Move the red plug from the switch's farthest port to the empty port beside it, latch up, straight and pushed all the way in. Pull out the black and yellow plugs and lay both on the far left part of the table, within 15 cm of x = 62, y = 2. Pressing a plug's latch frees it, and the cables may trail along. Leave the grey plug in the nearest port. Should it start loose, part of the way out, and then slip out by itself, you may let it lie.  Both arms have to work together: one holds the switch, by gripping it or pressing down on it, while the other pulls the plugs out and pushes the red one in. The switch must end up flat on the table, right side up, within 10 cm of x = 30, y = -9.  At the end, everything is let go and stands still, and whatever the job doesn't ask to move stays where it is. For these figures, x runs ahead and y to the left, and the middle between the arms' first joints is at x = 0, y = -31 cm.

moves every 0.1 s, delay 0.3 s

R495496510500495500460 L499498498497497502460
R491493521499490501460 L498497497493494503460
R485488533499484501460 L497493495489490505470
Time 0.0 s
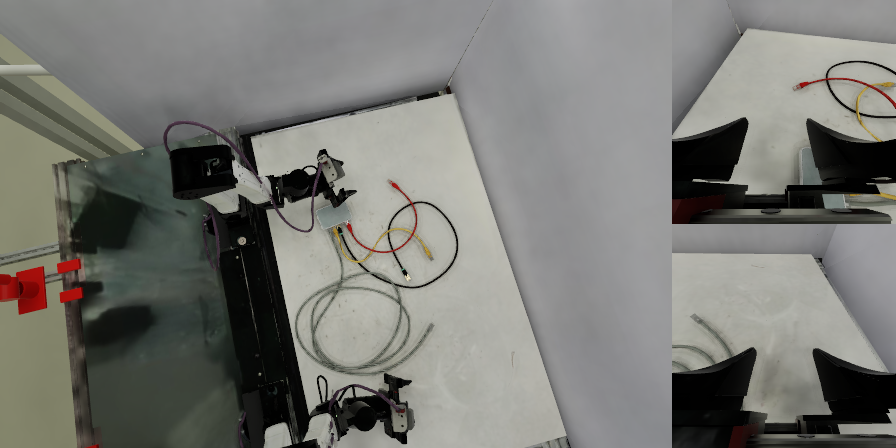C579 R553759177597525501503492400088 L511752336589522541541501409089

R482483543499479501461 L499487495486487504500
R483486538499481501465 L500489497487488504500
R481491539497480503480 L496495498486486507500
R479496540496480504500 L493502498485485509500
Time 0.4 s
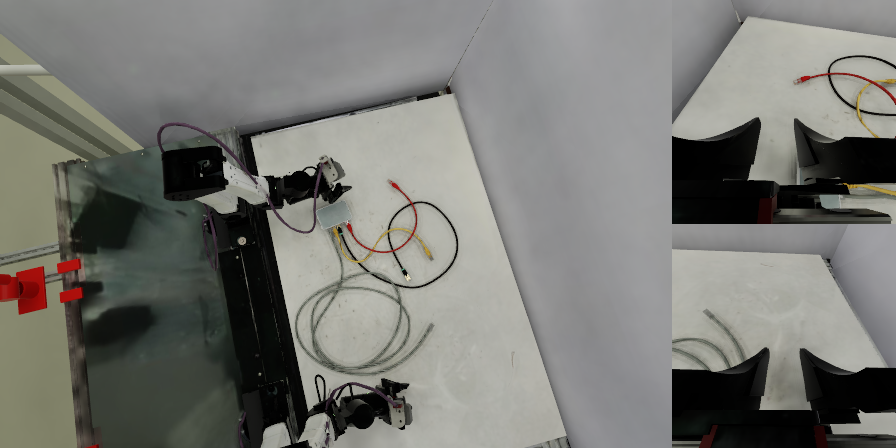C579 R551757182596525509511492401039 L510752334586528543545498411049

R481497536496481504500 L494500497486486508500
R482492539497480503500 L494496496486486507500
R483490540498480502500 L493496497485485507500
R486489538498482501500 L494496497487486506500
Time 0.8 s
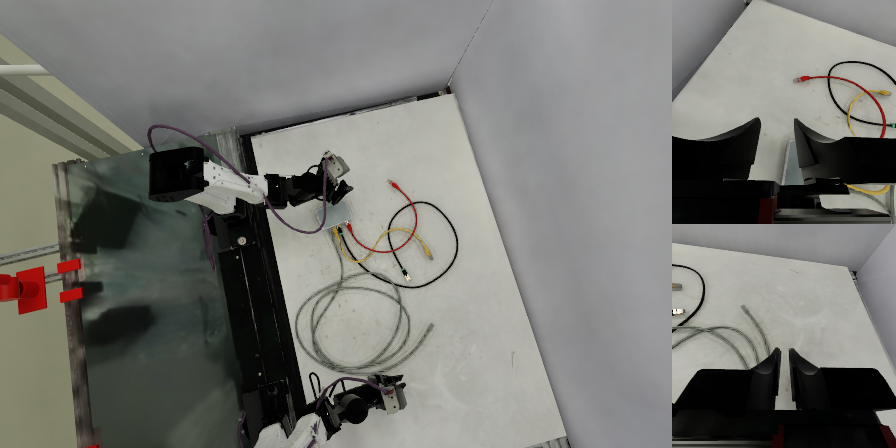C579 R546753193593527526529491405011 L509751332579538547554490417049

R487484542499480500500 L494495496486485506500
R487483544499479500500 L492496495485484506500
R488484539500481500500 L493497496487486506500
R486483542500480499500 L492498496487485507500
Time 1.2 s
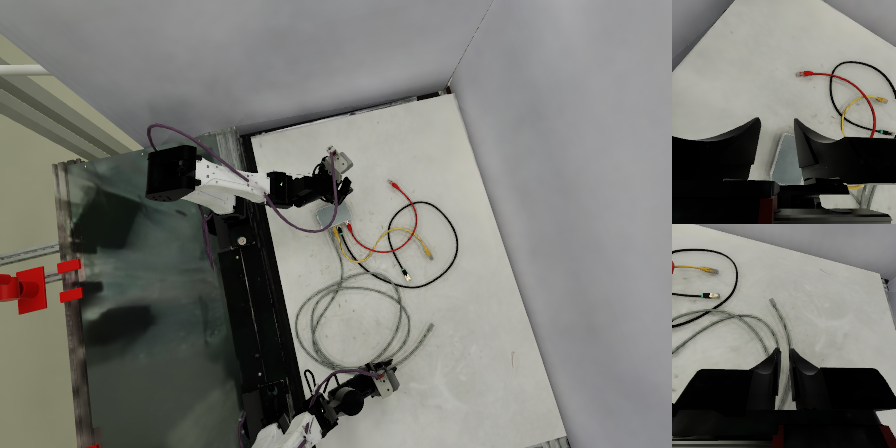C579 R540753203585531541546490412011 L509750331571550550564484425049

R485485543500479500500 L491502495486485508500
R487485539500481499500 L492501496488487507500
R486485543500479499500 L492499495487486507500
R484488544500478500500 L491499494486485508500
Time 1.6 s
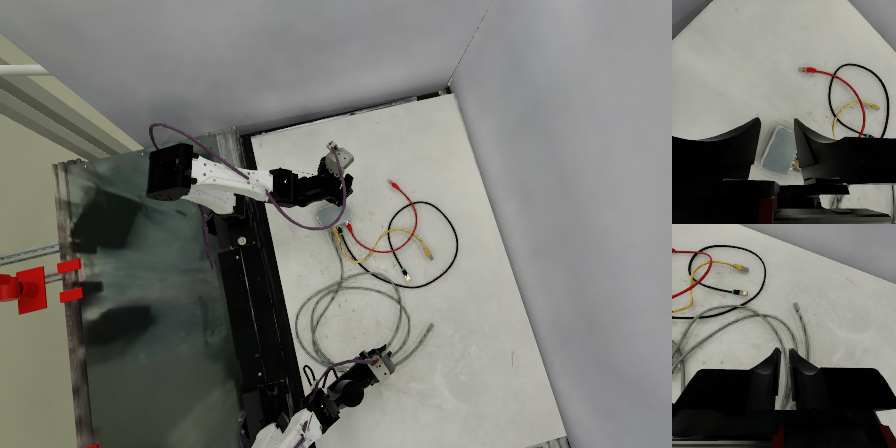C579 R536752214576534555561491421011 L507749329562560551573479435049

R486492540499481500500 L493499494488487507500
R485493542499479500500 L493500492486487507500
R483494544499478500500 L490502491485486508500
R486493538500480500500 L492501492486488507500
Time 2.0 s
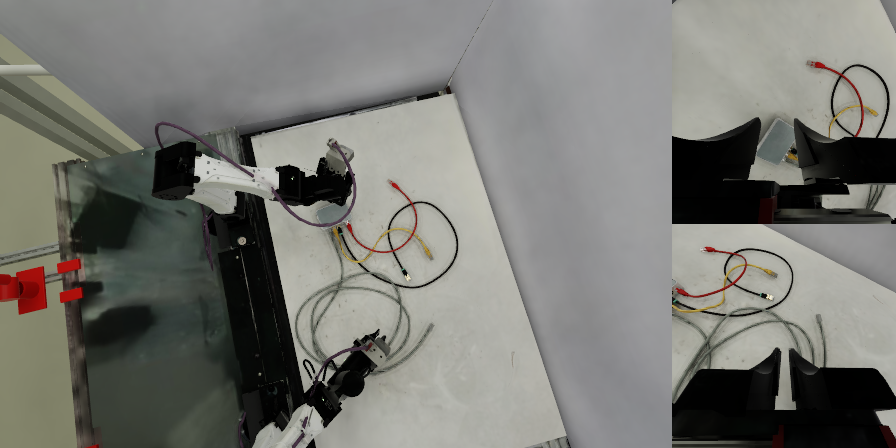C579 R532749225564535568575491434011 L506749327551569550582477448049

R484492541500478500500 L493501491485487508500
R483493542500476500500 L491502489483486509500
R481493549500472501500 L490504489481483510500
R479494551500470501500 L489505490480481511500
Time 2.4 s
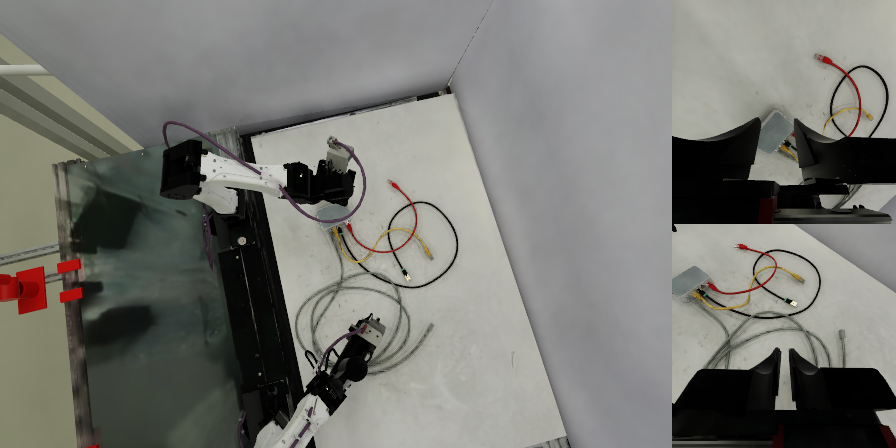C579 R527750235550537578585492449011 L505750325542578546588477459049

R477495551500469501500 L486508490480480511500
R475496550500469501500 L486509489479481512500
R473498550500469502500 L486510489479481512500
R472499549500469502500 L487509489479481511500
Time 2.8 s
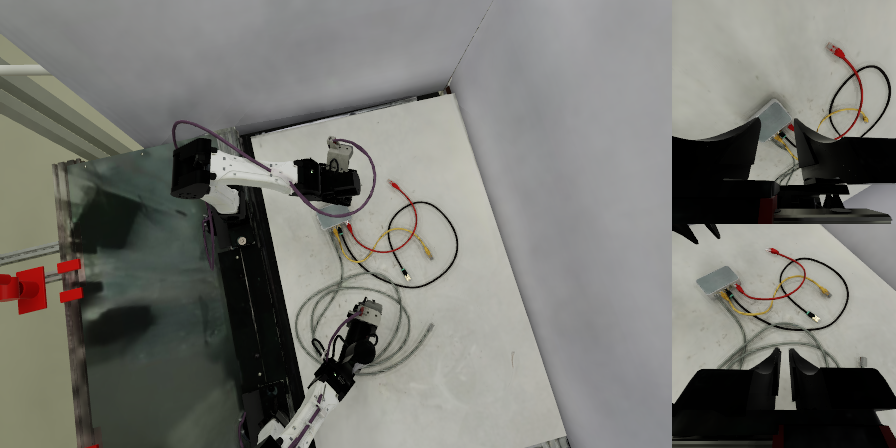C579 R524749248531539587595494469011 L504751321530588537594479475049

R477499536500476502500 L490505491484485509500
R477499535500478502500 L490505490486486508500
R476499537500478502500 L492504490486487508500
R477499539500479501500 L492504492487487508500
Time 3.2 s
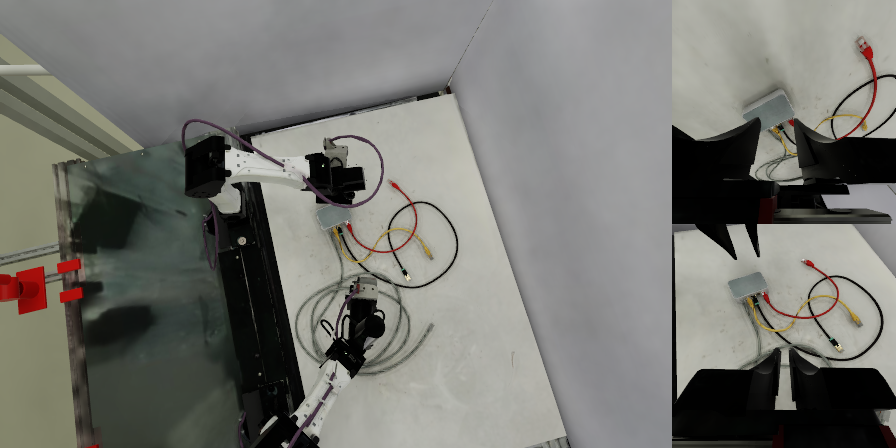C579 R519750262507540591600496495011 L502755319516596525599485494049

R475501541500479501500 L492505494487487508500
R473504539499481502500 L492504494488488508500
R475504540499482502500 L493503494488489507500
R478503532500486502500 L494501495491491506500
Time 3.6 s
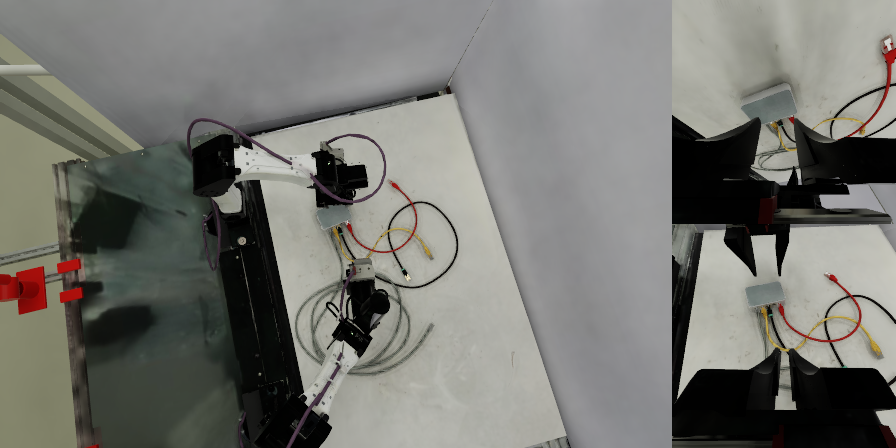C579 R514751273490540591599497512011 L501758316508599514599491506049

R480505525500489502500 L494500496492492505500
R483507519500491502500 L495498496494494505500
R486506519500492501500 L495499498494494505500
R487505519501493501500 L494499499495494505500
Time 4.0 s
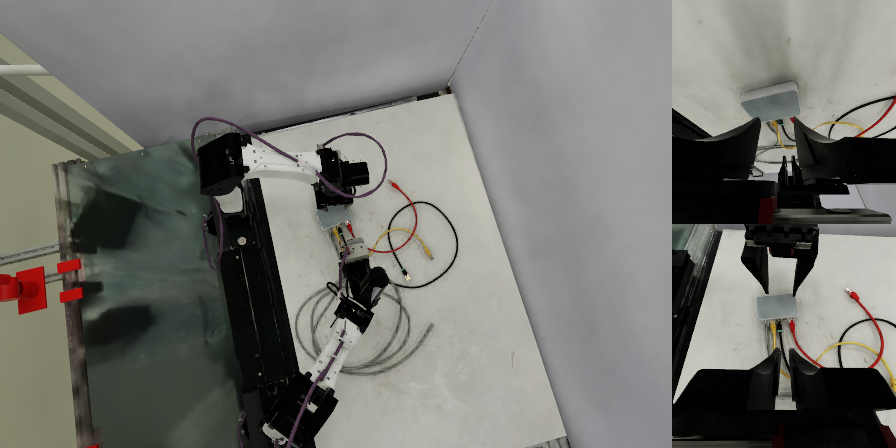C579 R509754284477541588597498525011 L500760314503600506599496515049

R487503516501493501500 L494498499495495505500
R489499512501494501500 L495497500496495504500
R491498512502495501500 L494497500497496504500
R491497511502495500500 L495497501498497504500
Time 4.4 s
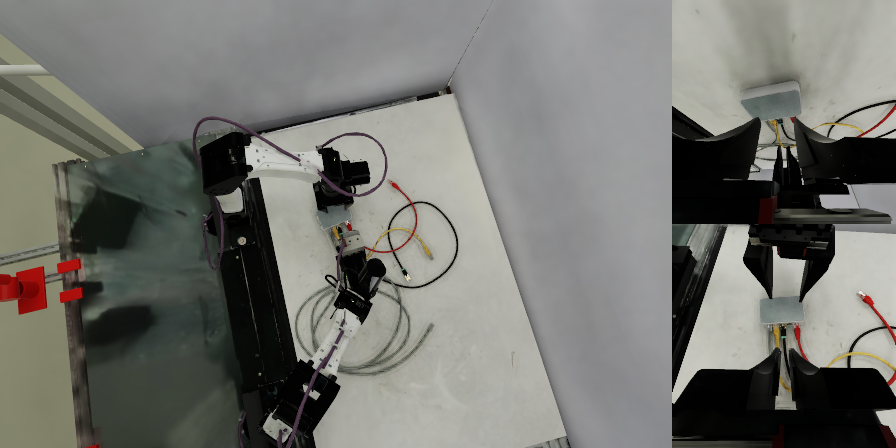C579 R506757288473542587596500529011 L500761314502600502598498518049

R490498512502495500500 L495497501498497504500
R490499513502495500500 L495497501499497504500
R491498513502495500500 L495496501499497504500
R493496511502495500500 L495496501499497503500
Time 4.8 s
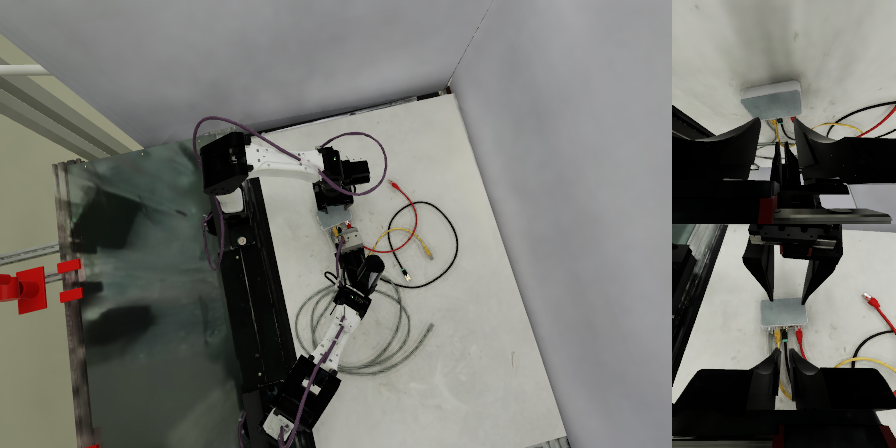C579 R505759290472543586595500531011 L500761314501600501598498519049

R494495508502496500500 L495496501498498503500
R494494506502496500500 L495496501498498503500
R493495505502496501500 L495496501498498503500
R493495505502496501500 L495496501499498503500
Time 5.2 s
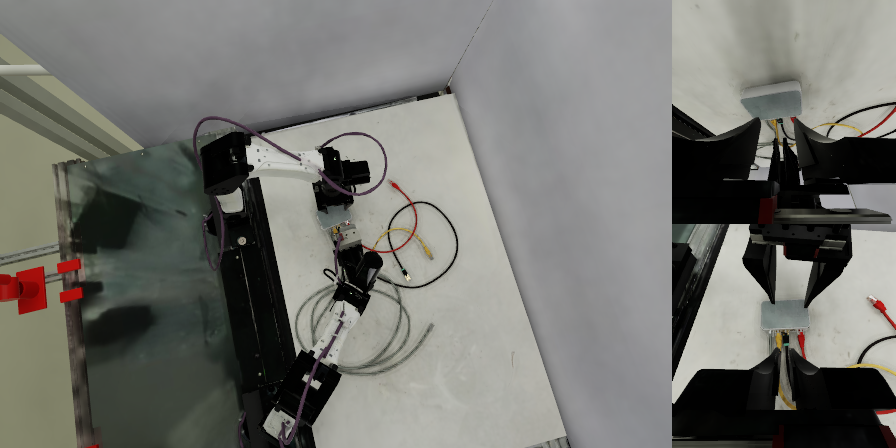C579 R504760292471543586595500532011 L500761314501600501598499519049

R494495505502496501500 L495496501499498503500
R493495505502496501500 L496496501499498503500
R494495505502496501500 L497496501499498503500
R494495505502496501500 L497496501499498502500
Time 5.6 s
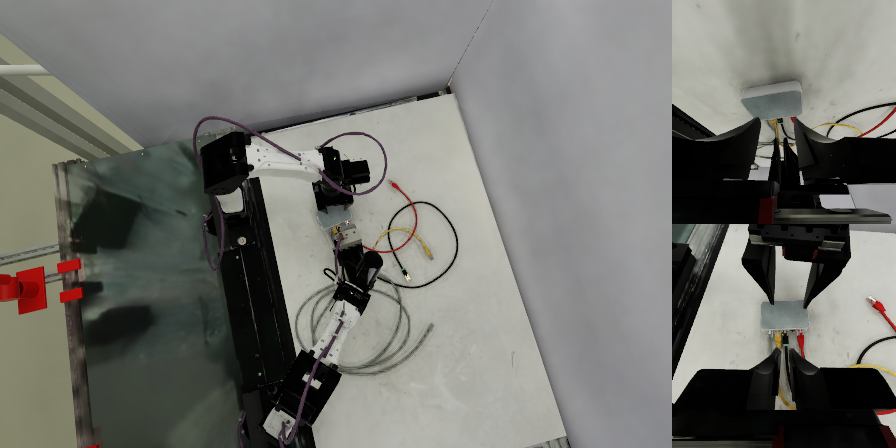C579 R504760292471543586595500532011 L500761314501600500598499520049

R494495505502496500500 L497497501499498502500
R494495505502496500500 L496498501499498503500
R494495505502496500500 L496498501499498503500
R494495505502497501500 L496498501499498503500
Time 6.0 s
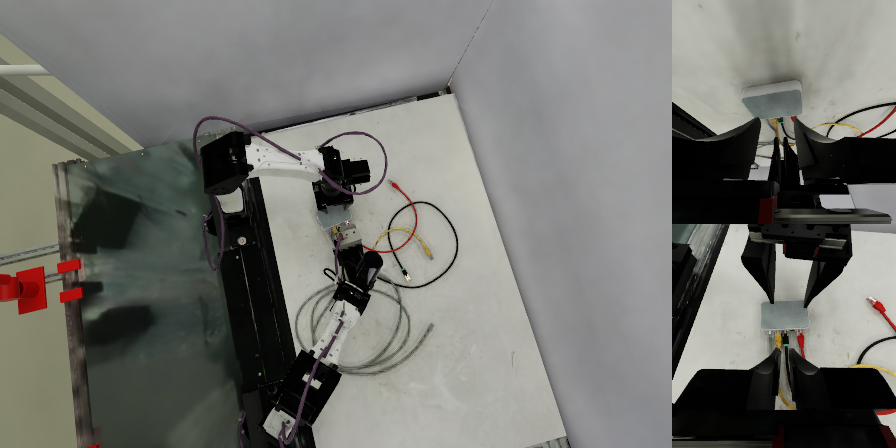C579 R504760292471543586595500532011 L500760314501600500598499520049

R494495505502497501500 L496498501499498502500
R494495505501497501500 L496498501499498502500
R495495505501497500500 L497498500
R495496505501497500500 L498498500
R495497503501497501500 L498498500
R494498502 L498498500
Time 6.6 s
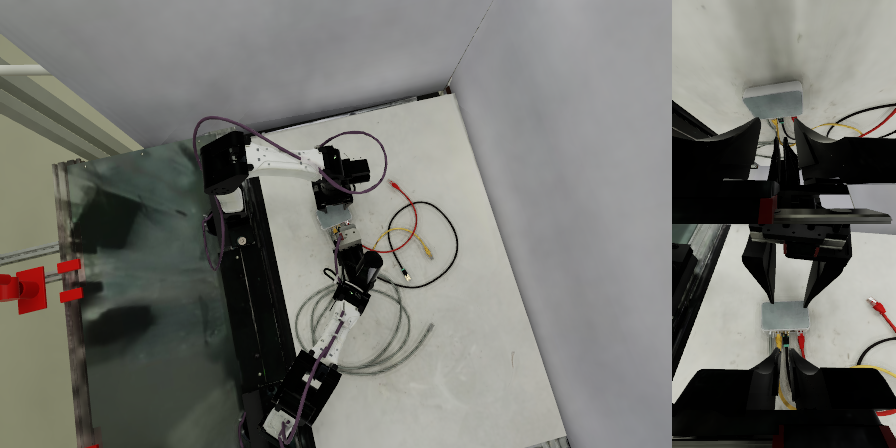C579 R504759293470542586594500533011 L499760314500600500598500520049

R494498502 L498498500
R495498502 L498498500
R495499502 L498499500
R495499502
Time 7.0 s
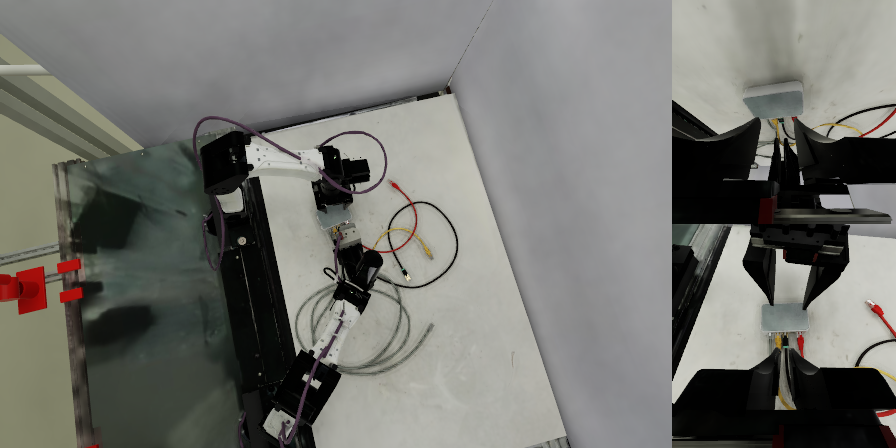C579 R504759293470542586594500533011 L499760314500600500598500521049

R495499502
R495499502
R495499502
R496498502
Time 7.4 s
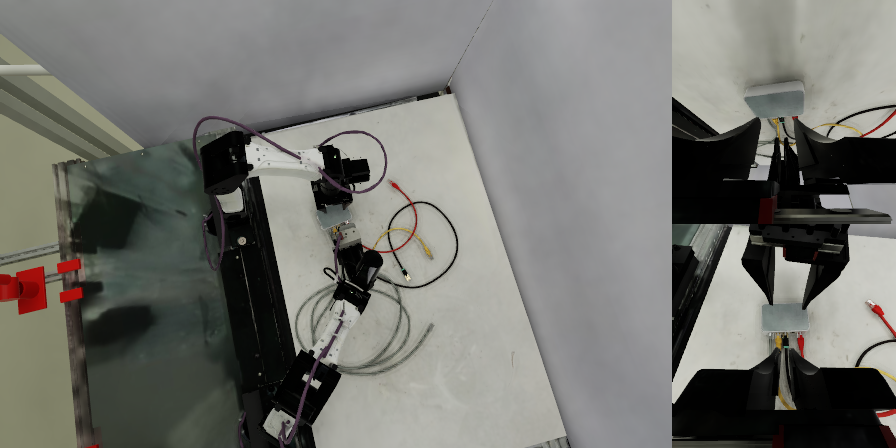C579 R504759293470542586594500533011 L499760314499600500598501521049

R497498502
R498498502
R499498501
hold
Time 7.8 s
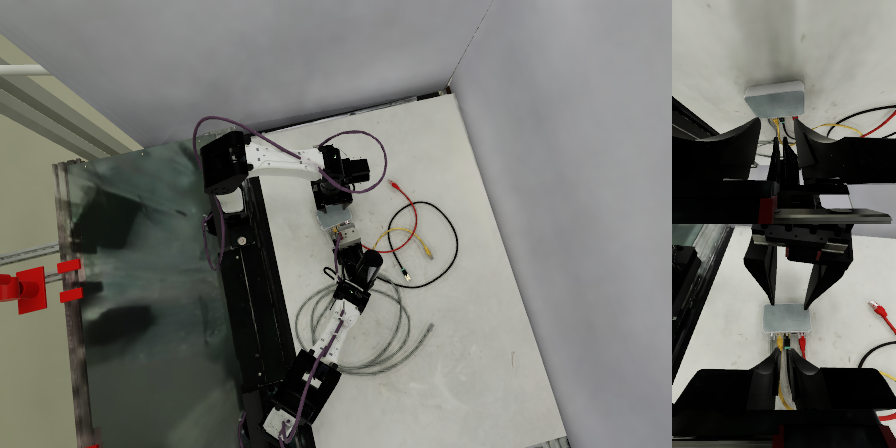C579 R503759293468541585594500535011 L499760314499600499598501522049

hold
R497501505 L498506502
R495503509500499500500 L497512503
R493506512500498500500 L497516503
R492508513 L496520501
R493507512499498500500 L497520500
R495506512 L499518500
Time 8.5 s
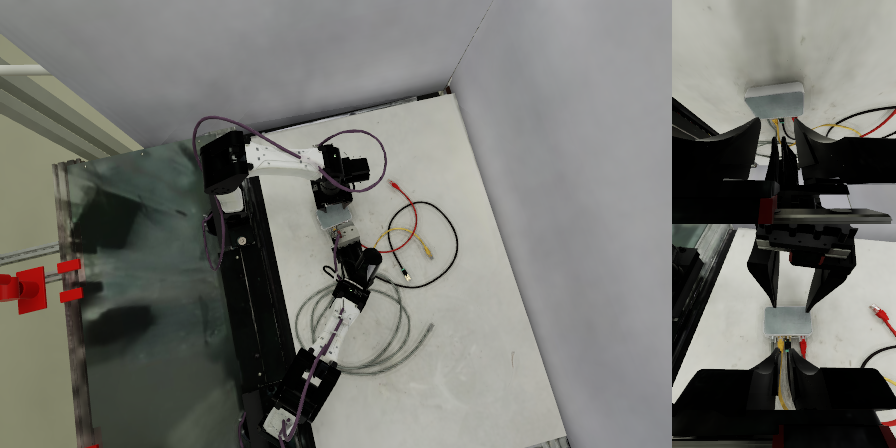C579 R502759295467541585593500536011 L499760314499600499597501522049

R497504512 L492522502502502504500
R498504509500500500500 L485527503503501507500
R499504506 L484524503503501507500
R501503504 L482524504504501508500
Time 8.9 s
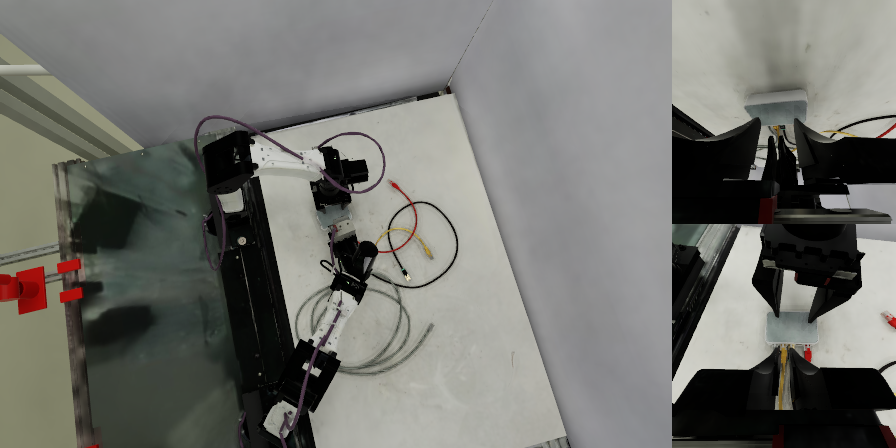C579 R499762299464541584592501539011 L498764315498600499597502523049

R501501504 L482523506505502508500
R501500504 L479526506505502510500
R501500504500501499500 L477529507506502511500
R502500503 L476529507506502511500
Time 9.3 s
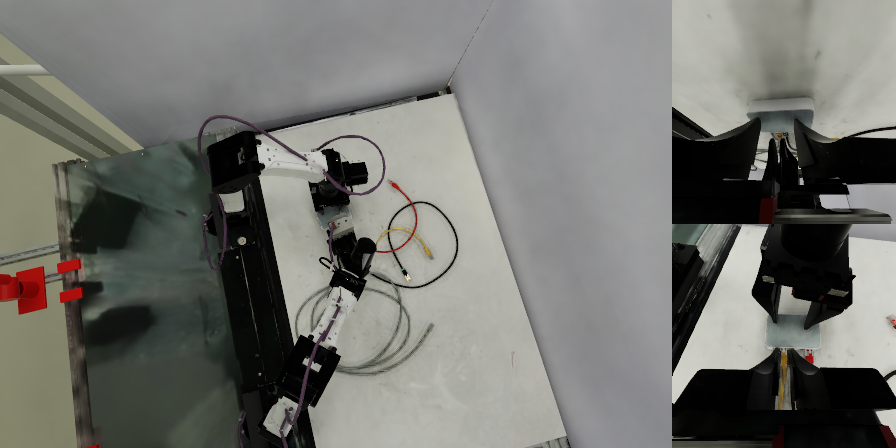C579 R498763300463541583592501540011 L496768314494600499597506523049

R502500502 L474532508506502512500
R503500501 L472534508506502513500
R502501500 L470536509507502514500
R502500501 L469538509507502515500
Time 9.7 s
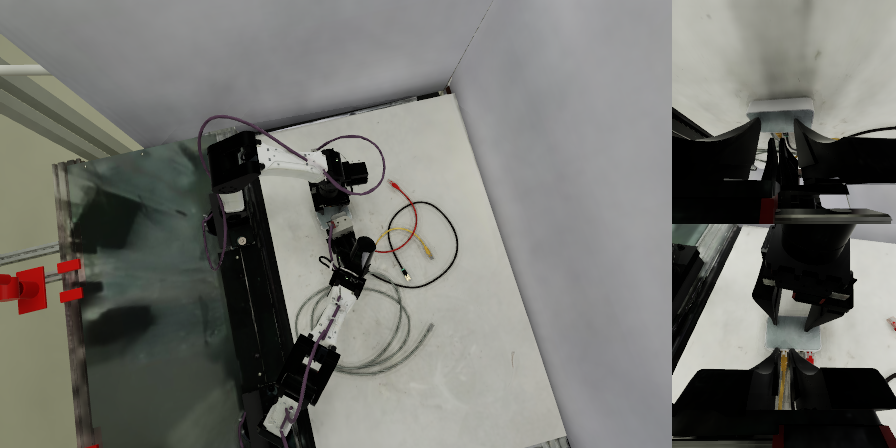C579 R498763301463541583591501541011 L496768314494600499597506523049

R503501500 L467538510508502516500
R502501500 L467538510508502516500
R502501500 L467538510508502516500
R503501500 L467538510508502515500
R502501500 L467538510508502515500
R502501500 L467538510508502515500
R502501500 L468538510508502515500
R502501500 L469537510508502515500
R502501500 L469537510508502515500
R502501500 L468538510508502515500
R502501500 L467538510508502516500
R502501500 L467538510508502516500
R502500500 L468538510508502515500
L467538510508502515500
L467538510508502516500
L468538510508502515500
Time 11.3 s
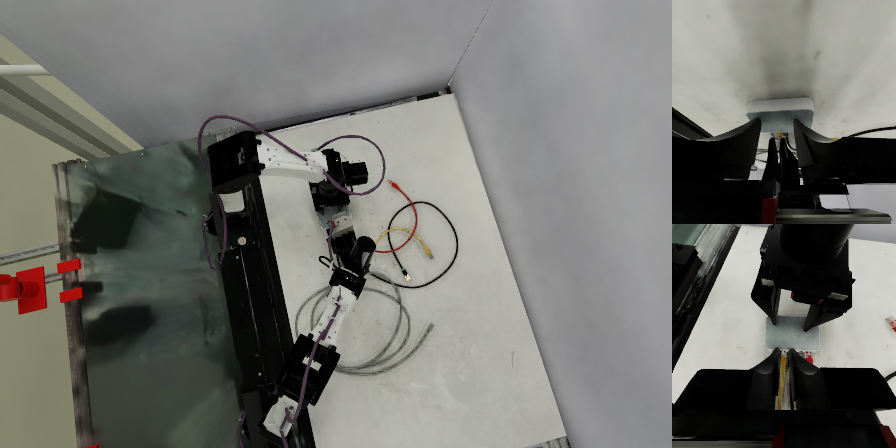C579 R498763301464541583592500540011 L496768314494600499597506523048

L468538510508502515500
R502503501 L467538510508502515500
R503507502500501501500 L468538510508502515500
R503507502 L468538510508502515500
R503509502 L468538510508502515500
R503507503500501501500 L468538510508502515500
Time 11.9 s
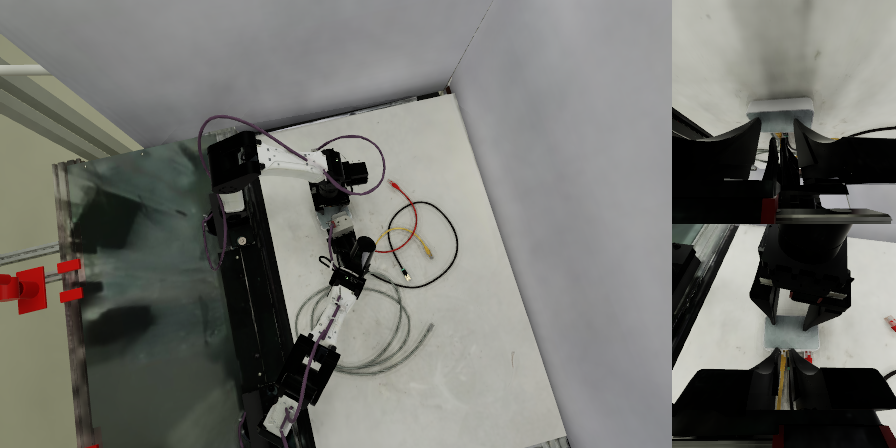C579 R499763301464542584592500539011 L496768314494600499597506523048

R503504503 L468538510508502515500
R503504504 L468538510508502515500
R502506503500501501500 L468538510508502515500
R502509503 L468538510508502515500
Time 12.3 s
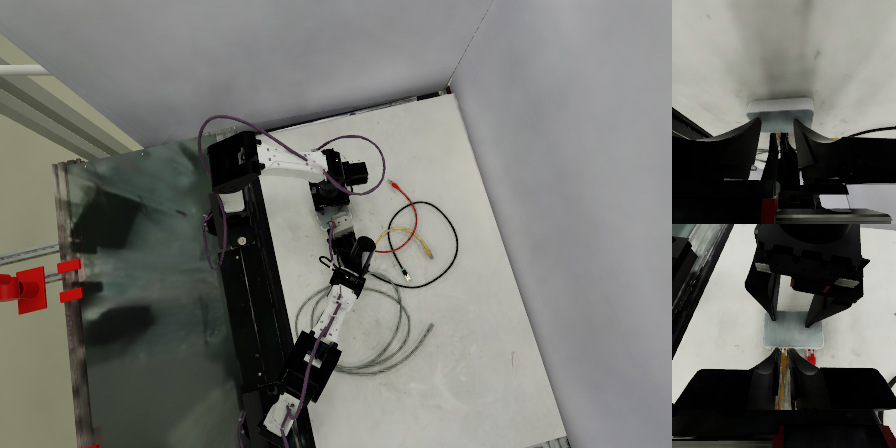C579 R498767301464543583592502539011 L496768314494600499597506523048

R502509503 L468538510508502515500
R502509502 L468538510508502515500
R502509502 L468538510508502515500
R502509502 L468538510508502515500
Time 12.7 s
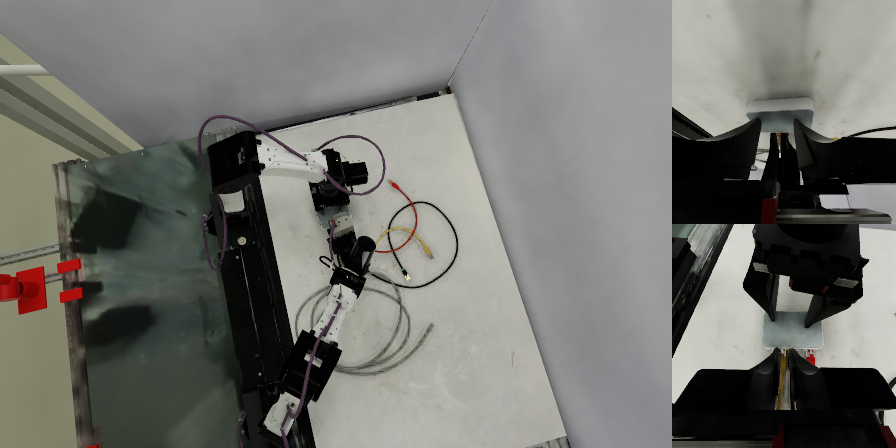C579 R499767301464543583592502539011 L496768314494600499597506523048

R502509502 L468538510508502515500
R502509502 L468538510508502515500
R502509502 L468538510508502515500
R502509502 L468538510508502515500
R502509502 L468538510508502515500
R501498501501500499500 L468538510508502515500
R500487499502500499500 L468538510508502515500
R500469498505500497500 L468538510508502515500
R501452497508501496500 L468537510508502515500
R504437492510501494500 L468538510508502515500
R507426488512502494500 L468538510508502515500
R510438486510503495500 L468538510508502515500
R512458483507504497500 L468538510508502515500
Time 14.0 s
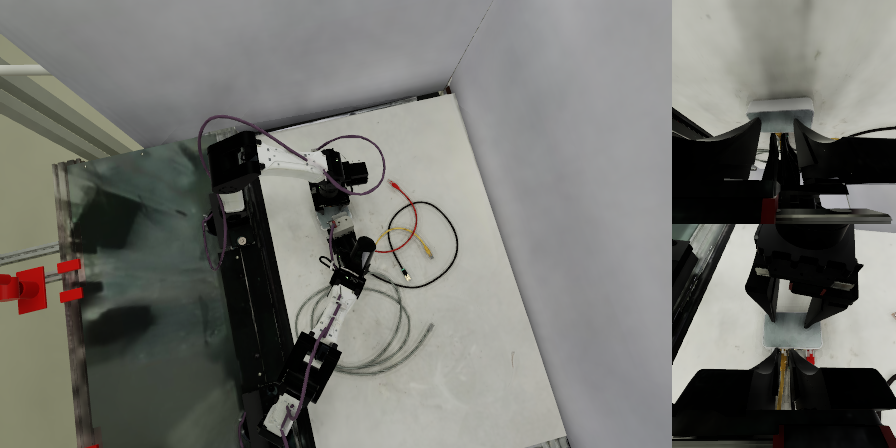C579 R498764301464542583592501539011 L496768314494600499597506523048

R515485477501505499500 L468538510508502515500
R516502472498505501500 L468538510508502515500
R511514482496504502500 L468537510508502515500
R506517492497502502500 L468538510508502515500
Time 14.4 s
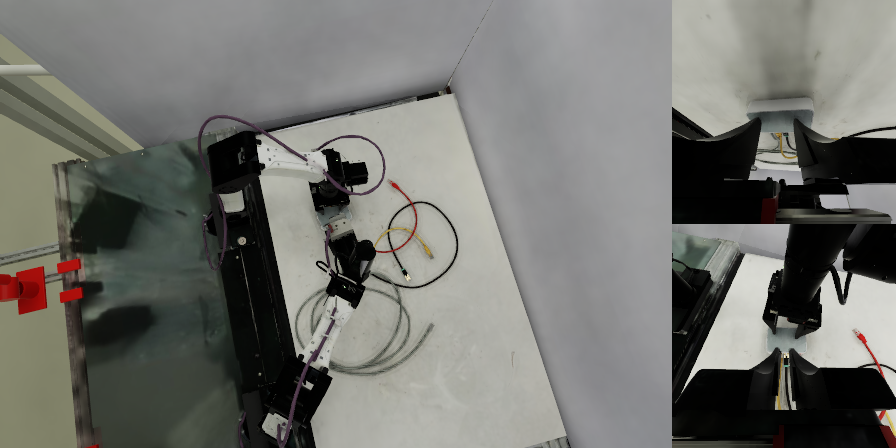C579 R500747299467536588592493537011 L496768314494600499597506523048

R502511500 L468538510508502515500
R499516505498499501500 L468538510508502515500
R497520509498498502500 L468538510508502515500
R497518512 L468538510508502515500
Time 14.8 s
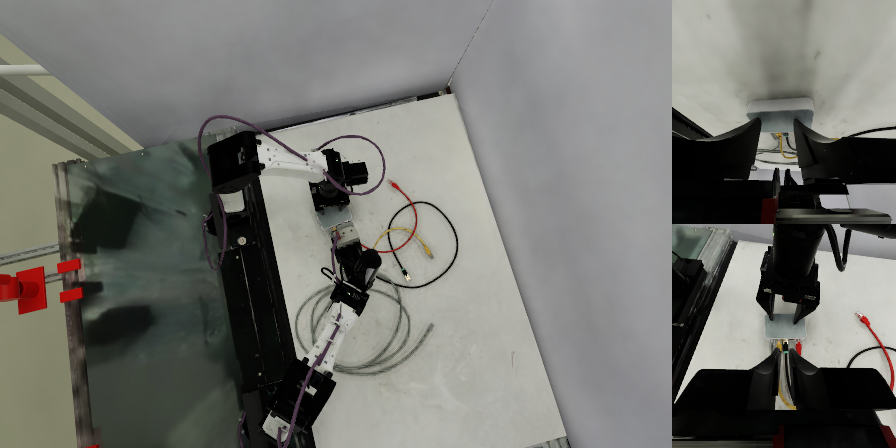C579 R503752294470539587594497534011 L496768314494600499597506523048

R496514512500498501500 L468538510508502515500
R496508511501498500500 L468538510508502515500
R498503511 L468538510508502515500
R499501511502498499500 L468538510508502515500
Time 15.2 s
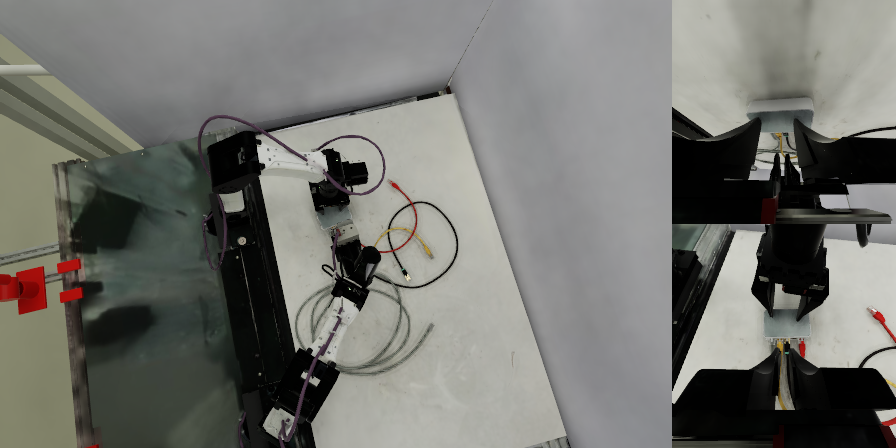C579 R502759296468541585594500535011 L496768314494600499597506523048

R499501511 L468538510508502515500
R499501511 L468538510508502515500
R497502510501498500500 L468538510508502515500
R498501507 L468538510508502515500
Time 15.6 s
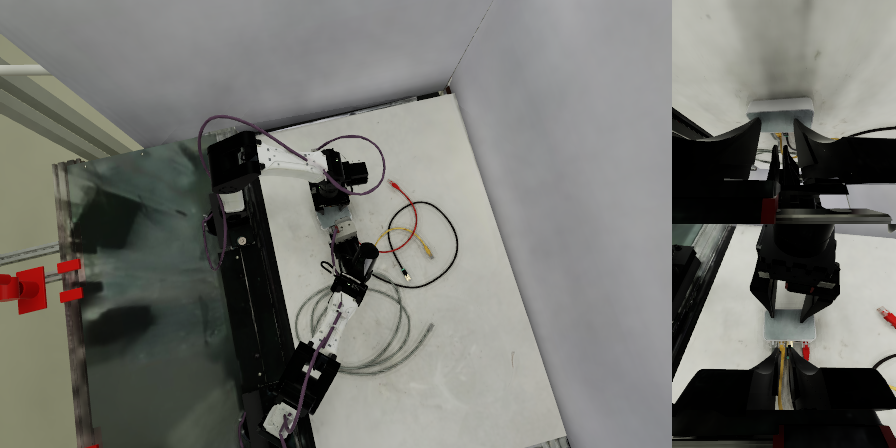C579 R501761298467542584593501537011 L496768314494600499597506523048

R500500505 L468538510508502515500
L468538510508502515500
L468538510508502515500
L468538510508502515500
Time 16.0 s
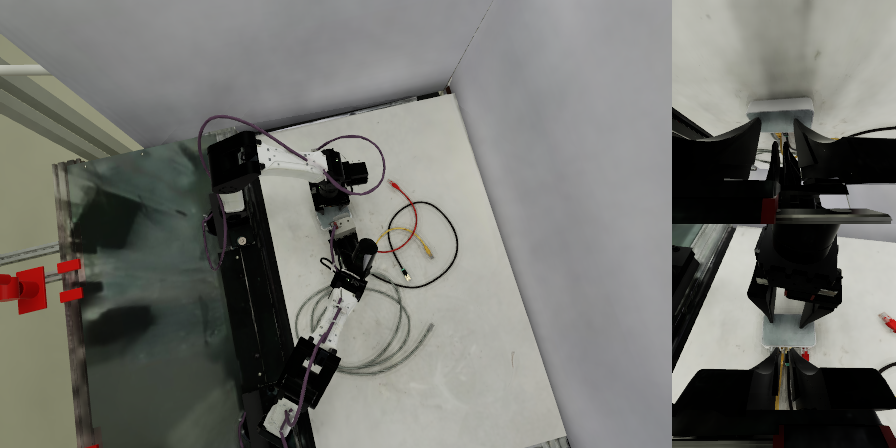C579 R500762300466541584593500538011 L496768314494600499597506523048

L468537510508502515500
L468538510508502515500
L468538510508502515500
L468538510508502515500
L468538510508502515500
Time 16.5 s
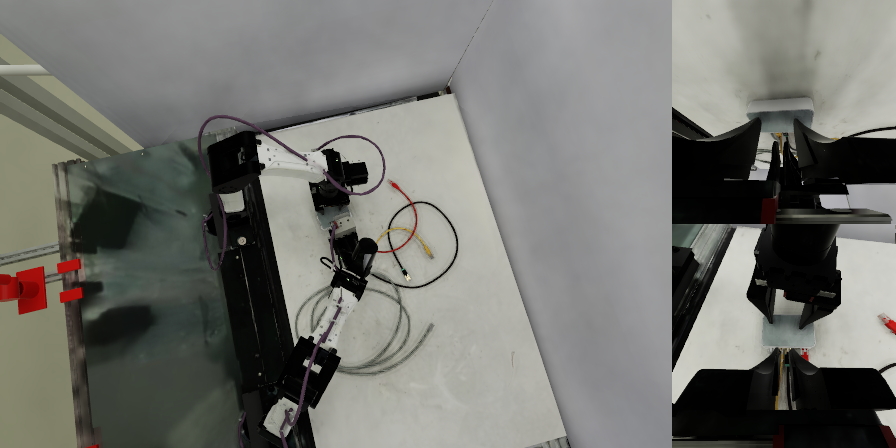C579 R500762301466541584593500538011 L496768314494600499597506523048

L468538510508502515500
L468538510508502515500
R498503501 L468538510508502515500
R497506502 L468538510508502515500
R497508503 L468538510508502515500
R497509504500499500500 L468538510508502515500
R497507505 L468538510508502515500
R497505506501499500500 L468538510508502515500
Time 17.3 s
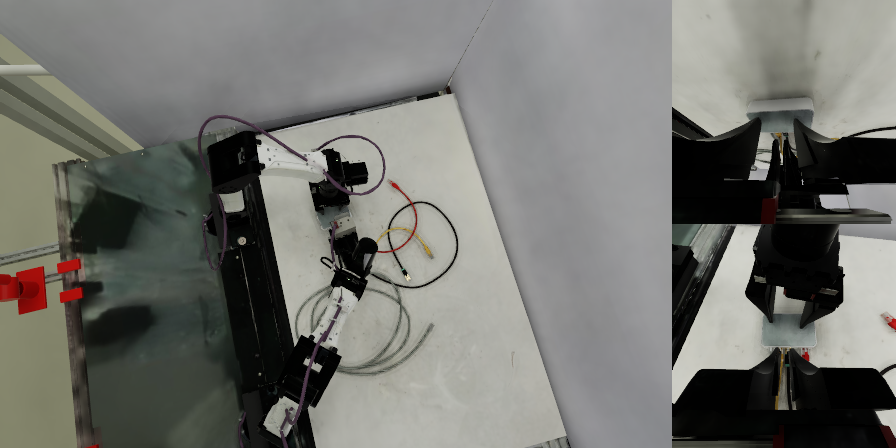C579 R500763301465542584593501538011 L496768314494600499597506523048

R497503505 L468538510508502515500
R497503505501499500500 L468538510508502515500
R497506504 L468538510508502515500
R496509504500499500500 L468538510508502515500
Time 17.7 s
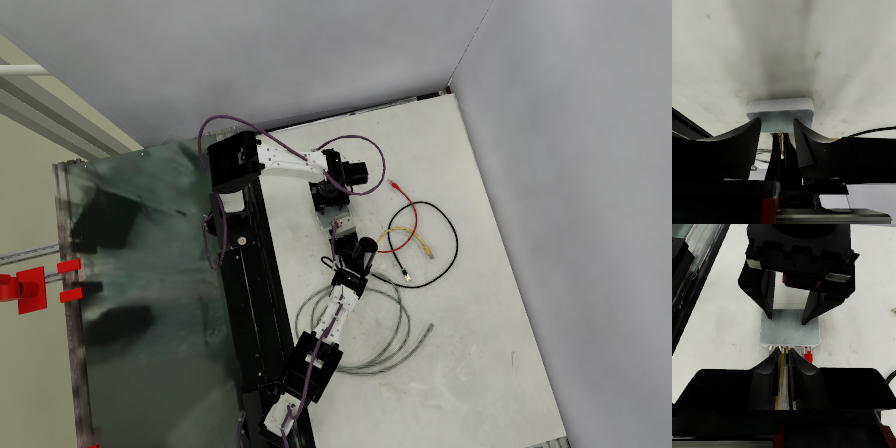C579 R500767301465543583592503538011 L496768314494600499597506523048

R496509504 L468538510508502515500
R496509504 L468538510508502515500
R497508504 L468538510508502515500
R496508504 L468538510508502515500
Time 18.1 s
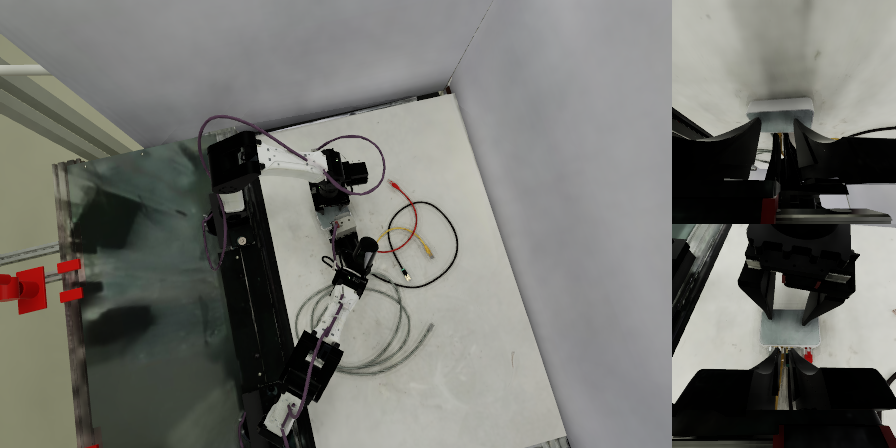C579 R500767301464543583592503539011 L496768314494600499597506523048

R496509504 L468538510508502515500
R496508504 L468538510508502515500
R496508504 L468538510508502515500
R497508504 L468537510508502515500
R497508504 L468537510508502515500
R496511499498501500500 L468538510508502515500
R496514495496501500500 L468538510508502515500
R496514494496501501500 L468538510508502515500
R496516491495501501500 L468538510508502515500
R496517488494502502500 L468538510508502515500
R496519485493502502500 L468538510508502515500
R496520484492502503500 L468538510508502515500
R496520483492502502500 L468538510508502515500
R497520483492502503500 L468538510508502515500
R498520483492502503500 L468538510508502515500
R498520483492503503500 L468538510508502515500
R499520482492503503500 L468538510508502515500
R499520482492503503500 L468538510508502515500
R499520482492503503500 L468538510508502515500
R498520483492502503500 L468538510508502515500
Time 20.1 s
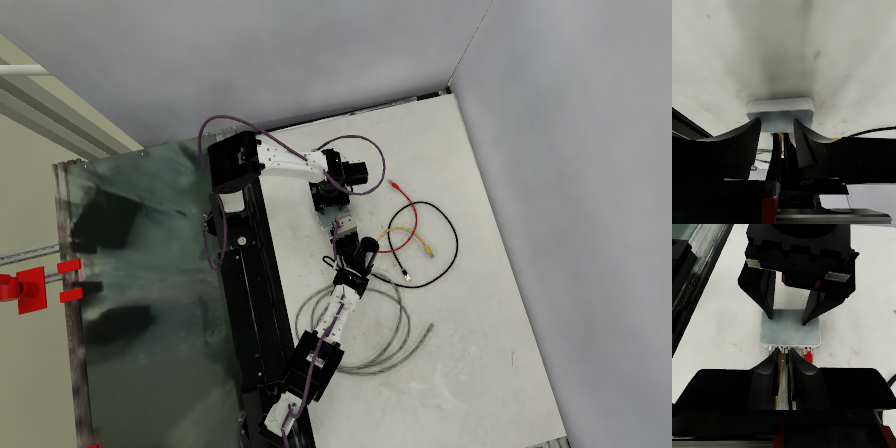C579 R500767301463542583592504539011 L496768314494600499597506523048

R498520483492502503500 L468538510508502515500
R498520483491503503500 L468538510508502515500
R498520483491503503500 L468538510508502515500
R498520483491503503500 L468538510508502515500
R498520483491503503500 L468538510508502515500
R498520483491503503500 L468538510508502515500
R498520483491503503500 L468538510508502515500
R498520483491503503500 L468538510508502515500
R498520483491503503500 L468538510508502515500
R498520483492503503500 L468538510508502515500
R498518485492502503500 L468538510508502515500
R498518485491502503500 L468538510508502515500
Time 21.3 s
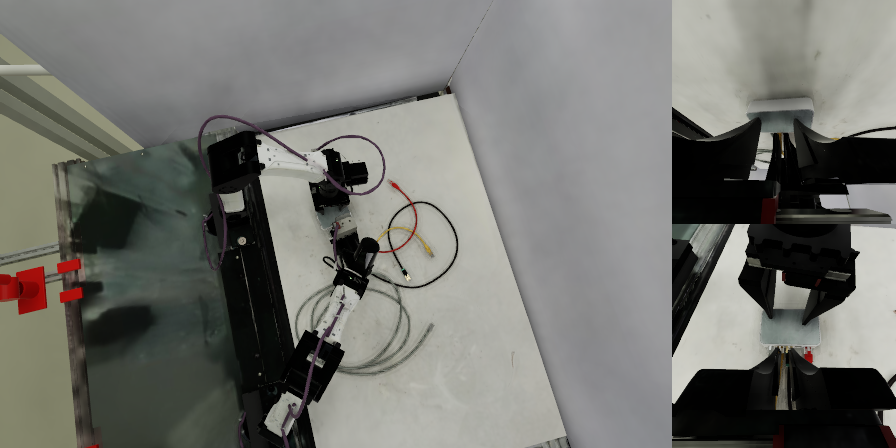C579 R500767301463542583592503539011 L496768314494600499597506523048

R499518485491503503500 L468538510508502515500
R499518485491503503500 L468538510508502515500
R499518484491502503500 L468538510508502515500
R499518483491502504500 L468538510508502515500
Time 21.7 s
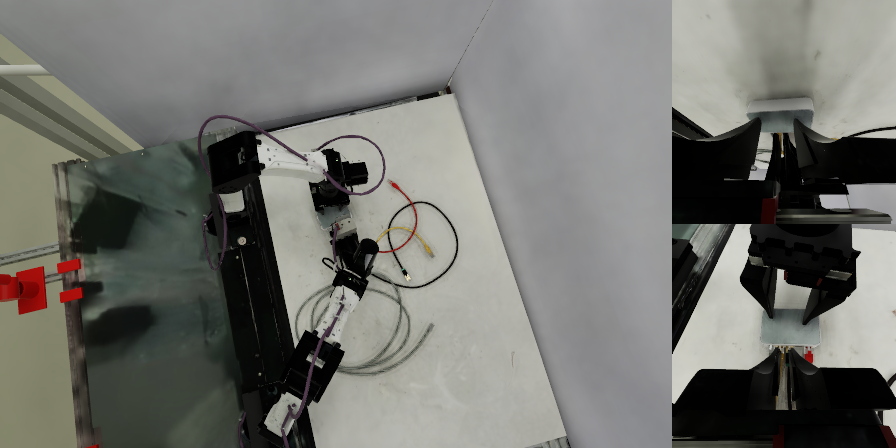C579 R500767300463541583592503540011 L496768314494600499597506523048

R498518483491502504500 L468538510508502515500
R498518482491501505500 L468538510508502515500
R498518482491501505500 L468538510508502515500
R498518482491501505500 L468538510508502515500
R498518482491502505500 L468538510508502515500
R498518483491502505500 L468538510508502515500
R498518483491502504500 L468538510508502515500
R499518486491502504500 L468537510508502515500
R498518487491502503500 L468537510508502515500
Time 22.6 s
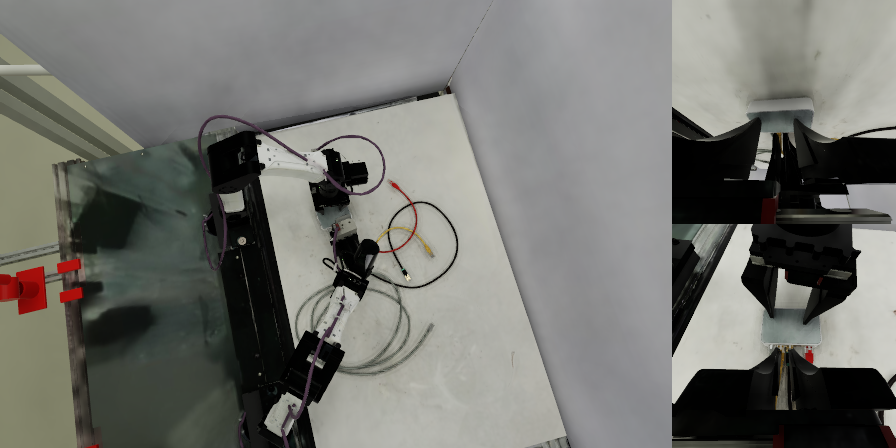C579 R500767300462541583592503540011 L496768314494600499597506523048

R498518488491502503500 L468538510508502515500
R498518488491502503500 L468538510508502515500
R499499494497503499500 L468538510508502515500
R500480499502504495500 L468538510508502515500
R500465498505504494500 L468538510508502515500
R502451500508503492500 L468538510508502515500
R506441504513501490500 L468538510508502515500
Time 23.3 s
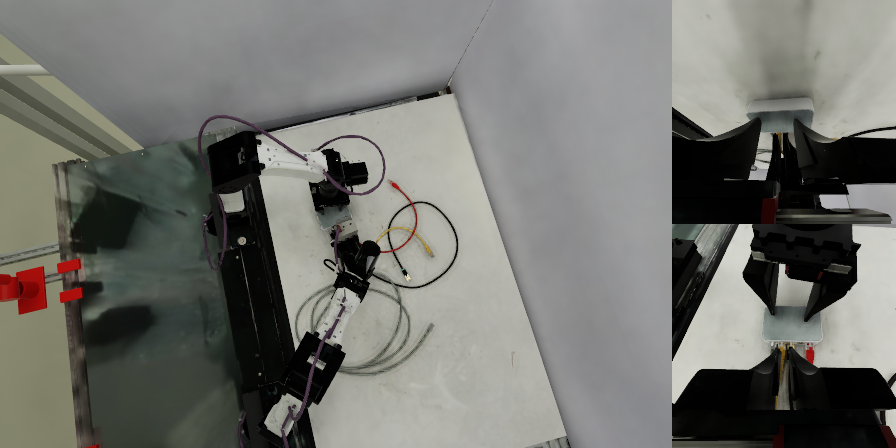C579 R500767298462541583592505540011 L496768314494600499597506523048

R508430507519498488500 L468538510508502515500
R514437498518500489500 L468538510508502515500
R518448488514501491500 L468538510508502515500
R520461481511503493500 L468538510508502515500
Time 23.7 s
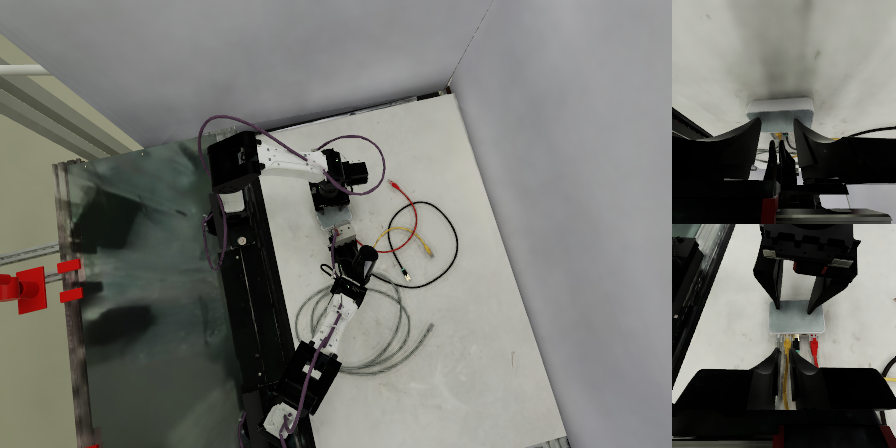C579 R499763294465544583593504537011 L496768314494600499597506523048

R520468481510503494500 L468538510508502515500
R512470491510501494500 L468538510508502515500
R504476506510498494500 L468538510508502515500
R500479519510496494500 L468538510508502515500
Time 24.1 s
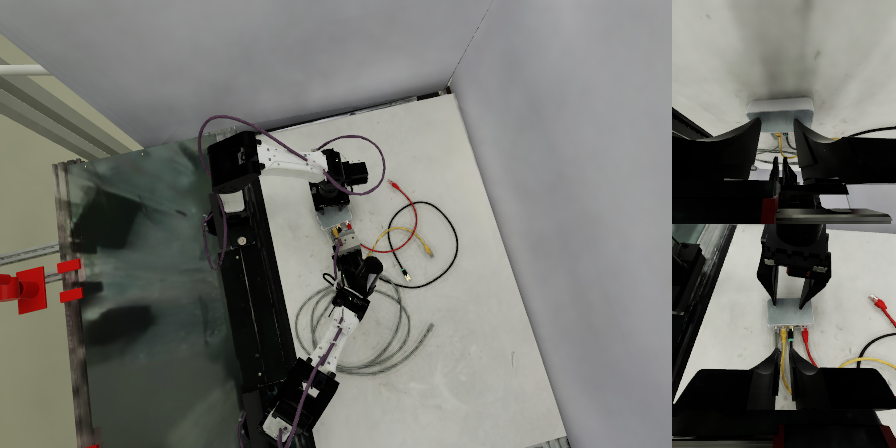C579 R504758287470543585594501533011 L496768314494600499597506523048

R498481523510495494500 L468538510508502515500
R497484525510495495500 L468538510508502515500
R497486527510494495500 L468538510508502515500
R498485528510495495500 L468538510508502515500
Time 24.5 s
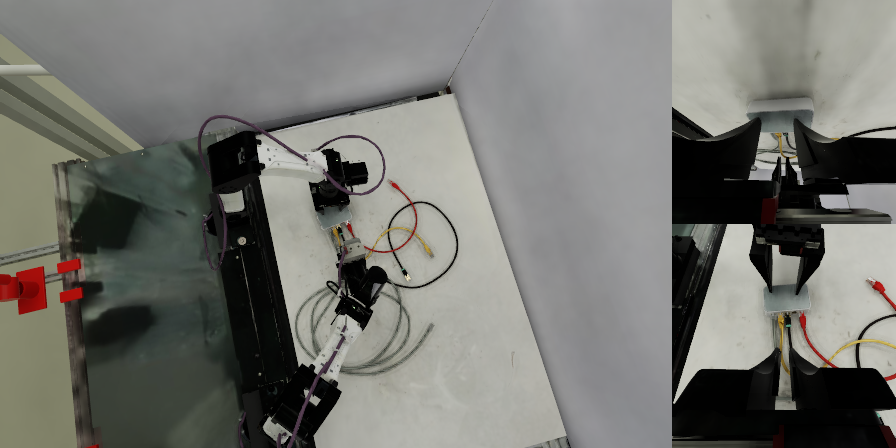C579 R506760283472544585595503530011 L496768314494600499597506523048

R499482528511495494500 L468538510508502515500
R500478526511495494500 L468538510508502515500
R500478526511495494500 L468538510508502515500
R501479526511495494500 L468538510508502515500
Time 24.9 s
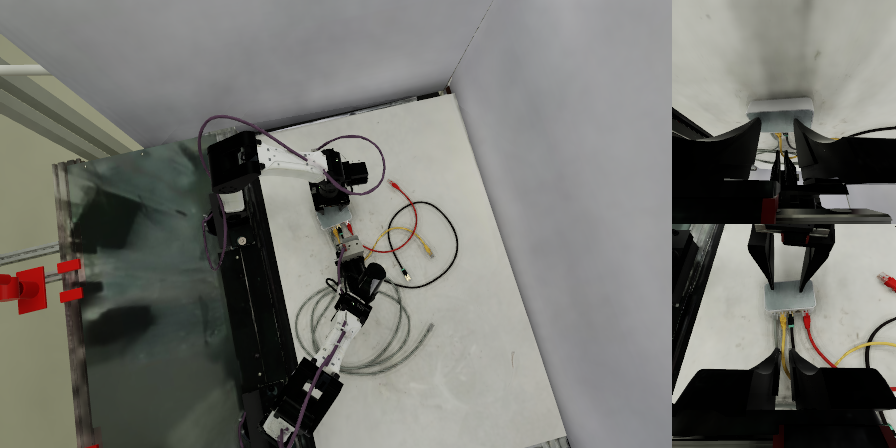C579 R505763284470546584595505531011 L496768314494600499597506523048

R499482526511495494500 L468538510508502515500
R499482524510495494500 L468538510508502515500
R500480522511496494500 L468538510508502515500
R501476522511496494500 L468538510508502515500
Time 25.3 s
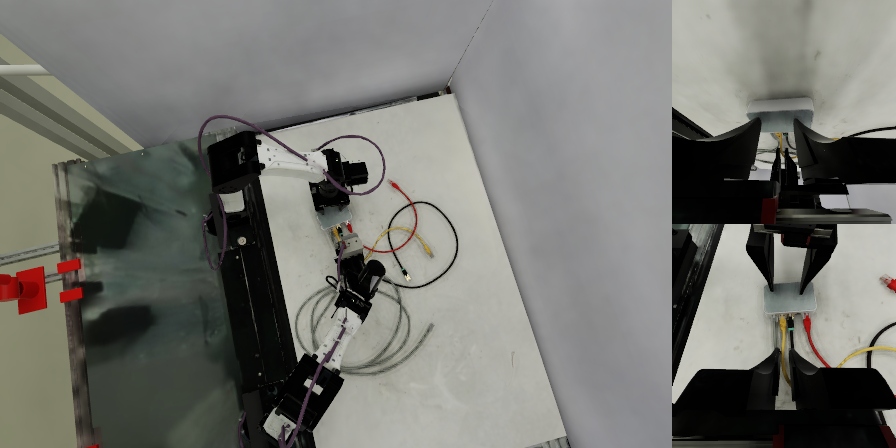C579 R504764286469546584595505532011 L496768314494600499597506523048

R501475522511496494500 L468538510508502515500
R501475522511496494500 L468538510508502515500
R501475521511496494500 L468538510508502515500
R501476521511496494500 L468538510508502515500
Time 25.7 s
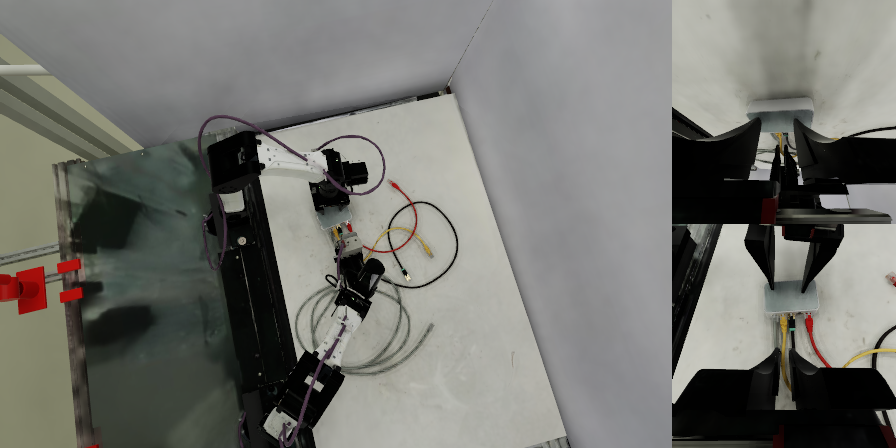C579 R504766286469546583594506532011 L496768314494600499597506523048

R501477521511496494500 L468538510508502515500
R501476521511496494500 L468538510508502515500
R501476521511496494500 L468538510508502515500
R501476521511496494500 L468538510508502515500
R501476521511496494500 L468538510508502515500
R501476521511496494500 L468537510508502515500
R501478519510496495500 L468538510508502515500
R501483514509497495500 L468538510508502515500
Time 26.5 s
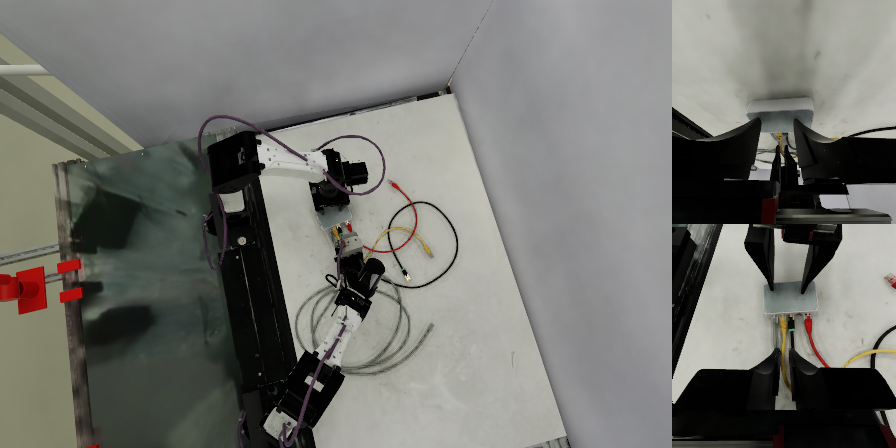C579 R504765287469546583594505533011 L496768314494600499597506523048

R502490508506499497500 L468538510508502515500
R501496503503499498500 L468537510508502515500
R500498502 L468538510508502515500
R500498501 L468538510508502515500
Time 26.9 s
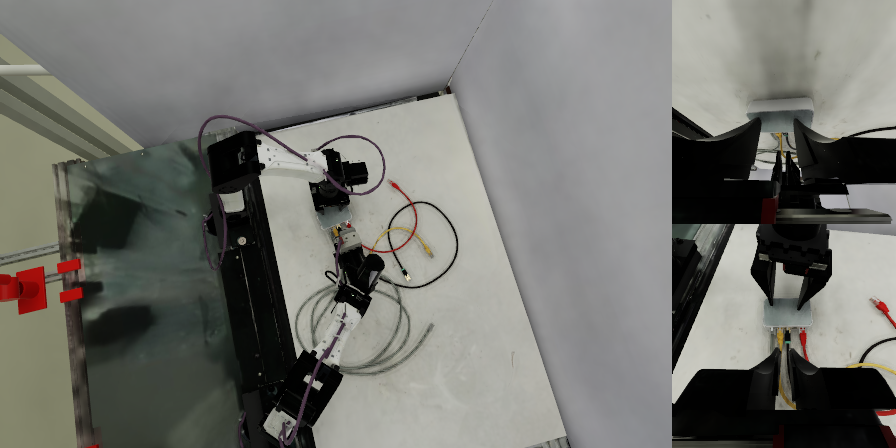C579 R504760291468541585594499535011 L496768314494600499597506523048

R500498501 L468538510508502515500
R500498501 L468538510508502515500
R500498501 L468538510508502515500
R500498501 L468538510508502515500
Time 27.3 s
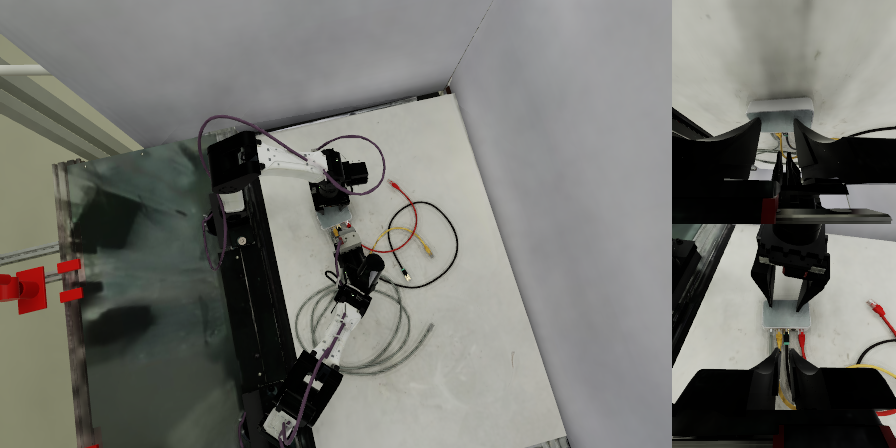C579 R504760291468540586593498536011 L496768314494600499597506523048

L468538510508502515500
L468538510508502515500
L468538510508502515500
L468538510508502515500
L468538510508502515500
L468538510508502515500
L468538510508502515500
L468538510508502515500
R497501505499500501500 L468538510508502515500
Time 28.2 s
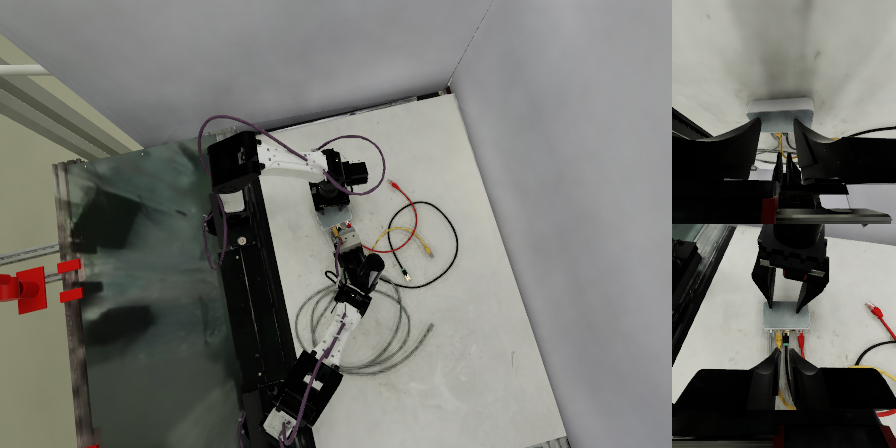C579 R504759292468540586593497536011 L496768314494600499597506523048

R494502510498500502500 L468538510508502515500
R492503515498500502500 L468538510508502515500
R492505517497500502500 L468538510508502515500
R493508515496501503500 L468538510508502515500
R496509512495502503500 L468538510508502515500
R498509509495503503500 L468538510508502515500
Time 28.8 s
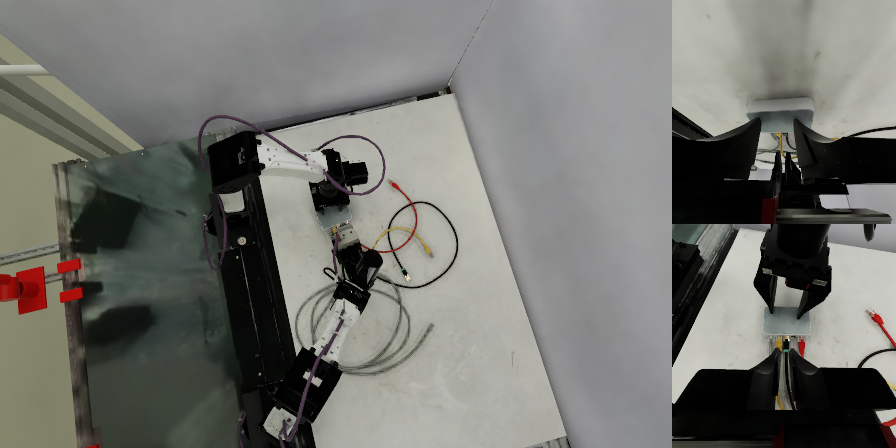C579 R502759295466539586592496538011 L496768314494600499597506523048

R500508504495503503500 L468538510508502515500
R500508504495503503500 L468538510508502515500
R501508505495503503500 L468538510508502515500
R500508506495503503500 L468538510508502515500
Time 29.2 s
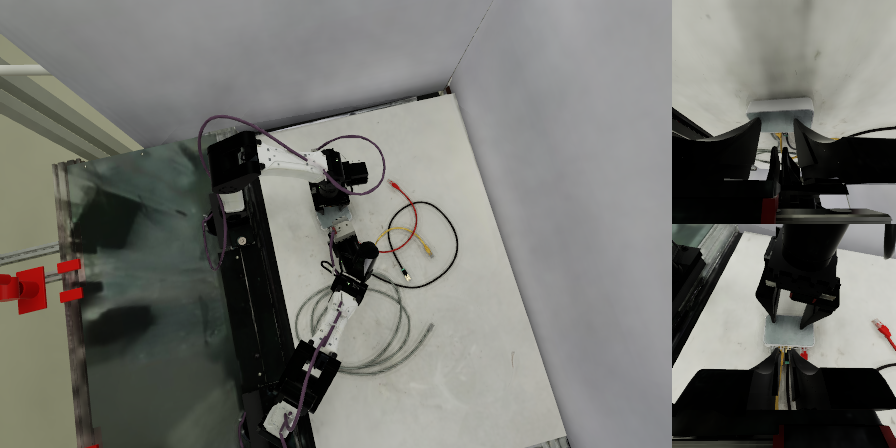C579 R500760299464538585591496541011 L496768314494600499597506523048

R499509505495503503500 L468538510508502515500
R499509503495503503500 L468538510508502515500
R501508502496503502500 L468538510508502515500
R502507500496504502500 L468538510508502515500
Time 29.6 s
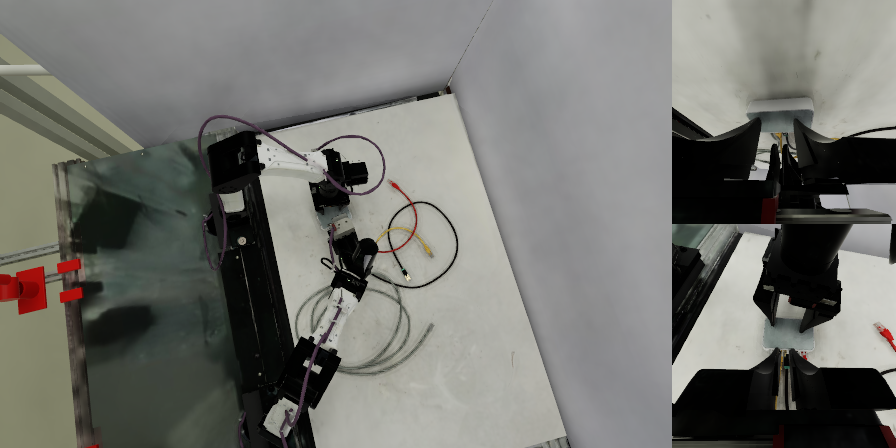C579 R499760301463538584591496542011 L496768314494600499597506523048

R503506500496504502500 L468538510508502515500
R503505499496504502500 L468538510508502515500
R503505499496504502500 L468538510508502515500
R503505500496504502500 L468538510508502515500
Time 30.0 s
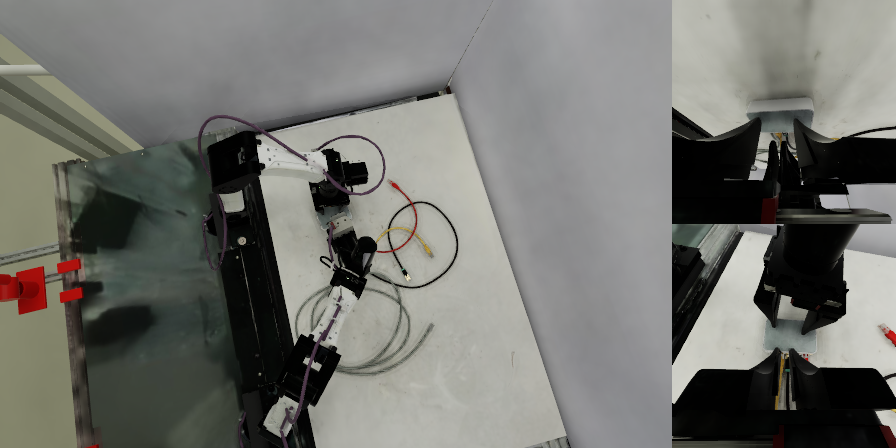C579 R499761302462539584591497542011 L496768314494600499597506523048

R503505499496504502500 L468538510508502515500
R503505500496504502500 L468538510508502515500
R503505500496504502500 L468538510508502515500
R503505499496504502500 L468538510508502515500
R503505500496504502500 L468538510508502515500
R503505500496504502500 L468538510508502515500
R503505500496504502500 L468538510508502515500
R503505499496504502500 L468538510508502515500
R503505499496504502500 L468538510508502515500
R502505499496504502500 L468538510508502515500
R502504499497503502500 L468538510508502515500
R502504499497503501500 L468538510508502515500
R502504499497502501500 L468538510508502515500
R502504499497502501500 L468537510508502515500
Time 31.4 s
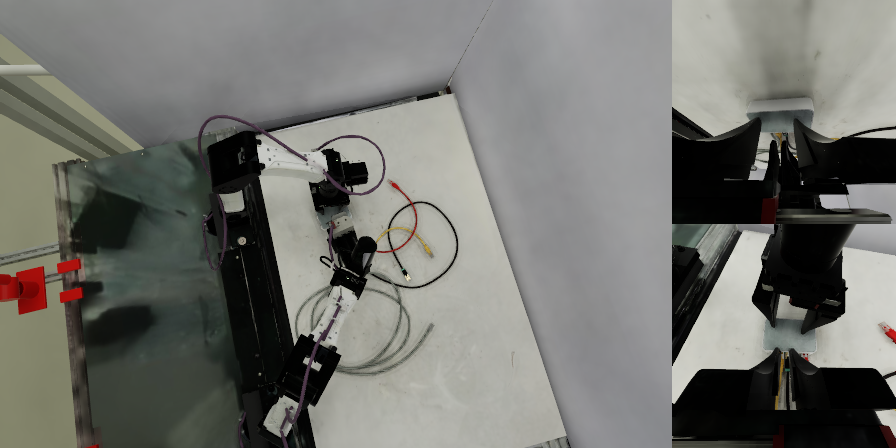C579 R499762302463539584591498541011 L496768314494600499597506523048

R502504499497502501500 L468538510508502515500
R502504499497502501500 L468538510508502515500
R502504499498502501500 L468538510508502515500
R502504499498502501500 L468538510508502515500
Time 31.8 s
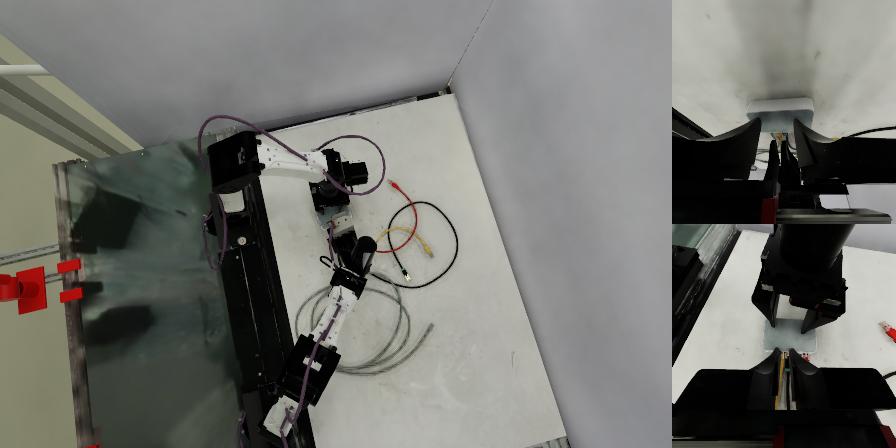C579 R499762302463539584591498541011 L496768314494600499597506523048

R501503499498502501500 L468538510508502515500
R501503499498502501500 L468538510508502515500
R502505499498503501500 L468538510508502515500
R502507498498503501500 L468538510508502515500
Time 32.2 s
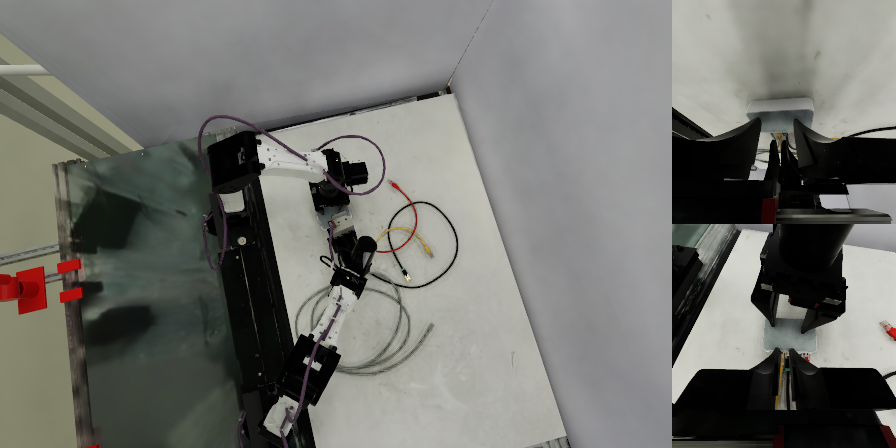C579 R499762302463540584591498541011 L496768314494600499597506523048

R502510499497503501500 L468538510508502515500
R501512499497502502500 L468538510508502515500
R500515500497502502500 L468538510508502515500
R500514500497501502500 L468538510508502515500
R500509501 L468538510508502515500
R501507502 L468538510508502515500
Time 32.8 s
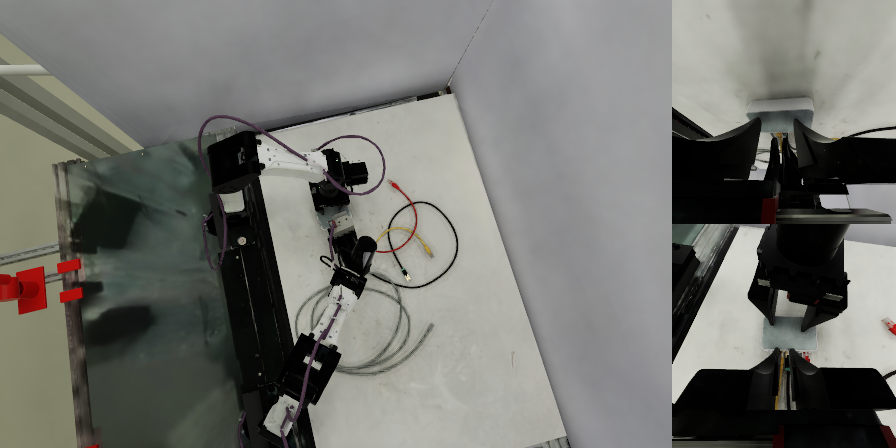C579 R499764302464541584592500540011 L496768314494600499597506523048

R500509500498501501500 L468538510508502515500
R500512500498501501500 L468538510508502515500
R500512500498501501500 L468538510508502515500
R500512500 L468538510508502515500
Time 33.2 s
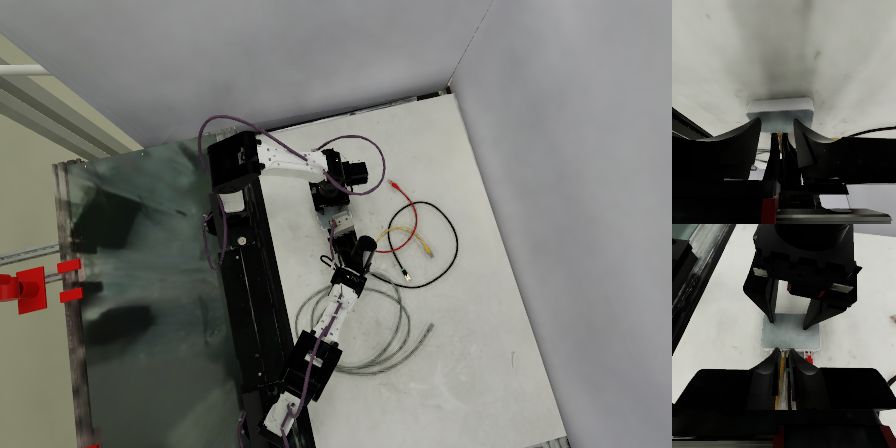C579 R499766302463542583592501540011 L496768314494600499597506523048

R500512500 L468538510508502515500
R500512500 L468538510508502515500
R500512500 L468538510508502515500
R500512500 L468538510508502515500
R500512500 L468538510508502515500
R500512500 L468538510508502515500
R500511500 L468538510508502515500
R499514496496502502500 L468538510508502515500
R499517492494502503500 L468538510508502515500
R499517492494502503500 L468538510508502515500
R499519489493502503500 L468537510508502515500
R498520487492502504500 L468538510508502515500
R498522484491502504500 L468538510508502515500
R498523483491502504500 L468538510508502515500
R499523483491503504500 L468538510508502515500
R499523483491503505500 L468538510508502515500
R500523482491503505500 L468538510508502515500
R501523482491503505500 L468538510508502515500
R501523482491503505500 L468538510508502515500
R501523482491503505500 L468538510508502515500
R500523482491503505500 L468538510508502515500
R500523482491503505500 L468538510508502515500
R500523482491503505500 L468538510508502515500
R500523482491503505500 L468538510508502515500
R500523482491503505500 L468538510508502515500
R500522482491503505500 L468538510508502515500
R500519485491502504500 L468538510508502515500
R499517487492502503500 L468538510508502515500
R499517488492502503500 L468538510508502515500
R499517488491503503500 L468538510508502515500
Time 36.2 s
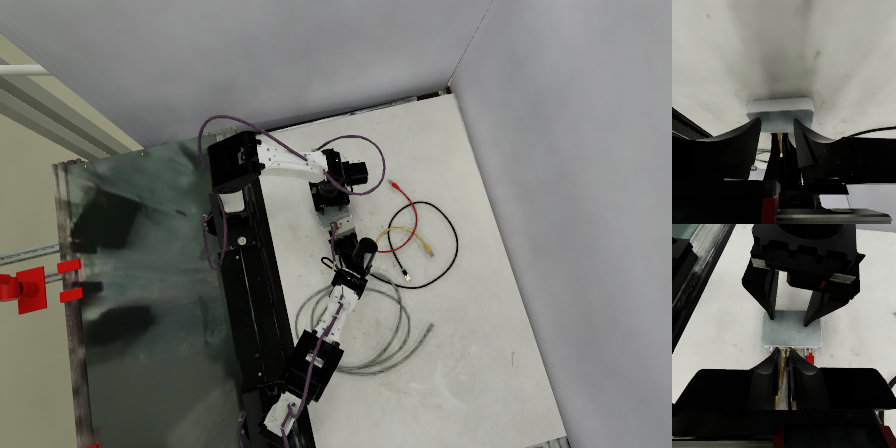C579 R499767301463541583592502540011 L496768314494600499597506523048

R500517488491503503500 L468538510508502515500
R500517488491503503500 L468538510508502515500
R500498494497502500500 L468538510508502515500
R500479499503502496500 L468538510508502515500
R501464498505502495500 L468538510508502515500
R501451498507502494500 L468538510508502515500
R505440498512501492500 L468538510508502515500
R509430497517498490500 L468538510508502515500
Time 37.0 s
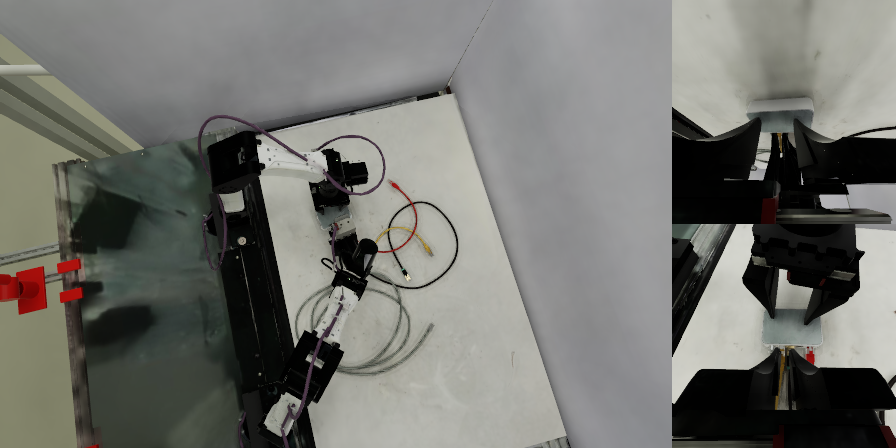C579 R499767300463542583592503539011 L496768314494600499597506523048

R515435490516500490500 L468538510508502515500
R520442484515502491500 L468538510508502515500
R519455480512502492500 L468538510508502515500
R516465480510502493500 L468538510508502515500
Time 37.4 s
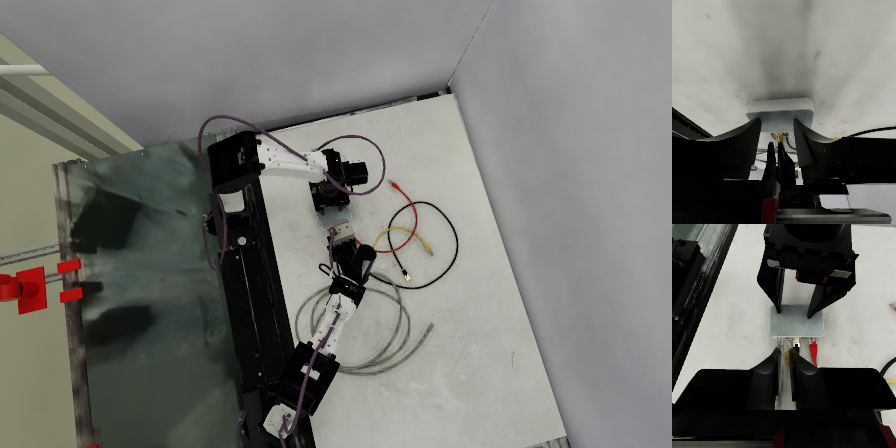C579 R499762295466543584593503537011 L496768314494600499597506523048

R511466493511500493500 L468538510508502515500
R504472507511497493500 L468537510508502515500
R501475519511495492500 L468538510508502515500
R499476523511494492500 L468537510508502515500
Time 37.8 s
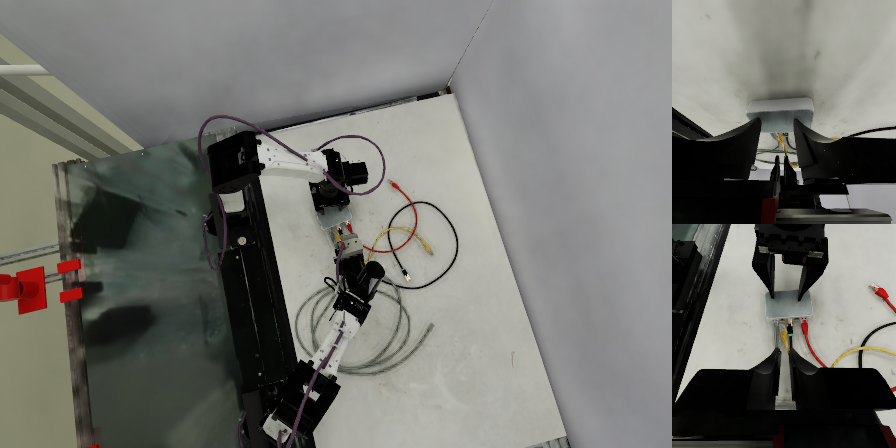C579 R505760284472544585595504530011 L496768314494600499597506523048

R498480525511493493500 L468538510508502515500
R498482527511493493500 L468538510508502515500
R498482528511493493500 L468538510508502515500
R498480527511493493500 L468538510508502515500
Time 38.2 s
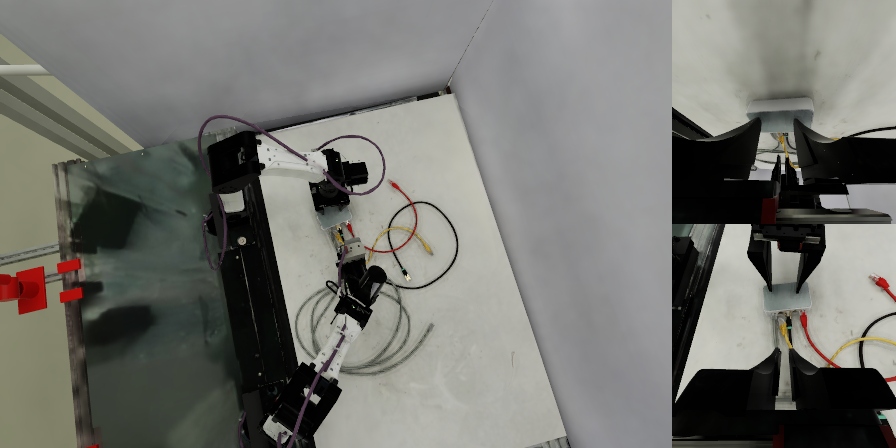C579 R506761283472545585596505529011 L496768314494600499597506523048

R499475526512494492500 L468538510508502515500
R499474526512494492500 L468538510508502515500
R499475525512494492500 L468538510508502515500
R499477527512494493500 L468538510508502515500
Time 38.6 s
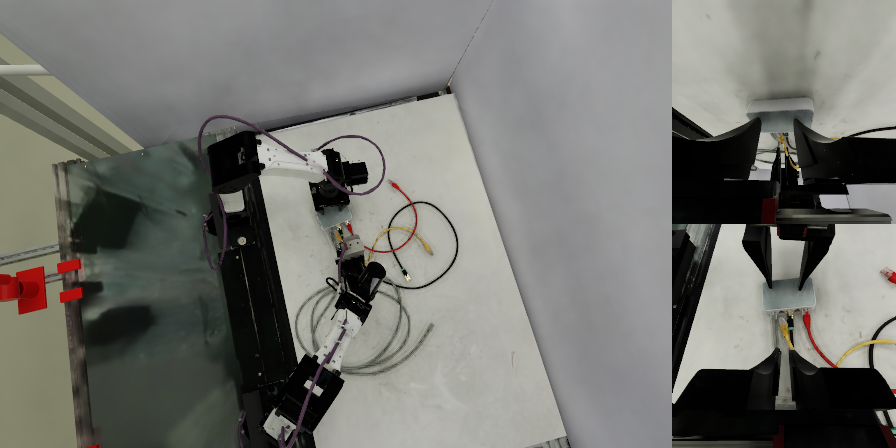C579 R505765285470546584595507530011 L496768314494600499597506523048

R500477525512494493500 L468538510508502515500
R500475524512494493500 L468538510508502515500
R501472523513494492500 L468538510508502515500
R501469523513494492500 L468538510508502515500
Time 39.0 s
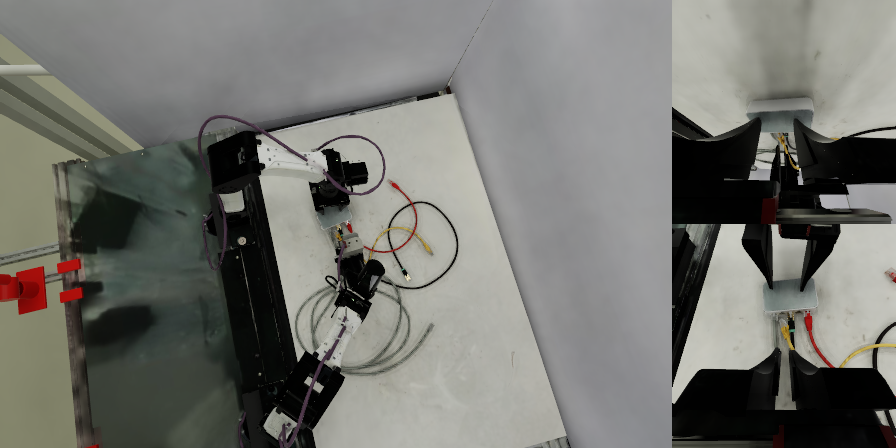C579 R504767286469546583595507531011 L496768314494600499597506523048

R501470523513495492500 L468538510508502515500
R501470523513495492500 L468538510508502515500
R501470522513494492500 L468538510508502515500
R501470522513494492500 L468538510508502515500
R501470522513495492500 L468538510508502515500
R501470522513495492500 L468538510508502515500
R501470522513495492500 L468538510508502515500
R501470522512495492500 L468538510508502515500
R501471522512495492500 L468538510508502515500
R501472520512495493500 L468538510508502515500
R501476517511495494500 L468538510508502515500
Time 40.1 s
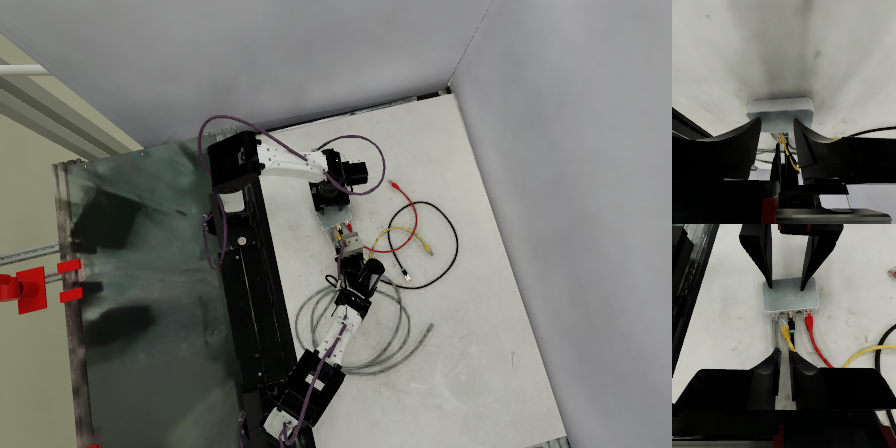C579 R504767286469546583595507531011 L496768314494600499597506523048

R501477515510496494500 L468538510508502515500
R501478515510496494500 L468538510508502515500
R502478515509496494500 L468538510508502515500
R502478515509496494500 L468538510508502515500
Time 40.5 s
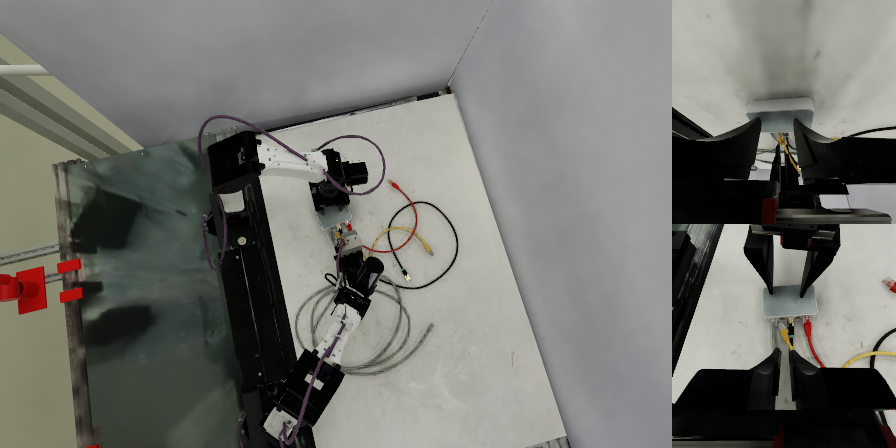C579 R504765288469545584595505532011 L496768314494600499597506523048

R502478515509496494500 L468538510508502515500
R501479514509496495500 L468538510508502515500
R501479514509496495500 L468538510508502515500
R501480514509496495500 L468538510508502515500
R501480514509497495500 L468538510508502515500
R501480514509497495500 L468538510508502515500
R502480514509497495500 L468538510508502515500
R501480513508497495500 L468538510508502515500
R501480513508497495500 L468538510508502515500
R501480513508497495500 L468538510508502515500
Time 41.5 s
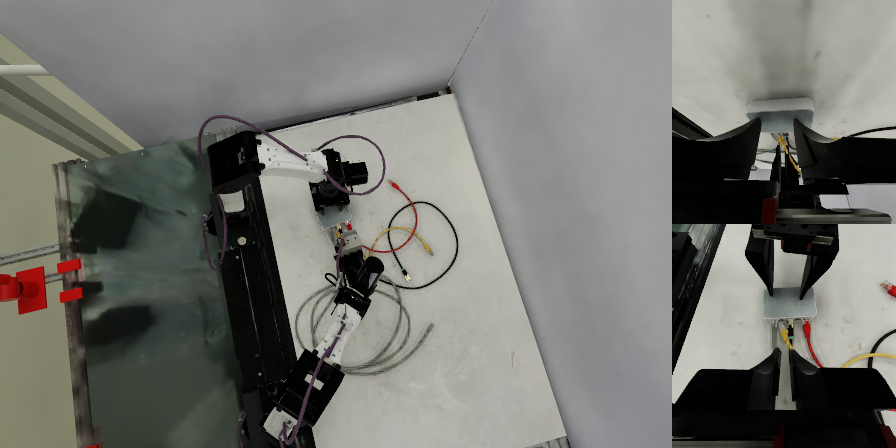C579 R504764288469544584594504533011 L496768314494600499597506523048

R499479512509495496500 L468538510508502515500
R497477511510493498500 L468538510508502515500
R494474510511490500500 L468538510508502515500
R492472508512488501500 L468538510508502515500
R492470507513487502500 L468538510508502515500
R491470505513487502500 L468538510508502515500
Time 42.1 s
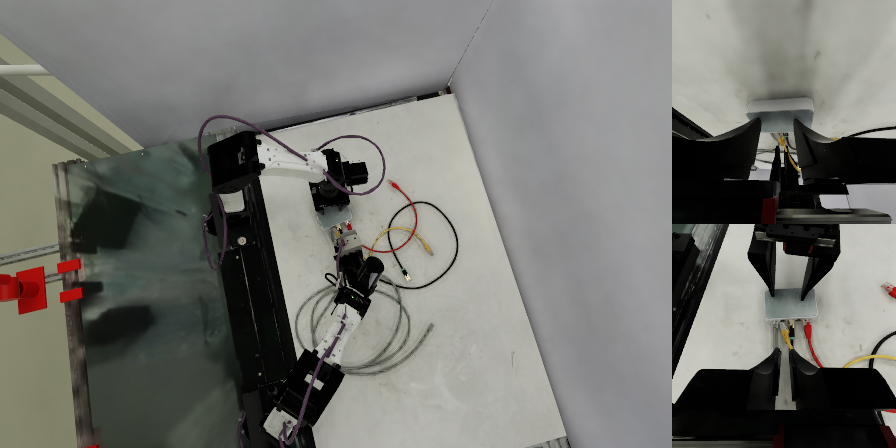C579 R503764288466543584593505535011 L496768314494600499597506523048

R493471504513488502500 L468538510508502515500
R495472503513489501500 L468538510508502515500
R497475505511491500500 L468538510508502515500
R499477506510493498500 L468537510508502515500
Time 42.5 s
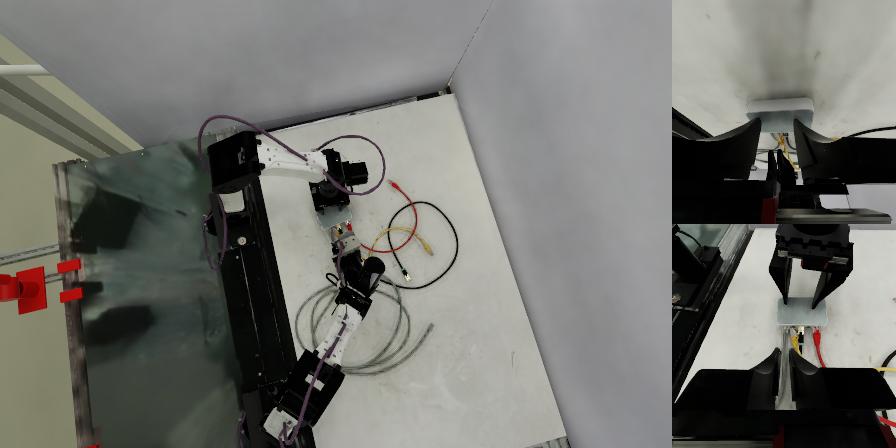C579 R499761288457537583590509543011 L496768314494600499597506523048

R501480507509495497500 L468538510508502515500
R503481508509496496500 L468538510508502515500
R504481508508497496500 L468538510508502515500
R504482508508497496500 L468538510508502515500
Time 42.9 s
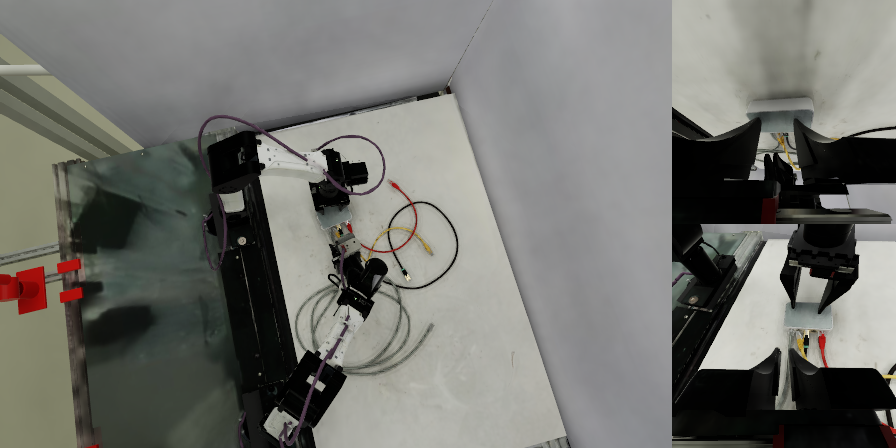C579 R498759287452532581587511548011 L496768314494600499597506523048

R504482509508497496500 L468538510508502515500
R504482509508497496500 L468538510508502515500
R504482509508497496500 L468538510508502515500
R504482508508497496500 L468538510508502515500
R504482508508497496500 L468538510508502515500
R504484508507498496500 L468538510508502515500
R504487506506498496500 L468538510508502515500
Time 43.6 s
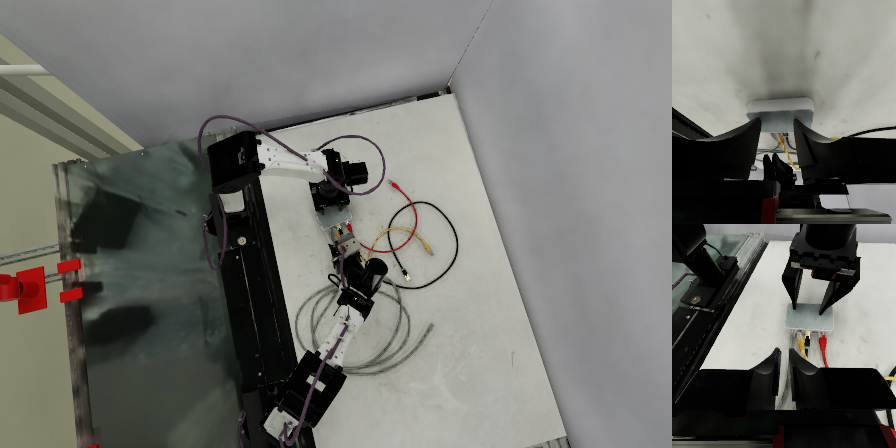C579 R497759287451532581587511549011 L496768314494600499597506523048

R504487506506498496500 L468538510508502515500
R504487506506498496500 L468538510508502515500
R504488506506498497500 L468538510508502515500
R504488505506499497500 L468538510508502515500
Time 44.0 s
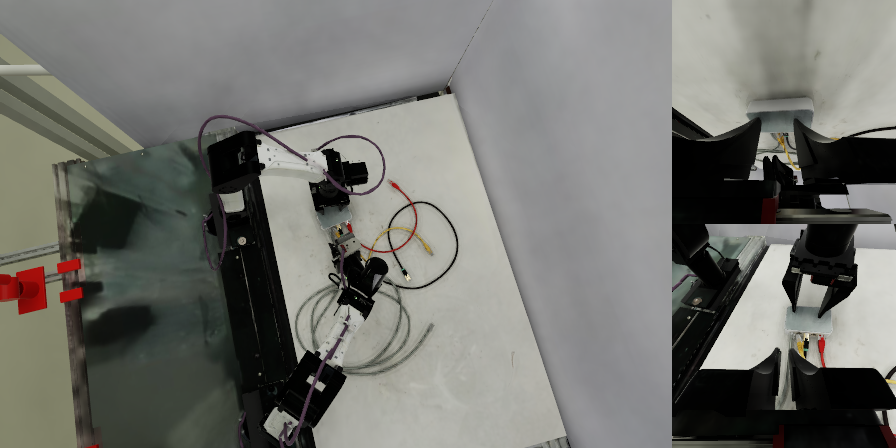C579 R497758288450531581586510549011 L496768314494600499597506523048

R504488505505499497500 L468538510508502515500
R504489505505499497500 L468538510508502515500
R503489505505499497500 L468538510508502515500
R503489505505499497500 L468538510508502515500
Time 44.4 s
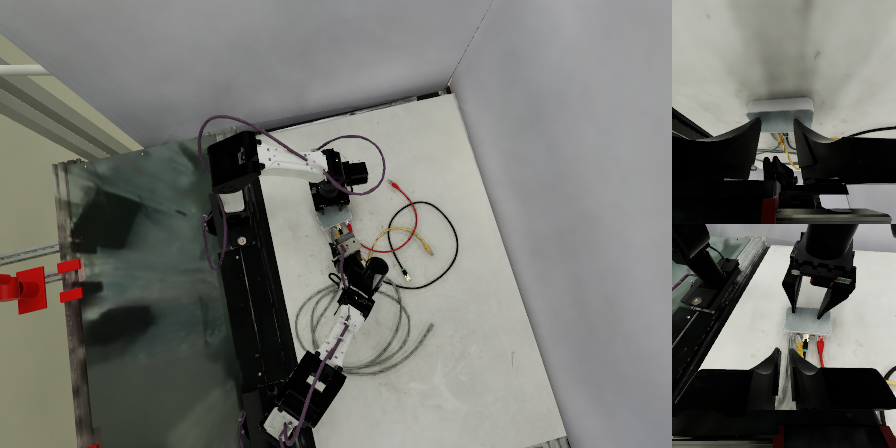C579 R497757288450530581586509550011 L496768314494600499597506523048

R503489505505499497500 L468538510508502515500
R503489505505499497500 L468538510508502515500
R503489505505499497500 L468538510508502515500
R503490504505499497500 L468538510508502515500
R503491504504499498500 L468538510508502515500
R502493503503499499500 L468538510508502515500
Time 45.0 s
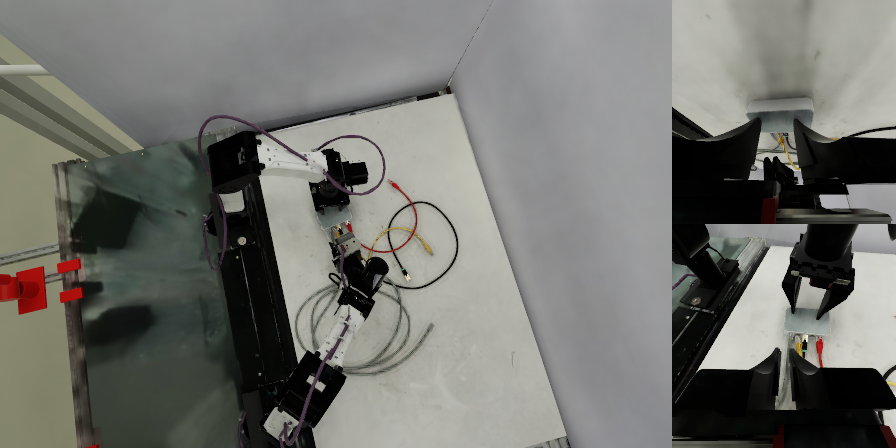C579 R498757288450530581586508550011 L496768314494600499597506523048

R502494502 L468538510508502515500
R501495501 L468538510508502515500
R501497500 L468538510508502515500
R501497500 L468538510508502515500
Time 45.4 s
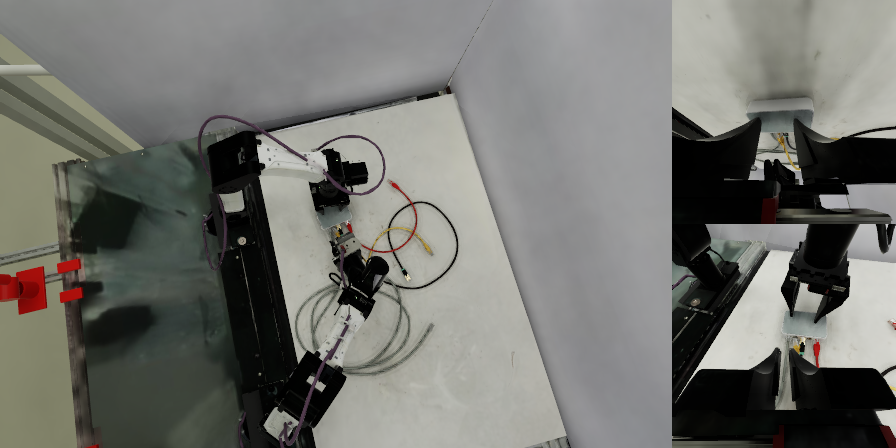C579 R498755289450528582586505551011 L496768314494600499597506523048

R505499504499503497523 L468538510508502515500
R508500507498506494523 L468538510508502515500
R512501510497510492517 L468538510508502515500
R517504510495513490500 L468538510508502515500
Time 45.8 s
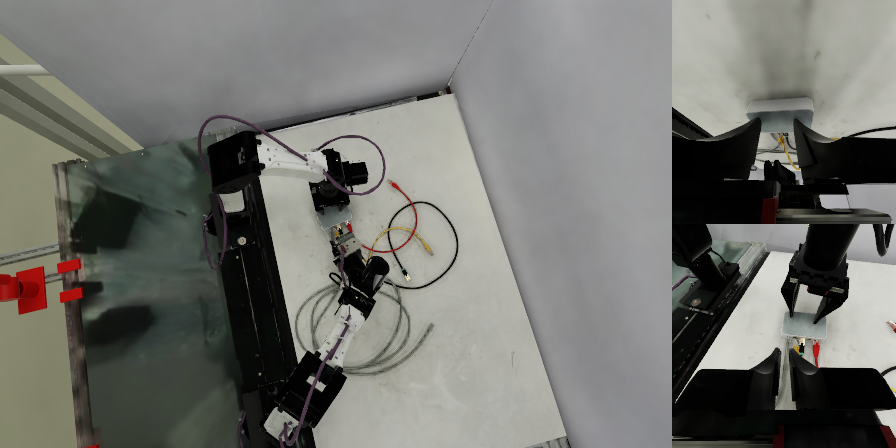C579 R498755289450528582586505551014 L496768314494600499597506523048

R515506510494513490500 L468538510508502515500
R512506511494512491500 L468538510508502515500
R508508509495509494500 L468538510508502515500
R505510507495506496500 L468537510508502515500
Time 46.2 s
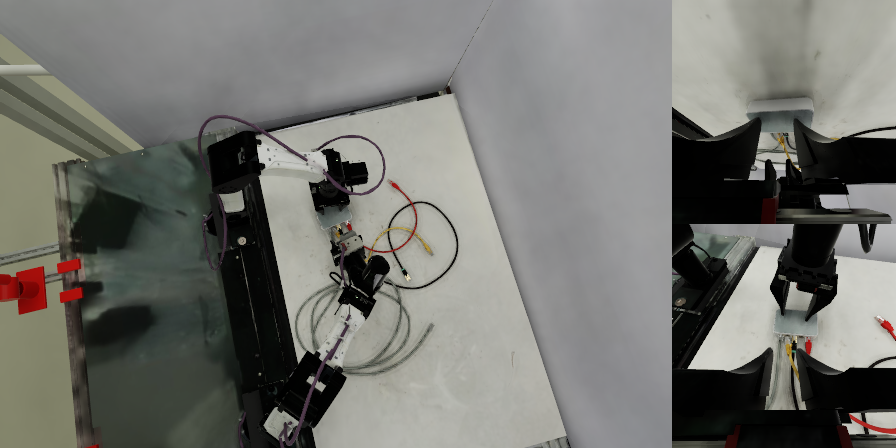C579 R502756291457532584589501545034 L496768314494600499597506523048

R503513505496504498500 L468538510508502515500
R501514504496503499500 L468538510508502515500
R499517503495502500500 L468538510508502515500
R498516503496501500500 L468538510508502515500
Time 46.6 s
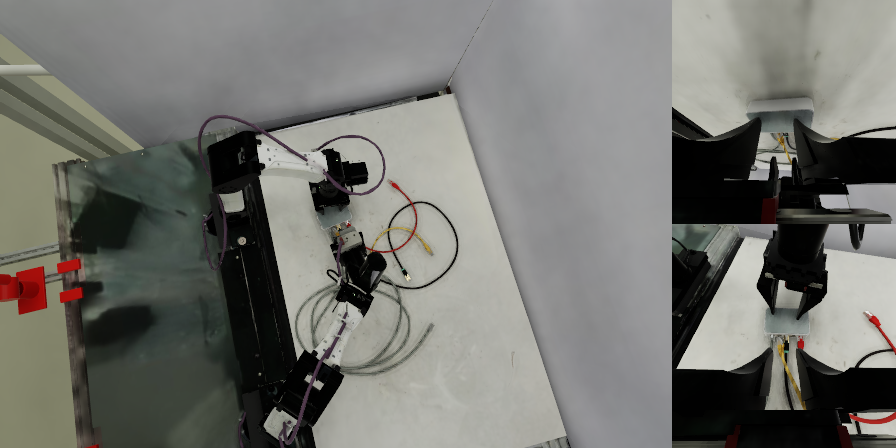C579 R504757293464536586592497539034 L496768314494600499597506523048

R498515505496501500500 L468538510508502515500
R497513504496501500500 L468538510508502515500
R497511503496501499500 L468538510508502515500
R497509502497501499500 L468538510508502515500
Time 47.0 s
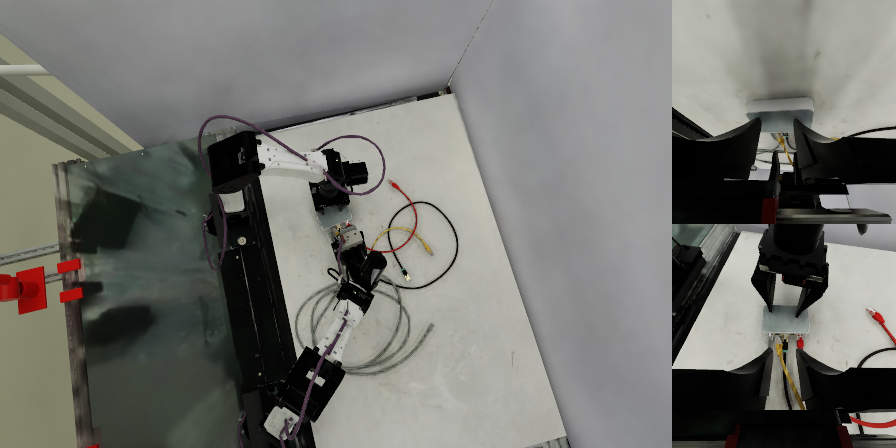C579 R504760294465537586592498539034 L496768314494600499597506523048

R498507501497501499500 L468538510508502515500
R498507501497502499500 L468538510508502515500
R499507501497502499500 L468538510508502515500
R499507501497502499500 L468538510508502515500
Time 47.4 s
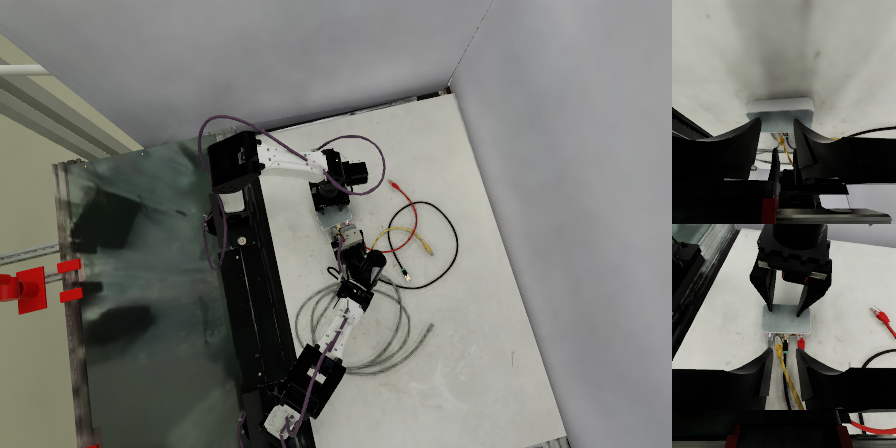C579 R504761294464538585592499539034 L496768314494600499597506523048

R498507501497501499500 L468538510508502515500
R498507501497501499500 L468538510508502515500
R498507501497501499500 L468538510508502515500
R498507501497502500500 L468538510508502515500
R498507501497502500500 L468538510508502515500
R498507501497501500500 L468538510508502515500
R499506500 L468538510508502515500
R499506500 L468538510508502515500
R499505500 L468538510508502515500
R499505500 L468538510508502515500
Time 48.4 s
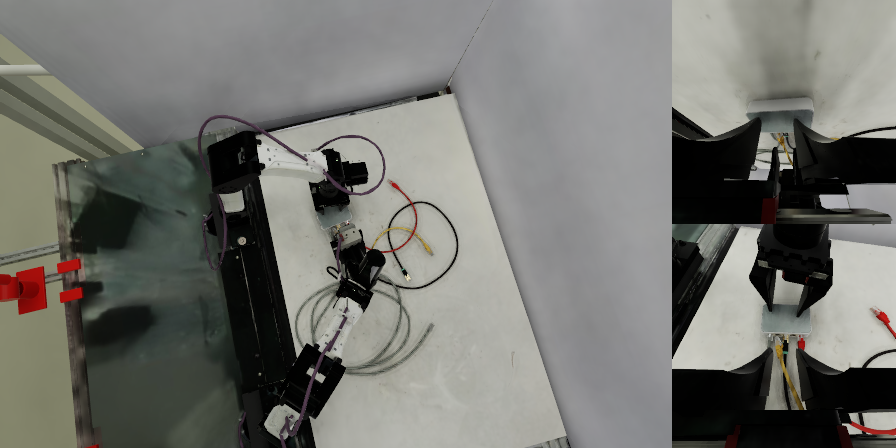C579 R504761294465538585592498539034 L496768314494600499597506523048

R499505500 L468538510508502515500
R499505500 L468537510508502515500
R499505500 L468538510508502515500
R499505500 L468538510508502515500
R499504500 L468538510508502515500
R500504500 L468538510508502515500
R500502500 L468538510508502515500
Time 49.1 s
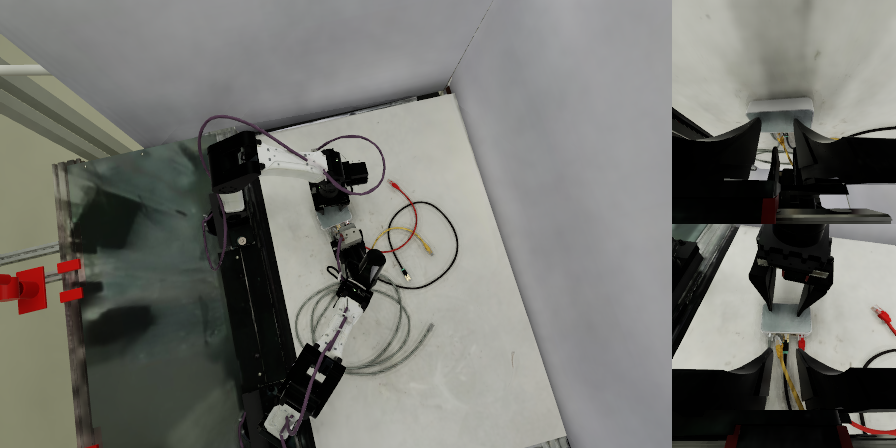C579 R504762294465539585592499539034 L496768314494600499597506523048

L468538510508502515500
L468538510508502515500
L468538510508502515500
R499504502 L468538510508502515500
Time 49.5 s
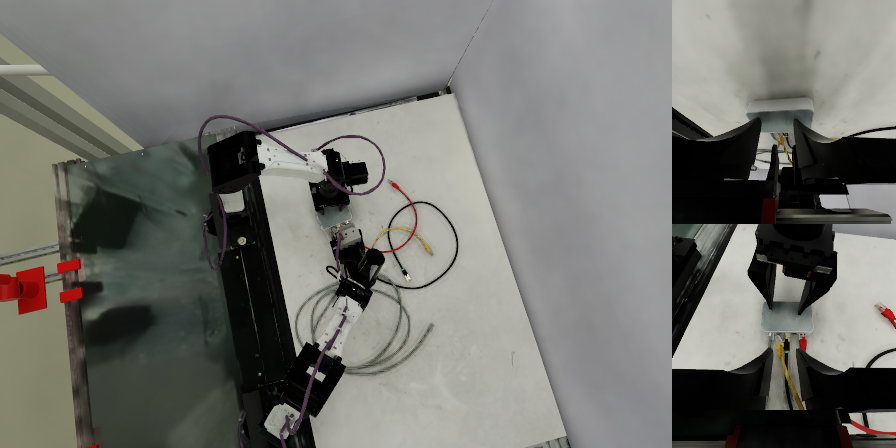C579 R503763294465540585592499538034 L496768314494600499597506523048

R497508503499500500500 L468538510508502515500
R496509503 L468538510508502515500
R497509503499499500500 L468538510508502515500
R499507504 L468538510508502515500
R500507504500500500500 L468538510508502515500
R499509503499500501500 L468538510508502515500
R498511503 L468538510508502515500
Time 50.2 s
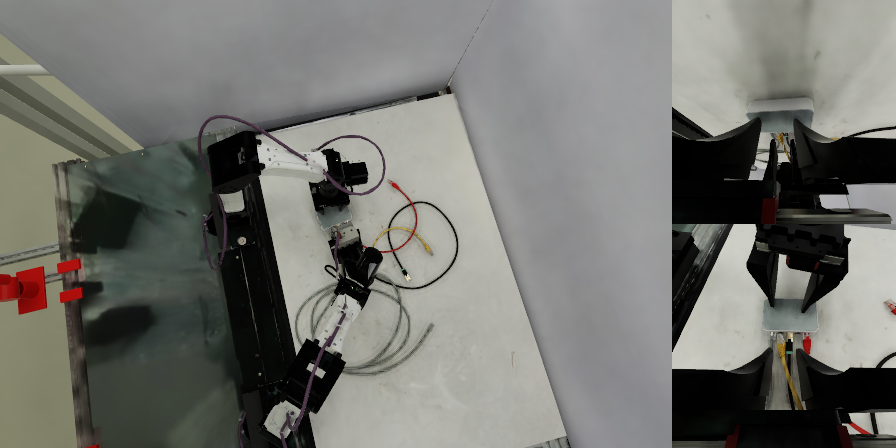C579 R502766295464542584592501539034 L496768314494600499597506523048

R498511503 L468538510508502515500
R498508502 L468538510508502515500
R498504502 L468538510508502515500
R499500502 L468538510508502515500
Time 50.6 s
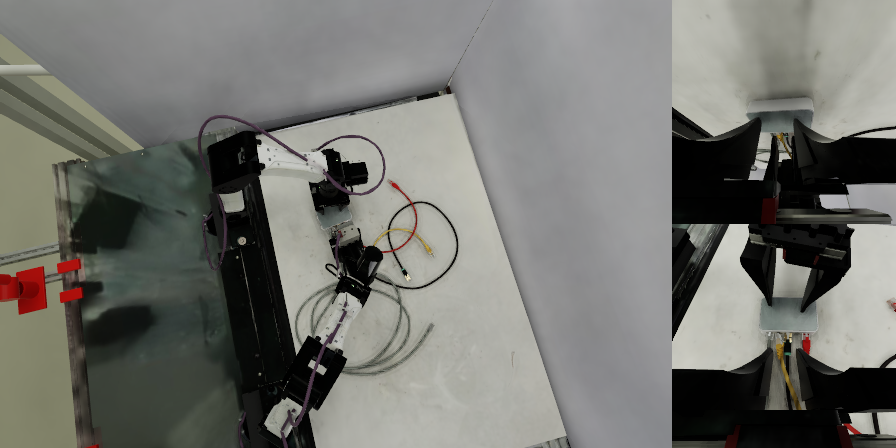C579 R503768296464542583592501539034 L496768314494600499597506523048

R499500502 L468538510508502515500
R499500502 L468538510508502515500
R499500502 L468538510508502515500
R499500502 L468538510508502515500
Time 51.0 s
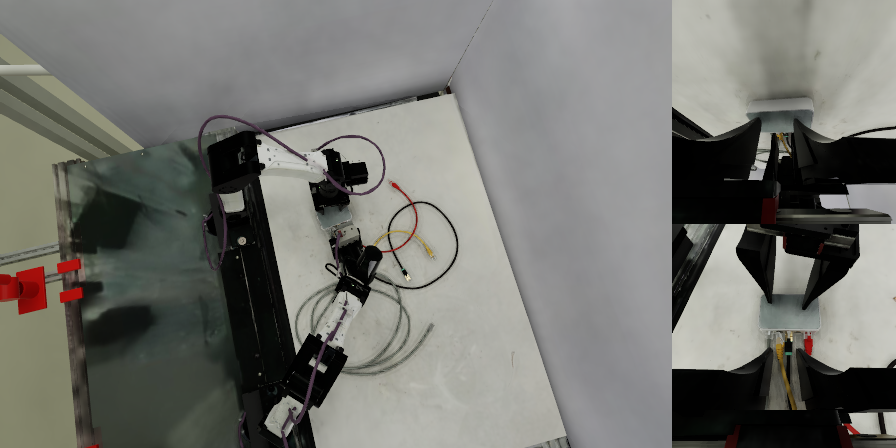C579 R502769296464543583592502539034 L496768314494600499597506523048

R499500502 L468538510508502515500
R499500502 L468538510508502515500
L468538510508502515500
L468538510508502515500
L468538510508502515500
L468538510508502515500
L468538510508502515500
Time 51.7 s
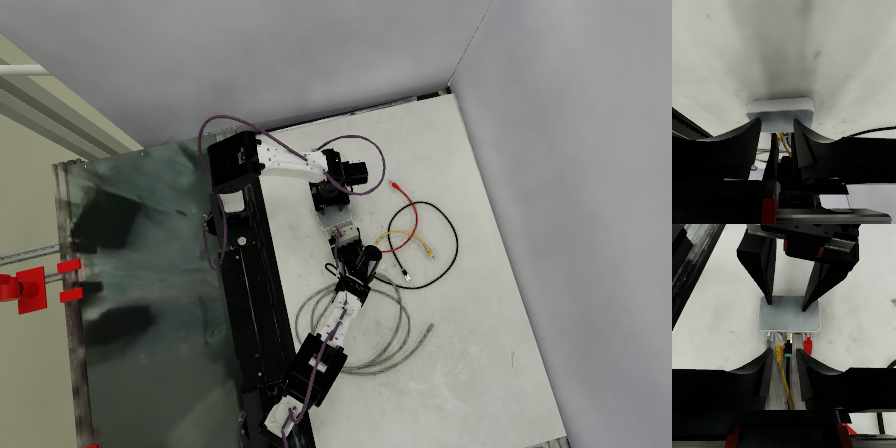C579 R502769296464542583592501539034 L496768314494600499597506523048

L468538510508502515500
R499502499499500501467 L468538510508502515500
R499503499499500501467 L468538510508502515500
R500503499499500501477 L468538510508502515500
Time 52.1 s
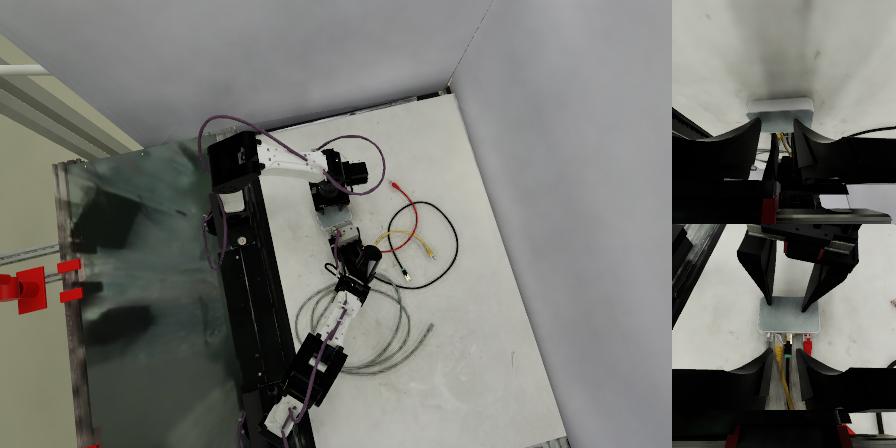C579 R502769296464542583592500539034 L496768314494600499597506523048

R499503498498499501479 L468538510508502515500
R499503498498499501479 L468537510508502515500
R499503498498499502479 L468538510508502515500
R499503498 L468538510508502515500
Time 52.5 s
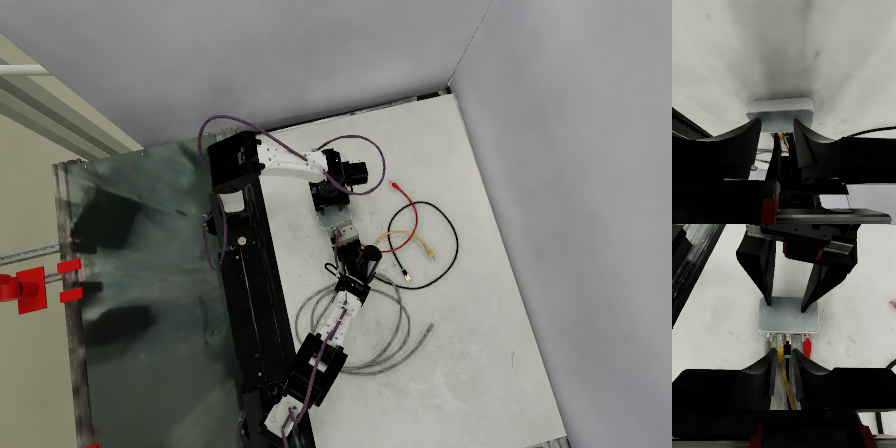C579 R502769297464542584592500539022 L496768314494600499597506523048

R499503498 L468538510508502515500
R499503498 L468538510508502515500
R499503498 L468538510508502515500
R499503498 L468538510508502515500
R498503498 L468538510508502515500
R498503498 L468538510508502515500
R498502498 L468538510508502515500
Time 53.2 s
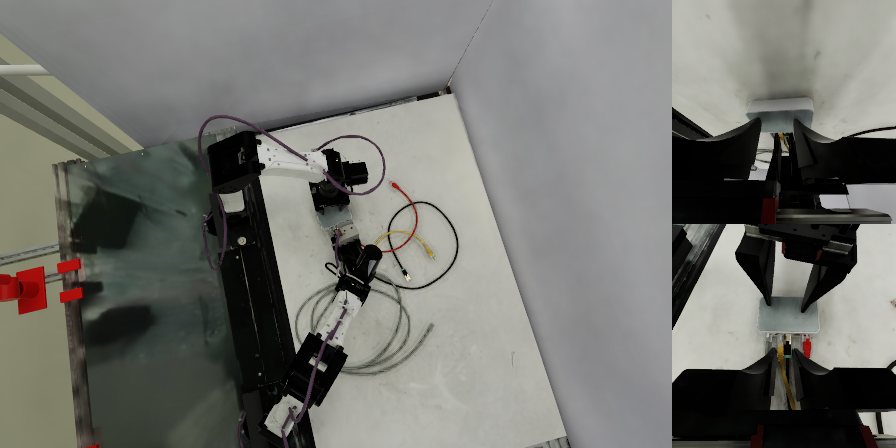C579 R502769297464542583592501539022 L496768314494600499597506523048

R498502498 L468538510508502515500
R501499495500501500490 L468538510508502515500
R504494493 L468538510508502515500
R505490488500502500490 L468538510508502515500
R507485484501503499490 L468538510508502515500
R508478480501504499490 L468538510508502515500
R509470476502504499490 L468538510508502515500
R512459476504505497490 L468538510508502515500
R516448478507506496490 L468538510508502515500
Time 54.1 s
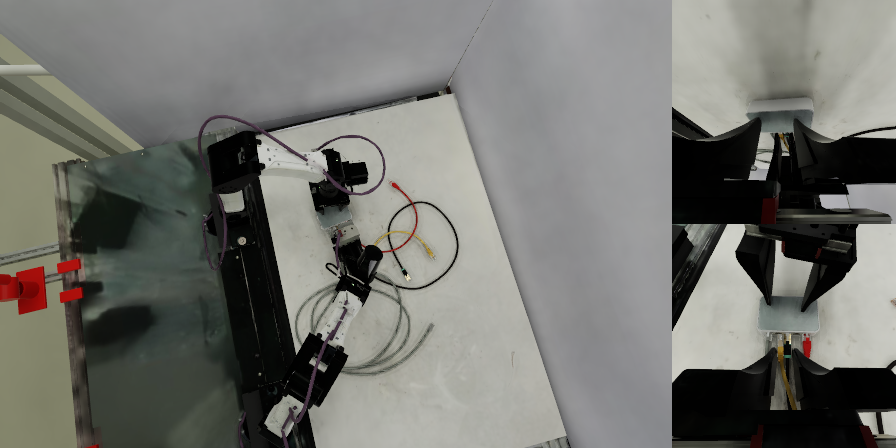C579 R503769296464542583592501539022 L496768314494600499597506523048

R517447481507509496490 L468538510508502515500
R516450485506511498490 L468538510508502515500
R515460489504514499490 L476531508506501512500
R515468492503516500490 L484525507505500509500
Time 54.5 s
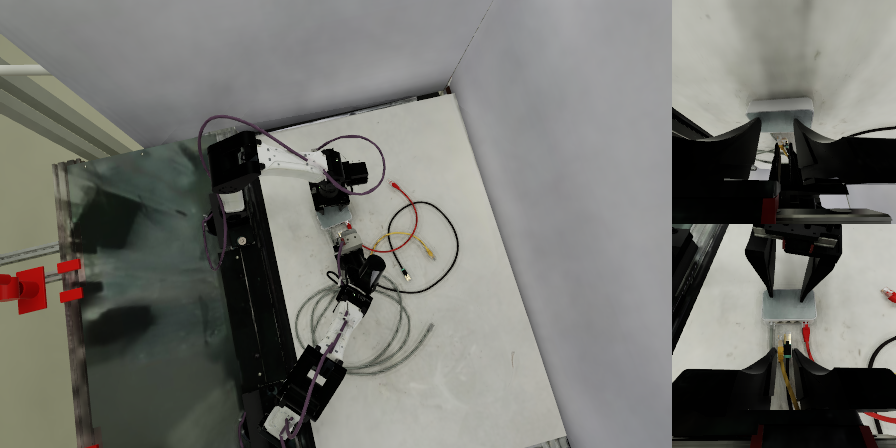C579 R505764289467542585593502536022 L496768314494600499597506523048

R517473494502518500490 L489516504503500506500
R519474496503519499490 L496506501501500502500
R520473499504519498490 L498501500500500501500
R521473500505520497490 L502494498499500498500
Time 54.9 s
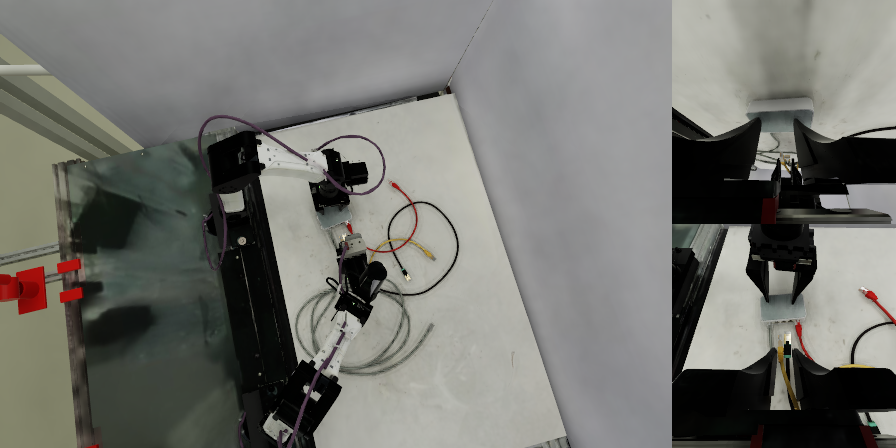C579 R507758286474542587596503527022 L496768314494600498597506523048

R519480506505520496490 L500485499500500500500
R517486511506519496490 L497476500501500501500
R514488514506516495490 L507467497501504500500
R512492513506514496490 L515464491500508499500
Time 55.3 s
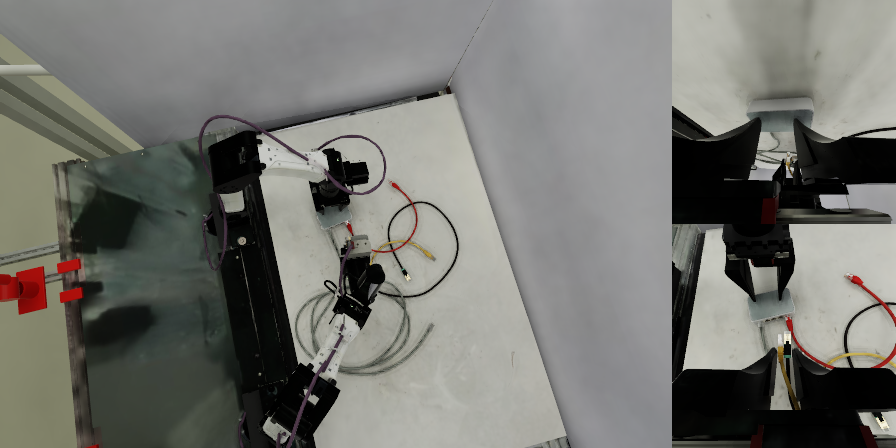C579 R511758286487544589599505512022 L496768314493600498597507523048

R511495507504510497490 L523463485500513497500
R510495504504508497490 L525468479499517498500
R509491501504506497490 L514482480499516502500
R508488502504505497490 L514489477499516503500
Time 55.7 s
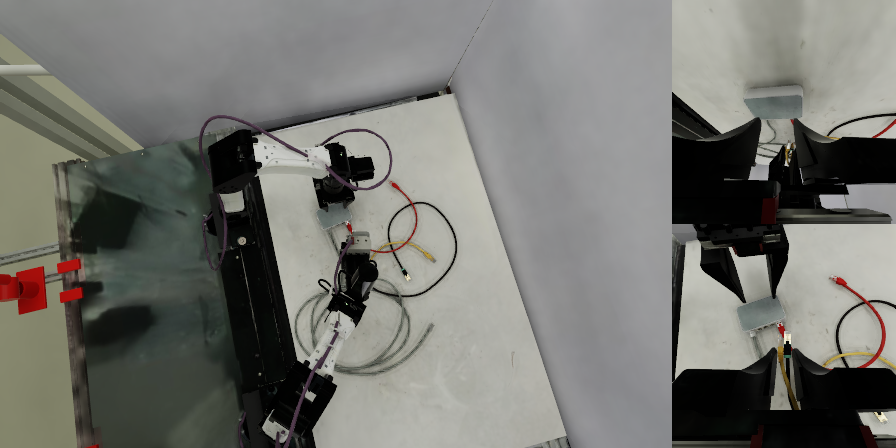C579 R513758289498542591600503501022 L501759315496600499597505522048

R507489501504504497490 L516490475499517502500
R506489501504504497490 L515491478499515501500
R506490501504503497490 L514497471499514500500
R506490501504503497490 L508503470499511501500
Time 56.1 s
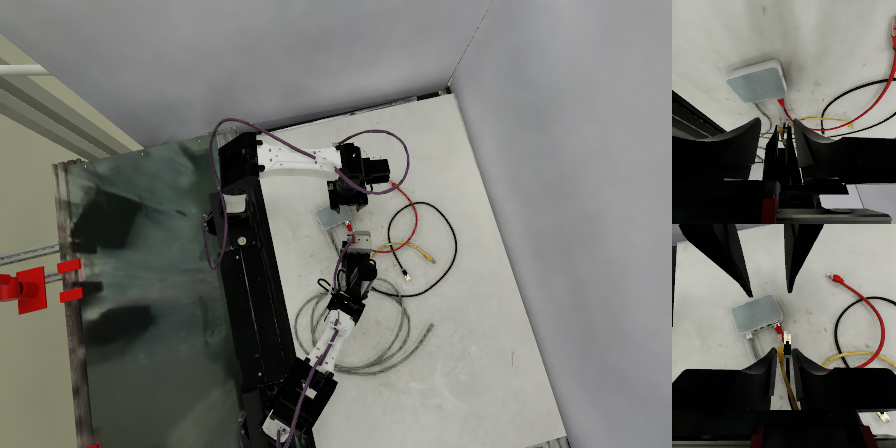C579 R514759290501542591600503498022 L510752310498600499599502511048

R505490501504503497490 L506507471500508501500
R505490501504503497490 L504512476500506500500
R505490501504503497490 L502514483500504500500
R505490501504503497490 L502516488
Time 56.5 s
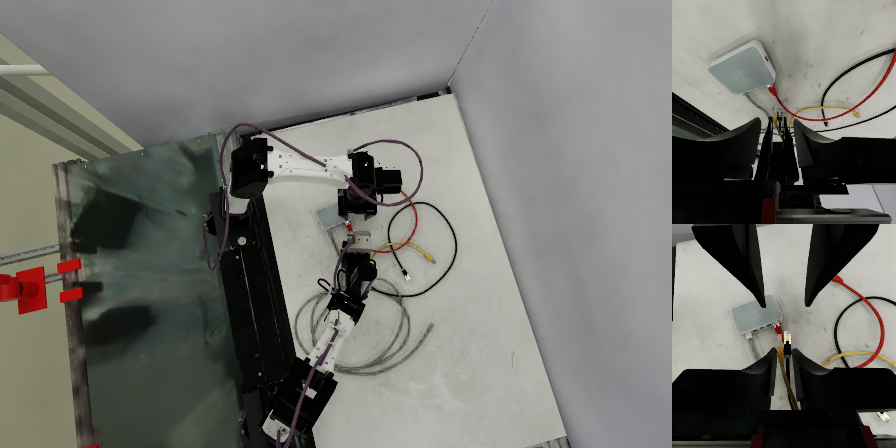C579 R514759290501542591600503498022 L515750303498600498600502500048

R505490501504503497490 L500519490
R504491500503503498490 L499521491
R503492500502502499490 L499517491
R502492500 L500515491
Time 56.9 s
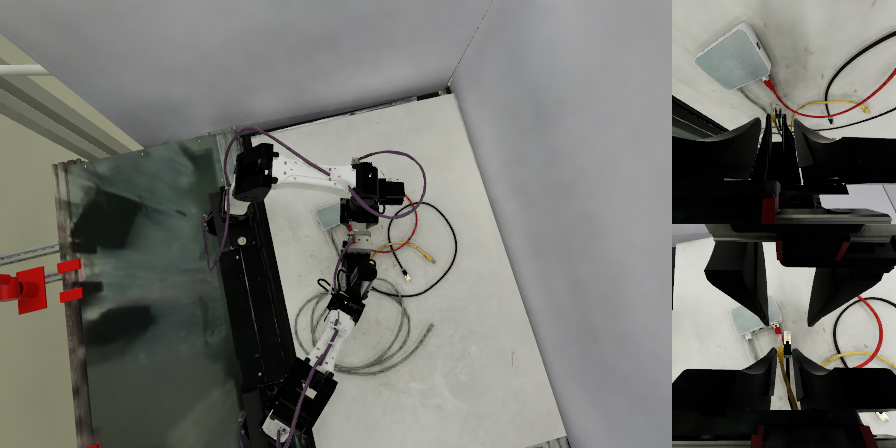C579 R514758290502542591600502497022 L516753299498600498600502496048

R502492500 L499514491
R501492500 L498516491
R501492500 L498516491
R501492500 L498513492
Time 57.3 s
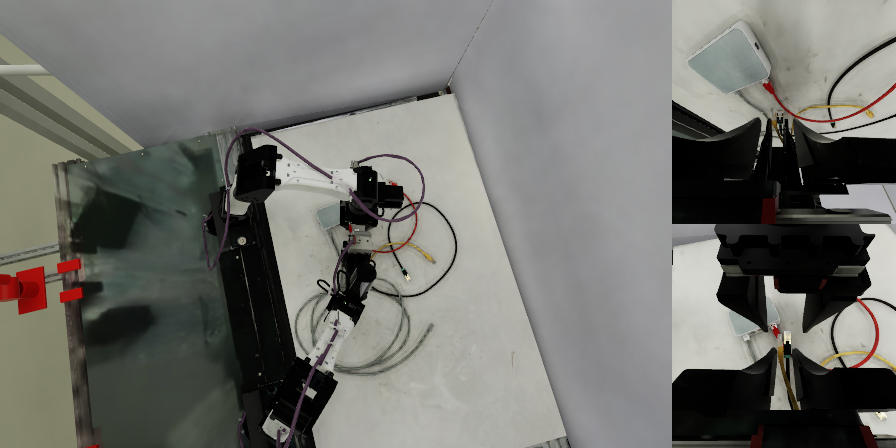C579 R515758290503541591600502496022 L516756298498600498600502496048

R501492500 L499510493
R501492500 L499508494
R501492500 L498508494
R501493500 L498508494
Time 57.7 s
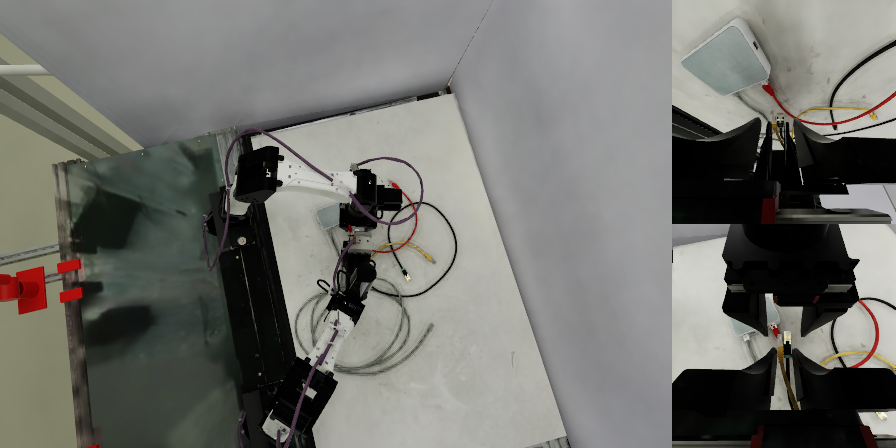C579 R515758290504541591600502495022 L515758297498600498600502496048

R501493500 L498508494
R501493500 L497508494
R501494500 L497508494
R501494500 L497508494
R501494500 L497508494
R501494500 L497508494
R500494500 L498506495
R501494500 L500504497
R500496500
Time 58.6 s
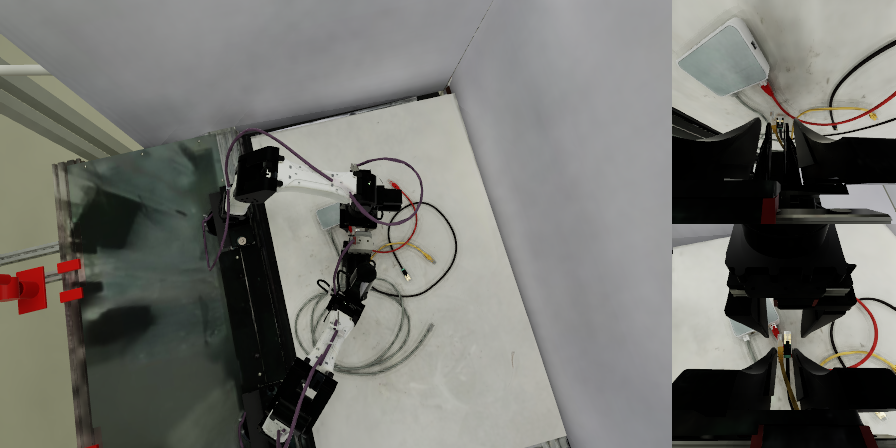C579 R515758290504541591600502495022 L515759297498600498600502496048

R500498499
hold
hold
hold
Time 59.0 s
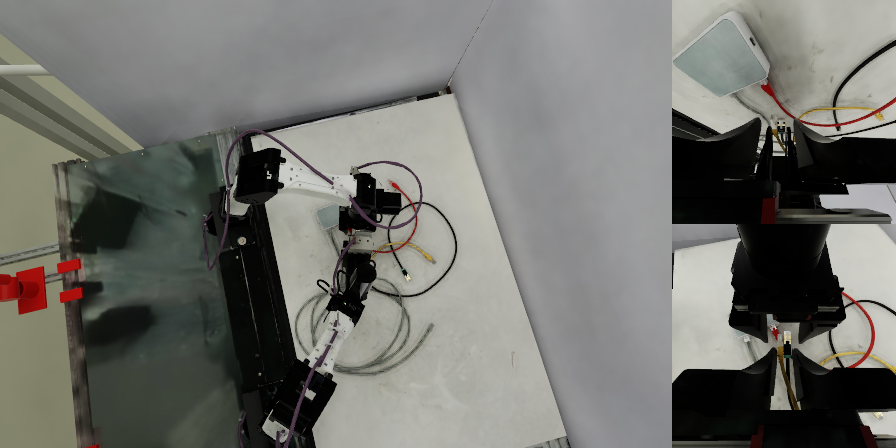C579 R515757290504540592600501495022 L515760296498600498600502495048

L499503500500499500460
L499505500500499500460
L499504500500500500464
L499502500500500500481
L500501501500500500481
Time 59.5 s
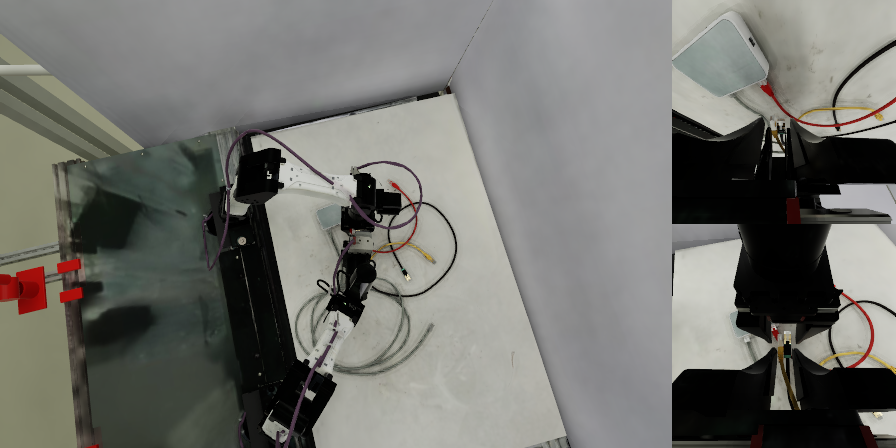C579 R515756290504540592600501495022 L515760296498600498600502495029

L500501501500500500481
R501498501
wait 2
R501498501
R501498501
R501498501
R501498501
R501498501
R501498501
R501498501
R501498501
R500498501
R500498501
R500498501
R500498501
R500498501
R500498501
R500498501
R500498501
R500498501
R501498501
R501486501501500499520 L501500505
R500474501501500499520 L502500510
R500463499501500499518 L510498522
R501459497 L519495533
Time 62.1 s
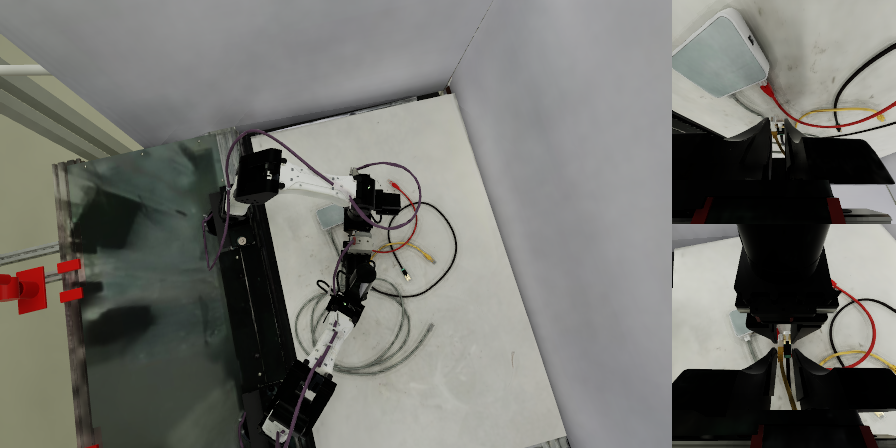C579 R515757290504540591600501495022 L515761295498600497600502495020

R499477495497500501500 L521491532
R494501496494496502500 L530482528501505493490
R489520499493492503500 L533477520502509490490
R487528500492490502500 L534475516502510489490
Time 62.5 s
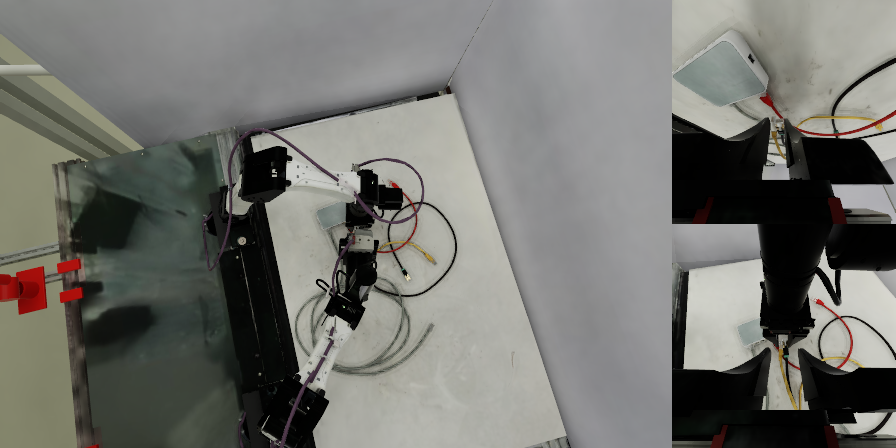C579 R516741291506534594600498495040 L517763300496600497600504496019

R483529507494485501500 L539473517502512486490
R479531512494481499500 L539472519503513484490
R475539520494477499500 L537472517503514484490
R469549524493475499500 L536472514503513484490
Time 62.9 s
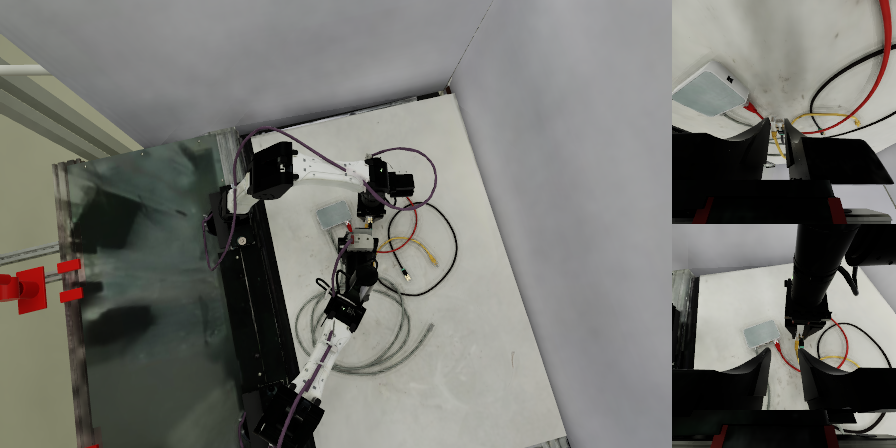C579 R514736291501533594600497500040 L527760306505600498599495489019

R465560527491477501500 L531476515503510486490
R462565527490479502500 L528480517502507487490
R467561521490484503500 L523483517502504489490
R473560517490488504500 L523484519502502490490
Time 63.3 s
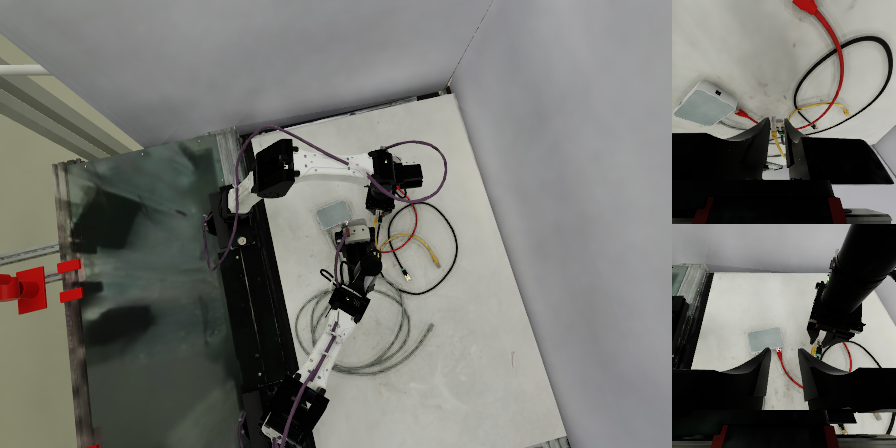C579 R511737298487531594599493516040 L534756310513599499597487478019

R478560513490491504500 L526483520502502489490
R484562509490494504500 L529482522502502488490
R485567505488495505500 L530481524502502488490
R486568499488495505500 L530480525502502487490
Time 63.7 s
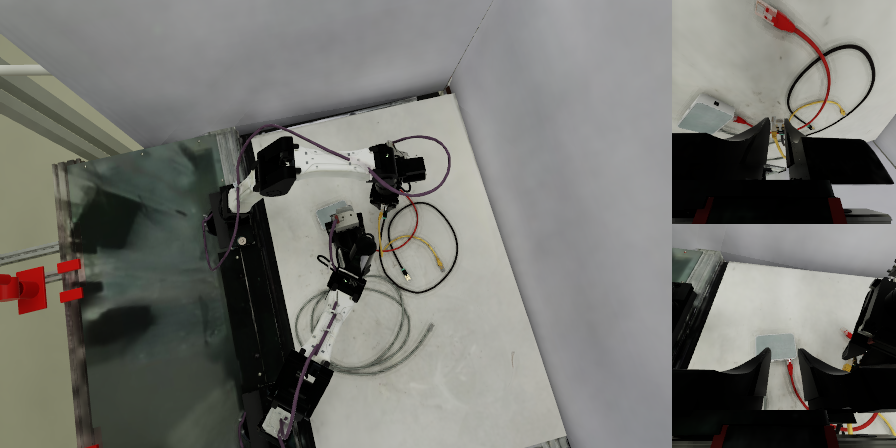C579 R503746306475534591596494529040 L538755313518598500595483474019

R488565496488496505500 L530480525503502487490
R488561493488496505500 L533482530504502485490
R487559491488496505500 L538483536505502483490
R487553491489496504500 L544485542506501481490
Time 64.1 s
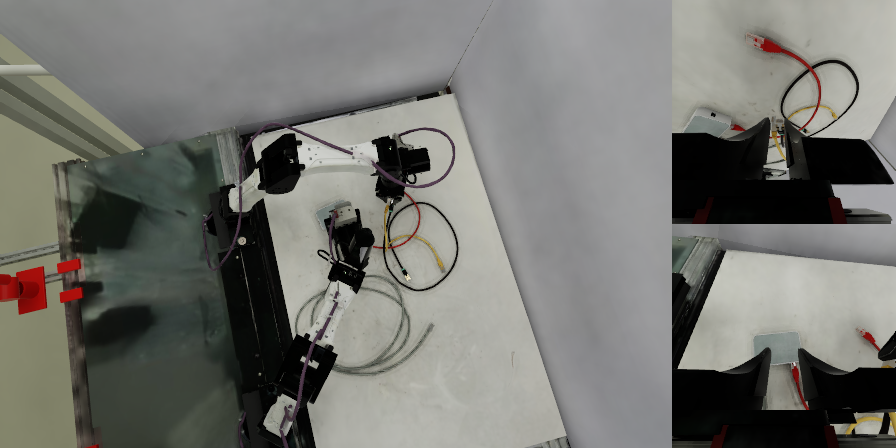C579 R502756309472537589595497531040 L542754319523597501594478472019

R487549491490496504500 L547486546508501480490
R487546491491496504500 L549485547509500479490
R487542491491496504500 L550485548509501478490
R487540492492496504500 L551485549510500477490
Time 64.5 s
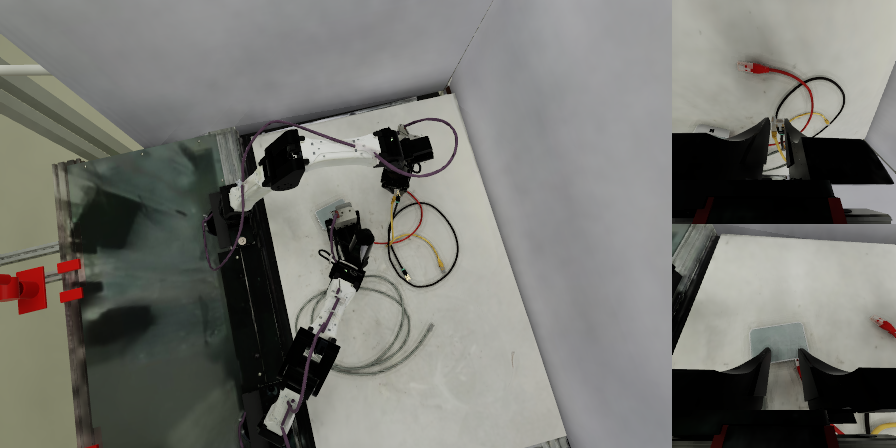C579 R501764308472541587595500531040 L548755326530595503591472470019

R487538492492496503500 L551485550511500477490
R487538492492496503500 L550486551511500477490
R487538492492496503500 L551486550512501477490
R487538492492496503500 L551485550512501477490
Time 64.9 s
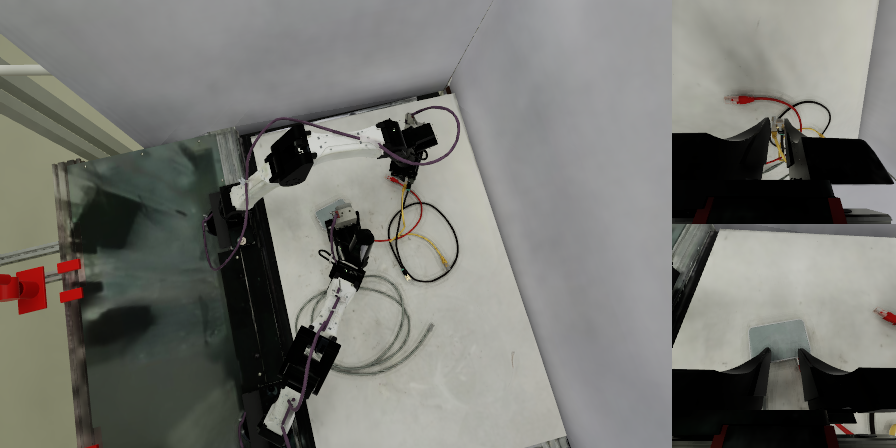C579 R501765308471541586595501531040 L558757337541591507588463469019

R487538492492496503500 L550486549512501477490
R488537491492497504500 L549486548513501477490
R489537489491498504500 L549485546513501477490
R490536488490500504500 L549485545513501477490
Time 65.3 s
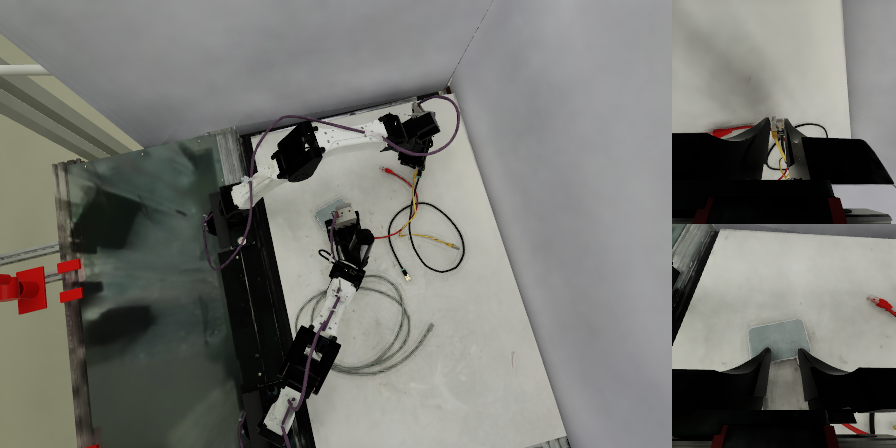C579 R501765309470541586595500533040 L569762350553583514582454466019

R491536487489500504500 L548483543512501477490
R491536487489500504500 L544481540512500477490
R491536487489500504500 L537478536511500480490
R492536486489501504500 L531478534511499482490
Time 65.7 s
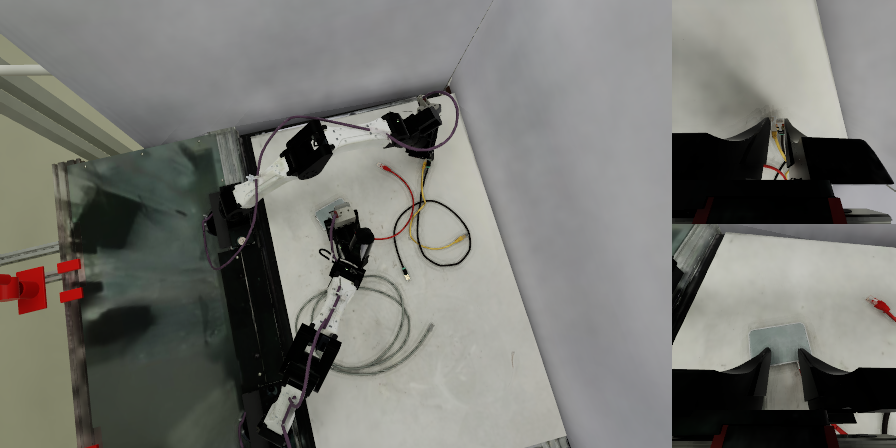C579 R500765309468539587594500534040 L577768359561577519577448463019

R492536486489501504500 L527481533510499484490
R492536486489501504500 L522484532510498486490
R492536486489501504500 L518486530509498488490
R492536486489501504500 L514489528508498490490
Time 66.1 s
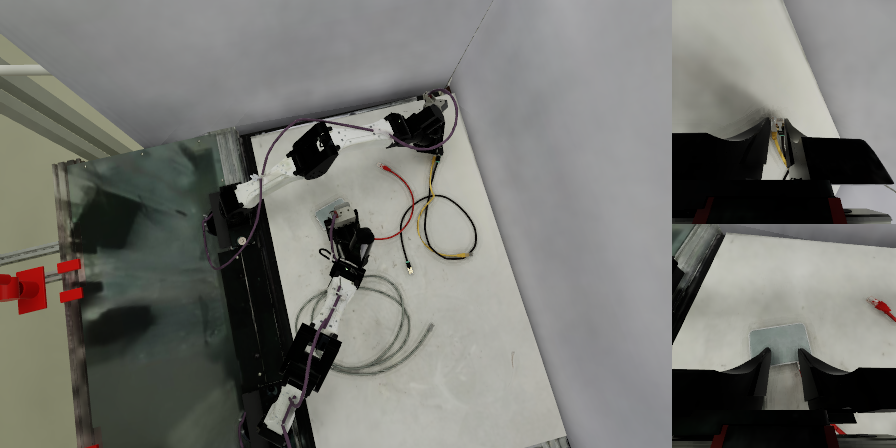C579 R500765310468539586594500535040 L585769364570568521570441460019

R492536486489501504500 L512490526508498492490
R492536486489501504500 L510492526508497493490
R492536486489501504500 L509494526507497493490
R492536486489501504500 L508496526507497494490
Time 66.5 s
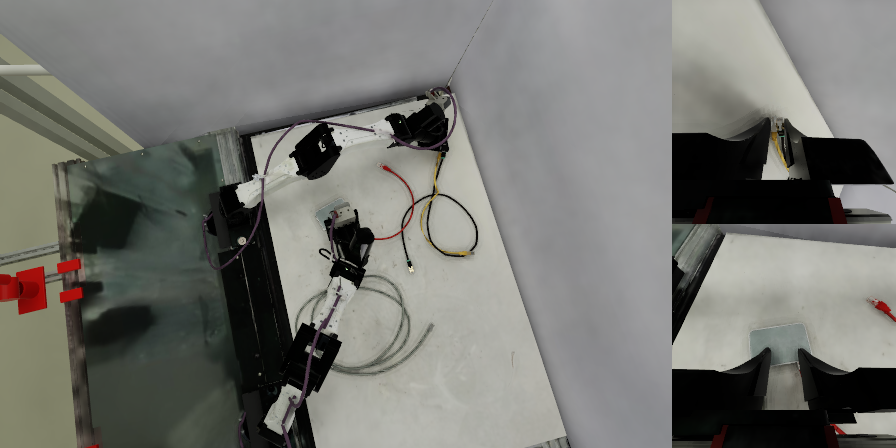C579 R500765310468539586594500535040 L590769367575562523565437458019

R492536486489501504500 L506496525507497495490
R492536486489501504500 L504496523506497496490
R492536486489501504500 L501497521506497497490
R492536486489501504500 L500496520505497498490
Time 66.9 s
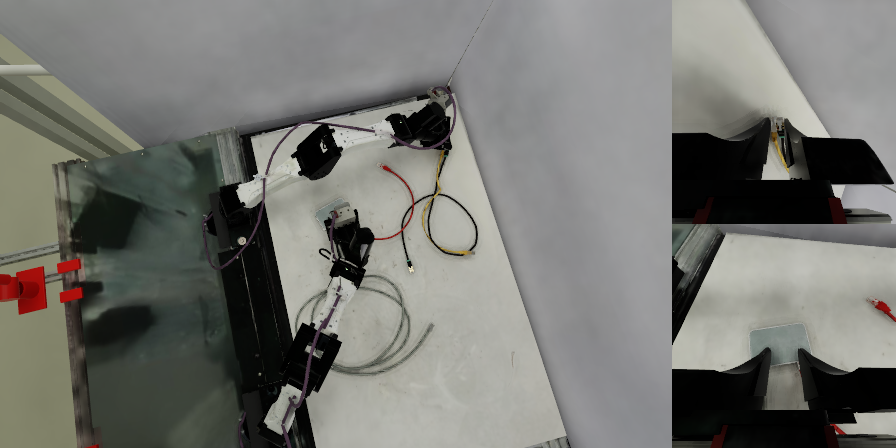C579 R500765310468539586594500535040 L592769369578558524562435457019

R492536486489501504500 L500496520505497498490
R492536486489501504500 L500496520505497498490
R492536486489501504500 L499496519505497498490
R492536486489501504500 L499497519505497498490
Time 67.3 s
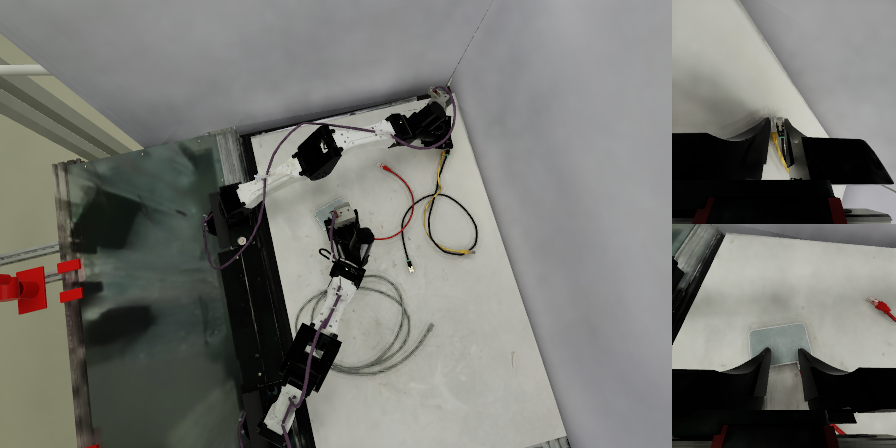C579 R500765310468539586594500535040 L593769370578557524562434456019

R492536486489501504500 L499497519505497498490
R492536486489501504500 L499497519505497498490
R492536486489501504500 L499497519505497498490
R492536486489501504500 L499497519505497498490
R492536486489501504500 L499497518505497498490
R492536486489501504500 L499497514504497499490
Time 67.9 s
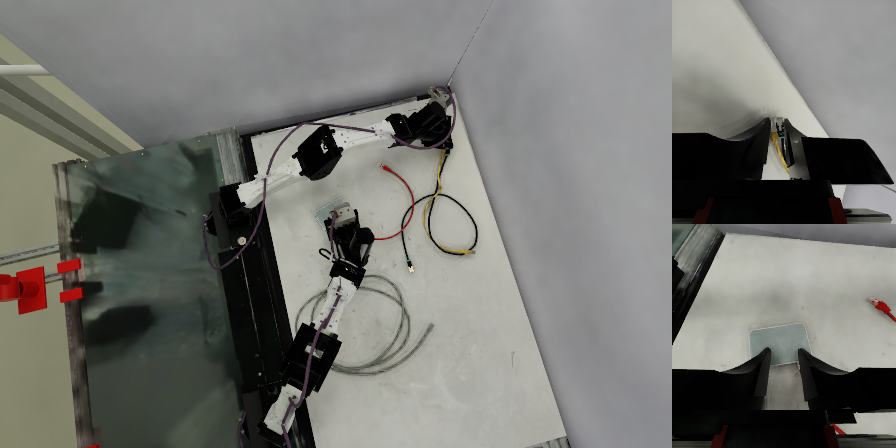C579 R500765310468539586594500535040 L593769370578557524561434456019

R492536486489501504500 L500497509503498499490
R492536486489501504500 L500498503
R492536486489501504500 L501498501
R492536486489501504500 L501498501
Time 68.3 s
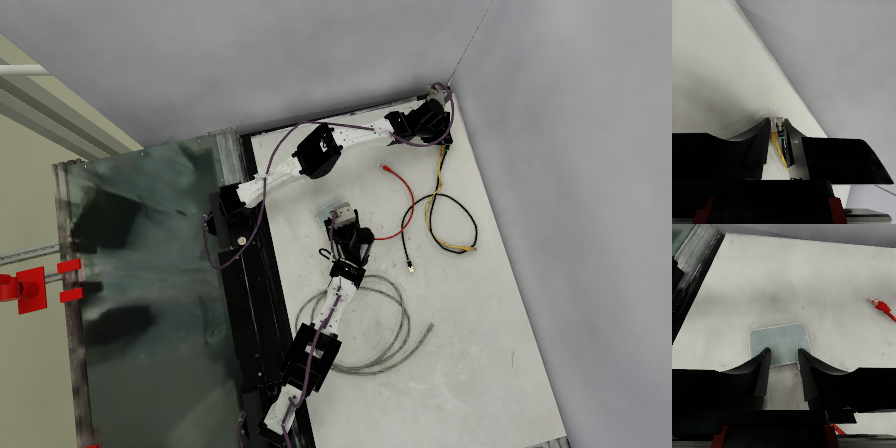C579 R500765310468539586594500535040 L593769374579555528562435456019

R492536486489501504500
R492536486489501504500
R492536486489501504500
R492536486489501504500
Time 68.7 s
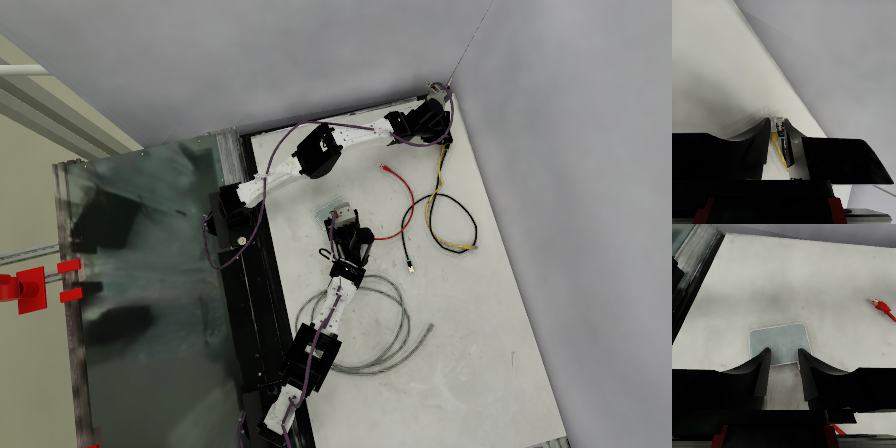C579 R500765310468539586594500535040 L593768374579555528561435455019

R492536486489501504500
R492536486489501504500
R492536486489501504500
R492536486489501504500
R492536486489501504500
R492536486489501504500
R492536486489501504500 L500499499500500500524
R492536486489501504500 L500499499500500500524
R492536486489501504500 L500499499500500500522
R492536486489501504500 L500500495
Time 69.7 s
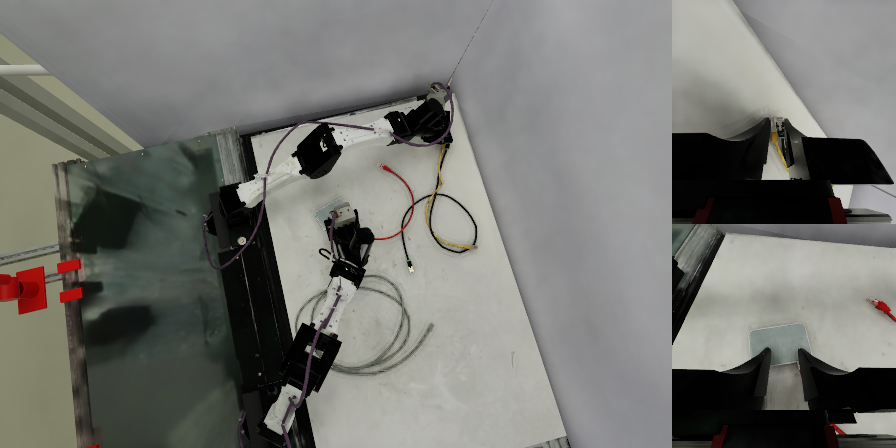C579 R500765310468539586594500535040 L593768375579554529562435455020

R492536486489501504500 L500500494497502501500
R492536486489501504500 L500501492496502501500
R492536486489501504500 L500501492496503501500
R492536486489501504500 L500497492496503500500
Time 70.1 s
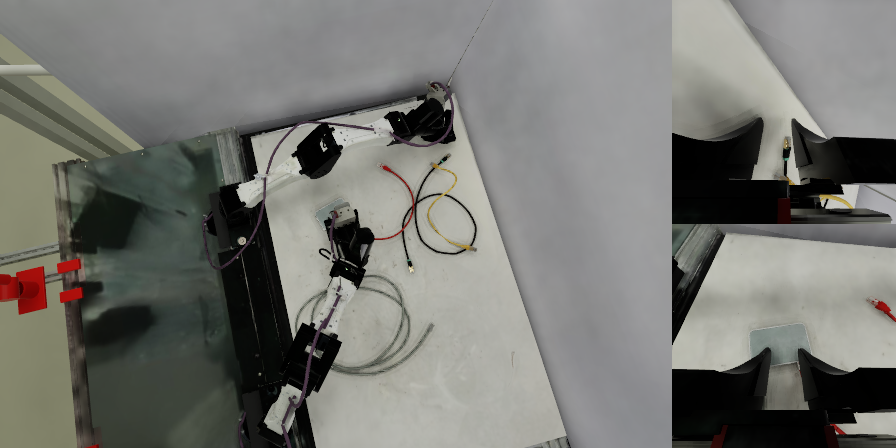C579 R500765310468539586594500535040 L593768377578553533562437454041

R492536486489501504500 L500494492496503500500
R492536486489501504500 L494481490496503500500
R492536486489501504500 L488467487496503500500
R492536486489501504500 L473453481495503501500
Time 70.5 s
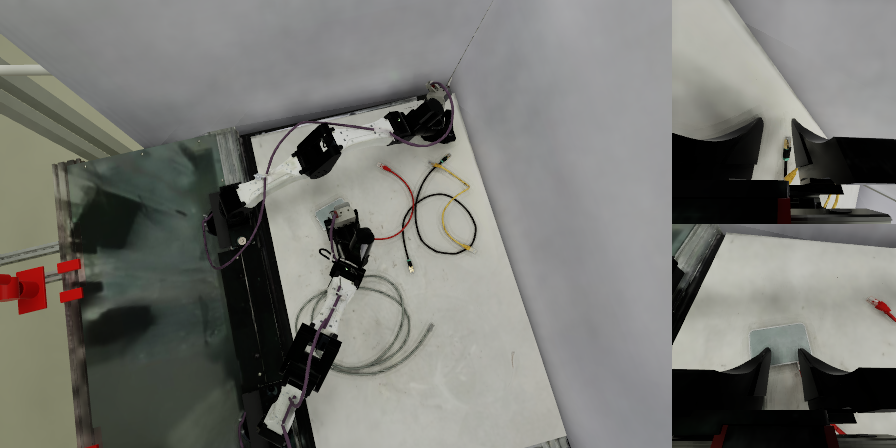C579 R500765310468539586594500535040 L593768377578553533562437454041

R492536486489501504500 L461438477495502501500
R492536486489501504500 L472438481496502497500
R492536486489501504500 L476436482496502497500
R492536486489501504500 L478444482495502498500
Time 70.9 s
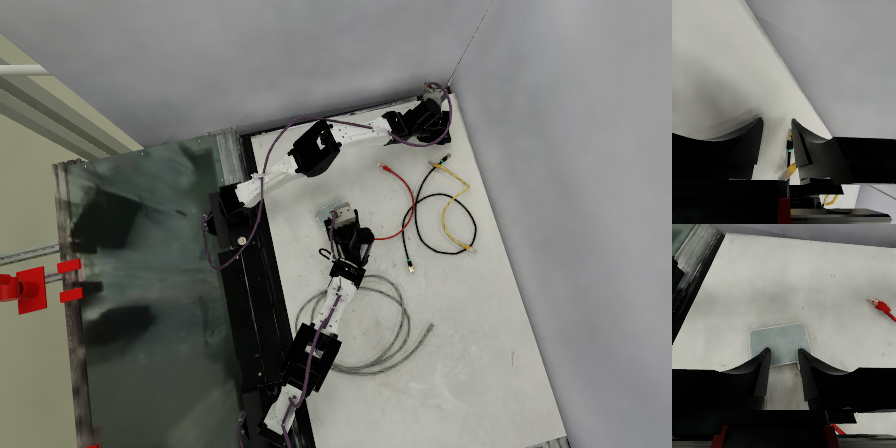C579 R500765310468539586594500535040 L587768375575558532566440455042

R492536486489501504500 L466461477492501505500
R492536486489501504500 L472468480492501504500
R492536486489501504500 L471467479491500507500
R492536486489501504500 L467467478489499510500
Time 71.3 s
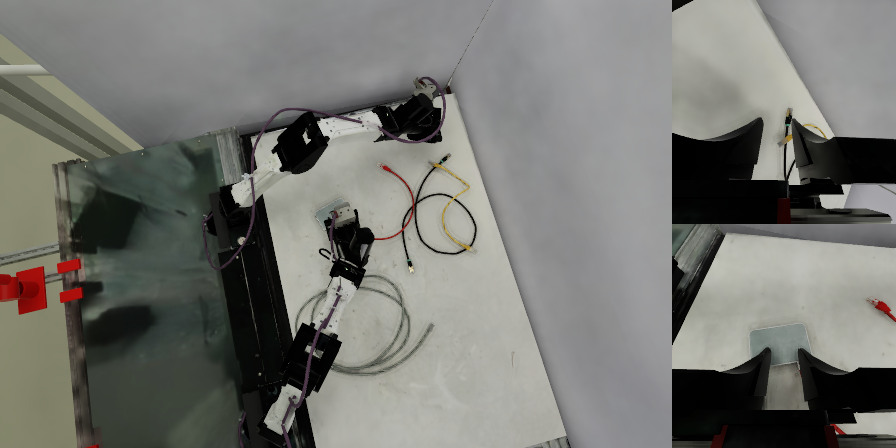C579 R500765310468539586594500535040 L575758370571564531570443457042

R492536486489501504500 L467471478489499510500
R492536486489501504500 L462470475487498513500
R492536486489501504500 L460469475486497514500
R492536486489501504500 L467470477487497511500
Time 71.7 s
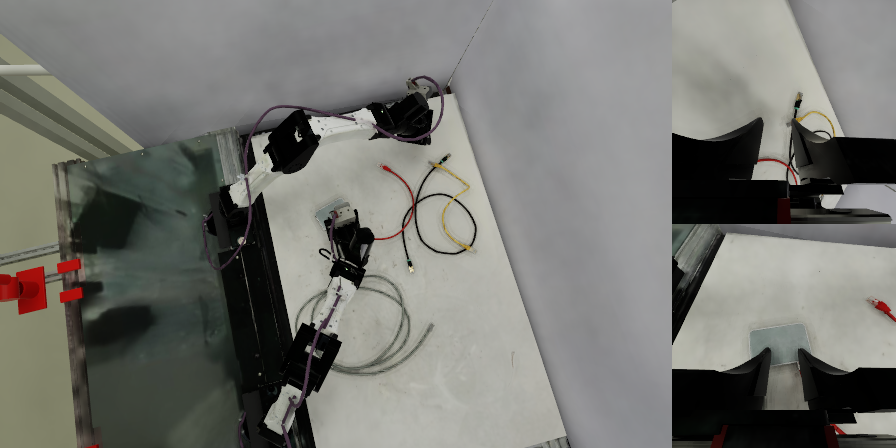C579 R500765310468539586594500535040 L567757368563572529576449460042

R492536486489501504500 L465467477486495512500
R492536486489501504500 L462465475486494513500
R492536486489501504500 L469464478487494510500
R492536486489501504500 L465465475487494511500
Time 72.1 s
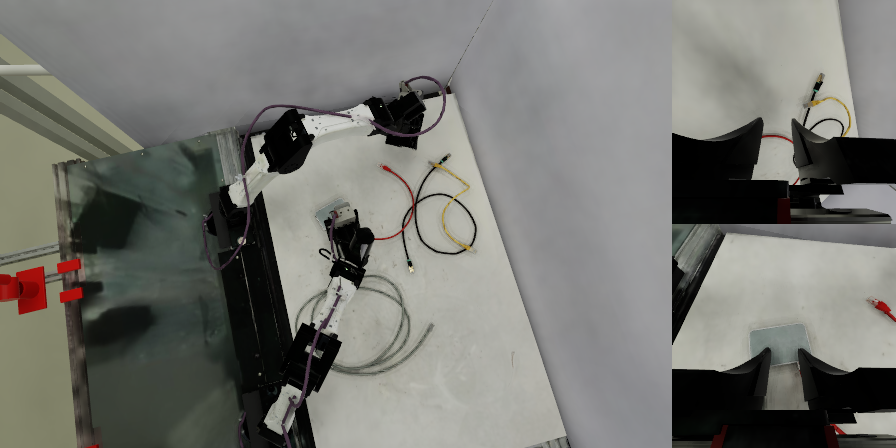C579 R500765310468539586594500535040 L557757363548584524585461465042

R492536486489501504500 L460467473486492512500
R492536486489501504500 L462469474487492511500
R492536486489501504500 L460468472487491510500
R492536486489501504500 L459467472487490508500
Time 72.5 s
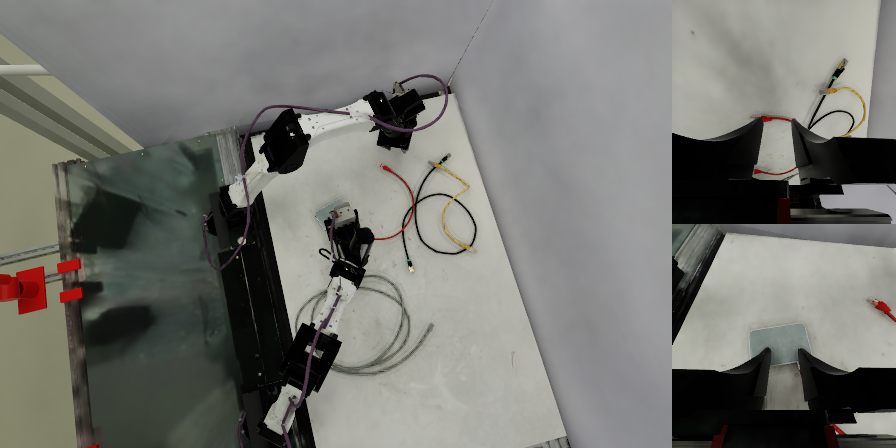C579 R500765310468539586594500535040 L547756360534592518591472471042

R492536486489501504500 L455467469487489508500
R492536486489501504500 L463471473489491506500
R492536486489501504500 L463478470489489505500
R492536486489501504500 L464483467489488504500
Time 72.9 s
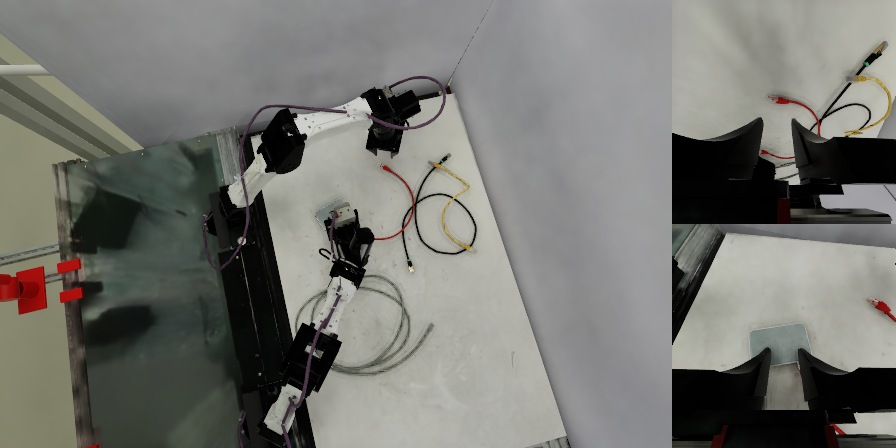C579 R500765310468539586594500535040 L536754355520597512596483477042

R492536486489501504500 L457487462489486504500
R492536486489501504500 L469483467491487501500
R492536486489501504500 L474484465492486499500
R492536486489501504500 L478489462493484498500
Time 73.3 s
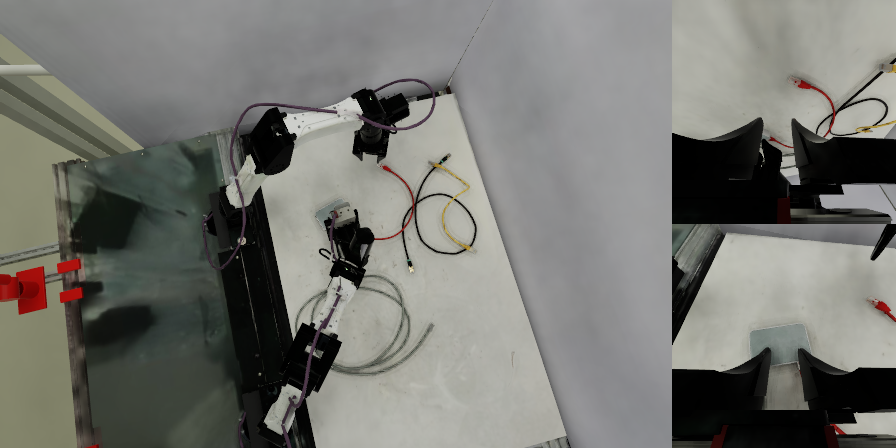C579 R500765310468539586594500535040 L524753350510599508598492484042

R492536486489501504500 L473496456492482500500
R492536486489501504500 L480494461493484499500
R492536486489501504500 L485494461494483498500
R492536486489501504500 L486497461495482498500
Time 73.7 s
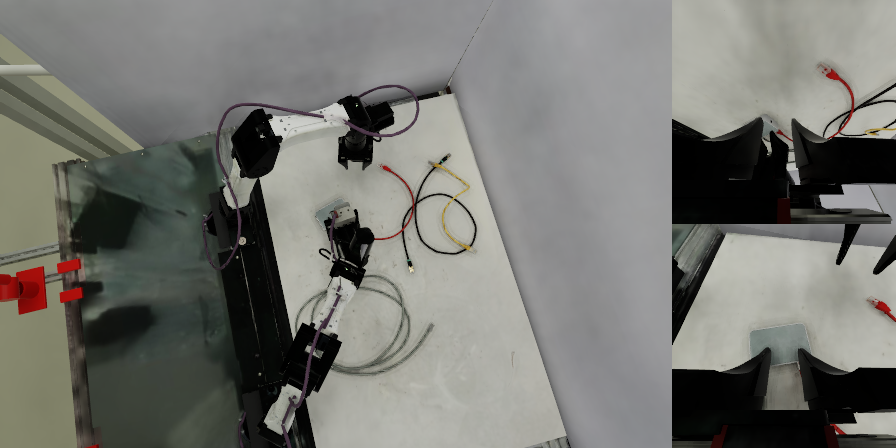C579 R500765310468539586594500535040 L513754343504600505600497496042

R492536486489501504500 L481502457494480499500
R492536486489501504500 L484499462495482499500
R492536486489501504500 L488498466495483499500
R492536486489501504500 L492496471496484498500
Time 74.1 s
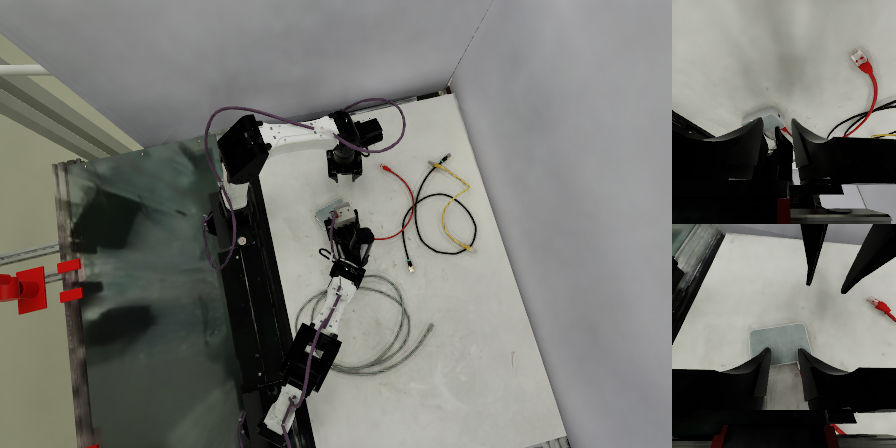C579 R500765310468539586594500535040 L505758333500600503600500509042

R492536486489501504500 L491498471496485498500
R492536486489501504500 L490497473496486499500
R492536486489501504500 L492495476496487499500
R492536486489501504500 L497492482496489498500
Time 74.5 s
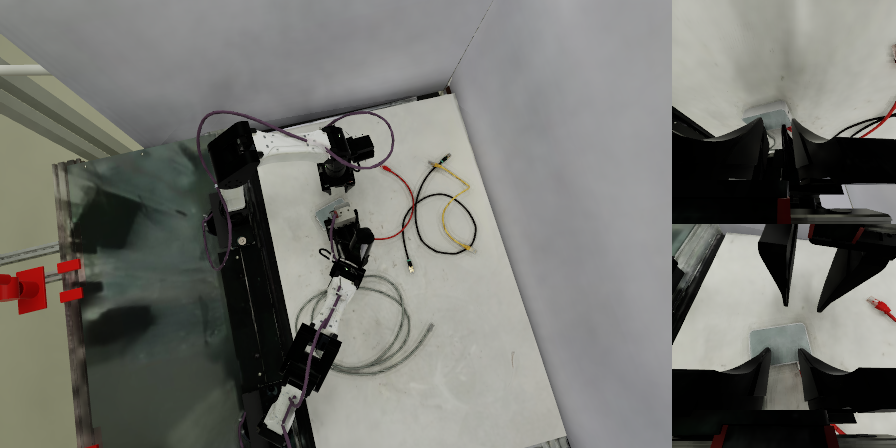C579 R500765310468539586594500535040 L500761326498600503598501520042

R492536486489501504500 L497493483496491498500
R492536486489501504500 L496493483496492499500
R492536486489501504500 L494493481495492499500
R492536486489501504500 L493493480495492499500
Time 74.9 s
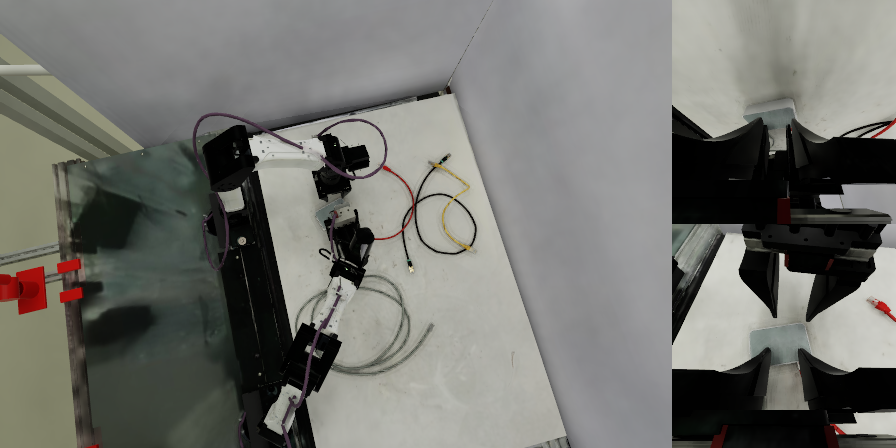C579 R500765310468539586594500535040 L499762323498600503597501526042

R492536486489501504500 L493493480495492499500
R492536486489501504500 L495492481495493499500
R492536486489501504500 L497491483495494499500
R492536486489501504500 L498491486495495499500
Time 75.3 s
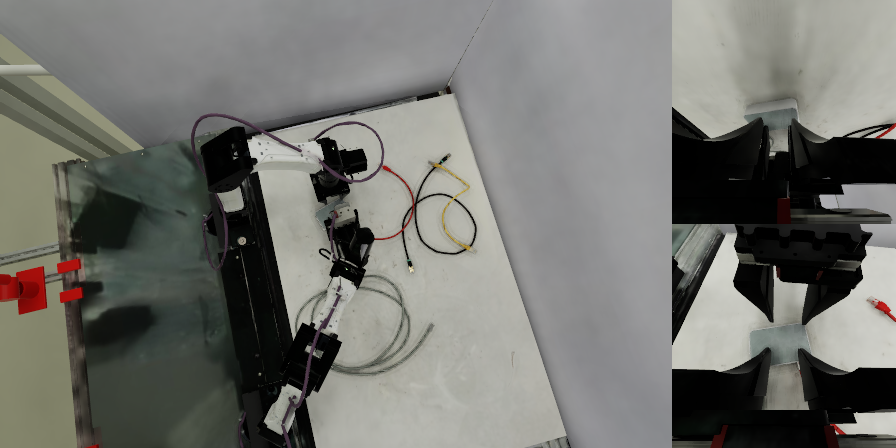C579 R500765310468539586594500535040 L497763321498600503596501529042

R492536486489501504500 L497491487495495499500
R492536486489501504500 L497491486495496499500
R492536486489501504500 L497490486495496500500
R492536486489501504500 L497490487495496500500
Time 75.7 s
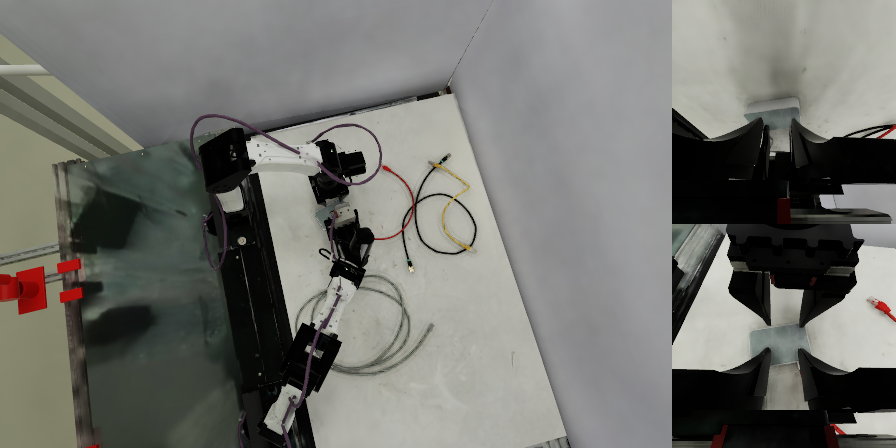C579 R500765310468539586594500535040 L497764320498600503595501531042

R492536486489501504500 L497490487495496500500
R492536486489501504500 L497490487495496499500
R492536486489501504500 L497490487495496500500
R492536486489501504500 L497490486495496499500
R492536486489501504500 L497490486495496500500
R492536486489501504500 L497490487495496500500
R492536486489501504500 L497490487495496500500
R492536486489501504500 L497490486495496500500
R492536486489501504500 L497490486495496500500
R492536486489501504500 L497490487495496500500
R492536486489501504500 L497490487495496500500
R492536486489501504500 L497490486495496500500
R492536486489501504500 L497490487495496500500
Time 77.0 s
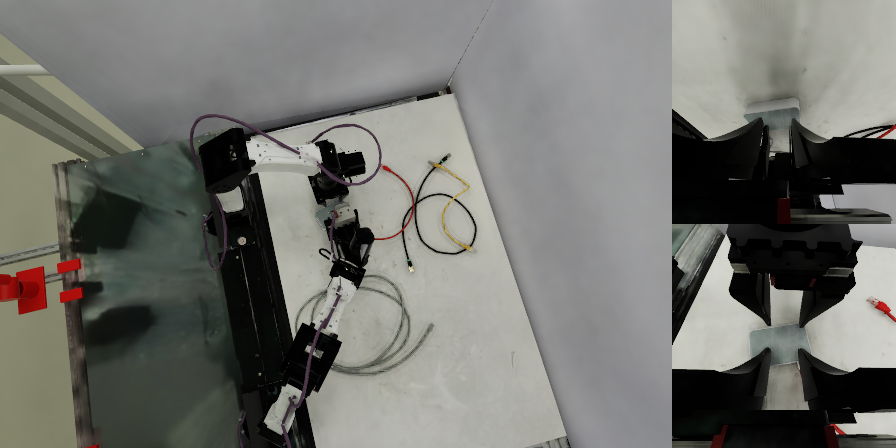C579 R500765310468539586594500535040 L497764320498600503595501532042

R492536486489501504500 L497490487495496500500
R492536486489501504500 L497490487495497500500
R492536486489501504500 L497490487495497500500
R492536486489501504500 L497490487495497500500
R492536486489501504500 L497490487495497500500
R492536486489501504500 L497490487495497500500
R492536486489501504500 L497490487495497500500
R492536486489501504500 L497492489496497500500
R492536486489501504500 L497495493497498500500
R492536486489501504500 L498497496
R492536486489501504500 L498498497
R492536486489501504500 L498499497
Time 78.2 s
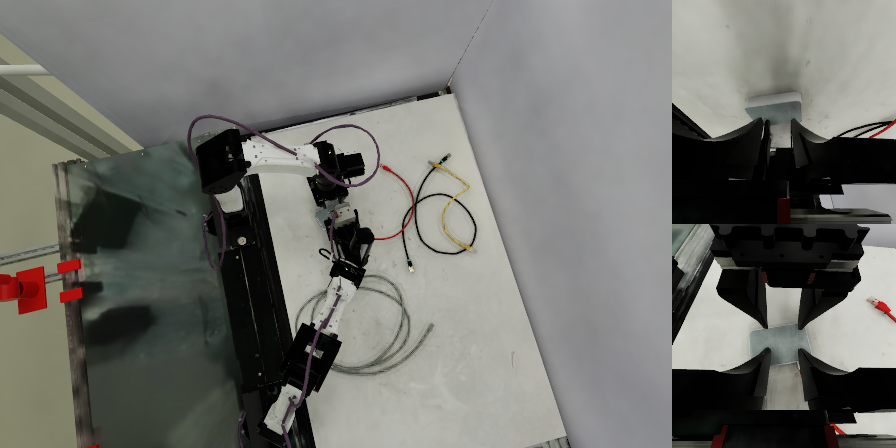C579 R500765310468539586594500535040 L497762318499600501594501534042

R492536486489501504500 L498499497
R495522491492501502500 L500505496
R498508495495501501500 L502511494
R500494500498501499500 L504516493
R500494500 L503516494
R500480499500502498500 L502517496
R502465498503502497500 L501516497
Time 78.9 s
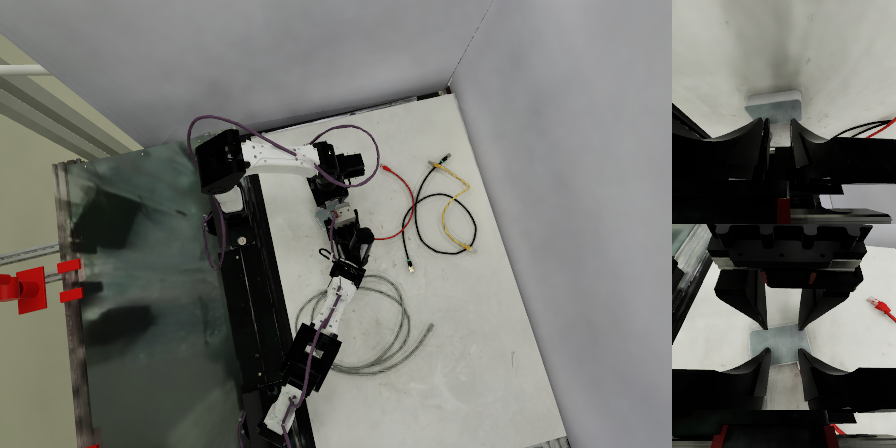C579 R500765310468539586594500535040 L497762318500600501594500534042

R503459498504502497500 L501514498
R507452497505496496500 L492522499499499506500
R511448497506490495500 L483529501501499511500
R515448496507484494500 L483527500501499510500
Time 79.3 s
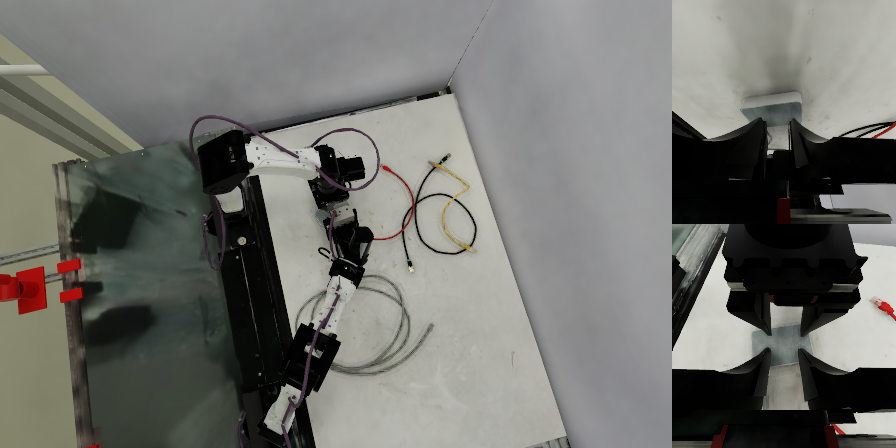C579 R499765309467540586593500536040 L498764317500600501594500534042

R517447495507480494500 L488520500500499508500
R500500500500500500500 L500500500500500500500
R500500500500500500500 L500500500
R494519497496503503500
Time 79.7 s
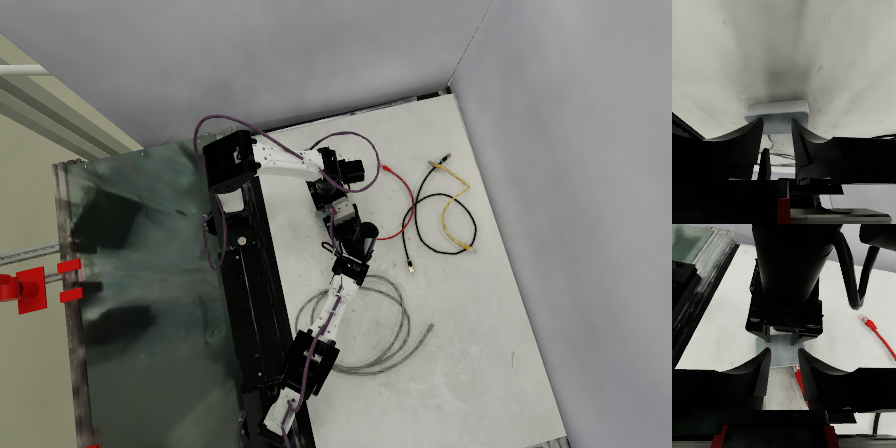C579 R501754311461538584590495544040 L496768317495600500594504535042

R498499501
R507487502502502499500
R508487502502503499500
R508487502502503499500
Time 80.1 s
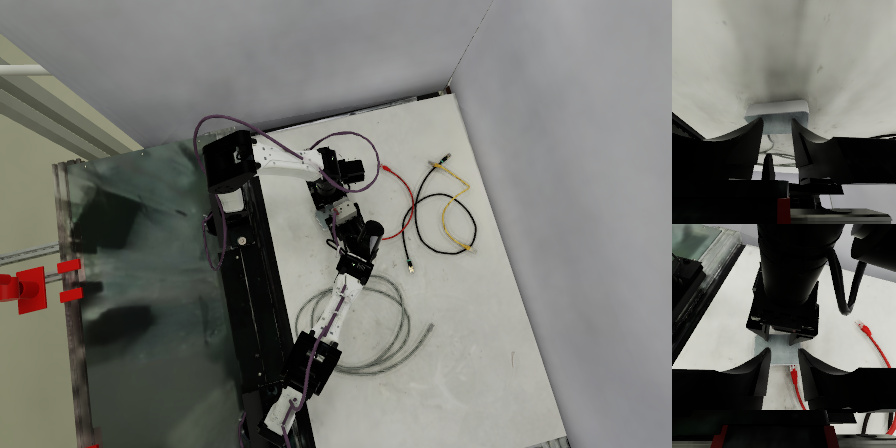C579 R501754310458538582588494548040 L496768317495600500594504535042

R508488501502503499500
R508488501502502499500
R514476496503499499460 L496505501501500502500
R521463491504495498460 L493508501501500504500
R520462491504495498474 L492509502501500504500
R529468483503499498500 L489513503502500506500
R532481475501503500500 L485517503502500508500
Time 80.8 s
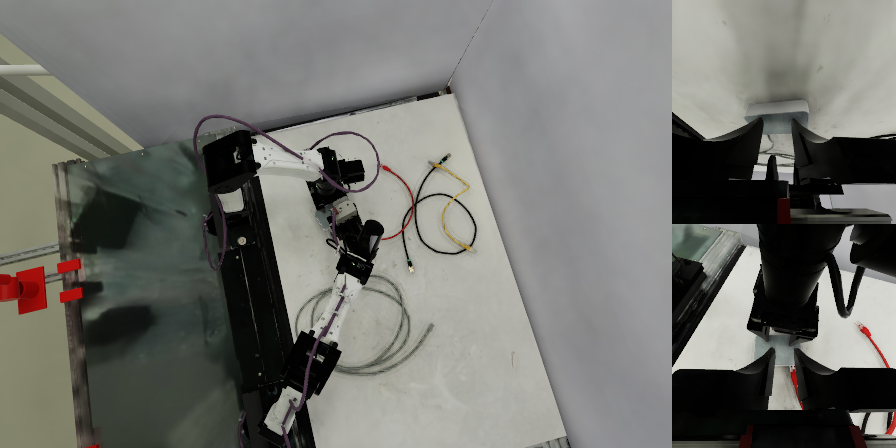C579 R501753311457538582587494548014 L496768317495600500594504535042

R529491468498505502500 L485517503502500508500
R526492465497506503500 L485517503502500508500
R514500475497504503500 L486517503502500508500
R504505489498501502500 L486517503502500508500
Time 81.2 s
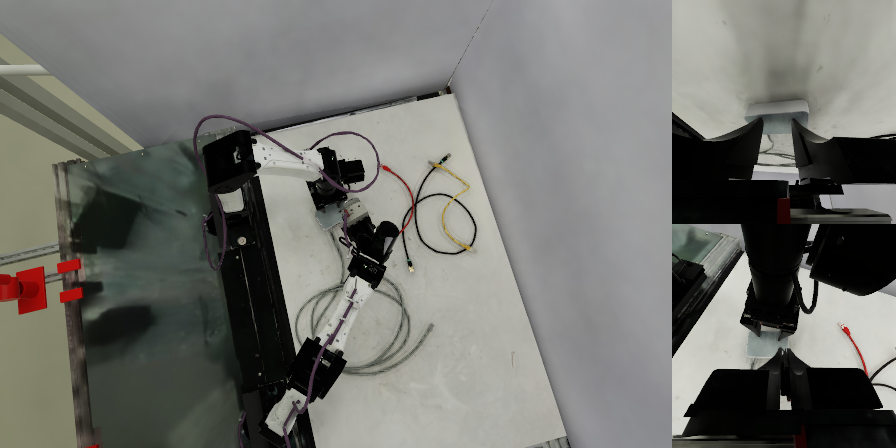C579 R510748307458537583587492548000 L496768317495600500594504535042

R499500497 L486517503502500508500
R493506504500497501500 L483520503503500509500
R492512508499497502500 L481522504503500510500
R492515509499497502500 L480523504503500511500
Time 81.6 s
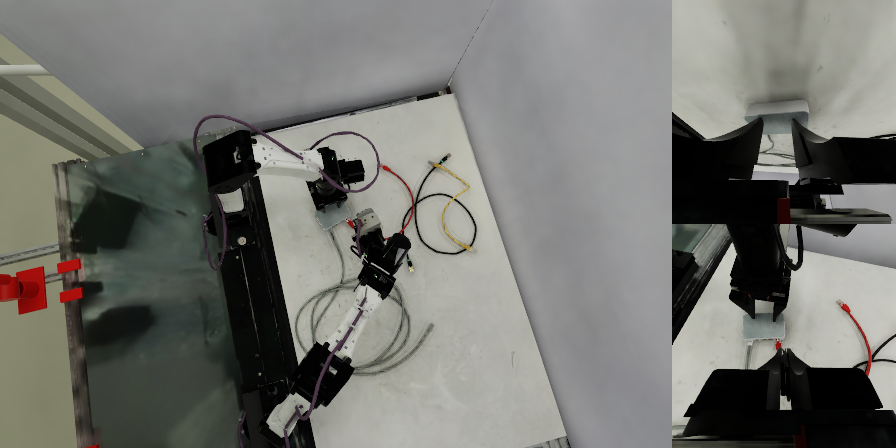C579 R515752301461540583590497544000 L496768317496600500594504535042

R492515509499497502500 L477526505503500512500
R493509508500497501500 L475528505504500513500
R495502509501497500500 L474530506504500514500
R496499509502497500500 L473531506504500514500
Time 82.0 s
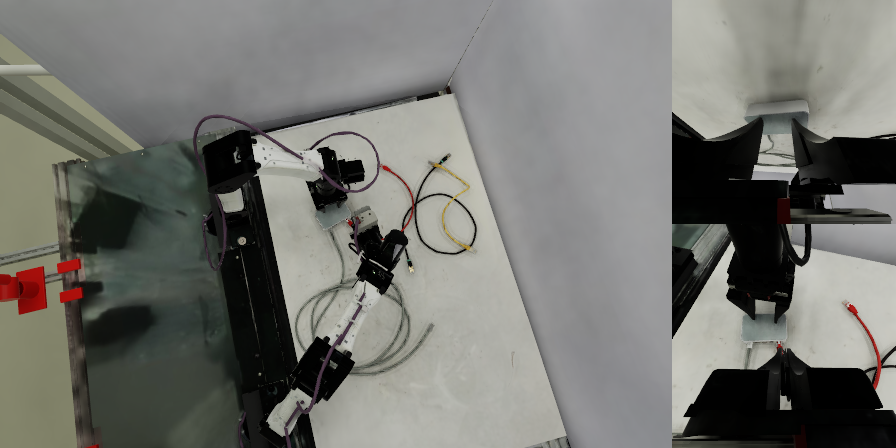C579 R513756303459541581589498546000 L496768317496600500594504535042

R495499507 L471534507504500515500
R495501506 L469536507505500516500
R495501506 L467538507505500517500
R496500507501498501500 L466538507505500518500
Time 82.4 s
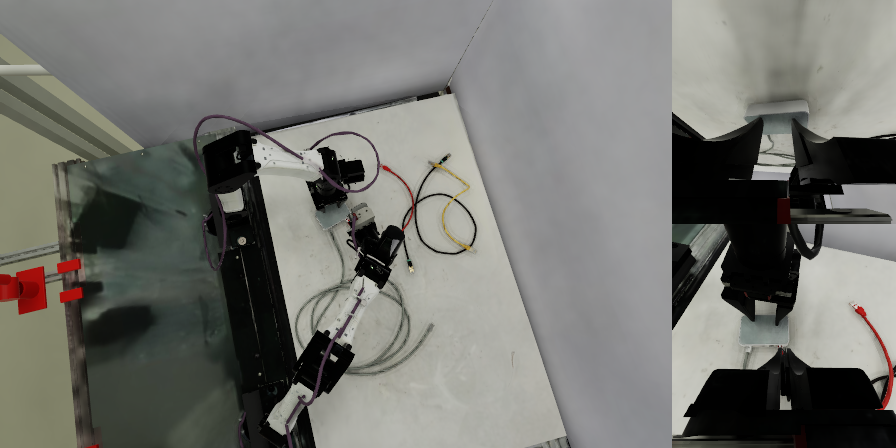C579 R512759306457541581588498548000 L496768317496600500594504535042

R497498505 L468536508506500517500
R499496504 L468536507506500517500
R499496501 L467536507505500517500
R500495501 L467536508505500517500
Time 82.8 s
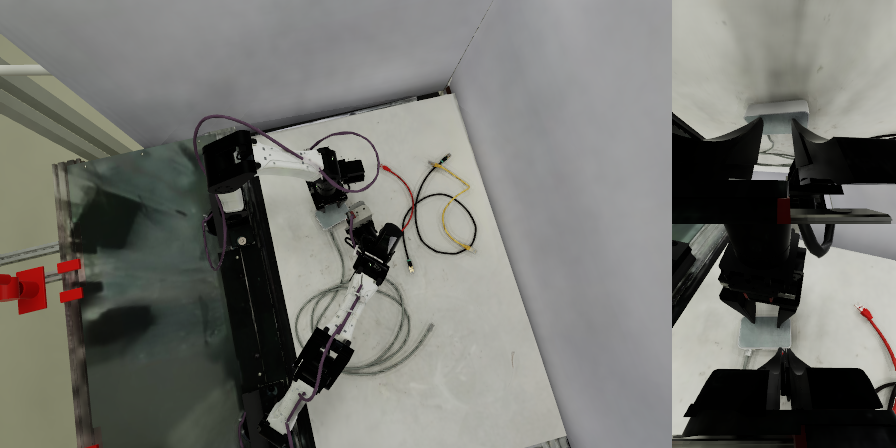C579 R510760308456541580587498549000 L496768317496600500594504535042

R499496500 L468536508506500517500
R499496500 L468536508506500517500
R499497500 L468536508506500517500
R499497500 L467536508505500517500
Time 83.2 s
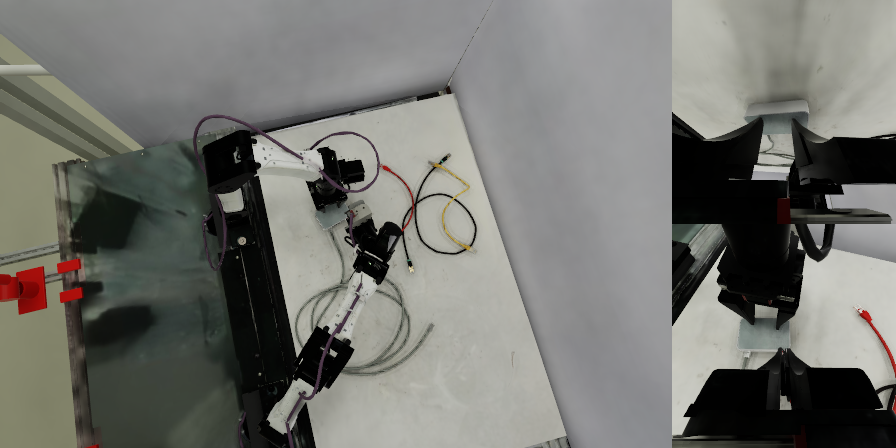C579 R510760308456541580587498549000 L496768317496600500594504535042

R499497500 L467536508505500517500
R499497500 L467536508506500517500
R499497500 L468536507505500517500
R499497500 L468536507506500517500
R499497499 L468536508506500517500
R499497499 L467537508506500517500
R500498499 L467536508506500517500
R500498500 L467536508506500517500
R500498500 L468536508506500517500
L468536508506500517500
L468536508506500517500
L468536508506500517500
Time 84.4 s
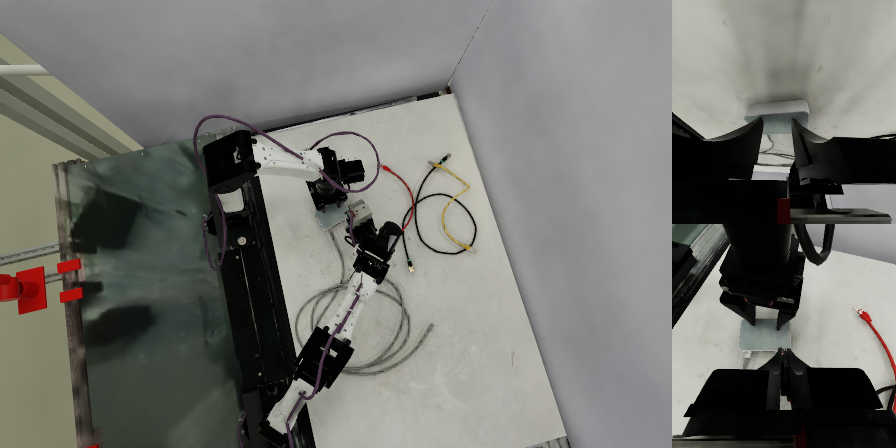C579 R510760308455540580587498550000 L496768317496600500594504535042

L468536508506500517500
R499502499 L468536508506500517500
R497505498500499501500 L467536508505500517500
R496508497499498501500 L467537508505500517500
R495511497 L467537508506500517500
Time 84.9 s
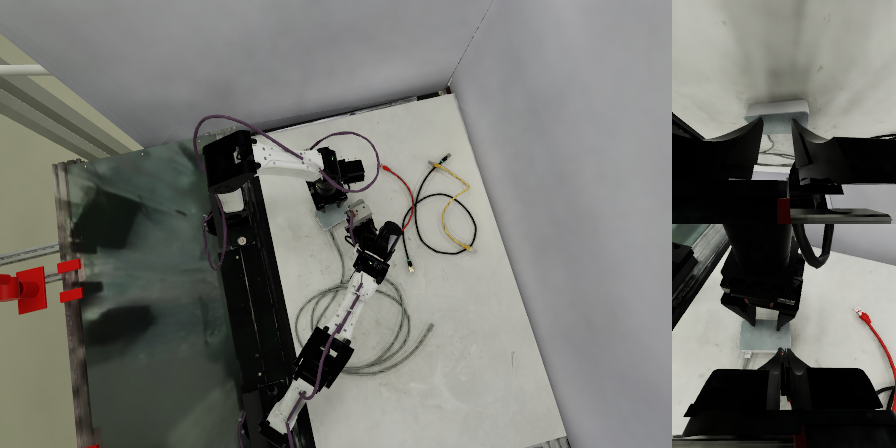C579 R510759308455540580587498550000 L496768317496600500594504535042

R495513497 L468536508506500517500
R496513497498499501500 L468536508506500517500
R496510497 L468536508506500517500
R496509497 L467536508505500517500
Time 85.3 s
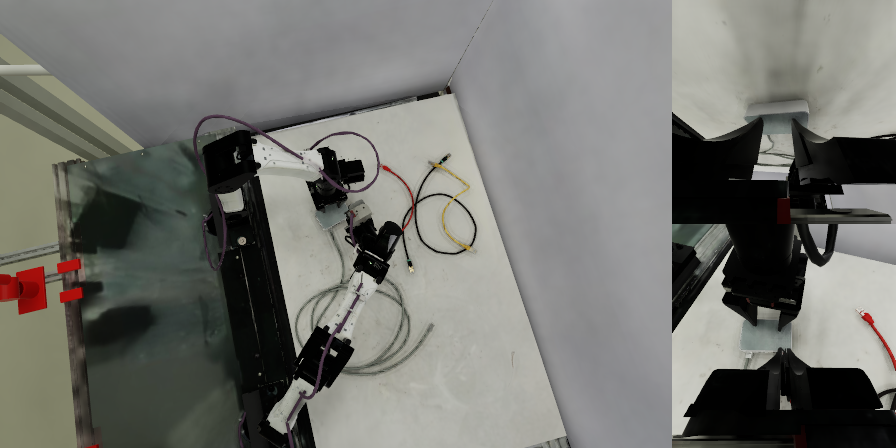C579 R509760308454540579586499551000 L496768317496600500594504535042

R496507497 L467536508506500517500
R497506497 L468536508506500517500
R497506497 L468536508505500517500
R497506498 L468536508506500517500
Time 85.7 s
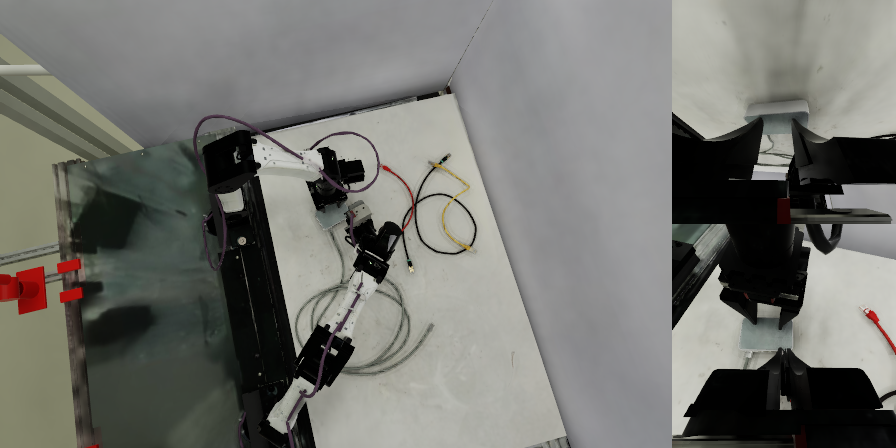C579 R509761308453540579586500551000 L496768317496600500594504535042

R497506497 L467537508505500517500
R497506497 L467537507505500517500
R497506498 L467536508506500517500
R497506498 L468536508506500517500
R497506498 L468536508506500517500
R497506497 L468536508506500517500
R497506498 L467536508506500517500
R497506497 L467536508506500517500
R497506498 L468536508505500517500
R497506498 L468536508506500517500
R497506497 L468536508506500517500
R497505497 L467537508505500517500
R497505498 L468536508505500517500
R497505497 L467536508506500517500
R497505497 L468536507506500517500
R497505497 L467537507505500517500
R497505498 L468536508506500517500
R497505497 L468536508506500517500
R497505498 L468536508506500517500
R498505497 L467536508506500517500
R498505498 L467536508505500517500
R498505498 L467536508506500517500
R497509497 L468536508506500517500
R496513496498500501500 L468536508506500517500
R496516497497499501500 L468536508506500517500
R497516498 L467536508505500517500
R498513499 L467536508505500517500
R499509500499500500500 L467536508506500517500
R499508500 L468536507506500517500
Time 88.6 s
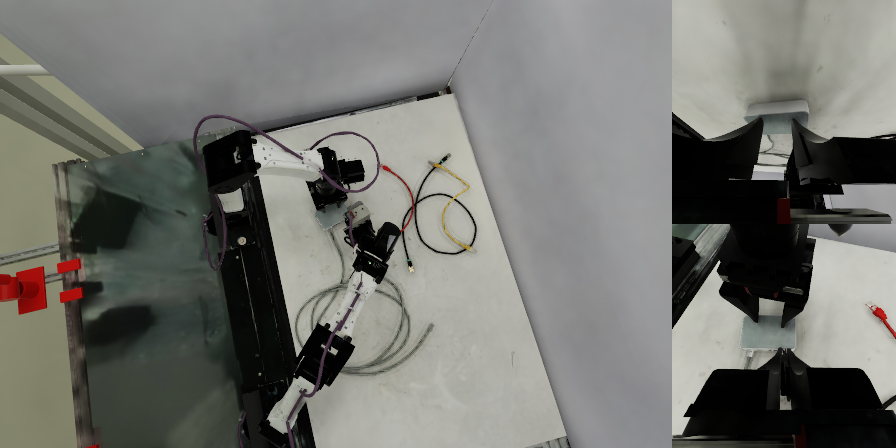C579 R508764307453541578586502551000 L496768317496600500594504535042

R499511501498500500500 L468536507506500517500
R499511500 L468536508506500517500
R500510500 L468536508506500517500
R500510500 L468536508505500517500
R500510500 L467536508505500517500
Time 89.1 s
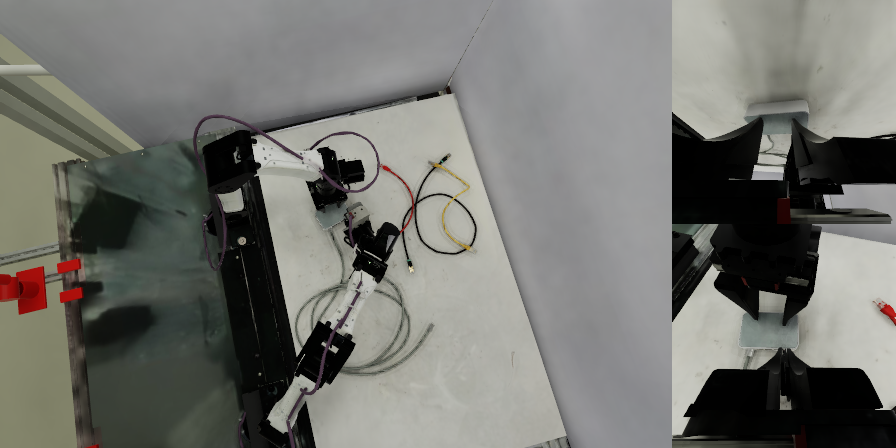C579 R508766307452541577585503552000 L496768317496600500594504535042

R500510500 L467536508505500517500
R500510500 L467537508505500517500
R500510500 L468536507506500517500
R500510500 L468536507506500517500
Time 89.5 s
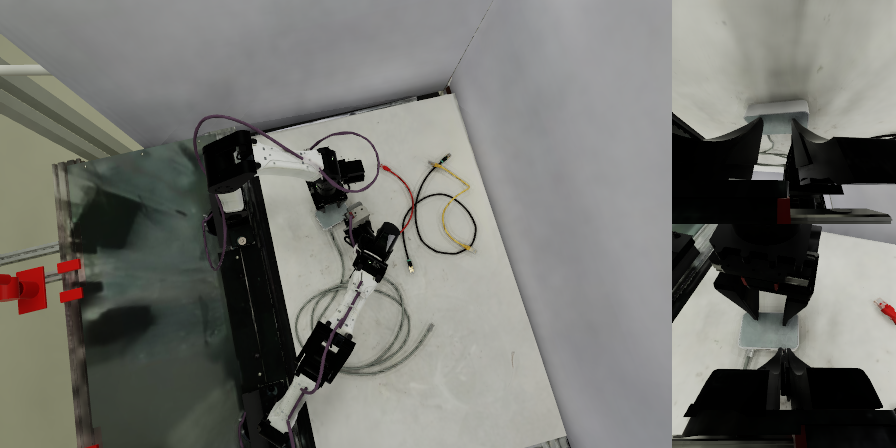C579 R507766307451541577585503552000 L496768317496600500594504535042

R500510500 L468536507505500517500
R500510500 L467536508506500517500
R500512496497501501500 L467536508506500517500
R500514492495501502500 L467536508505500517500
R499514492495501502500 L468536508506500517500
R499516489494502502500 L468536508506500517500
R499518486493502503500 L468536507505500517500
R499519484492502504500 L467536508505500517500
R499519484492502504500 L467536508505500517500
R501517485493502503500 L467537508505500517500
R502516485493503503500 L468536507505500517500
R503516484493503503500 L468536507506500517500
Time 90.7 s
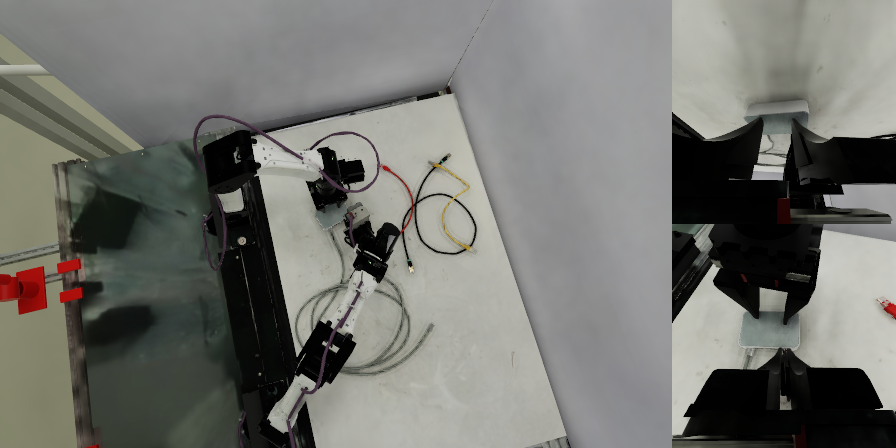C579 R507767307451541577585504552000 L496768317496600500594504535042

R505516484492503503500 L468536507506500517500
R506516483492504503500 L467536507505500517500
R504516484492504503500 L467536508505500517500
R504516485492503503500 L468536508506500517500
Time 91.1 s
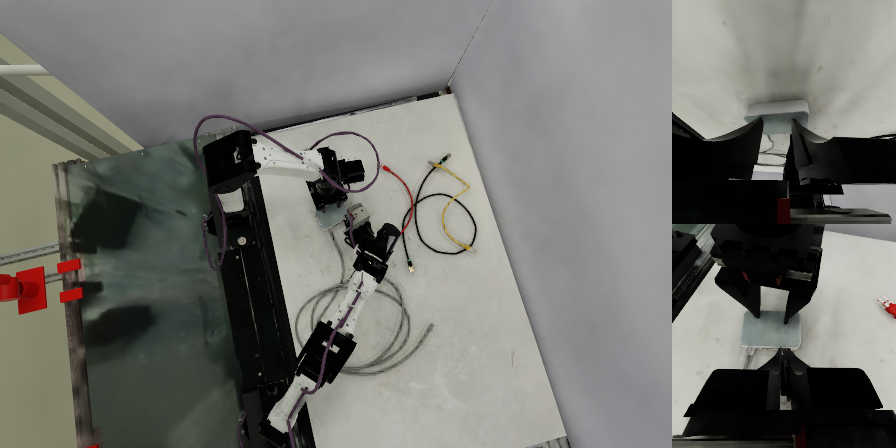C579 R507767307450540577585504553000 L496768317496600500594504535042

R503516485492504503500 L468536508506500517500
R503516485491504503500 L468536508506500517500
R504516485491504503500 L467536508505500517500
R503515485491504503500 L467536508505500517500
R503516485491504503500 L467536508505500517500
R504516485491504503500 L468536507505500517500
R504515485491504503500 L468536507505500517500
R503515485491504503500 L467536507505500517500
R504515485492504503500 L467537507505500517500
R504515485492504503500 L467536507505500517500
R504515485492504503500 L468536507506500517500
R503516485491504503500 L468536507506500517500
R503516485491504503500 L468536508505500517500
R503516485491504503500 L467536508505500517500
R503516485491504503500 L468536508506500517500
R504516485491504503500 L467536507505500517500
R504515486492504503500 L468536508506500517500
R504514486492504503500 L467536508505500517500
R503514487492504502500 L468536507505500517500
R503514488492504502500 L467536508505500517500
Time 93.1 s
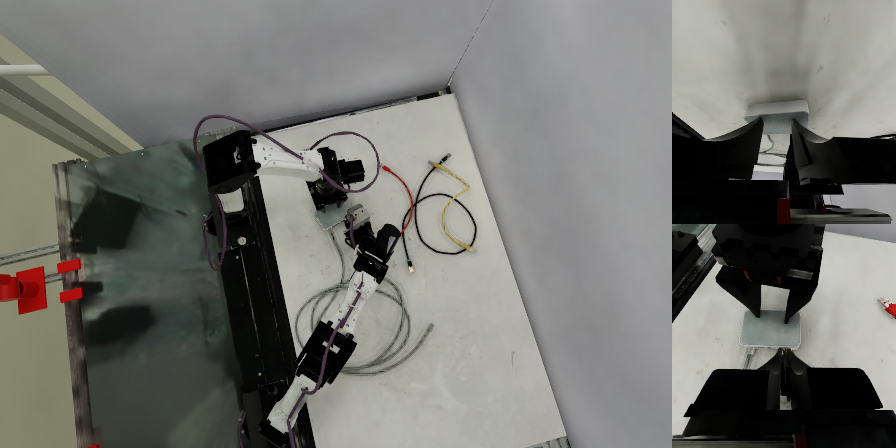C579 R507767306450540577585504553000 L496768317496600500594504535042

R503514488492504502500 L467536507506500517500
R503514489492504502500 L467536507505500517500
R503514489492504502500 L468536507506500517500
R504504495498503498540 L468536508506500517500
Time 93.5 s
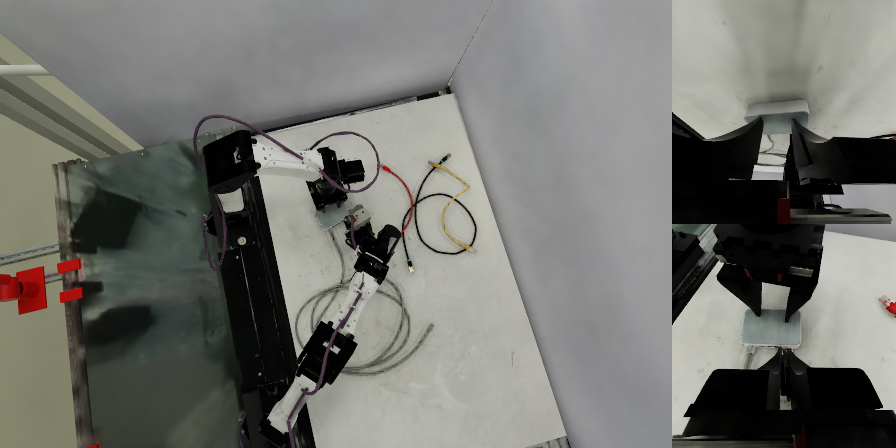C579 R507767306449540577584504553000 L496768317496600500594504535042

R506495501503503495540 L468536508505500517500
R507496501503503494536 L467536508505500517500
R517499506503506491506 L467536508505500517500
R519502507502506491500 L467536507505500517500
R519505507502507491500 L467536507505500517500
R519505507502507491500 L468536507505500517500
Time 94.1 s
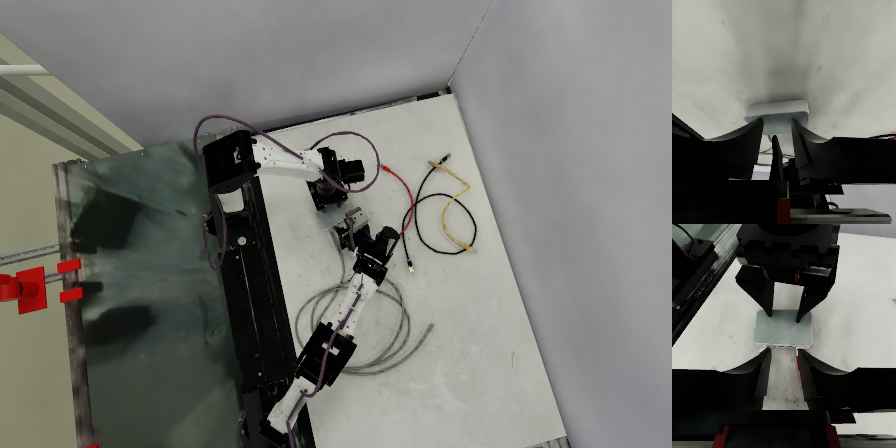C579 R504767303445538575582509556040 L496768317496600501594504535042

R519508507501507491500 L467536507505500517500
R519511507501507492500 L468536507505500517500
R519512507501507492500 L467536507505500517500
R519511507501507492500 L468536507505500517500
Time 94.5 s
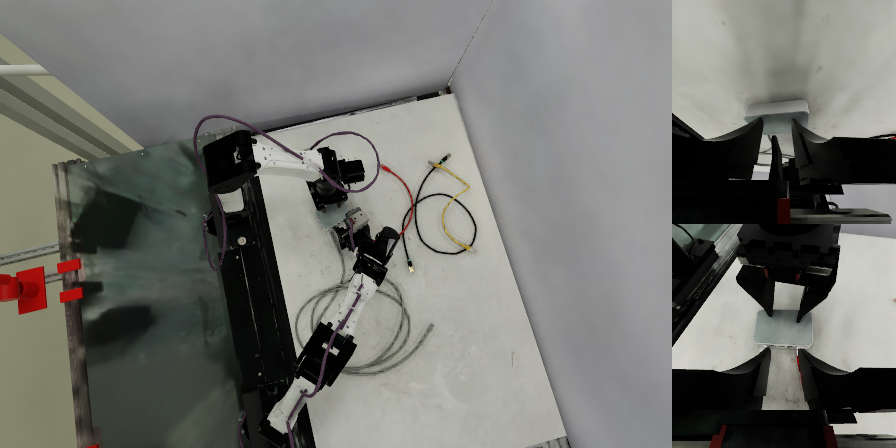C579 R504767303445537575582509556041 L496768317496600501594504535042

R519511507501507492500 L467536507505500517500
R519511507501507492500 L467536507505500517500
R519511507501507491500 L467536507505500517500
R519511507501507492500 L468536507505500517500
R519511507501507492500 L468536507505500517500
R519511507501507492500 L468536507505500517500
R519511507501507492500 L467536507505500517500
R521510508501507491511 L467536507505500517500
R523509509501507491511 L467536507505500517500
R523512509501507491509 L467536507505500517500
R525515511501508490500 L467536507505500517500
R525517512501508490500 L467536507505500517500
R525517512501508489500 L467536507505500517500
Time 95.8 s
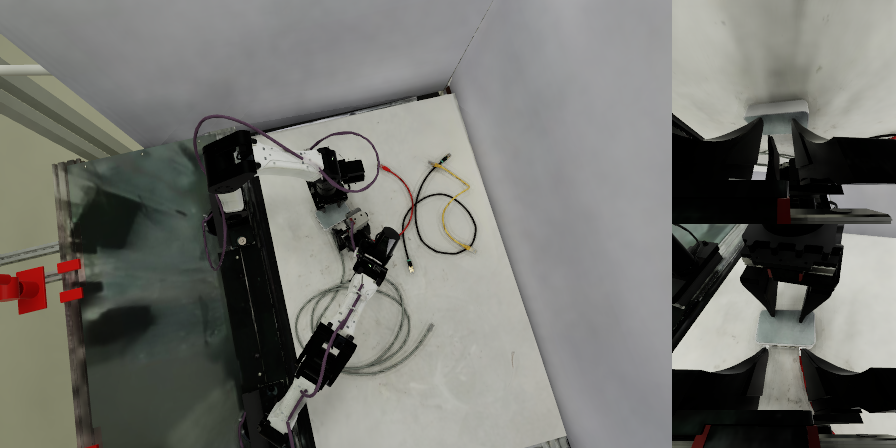C579 R503767303443537574581511557050 L496768317496600501594504535042

R525517512501508489500 L467536507505500517500
R525517511501508489500 L467536507505500517500
R525517511501508489500 L467536507505500517500
R525517511501508489500 L467536507505500517500
R525517511501508489500 L467536507505500517500
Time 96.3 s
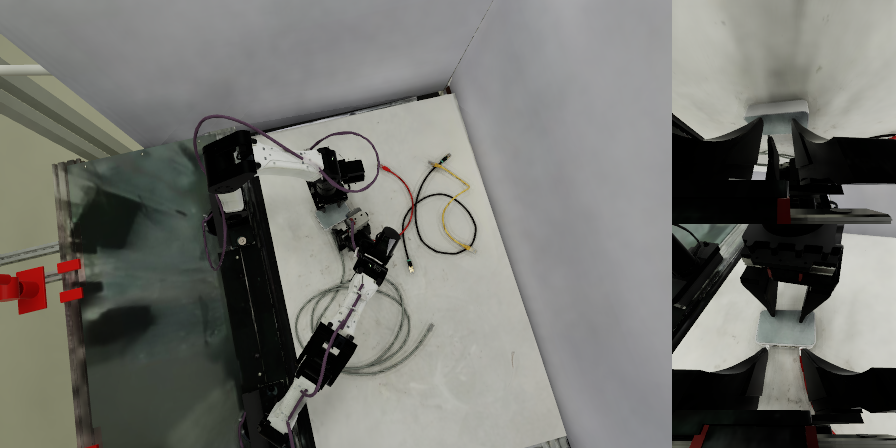C579 R503767303443537574581511557050 L496768317496600501594504535042

R525517511501508489500 L467536507505500517500
R525517511501508489500 L467536507505500517500
R519504510503505492490 L467536507505500517500
R512491509504502495490 L467536507505500517500
R514489511505503494492 L467536507505500517500
R515487511505503494500 L468536507505500517500
R518487513506504492500 L467536507505500517500
R521487514506505491500 L467536507505500517500
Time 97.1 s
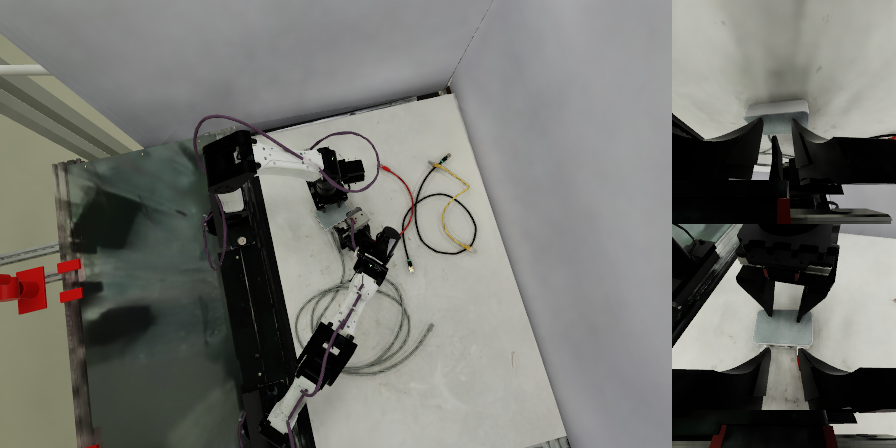C579 R504767303444537574582510556041 L496768317496600501594504535042

R523488515506506490500 L467536507505500517500
R523488515506506489500 L467536507505500517500
R525489516506507488500 L467536507505500517500
R527489516506508487500 L467536507505500517500
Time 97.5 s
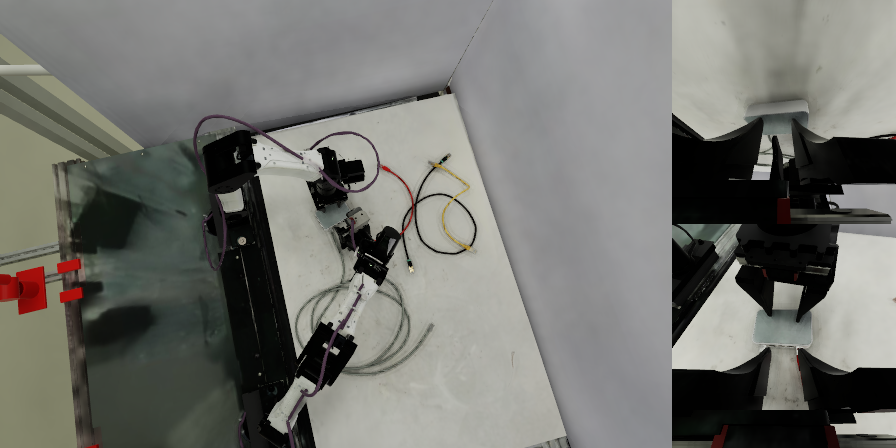C579 R504767303445538574582510556040 L496768317496600501594504535042

R526489516506508487500 L467536507505500517500
R527489516507508488500 L467536507505500517500
R526489516507508488500 L467536507505500517500
R526489516507507488500 L467536507505500517500
R526489516507507488500 L467536507505500517500
R526489516507508488500 L467536507505500517500
R526489516507508488500 L467536507505500517500
R526489516506507488500 L467536507505500517500
R520488511506505491500 L467536507505500517500
R513487507505502495500 L467536507505500517500
R507486502505500499500 L467536507505500517500
R501485497504497503500 L467536507505500517500
R503478496506497503500 L467536507505500517500
R503470496508495504500 L468536507505500517500
R503465498510495503500 L467536507505500517500
R502461500512494502500 L467536507505500517500
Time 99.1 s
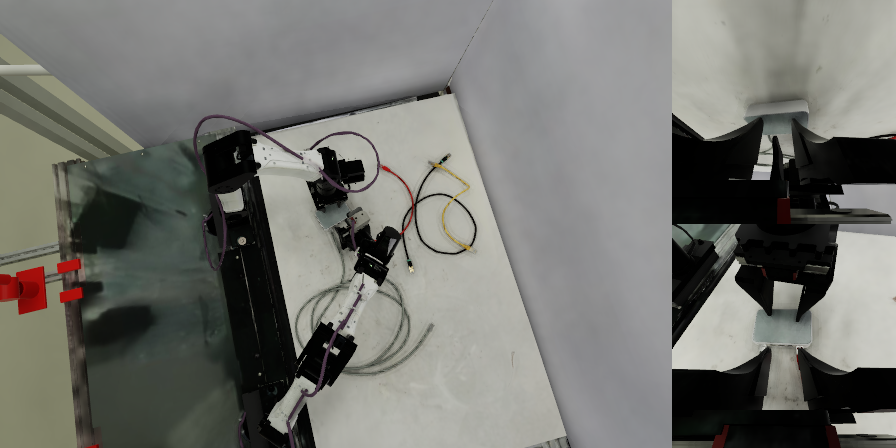C579 R505767303444537574582511556040 L496768317496600501594504535042

R503461503513495500500 L467536507505500517500
R504462505513496498500 L467536507505500517500
R508468509511498494500 L467536507505500517500
R511473513510500491500 L467536507505500517500
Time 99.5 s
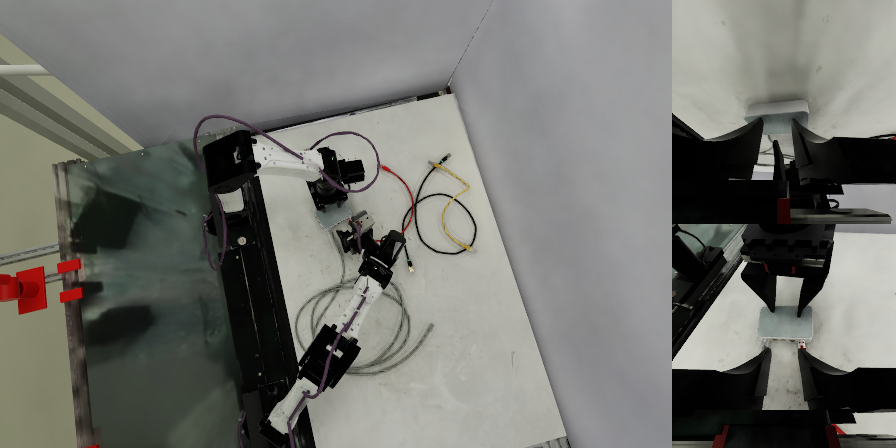C579 R506766300441534574581515557040 L496768317496600501594504535042

R513477515508503487500 L467536507505500517500
R515480517506506485500 L468536507505500517500
R517482517505508484500 L467536507505500517500
R515481518505508484500 L467536507505500517500
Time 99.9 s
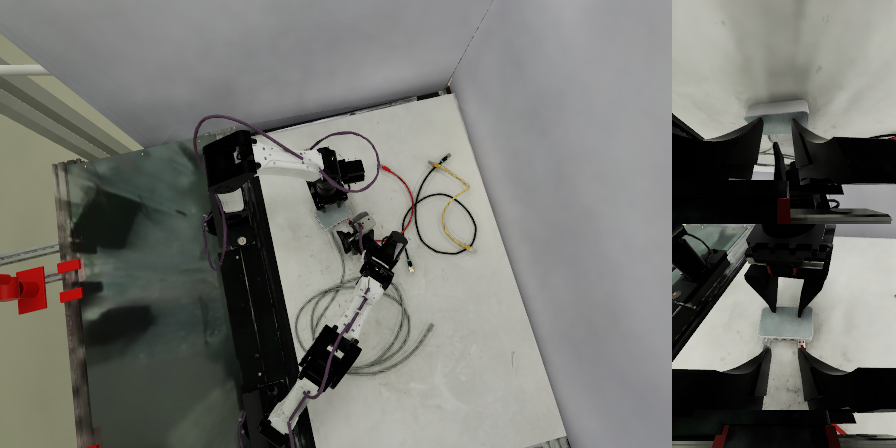C579 R506765300441533574580514558040 L496768317496600501594504535042

R511477517506505486500 L467536507505500517500
R507479515506503489500 L467536507505500517500
R505478514507501491500 L467536507505500517500
R505479513507500493500 L467536507505500517500
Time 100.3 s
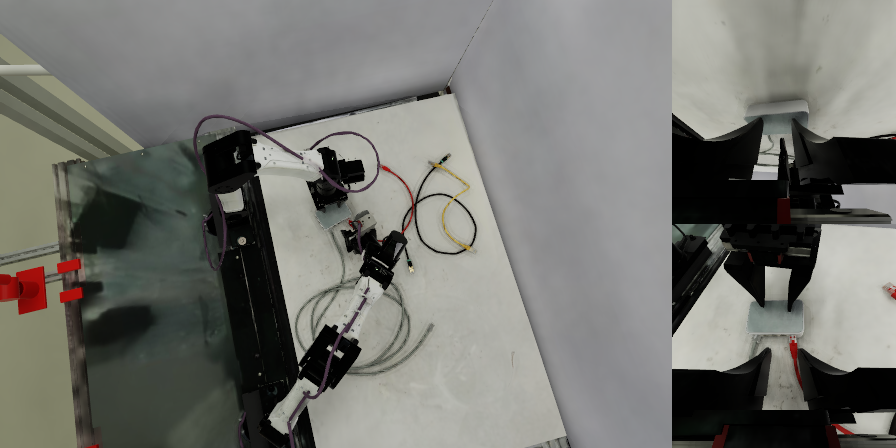C579 R509768301448540576585509552040 L496768317496600501594504535042

R505478513508500493500 L467536507505500517500
R504478513508500493500 L468536507505500517500
R504477513508499494500 L467536507505500517500
R503477513508499494500 L467536507505500517500
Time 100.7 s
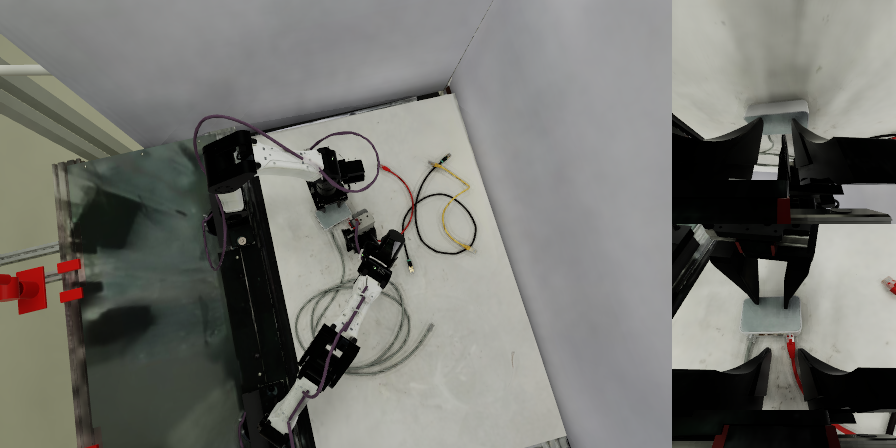C579 R510769302451543576586508551040 L496768317496600501594504535042

R503477513508499494500 L467536507505500517500
R503477513508499494500 L467536507505500517500
R503477513508499494500 L467536507505501517500
R503477513508499494500 L468536507505500517500
R503477513508499494500 L467536507505500517500
R503477513508499494500 L467536507505500517500
R504478512508499495500 L467536507505500517500
R505479509507500495500 L467536507505500517500
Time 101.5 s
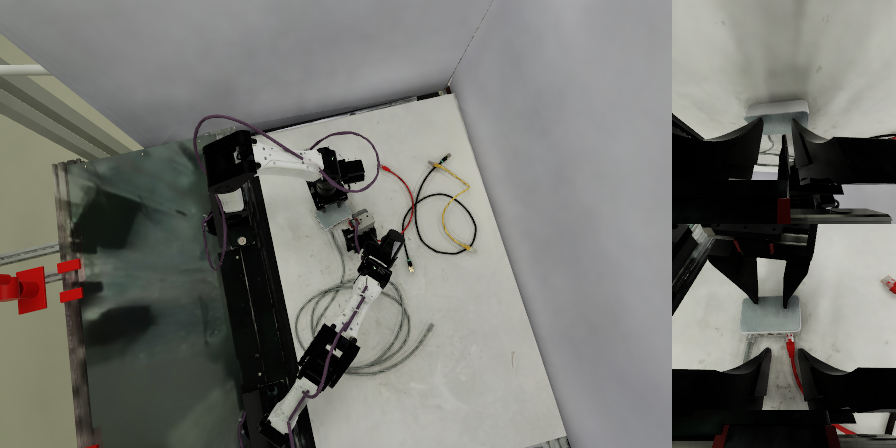C579 R510769302452543576586507550040 L496768317496600501594504535042

R505482506505500497500 L467536507505500517500
R503486503503500498500 L467536507505500517500
R503487502503500498500 L467536507505500517500
R503487502 L468536507505501517500
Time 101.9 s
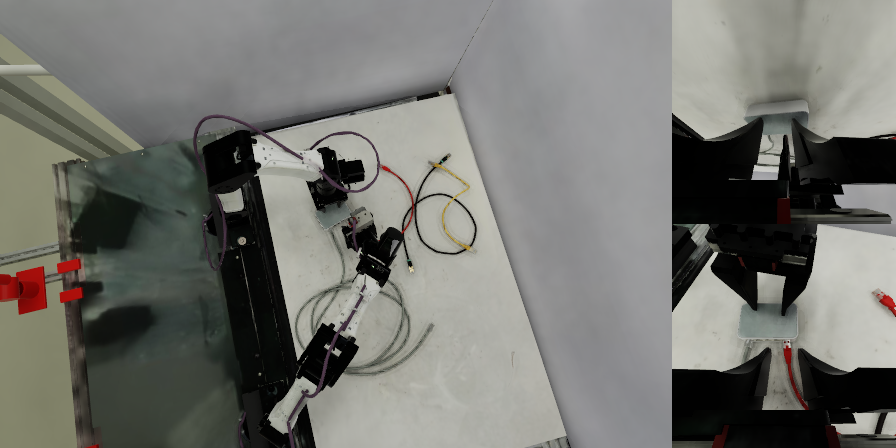C579 R510767304452541578586502551040 L496768317496600501594504535042

R503487502 L467536507505500517500
R503487502 L468536507505500517500
R503487502 L467536507505500517500
R502487502 L467536507505500517500
R502487502 L467536507505500517500
R502487502 L467536507505500517500
R502487501 L467536507505500517500
R502488501 L467536507505500517500
R502489501 L467536507505500517500
R502492501 L468536507505500517500
R501495500 L467536507505500517500
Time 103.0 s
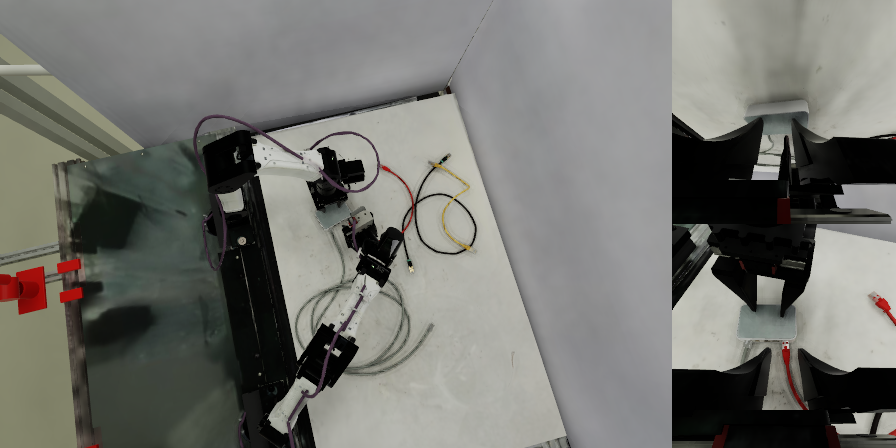C579 R510766305453541578586501552040 L496768317496600501594504535042

R501496500 L468536507505500517500
R501496500 L467536507505500517500
R500501501499500501489 L467536507505500517500
R499504502499499501489 L467536507505500517500
R499505502499499501491 L467536507505500517500
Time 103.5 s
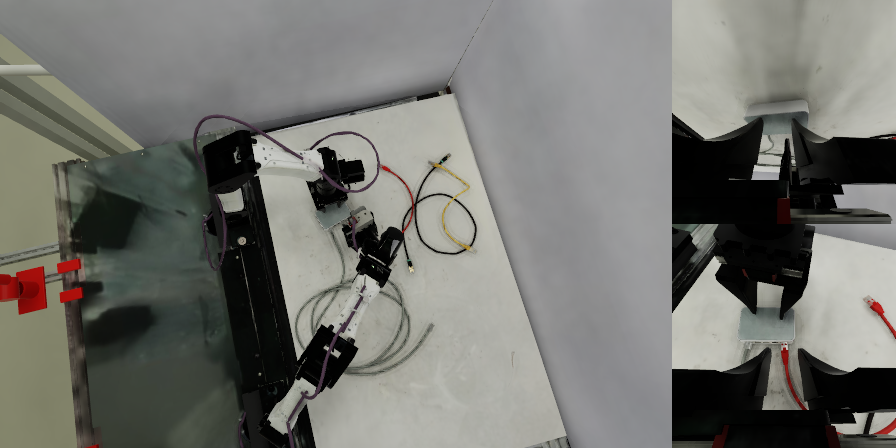C579 R511765305453540578586500552040 L496768317496600501594504535042

R497511501498499502500 L467536507505500517500
R495519498496499503500 L467536507505500517500
R494523498495499504500 L467536507505500517500
R495526498495499504500 L467536507505500517500
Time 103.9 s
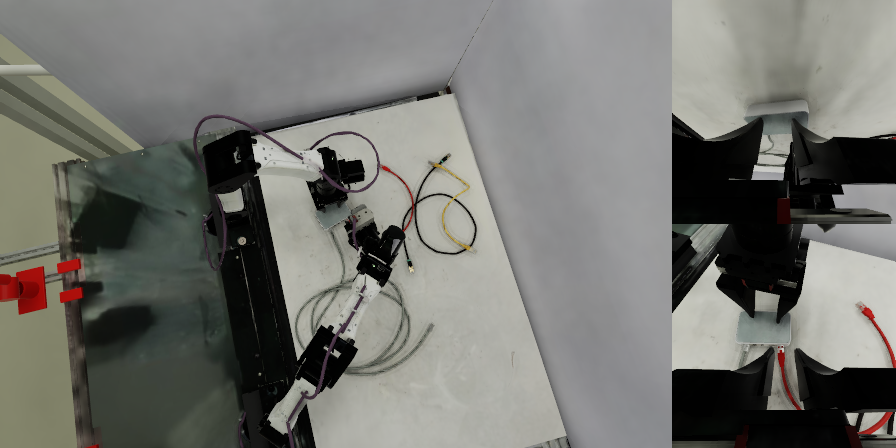C579 R511763306454539579586497552029 L496768317496600501594504535042

R495529498494499504500 L467536507505500517500
R495532496494499504500 L467536507505500517500
R495533495493500505500 L467536507505500517500
R495531494493500505500 L467536507505500517500
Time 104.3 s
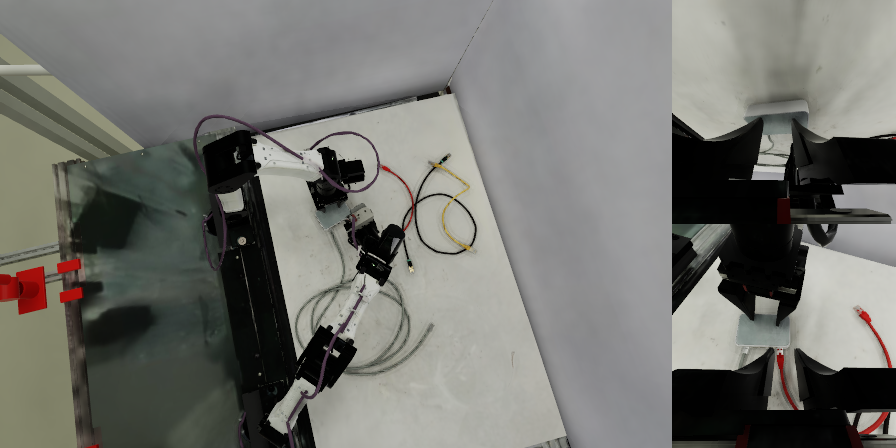C579 R511761307453539580585496552029 L496768317496600501594504535042

R495529494493500505500 L467536507505500517500
R495529494493500505500 L467536507505501517500
R495529494493500505500 L467536507505501517500
R495529494493500505500 L467536507505500517500
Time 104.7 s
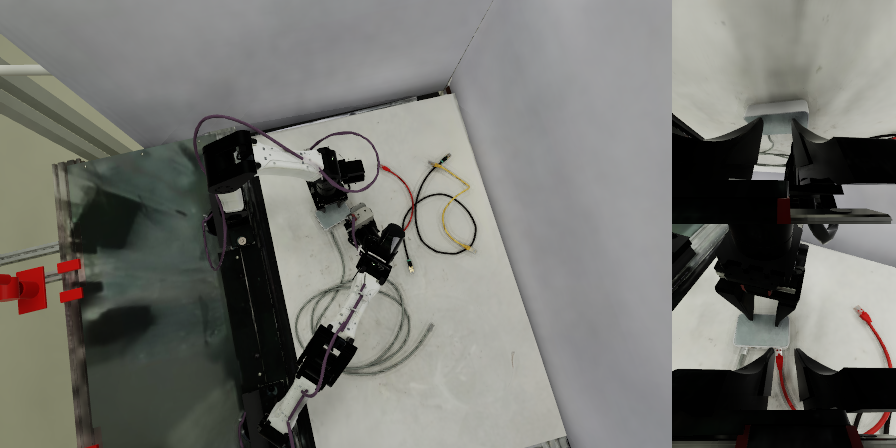C579 R511762308453539579585495552029 L496768317496600501594504535042

R495529494493500505500 L467536507505500517500
R495527494494500504500 L467536507505500517500
R496519495495500503500 L468536507505500517500
R498507497 L467536507505501517500
L467536507505501517500
L467536507505500517500
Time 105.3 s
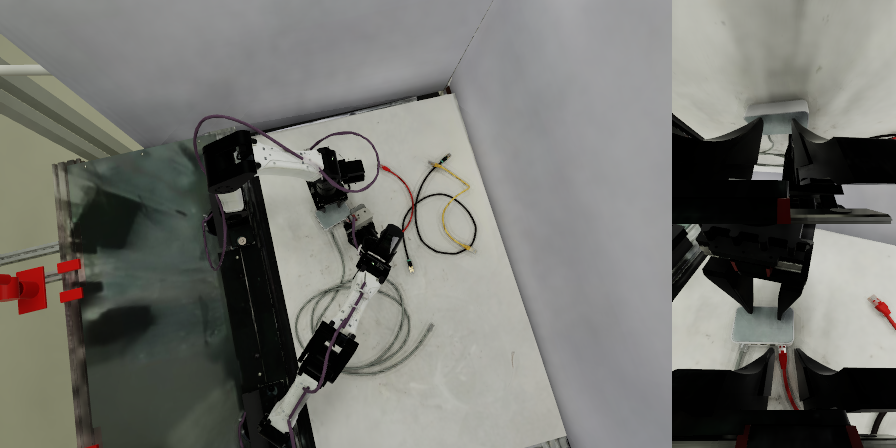C579 R510769307452541577585501552029 L496768317496600501594504535042

L467536507505500517500
R500498500 L467536507505500517500
L467536507505501517500
L467536507505500517500
L467536507505500517500
L467536507505501517500
L467536507505500517500
L467536507505500517500
R500498500 L467536507505500517500
L467536507505500517500
L468536507505501517500
L467536507505501517500
R501499499501500500472 L467536507505500517500
R501500498500500500472 L467536507505500517500
R501500498500500500482 L467536507505500517500
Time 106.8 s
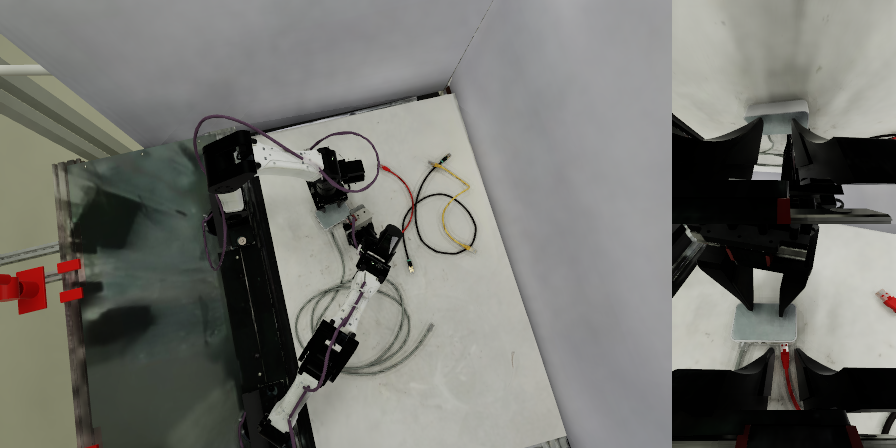C579 R510770306452542577585502552029 L496768317496600501594504535042

R501500498500500501488 L467536507505500517500
R501499498500500501488 L467536507505500517500
R500500498500500501488 L467536507505500517500
R500499498 L468536507505500517500
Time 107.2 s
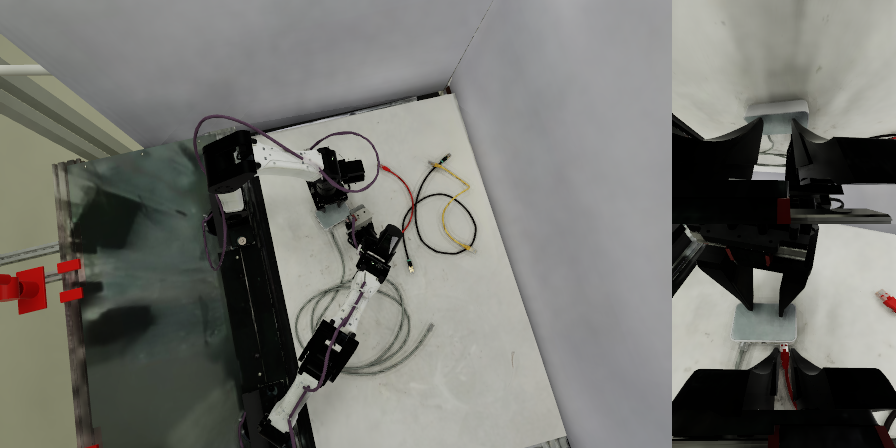C579 R510770306452542577585502552013 L496768317496600501594504535042

R501500498 L467536507505500517500
L467536507505500517500
L467536507505500517500
L467536507505500517500
L467536507505501517500
L467536507505500517500
L467536507505500517500
L467536507505500517500
R501500495501499502490 L467536506505501517500
R502500492501499504490 L467536507505500517500
R503500490501498505490 L467536507505500517500
R504499488500498506490 L467536507505500517500
R504500488499499506490 L467536507505500517500
R505500486499499507490 L467536507505500517500
R506499484500499508490 L467536507505500517500
R506499484500499508490 L467536507505500517500
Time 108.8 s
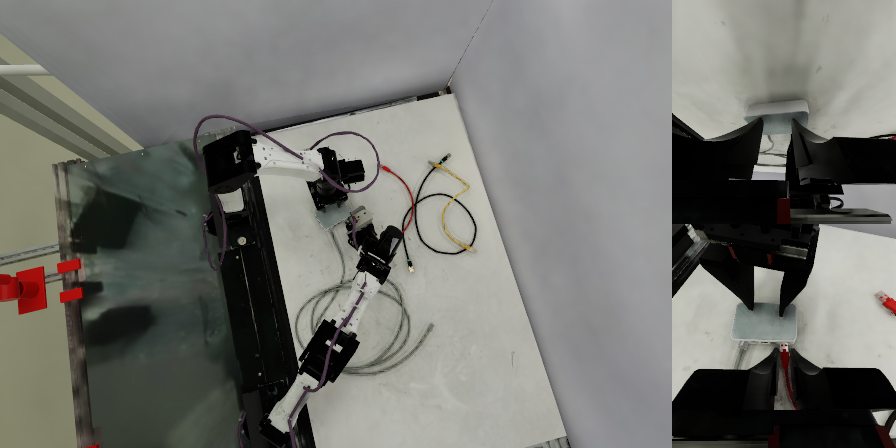C579 R510770306451540577585501553013 L496768317496600501594504535042

R506499484500499508490 L467536507505500517500
R507498482499499509490 L467536507505500517500
R506498485498499508490 L467536507506500517500
R503497491499499505490 L467536507506500517500
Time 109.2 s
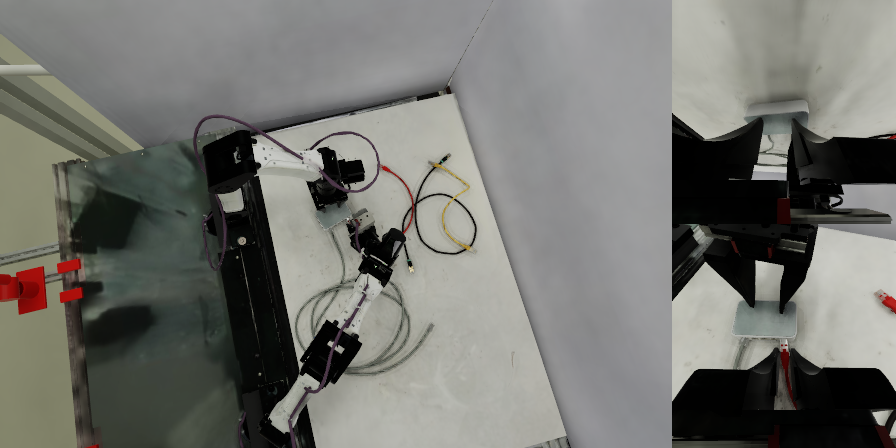C579 R511770305449538578584502554013 L496768317496600500594504535042

R498497496499499503490 L467536508506500517500
R496496499 L467536508506500517500
R496497499 L467536508506500517500
R496497499 L467536508506500517500
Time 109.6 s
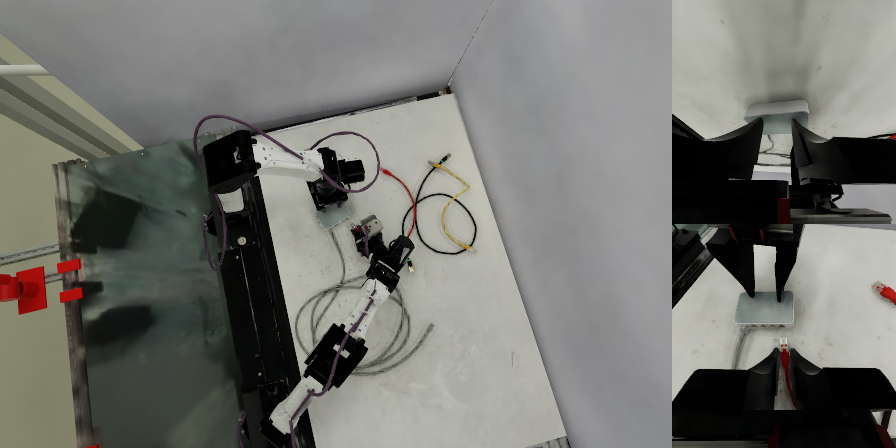C579 R514770300448535578584507553013 L496768317496600500594504535042

R496497499 L467536508506500517500
R496497499 L467536508506500517500
R496497499 L467536508506500517500
R496497499 L467536508506500517500
R497497499 L467536508506500517500
R497497500 L467536508506500517500
R498497500 L467536508506500517500
R499497500 L467536508506500517500
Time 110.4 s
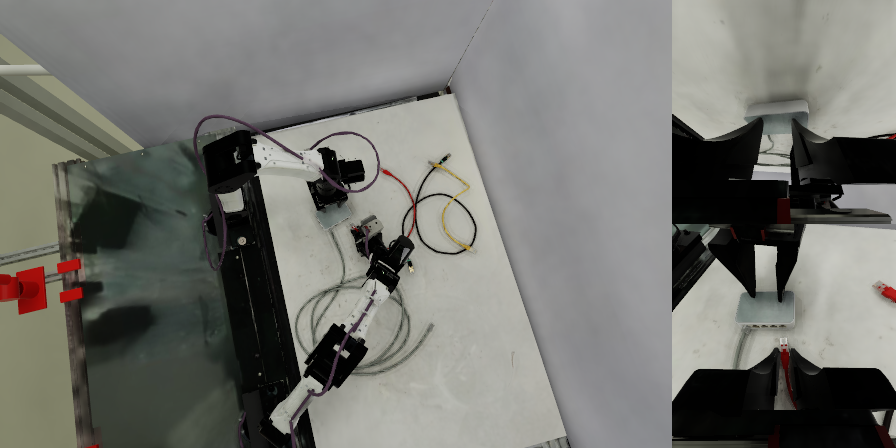C579 R514770300447535577584508554013 L496768317496600500594504535042

R499497500 L467536508506500517500
R499497501 L467536508506500517500
R499497501 L467536508506500517500
R499497501 L467536508506500517500
R499497501 L467536508506500517500
R499497501 L467536508506500517500
R499497501 L467536508506500517500
R499497501 L467536508506500517500
R499497501 L467536508506500517500
R500497501 L467536508506500517500
R500497501 L467536508506500517500
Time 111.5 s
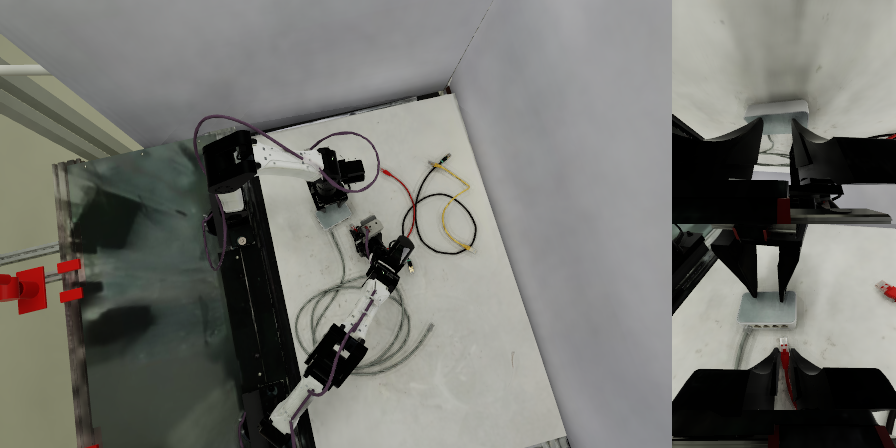C579 R514770300447535577584509554013 L496768317496600500594504535042

R501497501 L467536508506500517500
R502497501 L467536508506500517500
R502497501 L467536509506500517500
R501484500502500498490 L467536508506500517500
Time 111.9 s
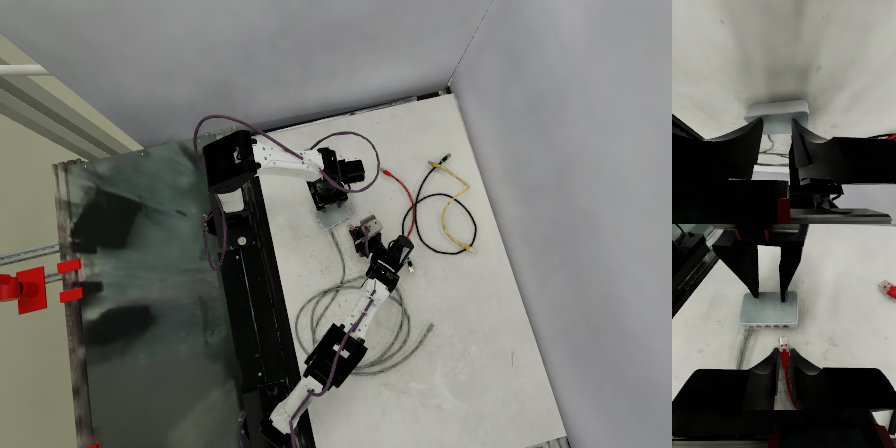C579 R513770300446535577584510554013 L496768317496600500594504535042

R500471499504500497490 L467536508506500517500
R498470497504499496490 L467536508506500517500
R497473496504498494490 L467536508506500517500
R495482495503497493490 L467536508506500517500
R493493492501497492490 L467536508506500517500
R494506495501498494490 L467536508506500517500
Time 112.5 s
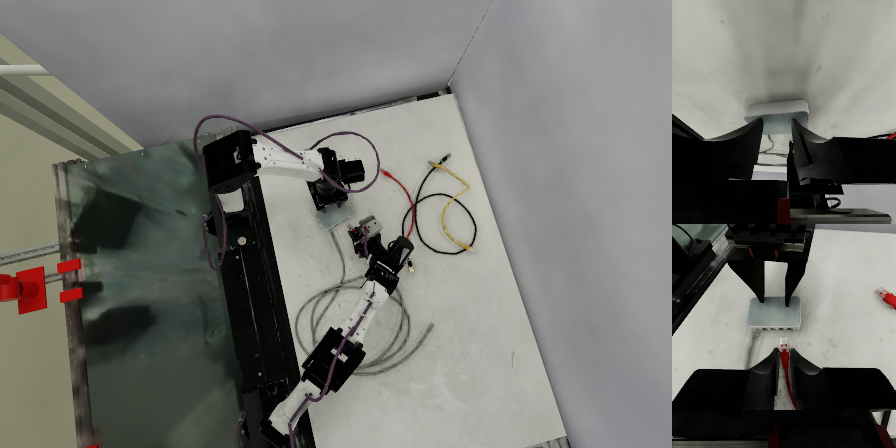C579 R512765298446535577584510554013 L496768317496600500594504535042

R497513499501499494490 L467536508506500517500
R502513503502501494490 L467536508506500517500
R505513507503501494490 L467536508506500517500
R507512509504502494490 L467536508506500517500
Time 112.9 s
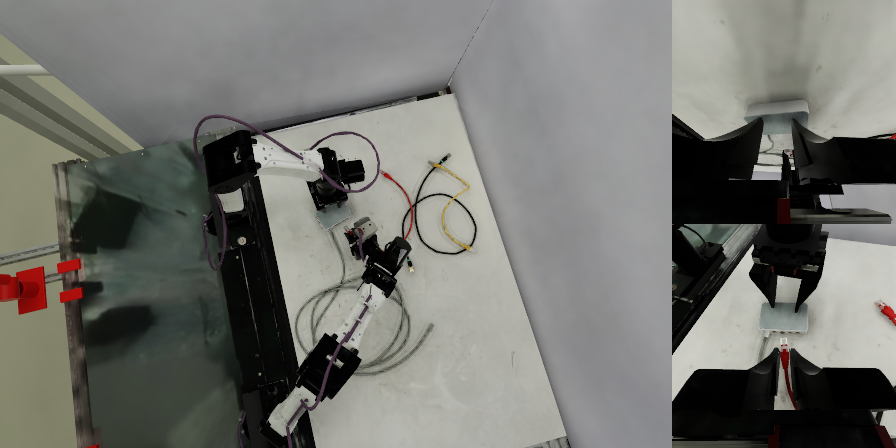C579 R509762296445536575582508557013 L496768317496600500594504535042

R507512510505502494490 L467536508506500517500
R507515509504502495490 L467536508506500517500
R506515507503502496490 L467536508506500517500
R506514509502503497490 L467536508506500517500
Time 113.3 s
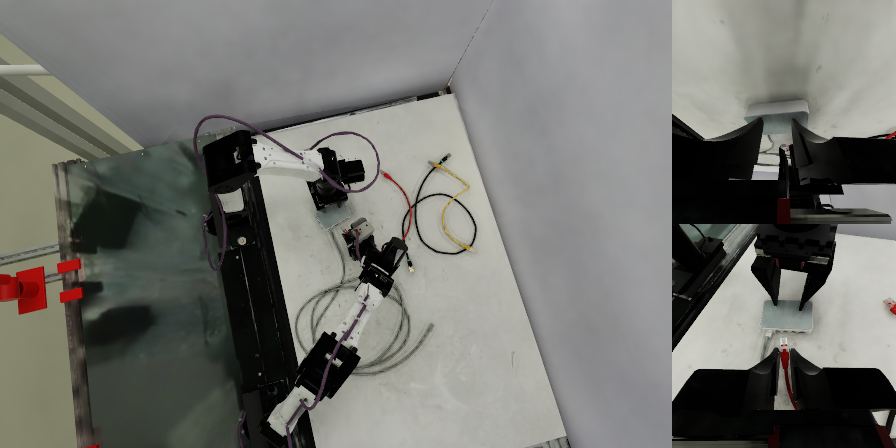C579 R507764296445537575582507557013 L496768317496600500594504535042

R505517509502503498490 L467536508506500517500
R504517508501503498490 L467536508506500517500
R505517506501503498490 L467536508506500517500
R506518505500502498490 L467536508506500517500
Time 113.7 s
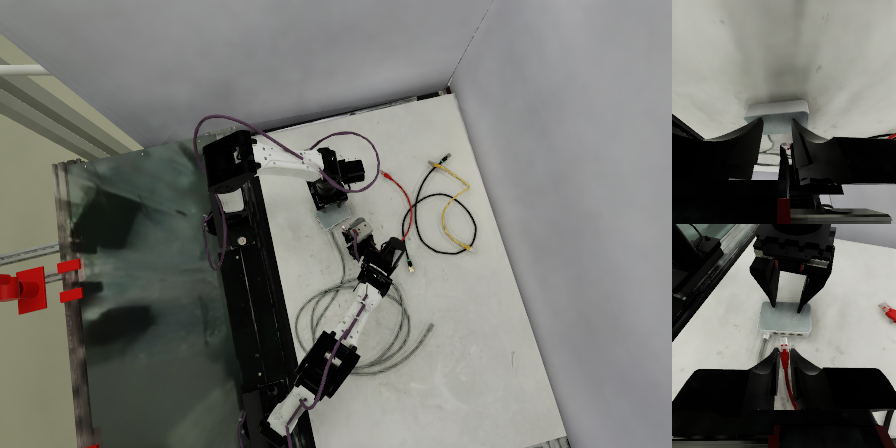C579 R507764297446535576582505557013 L496768317496600500594504535042

R507517504500502498490 L467536508506500517500
R507517504500502498490 L467536508506500517500
R507517504500502498490 L467536508506500517500
R507517504500502498490 L467536508506500517500
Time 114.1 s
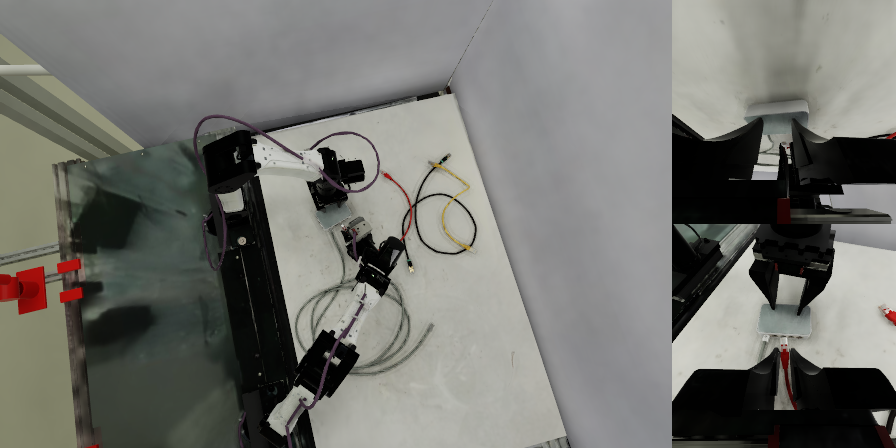C579 R507764298446535577582504556013 L496768317496600500594504535042

R507517504500502498490 L467536508506500517500
R507517504500502498490 L467536508506500517500
R506516503 L467536508506500517500
R505513502 L467536508506500517500
R504506502 L467536508506500517500
R504499502 L467536508506500517500
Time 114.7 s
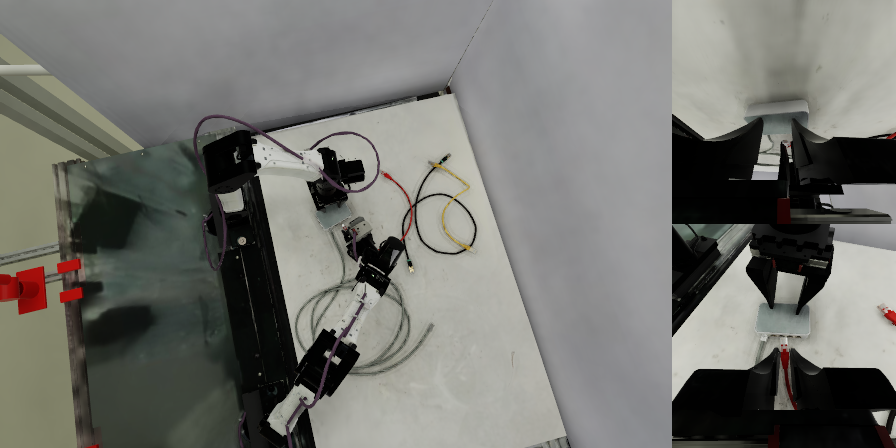C579 R507766299447535577583503556013 L496768317496600500594504535042

R503498502 L467536508506500517500
R503499501 L467536508506500517500
R503499501 L467536508506500517500
R503499501 L467536508506500517500
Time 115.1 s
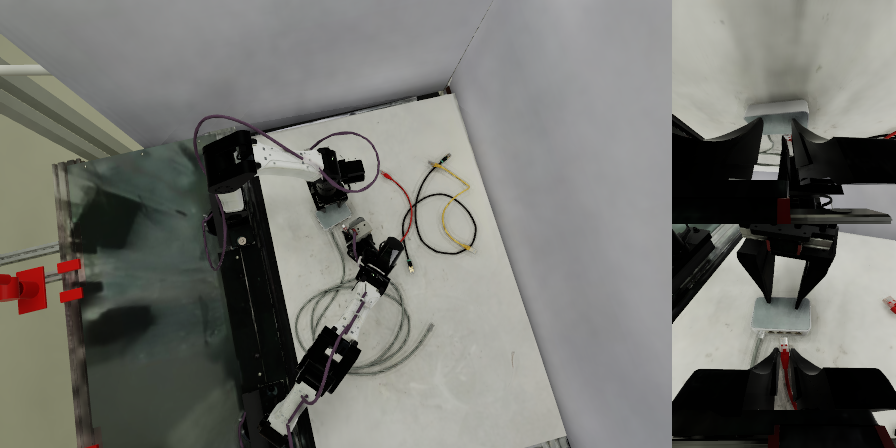C579 R508769299447536577583504555013 L496768317496600500594504535042

R503499501 L467536508506500517500
R503499501 L467536508506500517500
R503499501 L467536508506500517500
R503499501 L467536508506500517500
R503499501 L467536508506500517500
R503499501 L467536508506500517500
R503499501 L467536508506500517500
R502499501 L467536508506500517500
R502499504 L467536508506500517500
R501500507501500499490 L467536508506500517500
R501500507 L467536508506500517500
R498500506501499499490 L467536508506500517500
R495499506 L467536508506500517500
R494498506 L467536508506500517500
R493498507501498499490 L467536508506500517500
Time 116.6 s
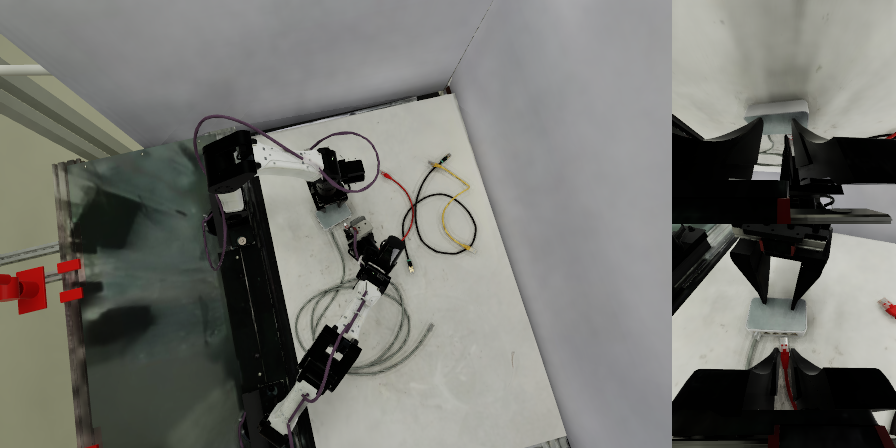C579 R509769300448536578584502555013 L496768317496600500594504535042

R493500505 L467536508506500517500
R494501505 L467536508506500517500
R495501503 L467536508506500517500
R496500503 L467536508506500517500
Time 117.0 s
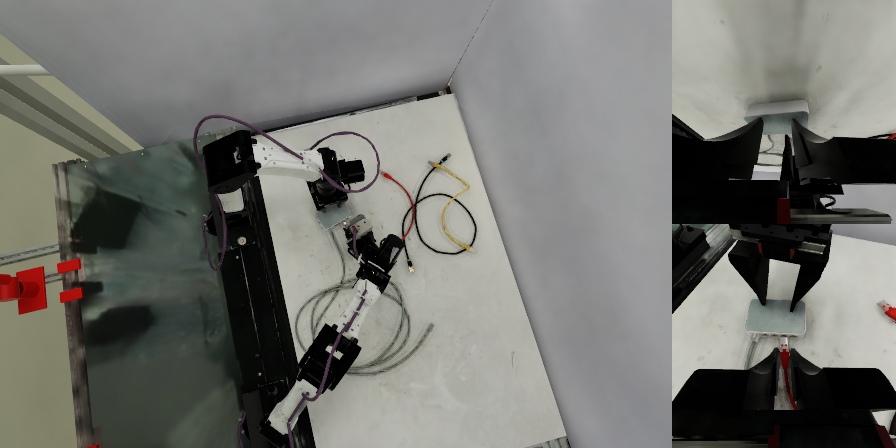C579 R508769301448536578583501555013 L496768317496600500594504535042

R496499502 L467536508506500517500
R496498502 L467536508506500517500
R496498502 L467536508505500517500
R496498502 L467536508506500517500
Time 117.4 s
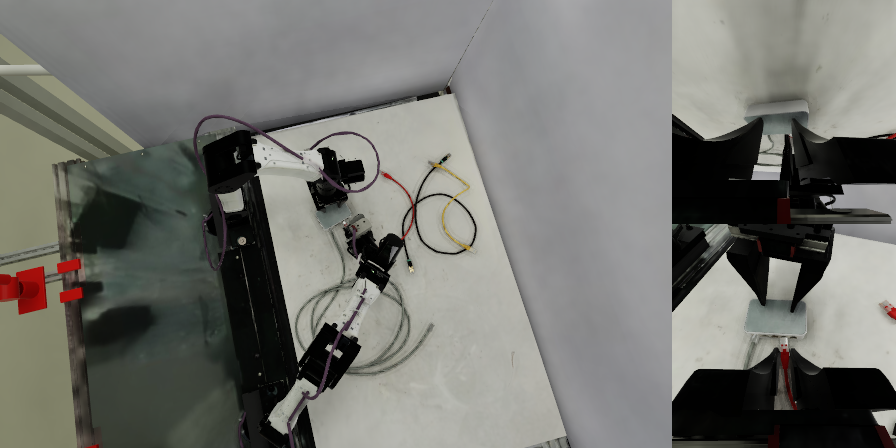C579 R508770302448536577583502556013 L496768317496600500594504535042

R496498502 L467536508506500517500
R496499502 L467536508506500517500
R495499502 L467536508506500517500
R496498502 L467536508506500517500
R496499502 L467536508506500517500
R497498502 L467536508506500517500
R497499502 L467536508506500517500
R497499502 L467536508506500517500
R497499502 L467536508506500517500
R497499502 L467536508506500517500
R497499502 L467536508506500517500
R497499501 L467536508506500517500
R497499501 L467536508506500517500
R497499501 L467536508506500517500
R497499501 L467536508506500517500
R497499501 L467536508506500517500
R497499501 L467536508506500517500
R497499501 L467536508506500517500
R497499501 L467536508506500517500
R498499502 L467536508506500517500
R499500502 L467536508506500517500
R500501503 L467536508505500517500
R500502503 L467536508506500517500
R501502503 L467536508506500517500
R501502504 L467536508506500517500
R502501503 L467536508506500517500
R502501502 L467536508506500517500
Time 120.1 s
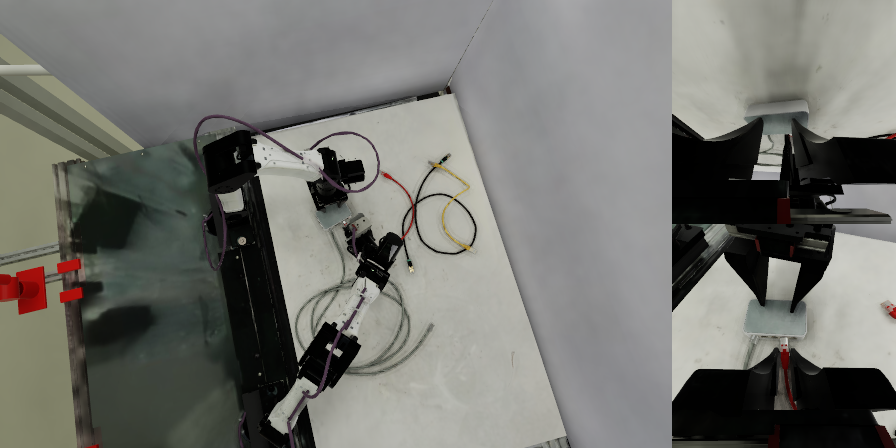C579 R508770302447536577583502556013 L496768317496600500594504535042

R502501502 L467536508506500517500
R502501502 L467536508506500517500
R502501502 L467536508506500517500
R502501502 L467536508506500517500
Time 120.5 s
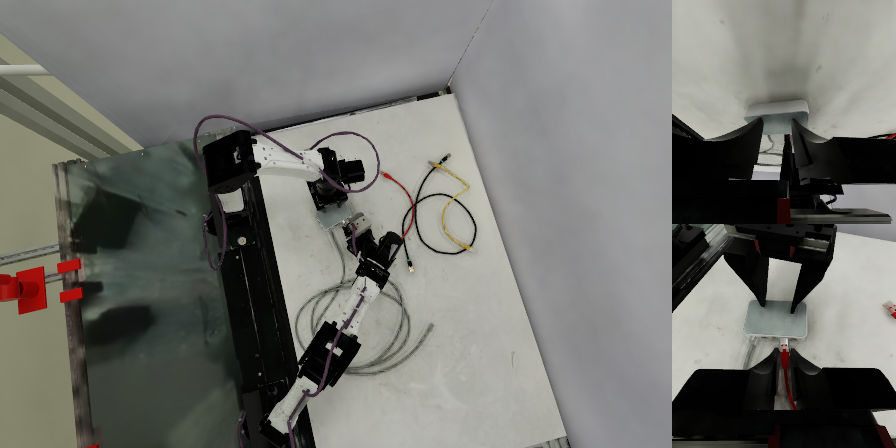C579 R508770303447536577583503556013 L496768317496600500594504535042

R502501502 L467536508506500517500
R502501502 L467536508506500517500
R500499502498505497490 L467536508506500517500
R499497502493511496490 L467536508506500517500
R498497503491513494490 L467536508506500517500
R496496504489513492490 L467536508506500517500
R495496505490512492490 L467536508506500517500
R494495506491510493490 L467536508505500517500
R494495507494507494490 L467536508505500517500
R493494508496505494490 L467536508505500517500
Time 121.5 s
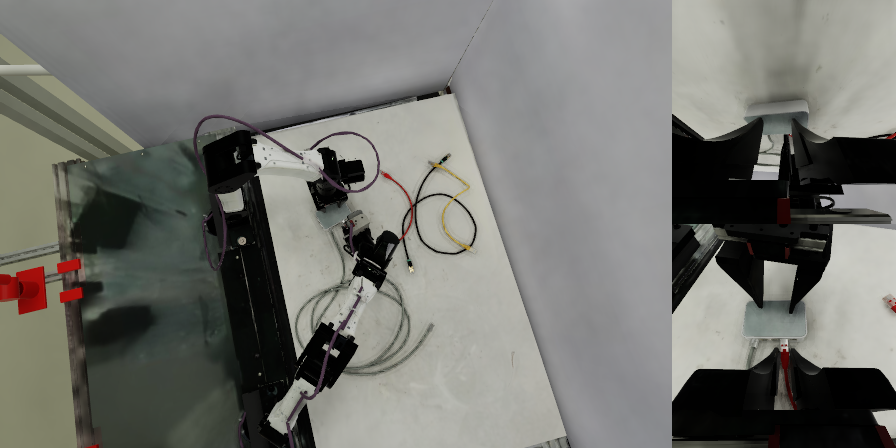C579 R507770303453541578586504550013 L496768317496600500594504535042

R493494510497504495490 L467536507505500517500
R492493511498503496490 L467536507505500517500
R491492512499502496490 L467536507505500517500
R491492513500502496490 L467536507505500517500
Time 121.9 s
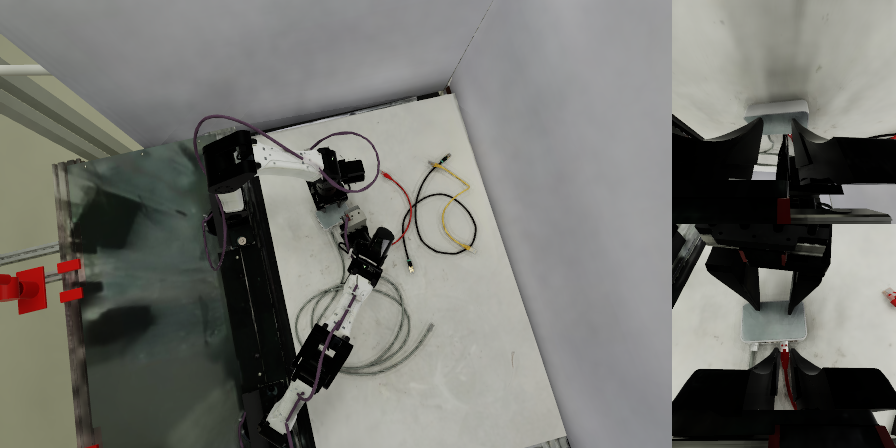C579 R507770304458548577589504546013 L496768317496600500594504535042

R491492513501501497490 L467536507505500517500
R491492514502501497490 L467536507505500517500
R491492513503500497490 L467536507505500517500
R491492513503500497490 L467536507505500517500
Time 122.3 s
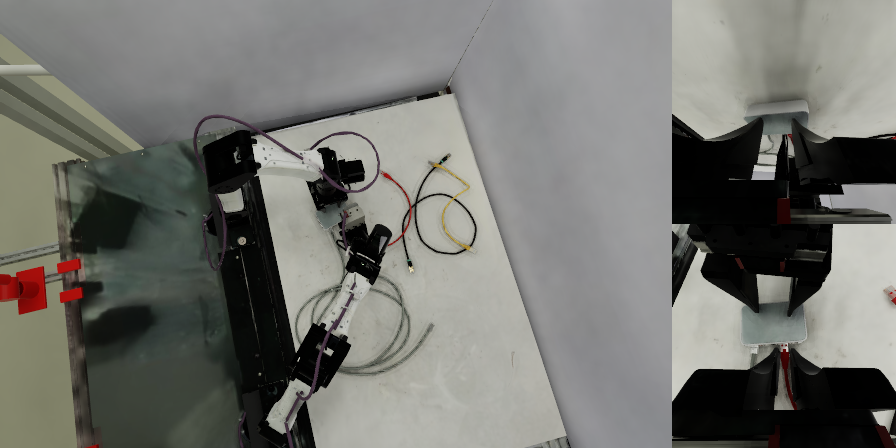C579 R506770304460551576590505544013 L496768317496600500594504535042

R491492513503500497490 L467536507505500517500
R492492513503500497490 L467536507505500517500
R492492513504499498490 L467536507505500517500
R492492513504499498490 L467536507505500517500
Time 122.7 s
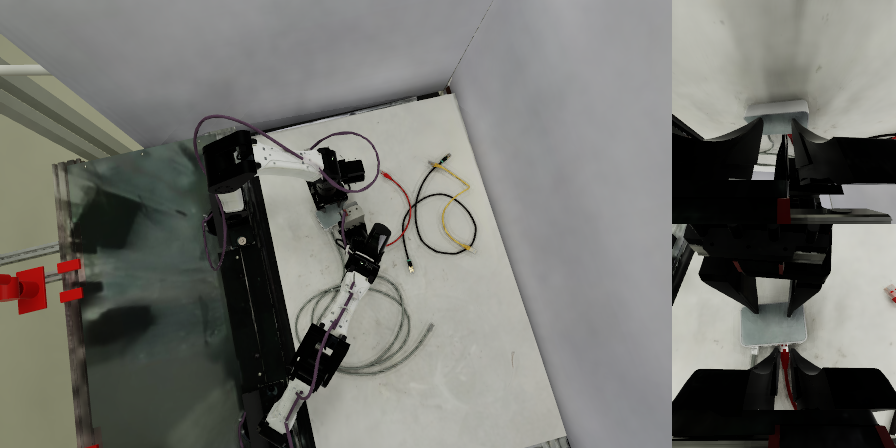C579 R506770304461552576590505543013 L496768317496600501594504535042

R492492513504499498490 L467536507505500517500
R492493512504499498490 L467536507505500517500
R495494506503500498490 L467536507505500517500
R498495501503501499490 L467536507505500517500
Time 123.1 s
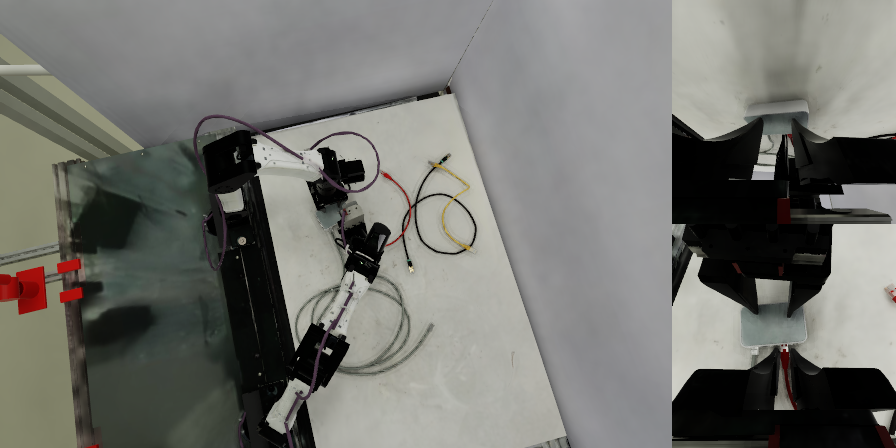C579 R506770304462553576590505542013 L496768317496600501594504535042

R500496498502502499490 L467536507505500517500
R502496495 L467536507505500517500
R503497492501502500490 L467536507505500517500
R505497490500503500490 L467535507505500517500
R506497488499503501490 L467536507505500517500
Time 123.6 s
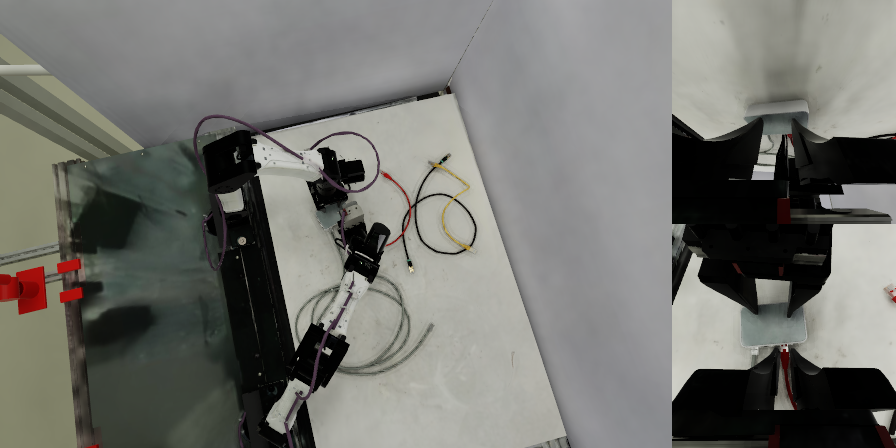C579 R506770304462552576591505542013 L496768317496600501594504535042

R507496485498504501490 L467536507505500517500
R509496483498504501490 L467536507505500517500
R509496483497504501490 L467536507505500517500
R507496484497504502490 L467536507505500517500
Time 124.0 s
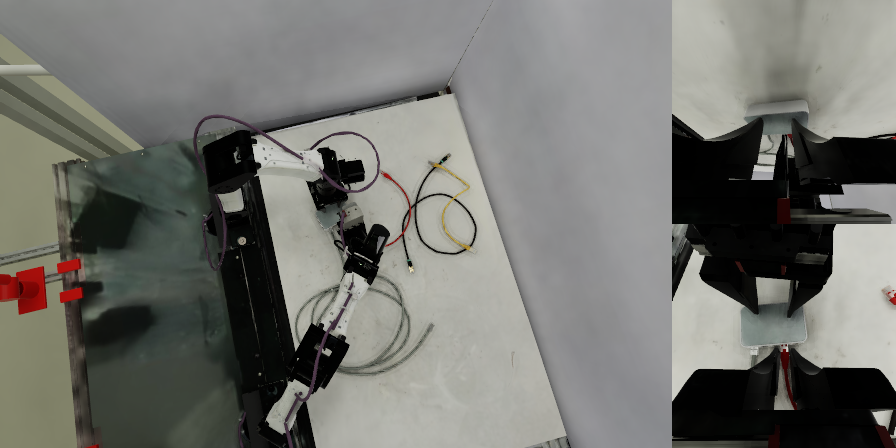C579 R506770304462551577591503542013 L496768317496600501594504535042

R506496484496504502490 L467536507505500517500
R506496484496504502490 L467536507505500517500
R506496484496504502490 L467536507505500517500
R506497484496504502490 L467536507505500517500
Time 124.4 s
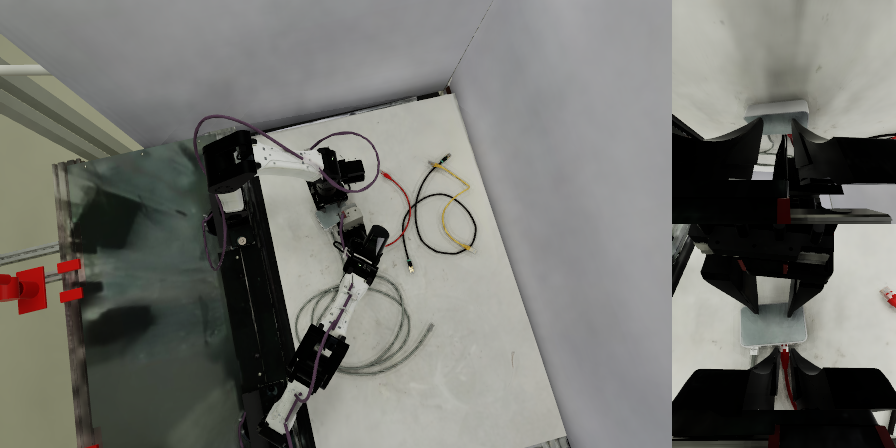C579 R506770304463551578591502542013 L496768317496600501594504535042

R506496484496504502490 L467536507505500517500
R506496484496504502490 L467536507505500517500
R506497484495504503490 L467536507505500517500
R506496484495504503490 L467536507505500517500
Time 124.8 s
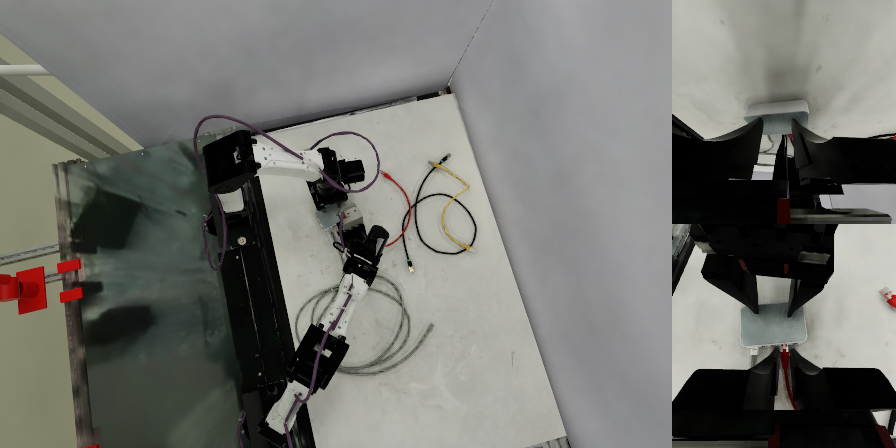C579 R506770304463550578591502542013 L496768317496600501594504535042

R506496484495504503490 L467536507505500517500
R506496484495504503490 L467536507505500517500
R506497484495504503490 L467536507505500517500
R506497484495504503490 L467536507505500517500
R506496484495504503490 L467536507505500517500
R506497484495504503490 L467536507505500517500
R506496484495504503490 L467536507505500517500
R506496484495504503490 L467536507505500517500
R506496484495504503490 L467536507505500517500
R506496484495504503490 L467536507505500517500
R506496484495504503490 L467536507505500517500
R505497485495504503490 L467535507505500517500
R505497486495503503490 L467536507506500517500
R505497486496503503490 L467536507506500517500
R505497486496503503490 L466536508506500517500
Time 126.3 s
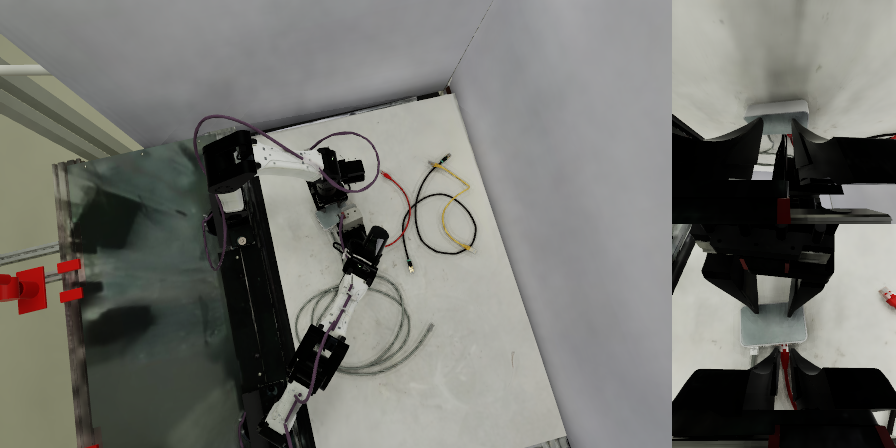C579 R506770304463551578591501542013 L496768316496600500594504535042

R505498490496502503522 L466536509506500517500
R504499493496502503522 L466536509506500517500
R504493493497502503520 L466536508506500517500
R504483499501501500500 L466536508506500518500
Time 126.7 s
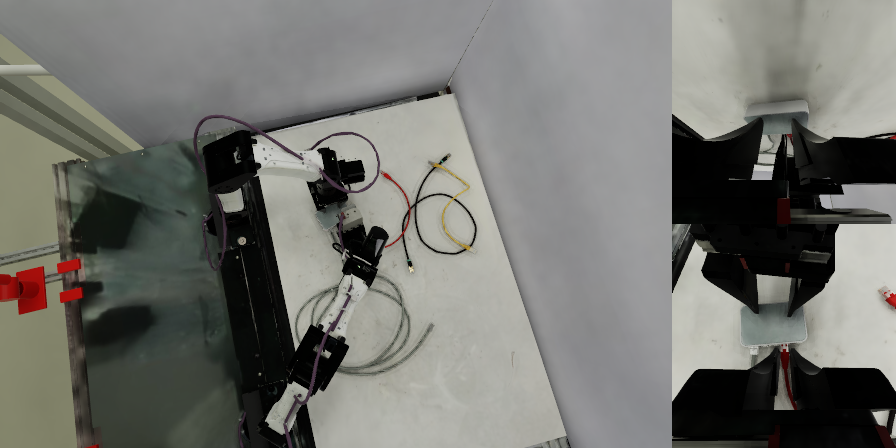C579 R506770304464551578591501542013 L496768316496600500594503534042

R502471500503501499500 L466536508506500517500
R503459499505501497500 L466536509506500517500
R505446498508502496500 L472531508505499514500
R506439495509502495500 L478525506504499511500
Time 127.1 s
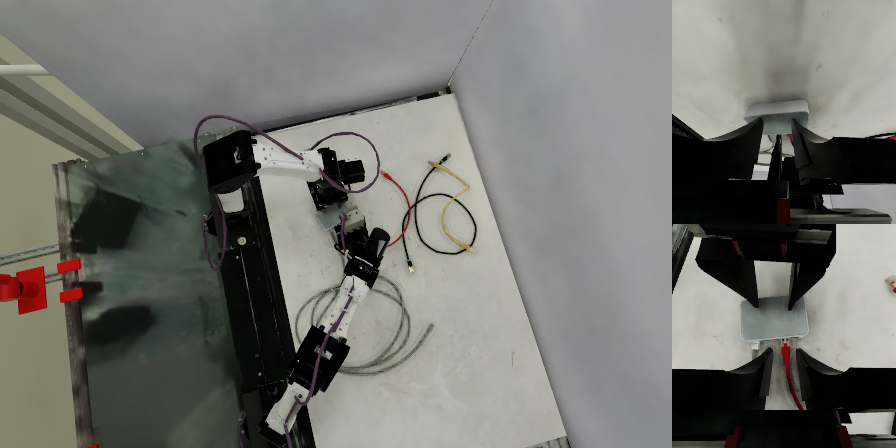C579 R507771302463553577591505541034 L496768316496600500594503534042

R511443488508504496500 L487516504502500507500
R515450481507505496500 L493508502501500504500
R518466474504506498500 L497502500500499502500
R520478472502507499500 L502494499499500499500
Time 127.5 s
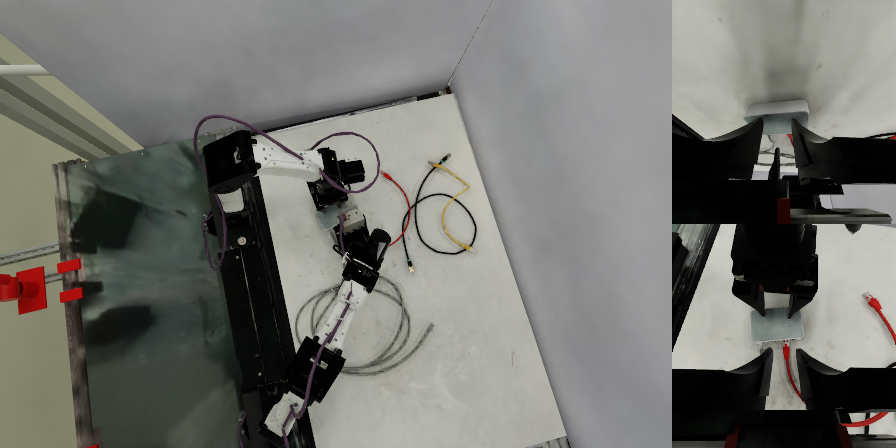C579 R507758301465550580592500540034 L496768316496600500594503534042

R517489478501506500500 L499485500499500501500
R513496483500504501500 L496476501500500503500
R507497491 L496477501
R504496496 L495475504
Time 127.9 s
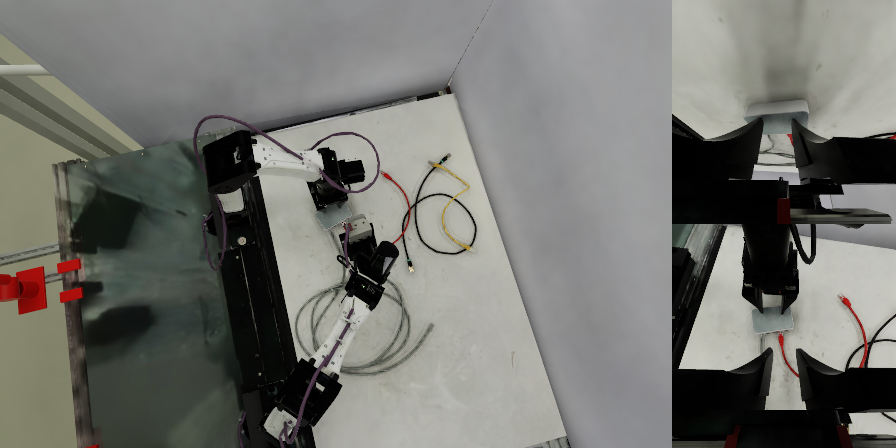C579 R512749293471548583594497534034 L496768316496600500594504534042

R500494499 L491479507
R499493500 L490481509
R499493500 L492481511
R499493500 L493483509
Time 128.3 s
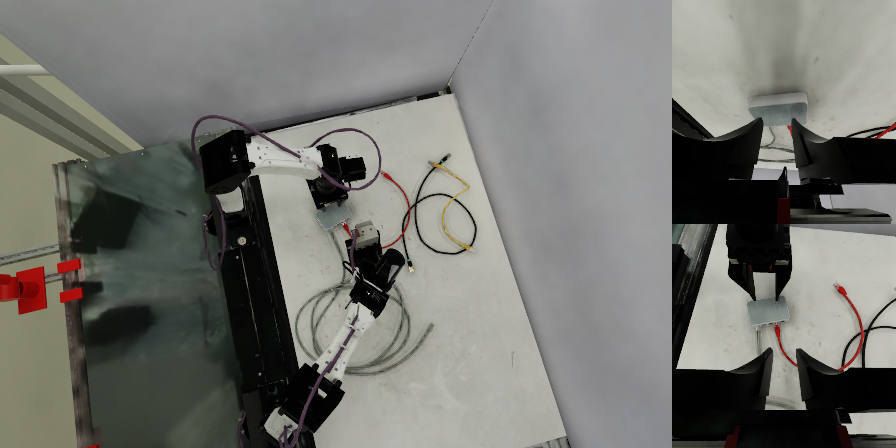C579 R515750290473549583595498531034 L496763316495600500594505534042

R499493500 L494485508
R499493500 L495486508
R500492500 L496486509
R501494501 L496486509
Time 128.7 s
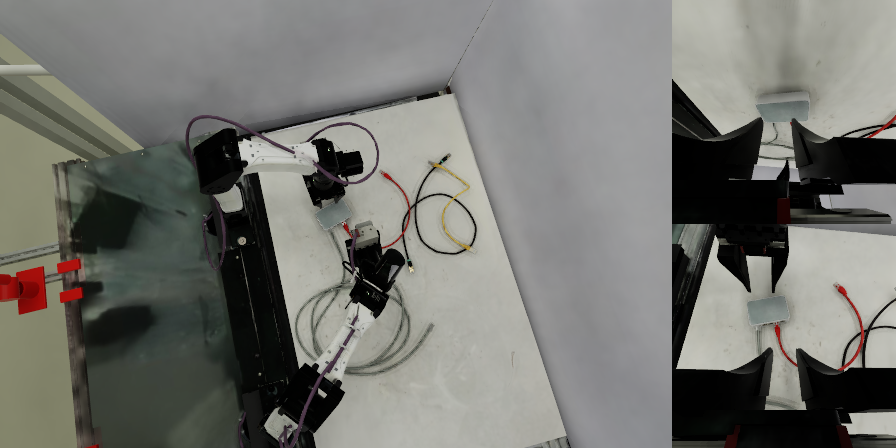C579 R515750290473549583595499531034 L493759318494600499594506535042

R501496501 L497488507
R500498501 L498490505
R500498501 L499492505
R500498501 L500493505
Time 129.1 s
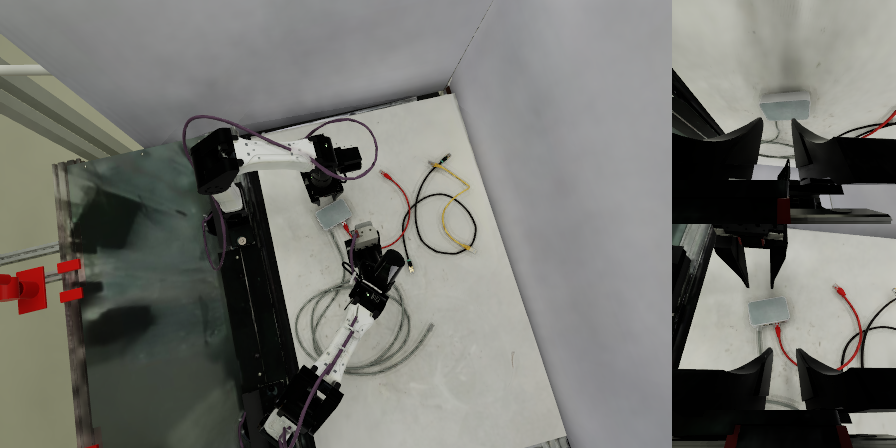C579 R515749290474548584595498531034 L492757319494600499594506535042

R501497501 L501494505
R501497501 L501494505
R501497501 L501494505
R500497501 L501494505
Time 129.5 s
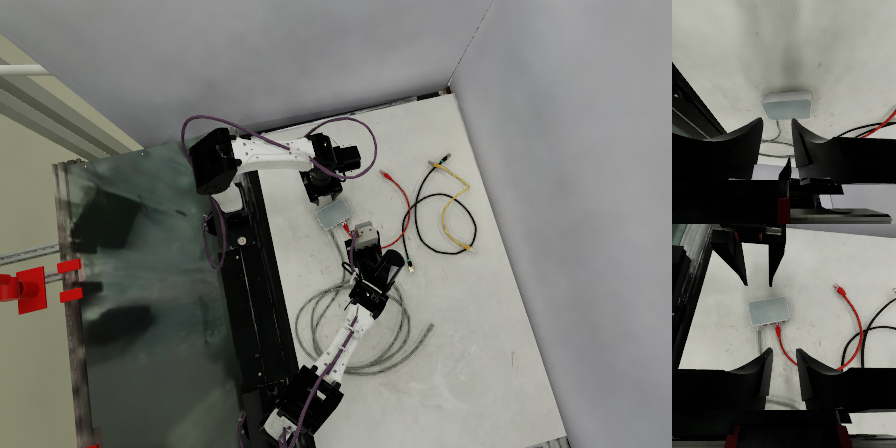C579 R515749290474548583595498531034 L491756319493600499594507534042

R500497502 L501494505
R500497502 L501494505
R500497502 L501494505
R500497501 L500496503
R500497501 L500498501
R501497501
R500497501
R501497501
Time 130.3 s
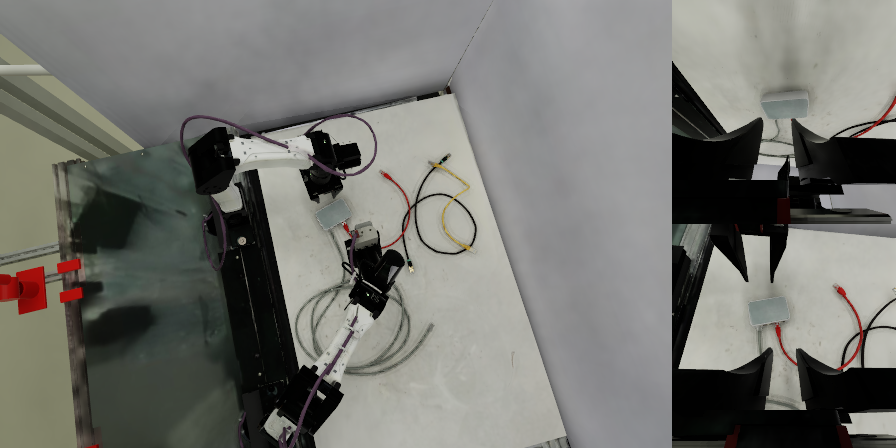C579 R515749290474548583595498531034 L492755321494600500594506535042

R500497502
R500497502
R500497502
R500497502
R501497501
R500497501
R500497501
R500498501
R500498501
R500498501
R499498501 L505497504502504500491
R499498501 L510494509503509500491
R500498501 L518491516506516499493
R500498501 L521493520508522501500
R500498501 L522495523509525502500
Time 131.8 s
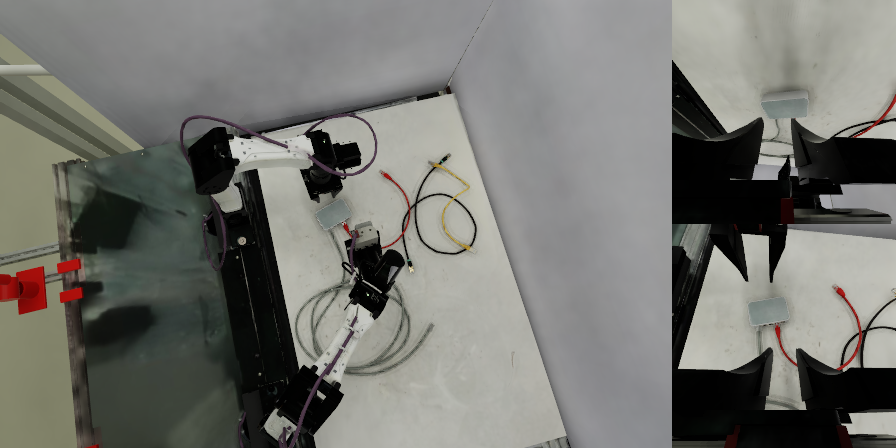C579 R515748290474548584595498531034 L492753321495600501594505533037

R499498501 L522495524510527503500
R500498501 L522496524510528503500
L522496524511528503500
L522498524511529503500
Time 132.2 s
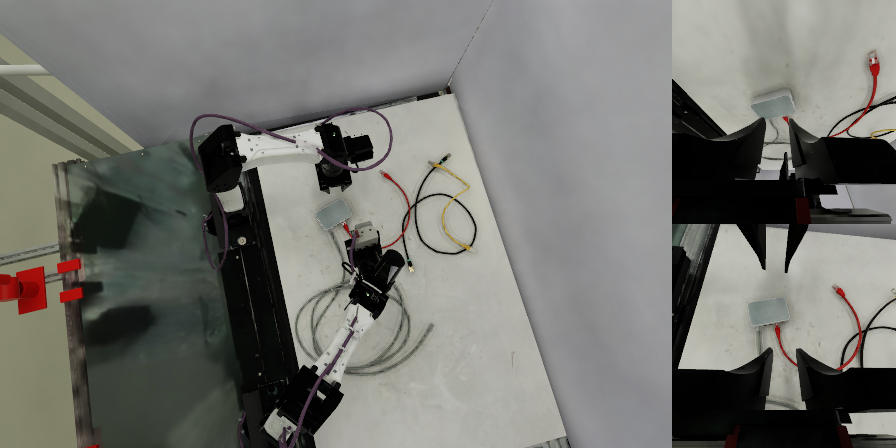C579 R515748290474548584595498531034 L501749326499600509599500515033

L523499523511529502500
L525499522511529502500
R499498501 L527500521512529502500
L531500520512529501500
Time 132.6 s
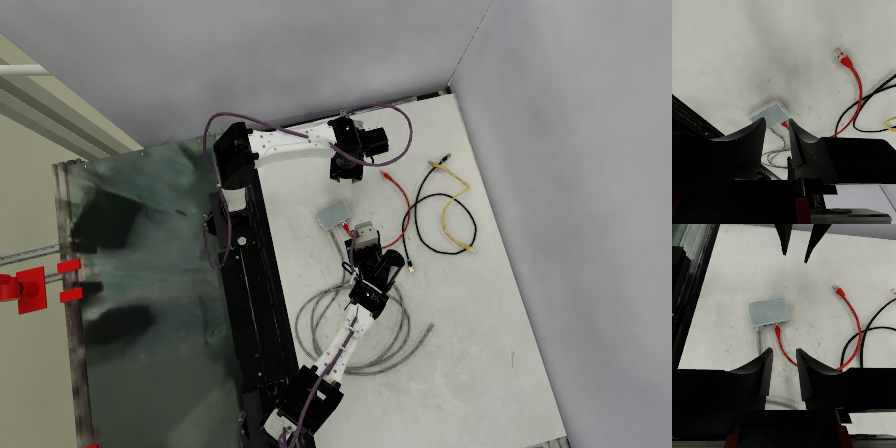C579 R515748290474548584595498531034 L509746333502598518599500489033

L532502519512529501500
L535502518512529499500
L538502517512530498500
L540503515512530498500
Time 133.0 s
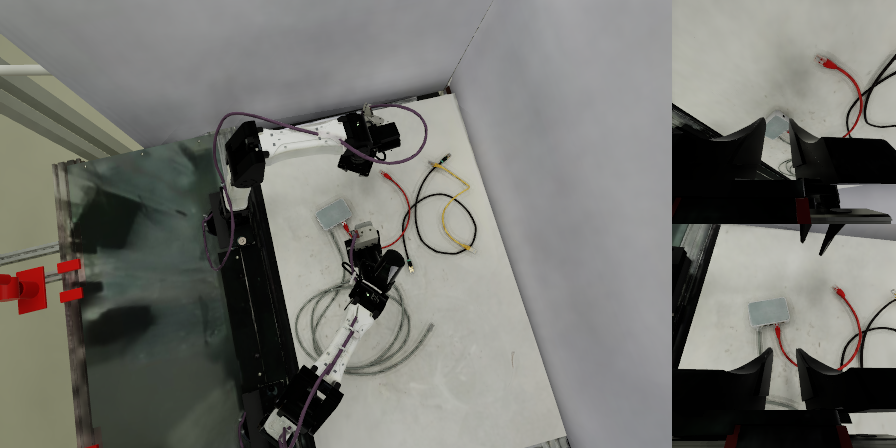C579 R515748290473548584595498531034 L515745339506596526593504464033

L543503513512531497500
L544504512512530497500
L544504511513530497500
L546504510513530496500
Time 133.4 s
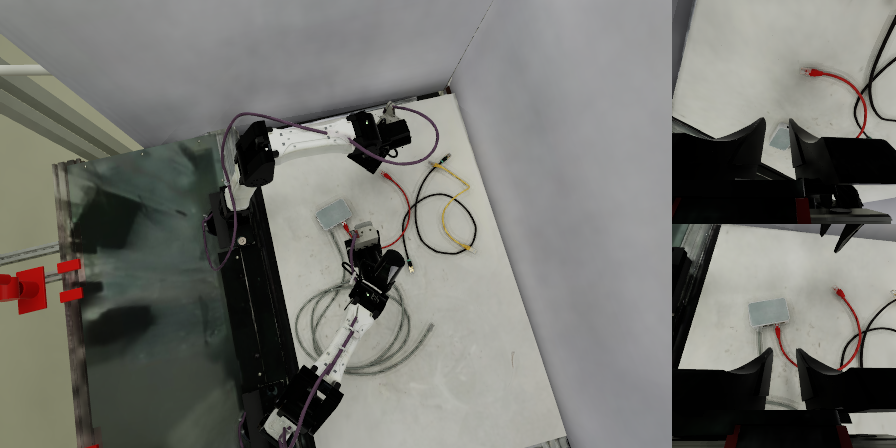C579 R515748290473548584595498531034 L522744344513594532580509441033

L547505510513530496500
L548506509512530495500
L549507509512530495500
L549508507512530495500
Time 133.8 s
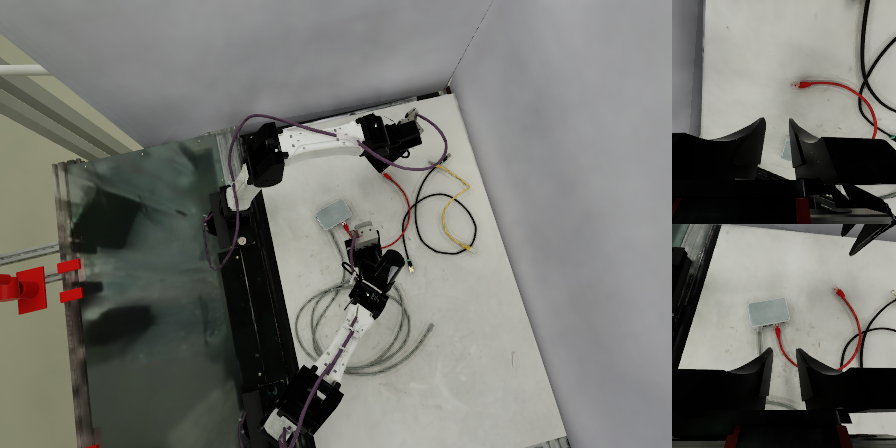C579 R515748290473547584595498531034 L532745347523591535559516420033

L551508505511531494500
L553509503511532493500
L553510501510532493500
L554511500510532493500
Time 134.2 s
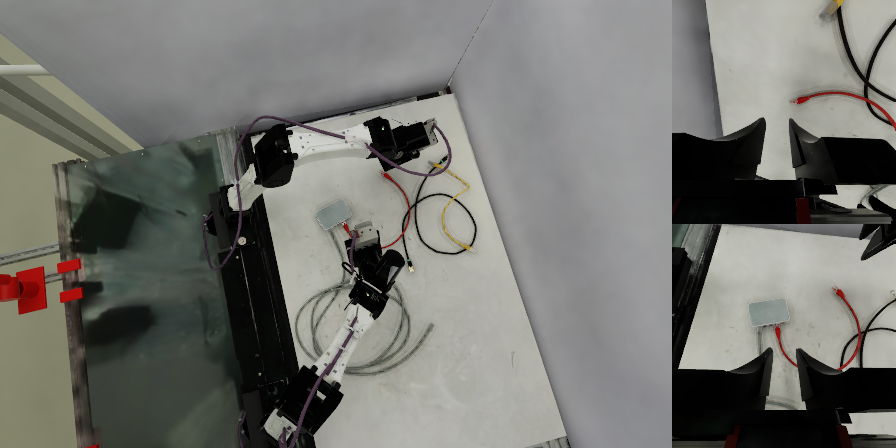C579 R515748290473547584595498531034 L540747351531588537539524411033

L556511499510532493500
L556512497510532492500
L556512496510532492500
L553512495509531492500
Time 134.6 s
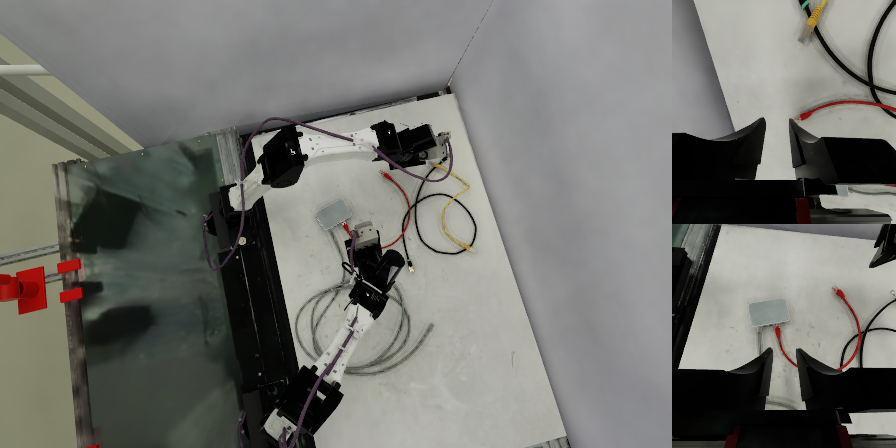C579 R515748290473547584595498531034 L550751353540585535514532406033

L550510494508528492500
L545508493506524492500
L536504492504518492500
L533502492503516492500
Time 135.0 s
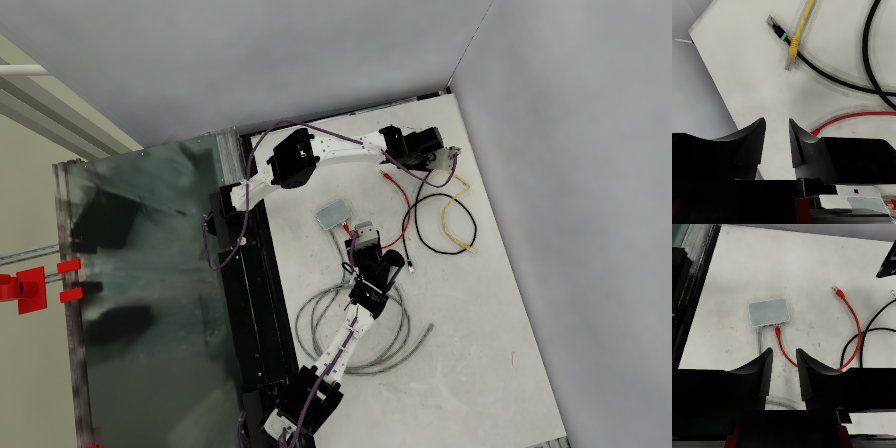C579 R515748290473547584595498531034 L560756354549582529489539409033

L530502491503514492500
L530502491502513492500
L529504491502512493500
L527504491501510493500
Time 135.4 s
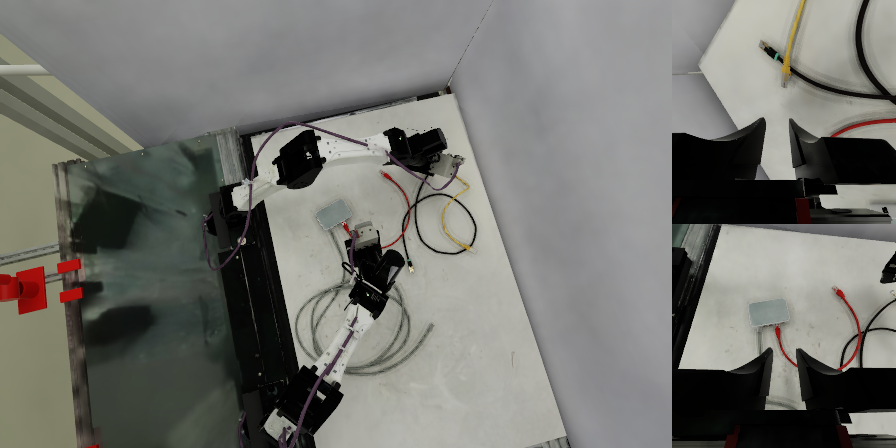C579 R515748290473547584595498531034 L566759354553581525475543413033

L527504491501510493500
L526504490501510493500
L525503490500509493500
L522502490500507493500
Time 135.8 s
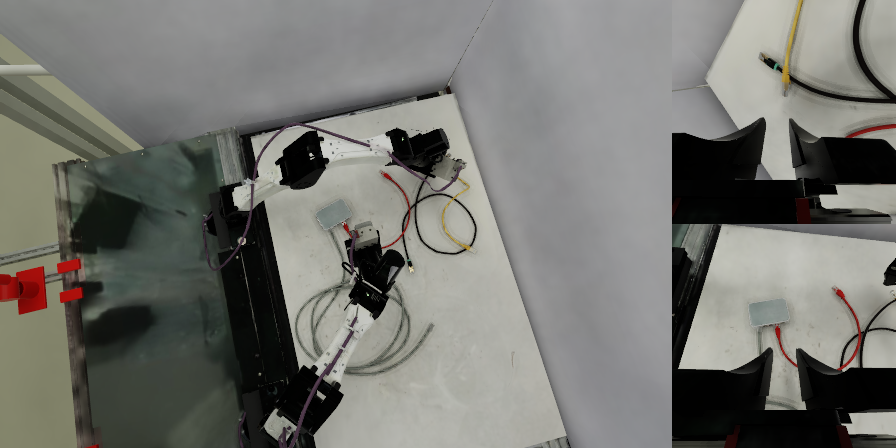C579 R515748290473547584595498531034 L569760354556580523468546417033

L520500490499506493500
L519499490499505493500
L519499490498504493500
L518499491498504493500
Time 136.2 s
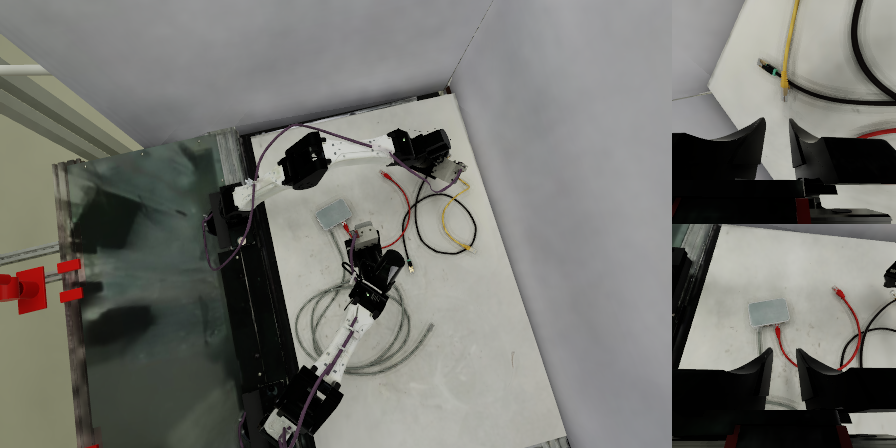C579 R515748290473547584595498531034 L570761354557580521464547419033

L518499490498504493500
L517501490498504493500
L517501491498504493500
L517501491498503494500
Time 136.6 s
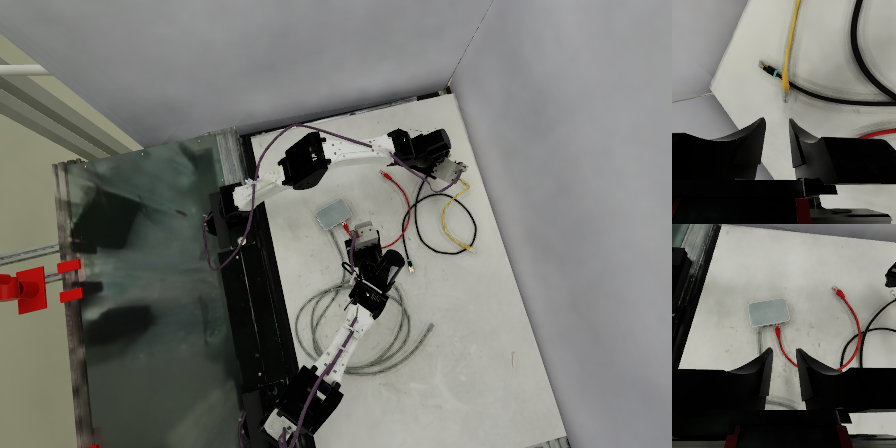C579 R515748290473547584595498531034 L571761354557579521464547420033

L516502491498503494500
L516502491498503494500
L515502491498503494500
L515502491498503494500
L515502491498503494500
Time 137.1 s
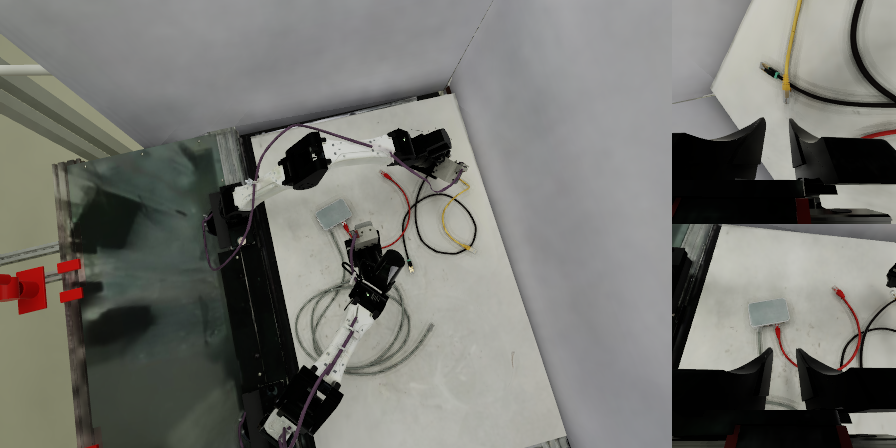C579 R515748290473547584595498531034 L572760354558579521464548420033

L514502491498503494500
L515502491498503494500
L513503491498503495500
L511504492499503496500
L511504493499502496500
L511504493499502496500
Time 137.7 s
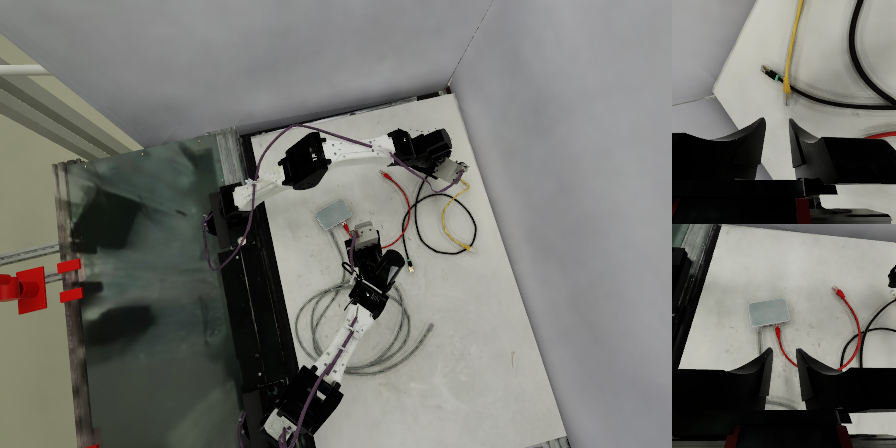C579 R515748290473547584595498531034 L572760354559578520464548420033

L510504494499502496500
L510504494499502496500
L510504494499502496500
L510504494499502496500
L510504494499502496500
L508505495499502497500
L506506495
L505507496
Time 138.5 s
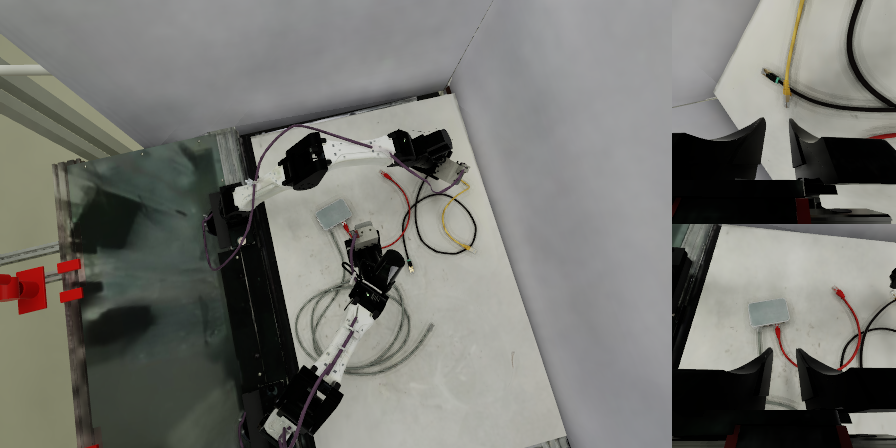C579 R515748290473547584595498531034 L573759353560577520464548420033

L505507496
L505513495
L505518494
L506523494
L506526494
L506522495
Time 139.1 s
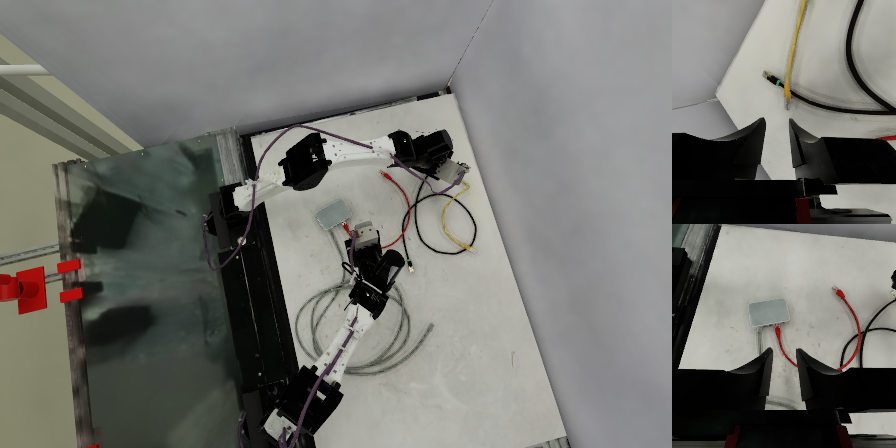C579 R515748290473547584595498531034 L574760353561577520465549420033

L507518496
L508514497
L510513497
L510512497
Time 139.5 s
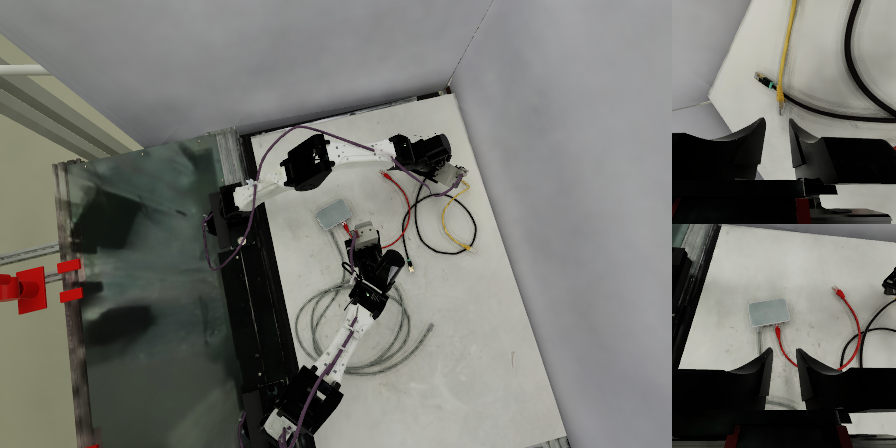C579 R515748290473547584595498531034 L574765353561577519464548420033

L512509498499501497500
L515503499499501496500
L515500499499501496500
L512500498499501496500
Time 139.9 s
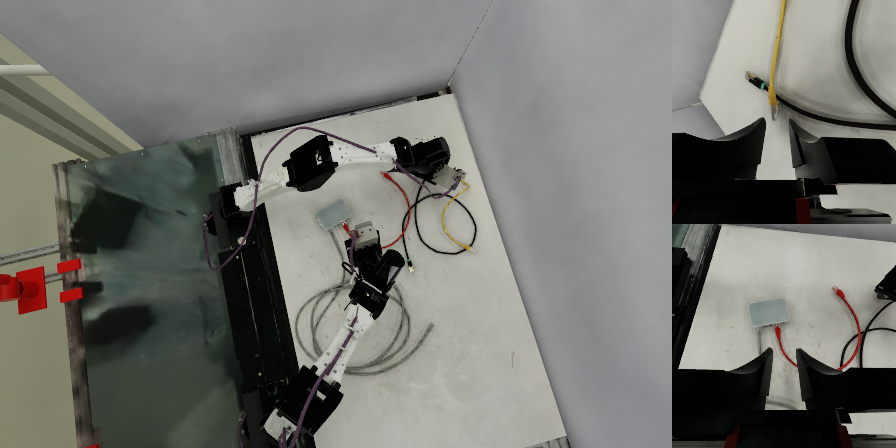C579 R515748290473547584595498531034 L574770353559578519463547420033

L507500497499501497500
L505500497
L505500497
L505500497
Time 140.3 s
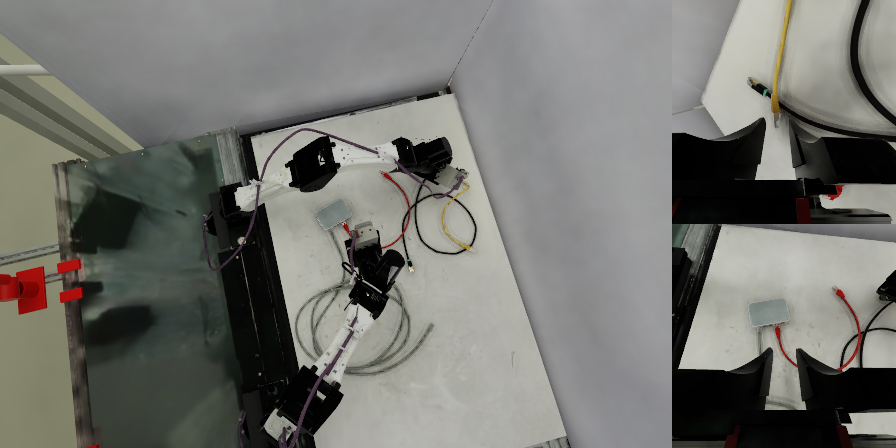C579 R515748290473547584595498531034 L577770353561577519464548420033

L505500497
L505501497
L504501497
L503502498
L502502498
L502502498
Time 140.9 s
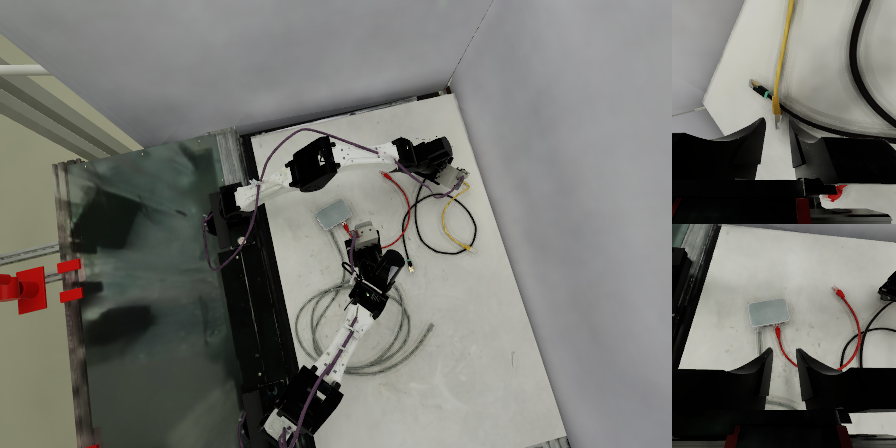C579 R515748290473547584595498531034 L578770353562576519464549420033

L502502498
L502502498
L502502498
L502502498
L501503498
L500503499
L500503499
L499503500
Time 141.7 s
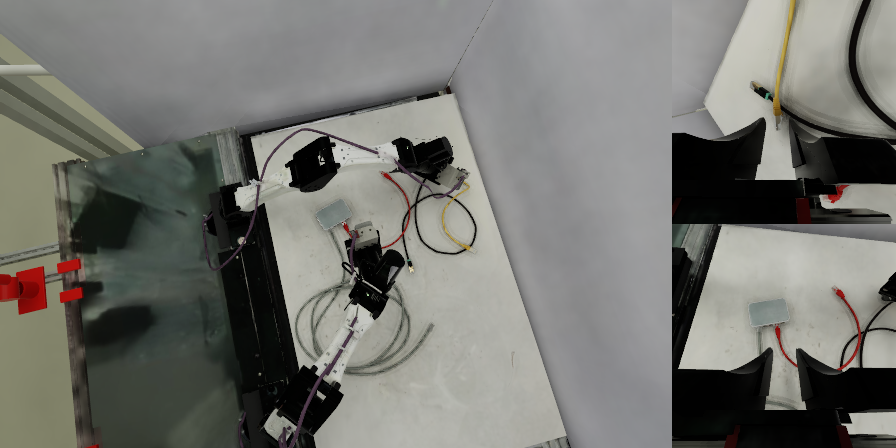C579 R515748290473547584595498531034 L578769353563576518464549420033

L499503500
L499503500
L499503500
L499503500
L499503500
L499503500
L499503500
L499502500
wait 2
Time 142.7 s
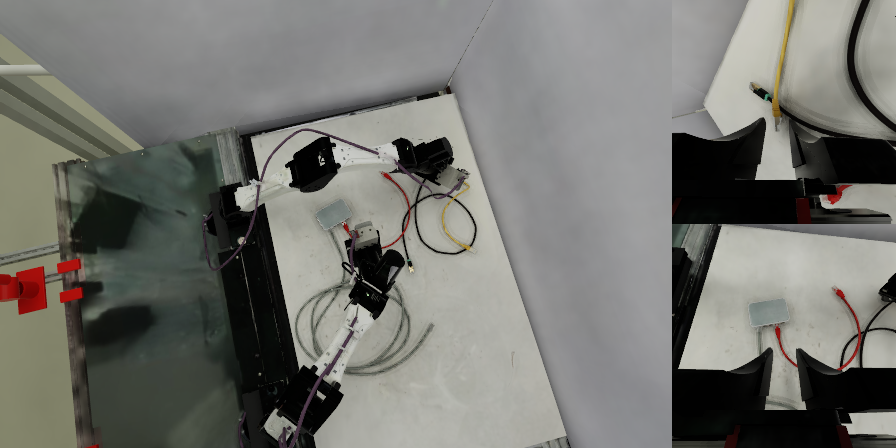C579 R515748290473547584595498531034 L578770352563576518464549420033

L499501500499500501467
L499501500499500501467
L499501500499500501479
L499500500500499500491
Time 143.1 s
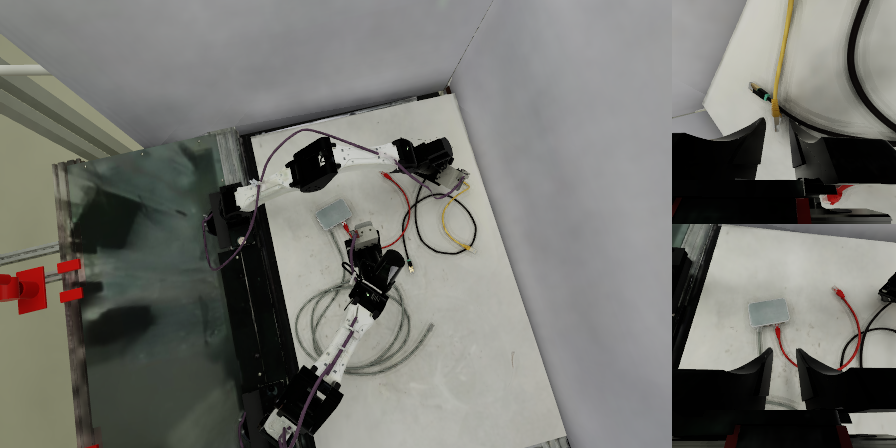C579 R515748290473547584595498531034 L578770352563576518464549420028

L500499500500499500491
L499500500500499500491
hold
hold
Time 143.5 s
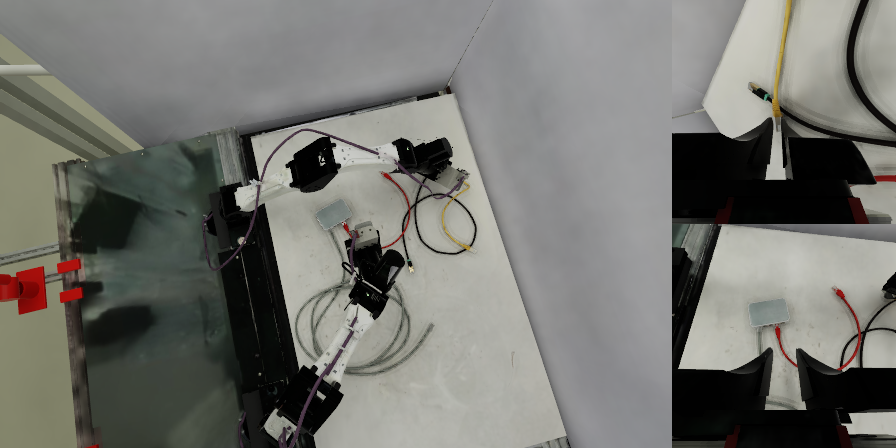C579 R515748290473547584595498531034 L578770352563576518464548420010

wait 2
L502493499500500499491
L504487498499501498491
L513485493497501493491
L522483487496501489491
L530484483493501484491
L534485481492502482491
L531488484493501483491
L524496489494501486491
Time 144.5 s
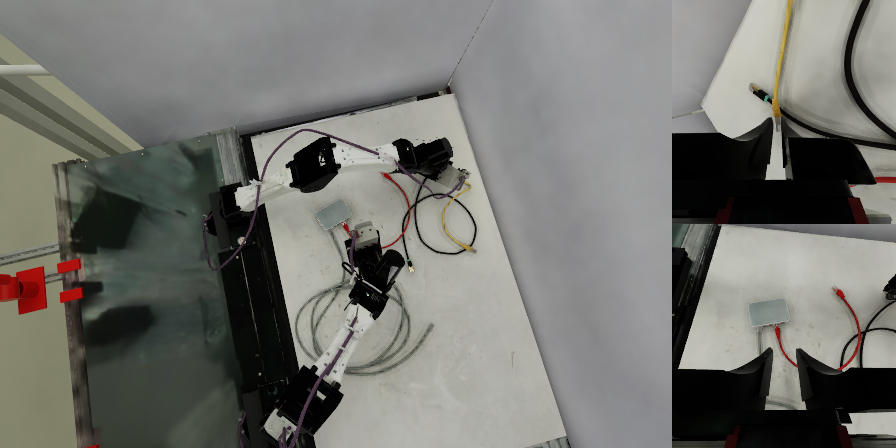C579 R515748290473547584595498531034 L580770351565574516466548419010

L518502492495501489491
L513506494496501491491
L511508495497501492491
L509509495497501493491
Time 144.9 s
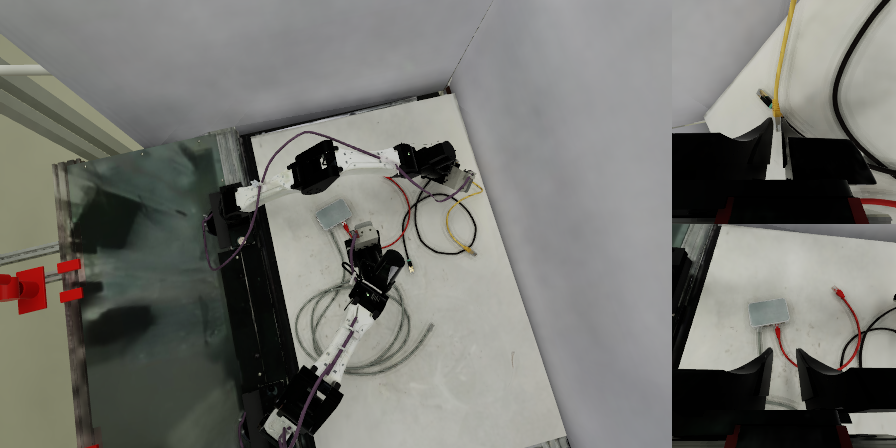C579 R515748290473547584595498531034 L587768347574566512472547416010

L507507495497501495491
L506509496498501496491
L504511496498502498491
L502512496498502498491
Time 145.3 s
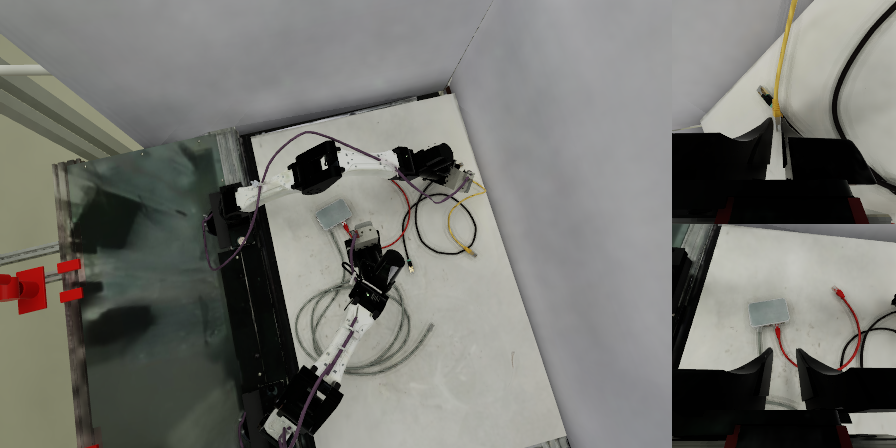C579 R515748290473547584595498531034 L590770346579560511476547415010

L501511496
L500510497
L498510497
L497510497
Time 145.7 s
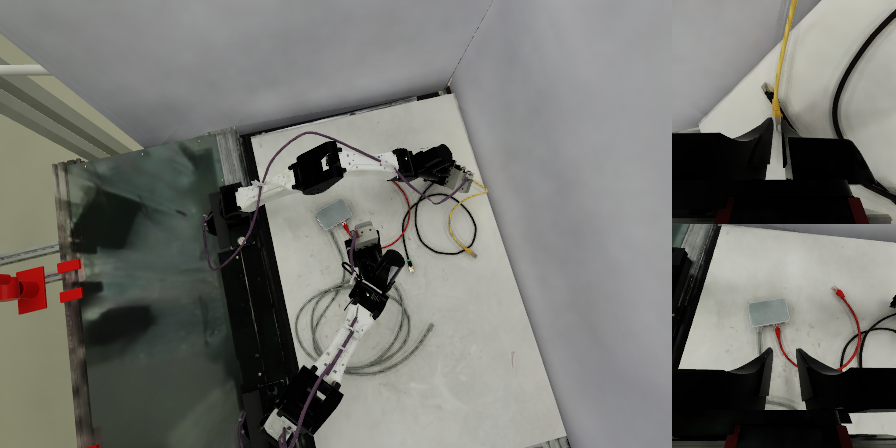C579 R515748290473547584595498531034 L591770346581558510477547415010

L497510497
L497510497
L497510497499501502491
L497510497499501503491
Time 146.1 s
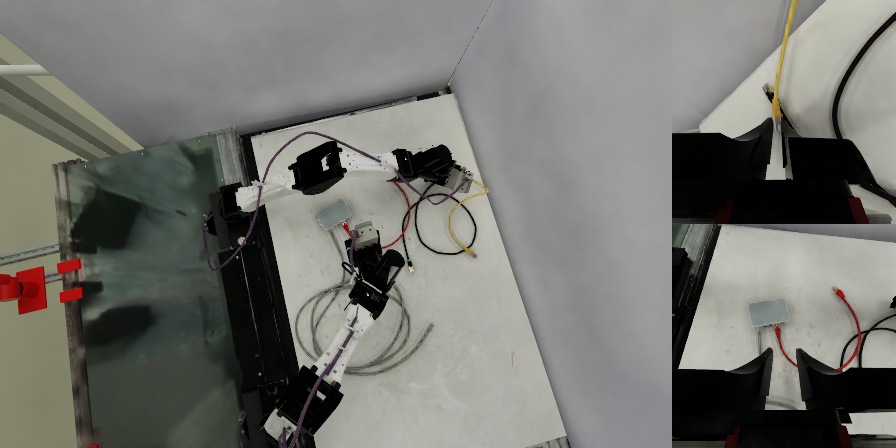C579 R515748290473547584595498531034 L592770346582557510478547415010

L497510497499501503491
L497510498499501503491
L497510498499501503491
L497510497499501503491
L497510497499501503491
L497510498499501503491
L497510498499501503491
L497510497499501503491
L497510497499501503491
L497510497499501503491
L497510497499501503491
L497510498499501503491
L497510498499501503491
L497510498499501503491
L497510498499501503491
L497510497499501503491
L497510498499501503491
L497498498
L497488498
L496478498
L497468498
L499468499
L501469500
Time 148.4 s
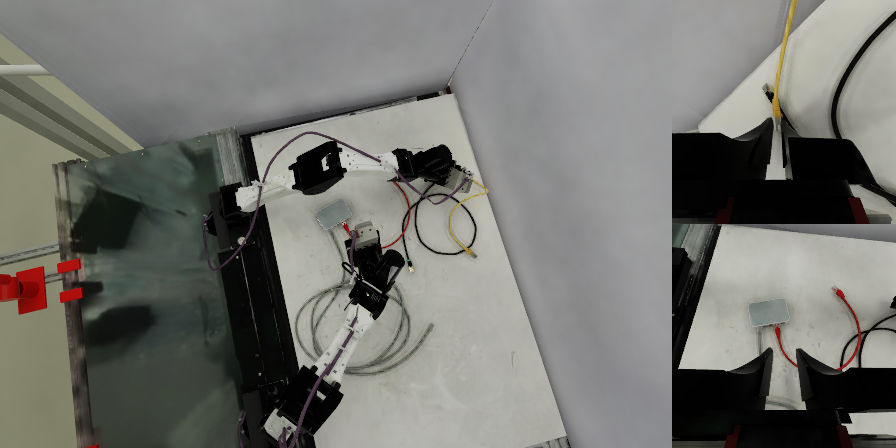C579 R515748290473547584595498531034 L592770345581558509477546415010

L503468501501500496491
L505468501501500495491
L505468501501500495491
L505468501501500495491
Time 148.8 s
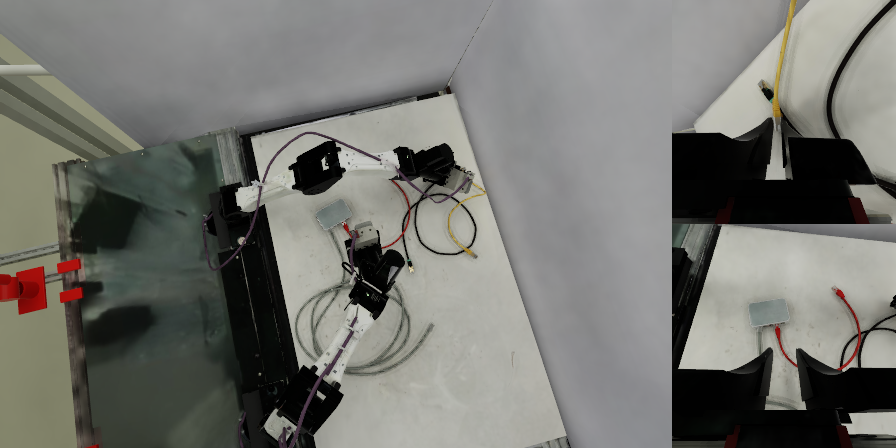C579 R515748290473547584595498531034 L590771345578562508474544414010

L505468501501500495491
L505468501501500494491
L505468501501500494491
L505468501501500494491
L505469501501500495491
L505469501501500495491
L505469502501500494491
L506469502501500494491
L506469502501499494491
L506469502501499494491
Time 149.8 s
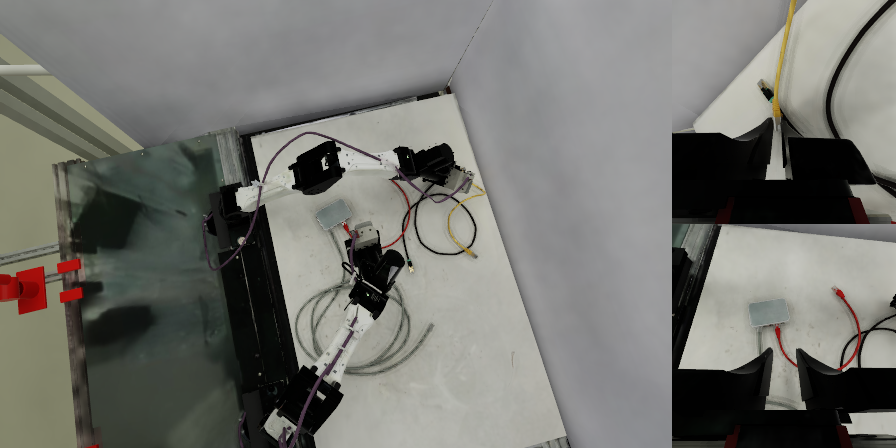C579 R515748290473547584595498531034 L589771345577563508473543414010

L506469502501499494491
L506469502501499494491
L506469502501500494491
L506470502502500494491
L506474502502500494491
L505481502502500495491
L505487502501500496491
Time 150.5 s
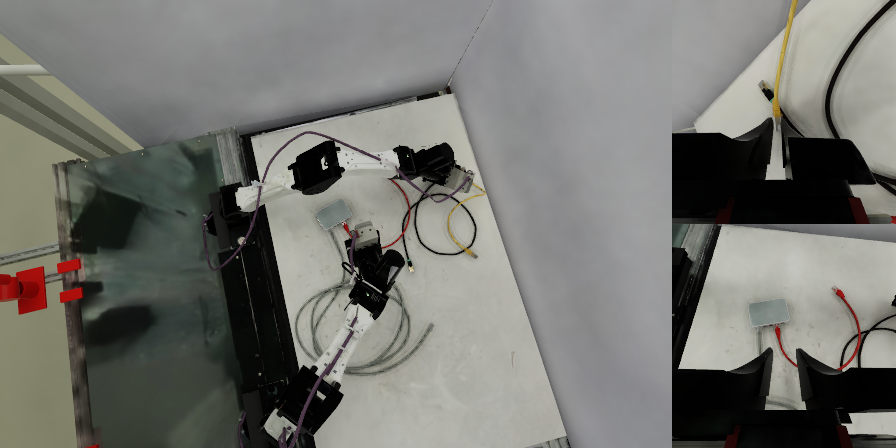C579 R515748290473547584595498531034 L590768344578562508474543414010

L504490502501500497491
L504490502501500497491
L498487507503500498491
L491483511505500499491
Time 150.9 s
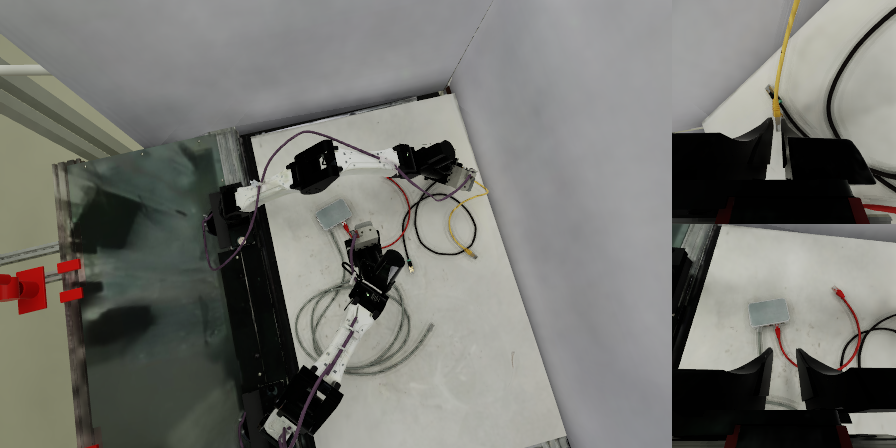C579 R515748290473547584595498531034 L590765344579561508475544414010

L481482519507501501491
L472483525509501503491
L468489531510501504491
L465496538510500505491
L464504541510500506491
L465508540510501505491
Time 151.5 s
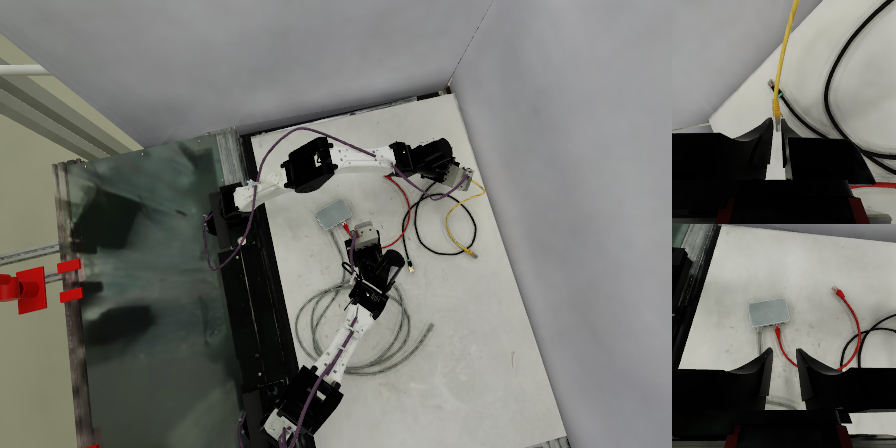C579 R515748290473547584595498531034 L585761345578562508472546416010

L476505529508501503491
L482508524509502503491
L488508521509502502491
L489510518508502502491
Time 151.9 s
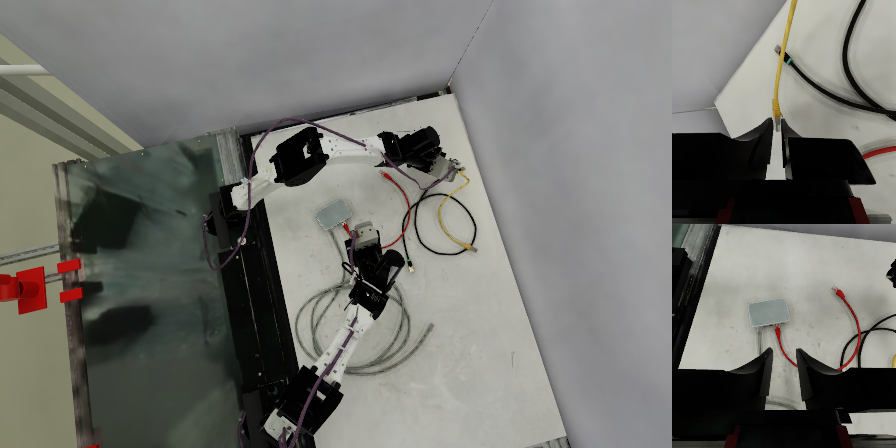C579 R515748290473547584595498531034 L574762354573567512469549418010

L491513518507501502491
L495512517506500501491
L498512515506499500491
L498515513505499500491
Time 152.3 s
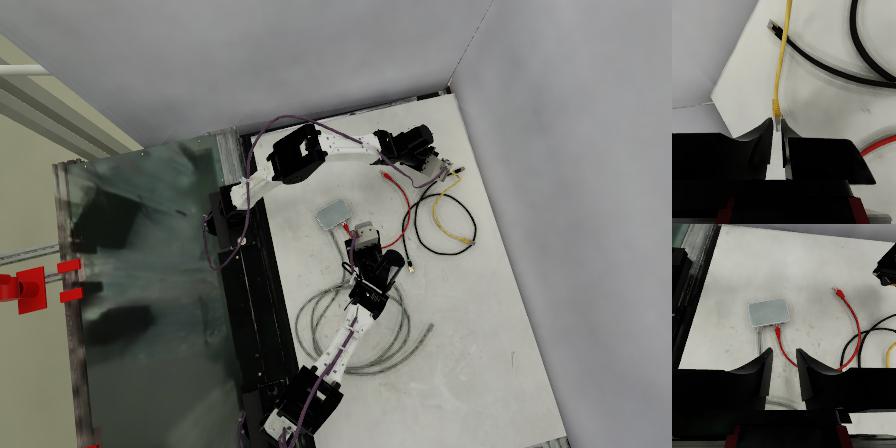C579 R515748290473547584595498531034 L570765357570570513465550421010

L497519513505499501491
L496522512505499501491
L496524512504499502491
L495527512504498502491
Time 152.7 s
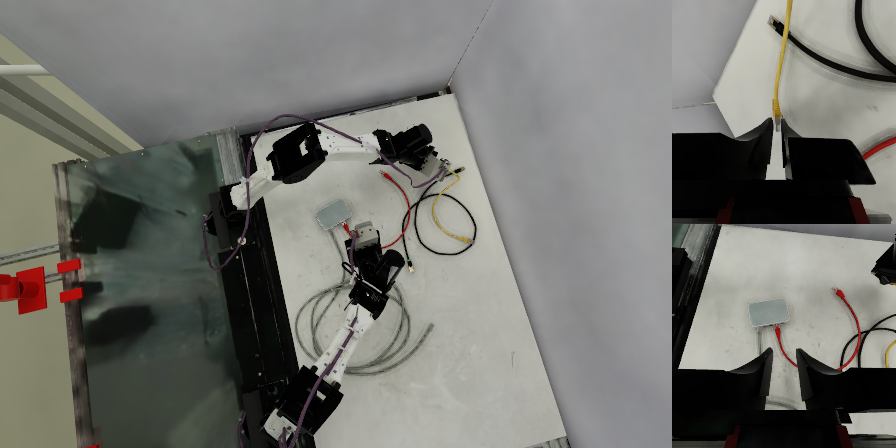C579 R515748290473547584595498531034 L570765358571569513464552422010

L495527512504498503491
L495527512504498503491
L494527511503498503491
L494527511503499504491
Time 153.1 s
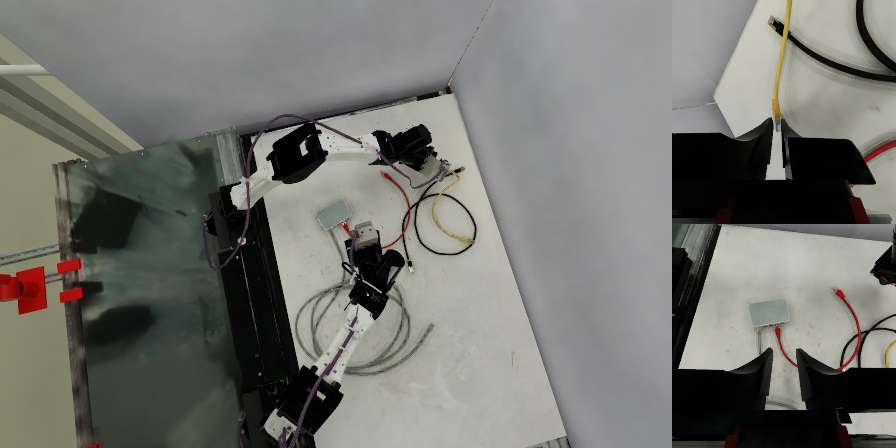C579 R515748290473547584595498531034 L570766358572568514465553423010

L494527510503499504491
L494527510503499504491
L494528510503499504491
L494527510503499504491
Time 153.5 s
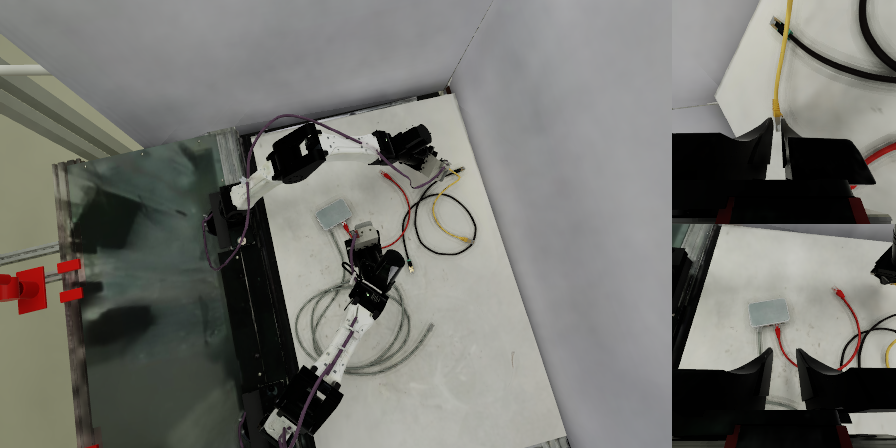C579 R515748290473547584595498531034 L570765358572568515465554423010

L494527510503499504491
L494528510503498504491
L494528510503498504491
L494528510503498504491
L494528510503499504491
L494528510503499504491
L494526509502499504491
L494520508502499503491
L495516508502499502491
L495515509502499502491
L495516508502499502491
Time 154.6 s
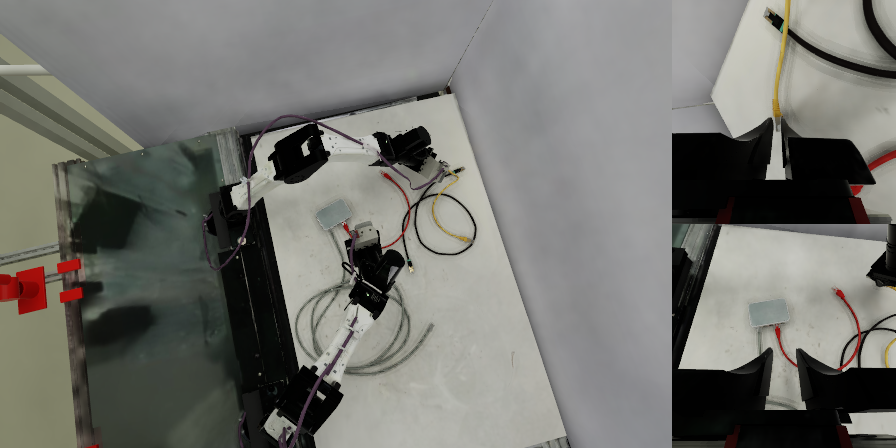C579 R515748290473547584595498531034 L570768359571569515464554423010

L495515508502499502491
L495515508502499502491
L495515508502499502491
L495515508502499502491
L495515508502499502491
L495515509502499502491
L495515508502499502491
L495514508
L496513507
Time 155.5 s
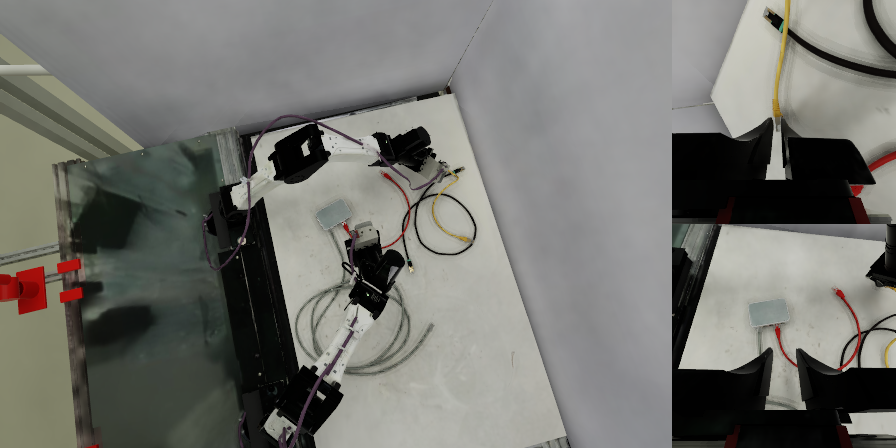C579 R515748290473547584595498531034 L570769359571568515464554424010

L496512507
L496512507
L495514510
L493515512501499500491
L492516514
L493516512
L495511512500500498491
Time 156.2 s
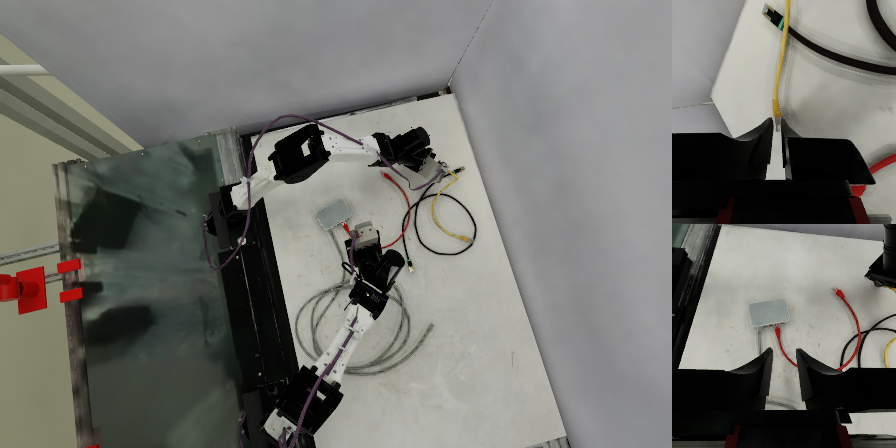C579 R515748290473547584595498531034 L570769359571568516464555424010

L495511510
L494512509499501498491
L493512507
L493512505
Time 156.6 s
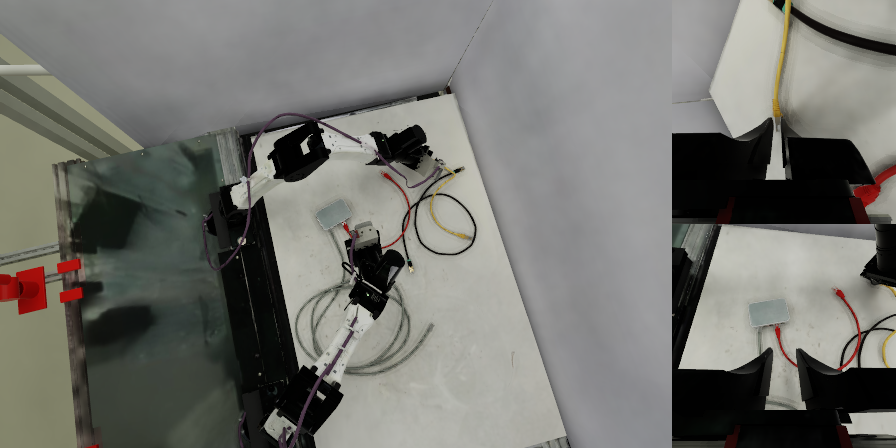C579 R515748290473547584595498531034 L569771362572567517466556424010

L492512503498501503491
L492513502499501503491
L492512502499501503491
L492513502499500503491
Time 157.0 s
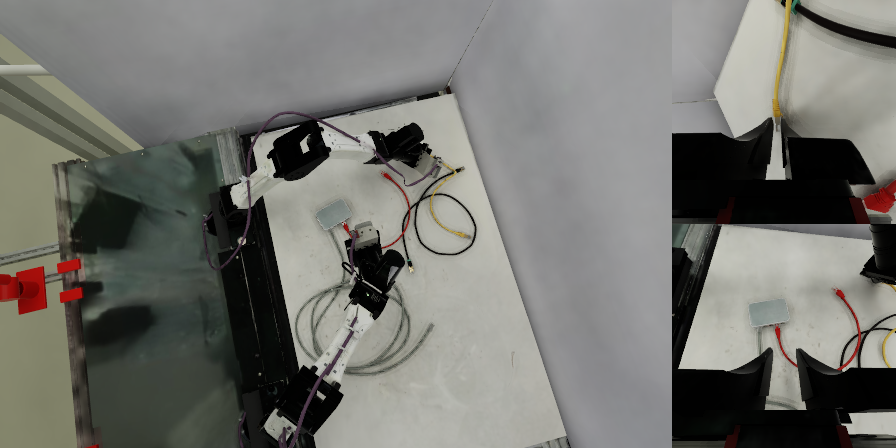C579 R515748290473547584595498531034 L569771364575564517468557425010

L491513502498500503491
L491512501498500503491
L491513501498500504491
L491513501498500504491
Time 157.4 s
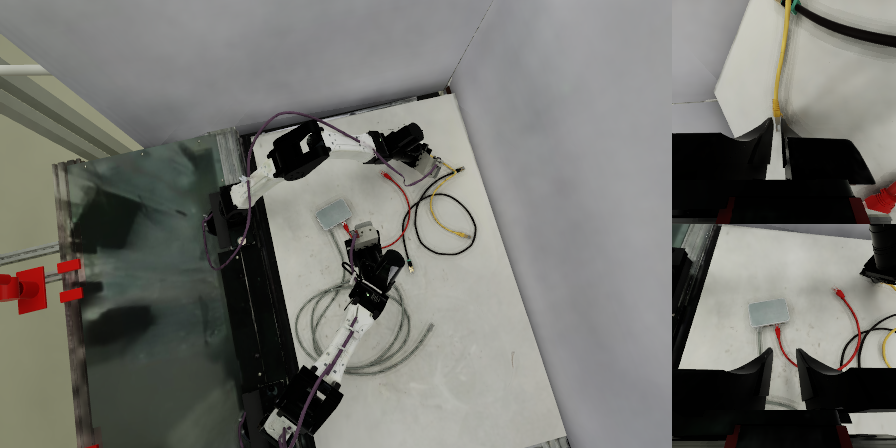C579 R515748290473547584595498531034 L569771364575564517468558425010

L491513501498500504491
L491513501498500504491
L491513501498500504491
L491513501498500504491
L491513501498500504491
L491512501498500504491
L491512501498500504491
L491512500498500504491
L491512500498500504491
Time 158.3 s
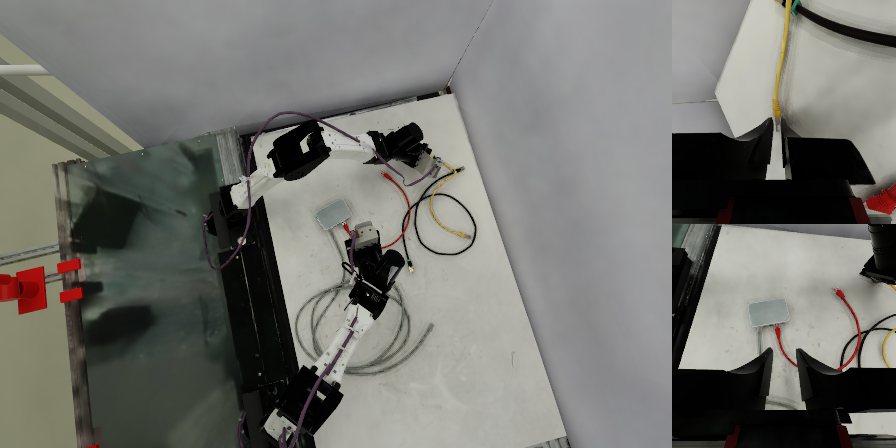C579 R515748290473547584595498531034 L569771364575563517468558425010

L491512500499500505491
L491512500499499505491
L491510500499499505521
L491508500499499505521
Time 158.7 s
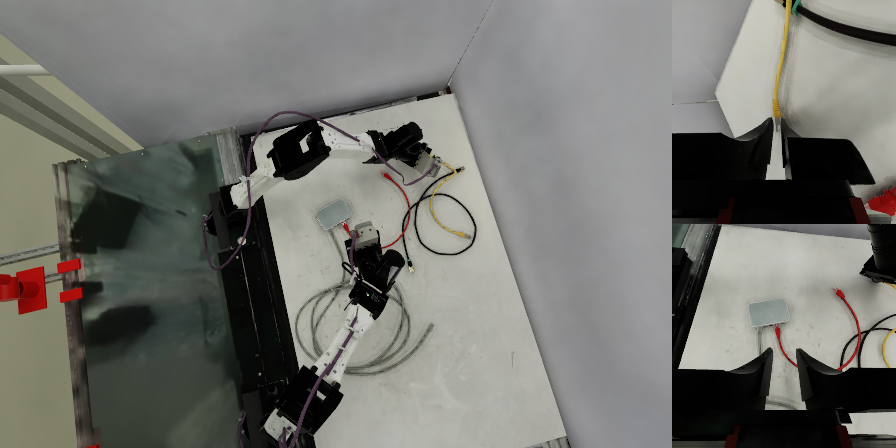C579 R515748290473547584595498531034 L569771364576563516468558425010

L491505500499499505520
L489505495497500507500
L483490493497500507500
L478474491497500507500
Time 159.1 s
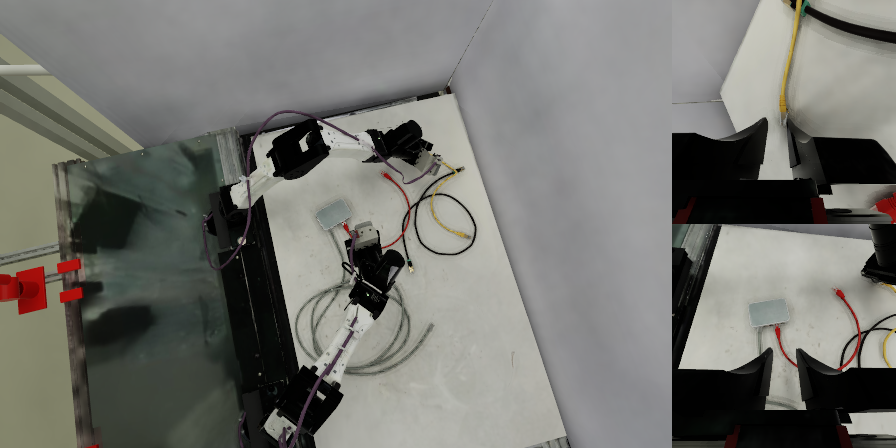C579 R515748290473547584595498531034 L570769366577561518469560426028

L475463491497500506500
L479452493498500503500
L485443496
L487441496500500497500
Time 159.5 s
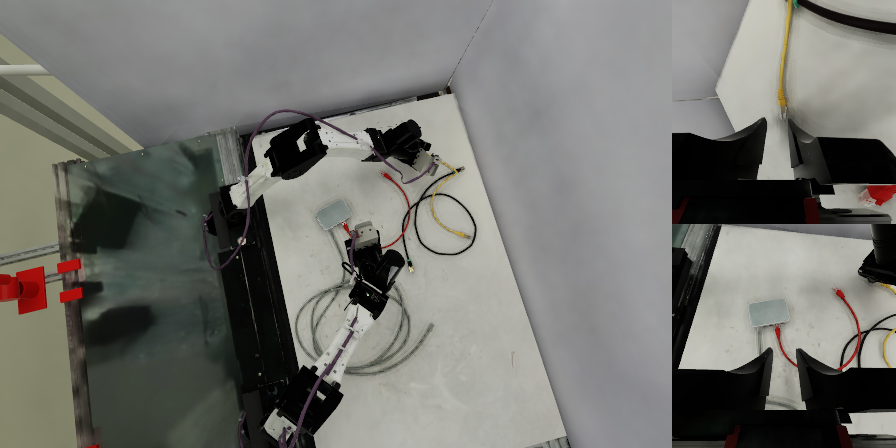C579 R515748290473547584595498531034 L566769364573566516466556425030

L478440493
L469437490
L466445489
L468451491501501497500
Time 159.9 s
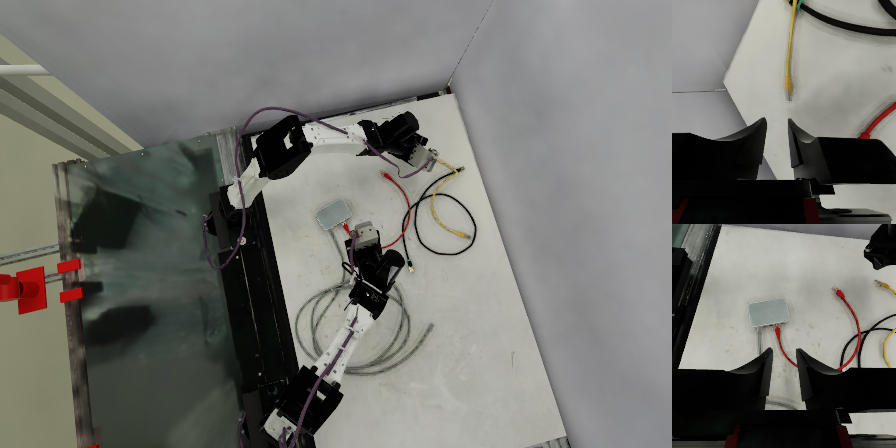C579 R515748290473547584595498531034 L560757363572568516465555424030

L481467494501501497500
L490483496
L498490497
L500492497
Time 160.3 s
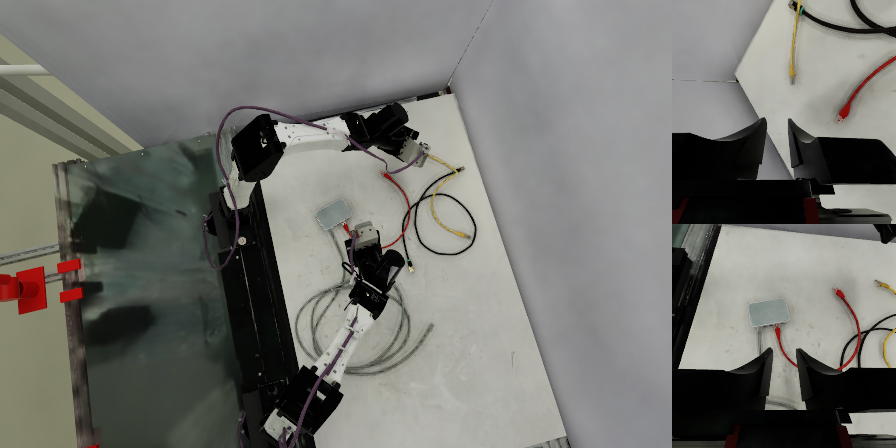C579 R515748290473547584595498531034 L550744361572567516466555424030

L501490498
L502489498
L503488498501501497500
L503488498501501497500
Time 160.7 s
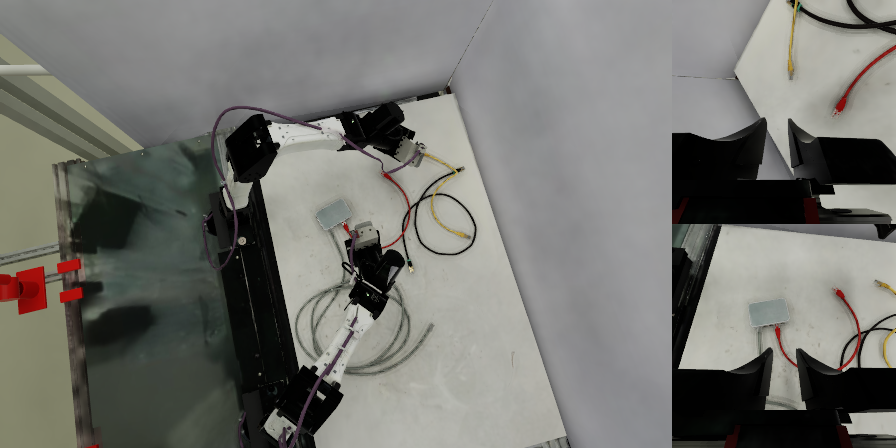C579 R515748290473547584595498531034 L548743361571568516466554423030

L503488499501501497500
L503488498501501497500
L503488498501501497500
L503488499501501497500
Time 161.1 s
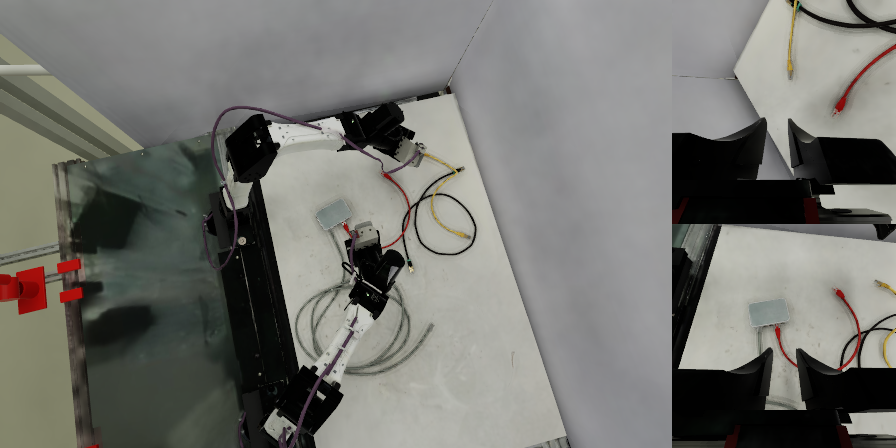C579 R515748290473547584595498531034 L548743361571568516466554423030

L503487499501501497500
L503487499501501497500
L503487498501501497500
L503487498501501497500
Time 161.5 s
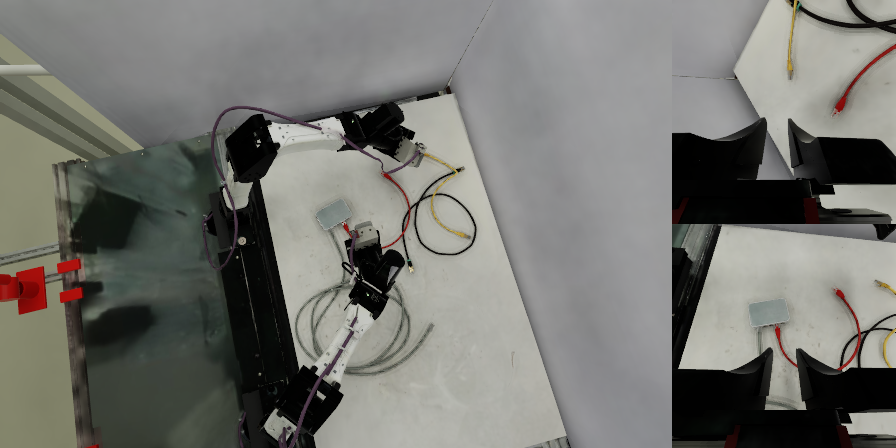C579 R515748290473547584595498531034 L548743361571568516466554423030

L503487499501501497500
L503488499501501497500
L503488498501501497500
L503487499501501497500
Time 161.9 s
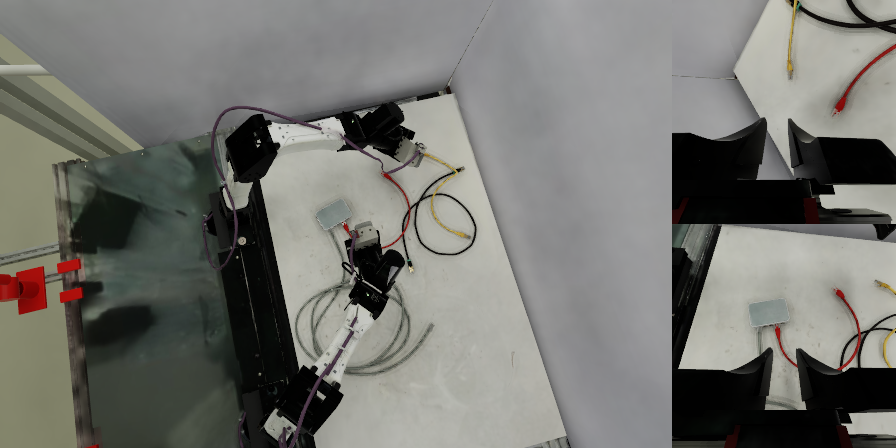C579 R515748290473547584595498531034 L548743361571568516466554423030

L503488499501501497500
L503487498501501497500
L503487499501501497500
L503487499501501497500
L503487499501501497500
L503487498501501497500
L503487499501501497500
L503488499501501497500
L503487499501501497500
L503487499501501497500
L503488499501501497500
L503488499501501497500
L503487499502501497500
L503488499502501497500
L503488499501501497500
done
